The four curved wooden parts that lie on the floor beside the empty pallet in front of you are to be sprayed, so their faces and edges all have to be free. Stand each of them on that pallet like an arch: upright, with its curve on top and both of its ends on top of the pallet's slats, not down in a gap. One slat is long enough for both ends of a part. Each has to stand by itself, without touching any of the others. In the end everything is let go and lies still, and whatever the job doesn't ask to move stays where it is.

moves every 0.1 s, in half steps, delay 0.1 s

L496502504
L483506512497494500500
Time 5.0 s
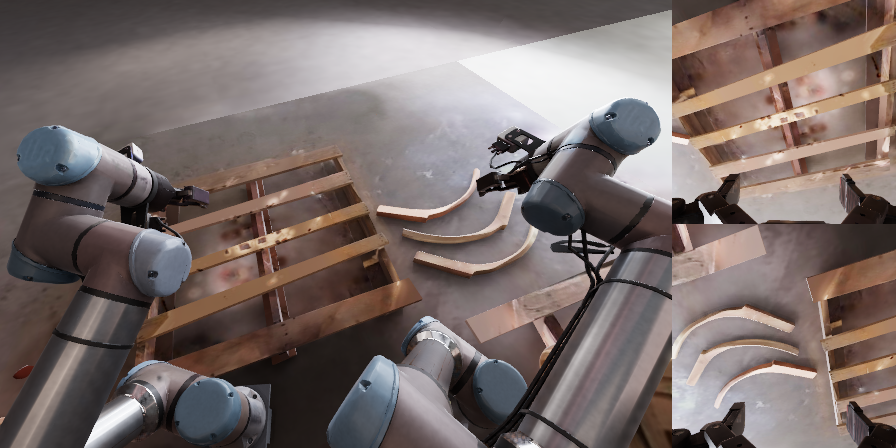C552 R591631372497588548400498496088 L411627363501586551400503498087

L462512528494486500500
L435522543489476500500
L402532559483466500500
L365548573479456499500
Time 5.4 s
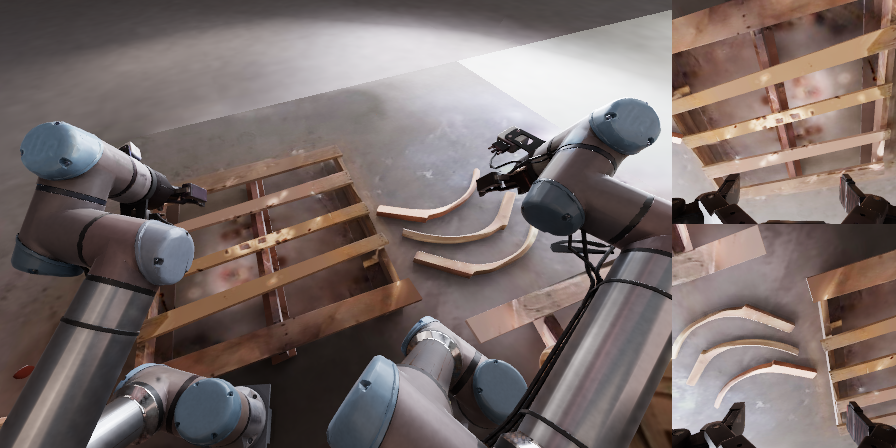C552 R591631372497588548400498496088 L407628365499587549400502493087

L325566579474446498500
L284586579472438495500
L322572559477450495500
L288592549476444494500
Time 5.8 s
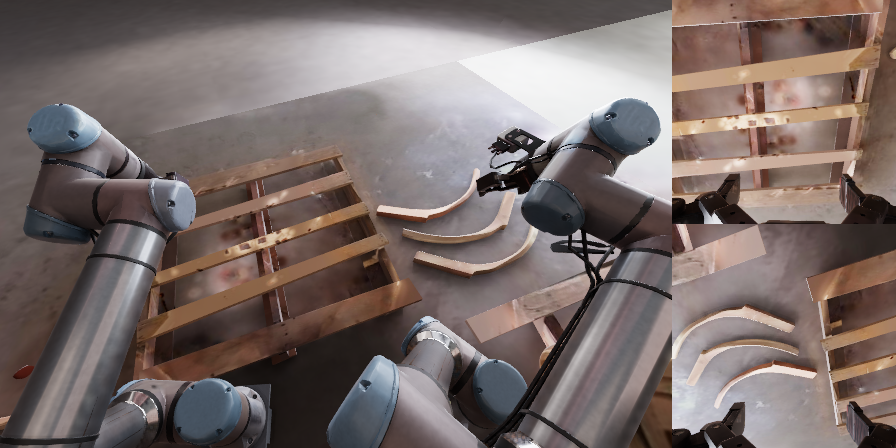C552 R591631372497588548400498496088 L385636376489592537405501469087

L252614531474440489500
L294596519480450492500
L251624497477442489500
L313596490484458490500
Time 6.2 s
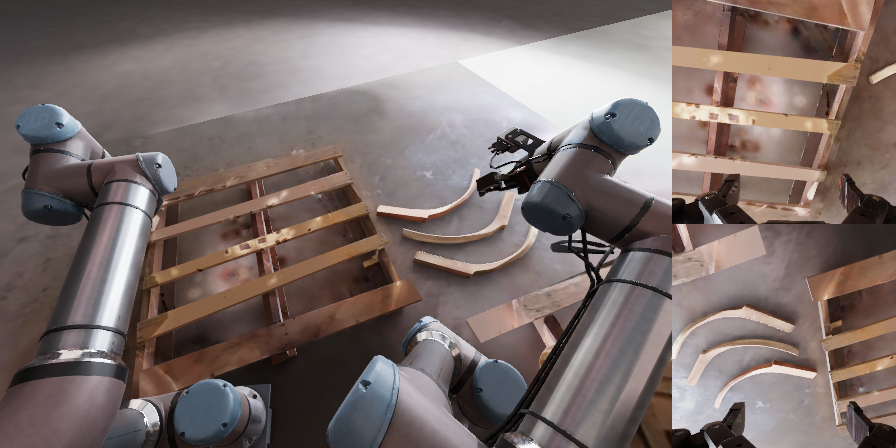C552 R591631372497588548400498496088 L363647379486595526413500451087

L266628465480448486500
L320600466486460489500
L268638433481450485500
L320608442486460489500
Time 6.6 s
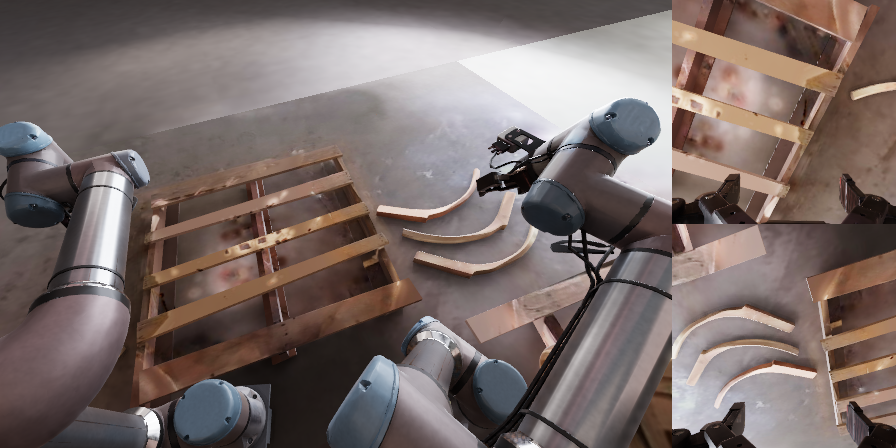C552 R591631372497588548400498496088 L338660377486598516424499435087

L273648402484450485500
L325616416487460488500
L283656371485450483500
L336624394490462488500
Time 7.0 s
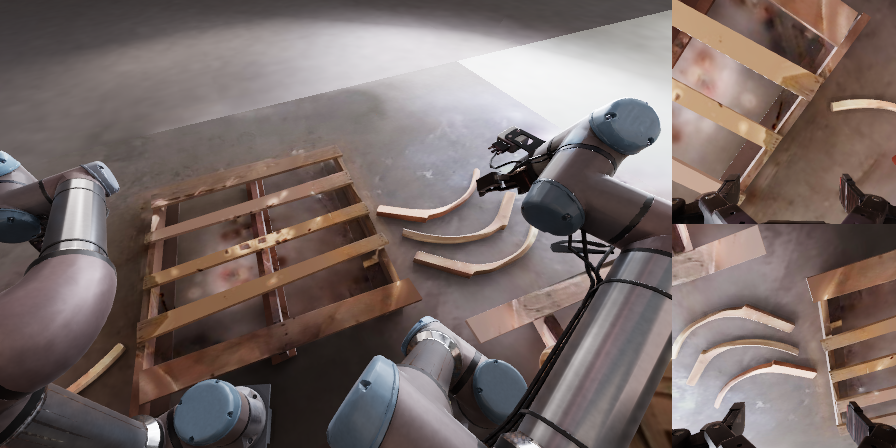C552 R591631372497588548400498496088 L313675368489599507437499422087

L304662346488452483500
L353626376491462486500
L328664327490454482500
L371626363493464485500
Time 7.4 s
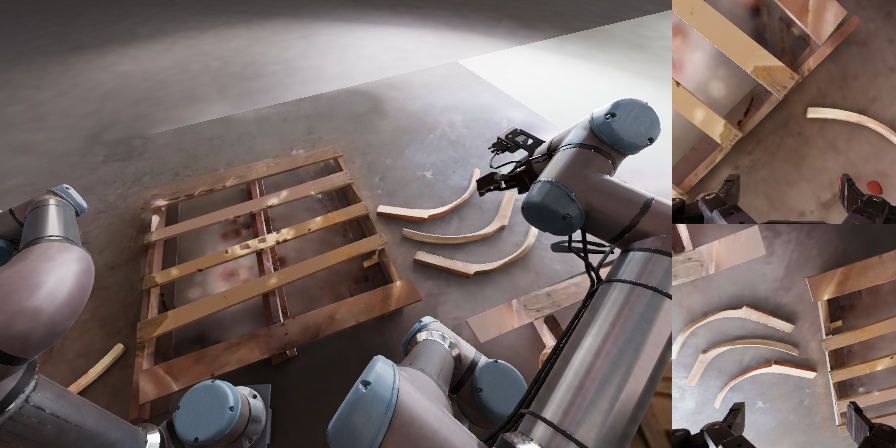C552 R591631372497588548400498496088 L290694350496600500454498411087

L356660318492456482500
L393624357494466486500
L385652316494460483500
L417616358495470487500
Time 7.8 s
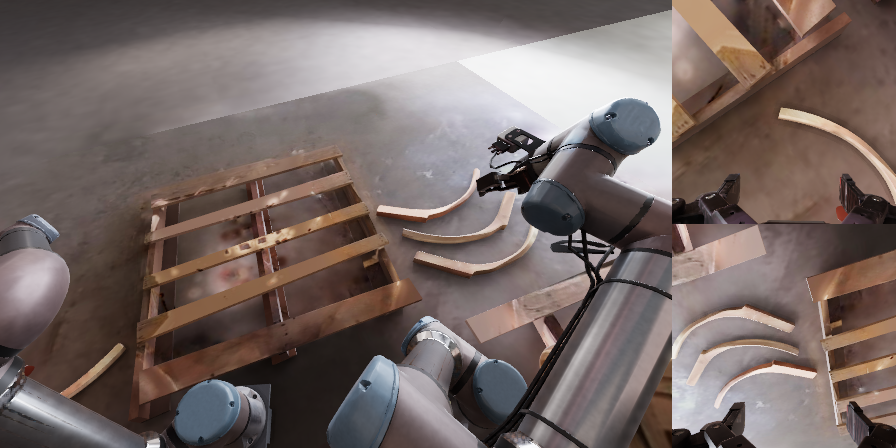C552 R591631372497588548400498496088 L274711331503600497469498405087

L415638325495464485500
L420650308495462485500
L438622344497470486500
L447622341498470487500
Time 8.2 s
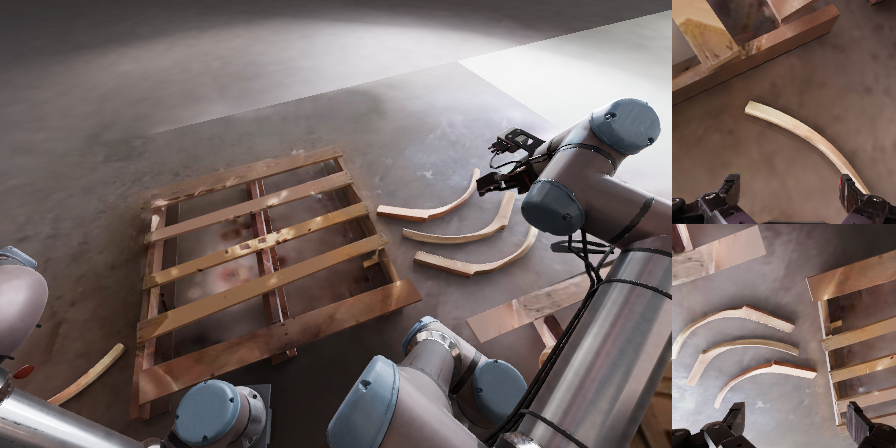C552 R591631372497588548400498496088 L265726313509600495481497402087

L460608359497474489500
L470588386500478492500
L481562418500486494500
L489538451500490497500
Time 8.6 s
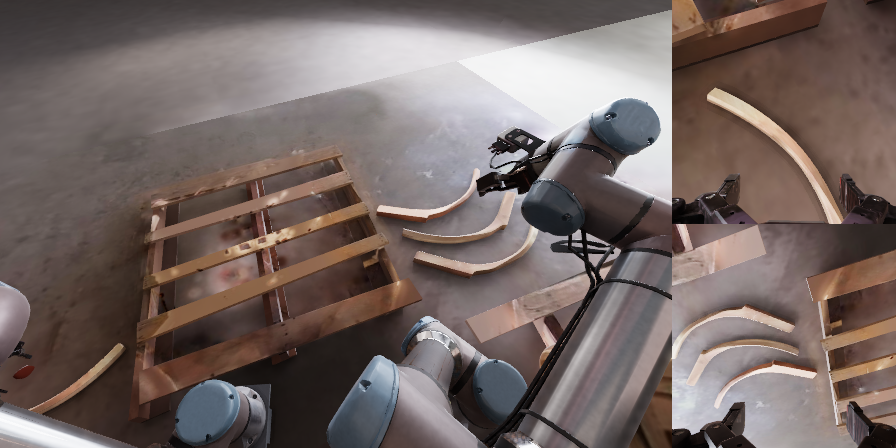C552 R591631372497588548400498496088 L260739296514599496492497400087

L495520473
L498510487
L497504494
L500502497
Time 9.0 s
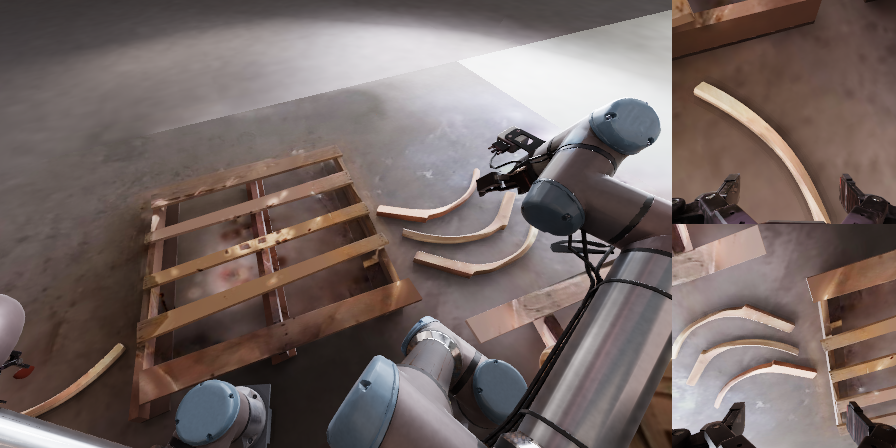C552 R591631372497588548400498496088 L259742292515599496495497400087

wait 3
L473518494503496503500
L410558472510482510500
L332614439519466518500
L273664399528454526500
L307642410523460522500
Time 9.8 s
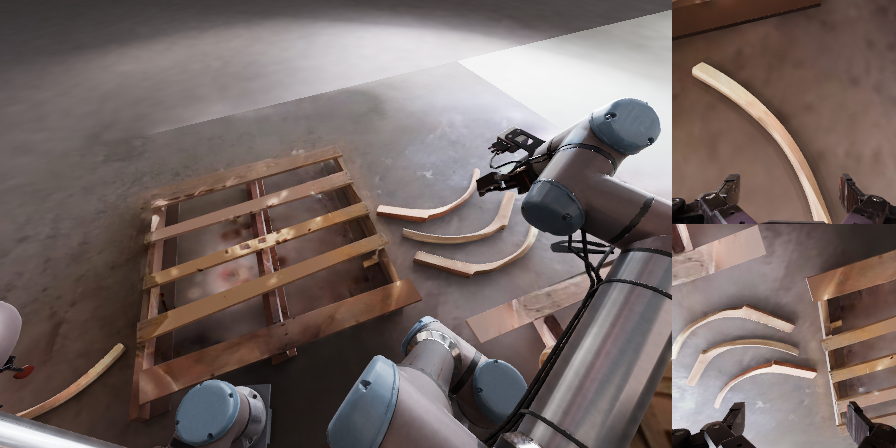C552 R591631372497588548400498496088 L246750288511599502504502400087

L312652390523458525500
L355628400519466521500
L398594425515476517500
L435562449509484511500
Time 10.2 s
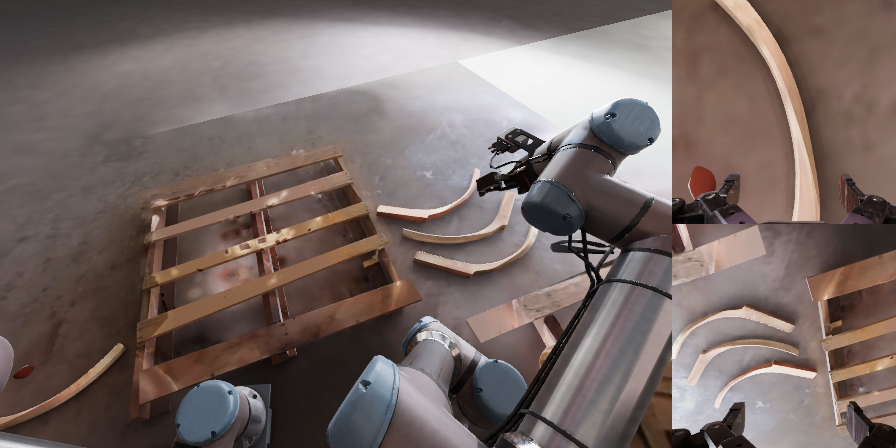C552 R591631372497588548400498496088 L227766277501599511518511402087

L465534470506492506500
L483518486
L493508493
L496504496
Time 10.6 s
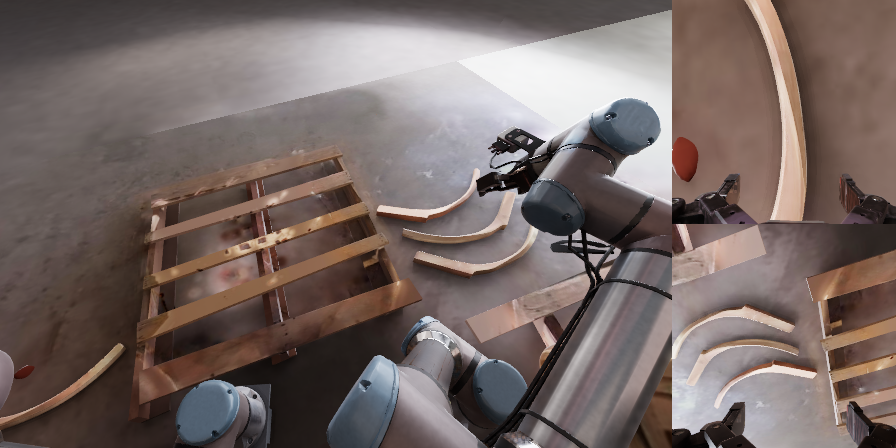C552 R591631372497588548400498496088 L221771272497599514522515404087

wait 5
L500512503
L500522503
L500526503
L499528504
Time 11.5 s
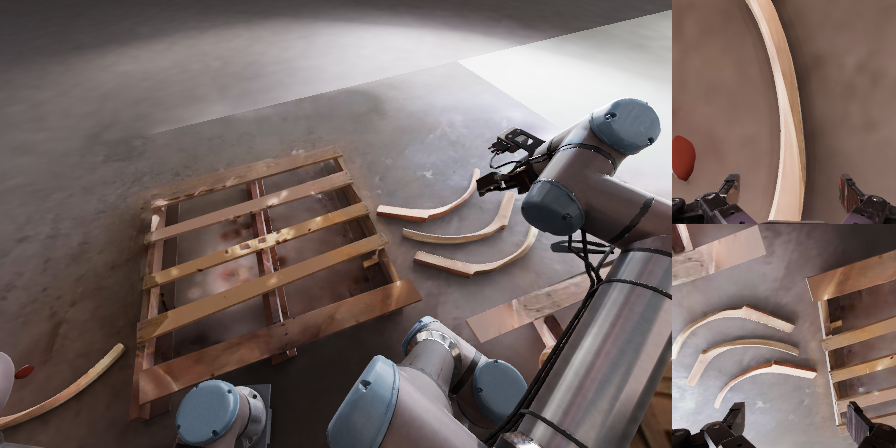C552 R591631372497588548400498496088 L221773272497599515523515404087

L499530504
L499530504
L499528504
L499526504
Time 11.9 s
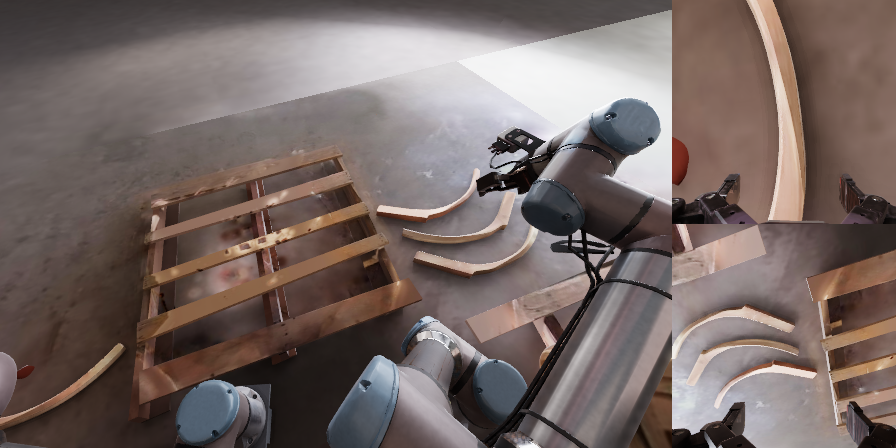C552 R591631372497588548400498496088 L221777272497599515522515404087

L499522504
L499522507
L499520507
L499518507
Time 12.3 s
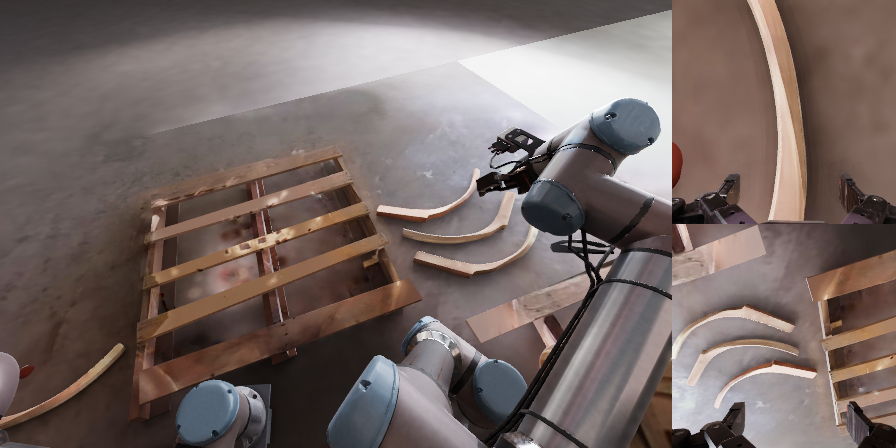C552 R591631372497588548400498496088 L221780272497599515522515404087

L499516504
L499512504
L499512504
L499510504
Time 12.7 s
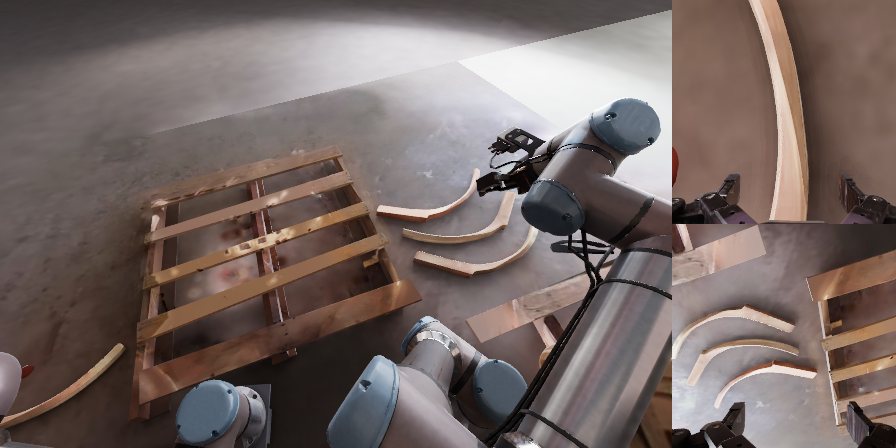C552 R591631372497588548400498496088 L221781273497599515522515404087

L499510504
L499510504
L499510504
L499508504
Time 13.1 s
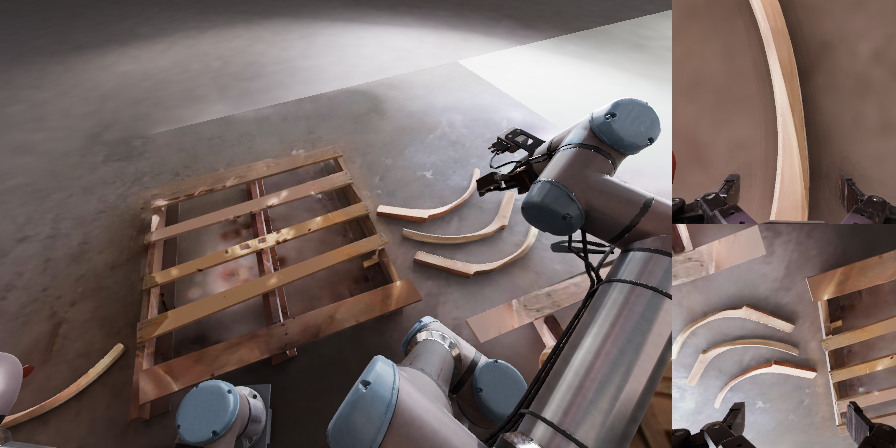C552 R591631372497588548400498496088 L220783273497599515522515404087

L499508504
L499508504
L499508504
L500508503
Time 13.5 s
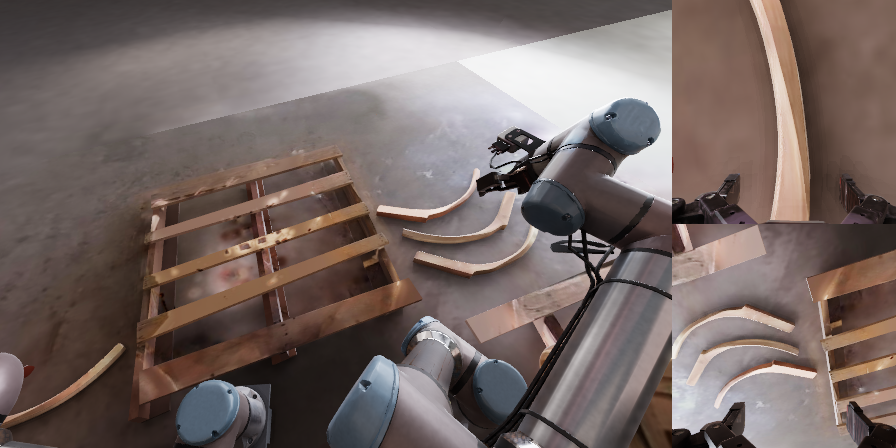C552 R591631372497588548400498496088 L220784273497599515522515404087

L500508503
L500508503
L499508504
L499506504
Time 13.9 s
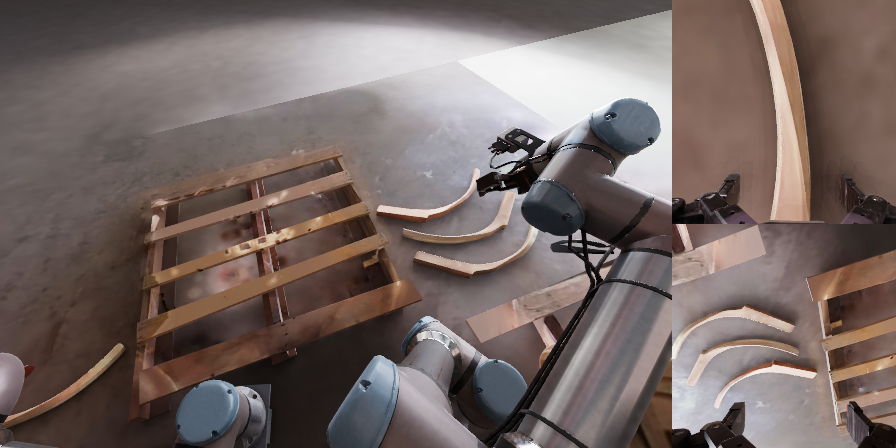C552 R591631372497588548400498496088 L220785273497599515522515404087

L499504504
L499502504
hold
hold
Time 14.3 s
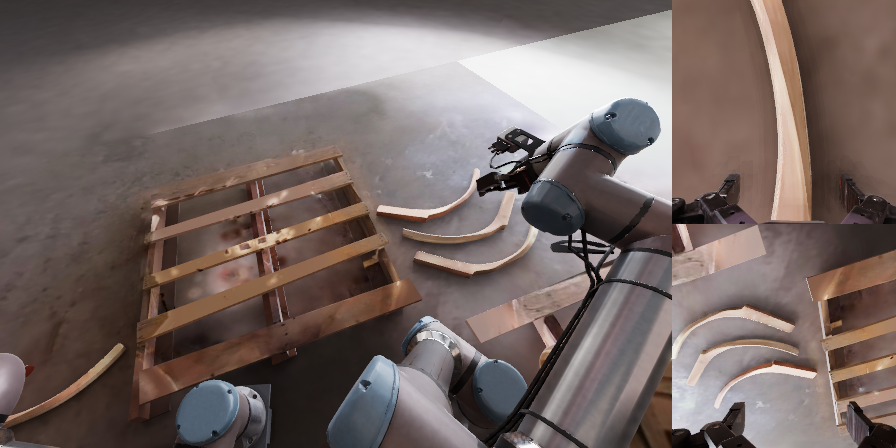C552 R591631372497588548400498496088 L220786274497599515522515404087

hold
hold
hold
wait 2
L500500497500498500460
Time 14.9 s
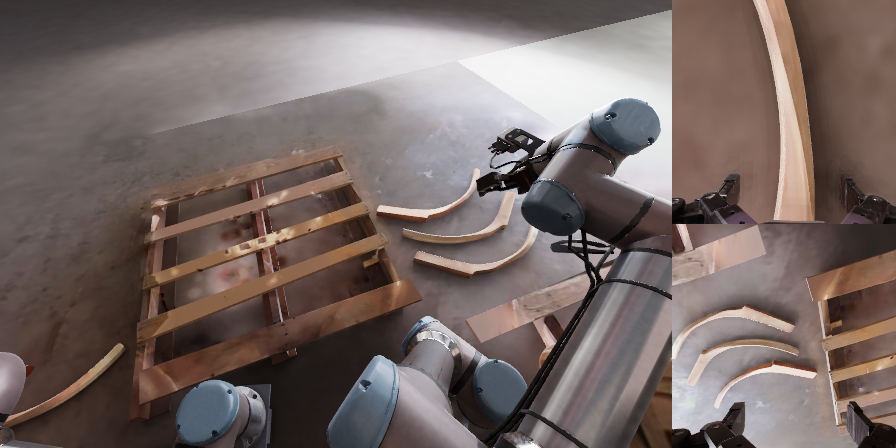C552 R591631372497588548400498496088 L220786274497599515522515404087

L500500497500498500460
L500500497500498500460
hold
L501500499500500500460
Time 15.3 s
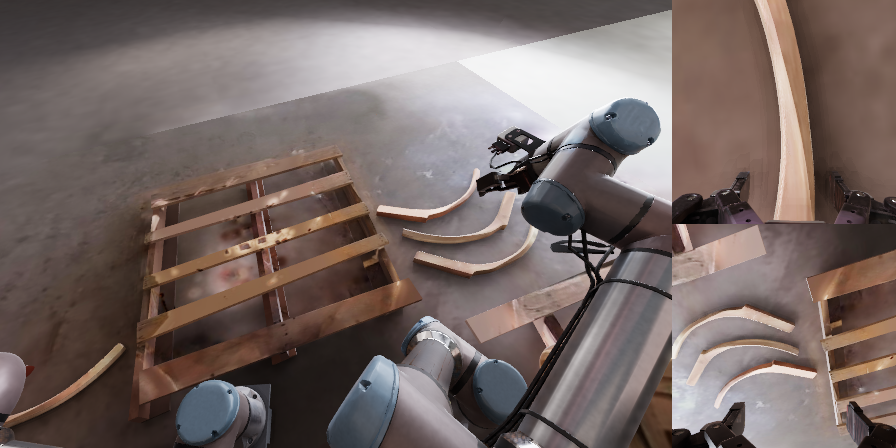C552 R591631372497588548400498496088 L220785274497599515523515404057

L501500499500500500460
L501500499500500500460
L501500499500500500460
L500498500500500500463
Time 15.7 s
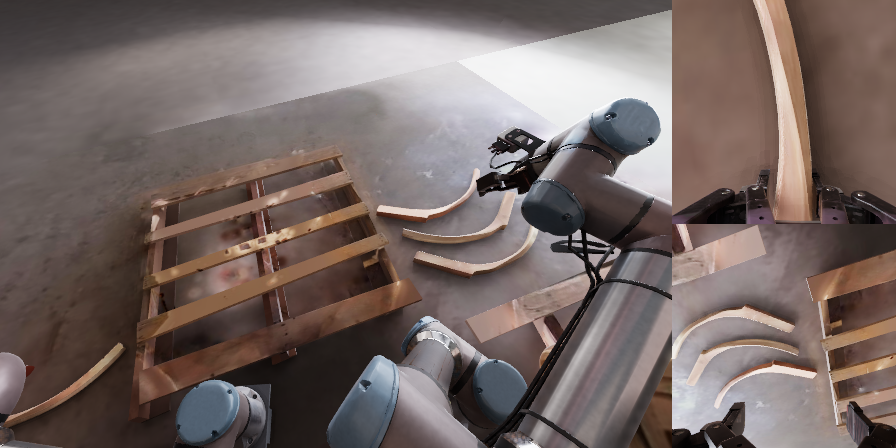C552 R591631372497588548400498496088 L220786274497599515523515404037

L500498500500500500463
L500498500500500500463
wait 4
L500486500
L500474500
L500464500
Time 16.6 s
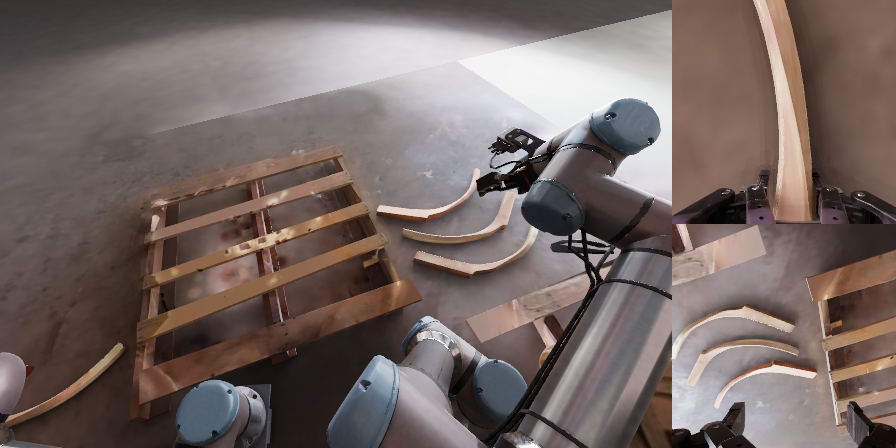C552 R591631372497588548400498496088 L221786274497599514523515404037

L497454500
L497452500
L497450500
L497460500
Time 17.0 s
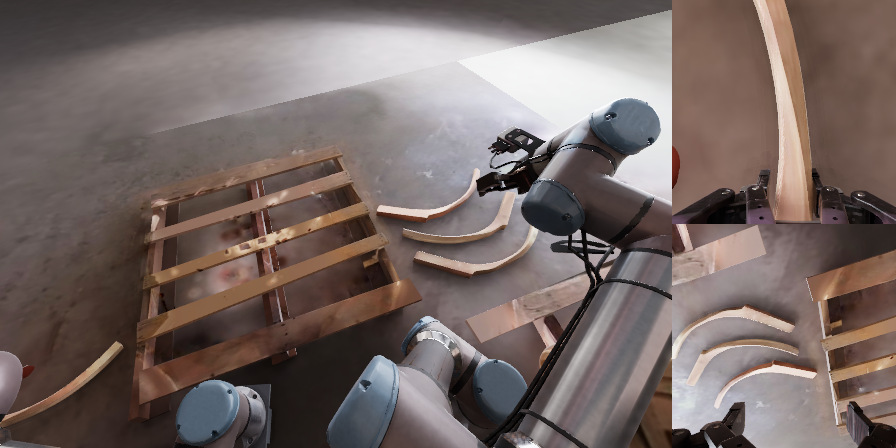C552 R591631372497588548400498496088 L221781274497599514523515404037

L497472500
L497482500
L497490500
L497494500
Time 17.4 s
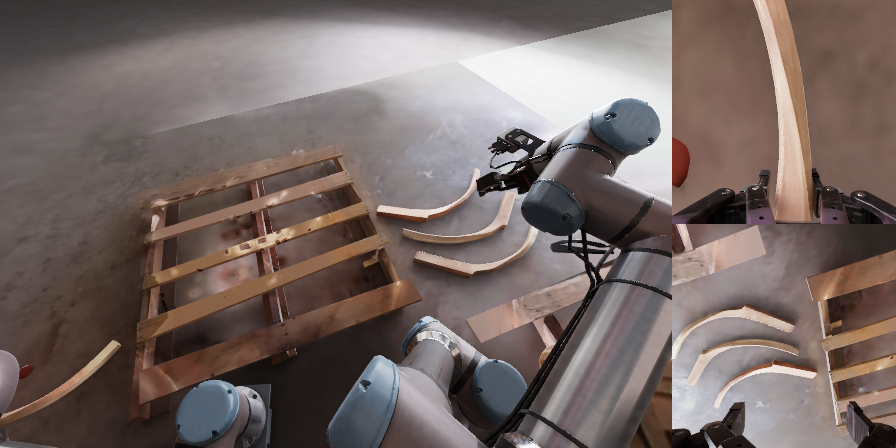C552 R591631372497588548400498496088 L220777274497599514523515404037

hold
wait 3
L499500507500504503490
L495490520497512506490
L493474543496524510490
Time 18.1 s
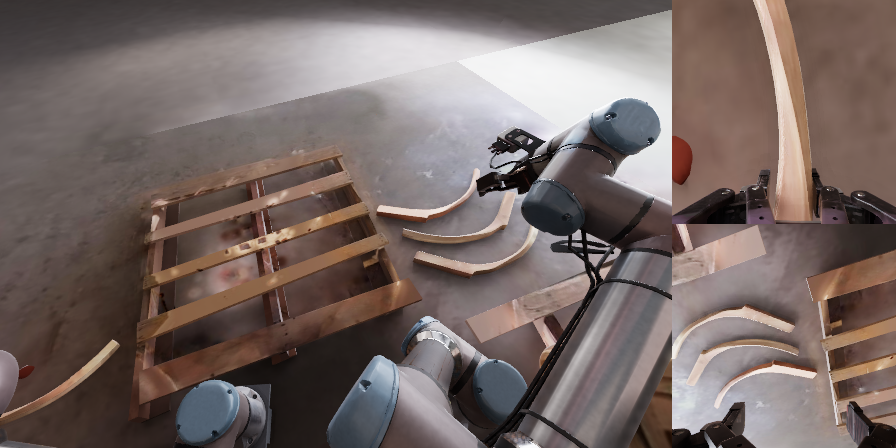C552 R591631372497588548400498496088 L220776274497599515523515404037

L488452571492538517490
L484428601491554524490
L482406629487570531490
L484386656484584537490
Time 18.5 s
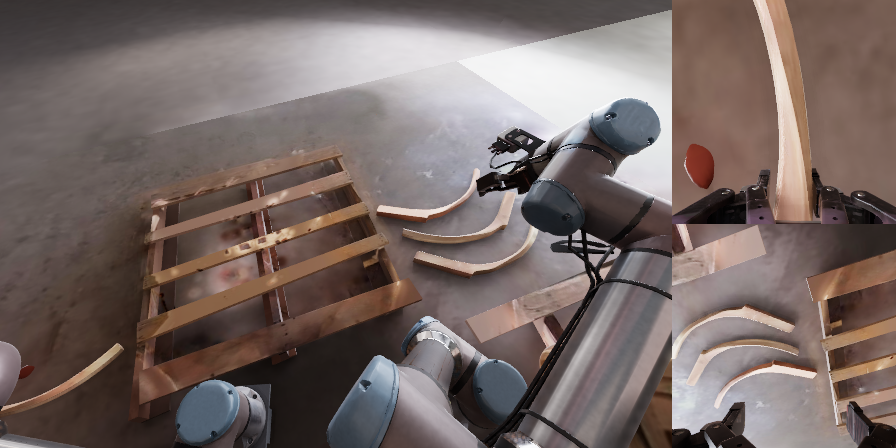C552 R591631372497588548400498496088 L218770283491599513505513401037

L487368679480594542490
L496352698477604547490
L507338713473610552490
L510372667478586540490
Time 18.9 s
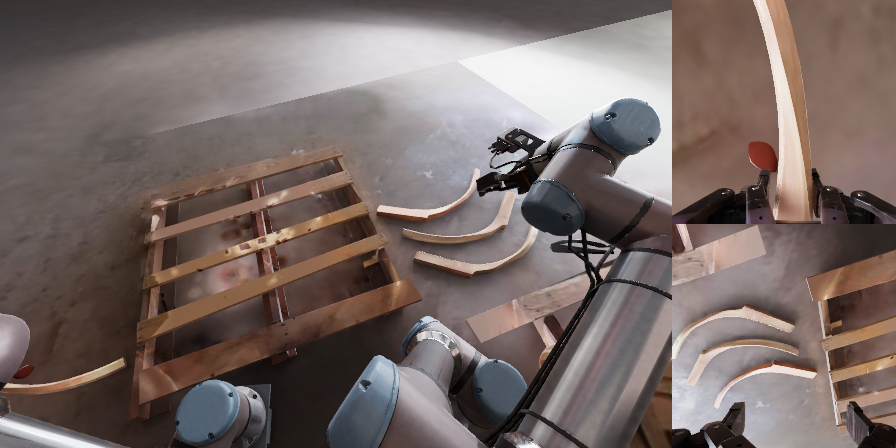C552 R591631372497588548400498496088 L216756301480597511469504405037

L520366674476588543490
L530358678473590543490
L544342694469598547490
L539372656474578539490
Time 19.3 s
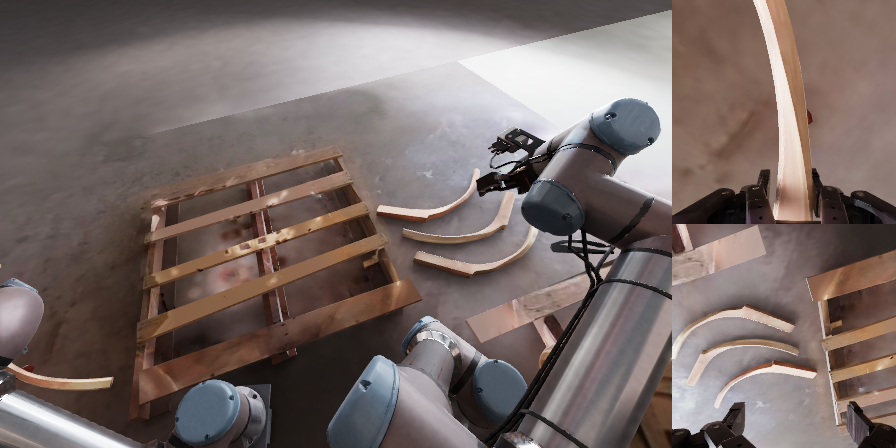C552 R591631372497588548400498496088 L219737326465593512433484428037

L550366659473580543490
L560362657471578545490
L572354662469582547490
L580348665467582549490
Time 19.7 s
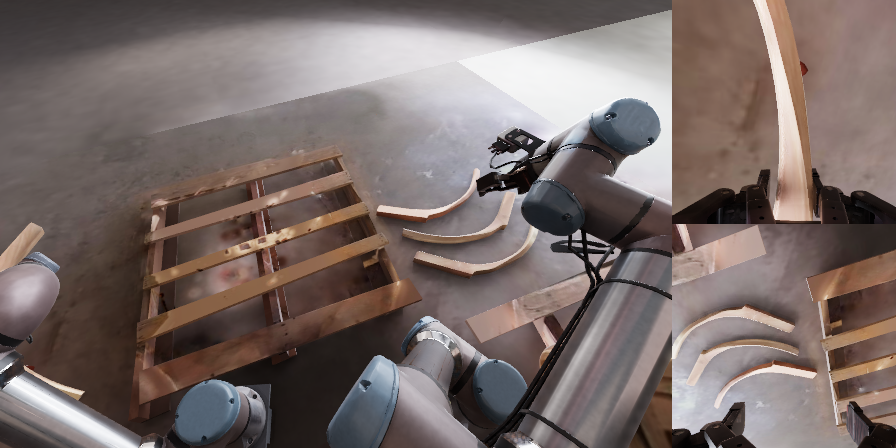C552 R591631372497588548400498496088 L224720345453587515418463457037

L586354654469578547490
L582366637470570543490
L576384614474560539490
L566406590478548532490
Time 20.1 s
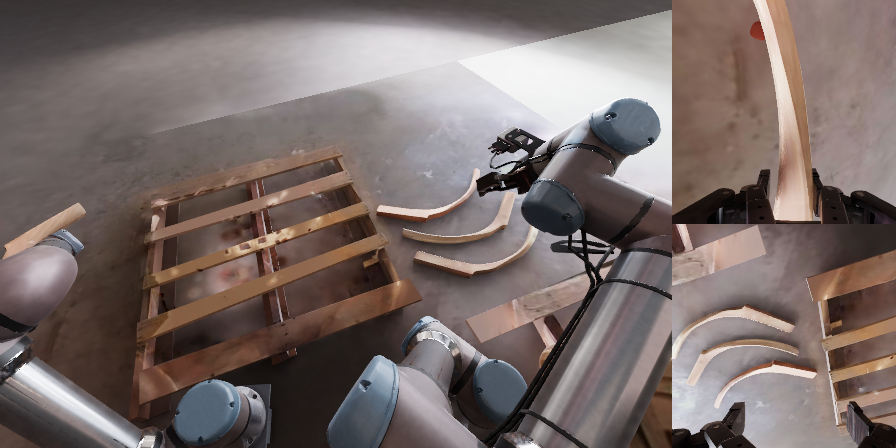C552 R591631372497588548400498496088 L234703363443579522418444489037

L550432564484534523490
L533458540489522514490
L519476524495512509490
L510488512497506506490
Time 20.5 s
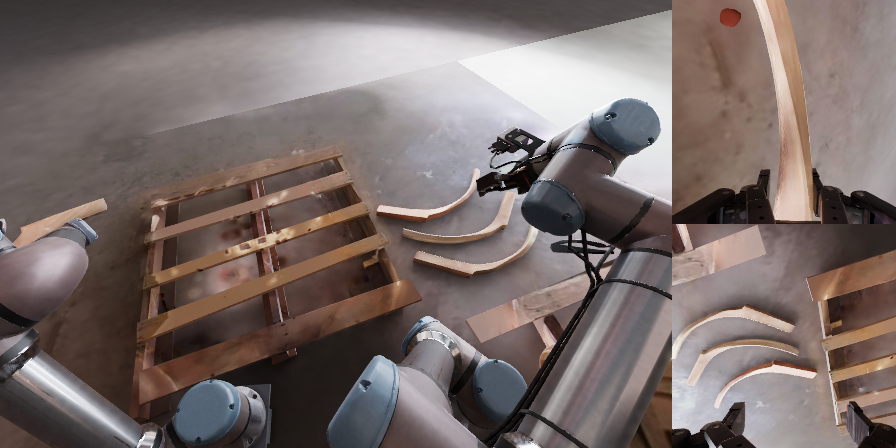C552 R591631372497588548400498496088 L239695370439575525423436504037

L506496506
L503498503
hold
hold
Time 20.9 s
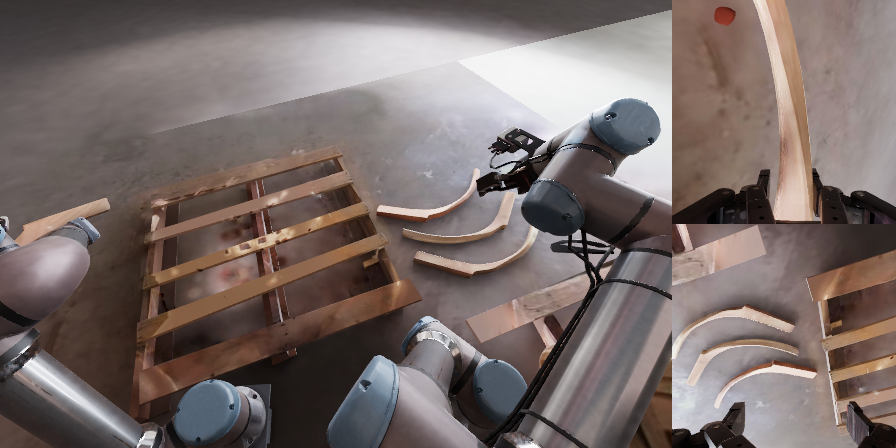C552 R591631372497588548400498496088 L240695371438574525424435505037

hold
L506504514499502501490
L518508550500508506490
L538514608500518511490
L568526675503530520490
L606538742504542528490
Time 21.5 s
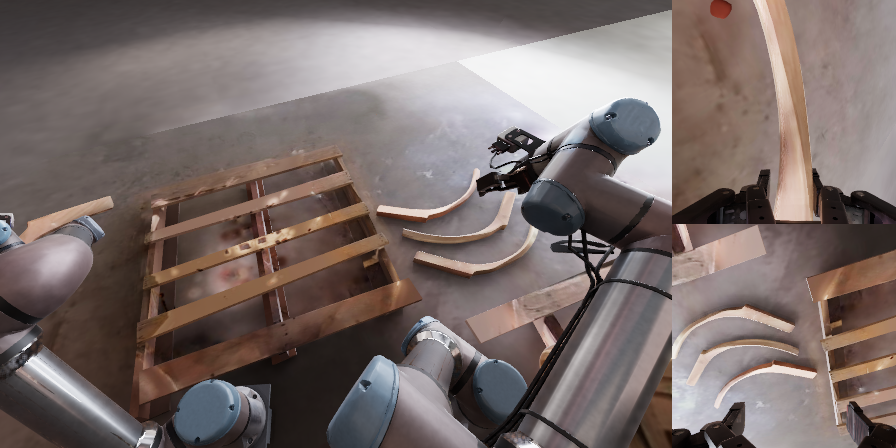C552 R591631372497588548400498496088 L242695377437573527426433507037

L594530706503536525490
L632536744506544531490
L603528681505532524490
L650534726508542530490
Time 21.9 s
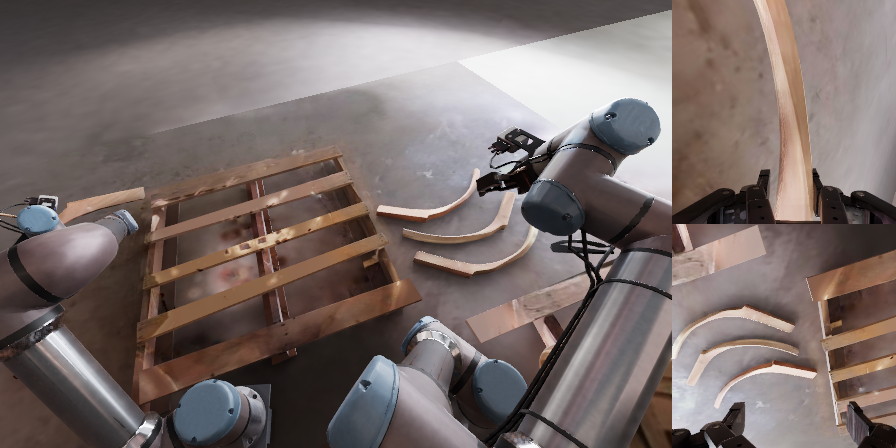C552 R591631372497588548400498496088 L255698407435564541437424518037

L620528673506532522490
L676534718509542528490
L643528666508532521490
L704536706511542529490
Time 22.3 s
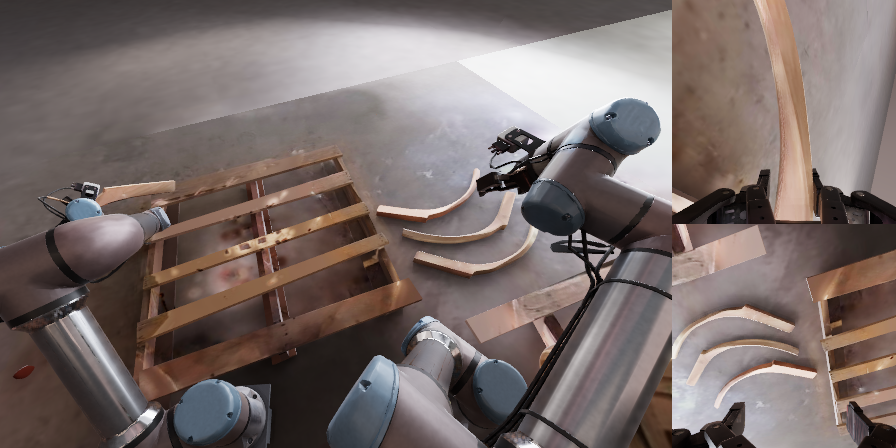C552 R591631372497588548400498496088 L272702430436555553449417525037

L662528657509532522490
L727536688513542529490
L680530641512532522490
L742536664516540529490
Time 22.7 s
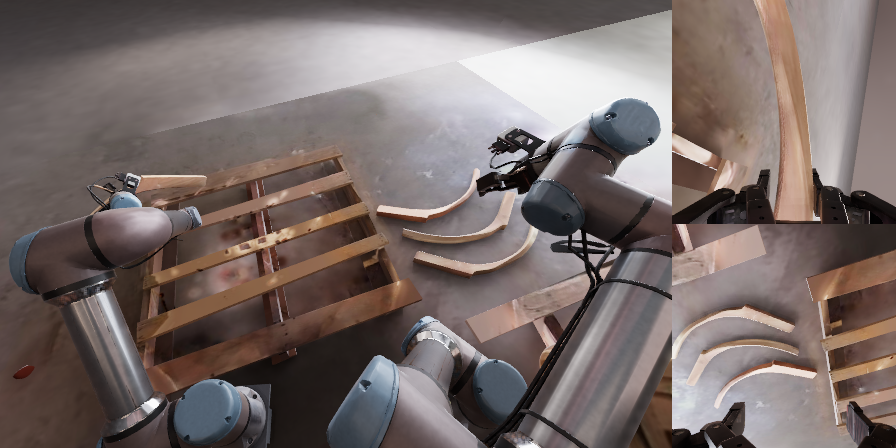C552 R591631372497588548400498496088 L292705449438547563461412527037

L691530621513532521490
L748536634516538526490
L692528597513530521490
L742534603518534522490
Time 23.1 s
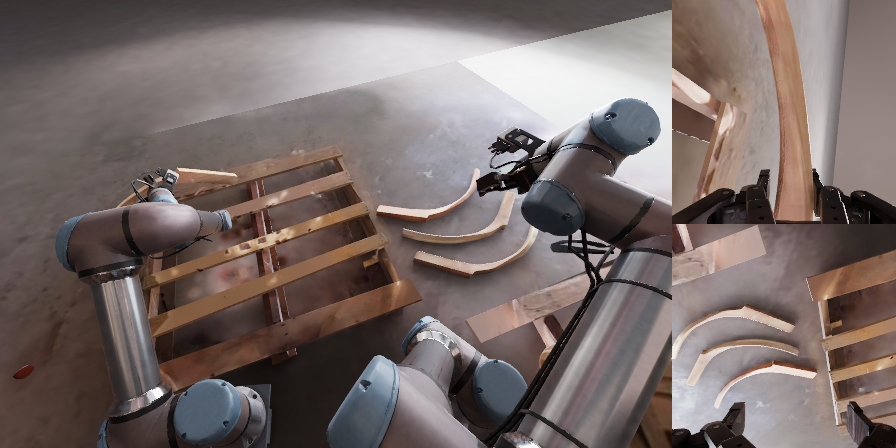C552 R591631372497588548400498496088 L321708468445536576476407526037

L774538598520538525490
L725532574517530519490
L741534564519532521490
L729532547519530518490
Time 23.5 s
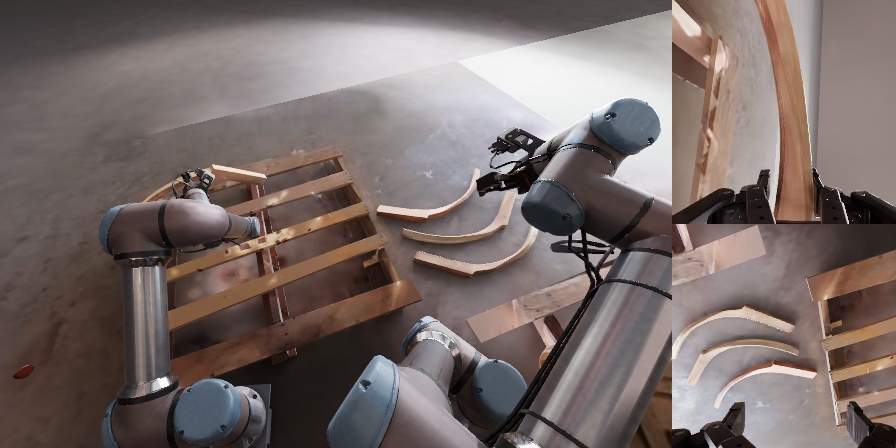C552 R591631372497588548400498496088 L346711477453526584487403522037

L710530535517526517490
L670526524513522512490
L616518514509514508490
L568514507504508504490
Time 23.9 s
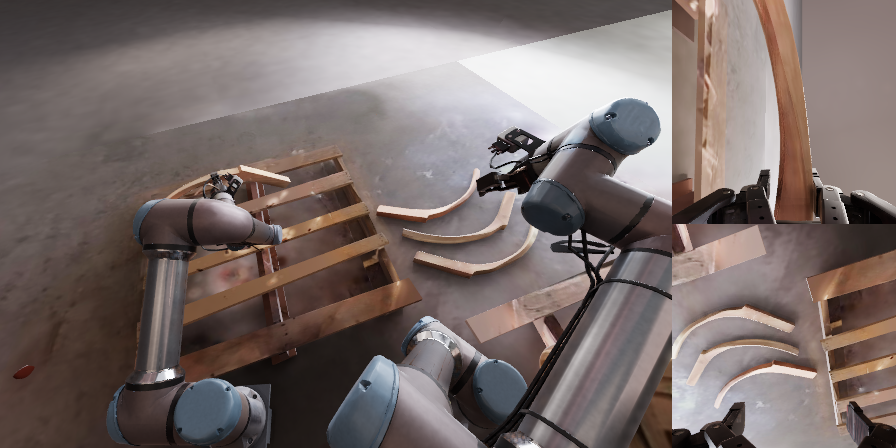C552 R591631372497588548400498496088 L371714482461517591496401516037

L535508503
L517506500
L508506500
L504506498
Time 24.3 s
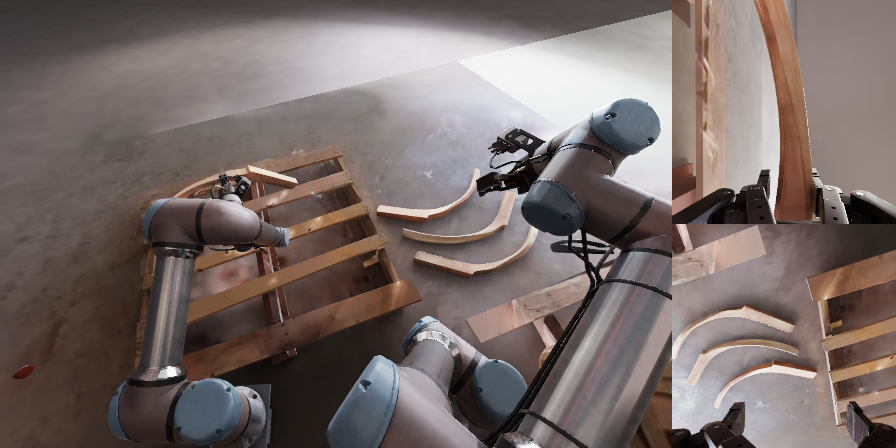C552 R591631372497588548400498496088 L377715483463515592497401515037

L501506499
L501506499
L500506500
L500506500
L500506500
L500506500
L500504500
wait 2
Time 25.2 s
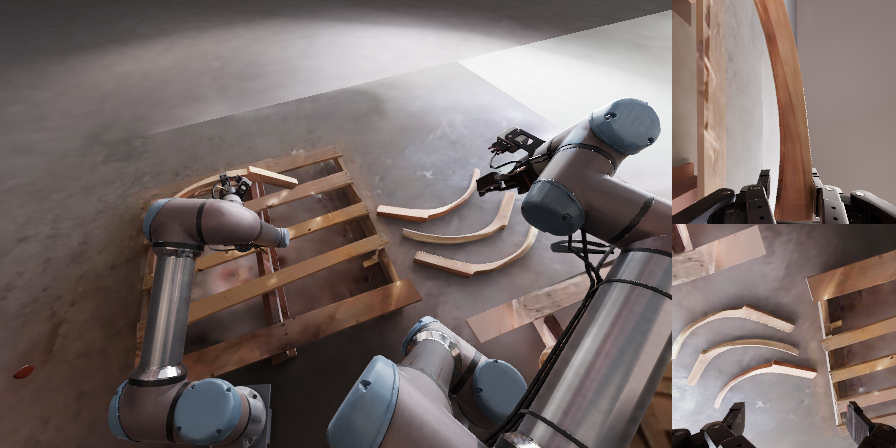C552 R591631372497588548400498496088 L378716483463515592497401515037

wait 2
L500508500
L497514500
L497518500
L497520500
L497520500503500500490
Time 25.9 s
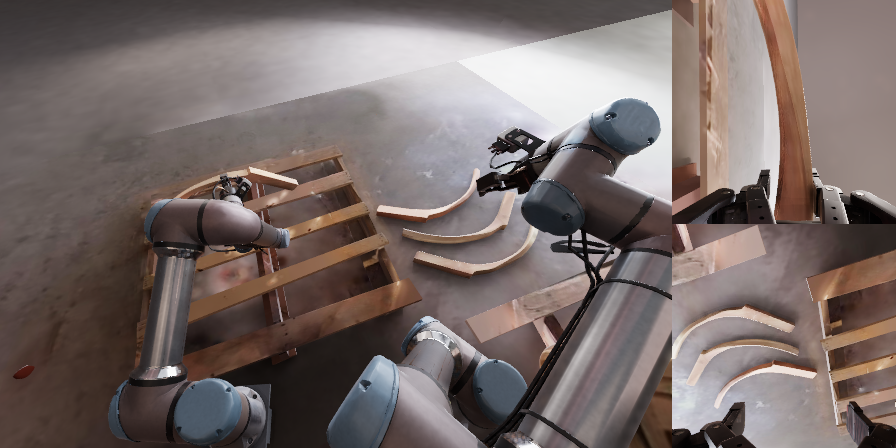C552 R591631372497588548400498496088 L378717483463515592498401515037

L496520499
L496518499
L496516499
L497516500
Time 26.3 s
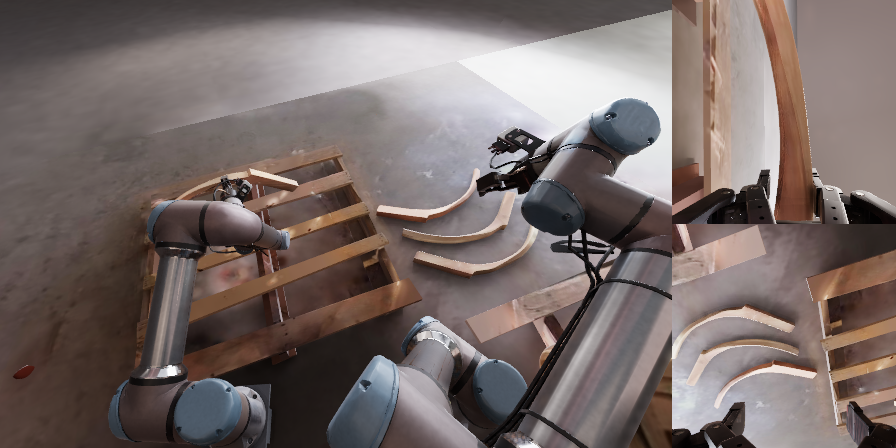C552 R591631372497588548400498496088 L377720483463514592497401515037

L499514499
L499514499
L499512499
L499510499
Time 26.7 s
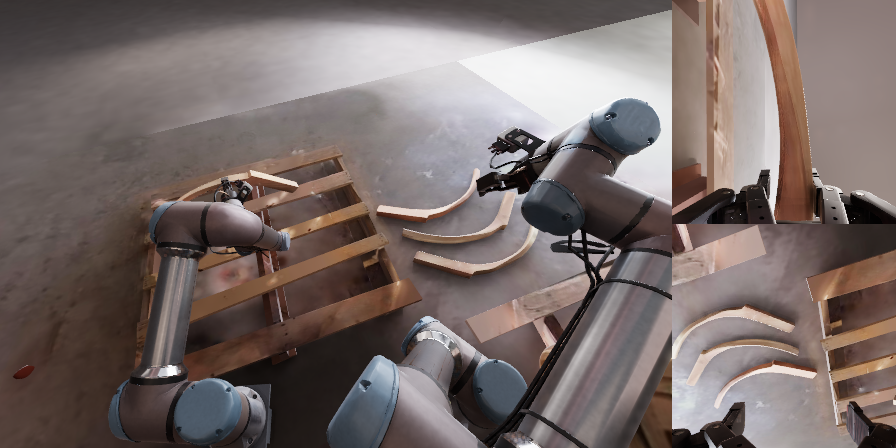C552 R591631372497588548400498496088 L377722483463514592497401514037

L499508499
L500508500
L499506501
L499506501
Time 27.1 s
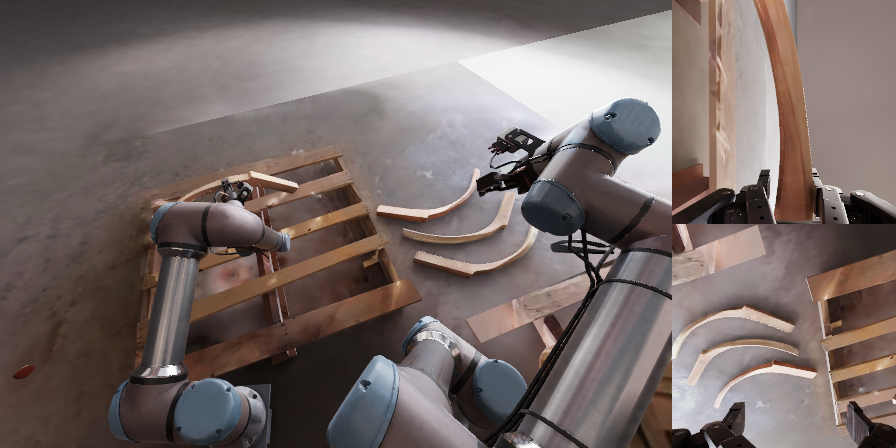C552 R591631372497588548400498496088 L377723483463514592497401514037

L500506500
L499508499
L499508499
L499508499
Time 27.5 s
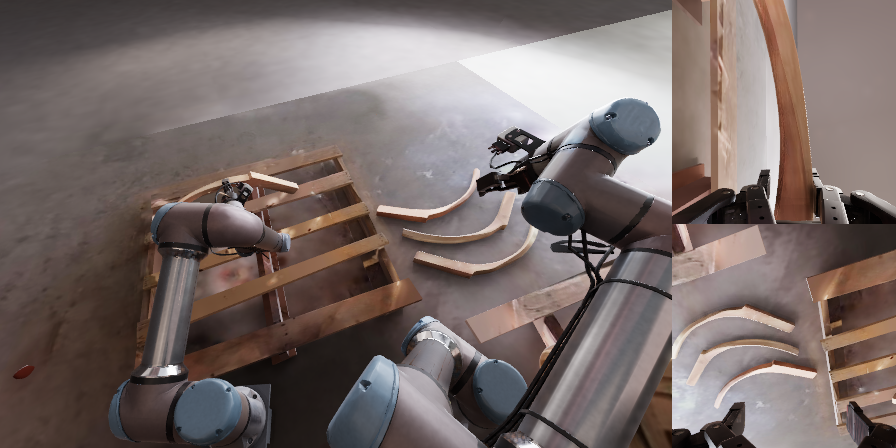C552 R591631372497588548400498496088 L377724483463514592497401514037

L499508499
L499508499
L499508499
L499506499
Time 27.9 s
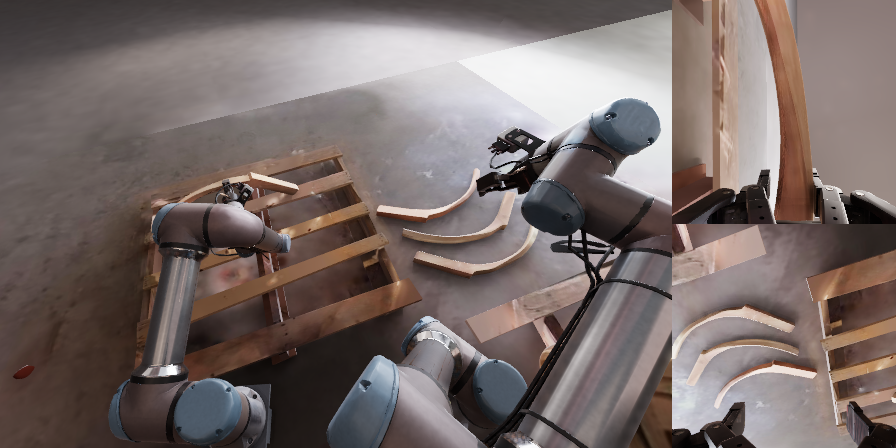C552 R591631372497588548400498496088 L377725483463514592498401514037

L499504499
hold
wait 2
L499502501500500500540
L499502501500500500540
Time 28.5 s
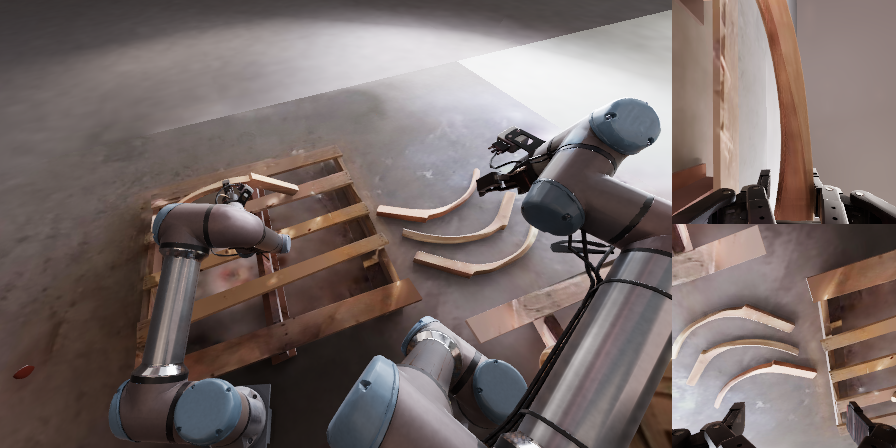C552 R591631372497588548400498496088 L377725483463514592497401514036

L499502501500500500540
L500502500500500500540
L500500500500500500540
L500500500500500500527
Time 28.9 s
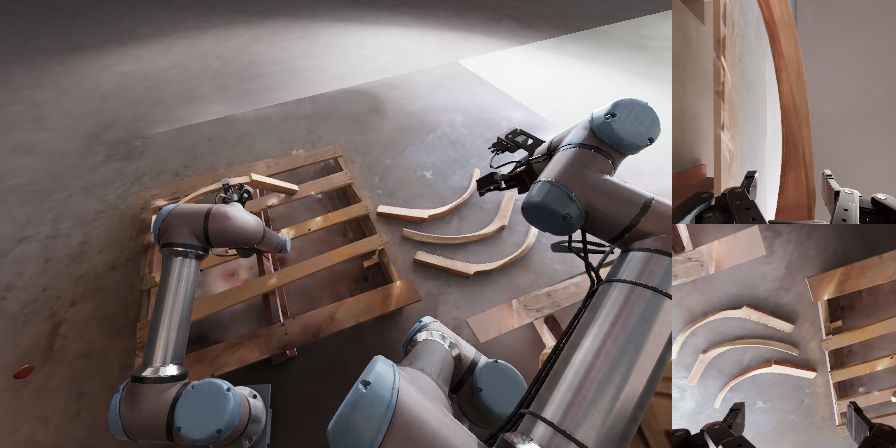C552 R591631372497588548400498496088 L377725483463514592497401514075

L500500500500500500512
L500498500500500500511
L500498500500500500505
hold
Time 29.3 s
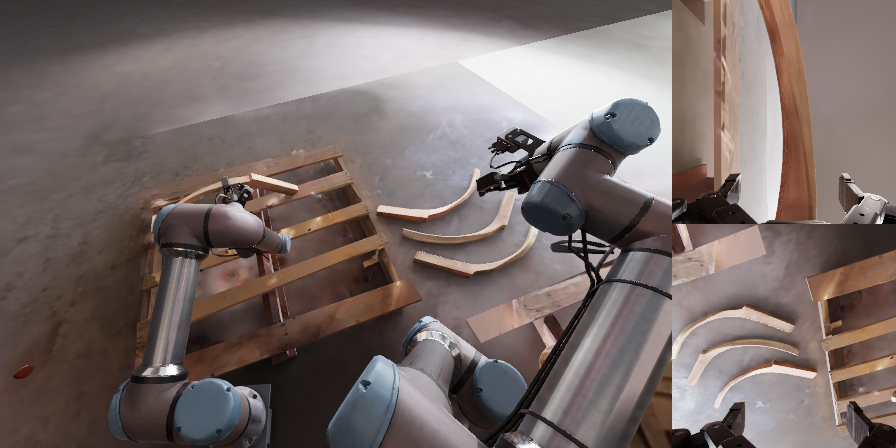C552 R591631372497588548400498496088 L377726483463514592497401514087

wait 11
L470494480497496497500
L412482436491488492500
L383476411488486489500
L396480420490486490500
L426486441493490493500
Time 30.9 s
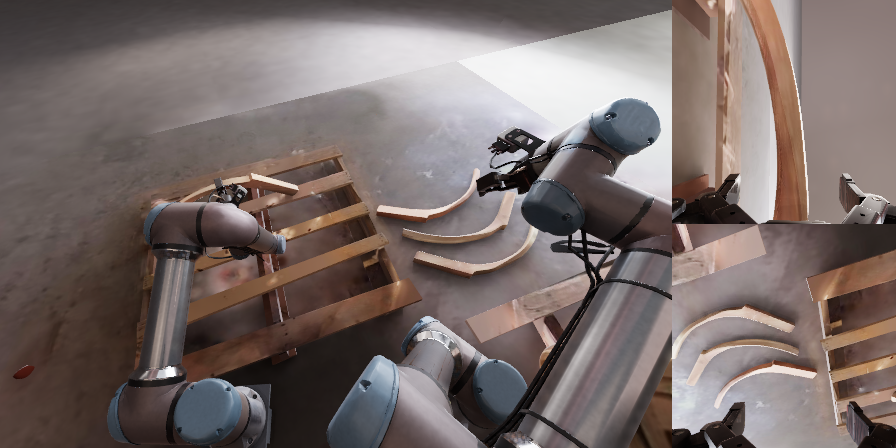C552 R591631372497588548400498496088 L370724478460517590495401516087

L457492464496494496500
L478496482
L490498490
L496500496
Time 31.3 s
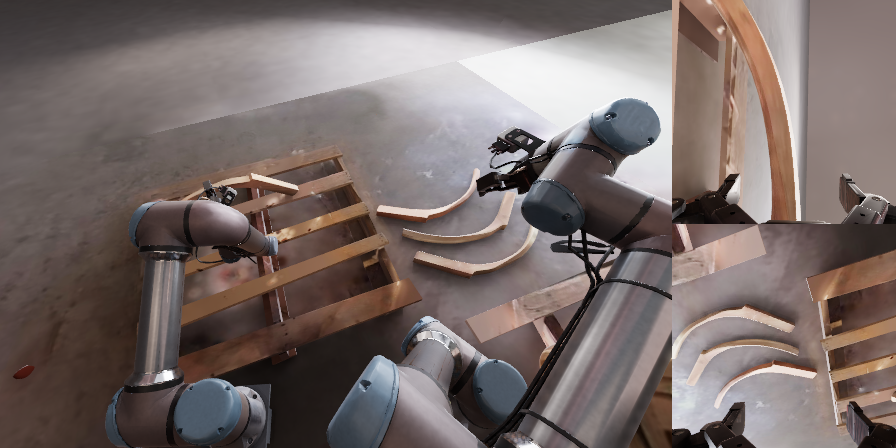C552 R591631372497588548400498496088 L363722472458520588492402519087

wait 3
L469494487500496500500
L389474452499484499500
L278448391499468499500
L292450396499470499500
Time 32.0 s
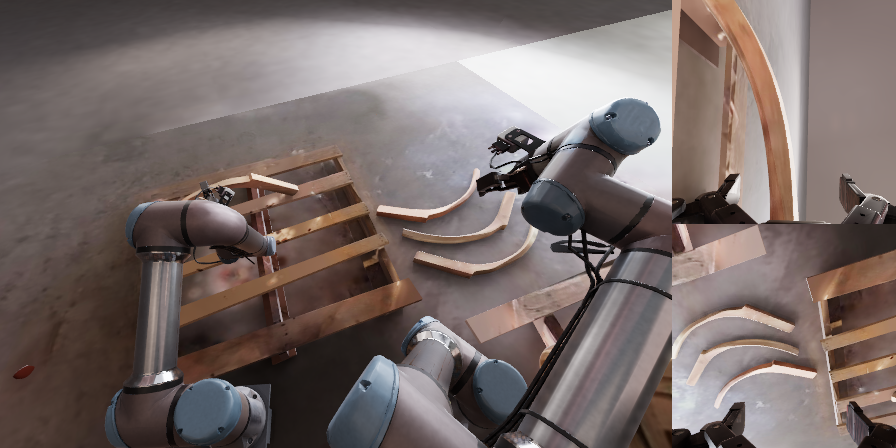C552 R591631372497588548400498496088 L355721469455521587491402519087

L206428327497456497500
L270444358497466497500
L329458389499474499500
L268442323497462497500
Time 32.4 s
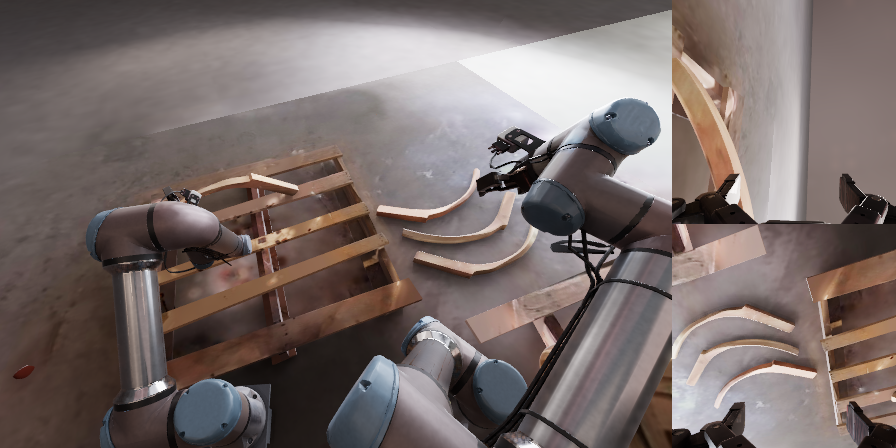C552 R591631372497588548400498496088 L325713452442522579487402518087

L320454356499470499500
L240430260497452497500
L294444301497462497500
L346458345499470499500
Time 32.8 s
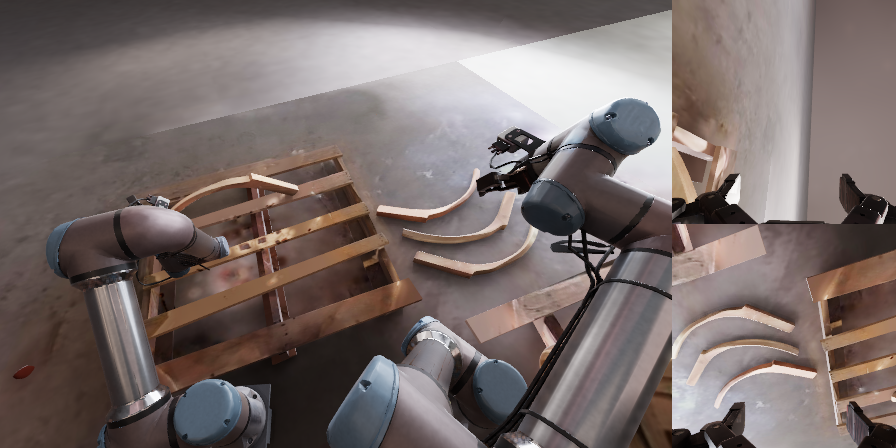C552 R591631372497588548400498496088 L303708434433523570484403517087

L315446279497462497500
L360458328499470499500
L324444255497460497500
L367458307499468499500
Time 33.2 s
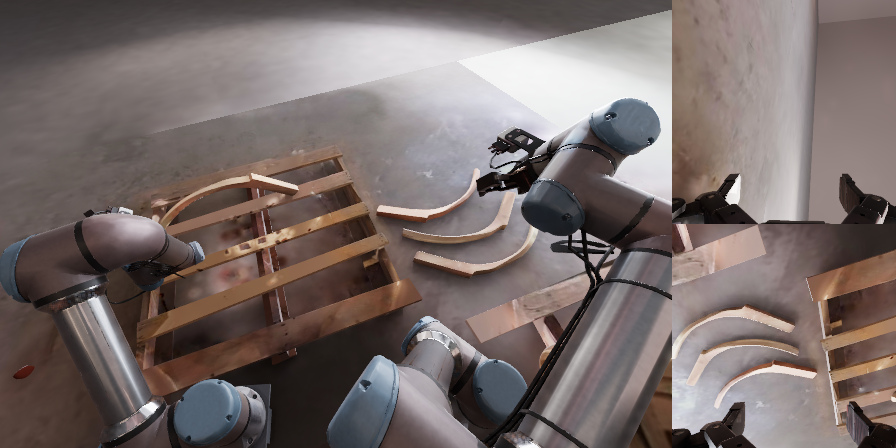C552 R591631372497588548400498496088 L280701408422524558481403515087

L365454280498466496500
L392462309500470497500
L423472358500478497500
L452482405499486499500
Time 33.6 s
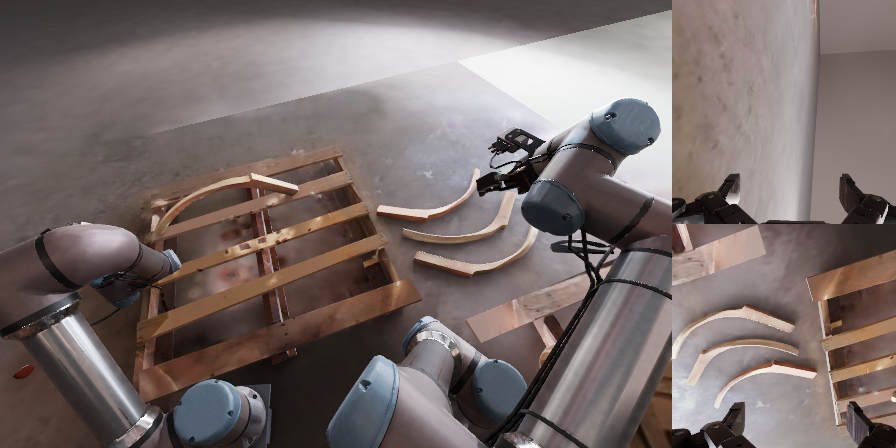C552 R591631372497588548400498496088 L266696386416526548478403513087

L475490448500492500500
L488496475
L494498489
L497498494
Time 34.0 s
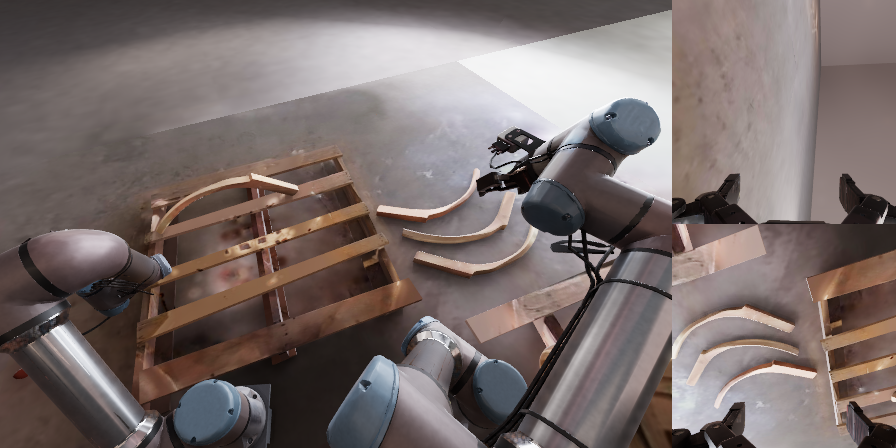C552 R591631372497588548400498496088 L261695378414526544477403512087

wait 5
R503500503
R512498514500494497500
R523498531497488494500
R541496553496478490500
R558498578494470486500
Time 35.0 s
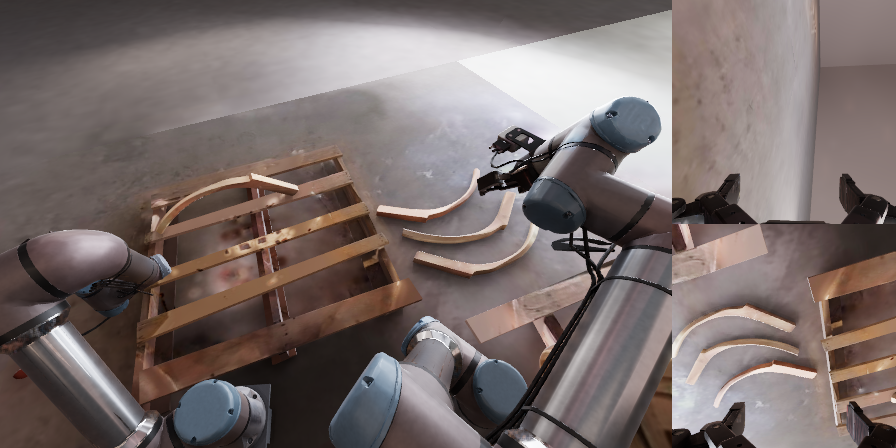C552 R593631374496588547400499494088 L261694377414526544477403512087

R573504603495460482500
R589514629494452478500
R601528655492442476500
R612548678491436472500
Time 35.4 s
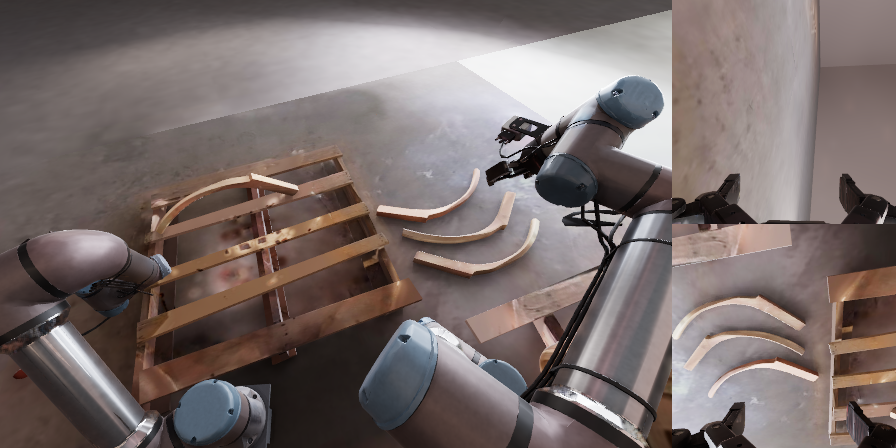C552 R602631387495590544403507477088 L261694377414526544477403512087

R618572701489428471500
R620600719491424469500
R590586675492440476500
R588610686492436476500
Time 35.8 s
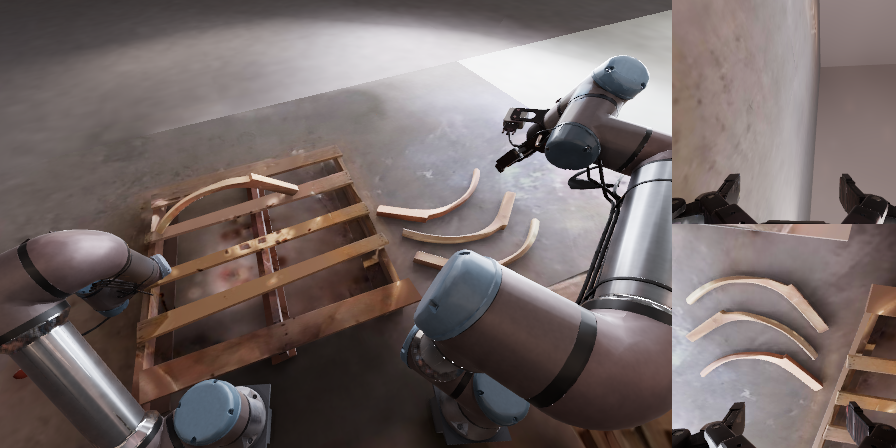C552 R614638407494592540413515453088 L261694377414526544477403512087

R584640696491432475500
R566618657494446480500
R565652675492438479500
R561686688491430478500
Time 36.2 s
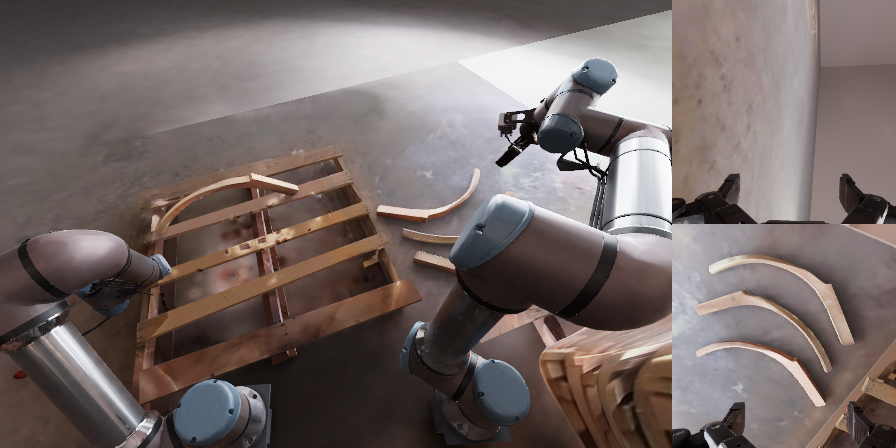C552 R625654431493594534432521430088 L261694377414526544477403512087

R546656652492444482500
R542694665492436479500
R534728670491430478500
R523688635494444483500
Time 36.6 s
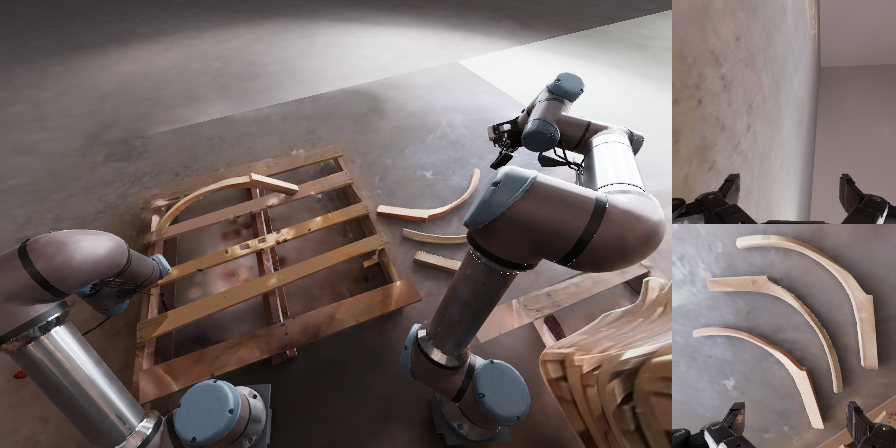C552 R630672449493595530452523415088 L261694377414526544477403512087

R516724642492438482500
R506752638492434482500
R503706607494446486500
R494736608493440485500
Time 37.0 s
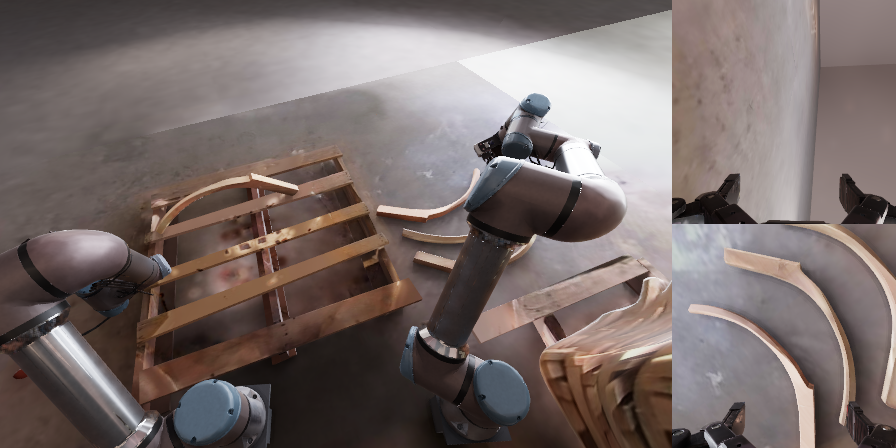C552 R633698466493597525477523405088 L261694377414526544477403512087

R484756601493438485500
R485706577494452486500
R478726573494448486500
R472732562493448487500
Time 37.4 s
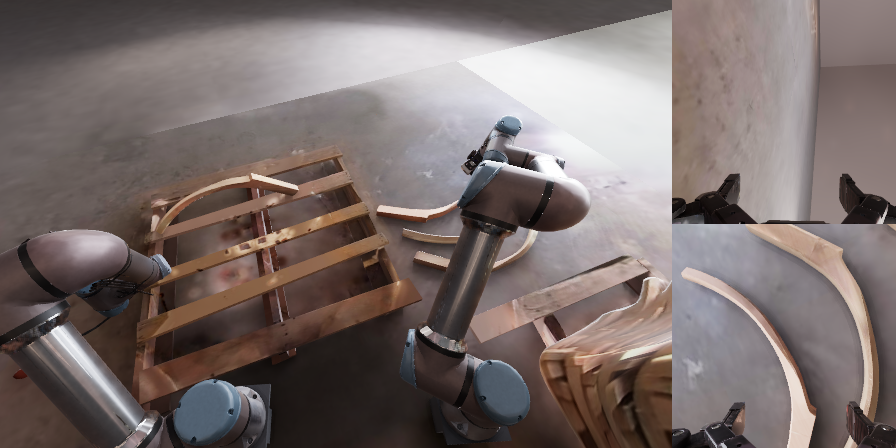C552 R631729479494598520504521402088 L261694377414526544477403512087

R466742556493446487500
R461740546494448489500
R463718533494452489500
R467682523496460493500
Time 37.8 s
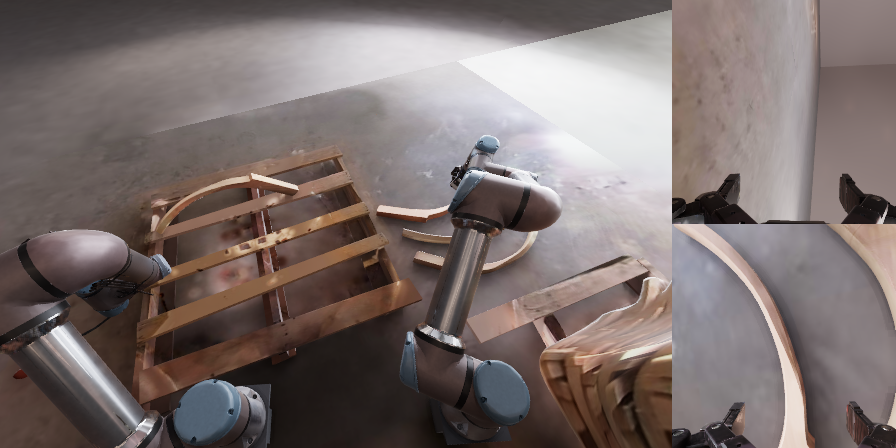C552 R627757486495599516526517405088 L261694377414526544477403512087

R473634513497472494500
R482586508497482497500
R490550504499490499500
R496526502
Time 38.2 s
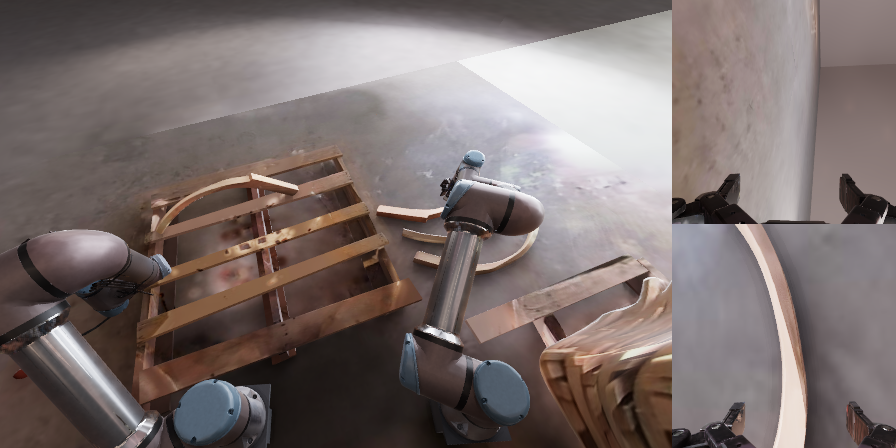C552 R625772487495599514537515408088 L261694377414526544477403512087

R499514501
R499508501
R499506501
R499504501
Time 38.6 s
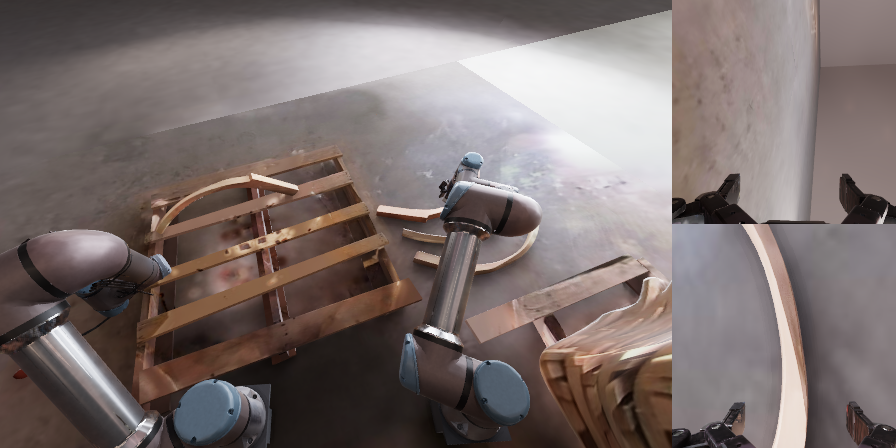C552 R624773487495599514538515409088 L261694377414526544477403512087

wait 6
R500510500
R499520501
R497524503
R496528504
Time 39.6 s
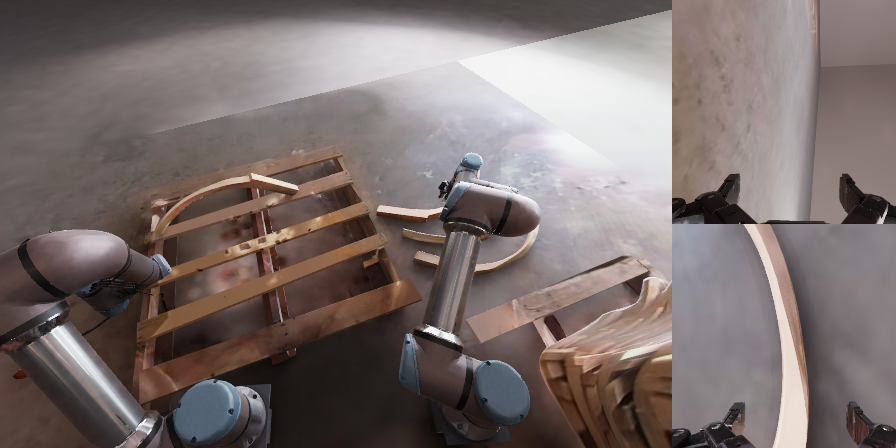C552 R624775488495599514538515409088 L261694377414526544477403512087

R496530504
R496530504
R499528504
R499526504
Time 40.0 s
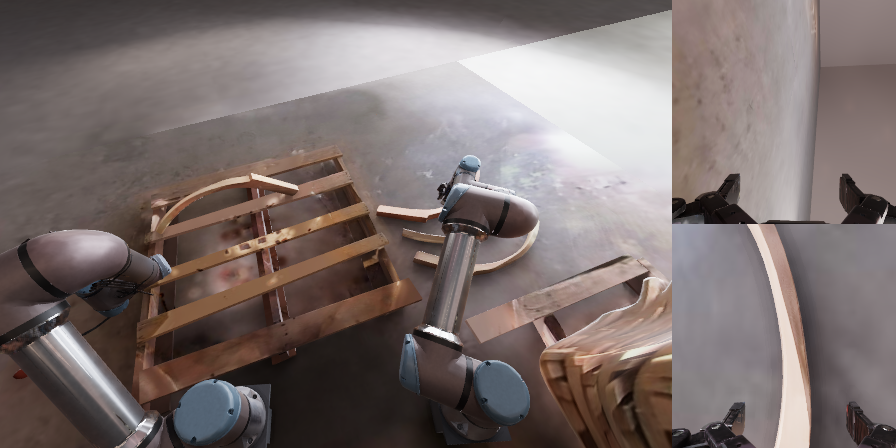C552 R624778488495599514538515409088 L261694377414526544477403512087

R499524504
R499522504
R499520501
R499518501
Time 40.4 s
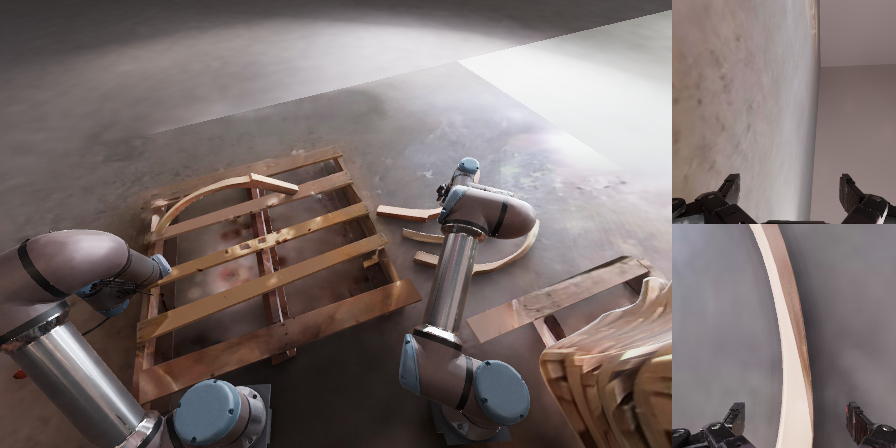C552 R624781489495599514538515409088 L261694377414526544477403512087

R499516501
R499514501
R500512503
R500512503
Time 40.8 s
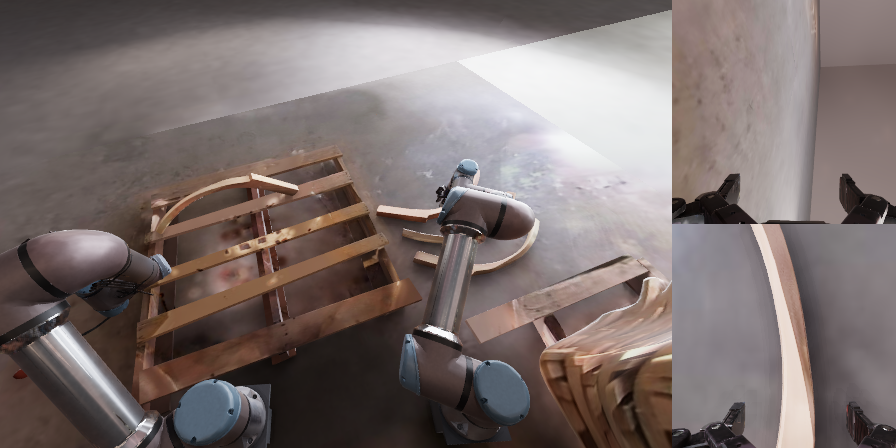C552 R623783489495599514538515409088 L261694377414526544477403512087

R500510503
R499510501
R499508501
R499508501
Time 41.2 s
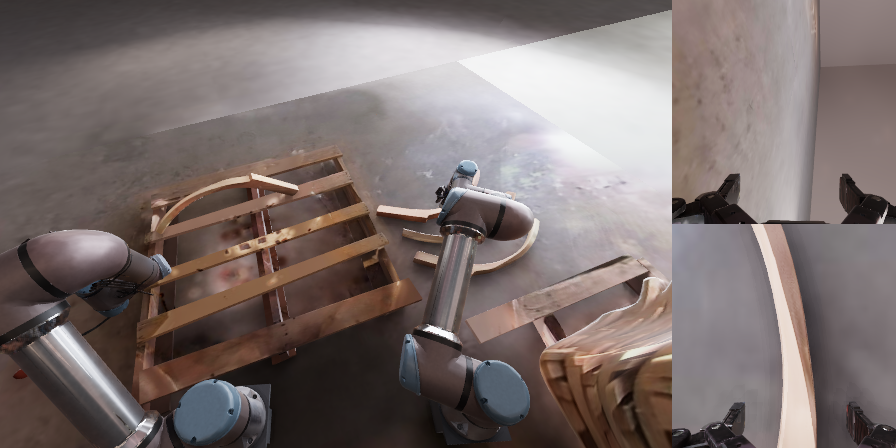C552 R623784489495599514538515409088 L261694377414526544477403512087

R499508501
R500508500
R500508500
R500508500
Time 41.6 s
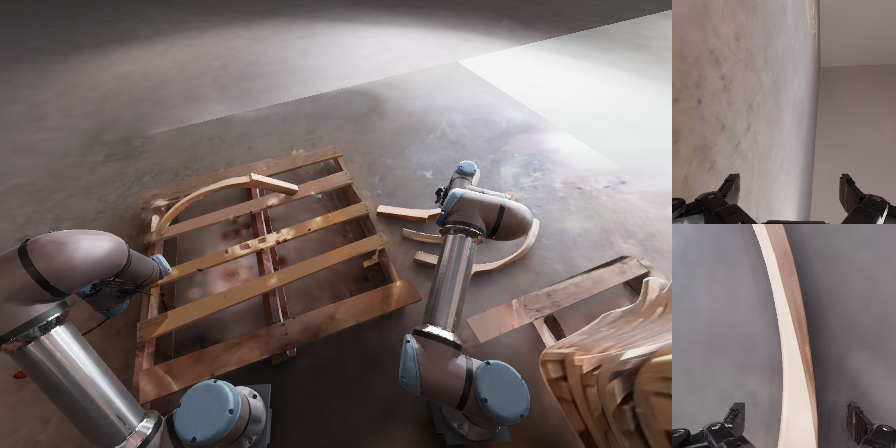C552 R623785489495599514538515409088 L261694377414526544477403512087

R500508500
R500508503
R500508503
R500508503
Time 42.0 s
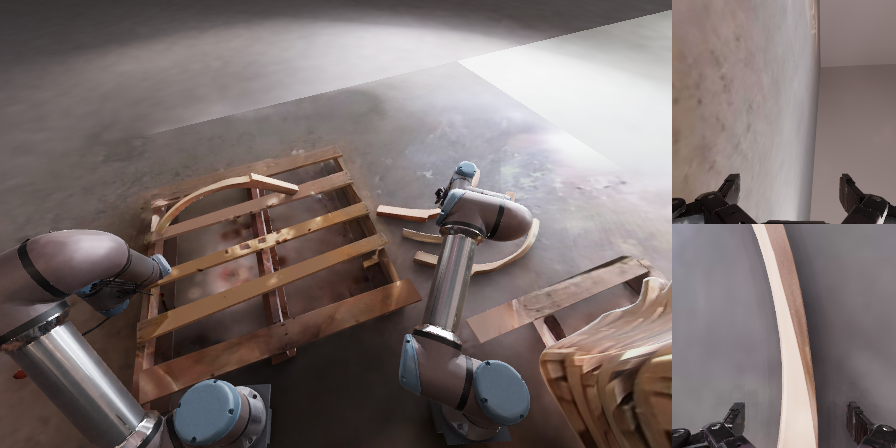C552 R623786489495599514538515409088 L261694377414526544477403512087

R500506500
hold
hold
hold
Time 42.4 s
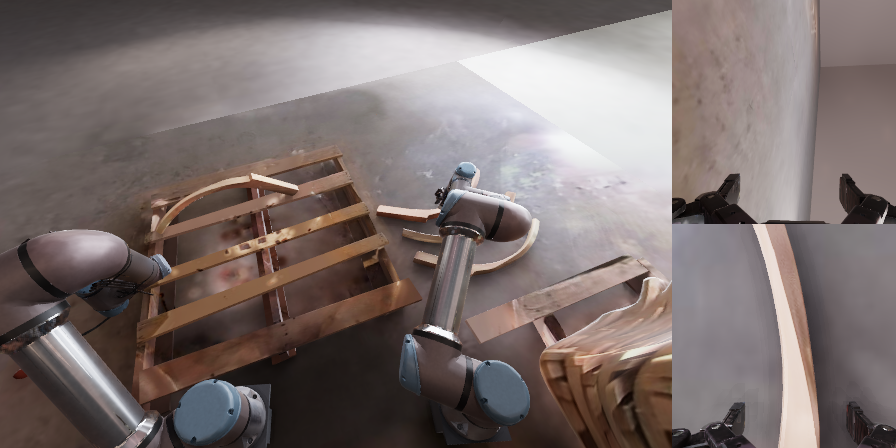C552 R623787489495599514538515409088 L261694377414526544477403512087

hold
R500500500500500500460
R499500499500500500460
R499500499500500500460
hold
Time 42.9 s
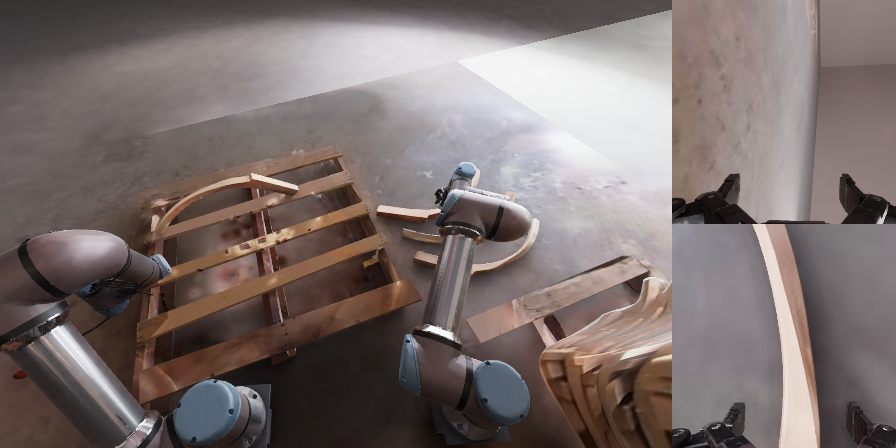C552 R623787489495599514538515409073 L261694377414526544477403512087

R500500500500500500460
R500500500500500500460
R500498500500500500460
R500498500500500500460
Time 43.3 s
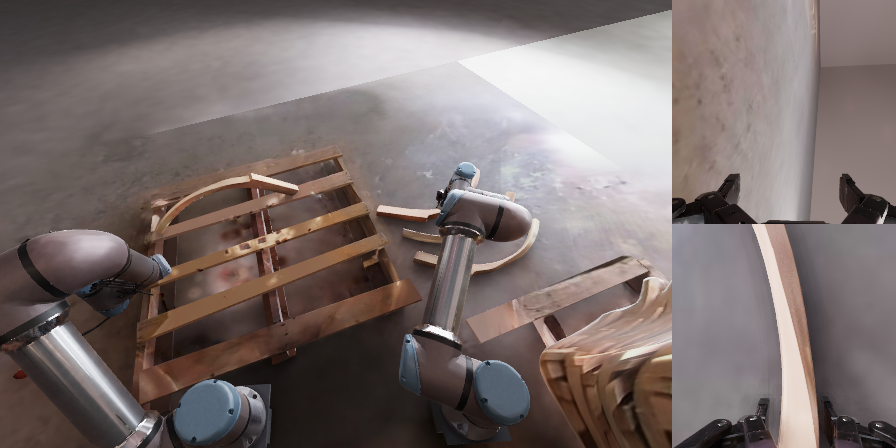C552 R623787489495599514538515409038 L261694377414526544477403512087

R500498500500500500463
R500498500500500500463
R500498500500500500463
hold
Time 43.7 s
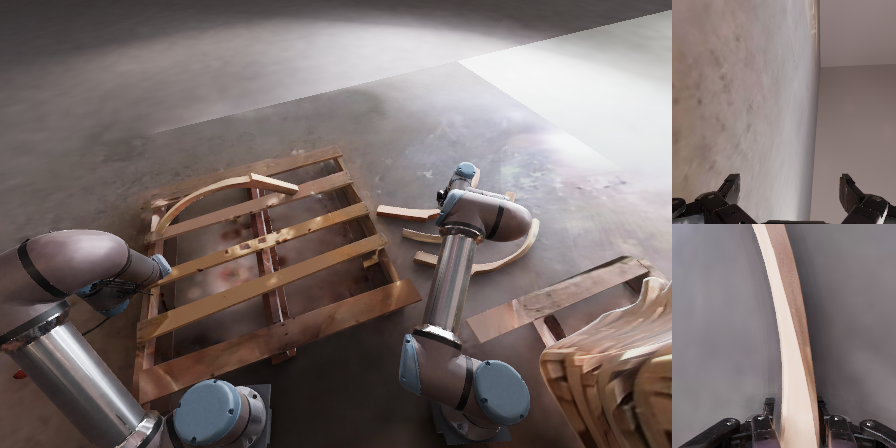C552 R623787489495599514538515409038 L261694377414526544477403512087

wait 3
R500486500
R500474500
R500464503
R502452504
R502448504
R502448504
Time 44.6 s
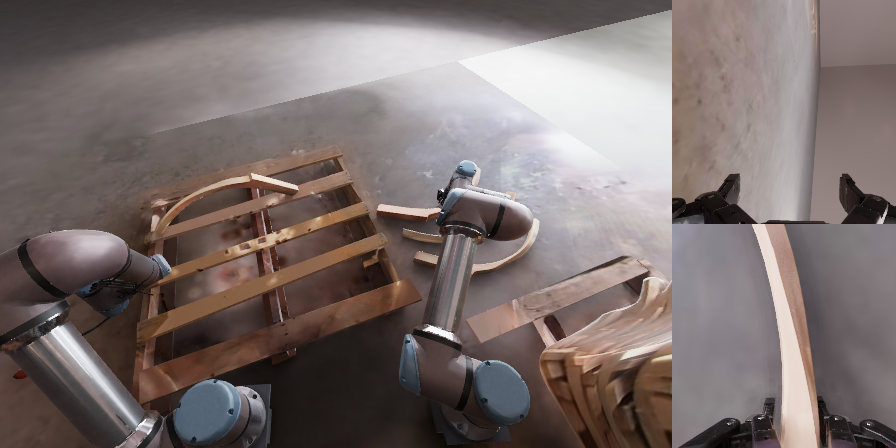C552 R623784489495599514538515409038 L261694377414526544477403512087

R502458504
R502470504
R502480504
R502486504
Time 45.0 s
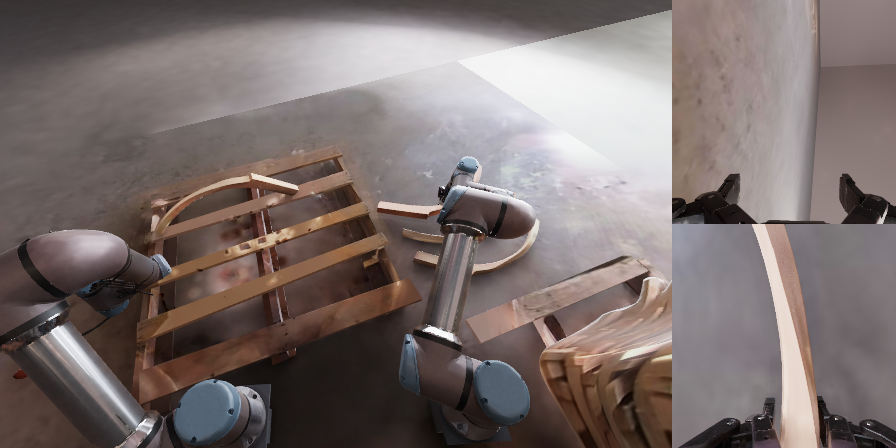C552 R623779489495599514538515409038 L261694377414526544477403512087

R502490504
R500496503
hold
hold
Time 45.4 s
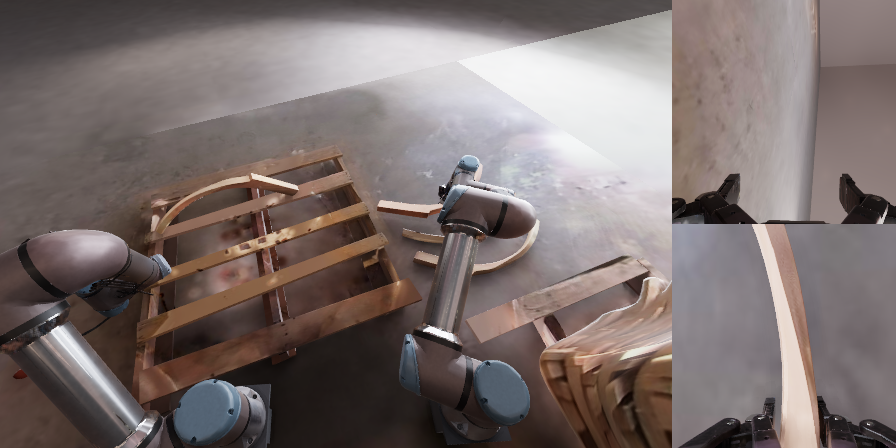C552 R623778489495599514538515409038 L261694377414526544477403512087

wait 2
R500498503501498499490
R497486511506490494490
R492464523514480488490
R485436539522468480490
R477406553532454470490
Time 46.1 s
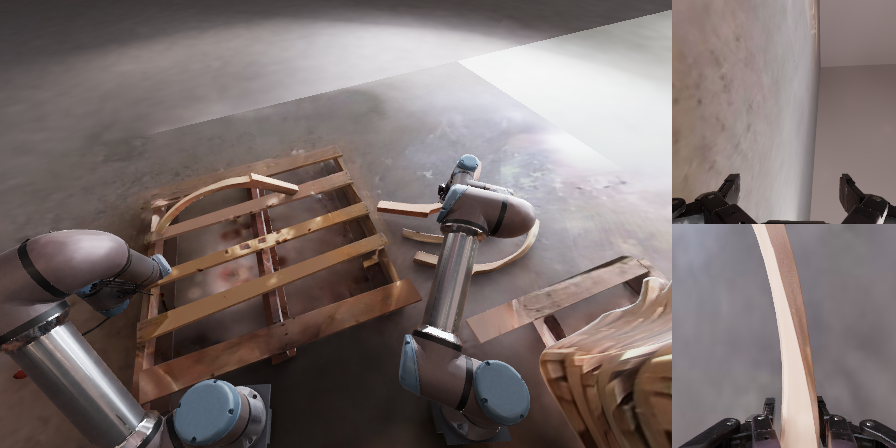C552 R623776491497598517543517411038 L261694377414526544477403512087

R469374564539444459490
R459342569545434449490
R449312571551426441490
R438284565554422432490
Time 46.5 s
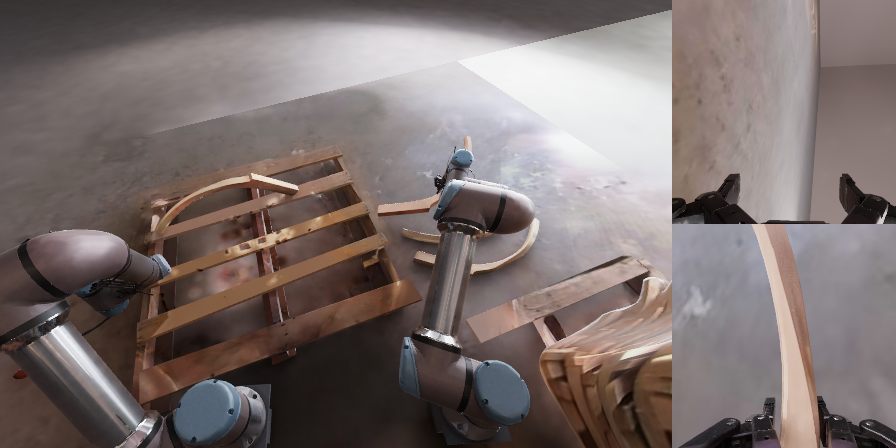C552 R619760499507594534566521428038 L261694377414526544477403512087

R428258555555420422490
R441308538542438438490
R433292524545440432490
R425278509545442427490
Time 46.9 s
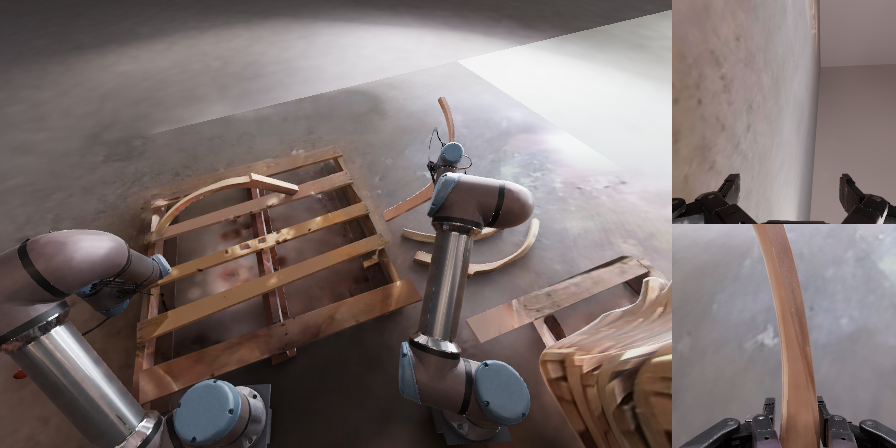C552 R611734506518580557589511456038 L261694377414526544477403512087

R412250494549442417490
R429296490539456433490
R423284474541458428490
R420280457541462425490
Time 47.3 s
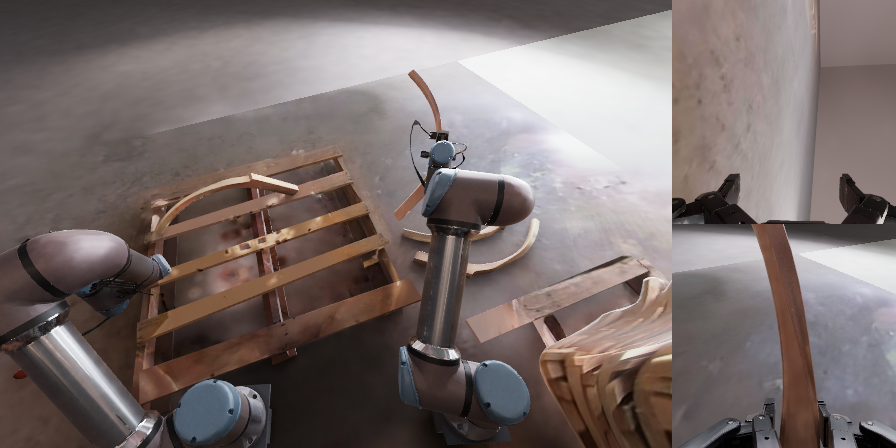C552 R602708506525561575597489477037 L261694377414526544477403512087

R415266438543464420490
R431314445535474437490
R432316432535478437490
R436326425533482440490
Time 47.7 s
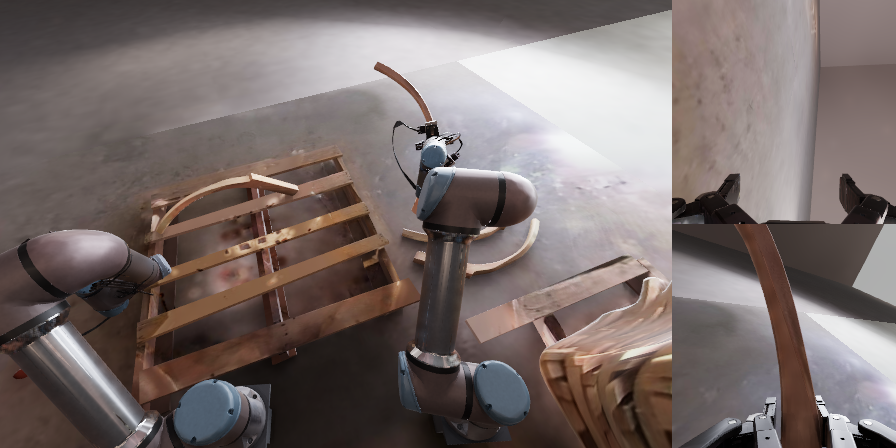C552 R593683500529540587592464486036 L261694377414526544477403512087

R436330417533486440490
R440342415531488444490
R450366422526492453490
R463402440519494466490
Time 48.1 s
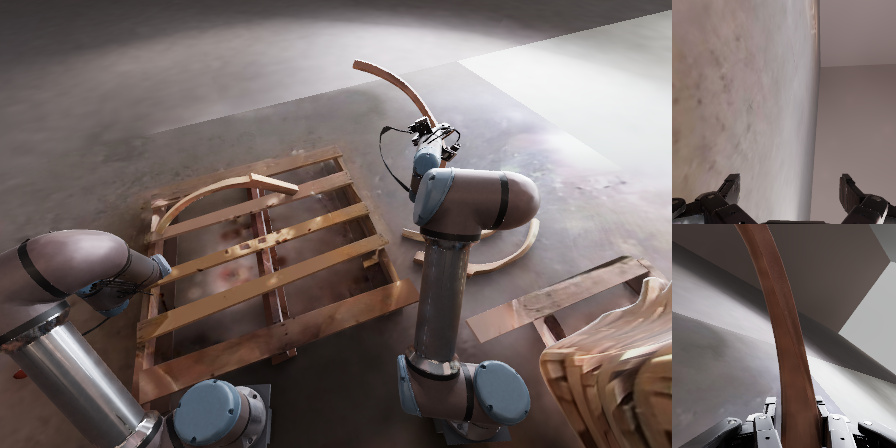C552 R585663490531520593582444485036 L261694377414526544477403512087

R478436460512498478490
R487464476507498487490
R494482486504500493490
R497492494
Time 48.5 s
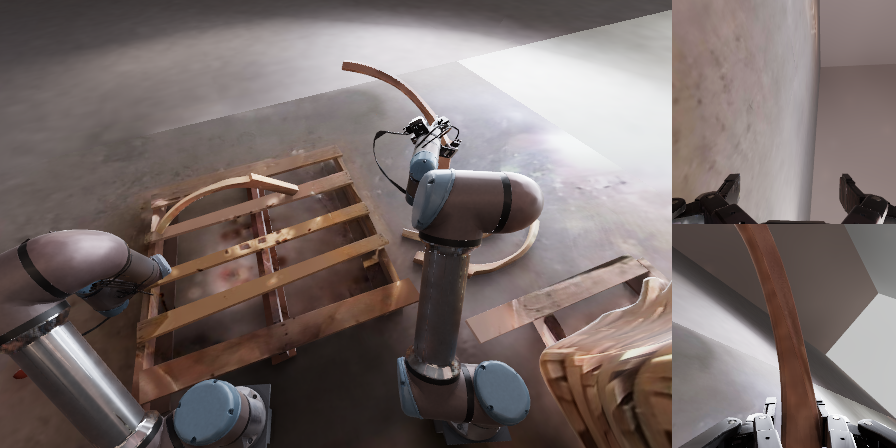C552 R582656486531513594577438484036 L261694377414526544477403512087

R500498497
hold
hold
hold
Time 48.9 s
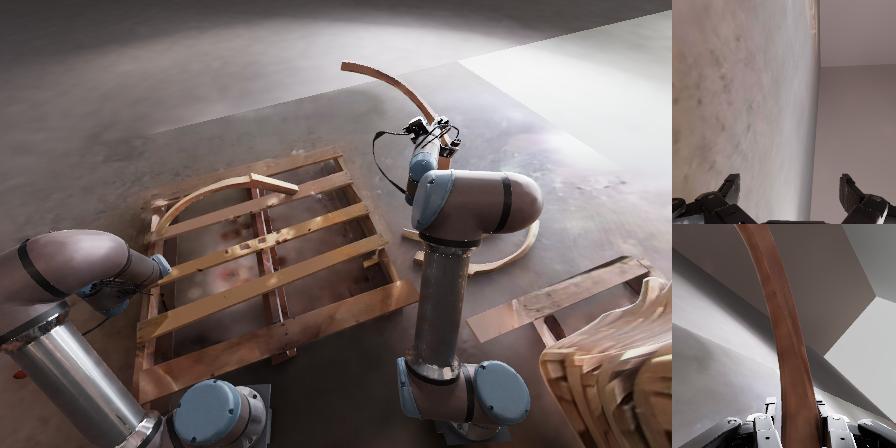C552 R582654485531512594576437483036 L261694377414526544477403512087

hold
R480510503500496497490
R425530512497488489490
R341562519492474476490
R242600522491458461490
R268588517492462465490
R194618502492450454490
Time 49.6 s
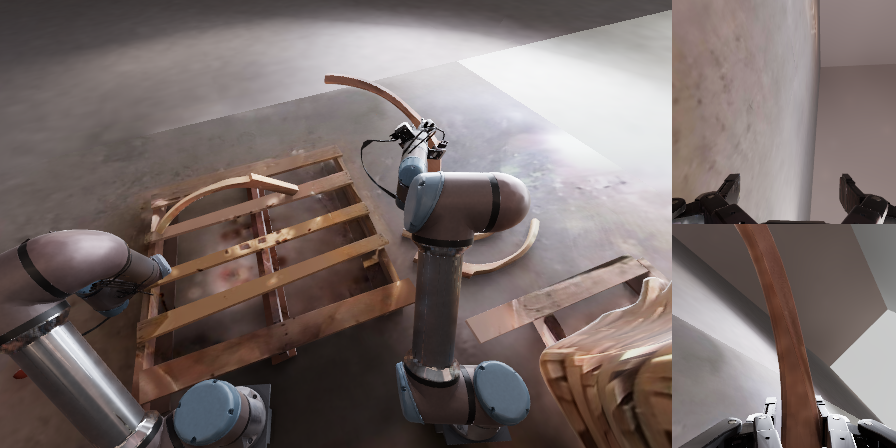C552 R562662487521512597570429493036 L261694377414526544477403512087

R266592496495462465490
R190622472496450452490
R259596472499462463490
R182630440500450450490
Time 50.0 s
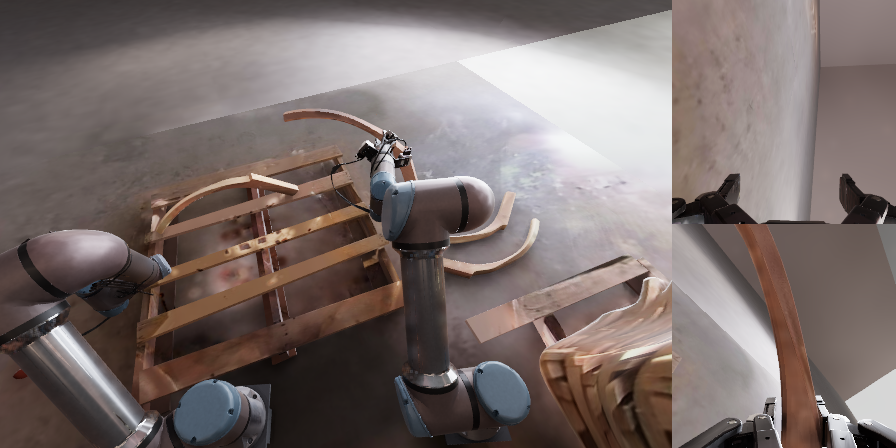C552 R534673487508512599559419505036 L261694377414526544477403512087

R253602446502460460490
R315578456502470472490
R258604421505460460490
R313582435504468470490
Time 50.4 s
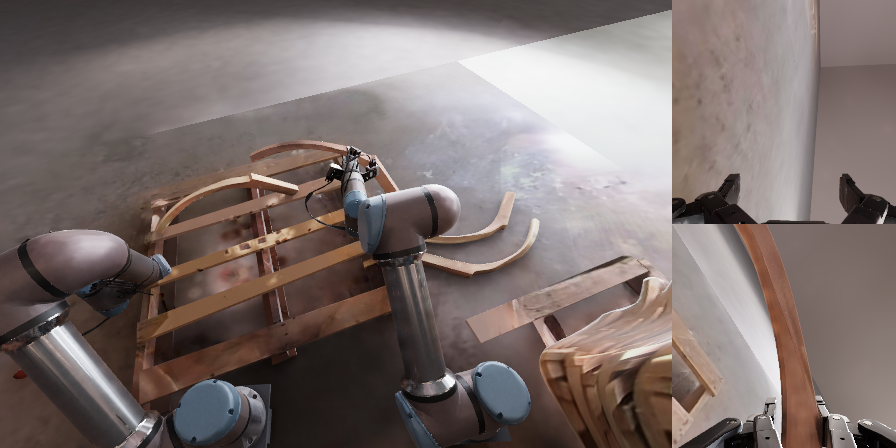C552 R501686480492511599542410514036 L261694377414526544477403512087

R233618389507454457490
R290594407508464466490
R246618369512456459490
R308592394509466467490
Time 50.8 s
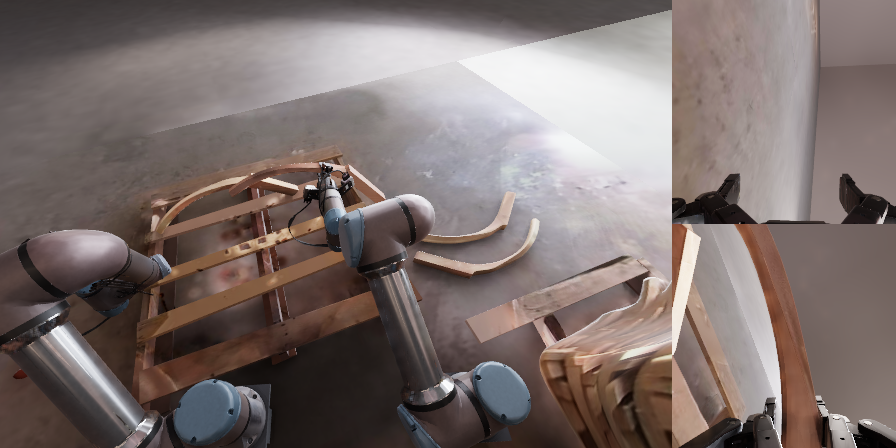C552 R473698469477511597525405517036 L261694377414526544477403512087

R288604369512462464490
R343578398509472473490
R343582389511470474490
R372568405509476479490
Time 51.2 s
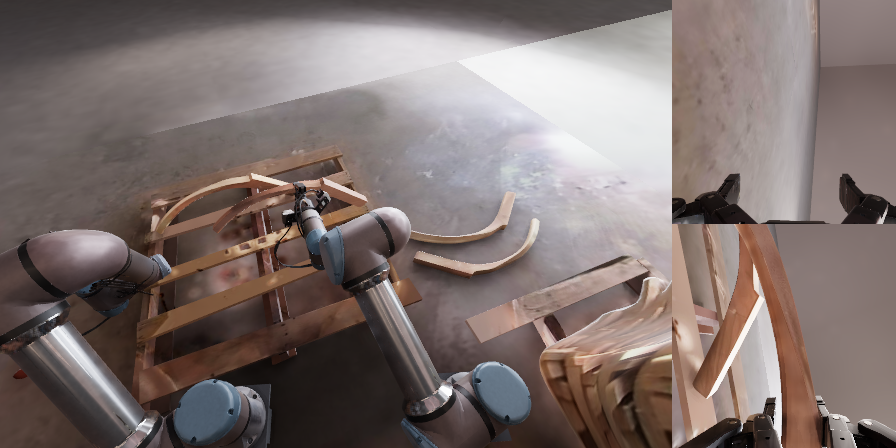C552 R451709455465511593509402515036 L261694377414526544477403512087

R408550429507482484490
R439534453504488490490
R467520474503494494490
R484512488
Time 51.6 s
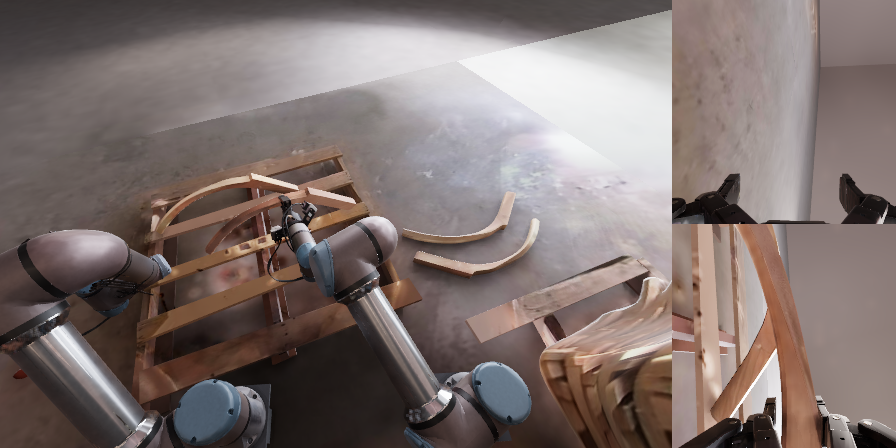C552 R440715447459510591502401512036 L261694377414526544477403512087

R491506495
R497504497
hold
hold
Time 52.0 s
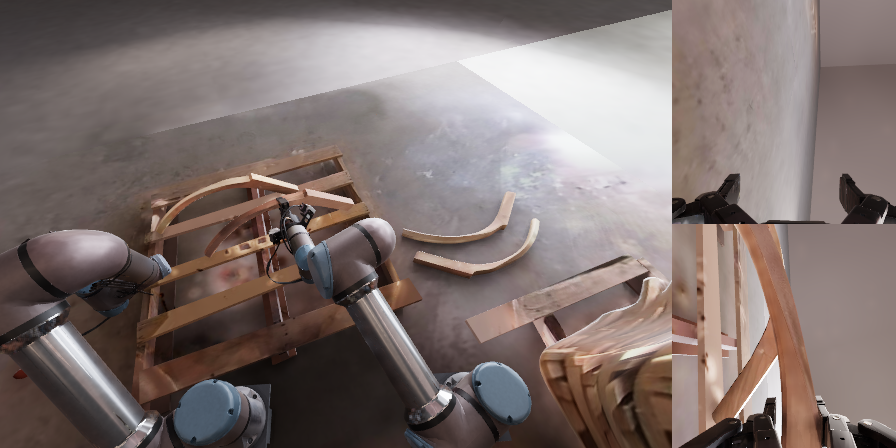C552 R439715446459510591502401512036 L261694377414526544477403512087

hold
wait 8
R499506504500496503490
R499512507500494506490
R499514507499494507490
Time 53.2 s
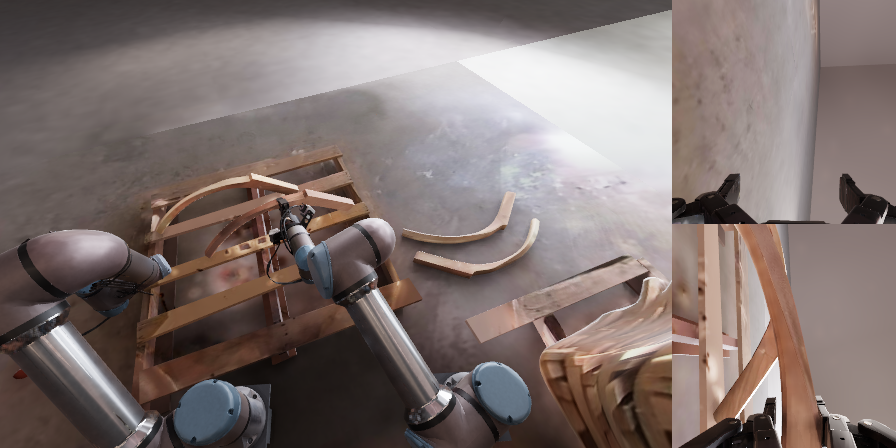C552 R439716446458510590502401512036 L261694377414526544477403512087

R502516507499494507490
R500518506500494506490
R500520506500496506490
R502518504
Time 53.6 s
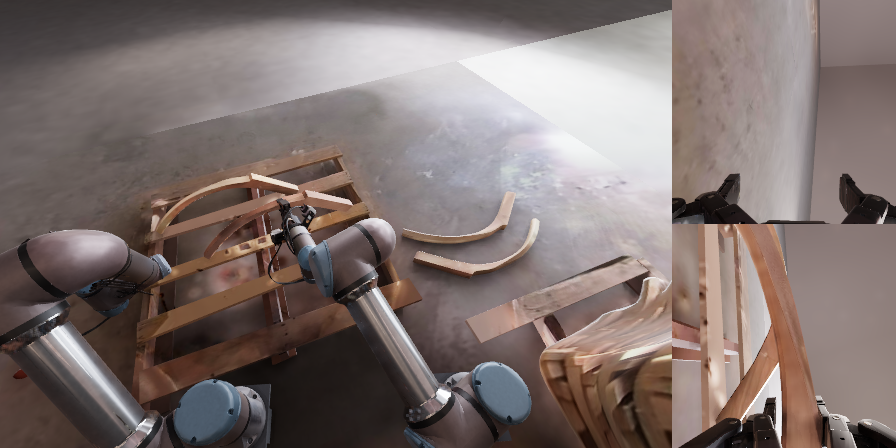C552 R439718447456510589504401513036 L261694377414526544477403512087

R502516504
R502516504
R501514501
R501514501
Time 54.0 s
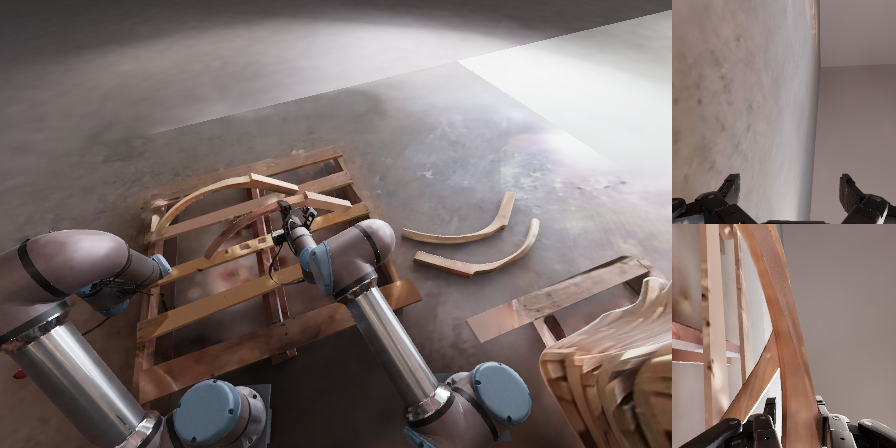C552 R439720447455509589505401512036 L261694377414526544477403512087

R501512501
R501512501
R501510501
R501508501
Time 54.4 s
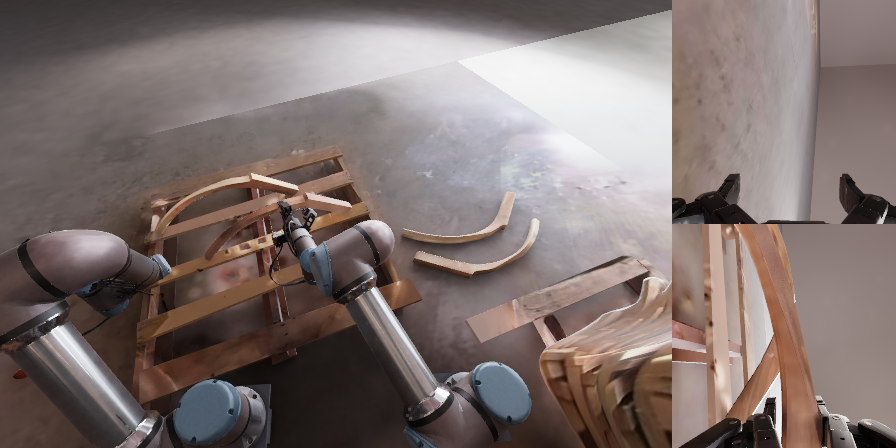C552 R439722447455509589505401512036 L261694377414526544477403512087

R501508501
R501508501
R501508501
R501508501
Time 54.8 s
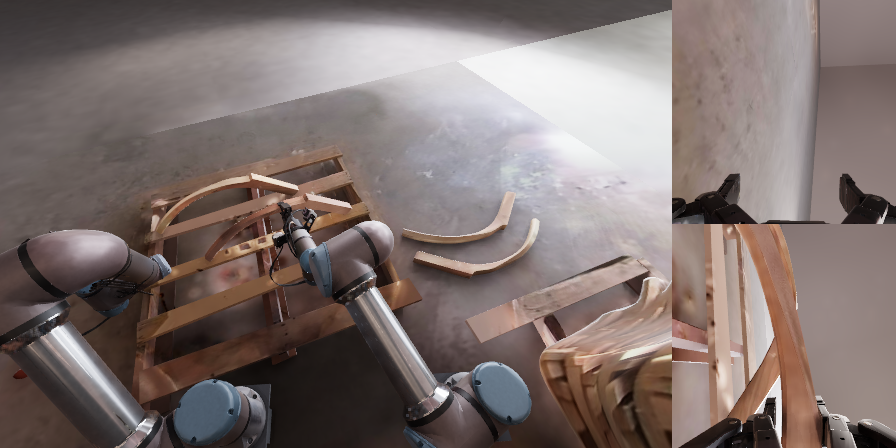C552 R439723447455509589505401512036 L261694377414526544477403512087

R501508501
R501508501
R501508501
R501508501
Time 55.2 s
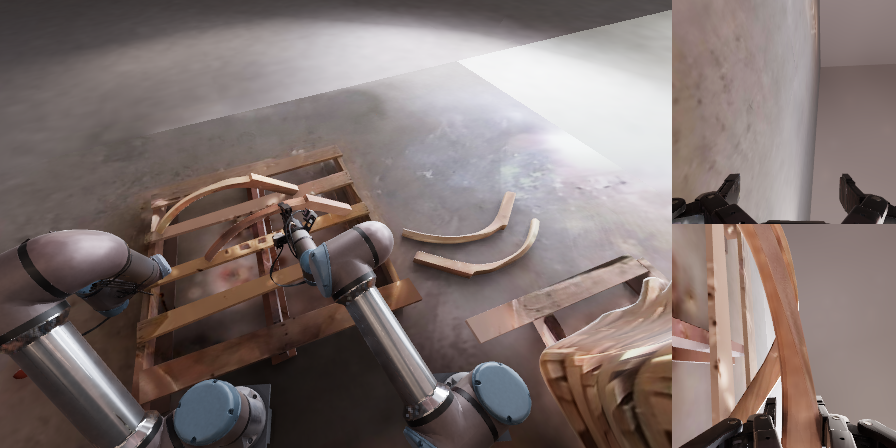C552 R439724447455509589505401512036 L261694377414526544477403512087

R501508501
R500508500
R500506500
R500504500
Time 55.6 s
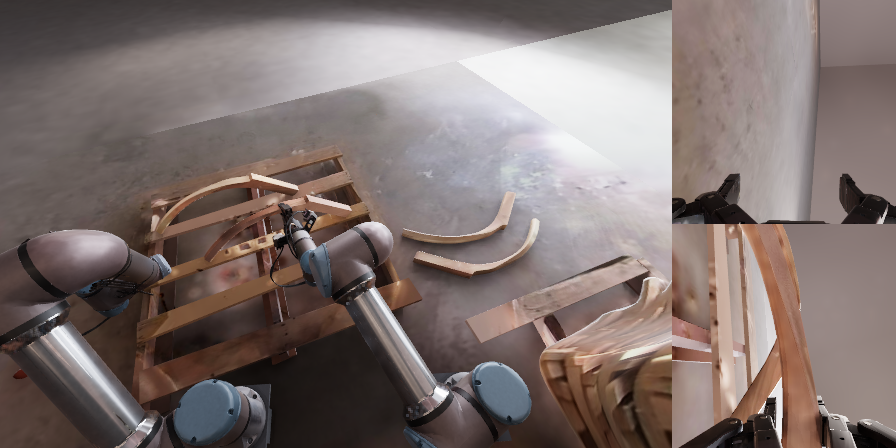C552 R439724447455509589505401512035 L261694377414526544477403512087

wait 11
R500496500
R500490500
R503488500501498501490
R503486500503498500490
R506488500506498500490
R506488500507498501490
R507490501508498500490
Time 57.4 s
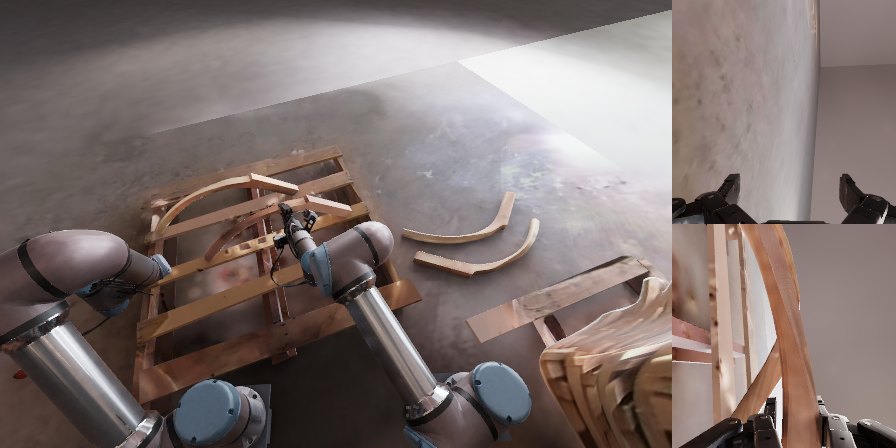C552 R439724447454508589505401512035 L261694377414526544477403512087

R506494500507500501490
R504498501
R501500501
R501500501
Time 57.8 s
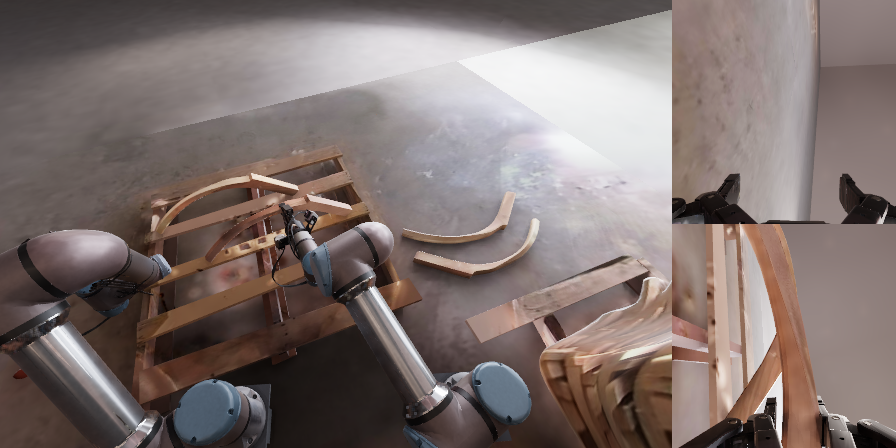C552 R440724447454506589506401509035 L261694377414526544477403512087

R501502501
hold
R501504501
hold
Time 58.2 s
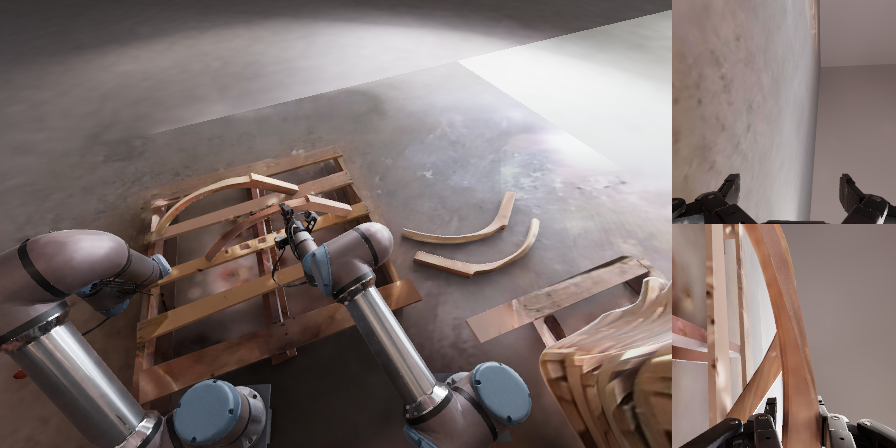C552 R440724447454505589506401509035 L261694377414526544477403512087

hold
hold
hold
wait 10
R500504500499500499540
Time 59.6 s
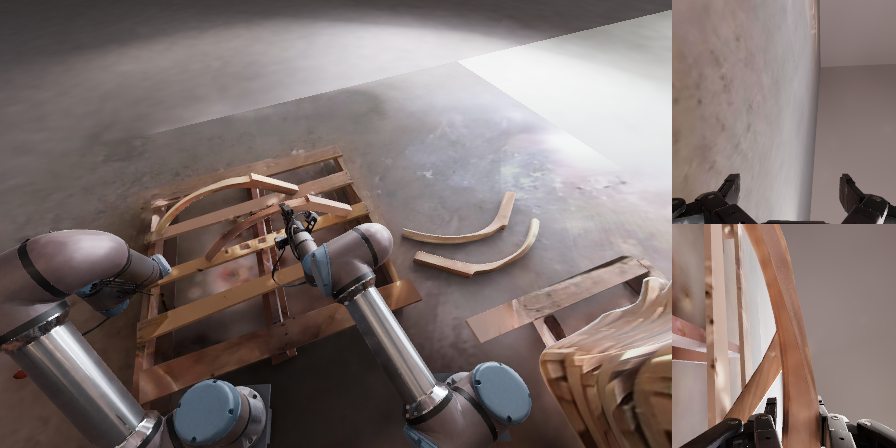C552 R440724447454504589506401508035 L261694377414526544477403512087

R500504500499500499540
R500504500499500499540
R500504500499500499540
R501498499500500500540
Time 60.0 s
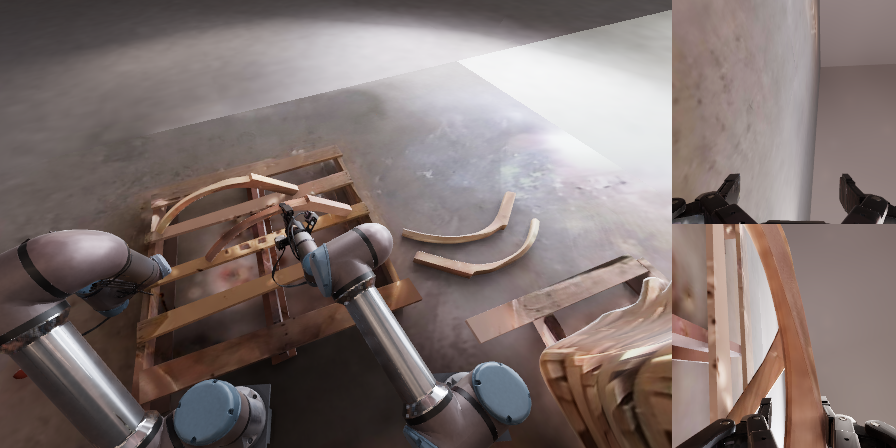C552 R440725447454505589506401509059 L261694377414526544477403512087

R501498501500500500529
R501496501500500500515
R501496501500500500513
R501496501500500500505
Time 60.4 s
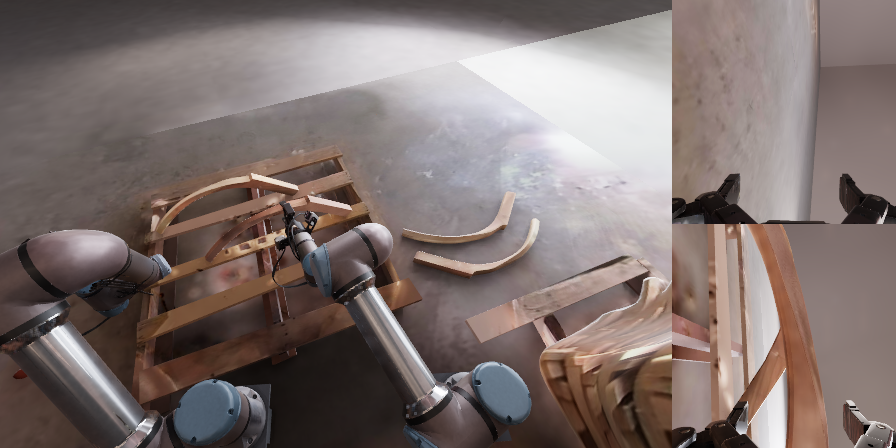C552 R440726447454506589506401509085 L261694377414526544477403512087

R501494501
R500494500
R500492500
R499492501
R499492501
R499494501
R499494501
R499492501
R499494501
R500494500
R500494500
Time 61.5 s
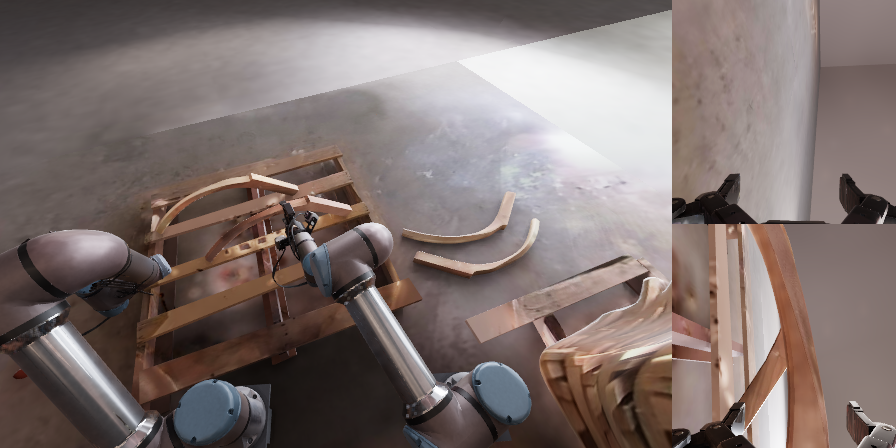C552 R440726447454506589505401509088 L261694377414526544477403512087

R500496500
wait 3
R516500504496502502500
R557508510483508506500
R615518516466516512500
R673528513450524518500
R711534499440532523500
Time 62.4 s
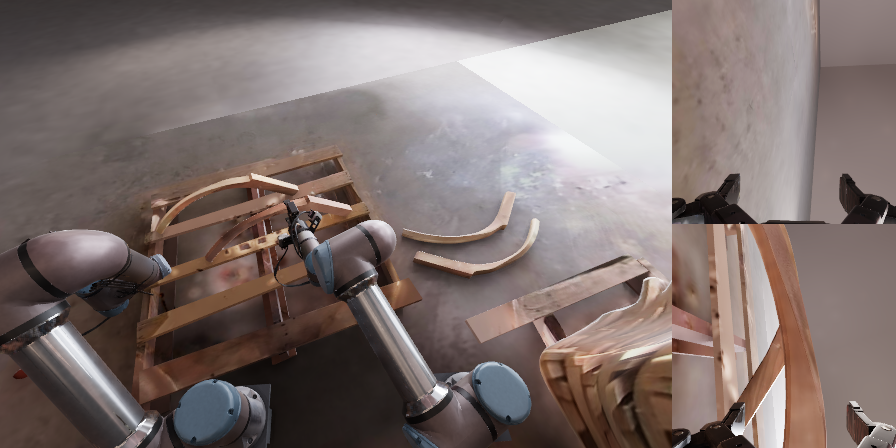C552 R448726449457512590509402517088 L261694377414526544477403512087

R716536485438534524500
R683530476447530521500
R630522477464522515500
R580514483476514510500
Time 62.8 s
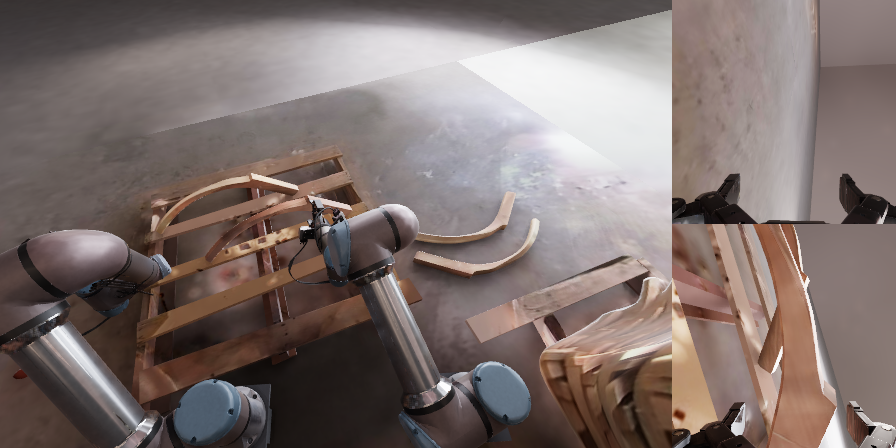C552 R472730448467530590521410538088 L261694377414526544477403512087

R542508491489508506500
R521504495494504503500
R508502497
R504502498
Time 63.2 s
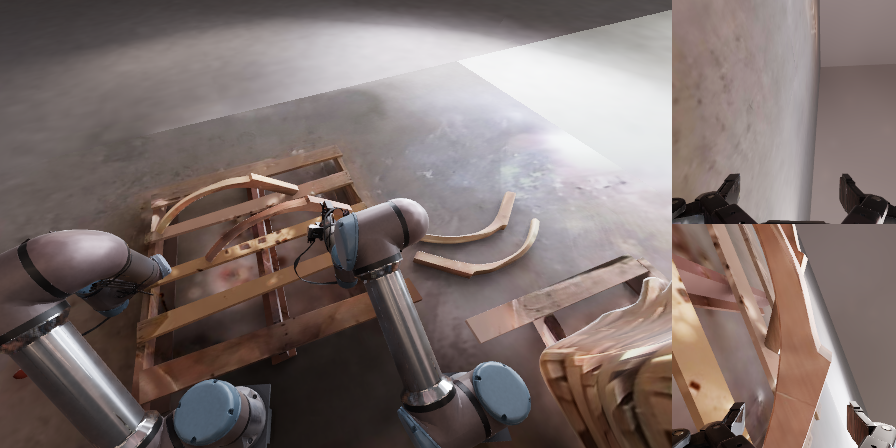C552 R477731446469533589524412541088 L261694377414526544477403512087

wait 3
R510504504499502501500
R530510518493508504500
R563520535485516510500
R607532555475526518500
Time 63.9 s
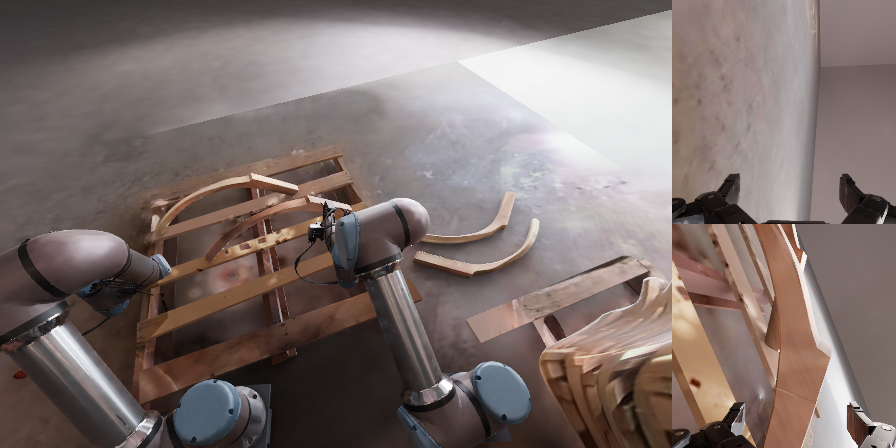C552 R479732447470535589526413542088 L261694377414526544477403512087

R653544574467536526500
R702556587458548535500
R747568592450560544500
R704556570460550536500
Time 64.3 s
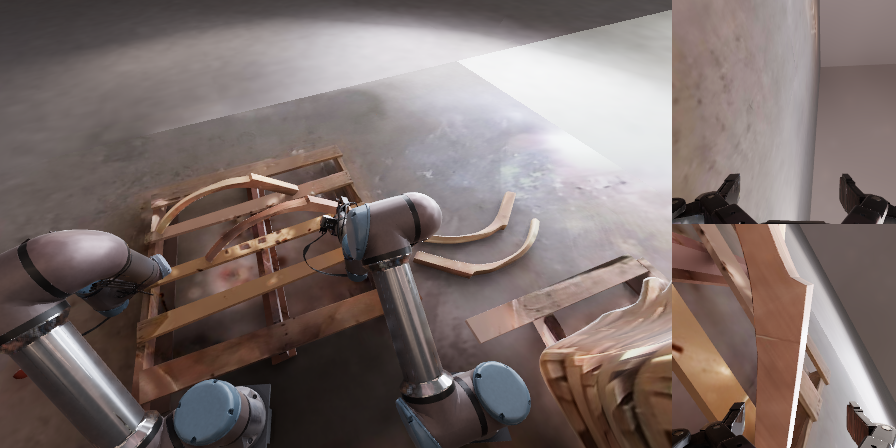C552 R498737457480545587543424549088 L261694377414526544477403512087

R735564564456560541500
R769570552453570546500
R720558539463558539500
R762566526457572548500
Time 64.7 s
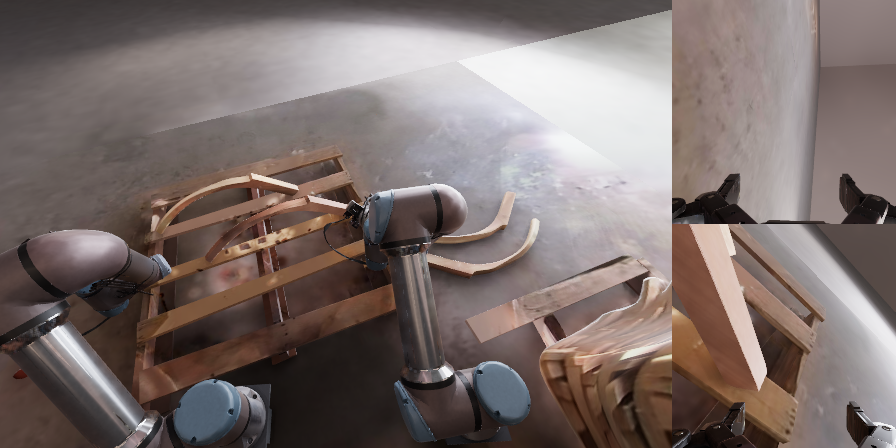C552 R528745465493559581567443547088 L261694377414526544477403512087

R794574507456584555500
R740560500463570545500
R775566478460584553500
R702548477471564539500
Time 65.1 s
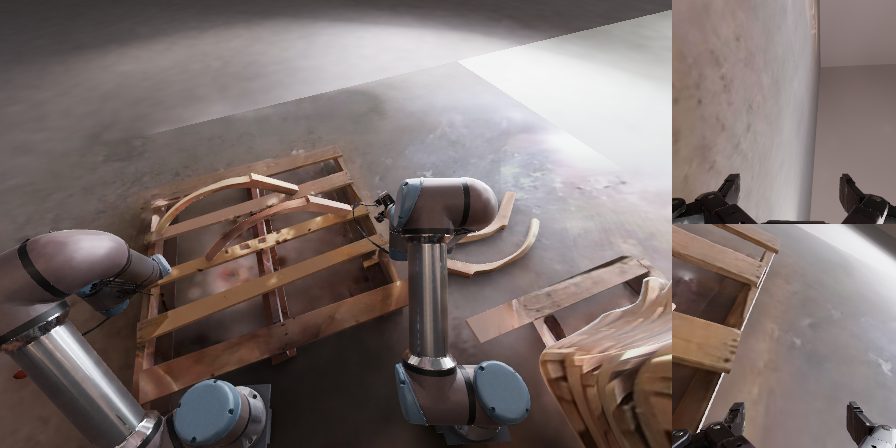C552 R555752466503570572587463533088 L261694377414526544477403512087

R739556455466580547500
R773562428463594556500
R725550435470580546500
R748556408467594552500
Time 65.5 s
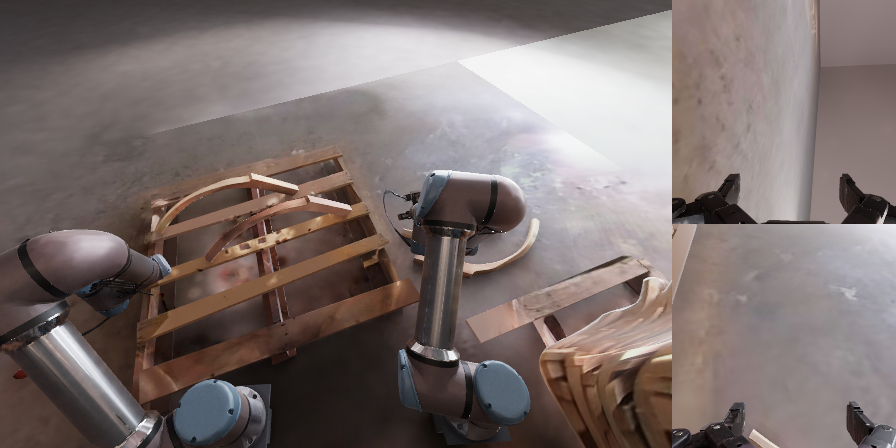C552 R589760460510582557599487501088 L261694377414526544477403512087

R756556382466604556500
R701544399474584544500
R712544376471594547500
R707542358471602550500
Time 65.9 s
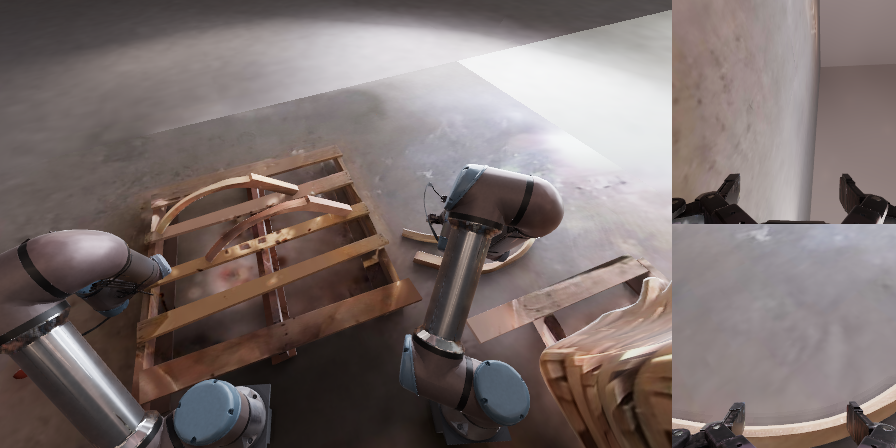C552 R613765450511589543595503468088 L261694377414526544477403512087

R661532383477582539500
R661530366477588542500
R651526356477590542500
R648524345476594543500
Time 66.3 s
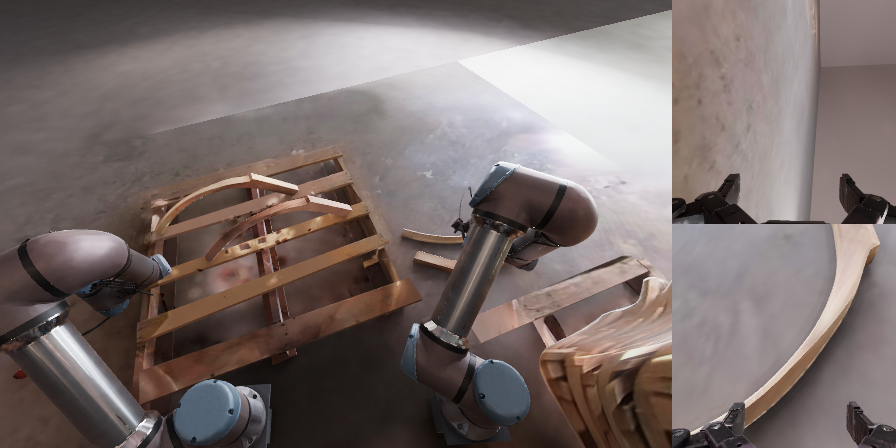C552 R635770435508595530575514435088 L261694377414526544477403512087

R636522345477592542500
R614518357478584537500
R589512380482570530500
R562508412488552522500
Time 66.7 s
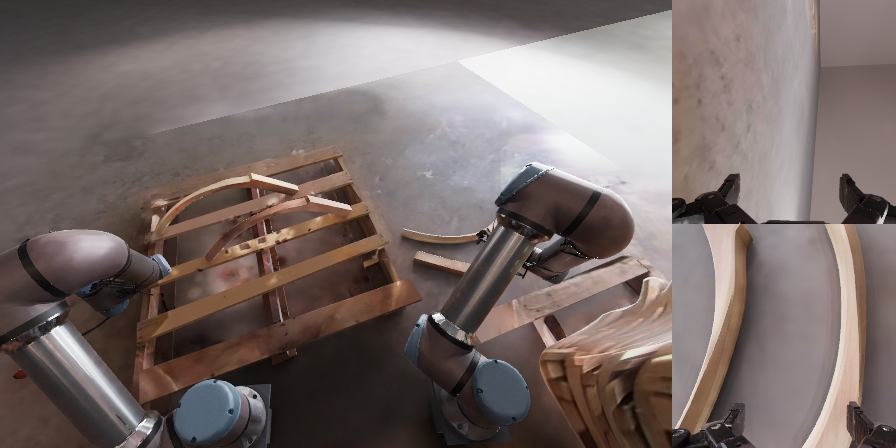C552 R652772417501598518543516411088 L261694377414526544477403512087

R537504444492534514500
R520502467496518507500
R510500484499510504500
R504500493
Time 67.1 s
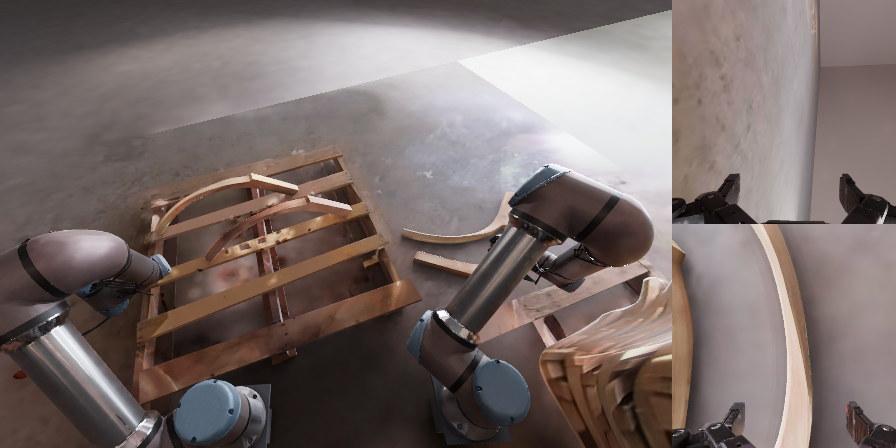C552 R658773408496599514525515404088 L261694377414526544477403512087

hold
hold
hold
hold
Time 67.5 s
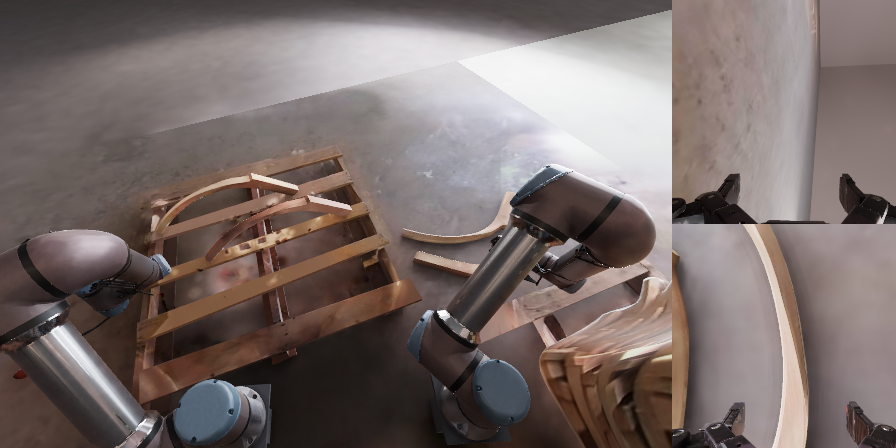C552 R658773408496599515524515404088 L261694377414526544477403512087

hold
R500512503
R500520503
R499526504
R499534504
R497534506
R497534506
R497532506
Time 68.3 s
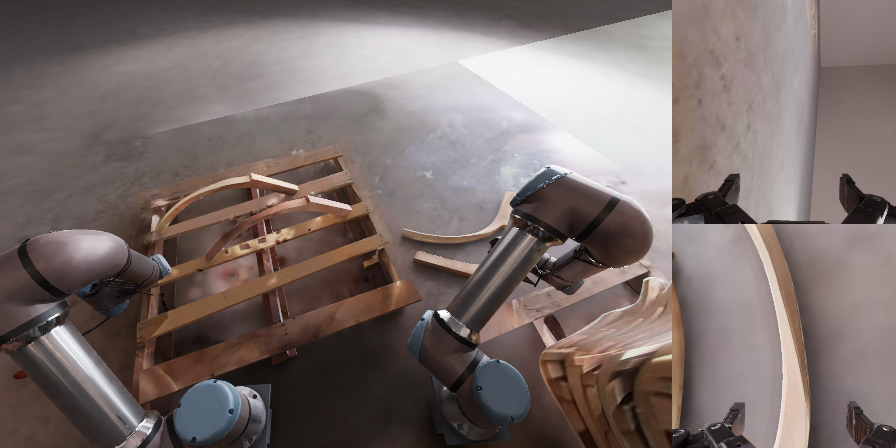C552 R658776408496599515524515404088 L261694377414526544477403512087

R499530504
R499528504
R499526504
R497524503
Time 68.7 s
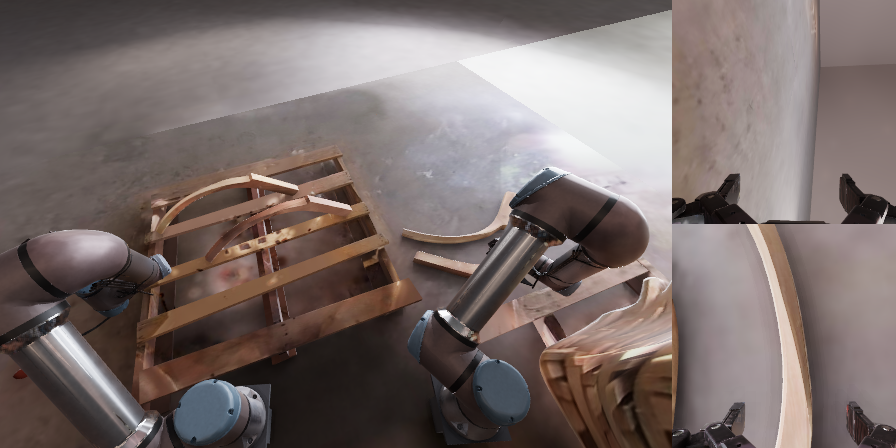C552 R658780409496599515524515404088 L261694377414526544477403512087

R497522503
R497520503
R497518503
R497516503
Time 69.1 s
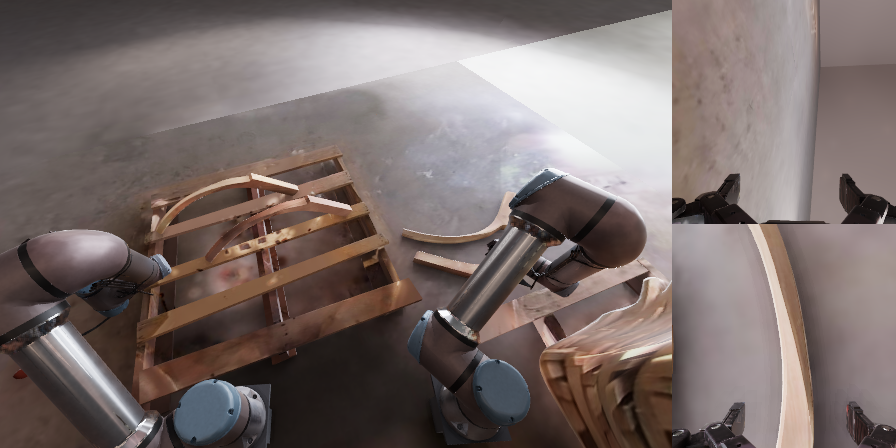C552 R658782409496599515524515404088 L261694377414526544477403512087

R500516503
R500514503
R500514503
R499514501
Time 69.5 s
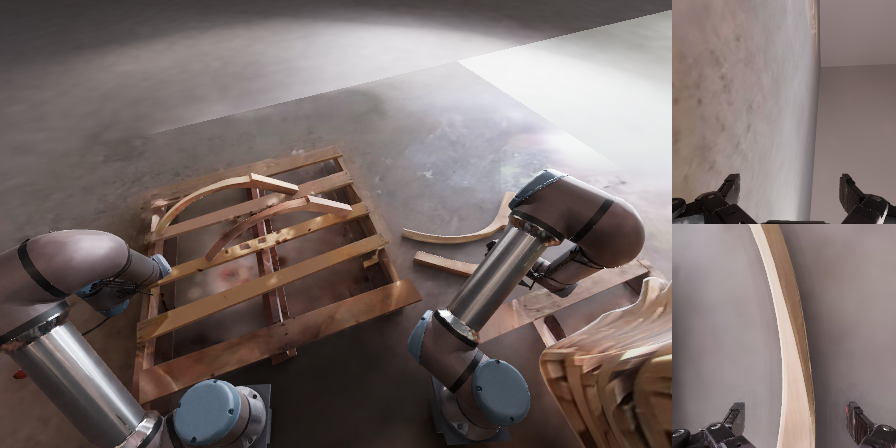C552 R658783409496599515524515404088 L261694377414526544477403512087

R499512501
R499512501
R499512501
R499512501
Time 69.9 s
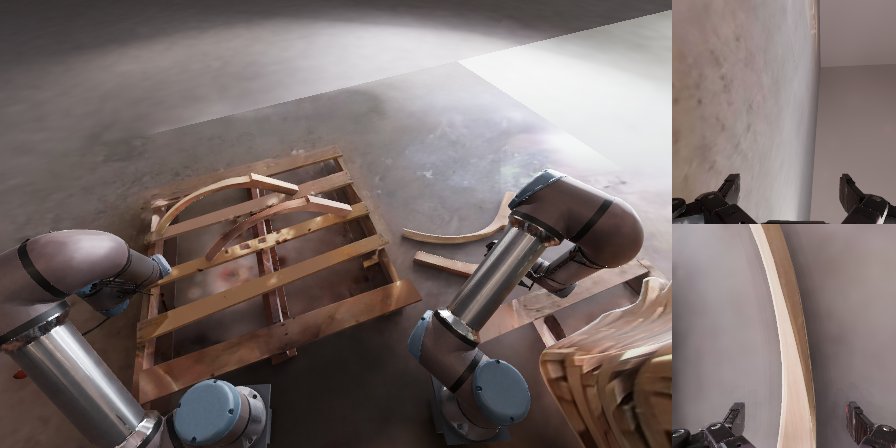C552 R658784409496599515524515404088 L261694377414526544477403512087

R499512501
R499512501
R499512501
R497512503
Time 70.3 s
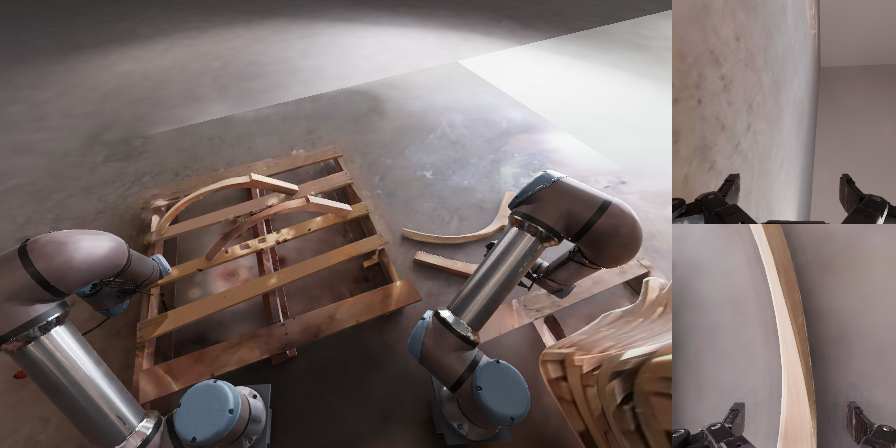C552 R657785409496599515524515404088 L261694377414526544477403512087

R499510501
R499510501
R499508501
R499506501
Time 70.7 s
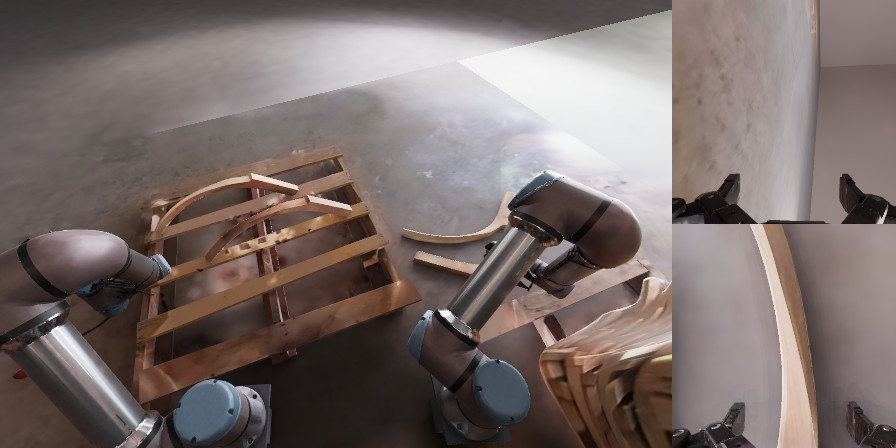C552 R657786410496599515524515404088 L261694377414526544477403512087

R499504501
R499504501
hold
hold
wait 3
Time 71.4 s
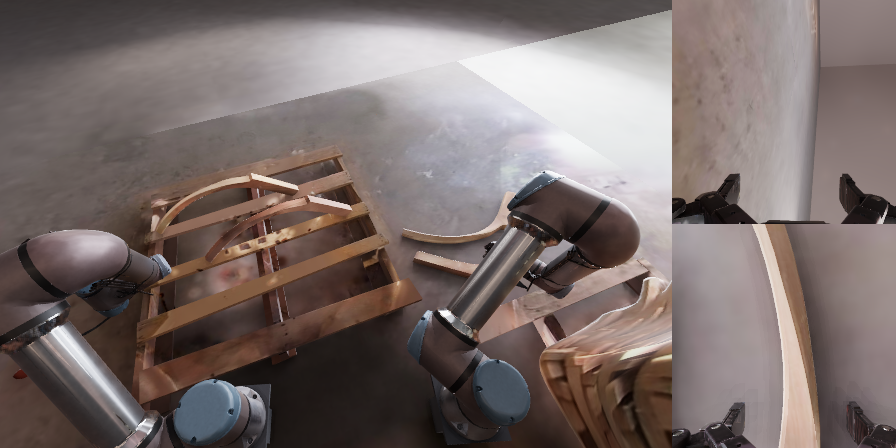C552 R657787410496599515524515404088 L261694377414526544477403512087

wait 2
R501500499500500500460
R501500499500500500460
R501500499500500500460
hold
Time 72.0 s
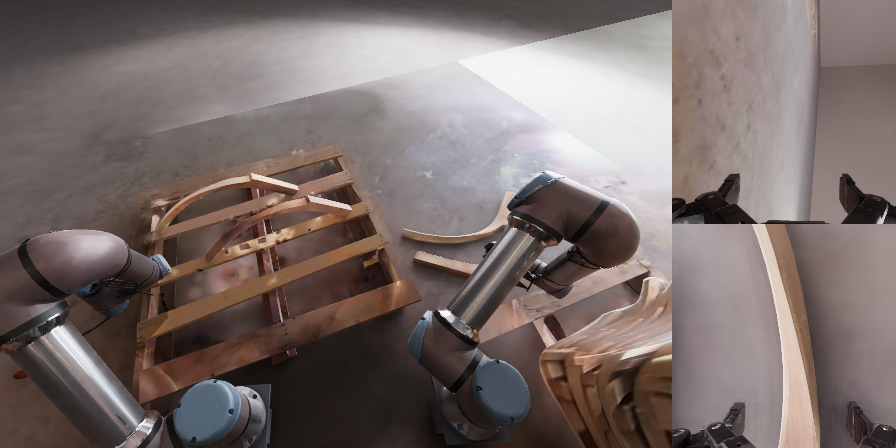C552 R657787410496599514524515404080 L261694377414526544477403512087

R500500500500500500460
R500500500500500500460
R500500500500500500460
R500500500500500500460
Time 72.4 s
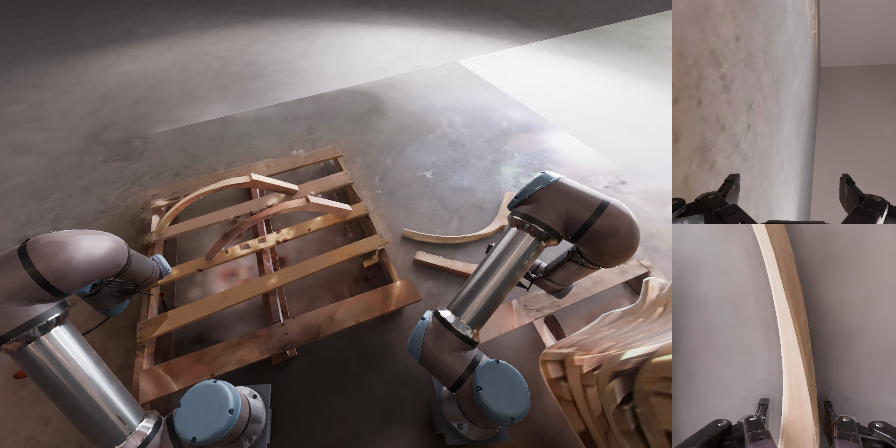C552 R657787410496599515524515404043 L261694377414526544477403512087

R500500500500500500463
R500500500500500500463
R500500500500500500463
hold
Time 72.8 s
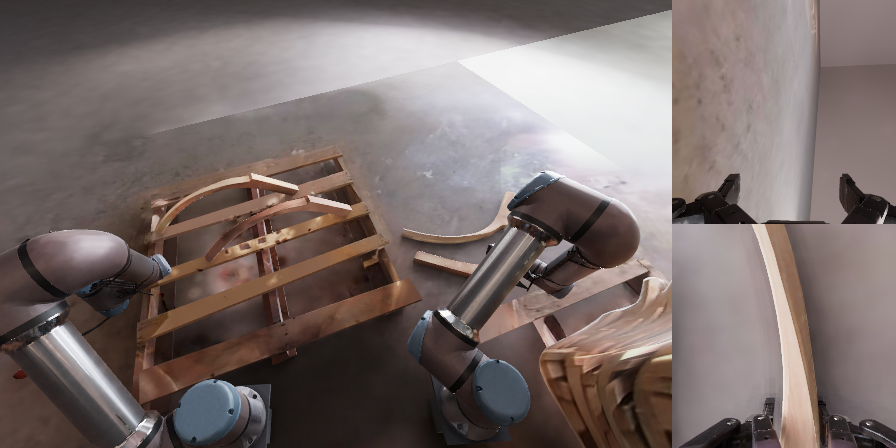C552 R657787410496599514524515404037 L261694377414526544477403512087

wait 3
R500488500
R500476500
R500464500
R500454500
R501448501
R501448501
R501458501
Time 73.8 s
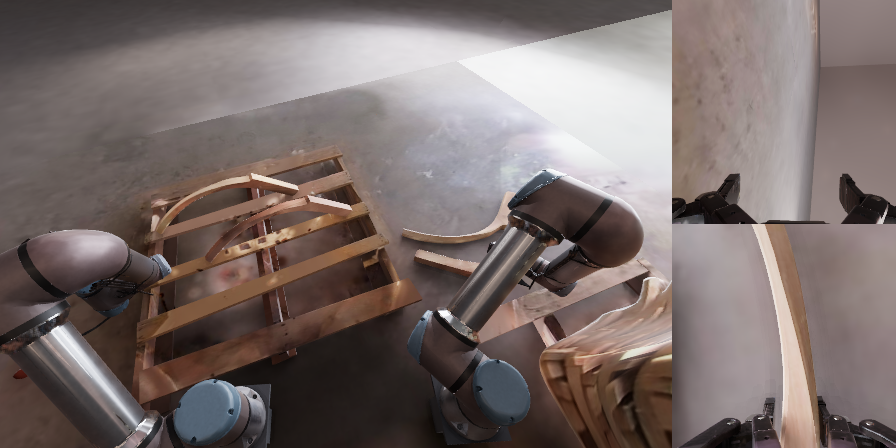C552 R657782409496599514524515404037 L261694377414526544477403512087

R501470501
R501480501
R501488501
R501492501
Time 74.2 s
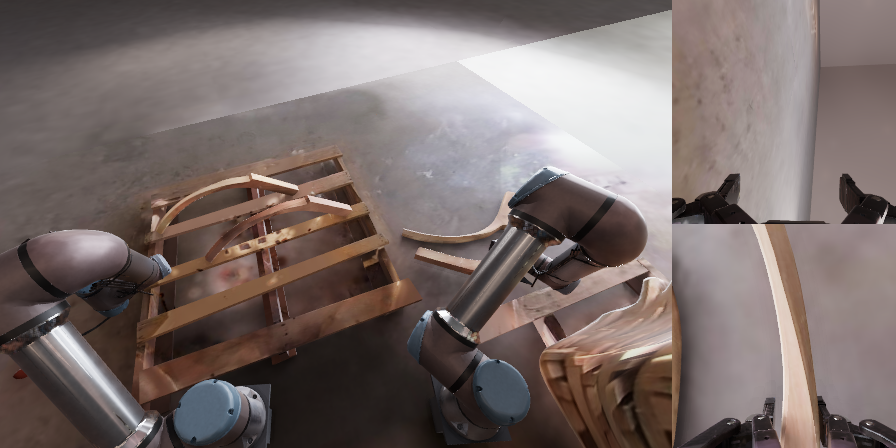C552 R657779410496599514524515404037 L261694377414526544477403512087

hold
hold
hold
hold
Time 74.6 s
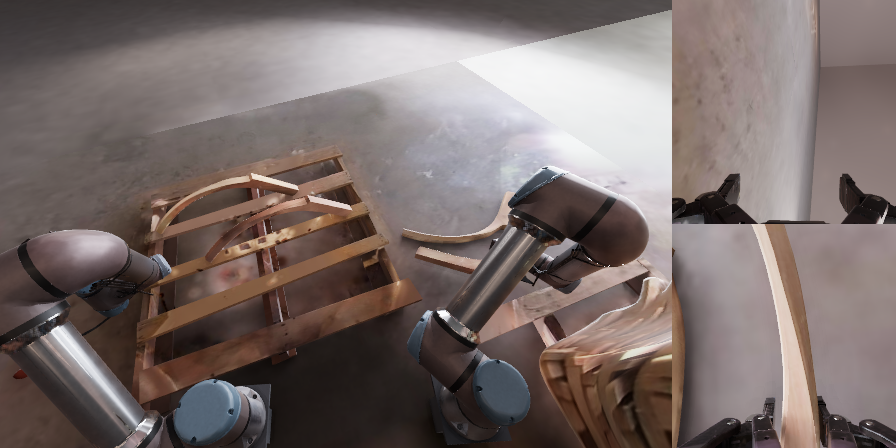C552 R657778410496599515524515404037 L261694377414526544477403512087

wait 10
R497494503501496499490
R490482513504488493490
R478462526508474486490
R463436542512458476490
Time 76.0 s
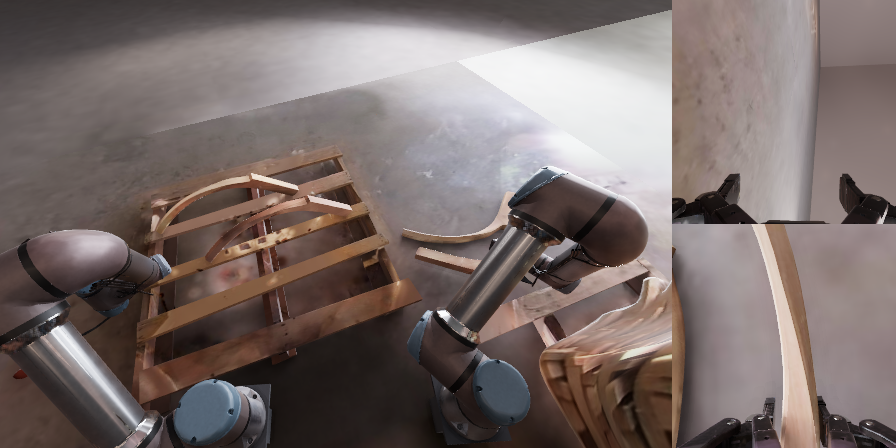C552 R657778410497599515527515405037 L261694377414526544477403512087

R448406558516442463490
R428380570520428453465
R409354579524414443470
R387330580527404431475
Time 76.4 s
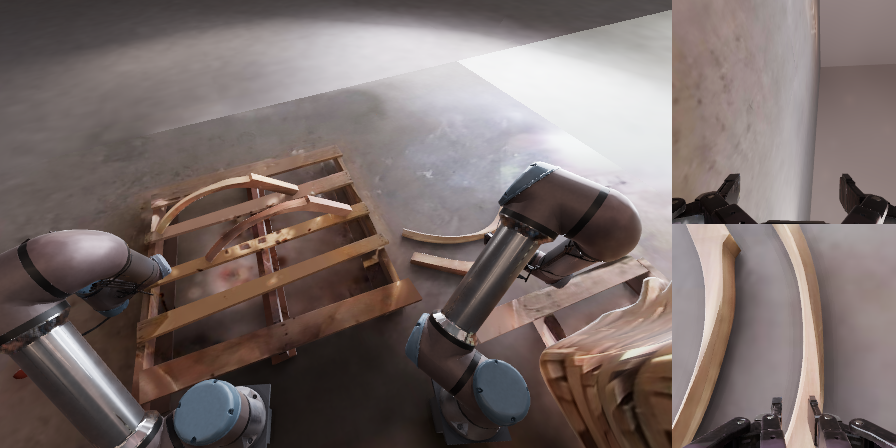C552 R650766418508597523552516416016 L261694377414526544477403512087

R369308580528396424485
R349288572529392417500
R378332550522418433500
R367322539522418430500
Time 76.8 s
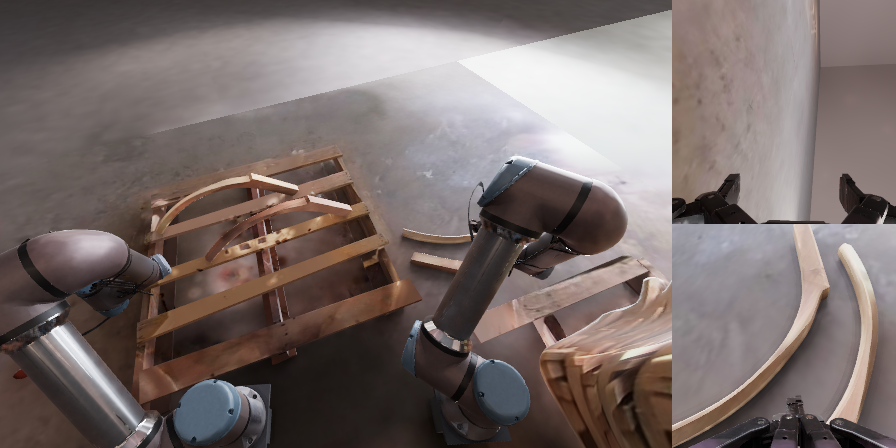C552 R635744428523588541585502448000 L261694377414526544477403512087

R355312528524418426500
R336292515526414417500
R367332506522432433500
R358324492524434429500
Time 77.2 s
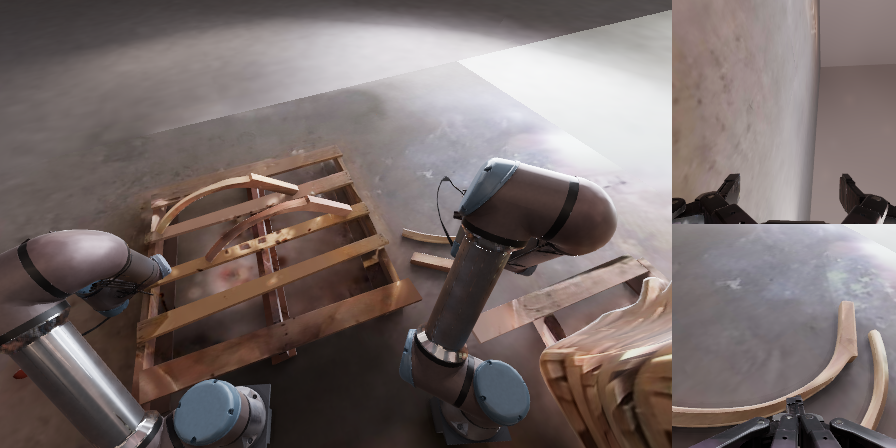C552 R618722431531575559595478478000 L261694377414526544477403512087

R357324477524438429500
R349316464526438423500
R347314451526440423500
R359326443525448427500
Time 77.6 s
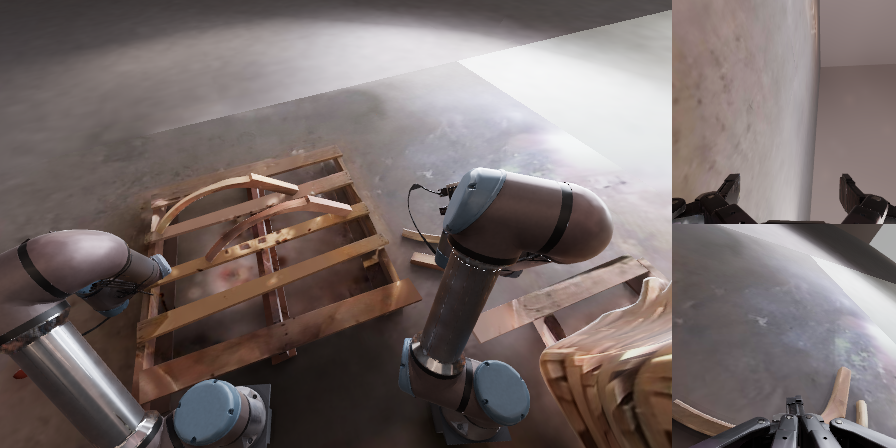C552 R601701429533558574588452498000 L261694377414526544477403512087

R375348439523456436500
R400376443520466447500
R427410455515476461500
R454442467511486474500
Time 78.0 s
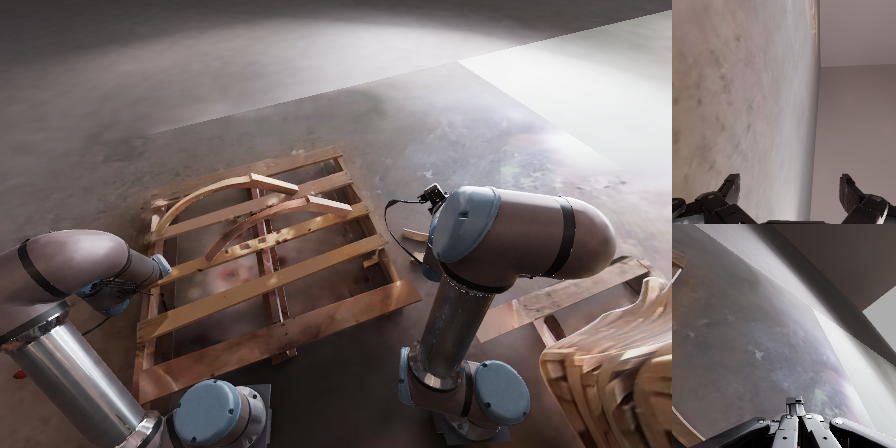C552 R587683422532542585572431507000 L261694377414526544477403512087

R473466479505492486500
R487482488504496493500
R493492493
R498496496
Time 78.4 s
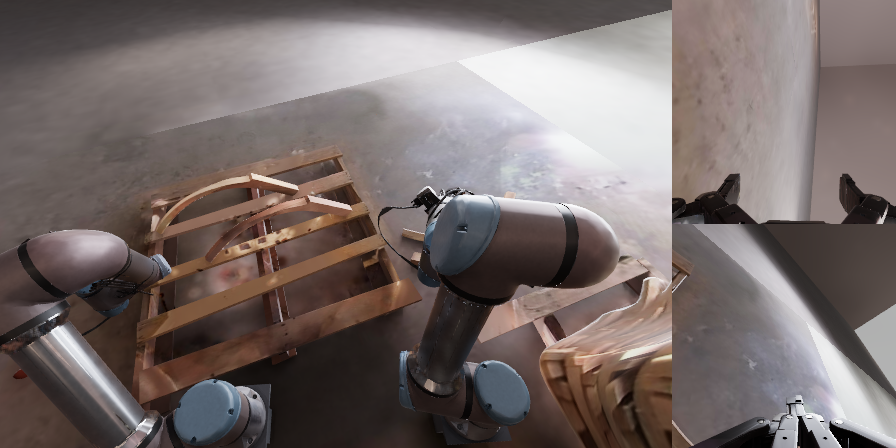C552 R584679420532538587568427508000 L261694377414526544477403512087

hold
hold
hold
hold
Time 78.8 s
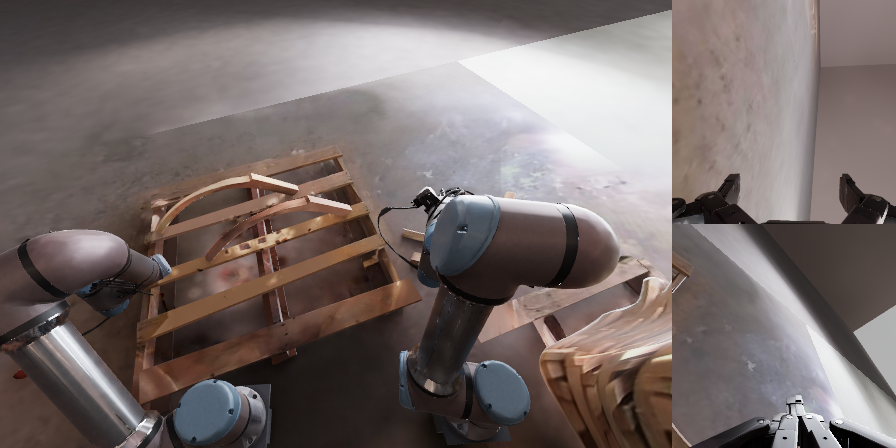C552 R583679420532538587567426507000 L261694377414526544477403512087

R499500499499500499540
R499500499499500499540
R499500499500500500540
R499500499500500500540
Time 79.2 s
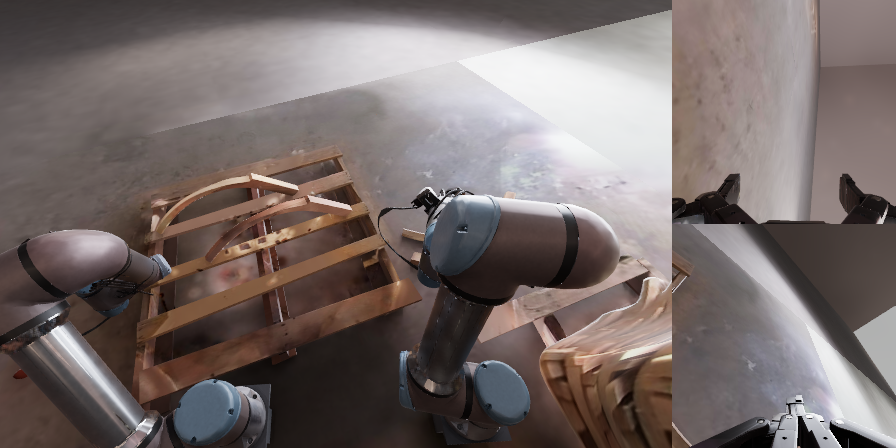C552 R583679420532538587567426508008 L261694377414526544477403512087

R499500499500500500540
R500500500500500500540
R500500500500500500540
R500500500500500500540
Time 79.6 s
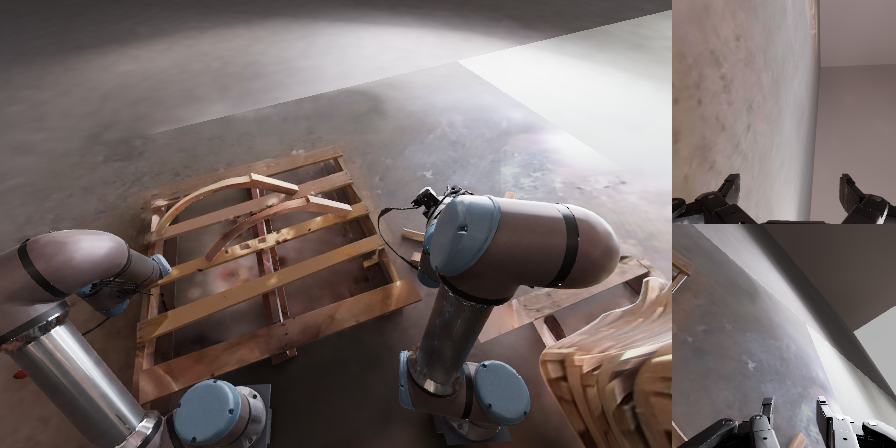C552 R583679420532538587567426508055 L261694377414526544477403512087

R500500500500500500533
R500500500500500500519
R500500500500500500508
R500500500500500500507
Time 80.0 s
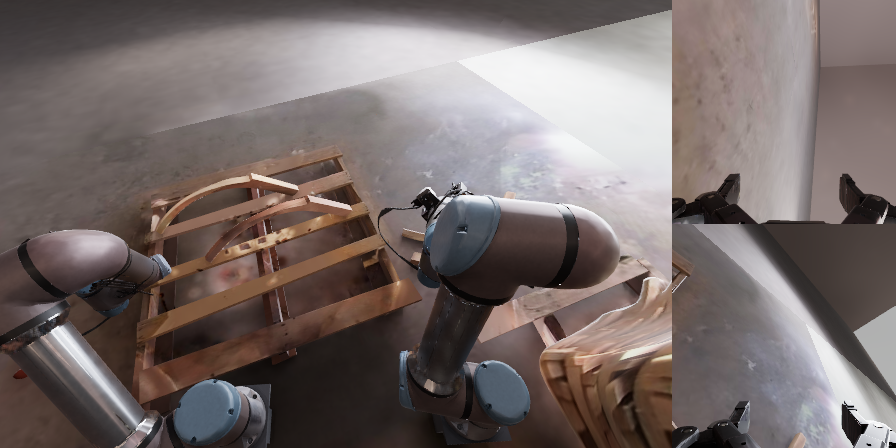C552 R583679420532538587567426508084 L261694377414526544477403512087

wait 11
R503504503499502501500
R514520511496506510500
R535542525491512519500
R559572540487520531500
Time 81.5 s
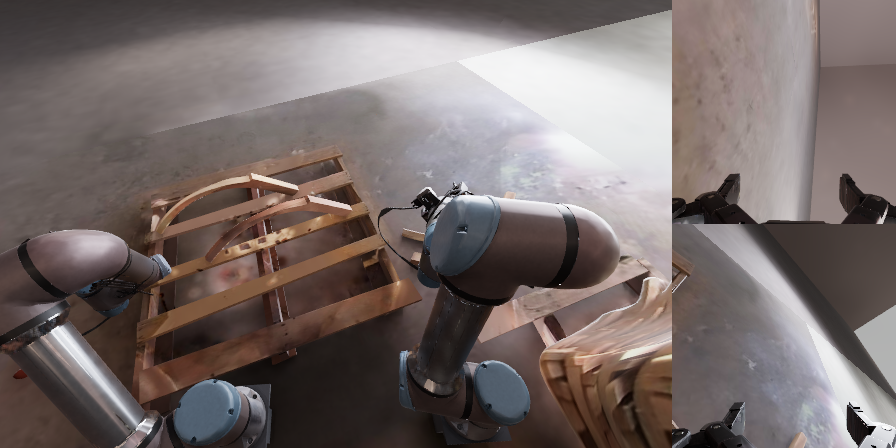C552 R584680420532539586569428507088 L261694377414526544477403512087

R585604550480528544500
R609634557476538557500
R631662556473548569500
R651686550471558577500
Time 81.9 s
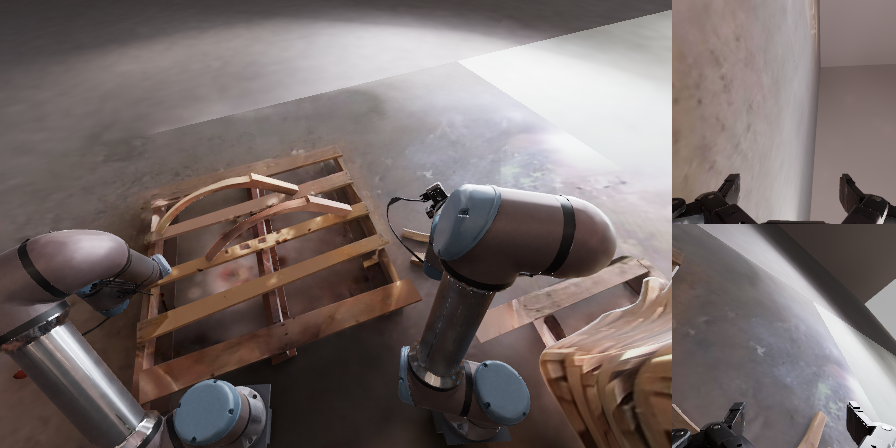C552 R595693426533552578582443504088 L261694377414526544477403512087

R665706539469570584500
R632664524476556566500
R639672511475564570500
R643680495473572574500
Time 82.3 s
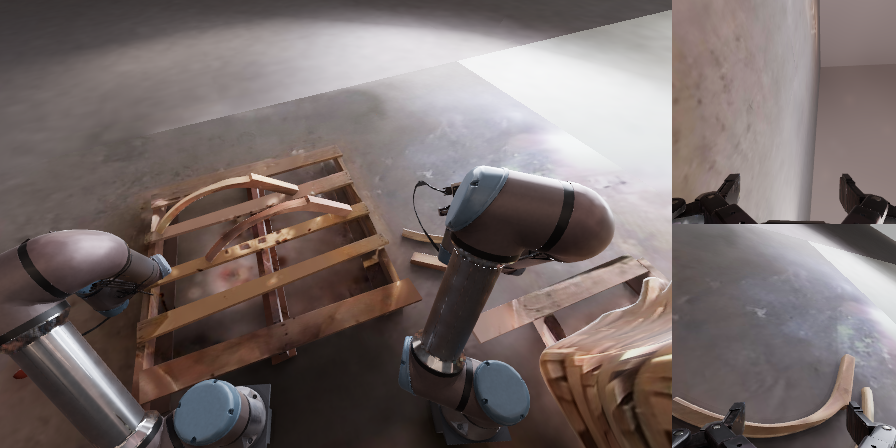C552 R611713431532569565594467488088 L261694377414526544477403512087

R657698481471586580500
R624658480476570566500
R625664467475578567500
R622664453475582567500
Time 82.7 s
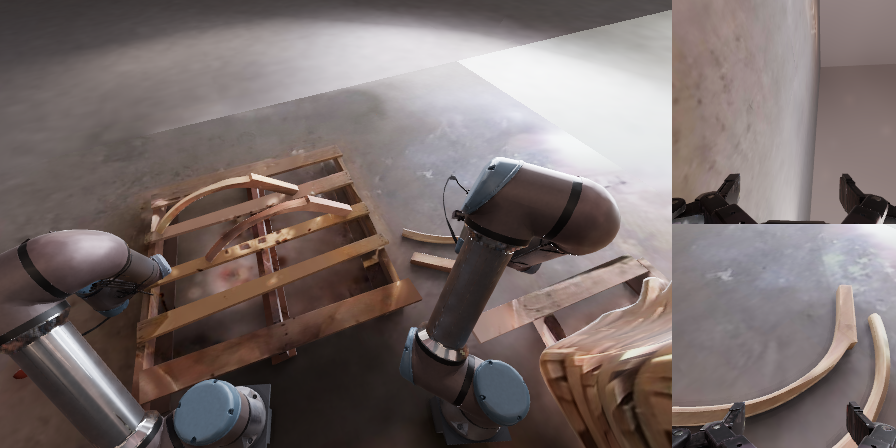C552 R629736429525586545591495459088 L261694377414526544477403512087

R624672439472590570500
R623672429471596571500
R613662422472594567500
R597644424472588562500
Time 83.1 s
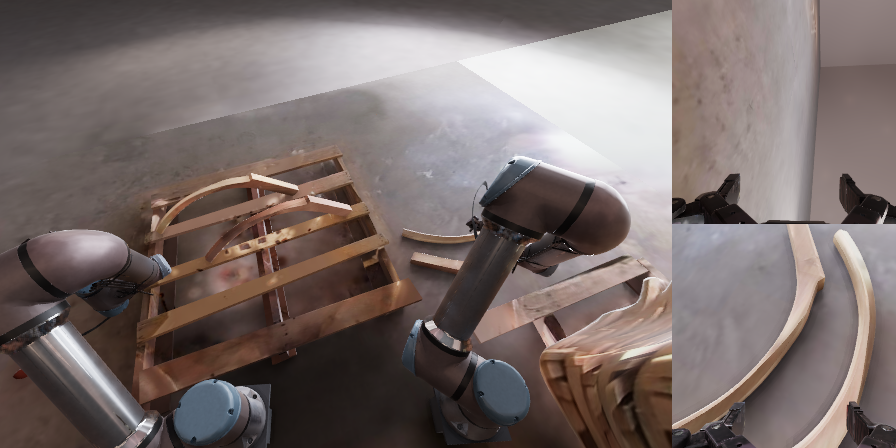C552 R644756422512595528568512428088 L261694377414526544477403512087

R579622429476578552500
R561598439478564543500
R541570454484548532500
R526546470489532520500
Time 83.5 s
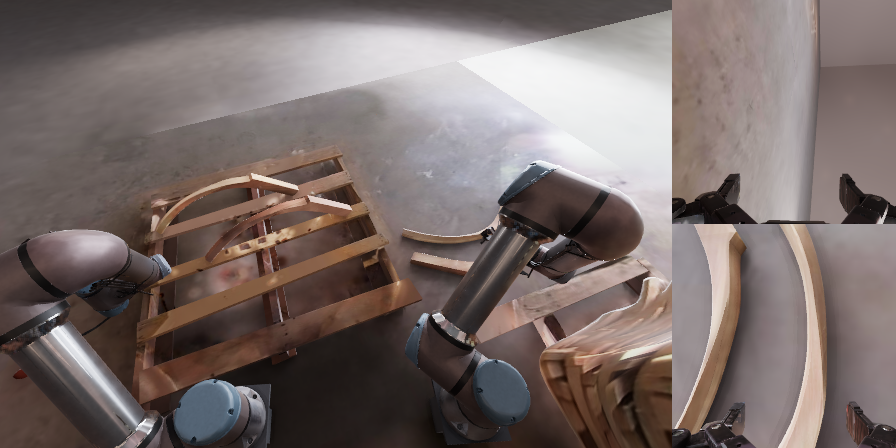C552 R653770414499599516540516410088 L261694377414526544477403512087

R515526481493518510500
R508514491497510506500
R504508496
R501504499
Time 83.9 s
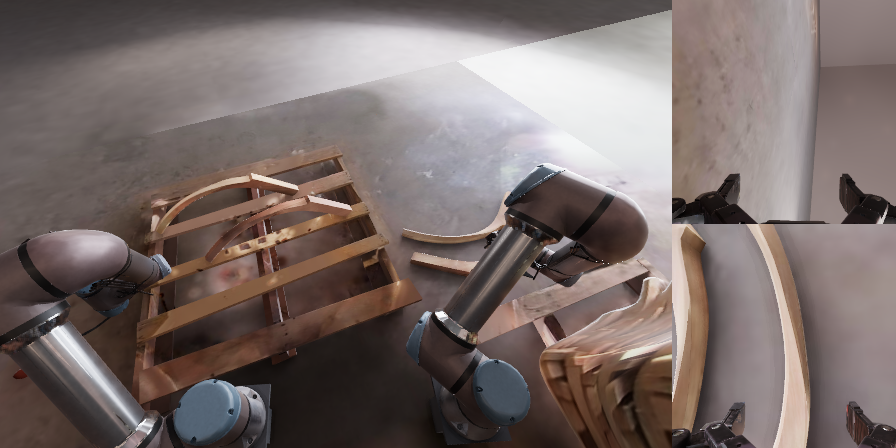C552 R655773412495599514532515406088 L261694377414526544477403512087

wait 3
R500514500
R499522501
R500528503
R499530504
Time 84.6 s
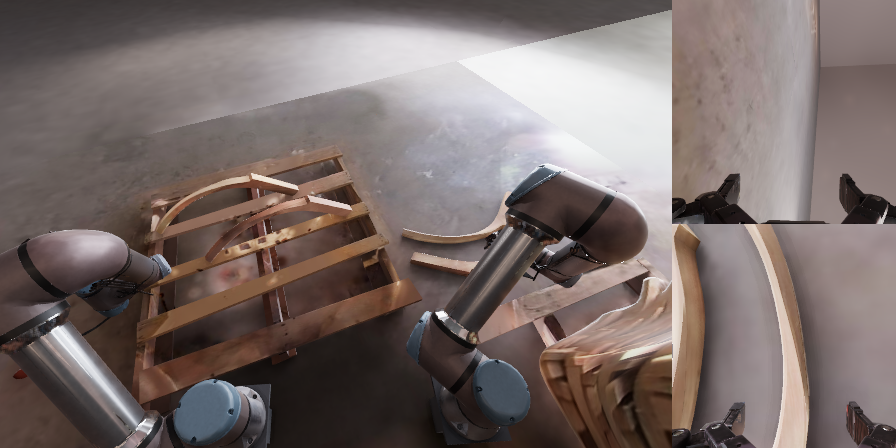C552 R655774412495599514531515406088 L261694377414526544477403512087

R499530504
R497530506
R497528506
R497526506
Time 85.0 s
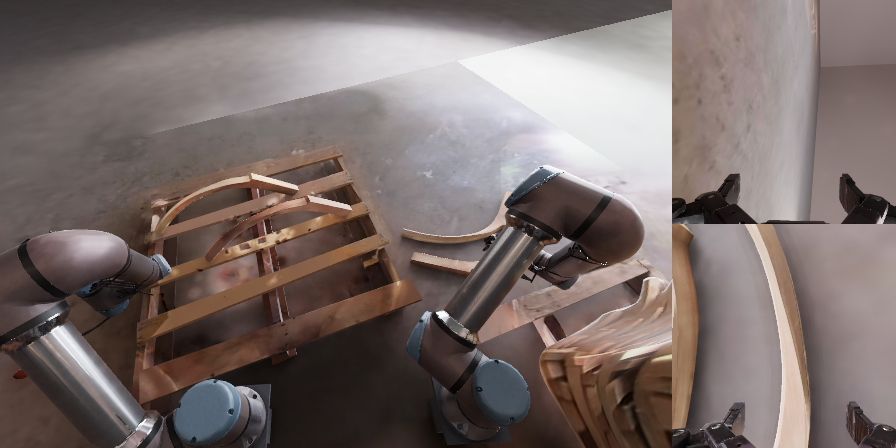C552 R655778412495599514531515406088 L261694377414526544477403512087

R499524504
R499522504
R499520504
R499518504
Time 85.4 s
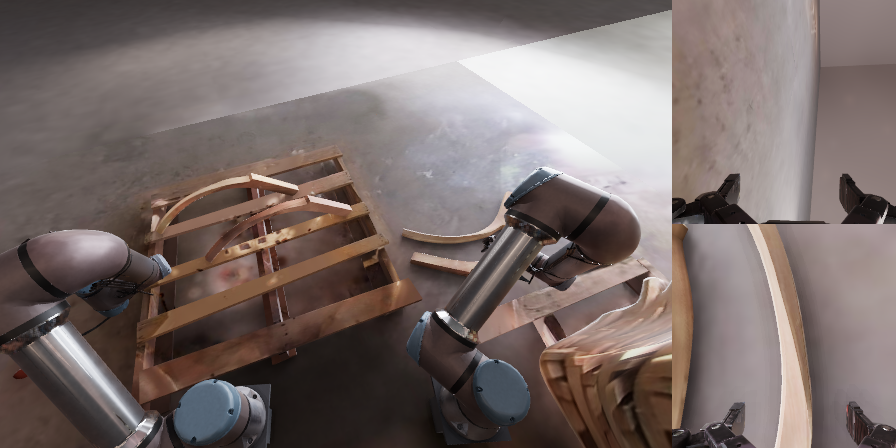C552 R655781413495599514531515406088 L261694377414526544477403512087

R499516504
R499512504
R500510503
R500510503
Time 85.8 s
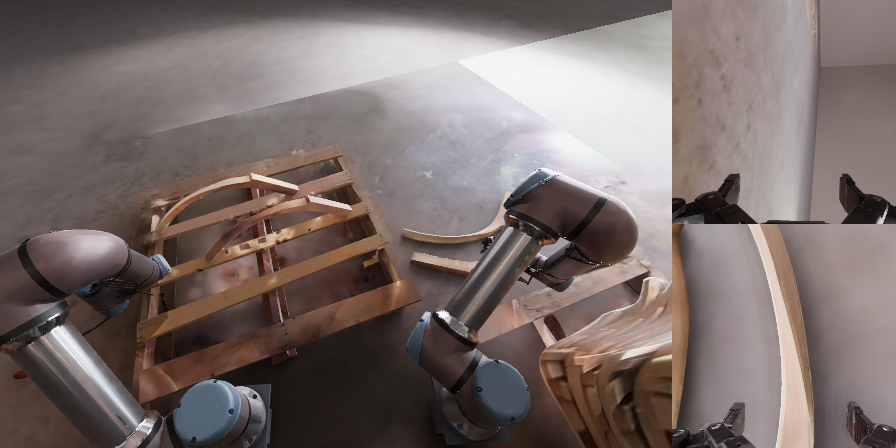C552 R655783413495599514531515406088 L261694377414526544477403512087

R500510503
R500510503
R500508503
R499508504
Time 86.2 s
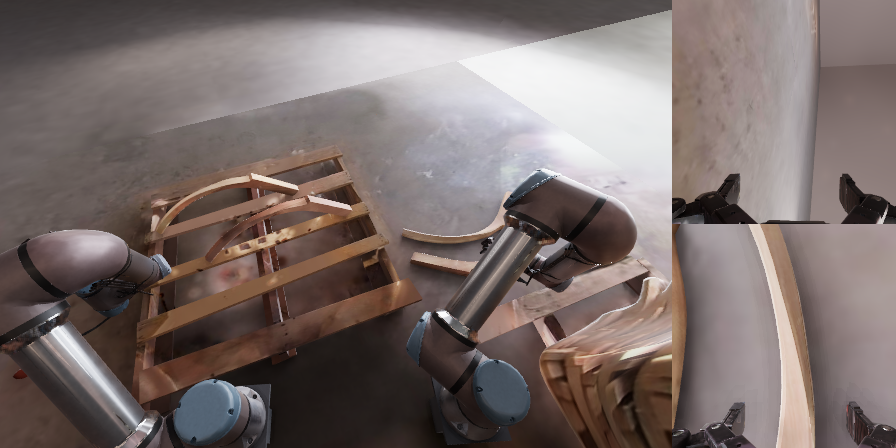C552 R655784413495599514531515406088 L261694377414526544477403512087

R497508503
R497508503
R499508501
R500508503
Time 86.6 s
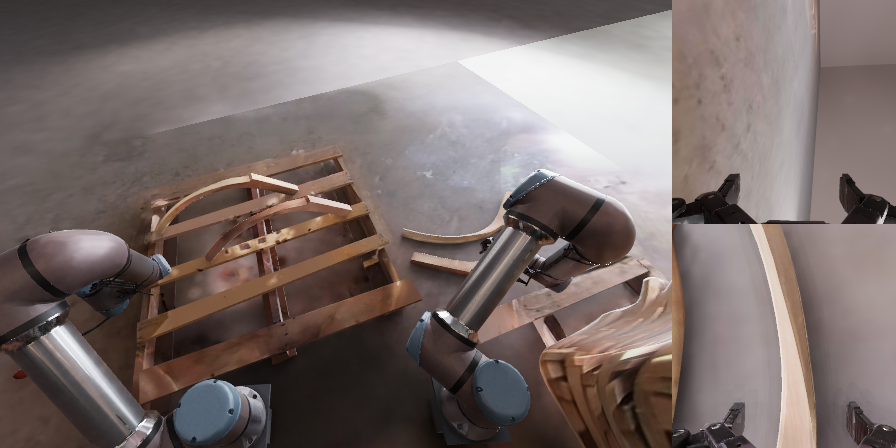C552 R654785414495599514531515406088 L261694377414526544477403512087

R500506503
R500506503
R500506503
R499506501
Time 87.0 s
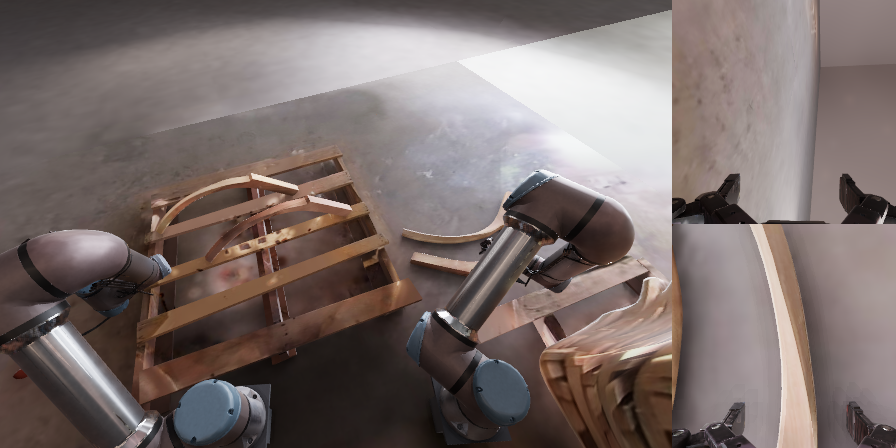C552 R654786414495599514531515406088 L261694377414526544477403512087

R499504501
hold
hold
hold
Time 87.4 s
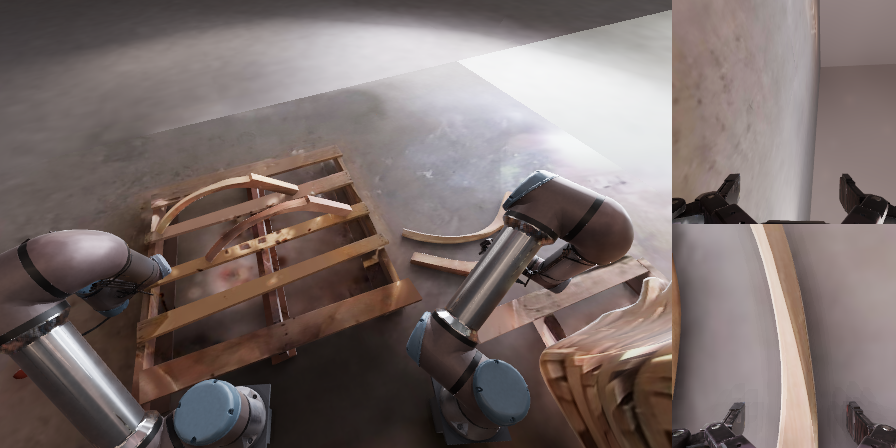C552 R654787414495599514531515406088 L261694377414526544477403512087

hold
R501500501500500500460
R500500500500500500460
R500500500500500500460
hold
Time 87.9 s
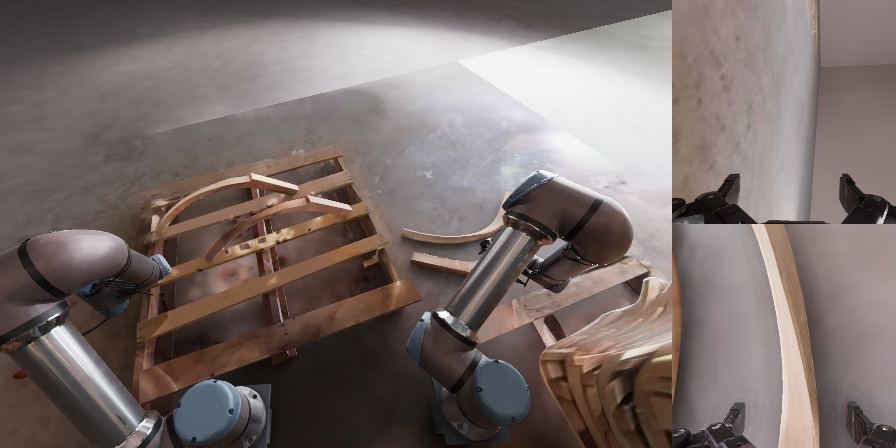C552 R654787414495599514531515406080 L261694377414526544477403512087

R500500500500500500460
R500500500500500500460
R500500500500500500460
R501500499500500500460
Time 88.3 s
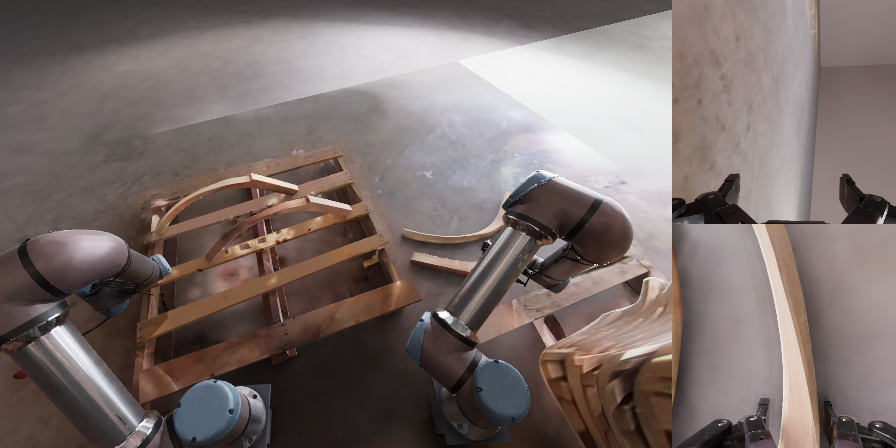C552 R654787414495599514531515406037 L261694377414526544477403512087

R500500500500500500463
R500500500500500500463
R500500500500500500463
hold
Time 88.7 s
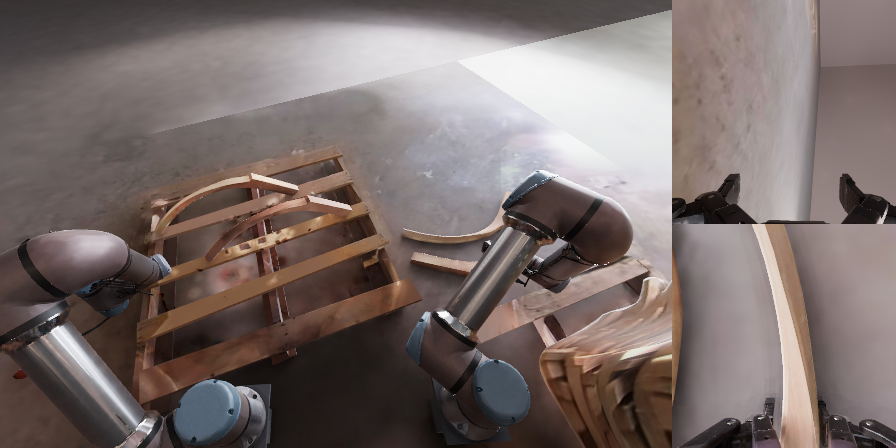C552 R654787414495599514531515406037 L261694377414526544477403512087

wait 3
R500488500
R500476500
R500466500
R500454500
R501448501
R501448501
R501458501
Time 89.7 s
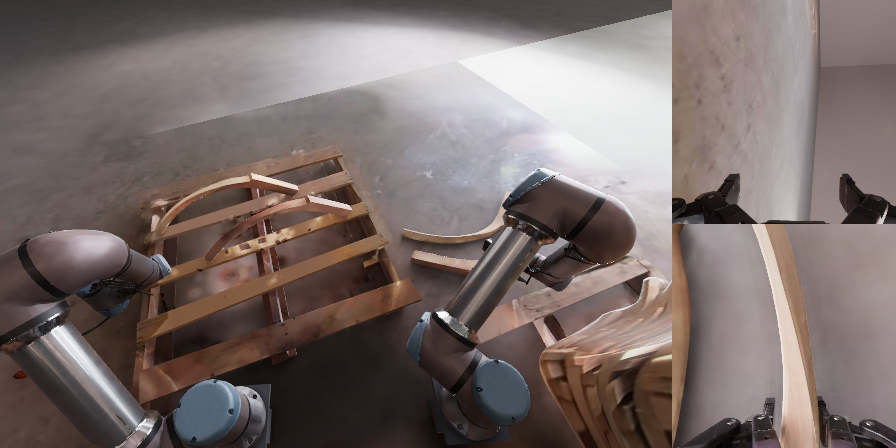C552 R654782414495599514531515406037 L261694377414526544477403512087

R501470501
R501480501
R503488500
R501492501
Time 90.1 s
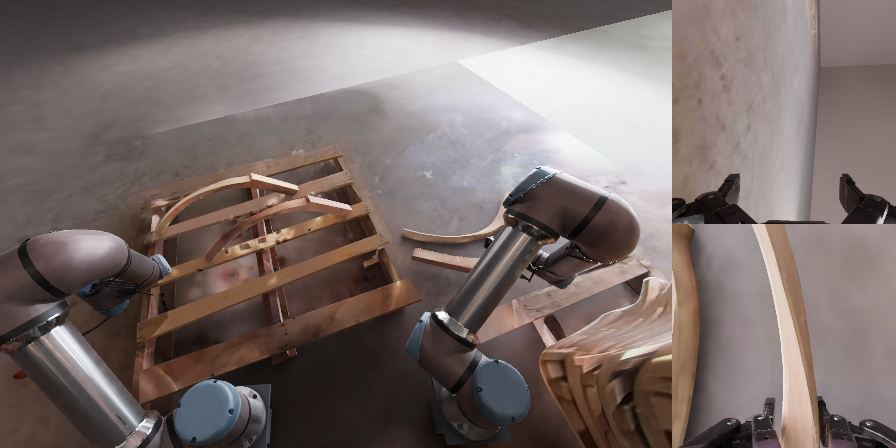C552 R654779414495599514531515406037 L261694377414526544477403512087

R500496500
hold
hold
hold
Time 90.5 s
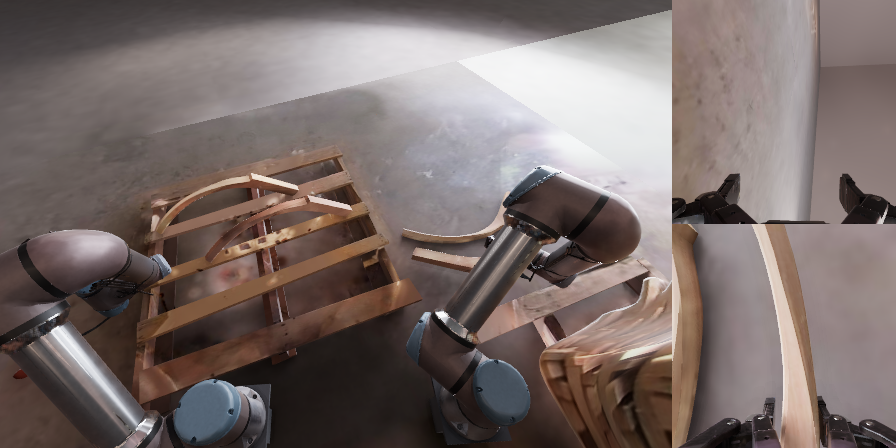C552 R654778414495599514531515406037 L261694377414526544477403512087

hold
R500498503501496499490
R493486513504488493490
R482466527508474486490
R467438546515460476490
R449410562519442466490
R430382577524428454490
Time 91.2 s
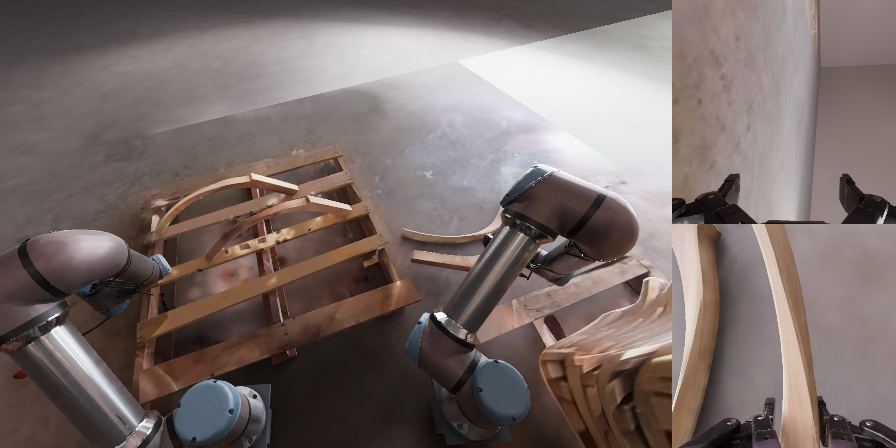C552 R652774417498599517541516410037 L261694377414526544477403512087

R410356586527414446490
R390332592531404436490
R369308591532396428490
R352290586535392420490
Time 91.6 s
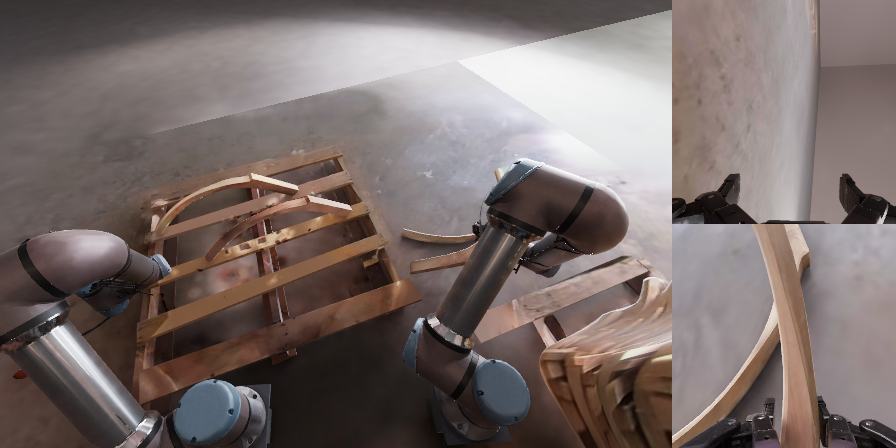C552 R641756428513594532575512435037 L261694377414526544477403512087

R380332562527416437490
R368322551528416433490
R358314539529418429490
R338292528532412420490
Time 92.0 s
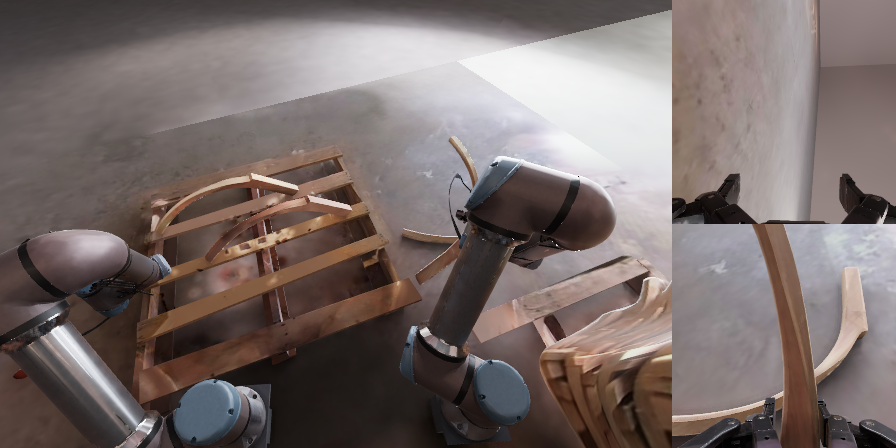C552 R626736435522585548593495465037 L261694377414526544477403512087

R367332517525432436490
R360326505527432431490
R356324492528436430490
R348314480529436426490
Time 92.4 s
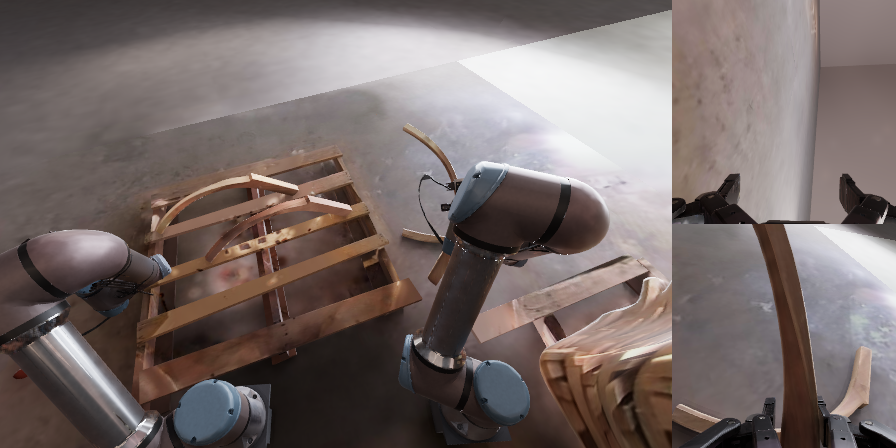C552 R609714438527571565595470494037 L261694377414526544477403512087

R346312467531438424490
R355324458529444429490
R373344454528454436490
R396374456524464448490
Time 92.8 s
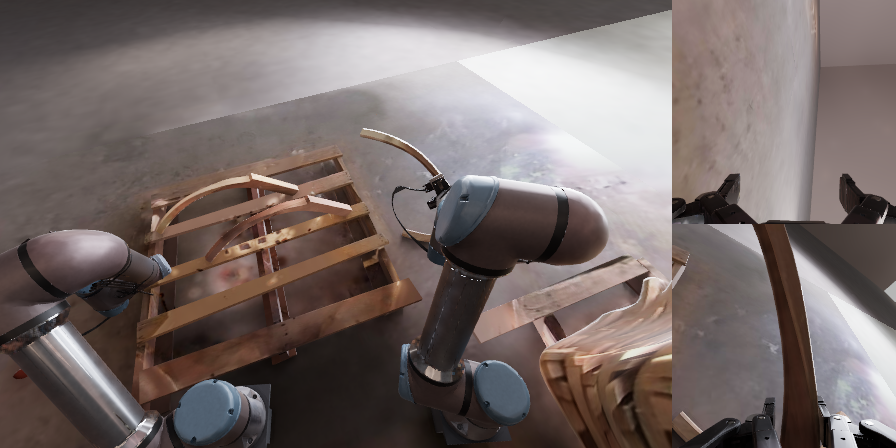C552 R591693435527554580581442511037 L261694377414526544477403512087

R424408464517474461490
R451440476512484476490
R473466485507492487490
R487482493504496493490
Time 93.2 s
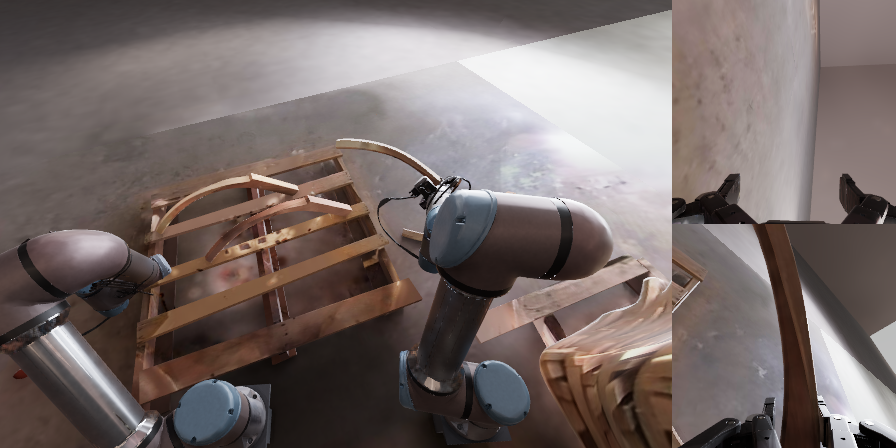C552 R580680430525542587567427515037 L261694377414526544477403512087

R494492497
R499496499
hold
hold
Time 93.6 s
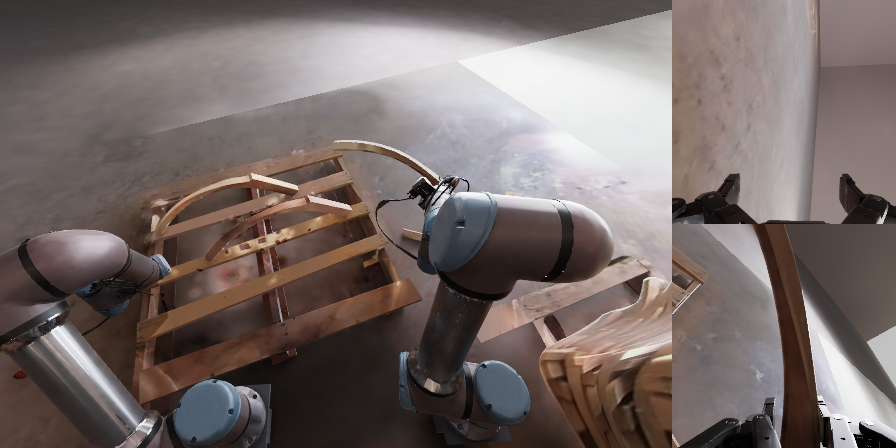C552 R580679430525541588566426515037 L261694377414526544477403512087

hold
R485502505500496497490
R440514520503484489490
R371532534507466479490
R289556545511448466490
R207580538516430454490
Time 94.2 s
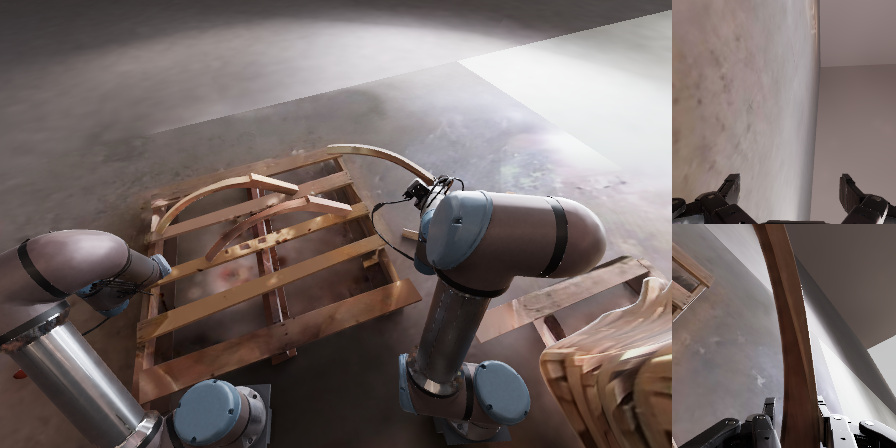C552 R571681432520538590560422519037 L261694377414526544477403512087

R247570527513442463490
R199590500519432457490
R275570490515450467490
R227592458520440461490
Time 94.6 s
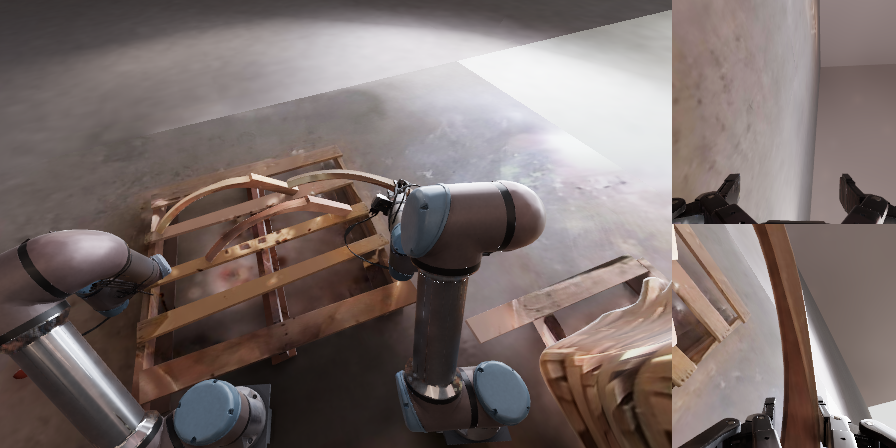C552 R537690435500530595539412527037 L261694377414526544477403512087

R293572460516454471490
R246596424523446464490
R307574435519458474490
R271594401523450470490
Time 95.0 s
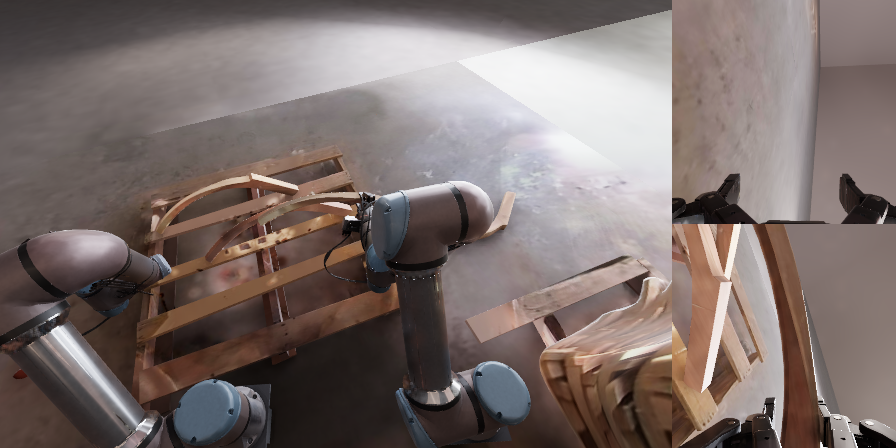C552 R509699429483523596520406526037 L261694377414526544477403512087

R266602374528448468490
R314584391523458475490
R328582385522460477490
R370566404518470484490
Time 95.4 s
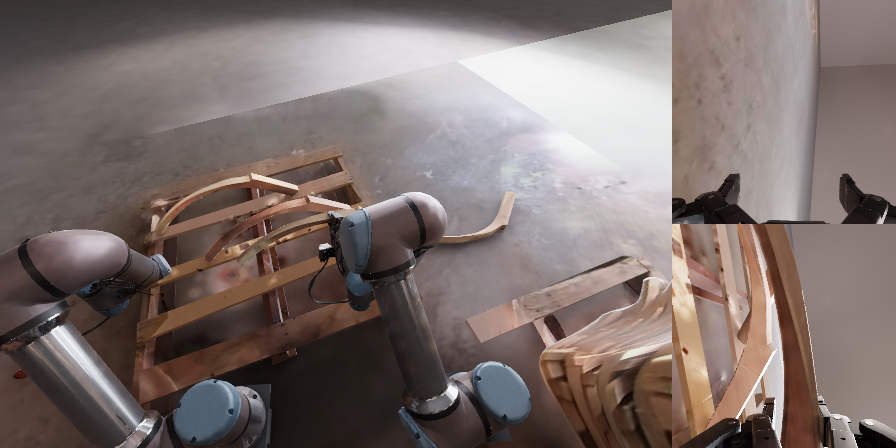C552 R484710417467516593505402519037 L261694377414526544477403512087

R412548430512480487490
R445532456507486493490
R471518475504494496490
R486510489
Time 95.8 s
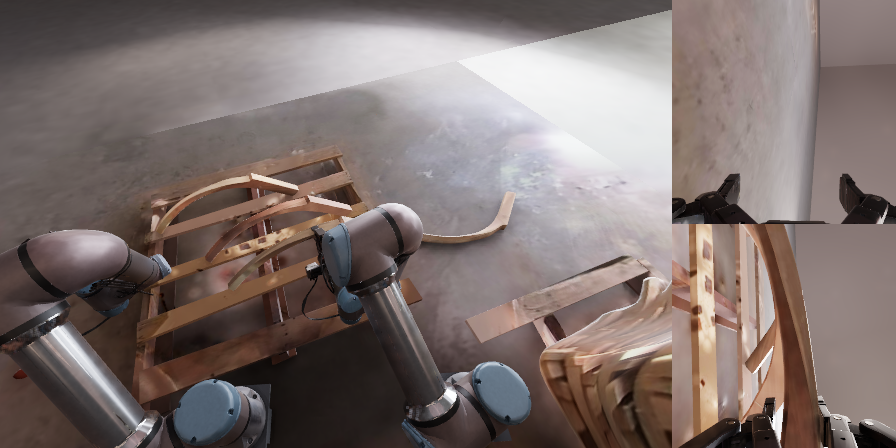C552 R474715409460513591499401514037 L261694377414526544477403512087

R493506496
R497506497
R499504499
R500504500
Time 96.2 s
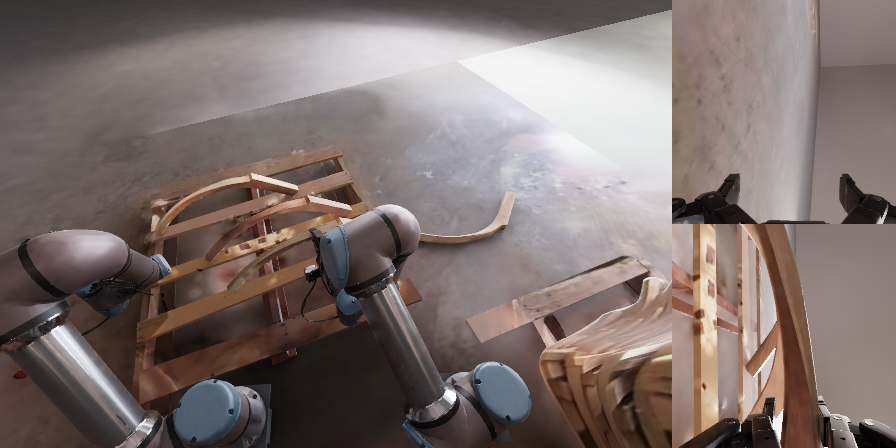C552 R473715408460513591498401513037 L261694377414526544477403512087

R500504500
R499504501
R499504501
R499504501
R499504501
R500504500
R500504500
R497512500
R497518500497500500490
R496520502
R496522502
R496522502496500499490
R499524501
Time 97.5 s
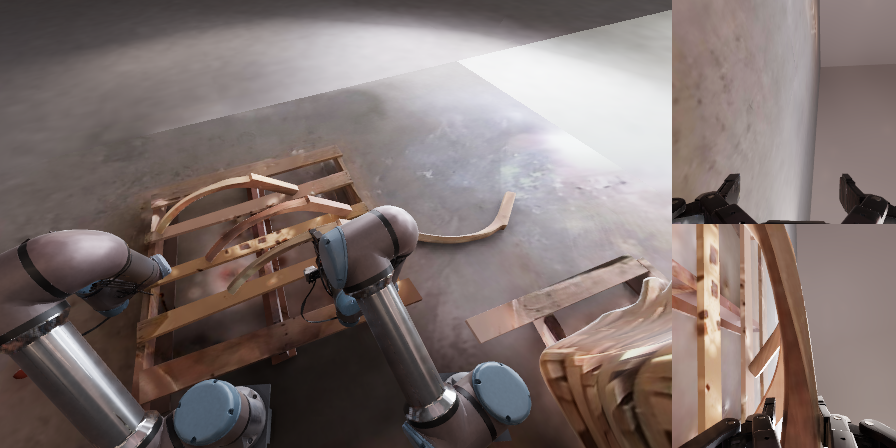C552 R473717408460514591498401514037 L261694377414526544477403512087

R499522501
R500520500
R500518500
R500518500
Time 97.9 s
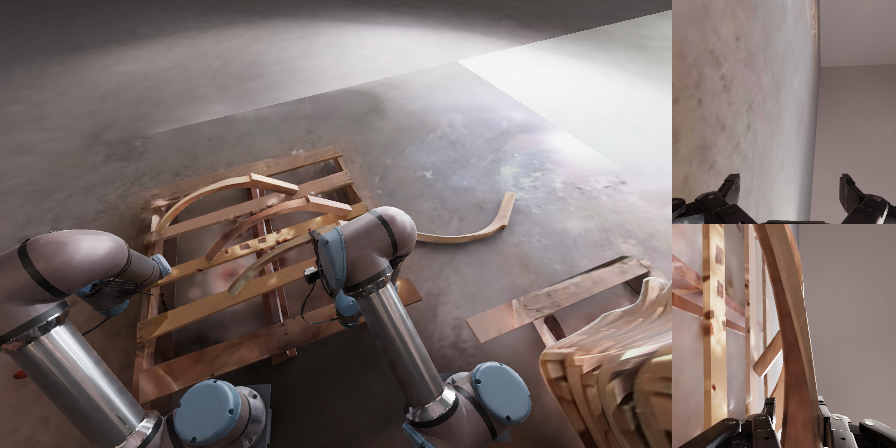C552 R473720408460515590497401515037 L261694377414526544477403512087

R500516500
R500514500
R500512500
R500510500
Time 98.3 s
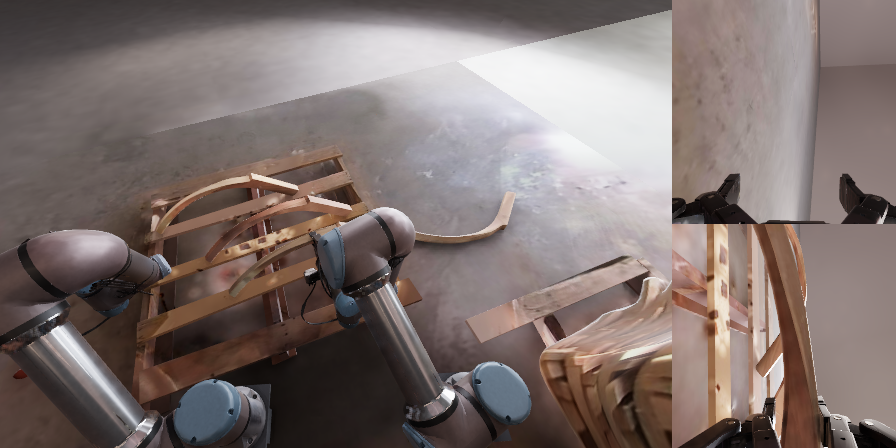C552 R473722408460515590497401516037 L261694377414526544477403512087

R500510500
R500508500
R500508500
R500508500
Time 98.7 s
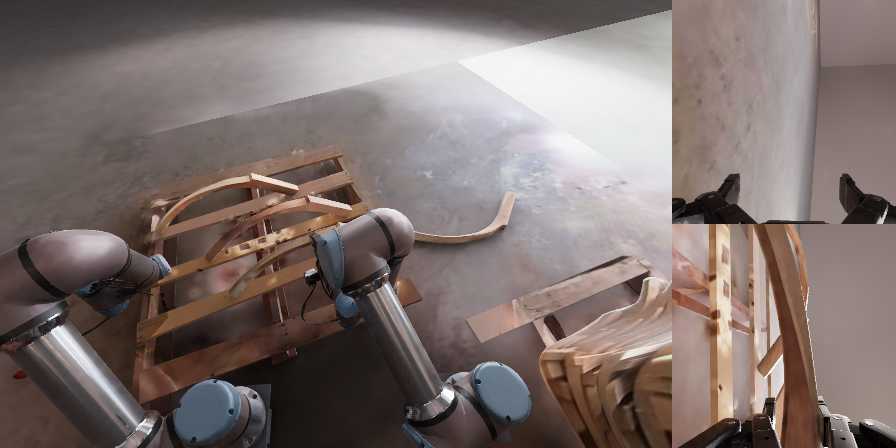C552 R473723408460515590497401516037 L261694377414526544477403512087

R500508500
R500508500
R500508500
R500510500
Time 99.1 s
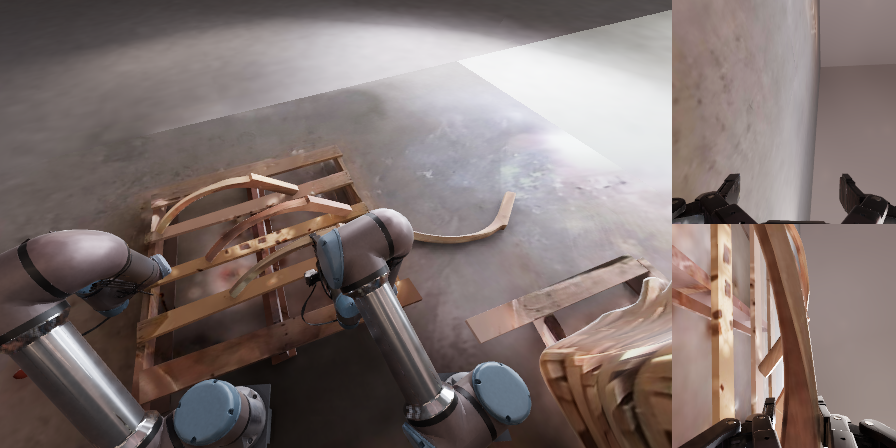C552 R473724408460515590497401516037 L261694377414526544477403512087

R500510500
R500510500
R500508500
R499506499
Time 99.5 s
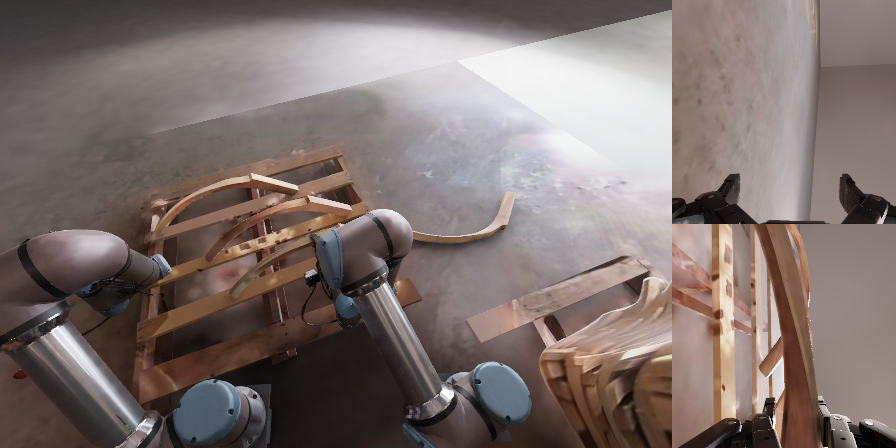C552 R473725408460515591498401515037 L261694377414526544477403512087

R499504499
hold
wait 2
R500502500499500501540
R500502500499500501540
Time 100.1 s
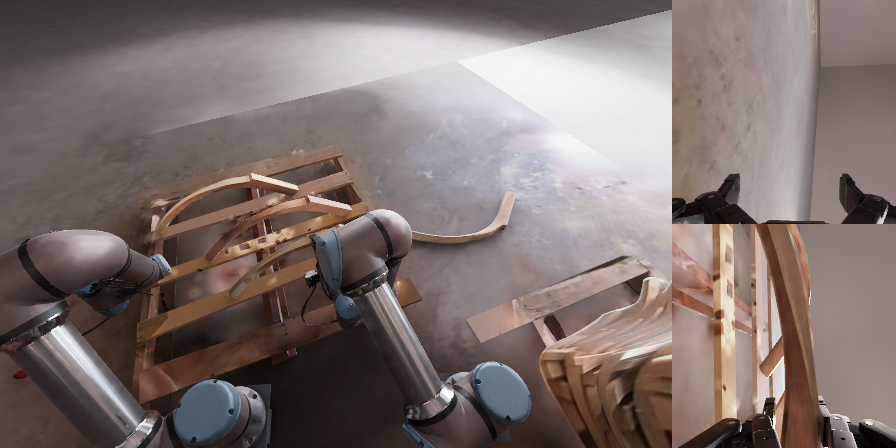C552 R473725408460515591498401515037 L261694377414526544477403512087

R500502500499500501540
R500502500500500500540
R500502500500500500540
R500502500500500500527
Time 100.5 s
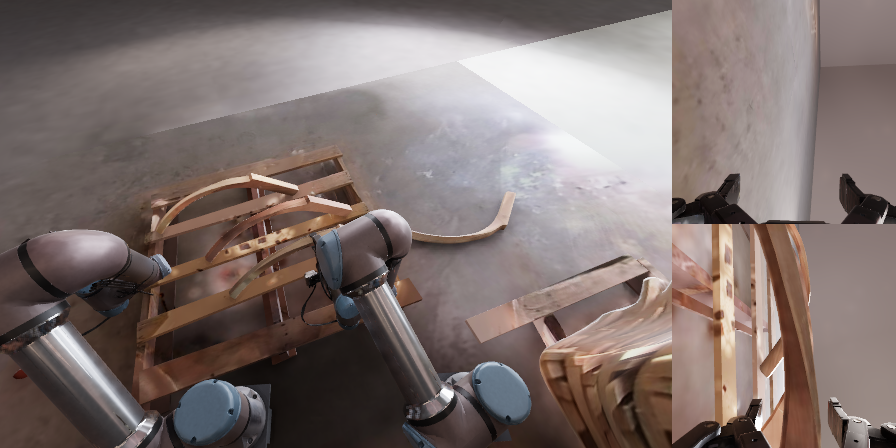C552 R473725408460515591498401516076 L261694377414526544477403512087

R500500500500500500512
R500500500500500500511
hold
hold
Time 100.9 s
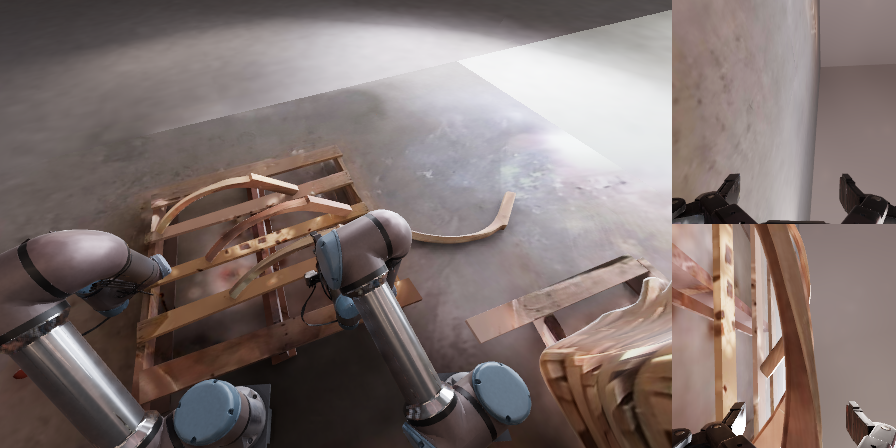C552 R472725408460515590498401516087 L261694377414526544477403512087

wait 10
R514502505496502502500
R549506521486510509500
R600510540471522519500
R658514554456538532500
R711522560442552547500
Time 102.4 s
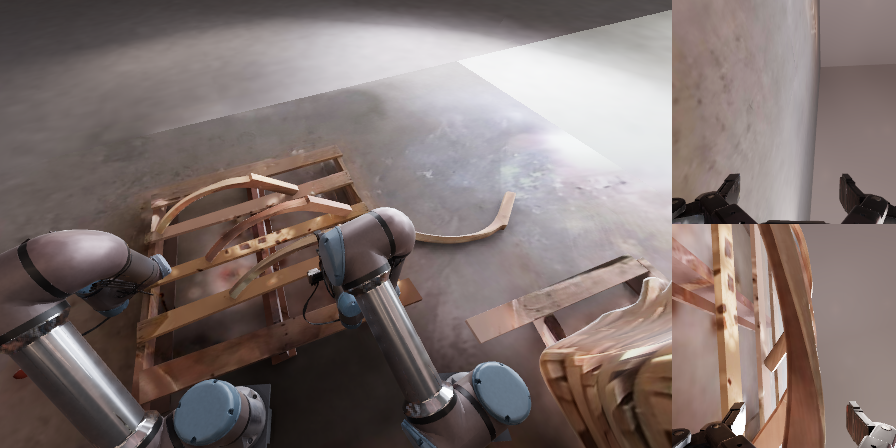C552 R478726410463519591502402521088 L261694377414526544477403512087

R749528549433564555500
R702522535447554547500
R708524516447558549500
R699524499452560548500
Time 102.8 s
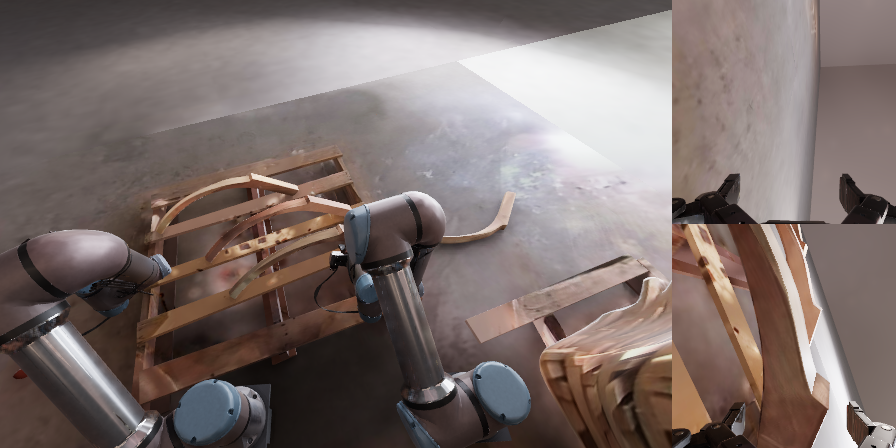C552 R506730417480538590530415542088 L261694377414526544477403512087

R689524487456558546500
R655520482466550539500
R606514485477534527500
R563508489486522517500
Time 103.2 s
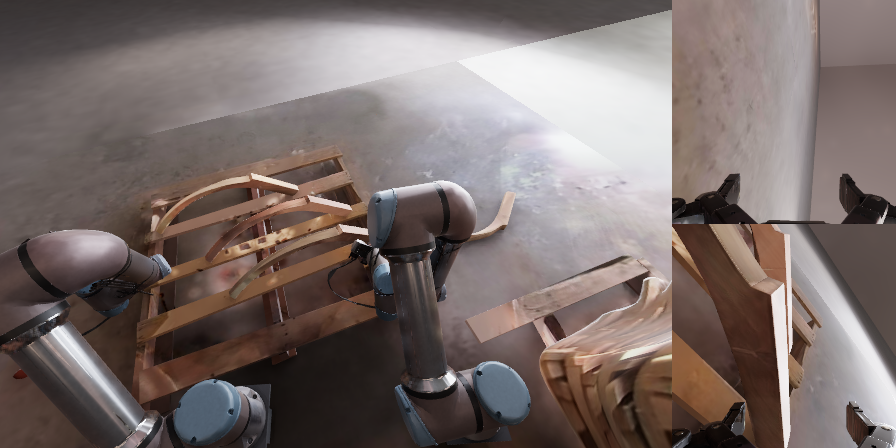C552 R527732416492551586554430546088 L261694377414526544477403512087

R532502492493512510500
R515500495496506504500
R507498498
hold
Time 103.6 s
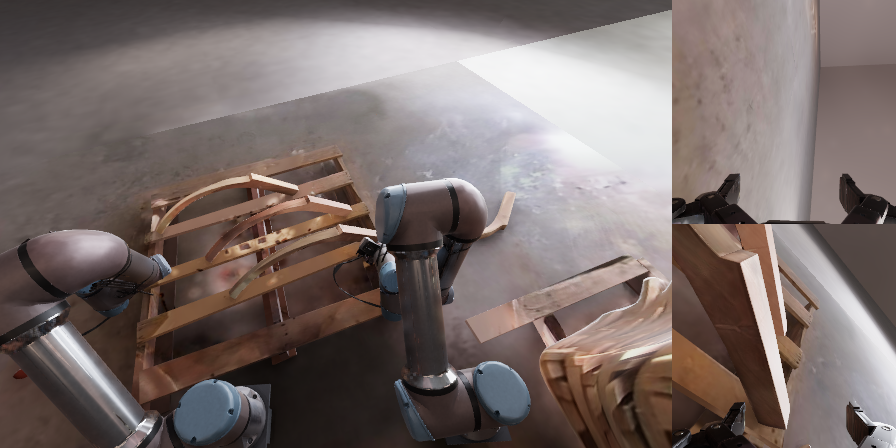C552 R531733415494553585559433546088 L261694377414526544477403512087

hold
hold
hold
hold
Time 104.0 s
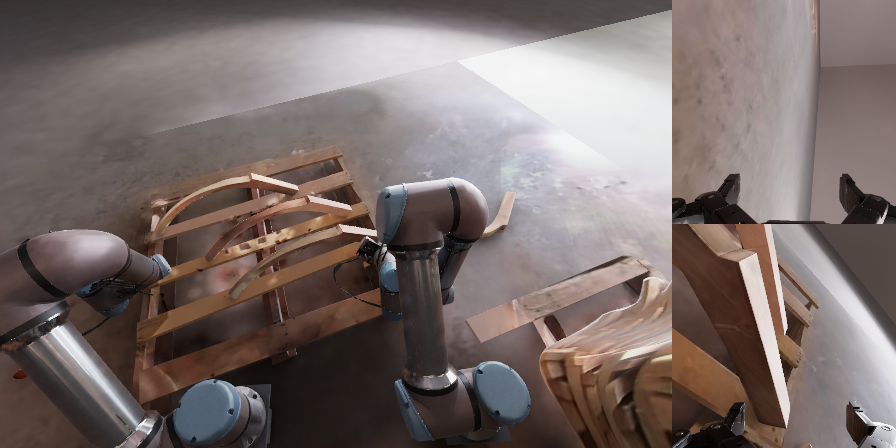C552 R531733415494553584559434546088 L261694377414526544477403512087

hold
R506502506500502503500
R517514519496508507500
R538530542490516513500
R564550569485528522500
R594570595478540532500
R626586617473554540500
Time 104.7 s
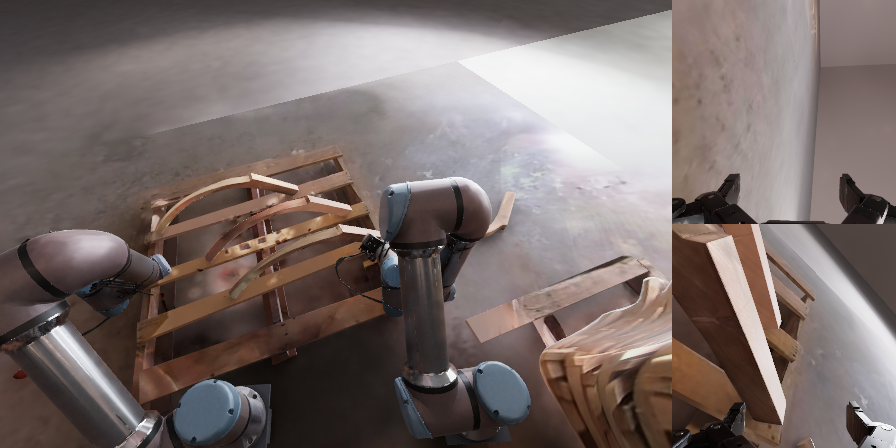C552 R537736421498557582567439543088 L261694377414526544477403512087

R657600633470566549500
R690608643466578556500
R657586611474564544500
R679588610473570549500
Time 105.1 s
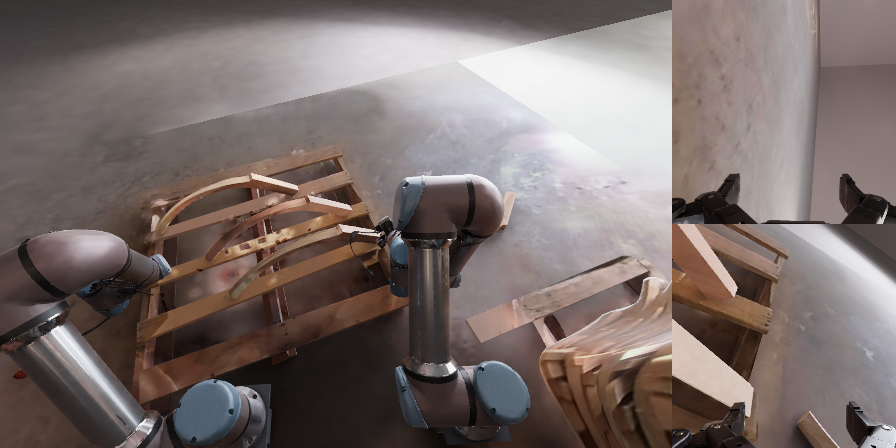C552 R553746435506566575585457531088 L261694377414526544477403512087

R703590605473580552500
R742596606469592559500
R699576582477576547500
R721576573477584550500
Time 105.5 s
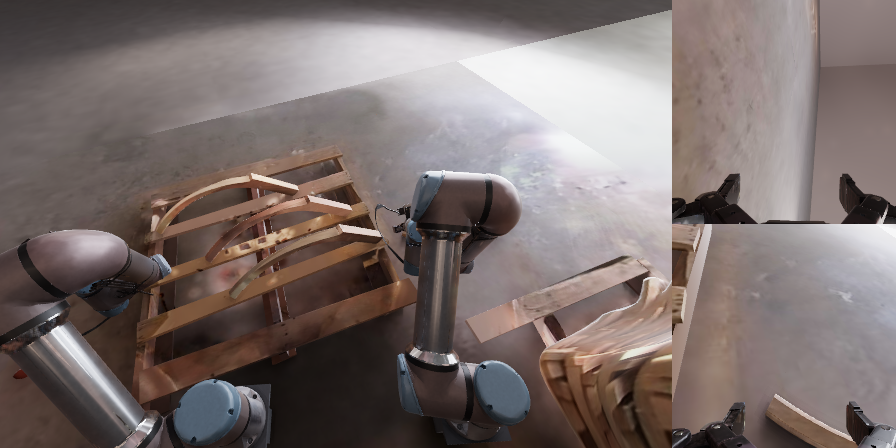C552 R580758450514577562598482500088 L261694377414526544477403512087

R738572558476592552500
R692556542481574540500
R714556533480582544500
R730552520480588544500
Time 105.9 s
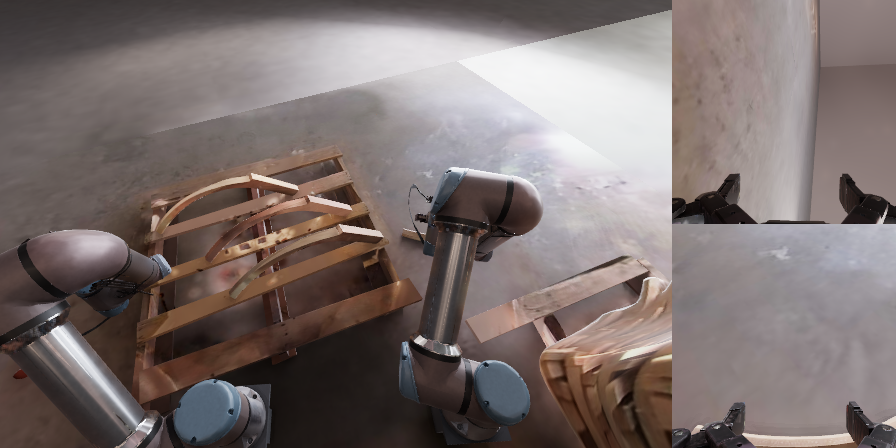C552 R605765457518585549595499468088 L261694377414526544477403512087

R749550508480598547500
R698538501484578537500
R698534490484580537500
R690528480485576536500
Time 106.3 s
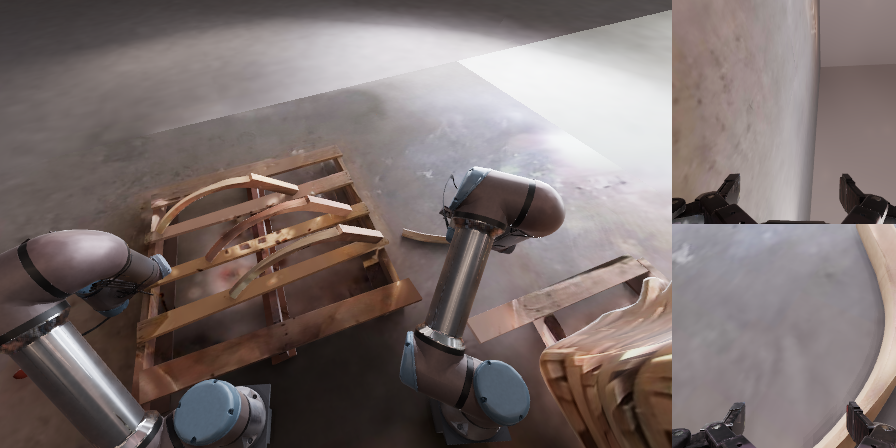C552 R632770458518592536576510436088 L261694377414526544477403512087

R687524471485576533500
R675520468487572531500
R648516467489562526500
R610512472491546519500
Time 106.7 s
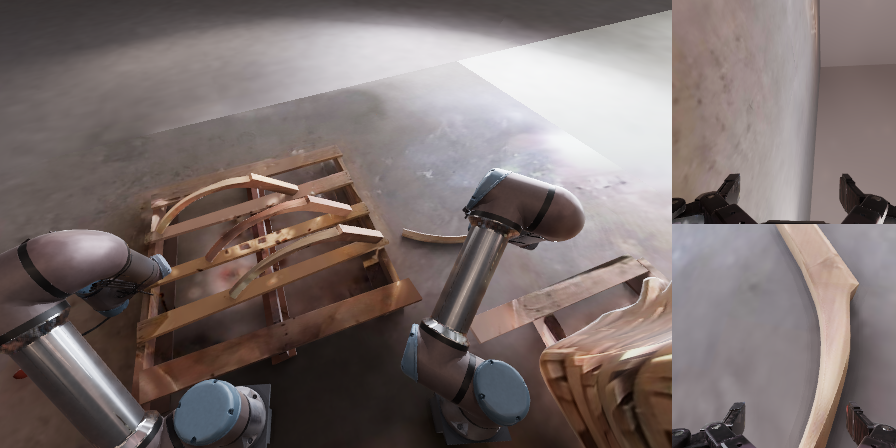C552 R654772455515596526552515416088 L261694377414526544477403512087

R570510481495530511500
R539508488496518507500
R520508494499510504500
R508506497
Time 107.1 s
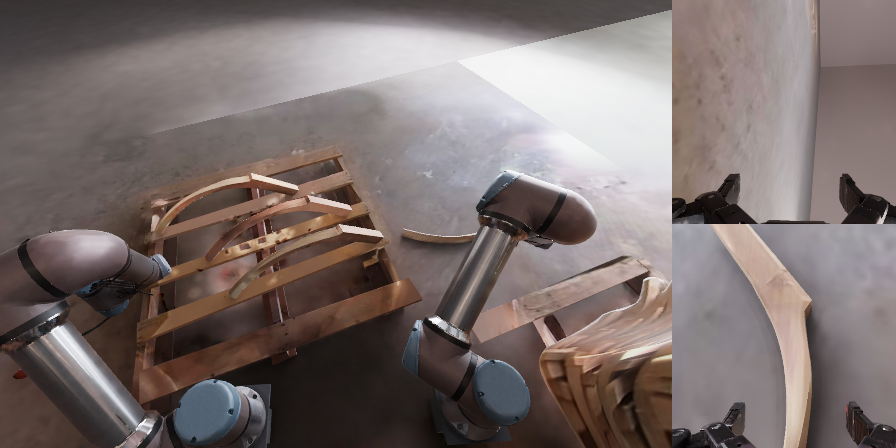C552 R662772453513597522541515410088 L261694377414526544477403512087

R503506500
R500506500
R499506501
R497506500
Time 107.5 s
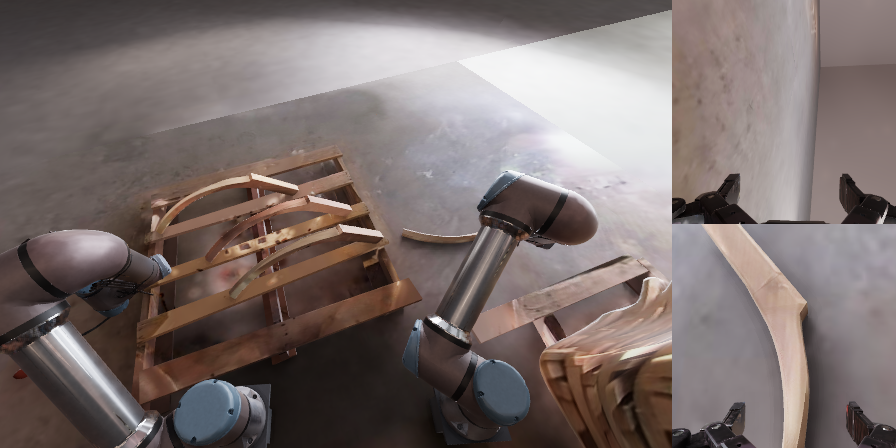C552 R663772452513597522539515409088 L261694377414526544477403512087

R497506500
R497506500
R497506500
R497506500
R497506500
R500506500
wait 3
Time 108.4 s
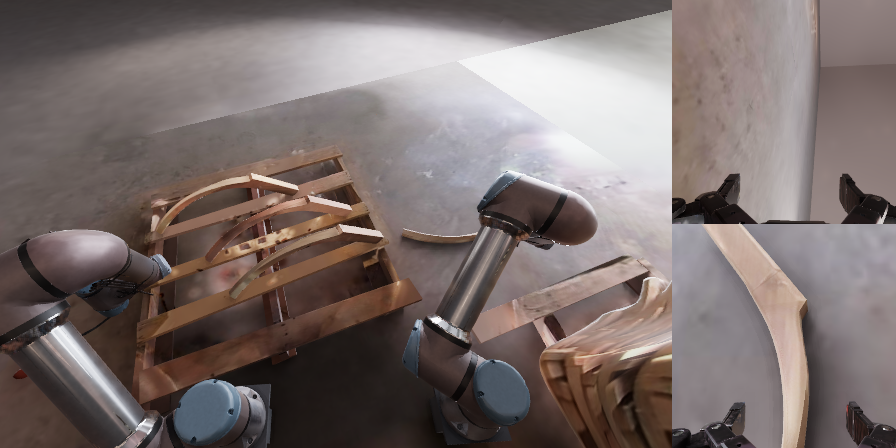C552 R663773452513597521539515409088 L261694377414526544477403512087

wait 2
R503508503
R503518506
R503524506
R503530506
R503530506
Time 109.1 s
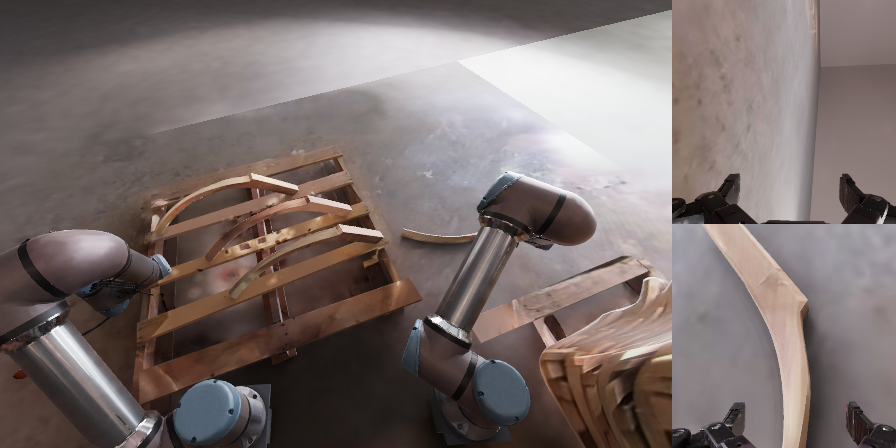C552 R663775453513597522539515409088 L261694377414526544477403512087

R503530506
R503528506
R503526506
R503524506
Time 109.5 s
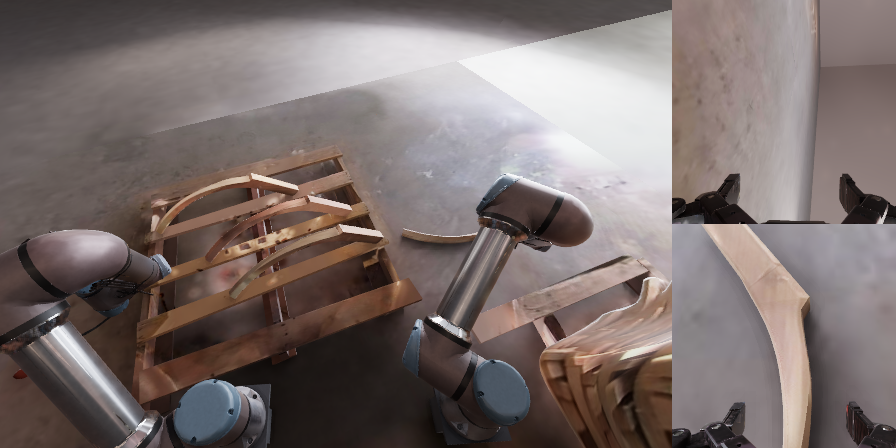C552 R664778453513597522539515409088 L261694377414526544477403512087

R502522504
R502520504
R502518504
R502516504
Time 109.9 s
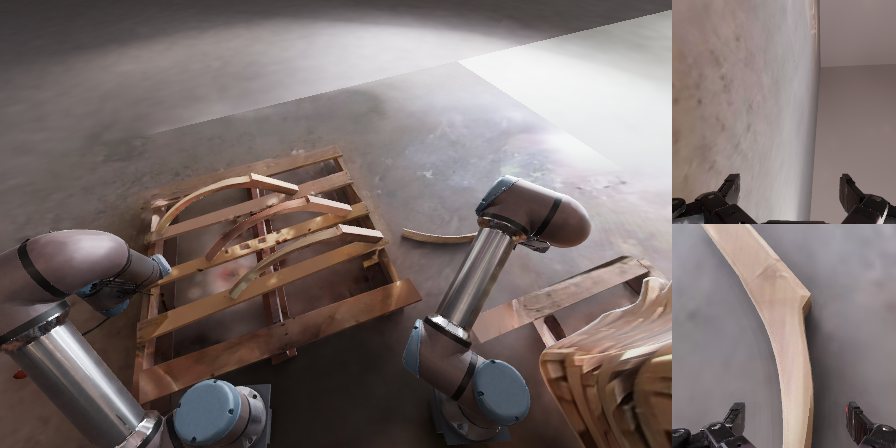C552 R664781454513597522539515409088 L261694377414526544477403512087

R500514503
R500512503
R500512503
R500510503
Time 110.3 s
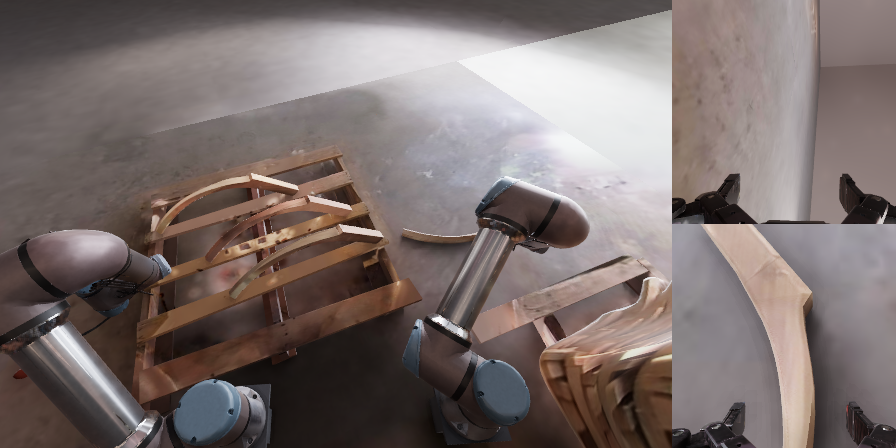C552 R664783454513597522539515409088 L261694377414526544477403512087

R500510503
R500510503
R499510501
R499508501
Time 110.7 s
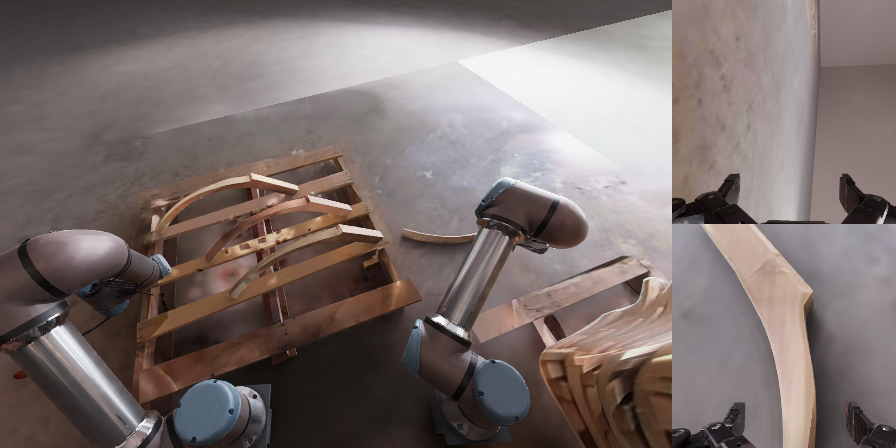C552 R665784455513597522539515409088 L261694377414526544477403512087

R499508501
R499508501
R499508501
R500508503
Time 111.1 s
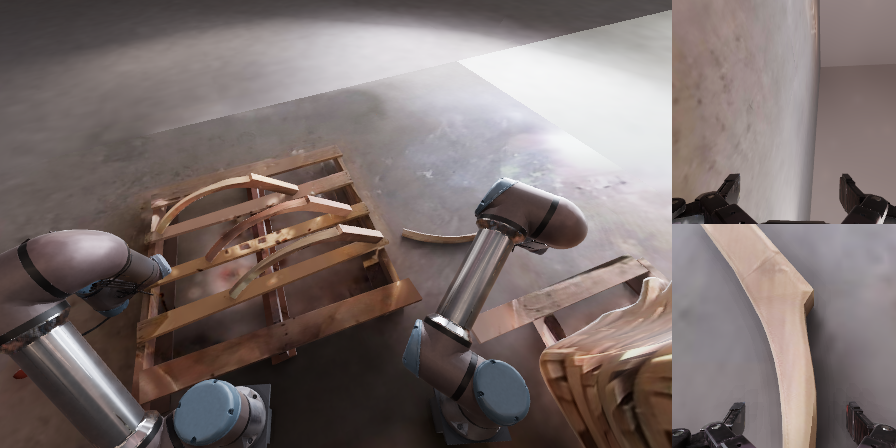C552 R665785455513597522539515409088 L261694377414526544477403512087

R500508503
R500508503
R499506501
R499506501
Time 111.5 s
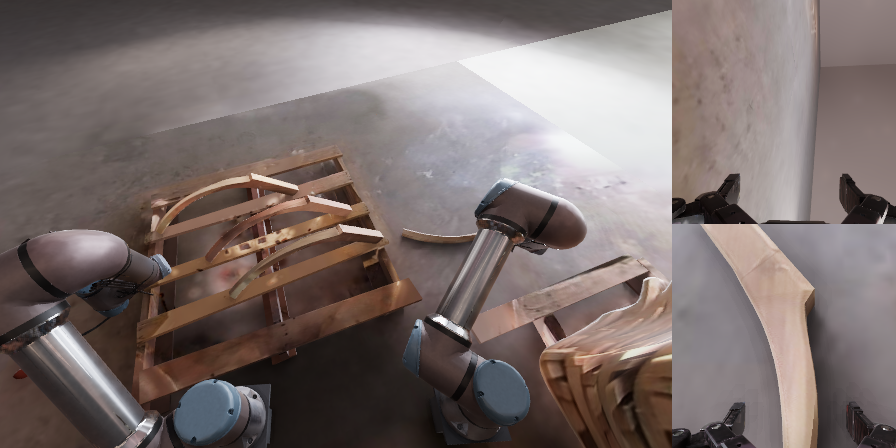C552 R665786455513597522539515409088 L261694377414526544477403512087

hold
hold
hold
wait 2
R497500500500500500460
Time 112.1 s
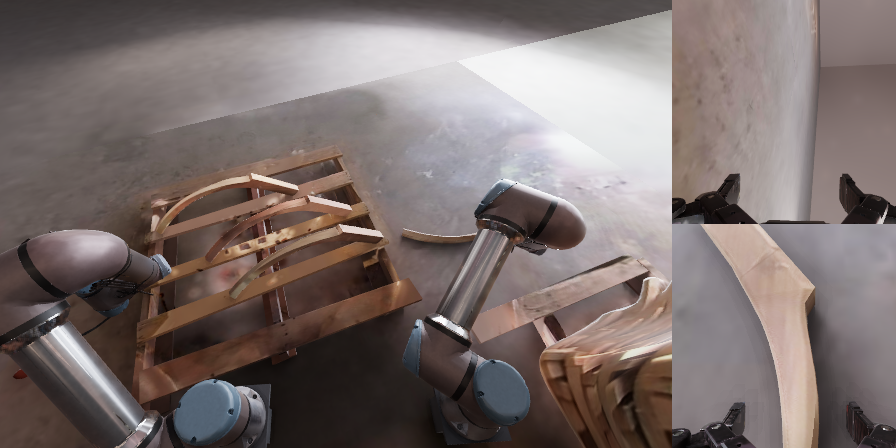C552 R665787455513597522539515409088 L261694377414526544477403512087

R499498499500500500460
R500498500500500500460
hold
R501500499500500500460
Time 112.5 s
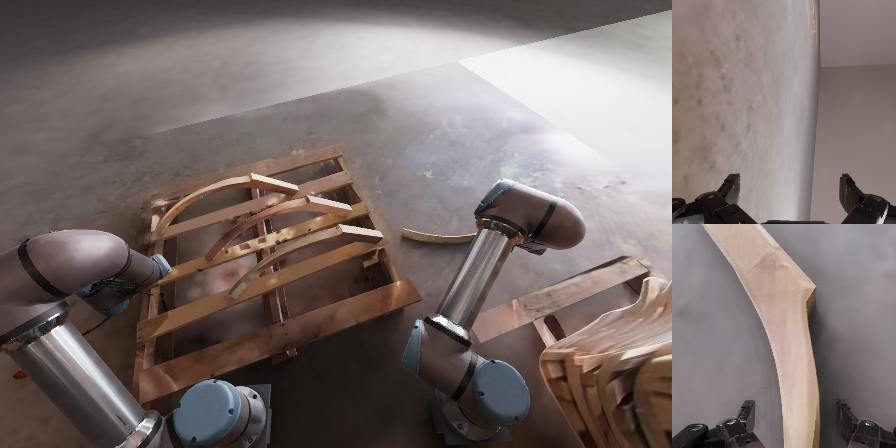C552 R665787455513597522539515409065 L261694377414526544477403512087

R501500499500500500460
R501500499500500500460
R501500499500500500460
R500500497500500500464
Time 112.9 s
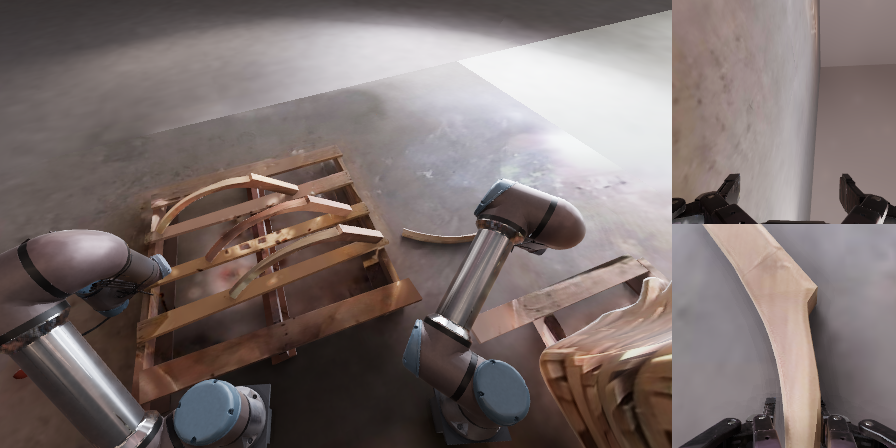C552 R665787455513597522539515409037 L261694377414526544477403512087

R500500497500500500464
R500500497500500500464
R501500499
R501500499
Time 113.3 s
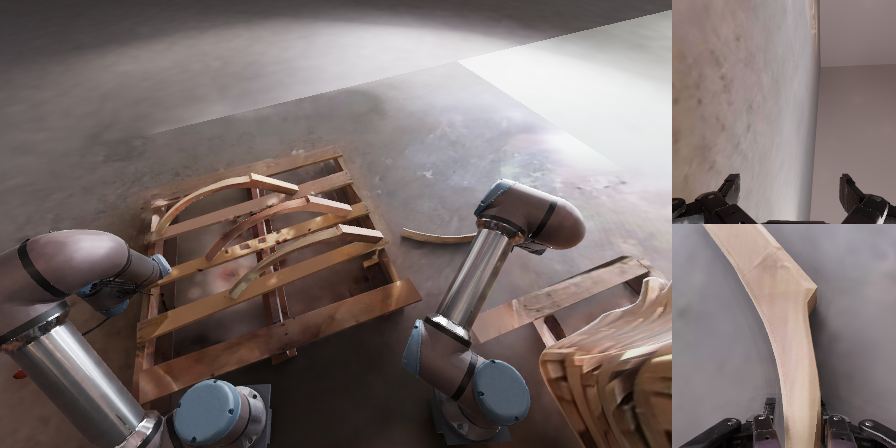C552 R665787455513597522539515409037 L261694377414526544477403512087

R501500499
R501500499
R500488497
R500476497
R500464497
R501452501
R502444504
R502444504
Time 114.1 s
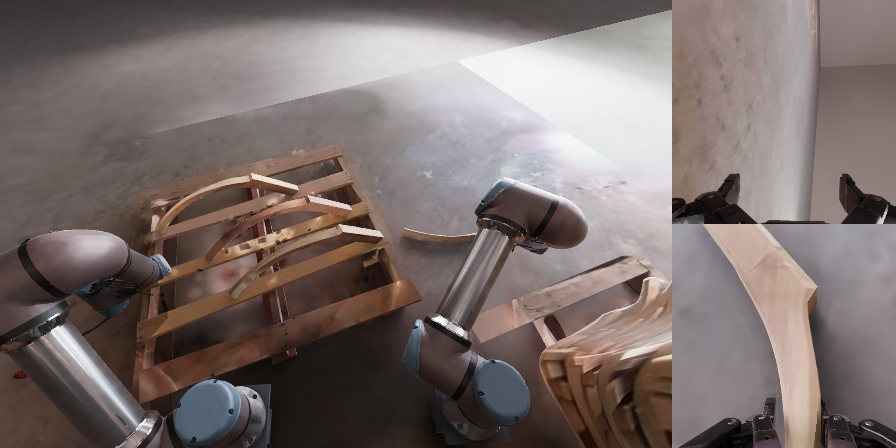C552 R664783455512597521539515409037 L261694377414526544477403512087

R502456504
R502468504
R502478504
R502484504
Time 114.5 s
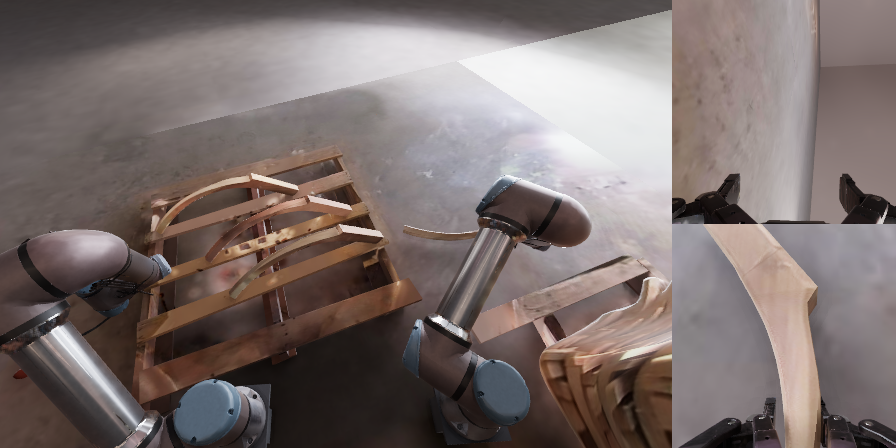C552 R664779455512597521539515409037 L261694377414526544477403512087

R502488504
R502490504
R500494503
hold
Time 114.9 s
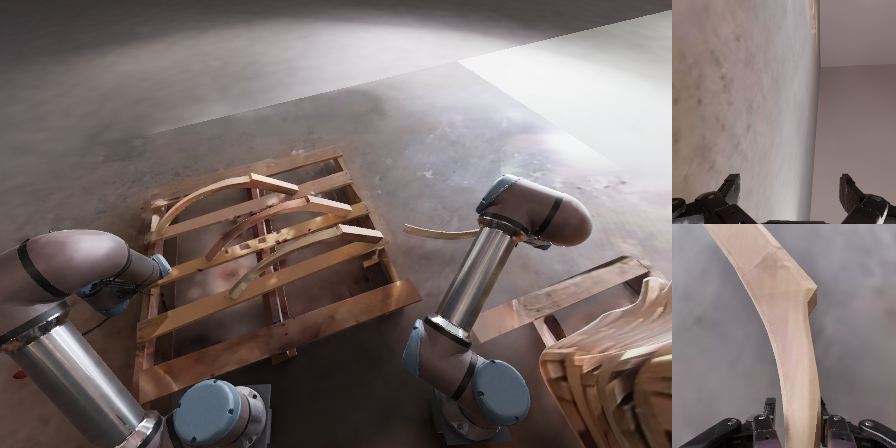C552 R665778455513597522539515409037 L261694377414526544477403512087

hold
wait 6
R497498500500496497490
R487482505501490493490
R470456508505478486490
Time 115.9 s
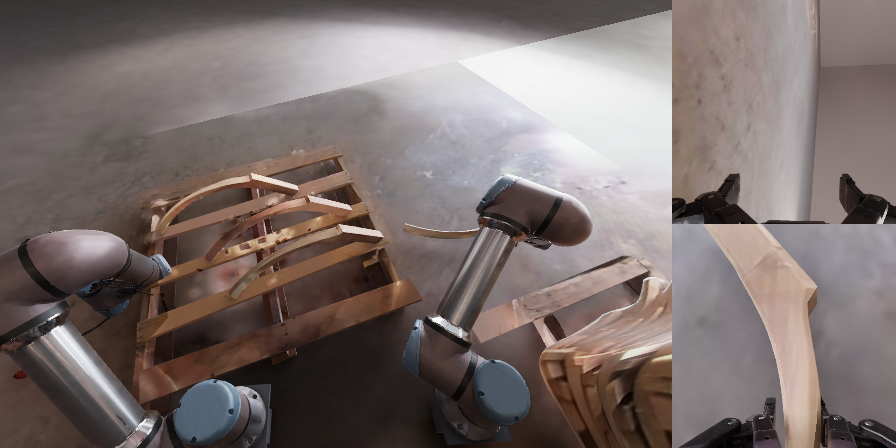C552 R664778455513597522540515409037 L261694377414526544477403512087

R451422514509464476490
R428384517513450466490
R404352516516436454490
R381322508520426444490
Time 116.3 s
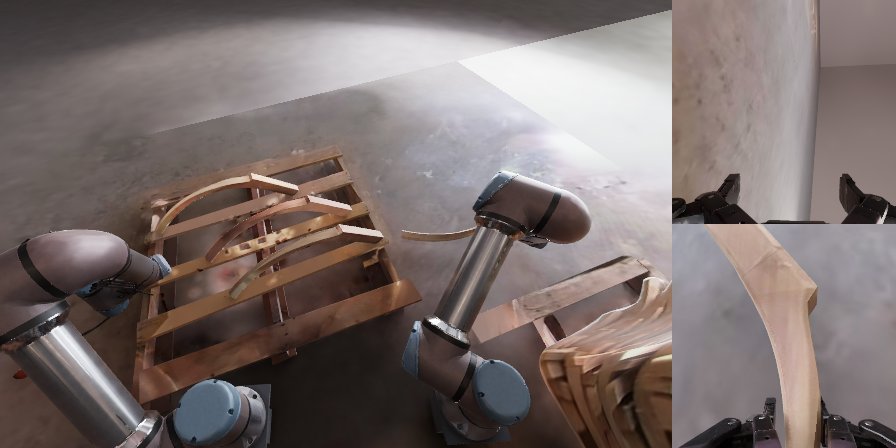C552 R658768457519594528555513418037 L261694377414526544477403512087

R360296496521418434490
R341274481522414427490
R374320479517432442490
R362310462517432436490
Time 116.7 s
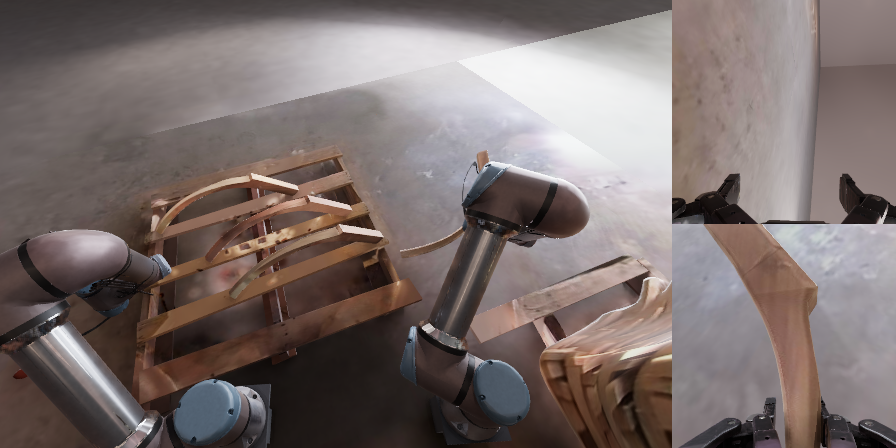C552 R643748457529586542579504438037 L261694377414526544477403512087

R351300441518432429490
R381340448516446443490
R365322427517444436490
R358310403517442430490
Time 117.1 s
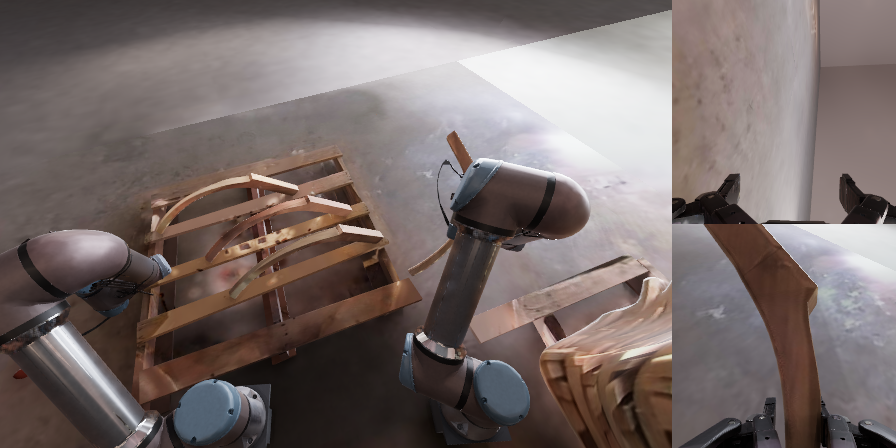C552 R625724451537572559591482464037 L261694377414526544477403512087

R385348418513456443490
R376334395515454435490
R374332377515456432490
R366324356518454426490
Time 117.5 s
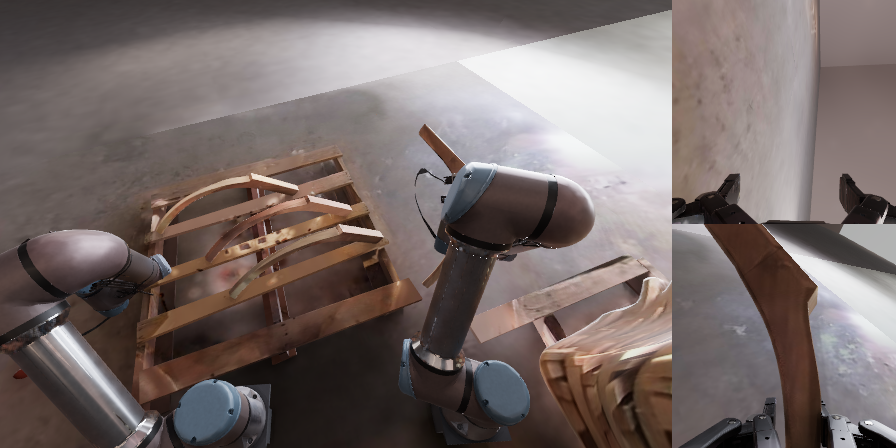C552 R612706441541559569590462479037 L261694377414526544477403512087

R397360382514466442490
R402366374516468443490
R412380375514472447490
R418388375514476450490
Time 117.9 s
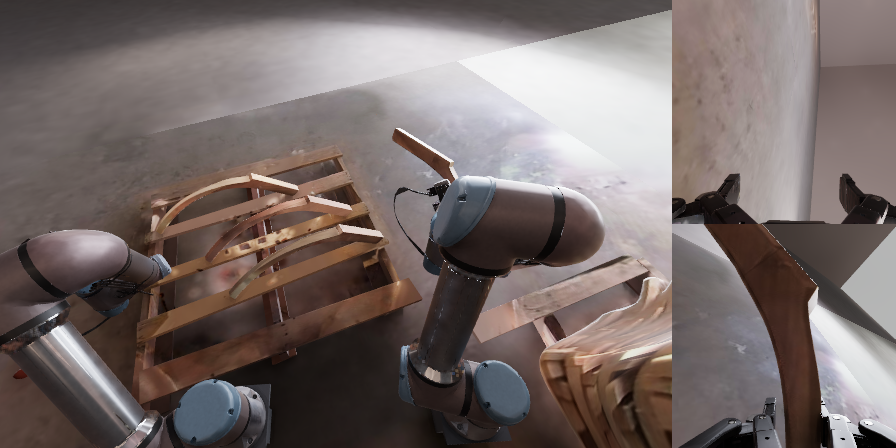C552 R597686424542541581578438491037 L261694377414526544477403512087

R431402384512480456490
R447426408511486466490
R466450437507490479490
R481470462504494487490
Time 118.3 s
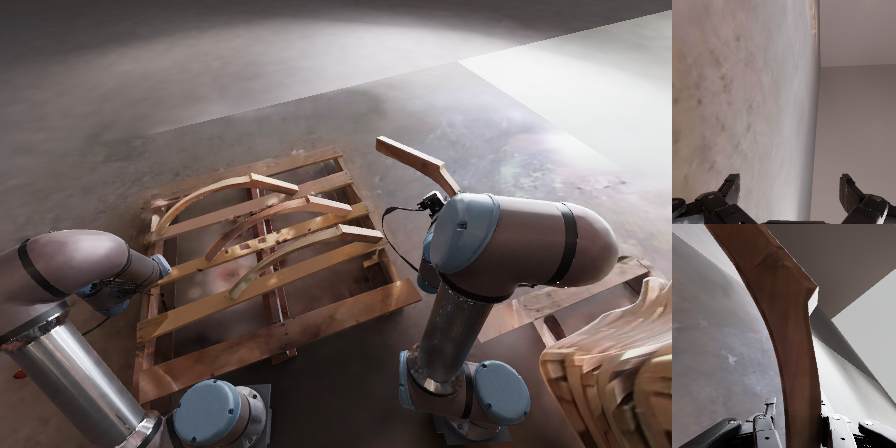C552 R589675412542530586567426493037 L261694377414526544477403512087

R491484480501498493490
R497492492
R497496497
hold
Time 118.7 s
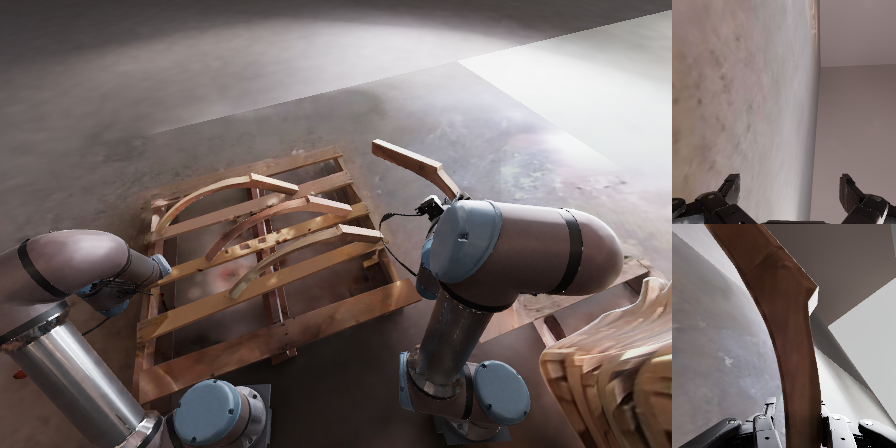C552 R588674409541529586565425494036 L261694377414526544477403512087

hold
hold
hold
hold
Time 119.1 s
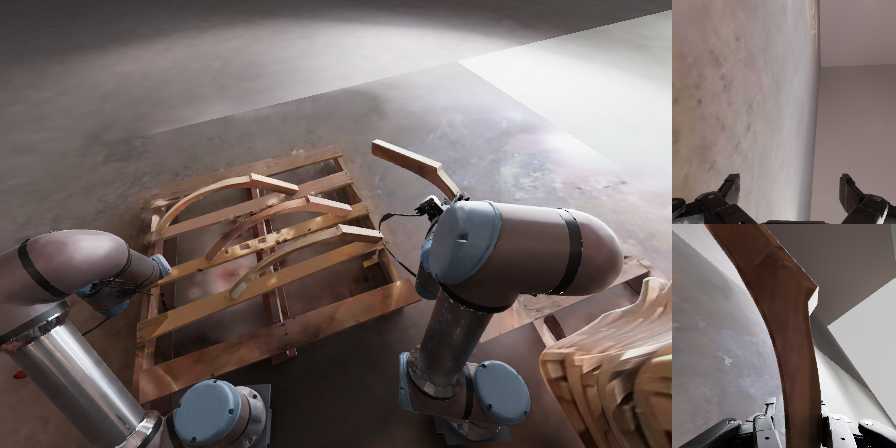C552 R587673409542528586565424493036 L261694377414526544477403512087

R492500503501498499490
R466506506500492494490
R424516510498482490490
R372528513497470483490
R316542510495458476490
R264554499495448470490
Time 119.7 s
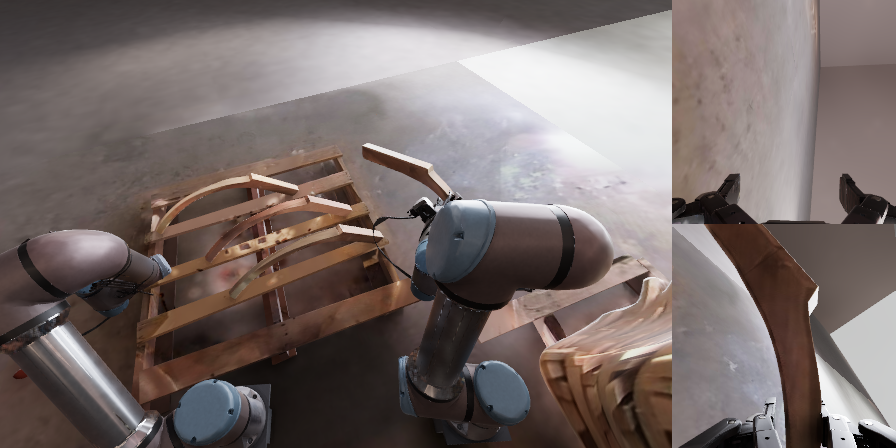C552 R577675411536527589562421499036 L261694377414526544477403512087

R219566478495438465490
R272556476496450472490
R248564451499444469490
R228572420502440463490
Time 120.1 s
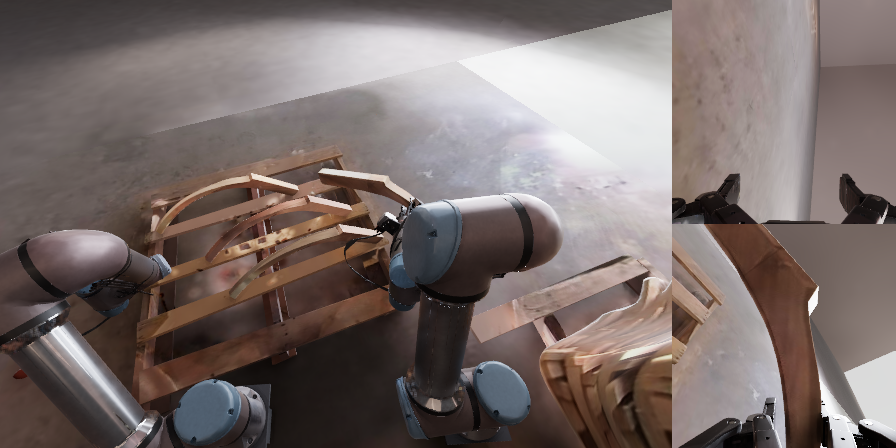C552 R547682409518525595549414514036 L261694377414526544477403512087

R280560429502450472490
R254570396505444466490
R320554417504458476490
R294566383506450470490
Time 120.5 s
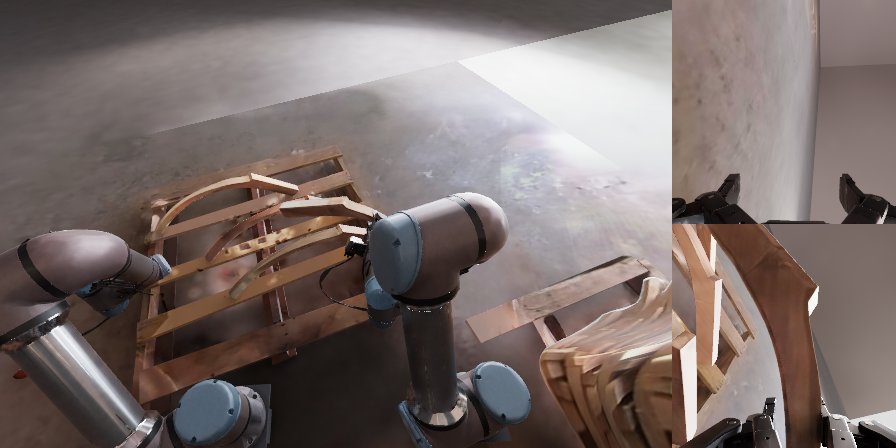C552 R518690399499523597533408522036 L261694377414526544477403512087

R276576347509442467490
R317564367508452474490
R308572333511448471490
R314578309513446471490
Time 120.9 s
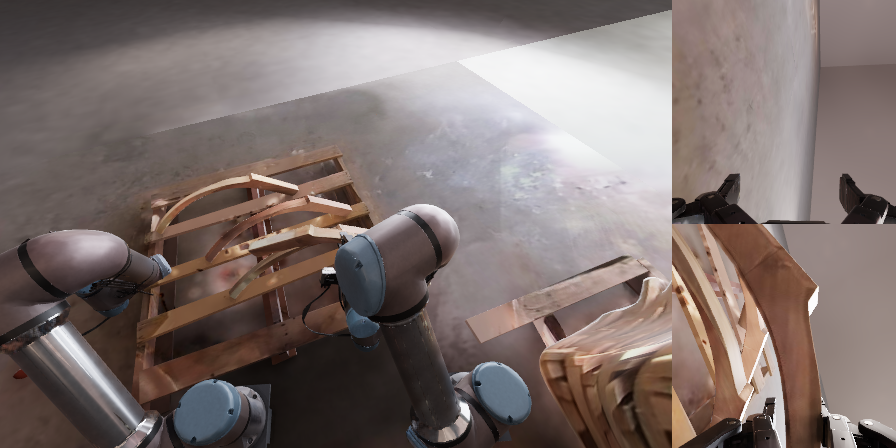C552 R494697384481521596517404524036 L261694377414526544477403512087

R356562344511456477490
R361566326512454476490
R378566323514456477490
R390564320514456477490
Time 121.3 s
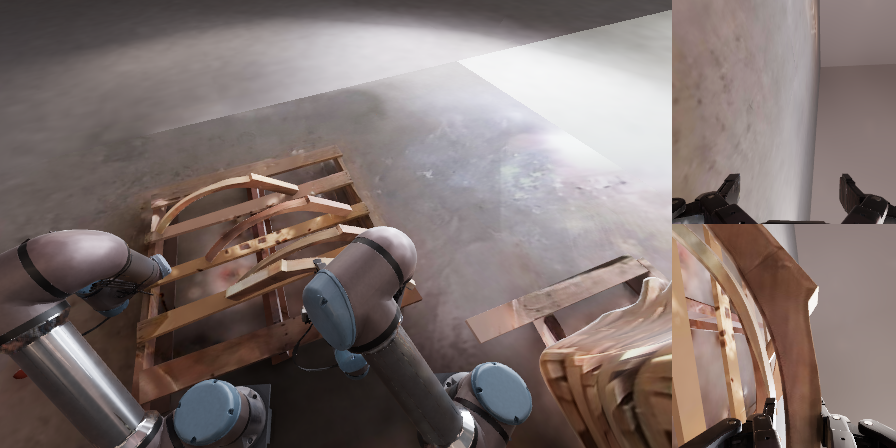C552 R475705363465519592503402521036 L261694377414526544477403512087

R408558335514460480490
R433546370511470486490
R460532412507480490490
R478520448504488496490
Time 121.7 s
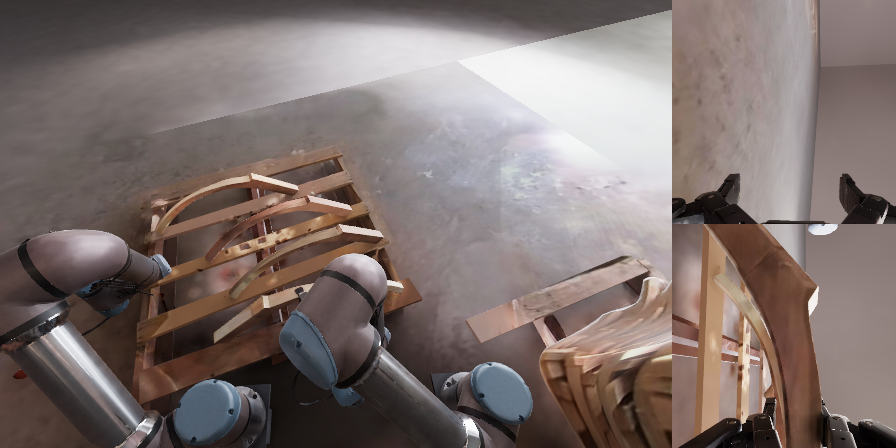C552 R465711347453518587493402516036 L261694377414526544477403512087

R489512473503494497490
R495506487
R500504494
R500504497
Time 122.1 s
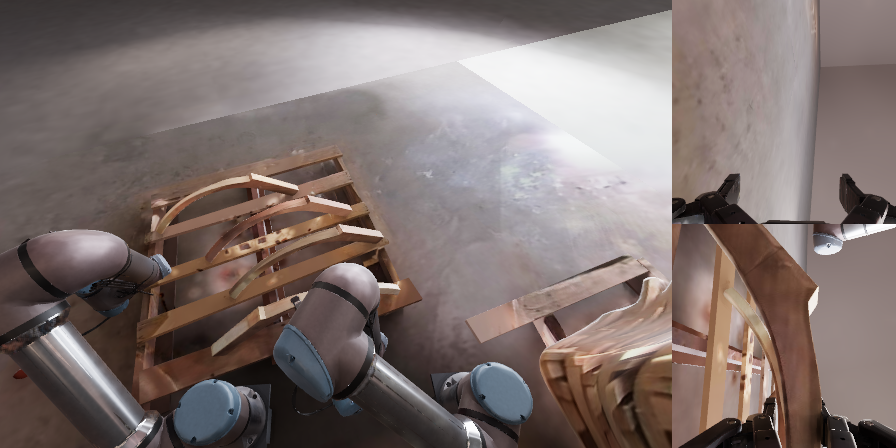C552 R463713342450517585491401514036 L261694377414526544477403512087

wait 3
R503510500
R506516500
R506518500500498500490
R506520500
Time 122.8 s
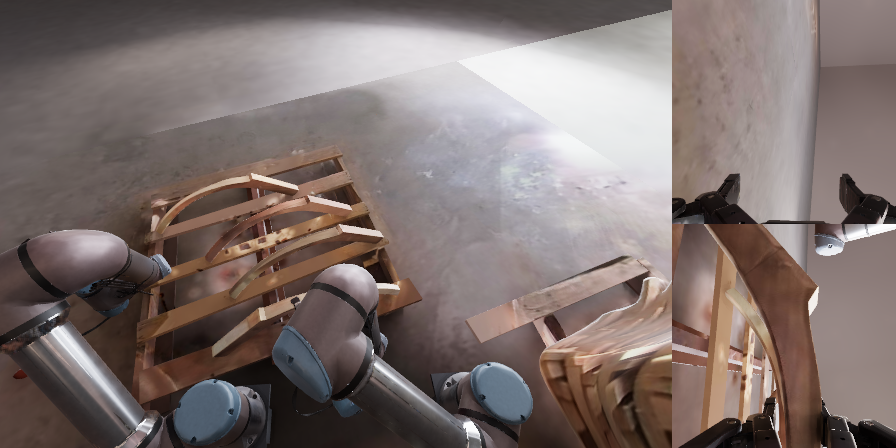C552 R463714342450517585491401514036 L261694377414526544477403512087

R504520498
R503522500
R503520500
R503518500
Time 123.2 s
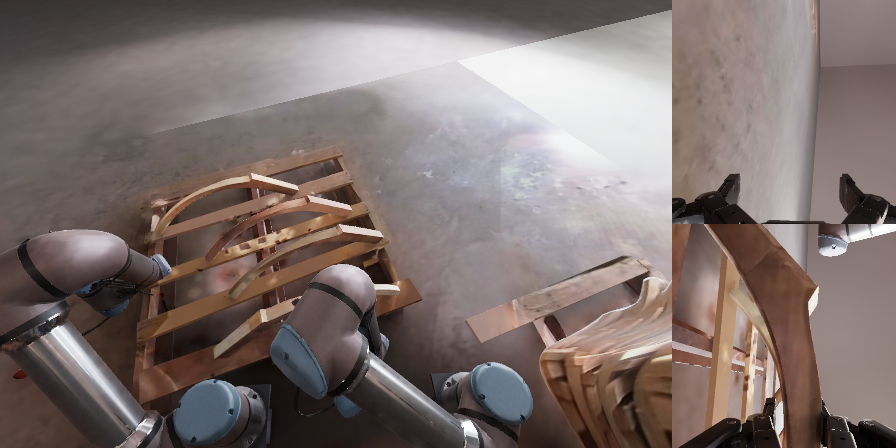C552 R464716341450517585491401514036 L261694377414526544477403512087

R501518501
R501516501
R501516501
R500514500
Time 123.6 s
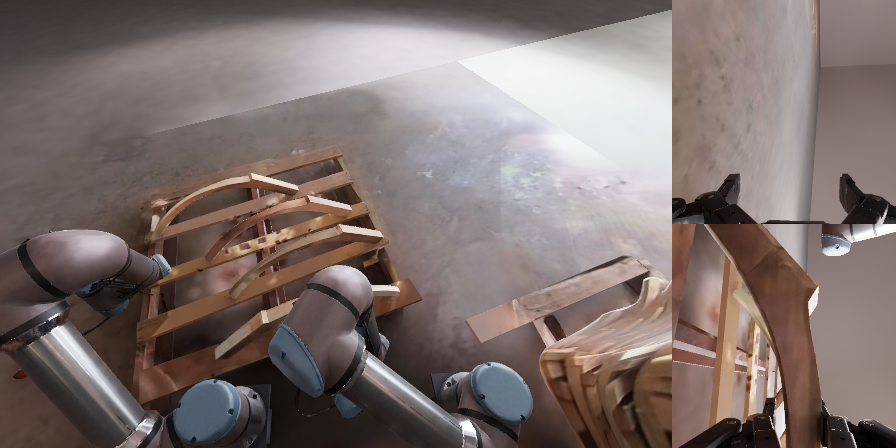C552 R464718341450517585491401514036 L261694377414526544477403512087

R500512500
R500510500
R500510500
R500508500
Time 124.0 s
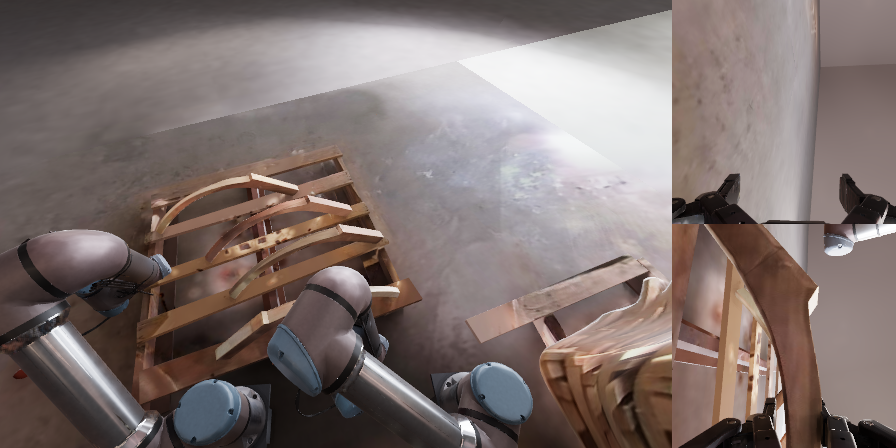C552 R464720341450517585491401514036 L261694377414526544477403512087

R500508500
R500508500
R500508500
R500510500
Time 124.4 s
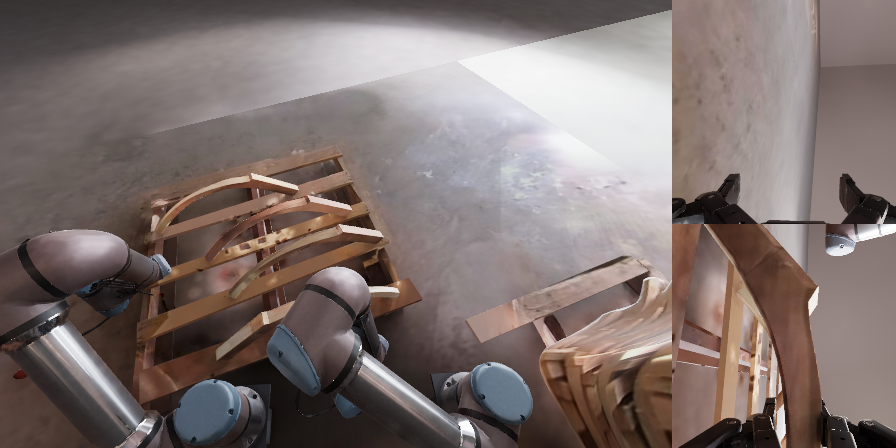C552 R464721342450517585491401514036 L261694377414526544477403512087

R500510500
R500510500
R500508500
R500508500
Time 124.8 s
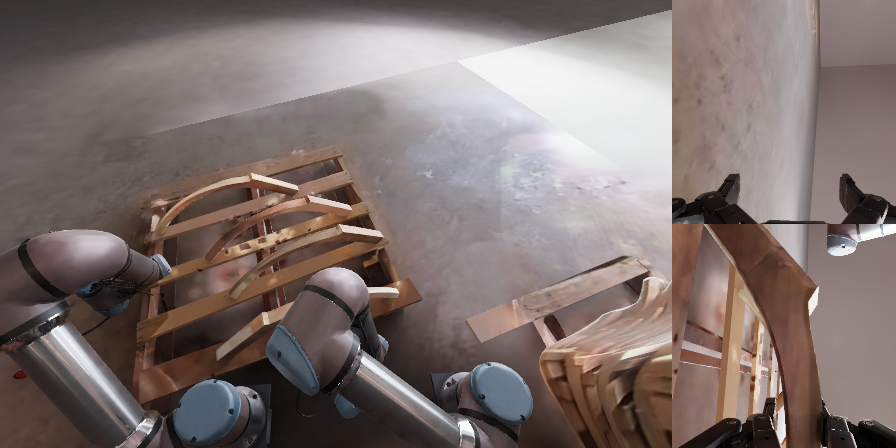C552 R464722342450517585491401514036 L261694377414526544477403512087

R501508499
R501506499
R501504499
hold
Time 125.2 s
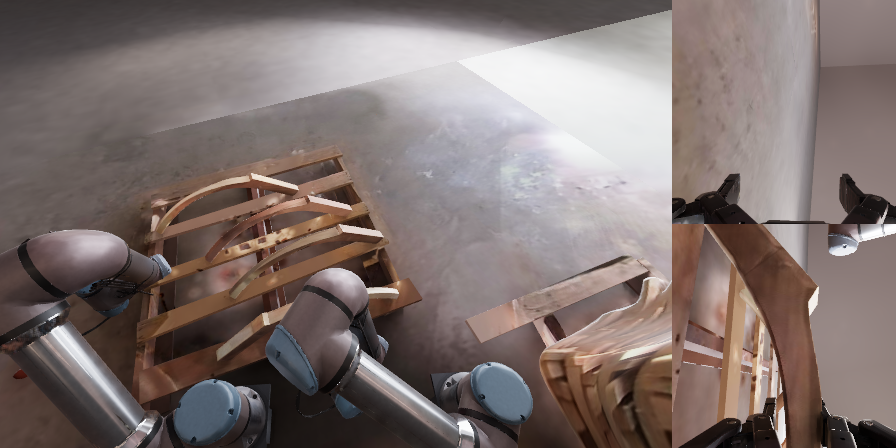C552 R464722341450517585491401514036 L261694377414526544477403512087

hold
hold
R500502500497498500540
R500500500497498500540
R500500500497498500540
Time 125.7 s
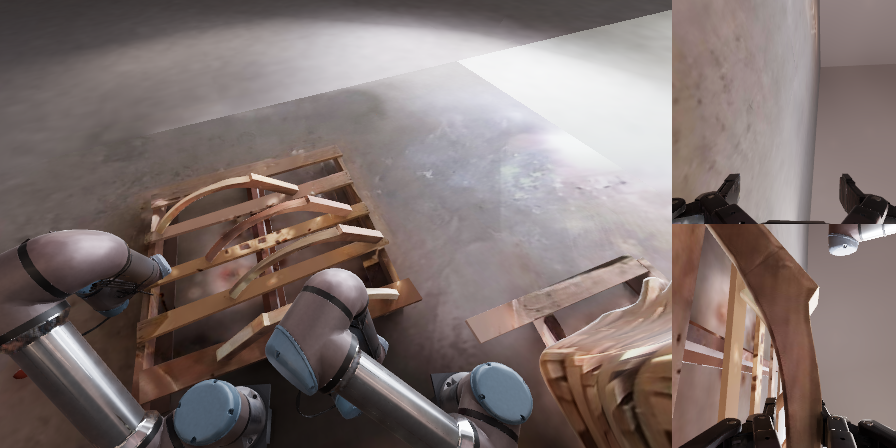C552 R464723341449517584491401514036 L261694377414526544477403512087

R500500503500500500540
R500498503500500500540
R500498503500500500528
R500498503500500500513
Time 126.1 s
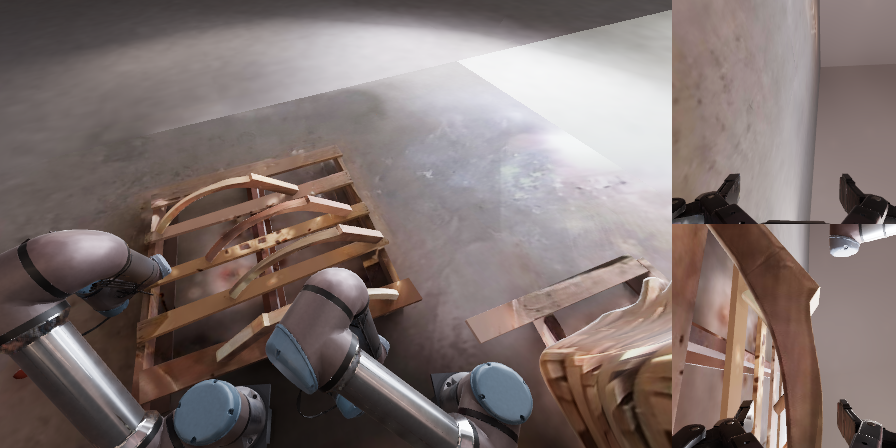C552 R464723341449518584490402515076 L261694377414526544477403512087

R500498503500500500512
hold
hold
hold
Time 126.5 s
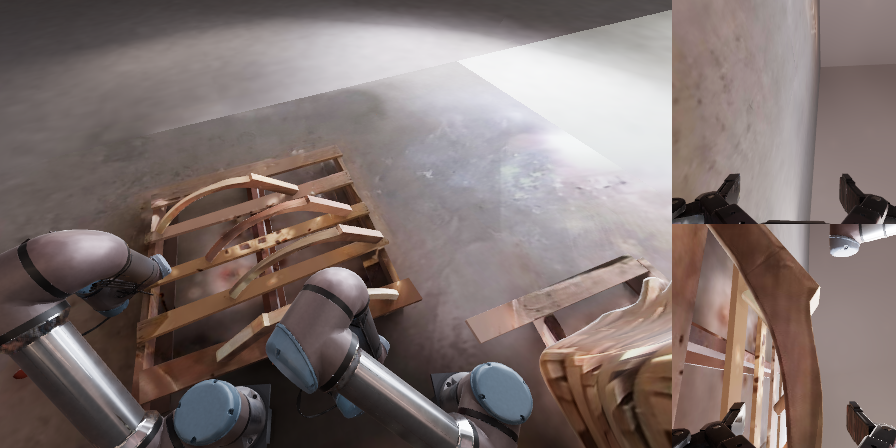C552 R464723342449518584490402515088 L261694377414526544477403512087

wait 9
R503490489497500500500
R512464462490500496500
R531436424481500491500
R555412393474500486500
R575408378474500484500
R578420389478500485500
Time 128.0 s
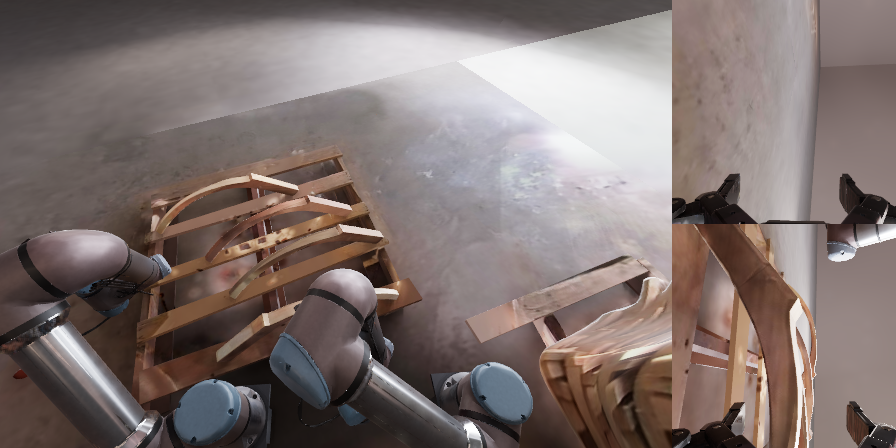C552 R468715332450526582487403523088 L261694377414526544477403512087

R563446419486500489500
R544468451490500493500
R525484474496500496500
R512492487
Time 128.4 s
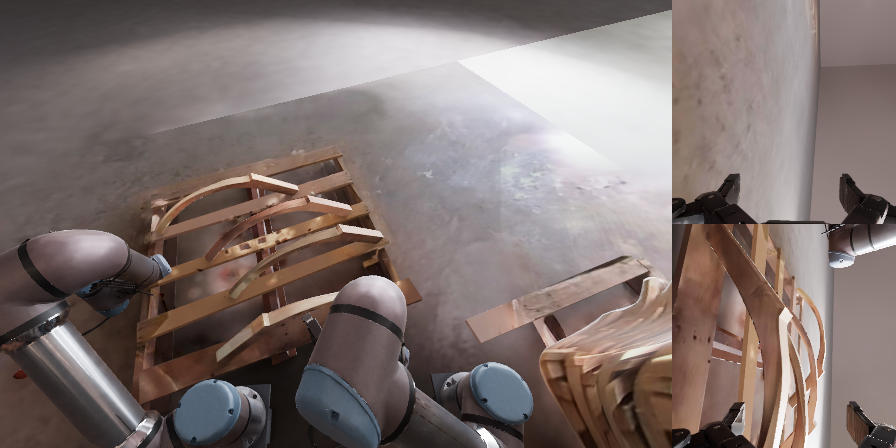C552 R475709324451533581483406528088 L261694377414526544477403512087

R506496494
hold
hold
hold
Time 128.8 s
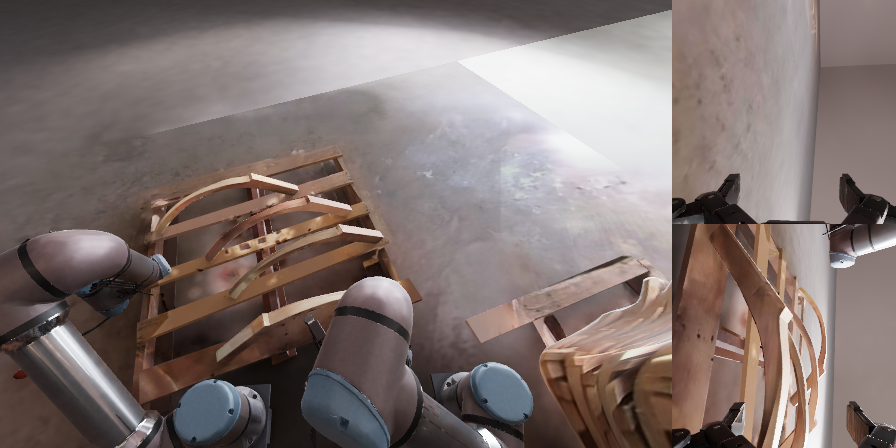C552 R476708322451534580482406529088 L261694377414526544477403512087

hold
hold
hold
hold
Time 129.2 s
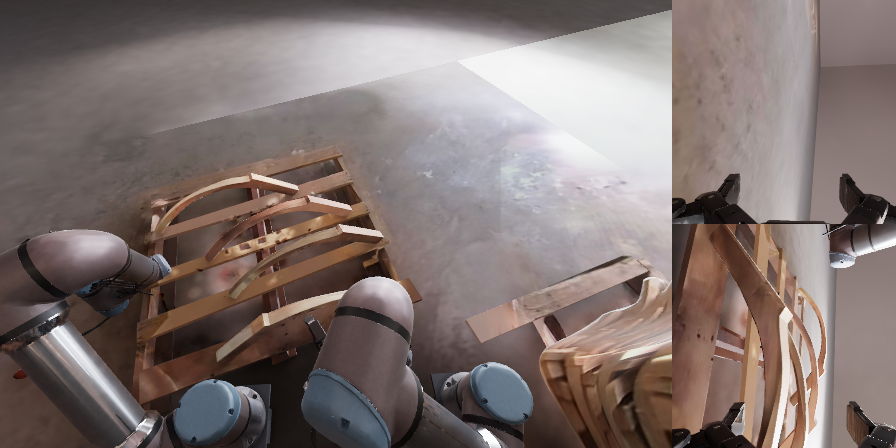C552 R476708322451534580482406529088 L261694377414526544477403512087

hold
hold
hold
hold
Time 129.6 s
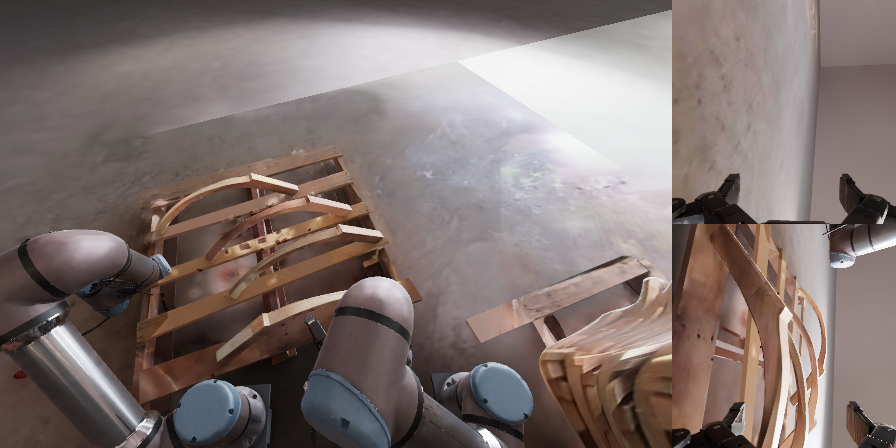C552 R476708322451534580482406529088 L261694377414526544477403512087

hold
hold
hold
hold
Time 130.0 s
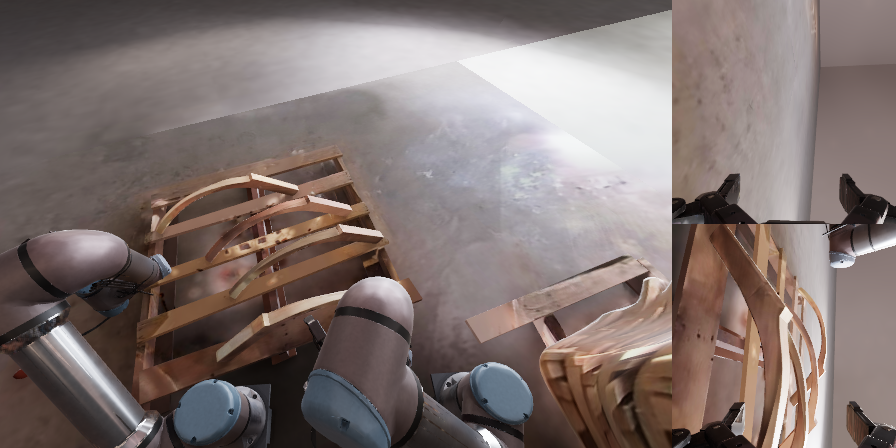C552 R476708322451534580482406529088 L261694377414526544477403512087

done
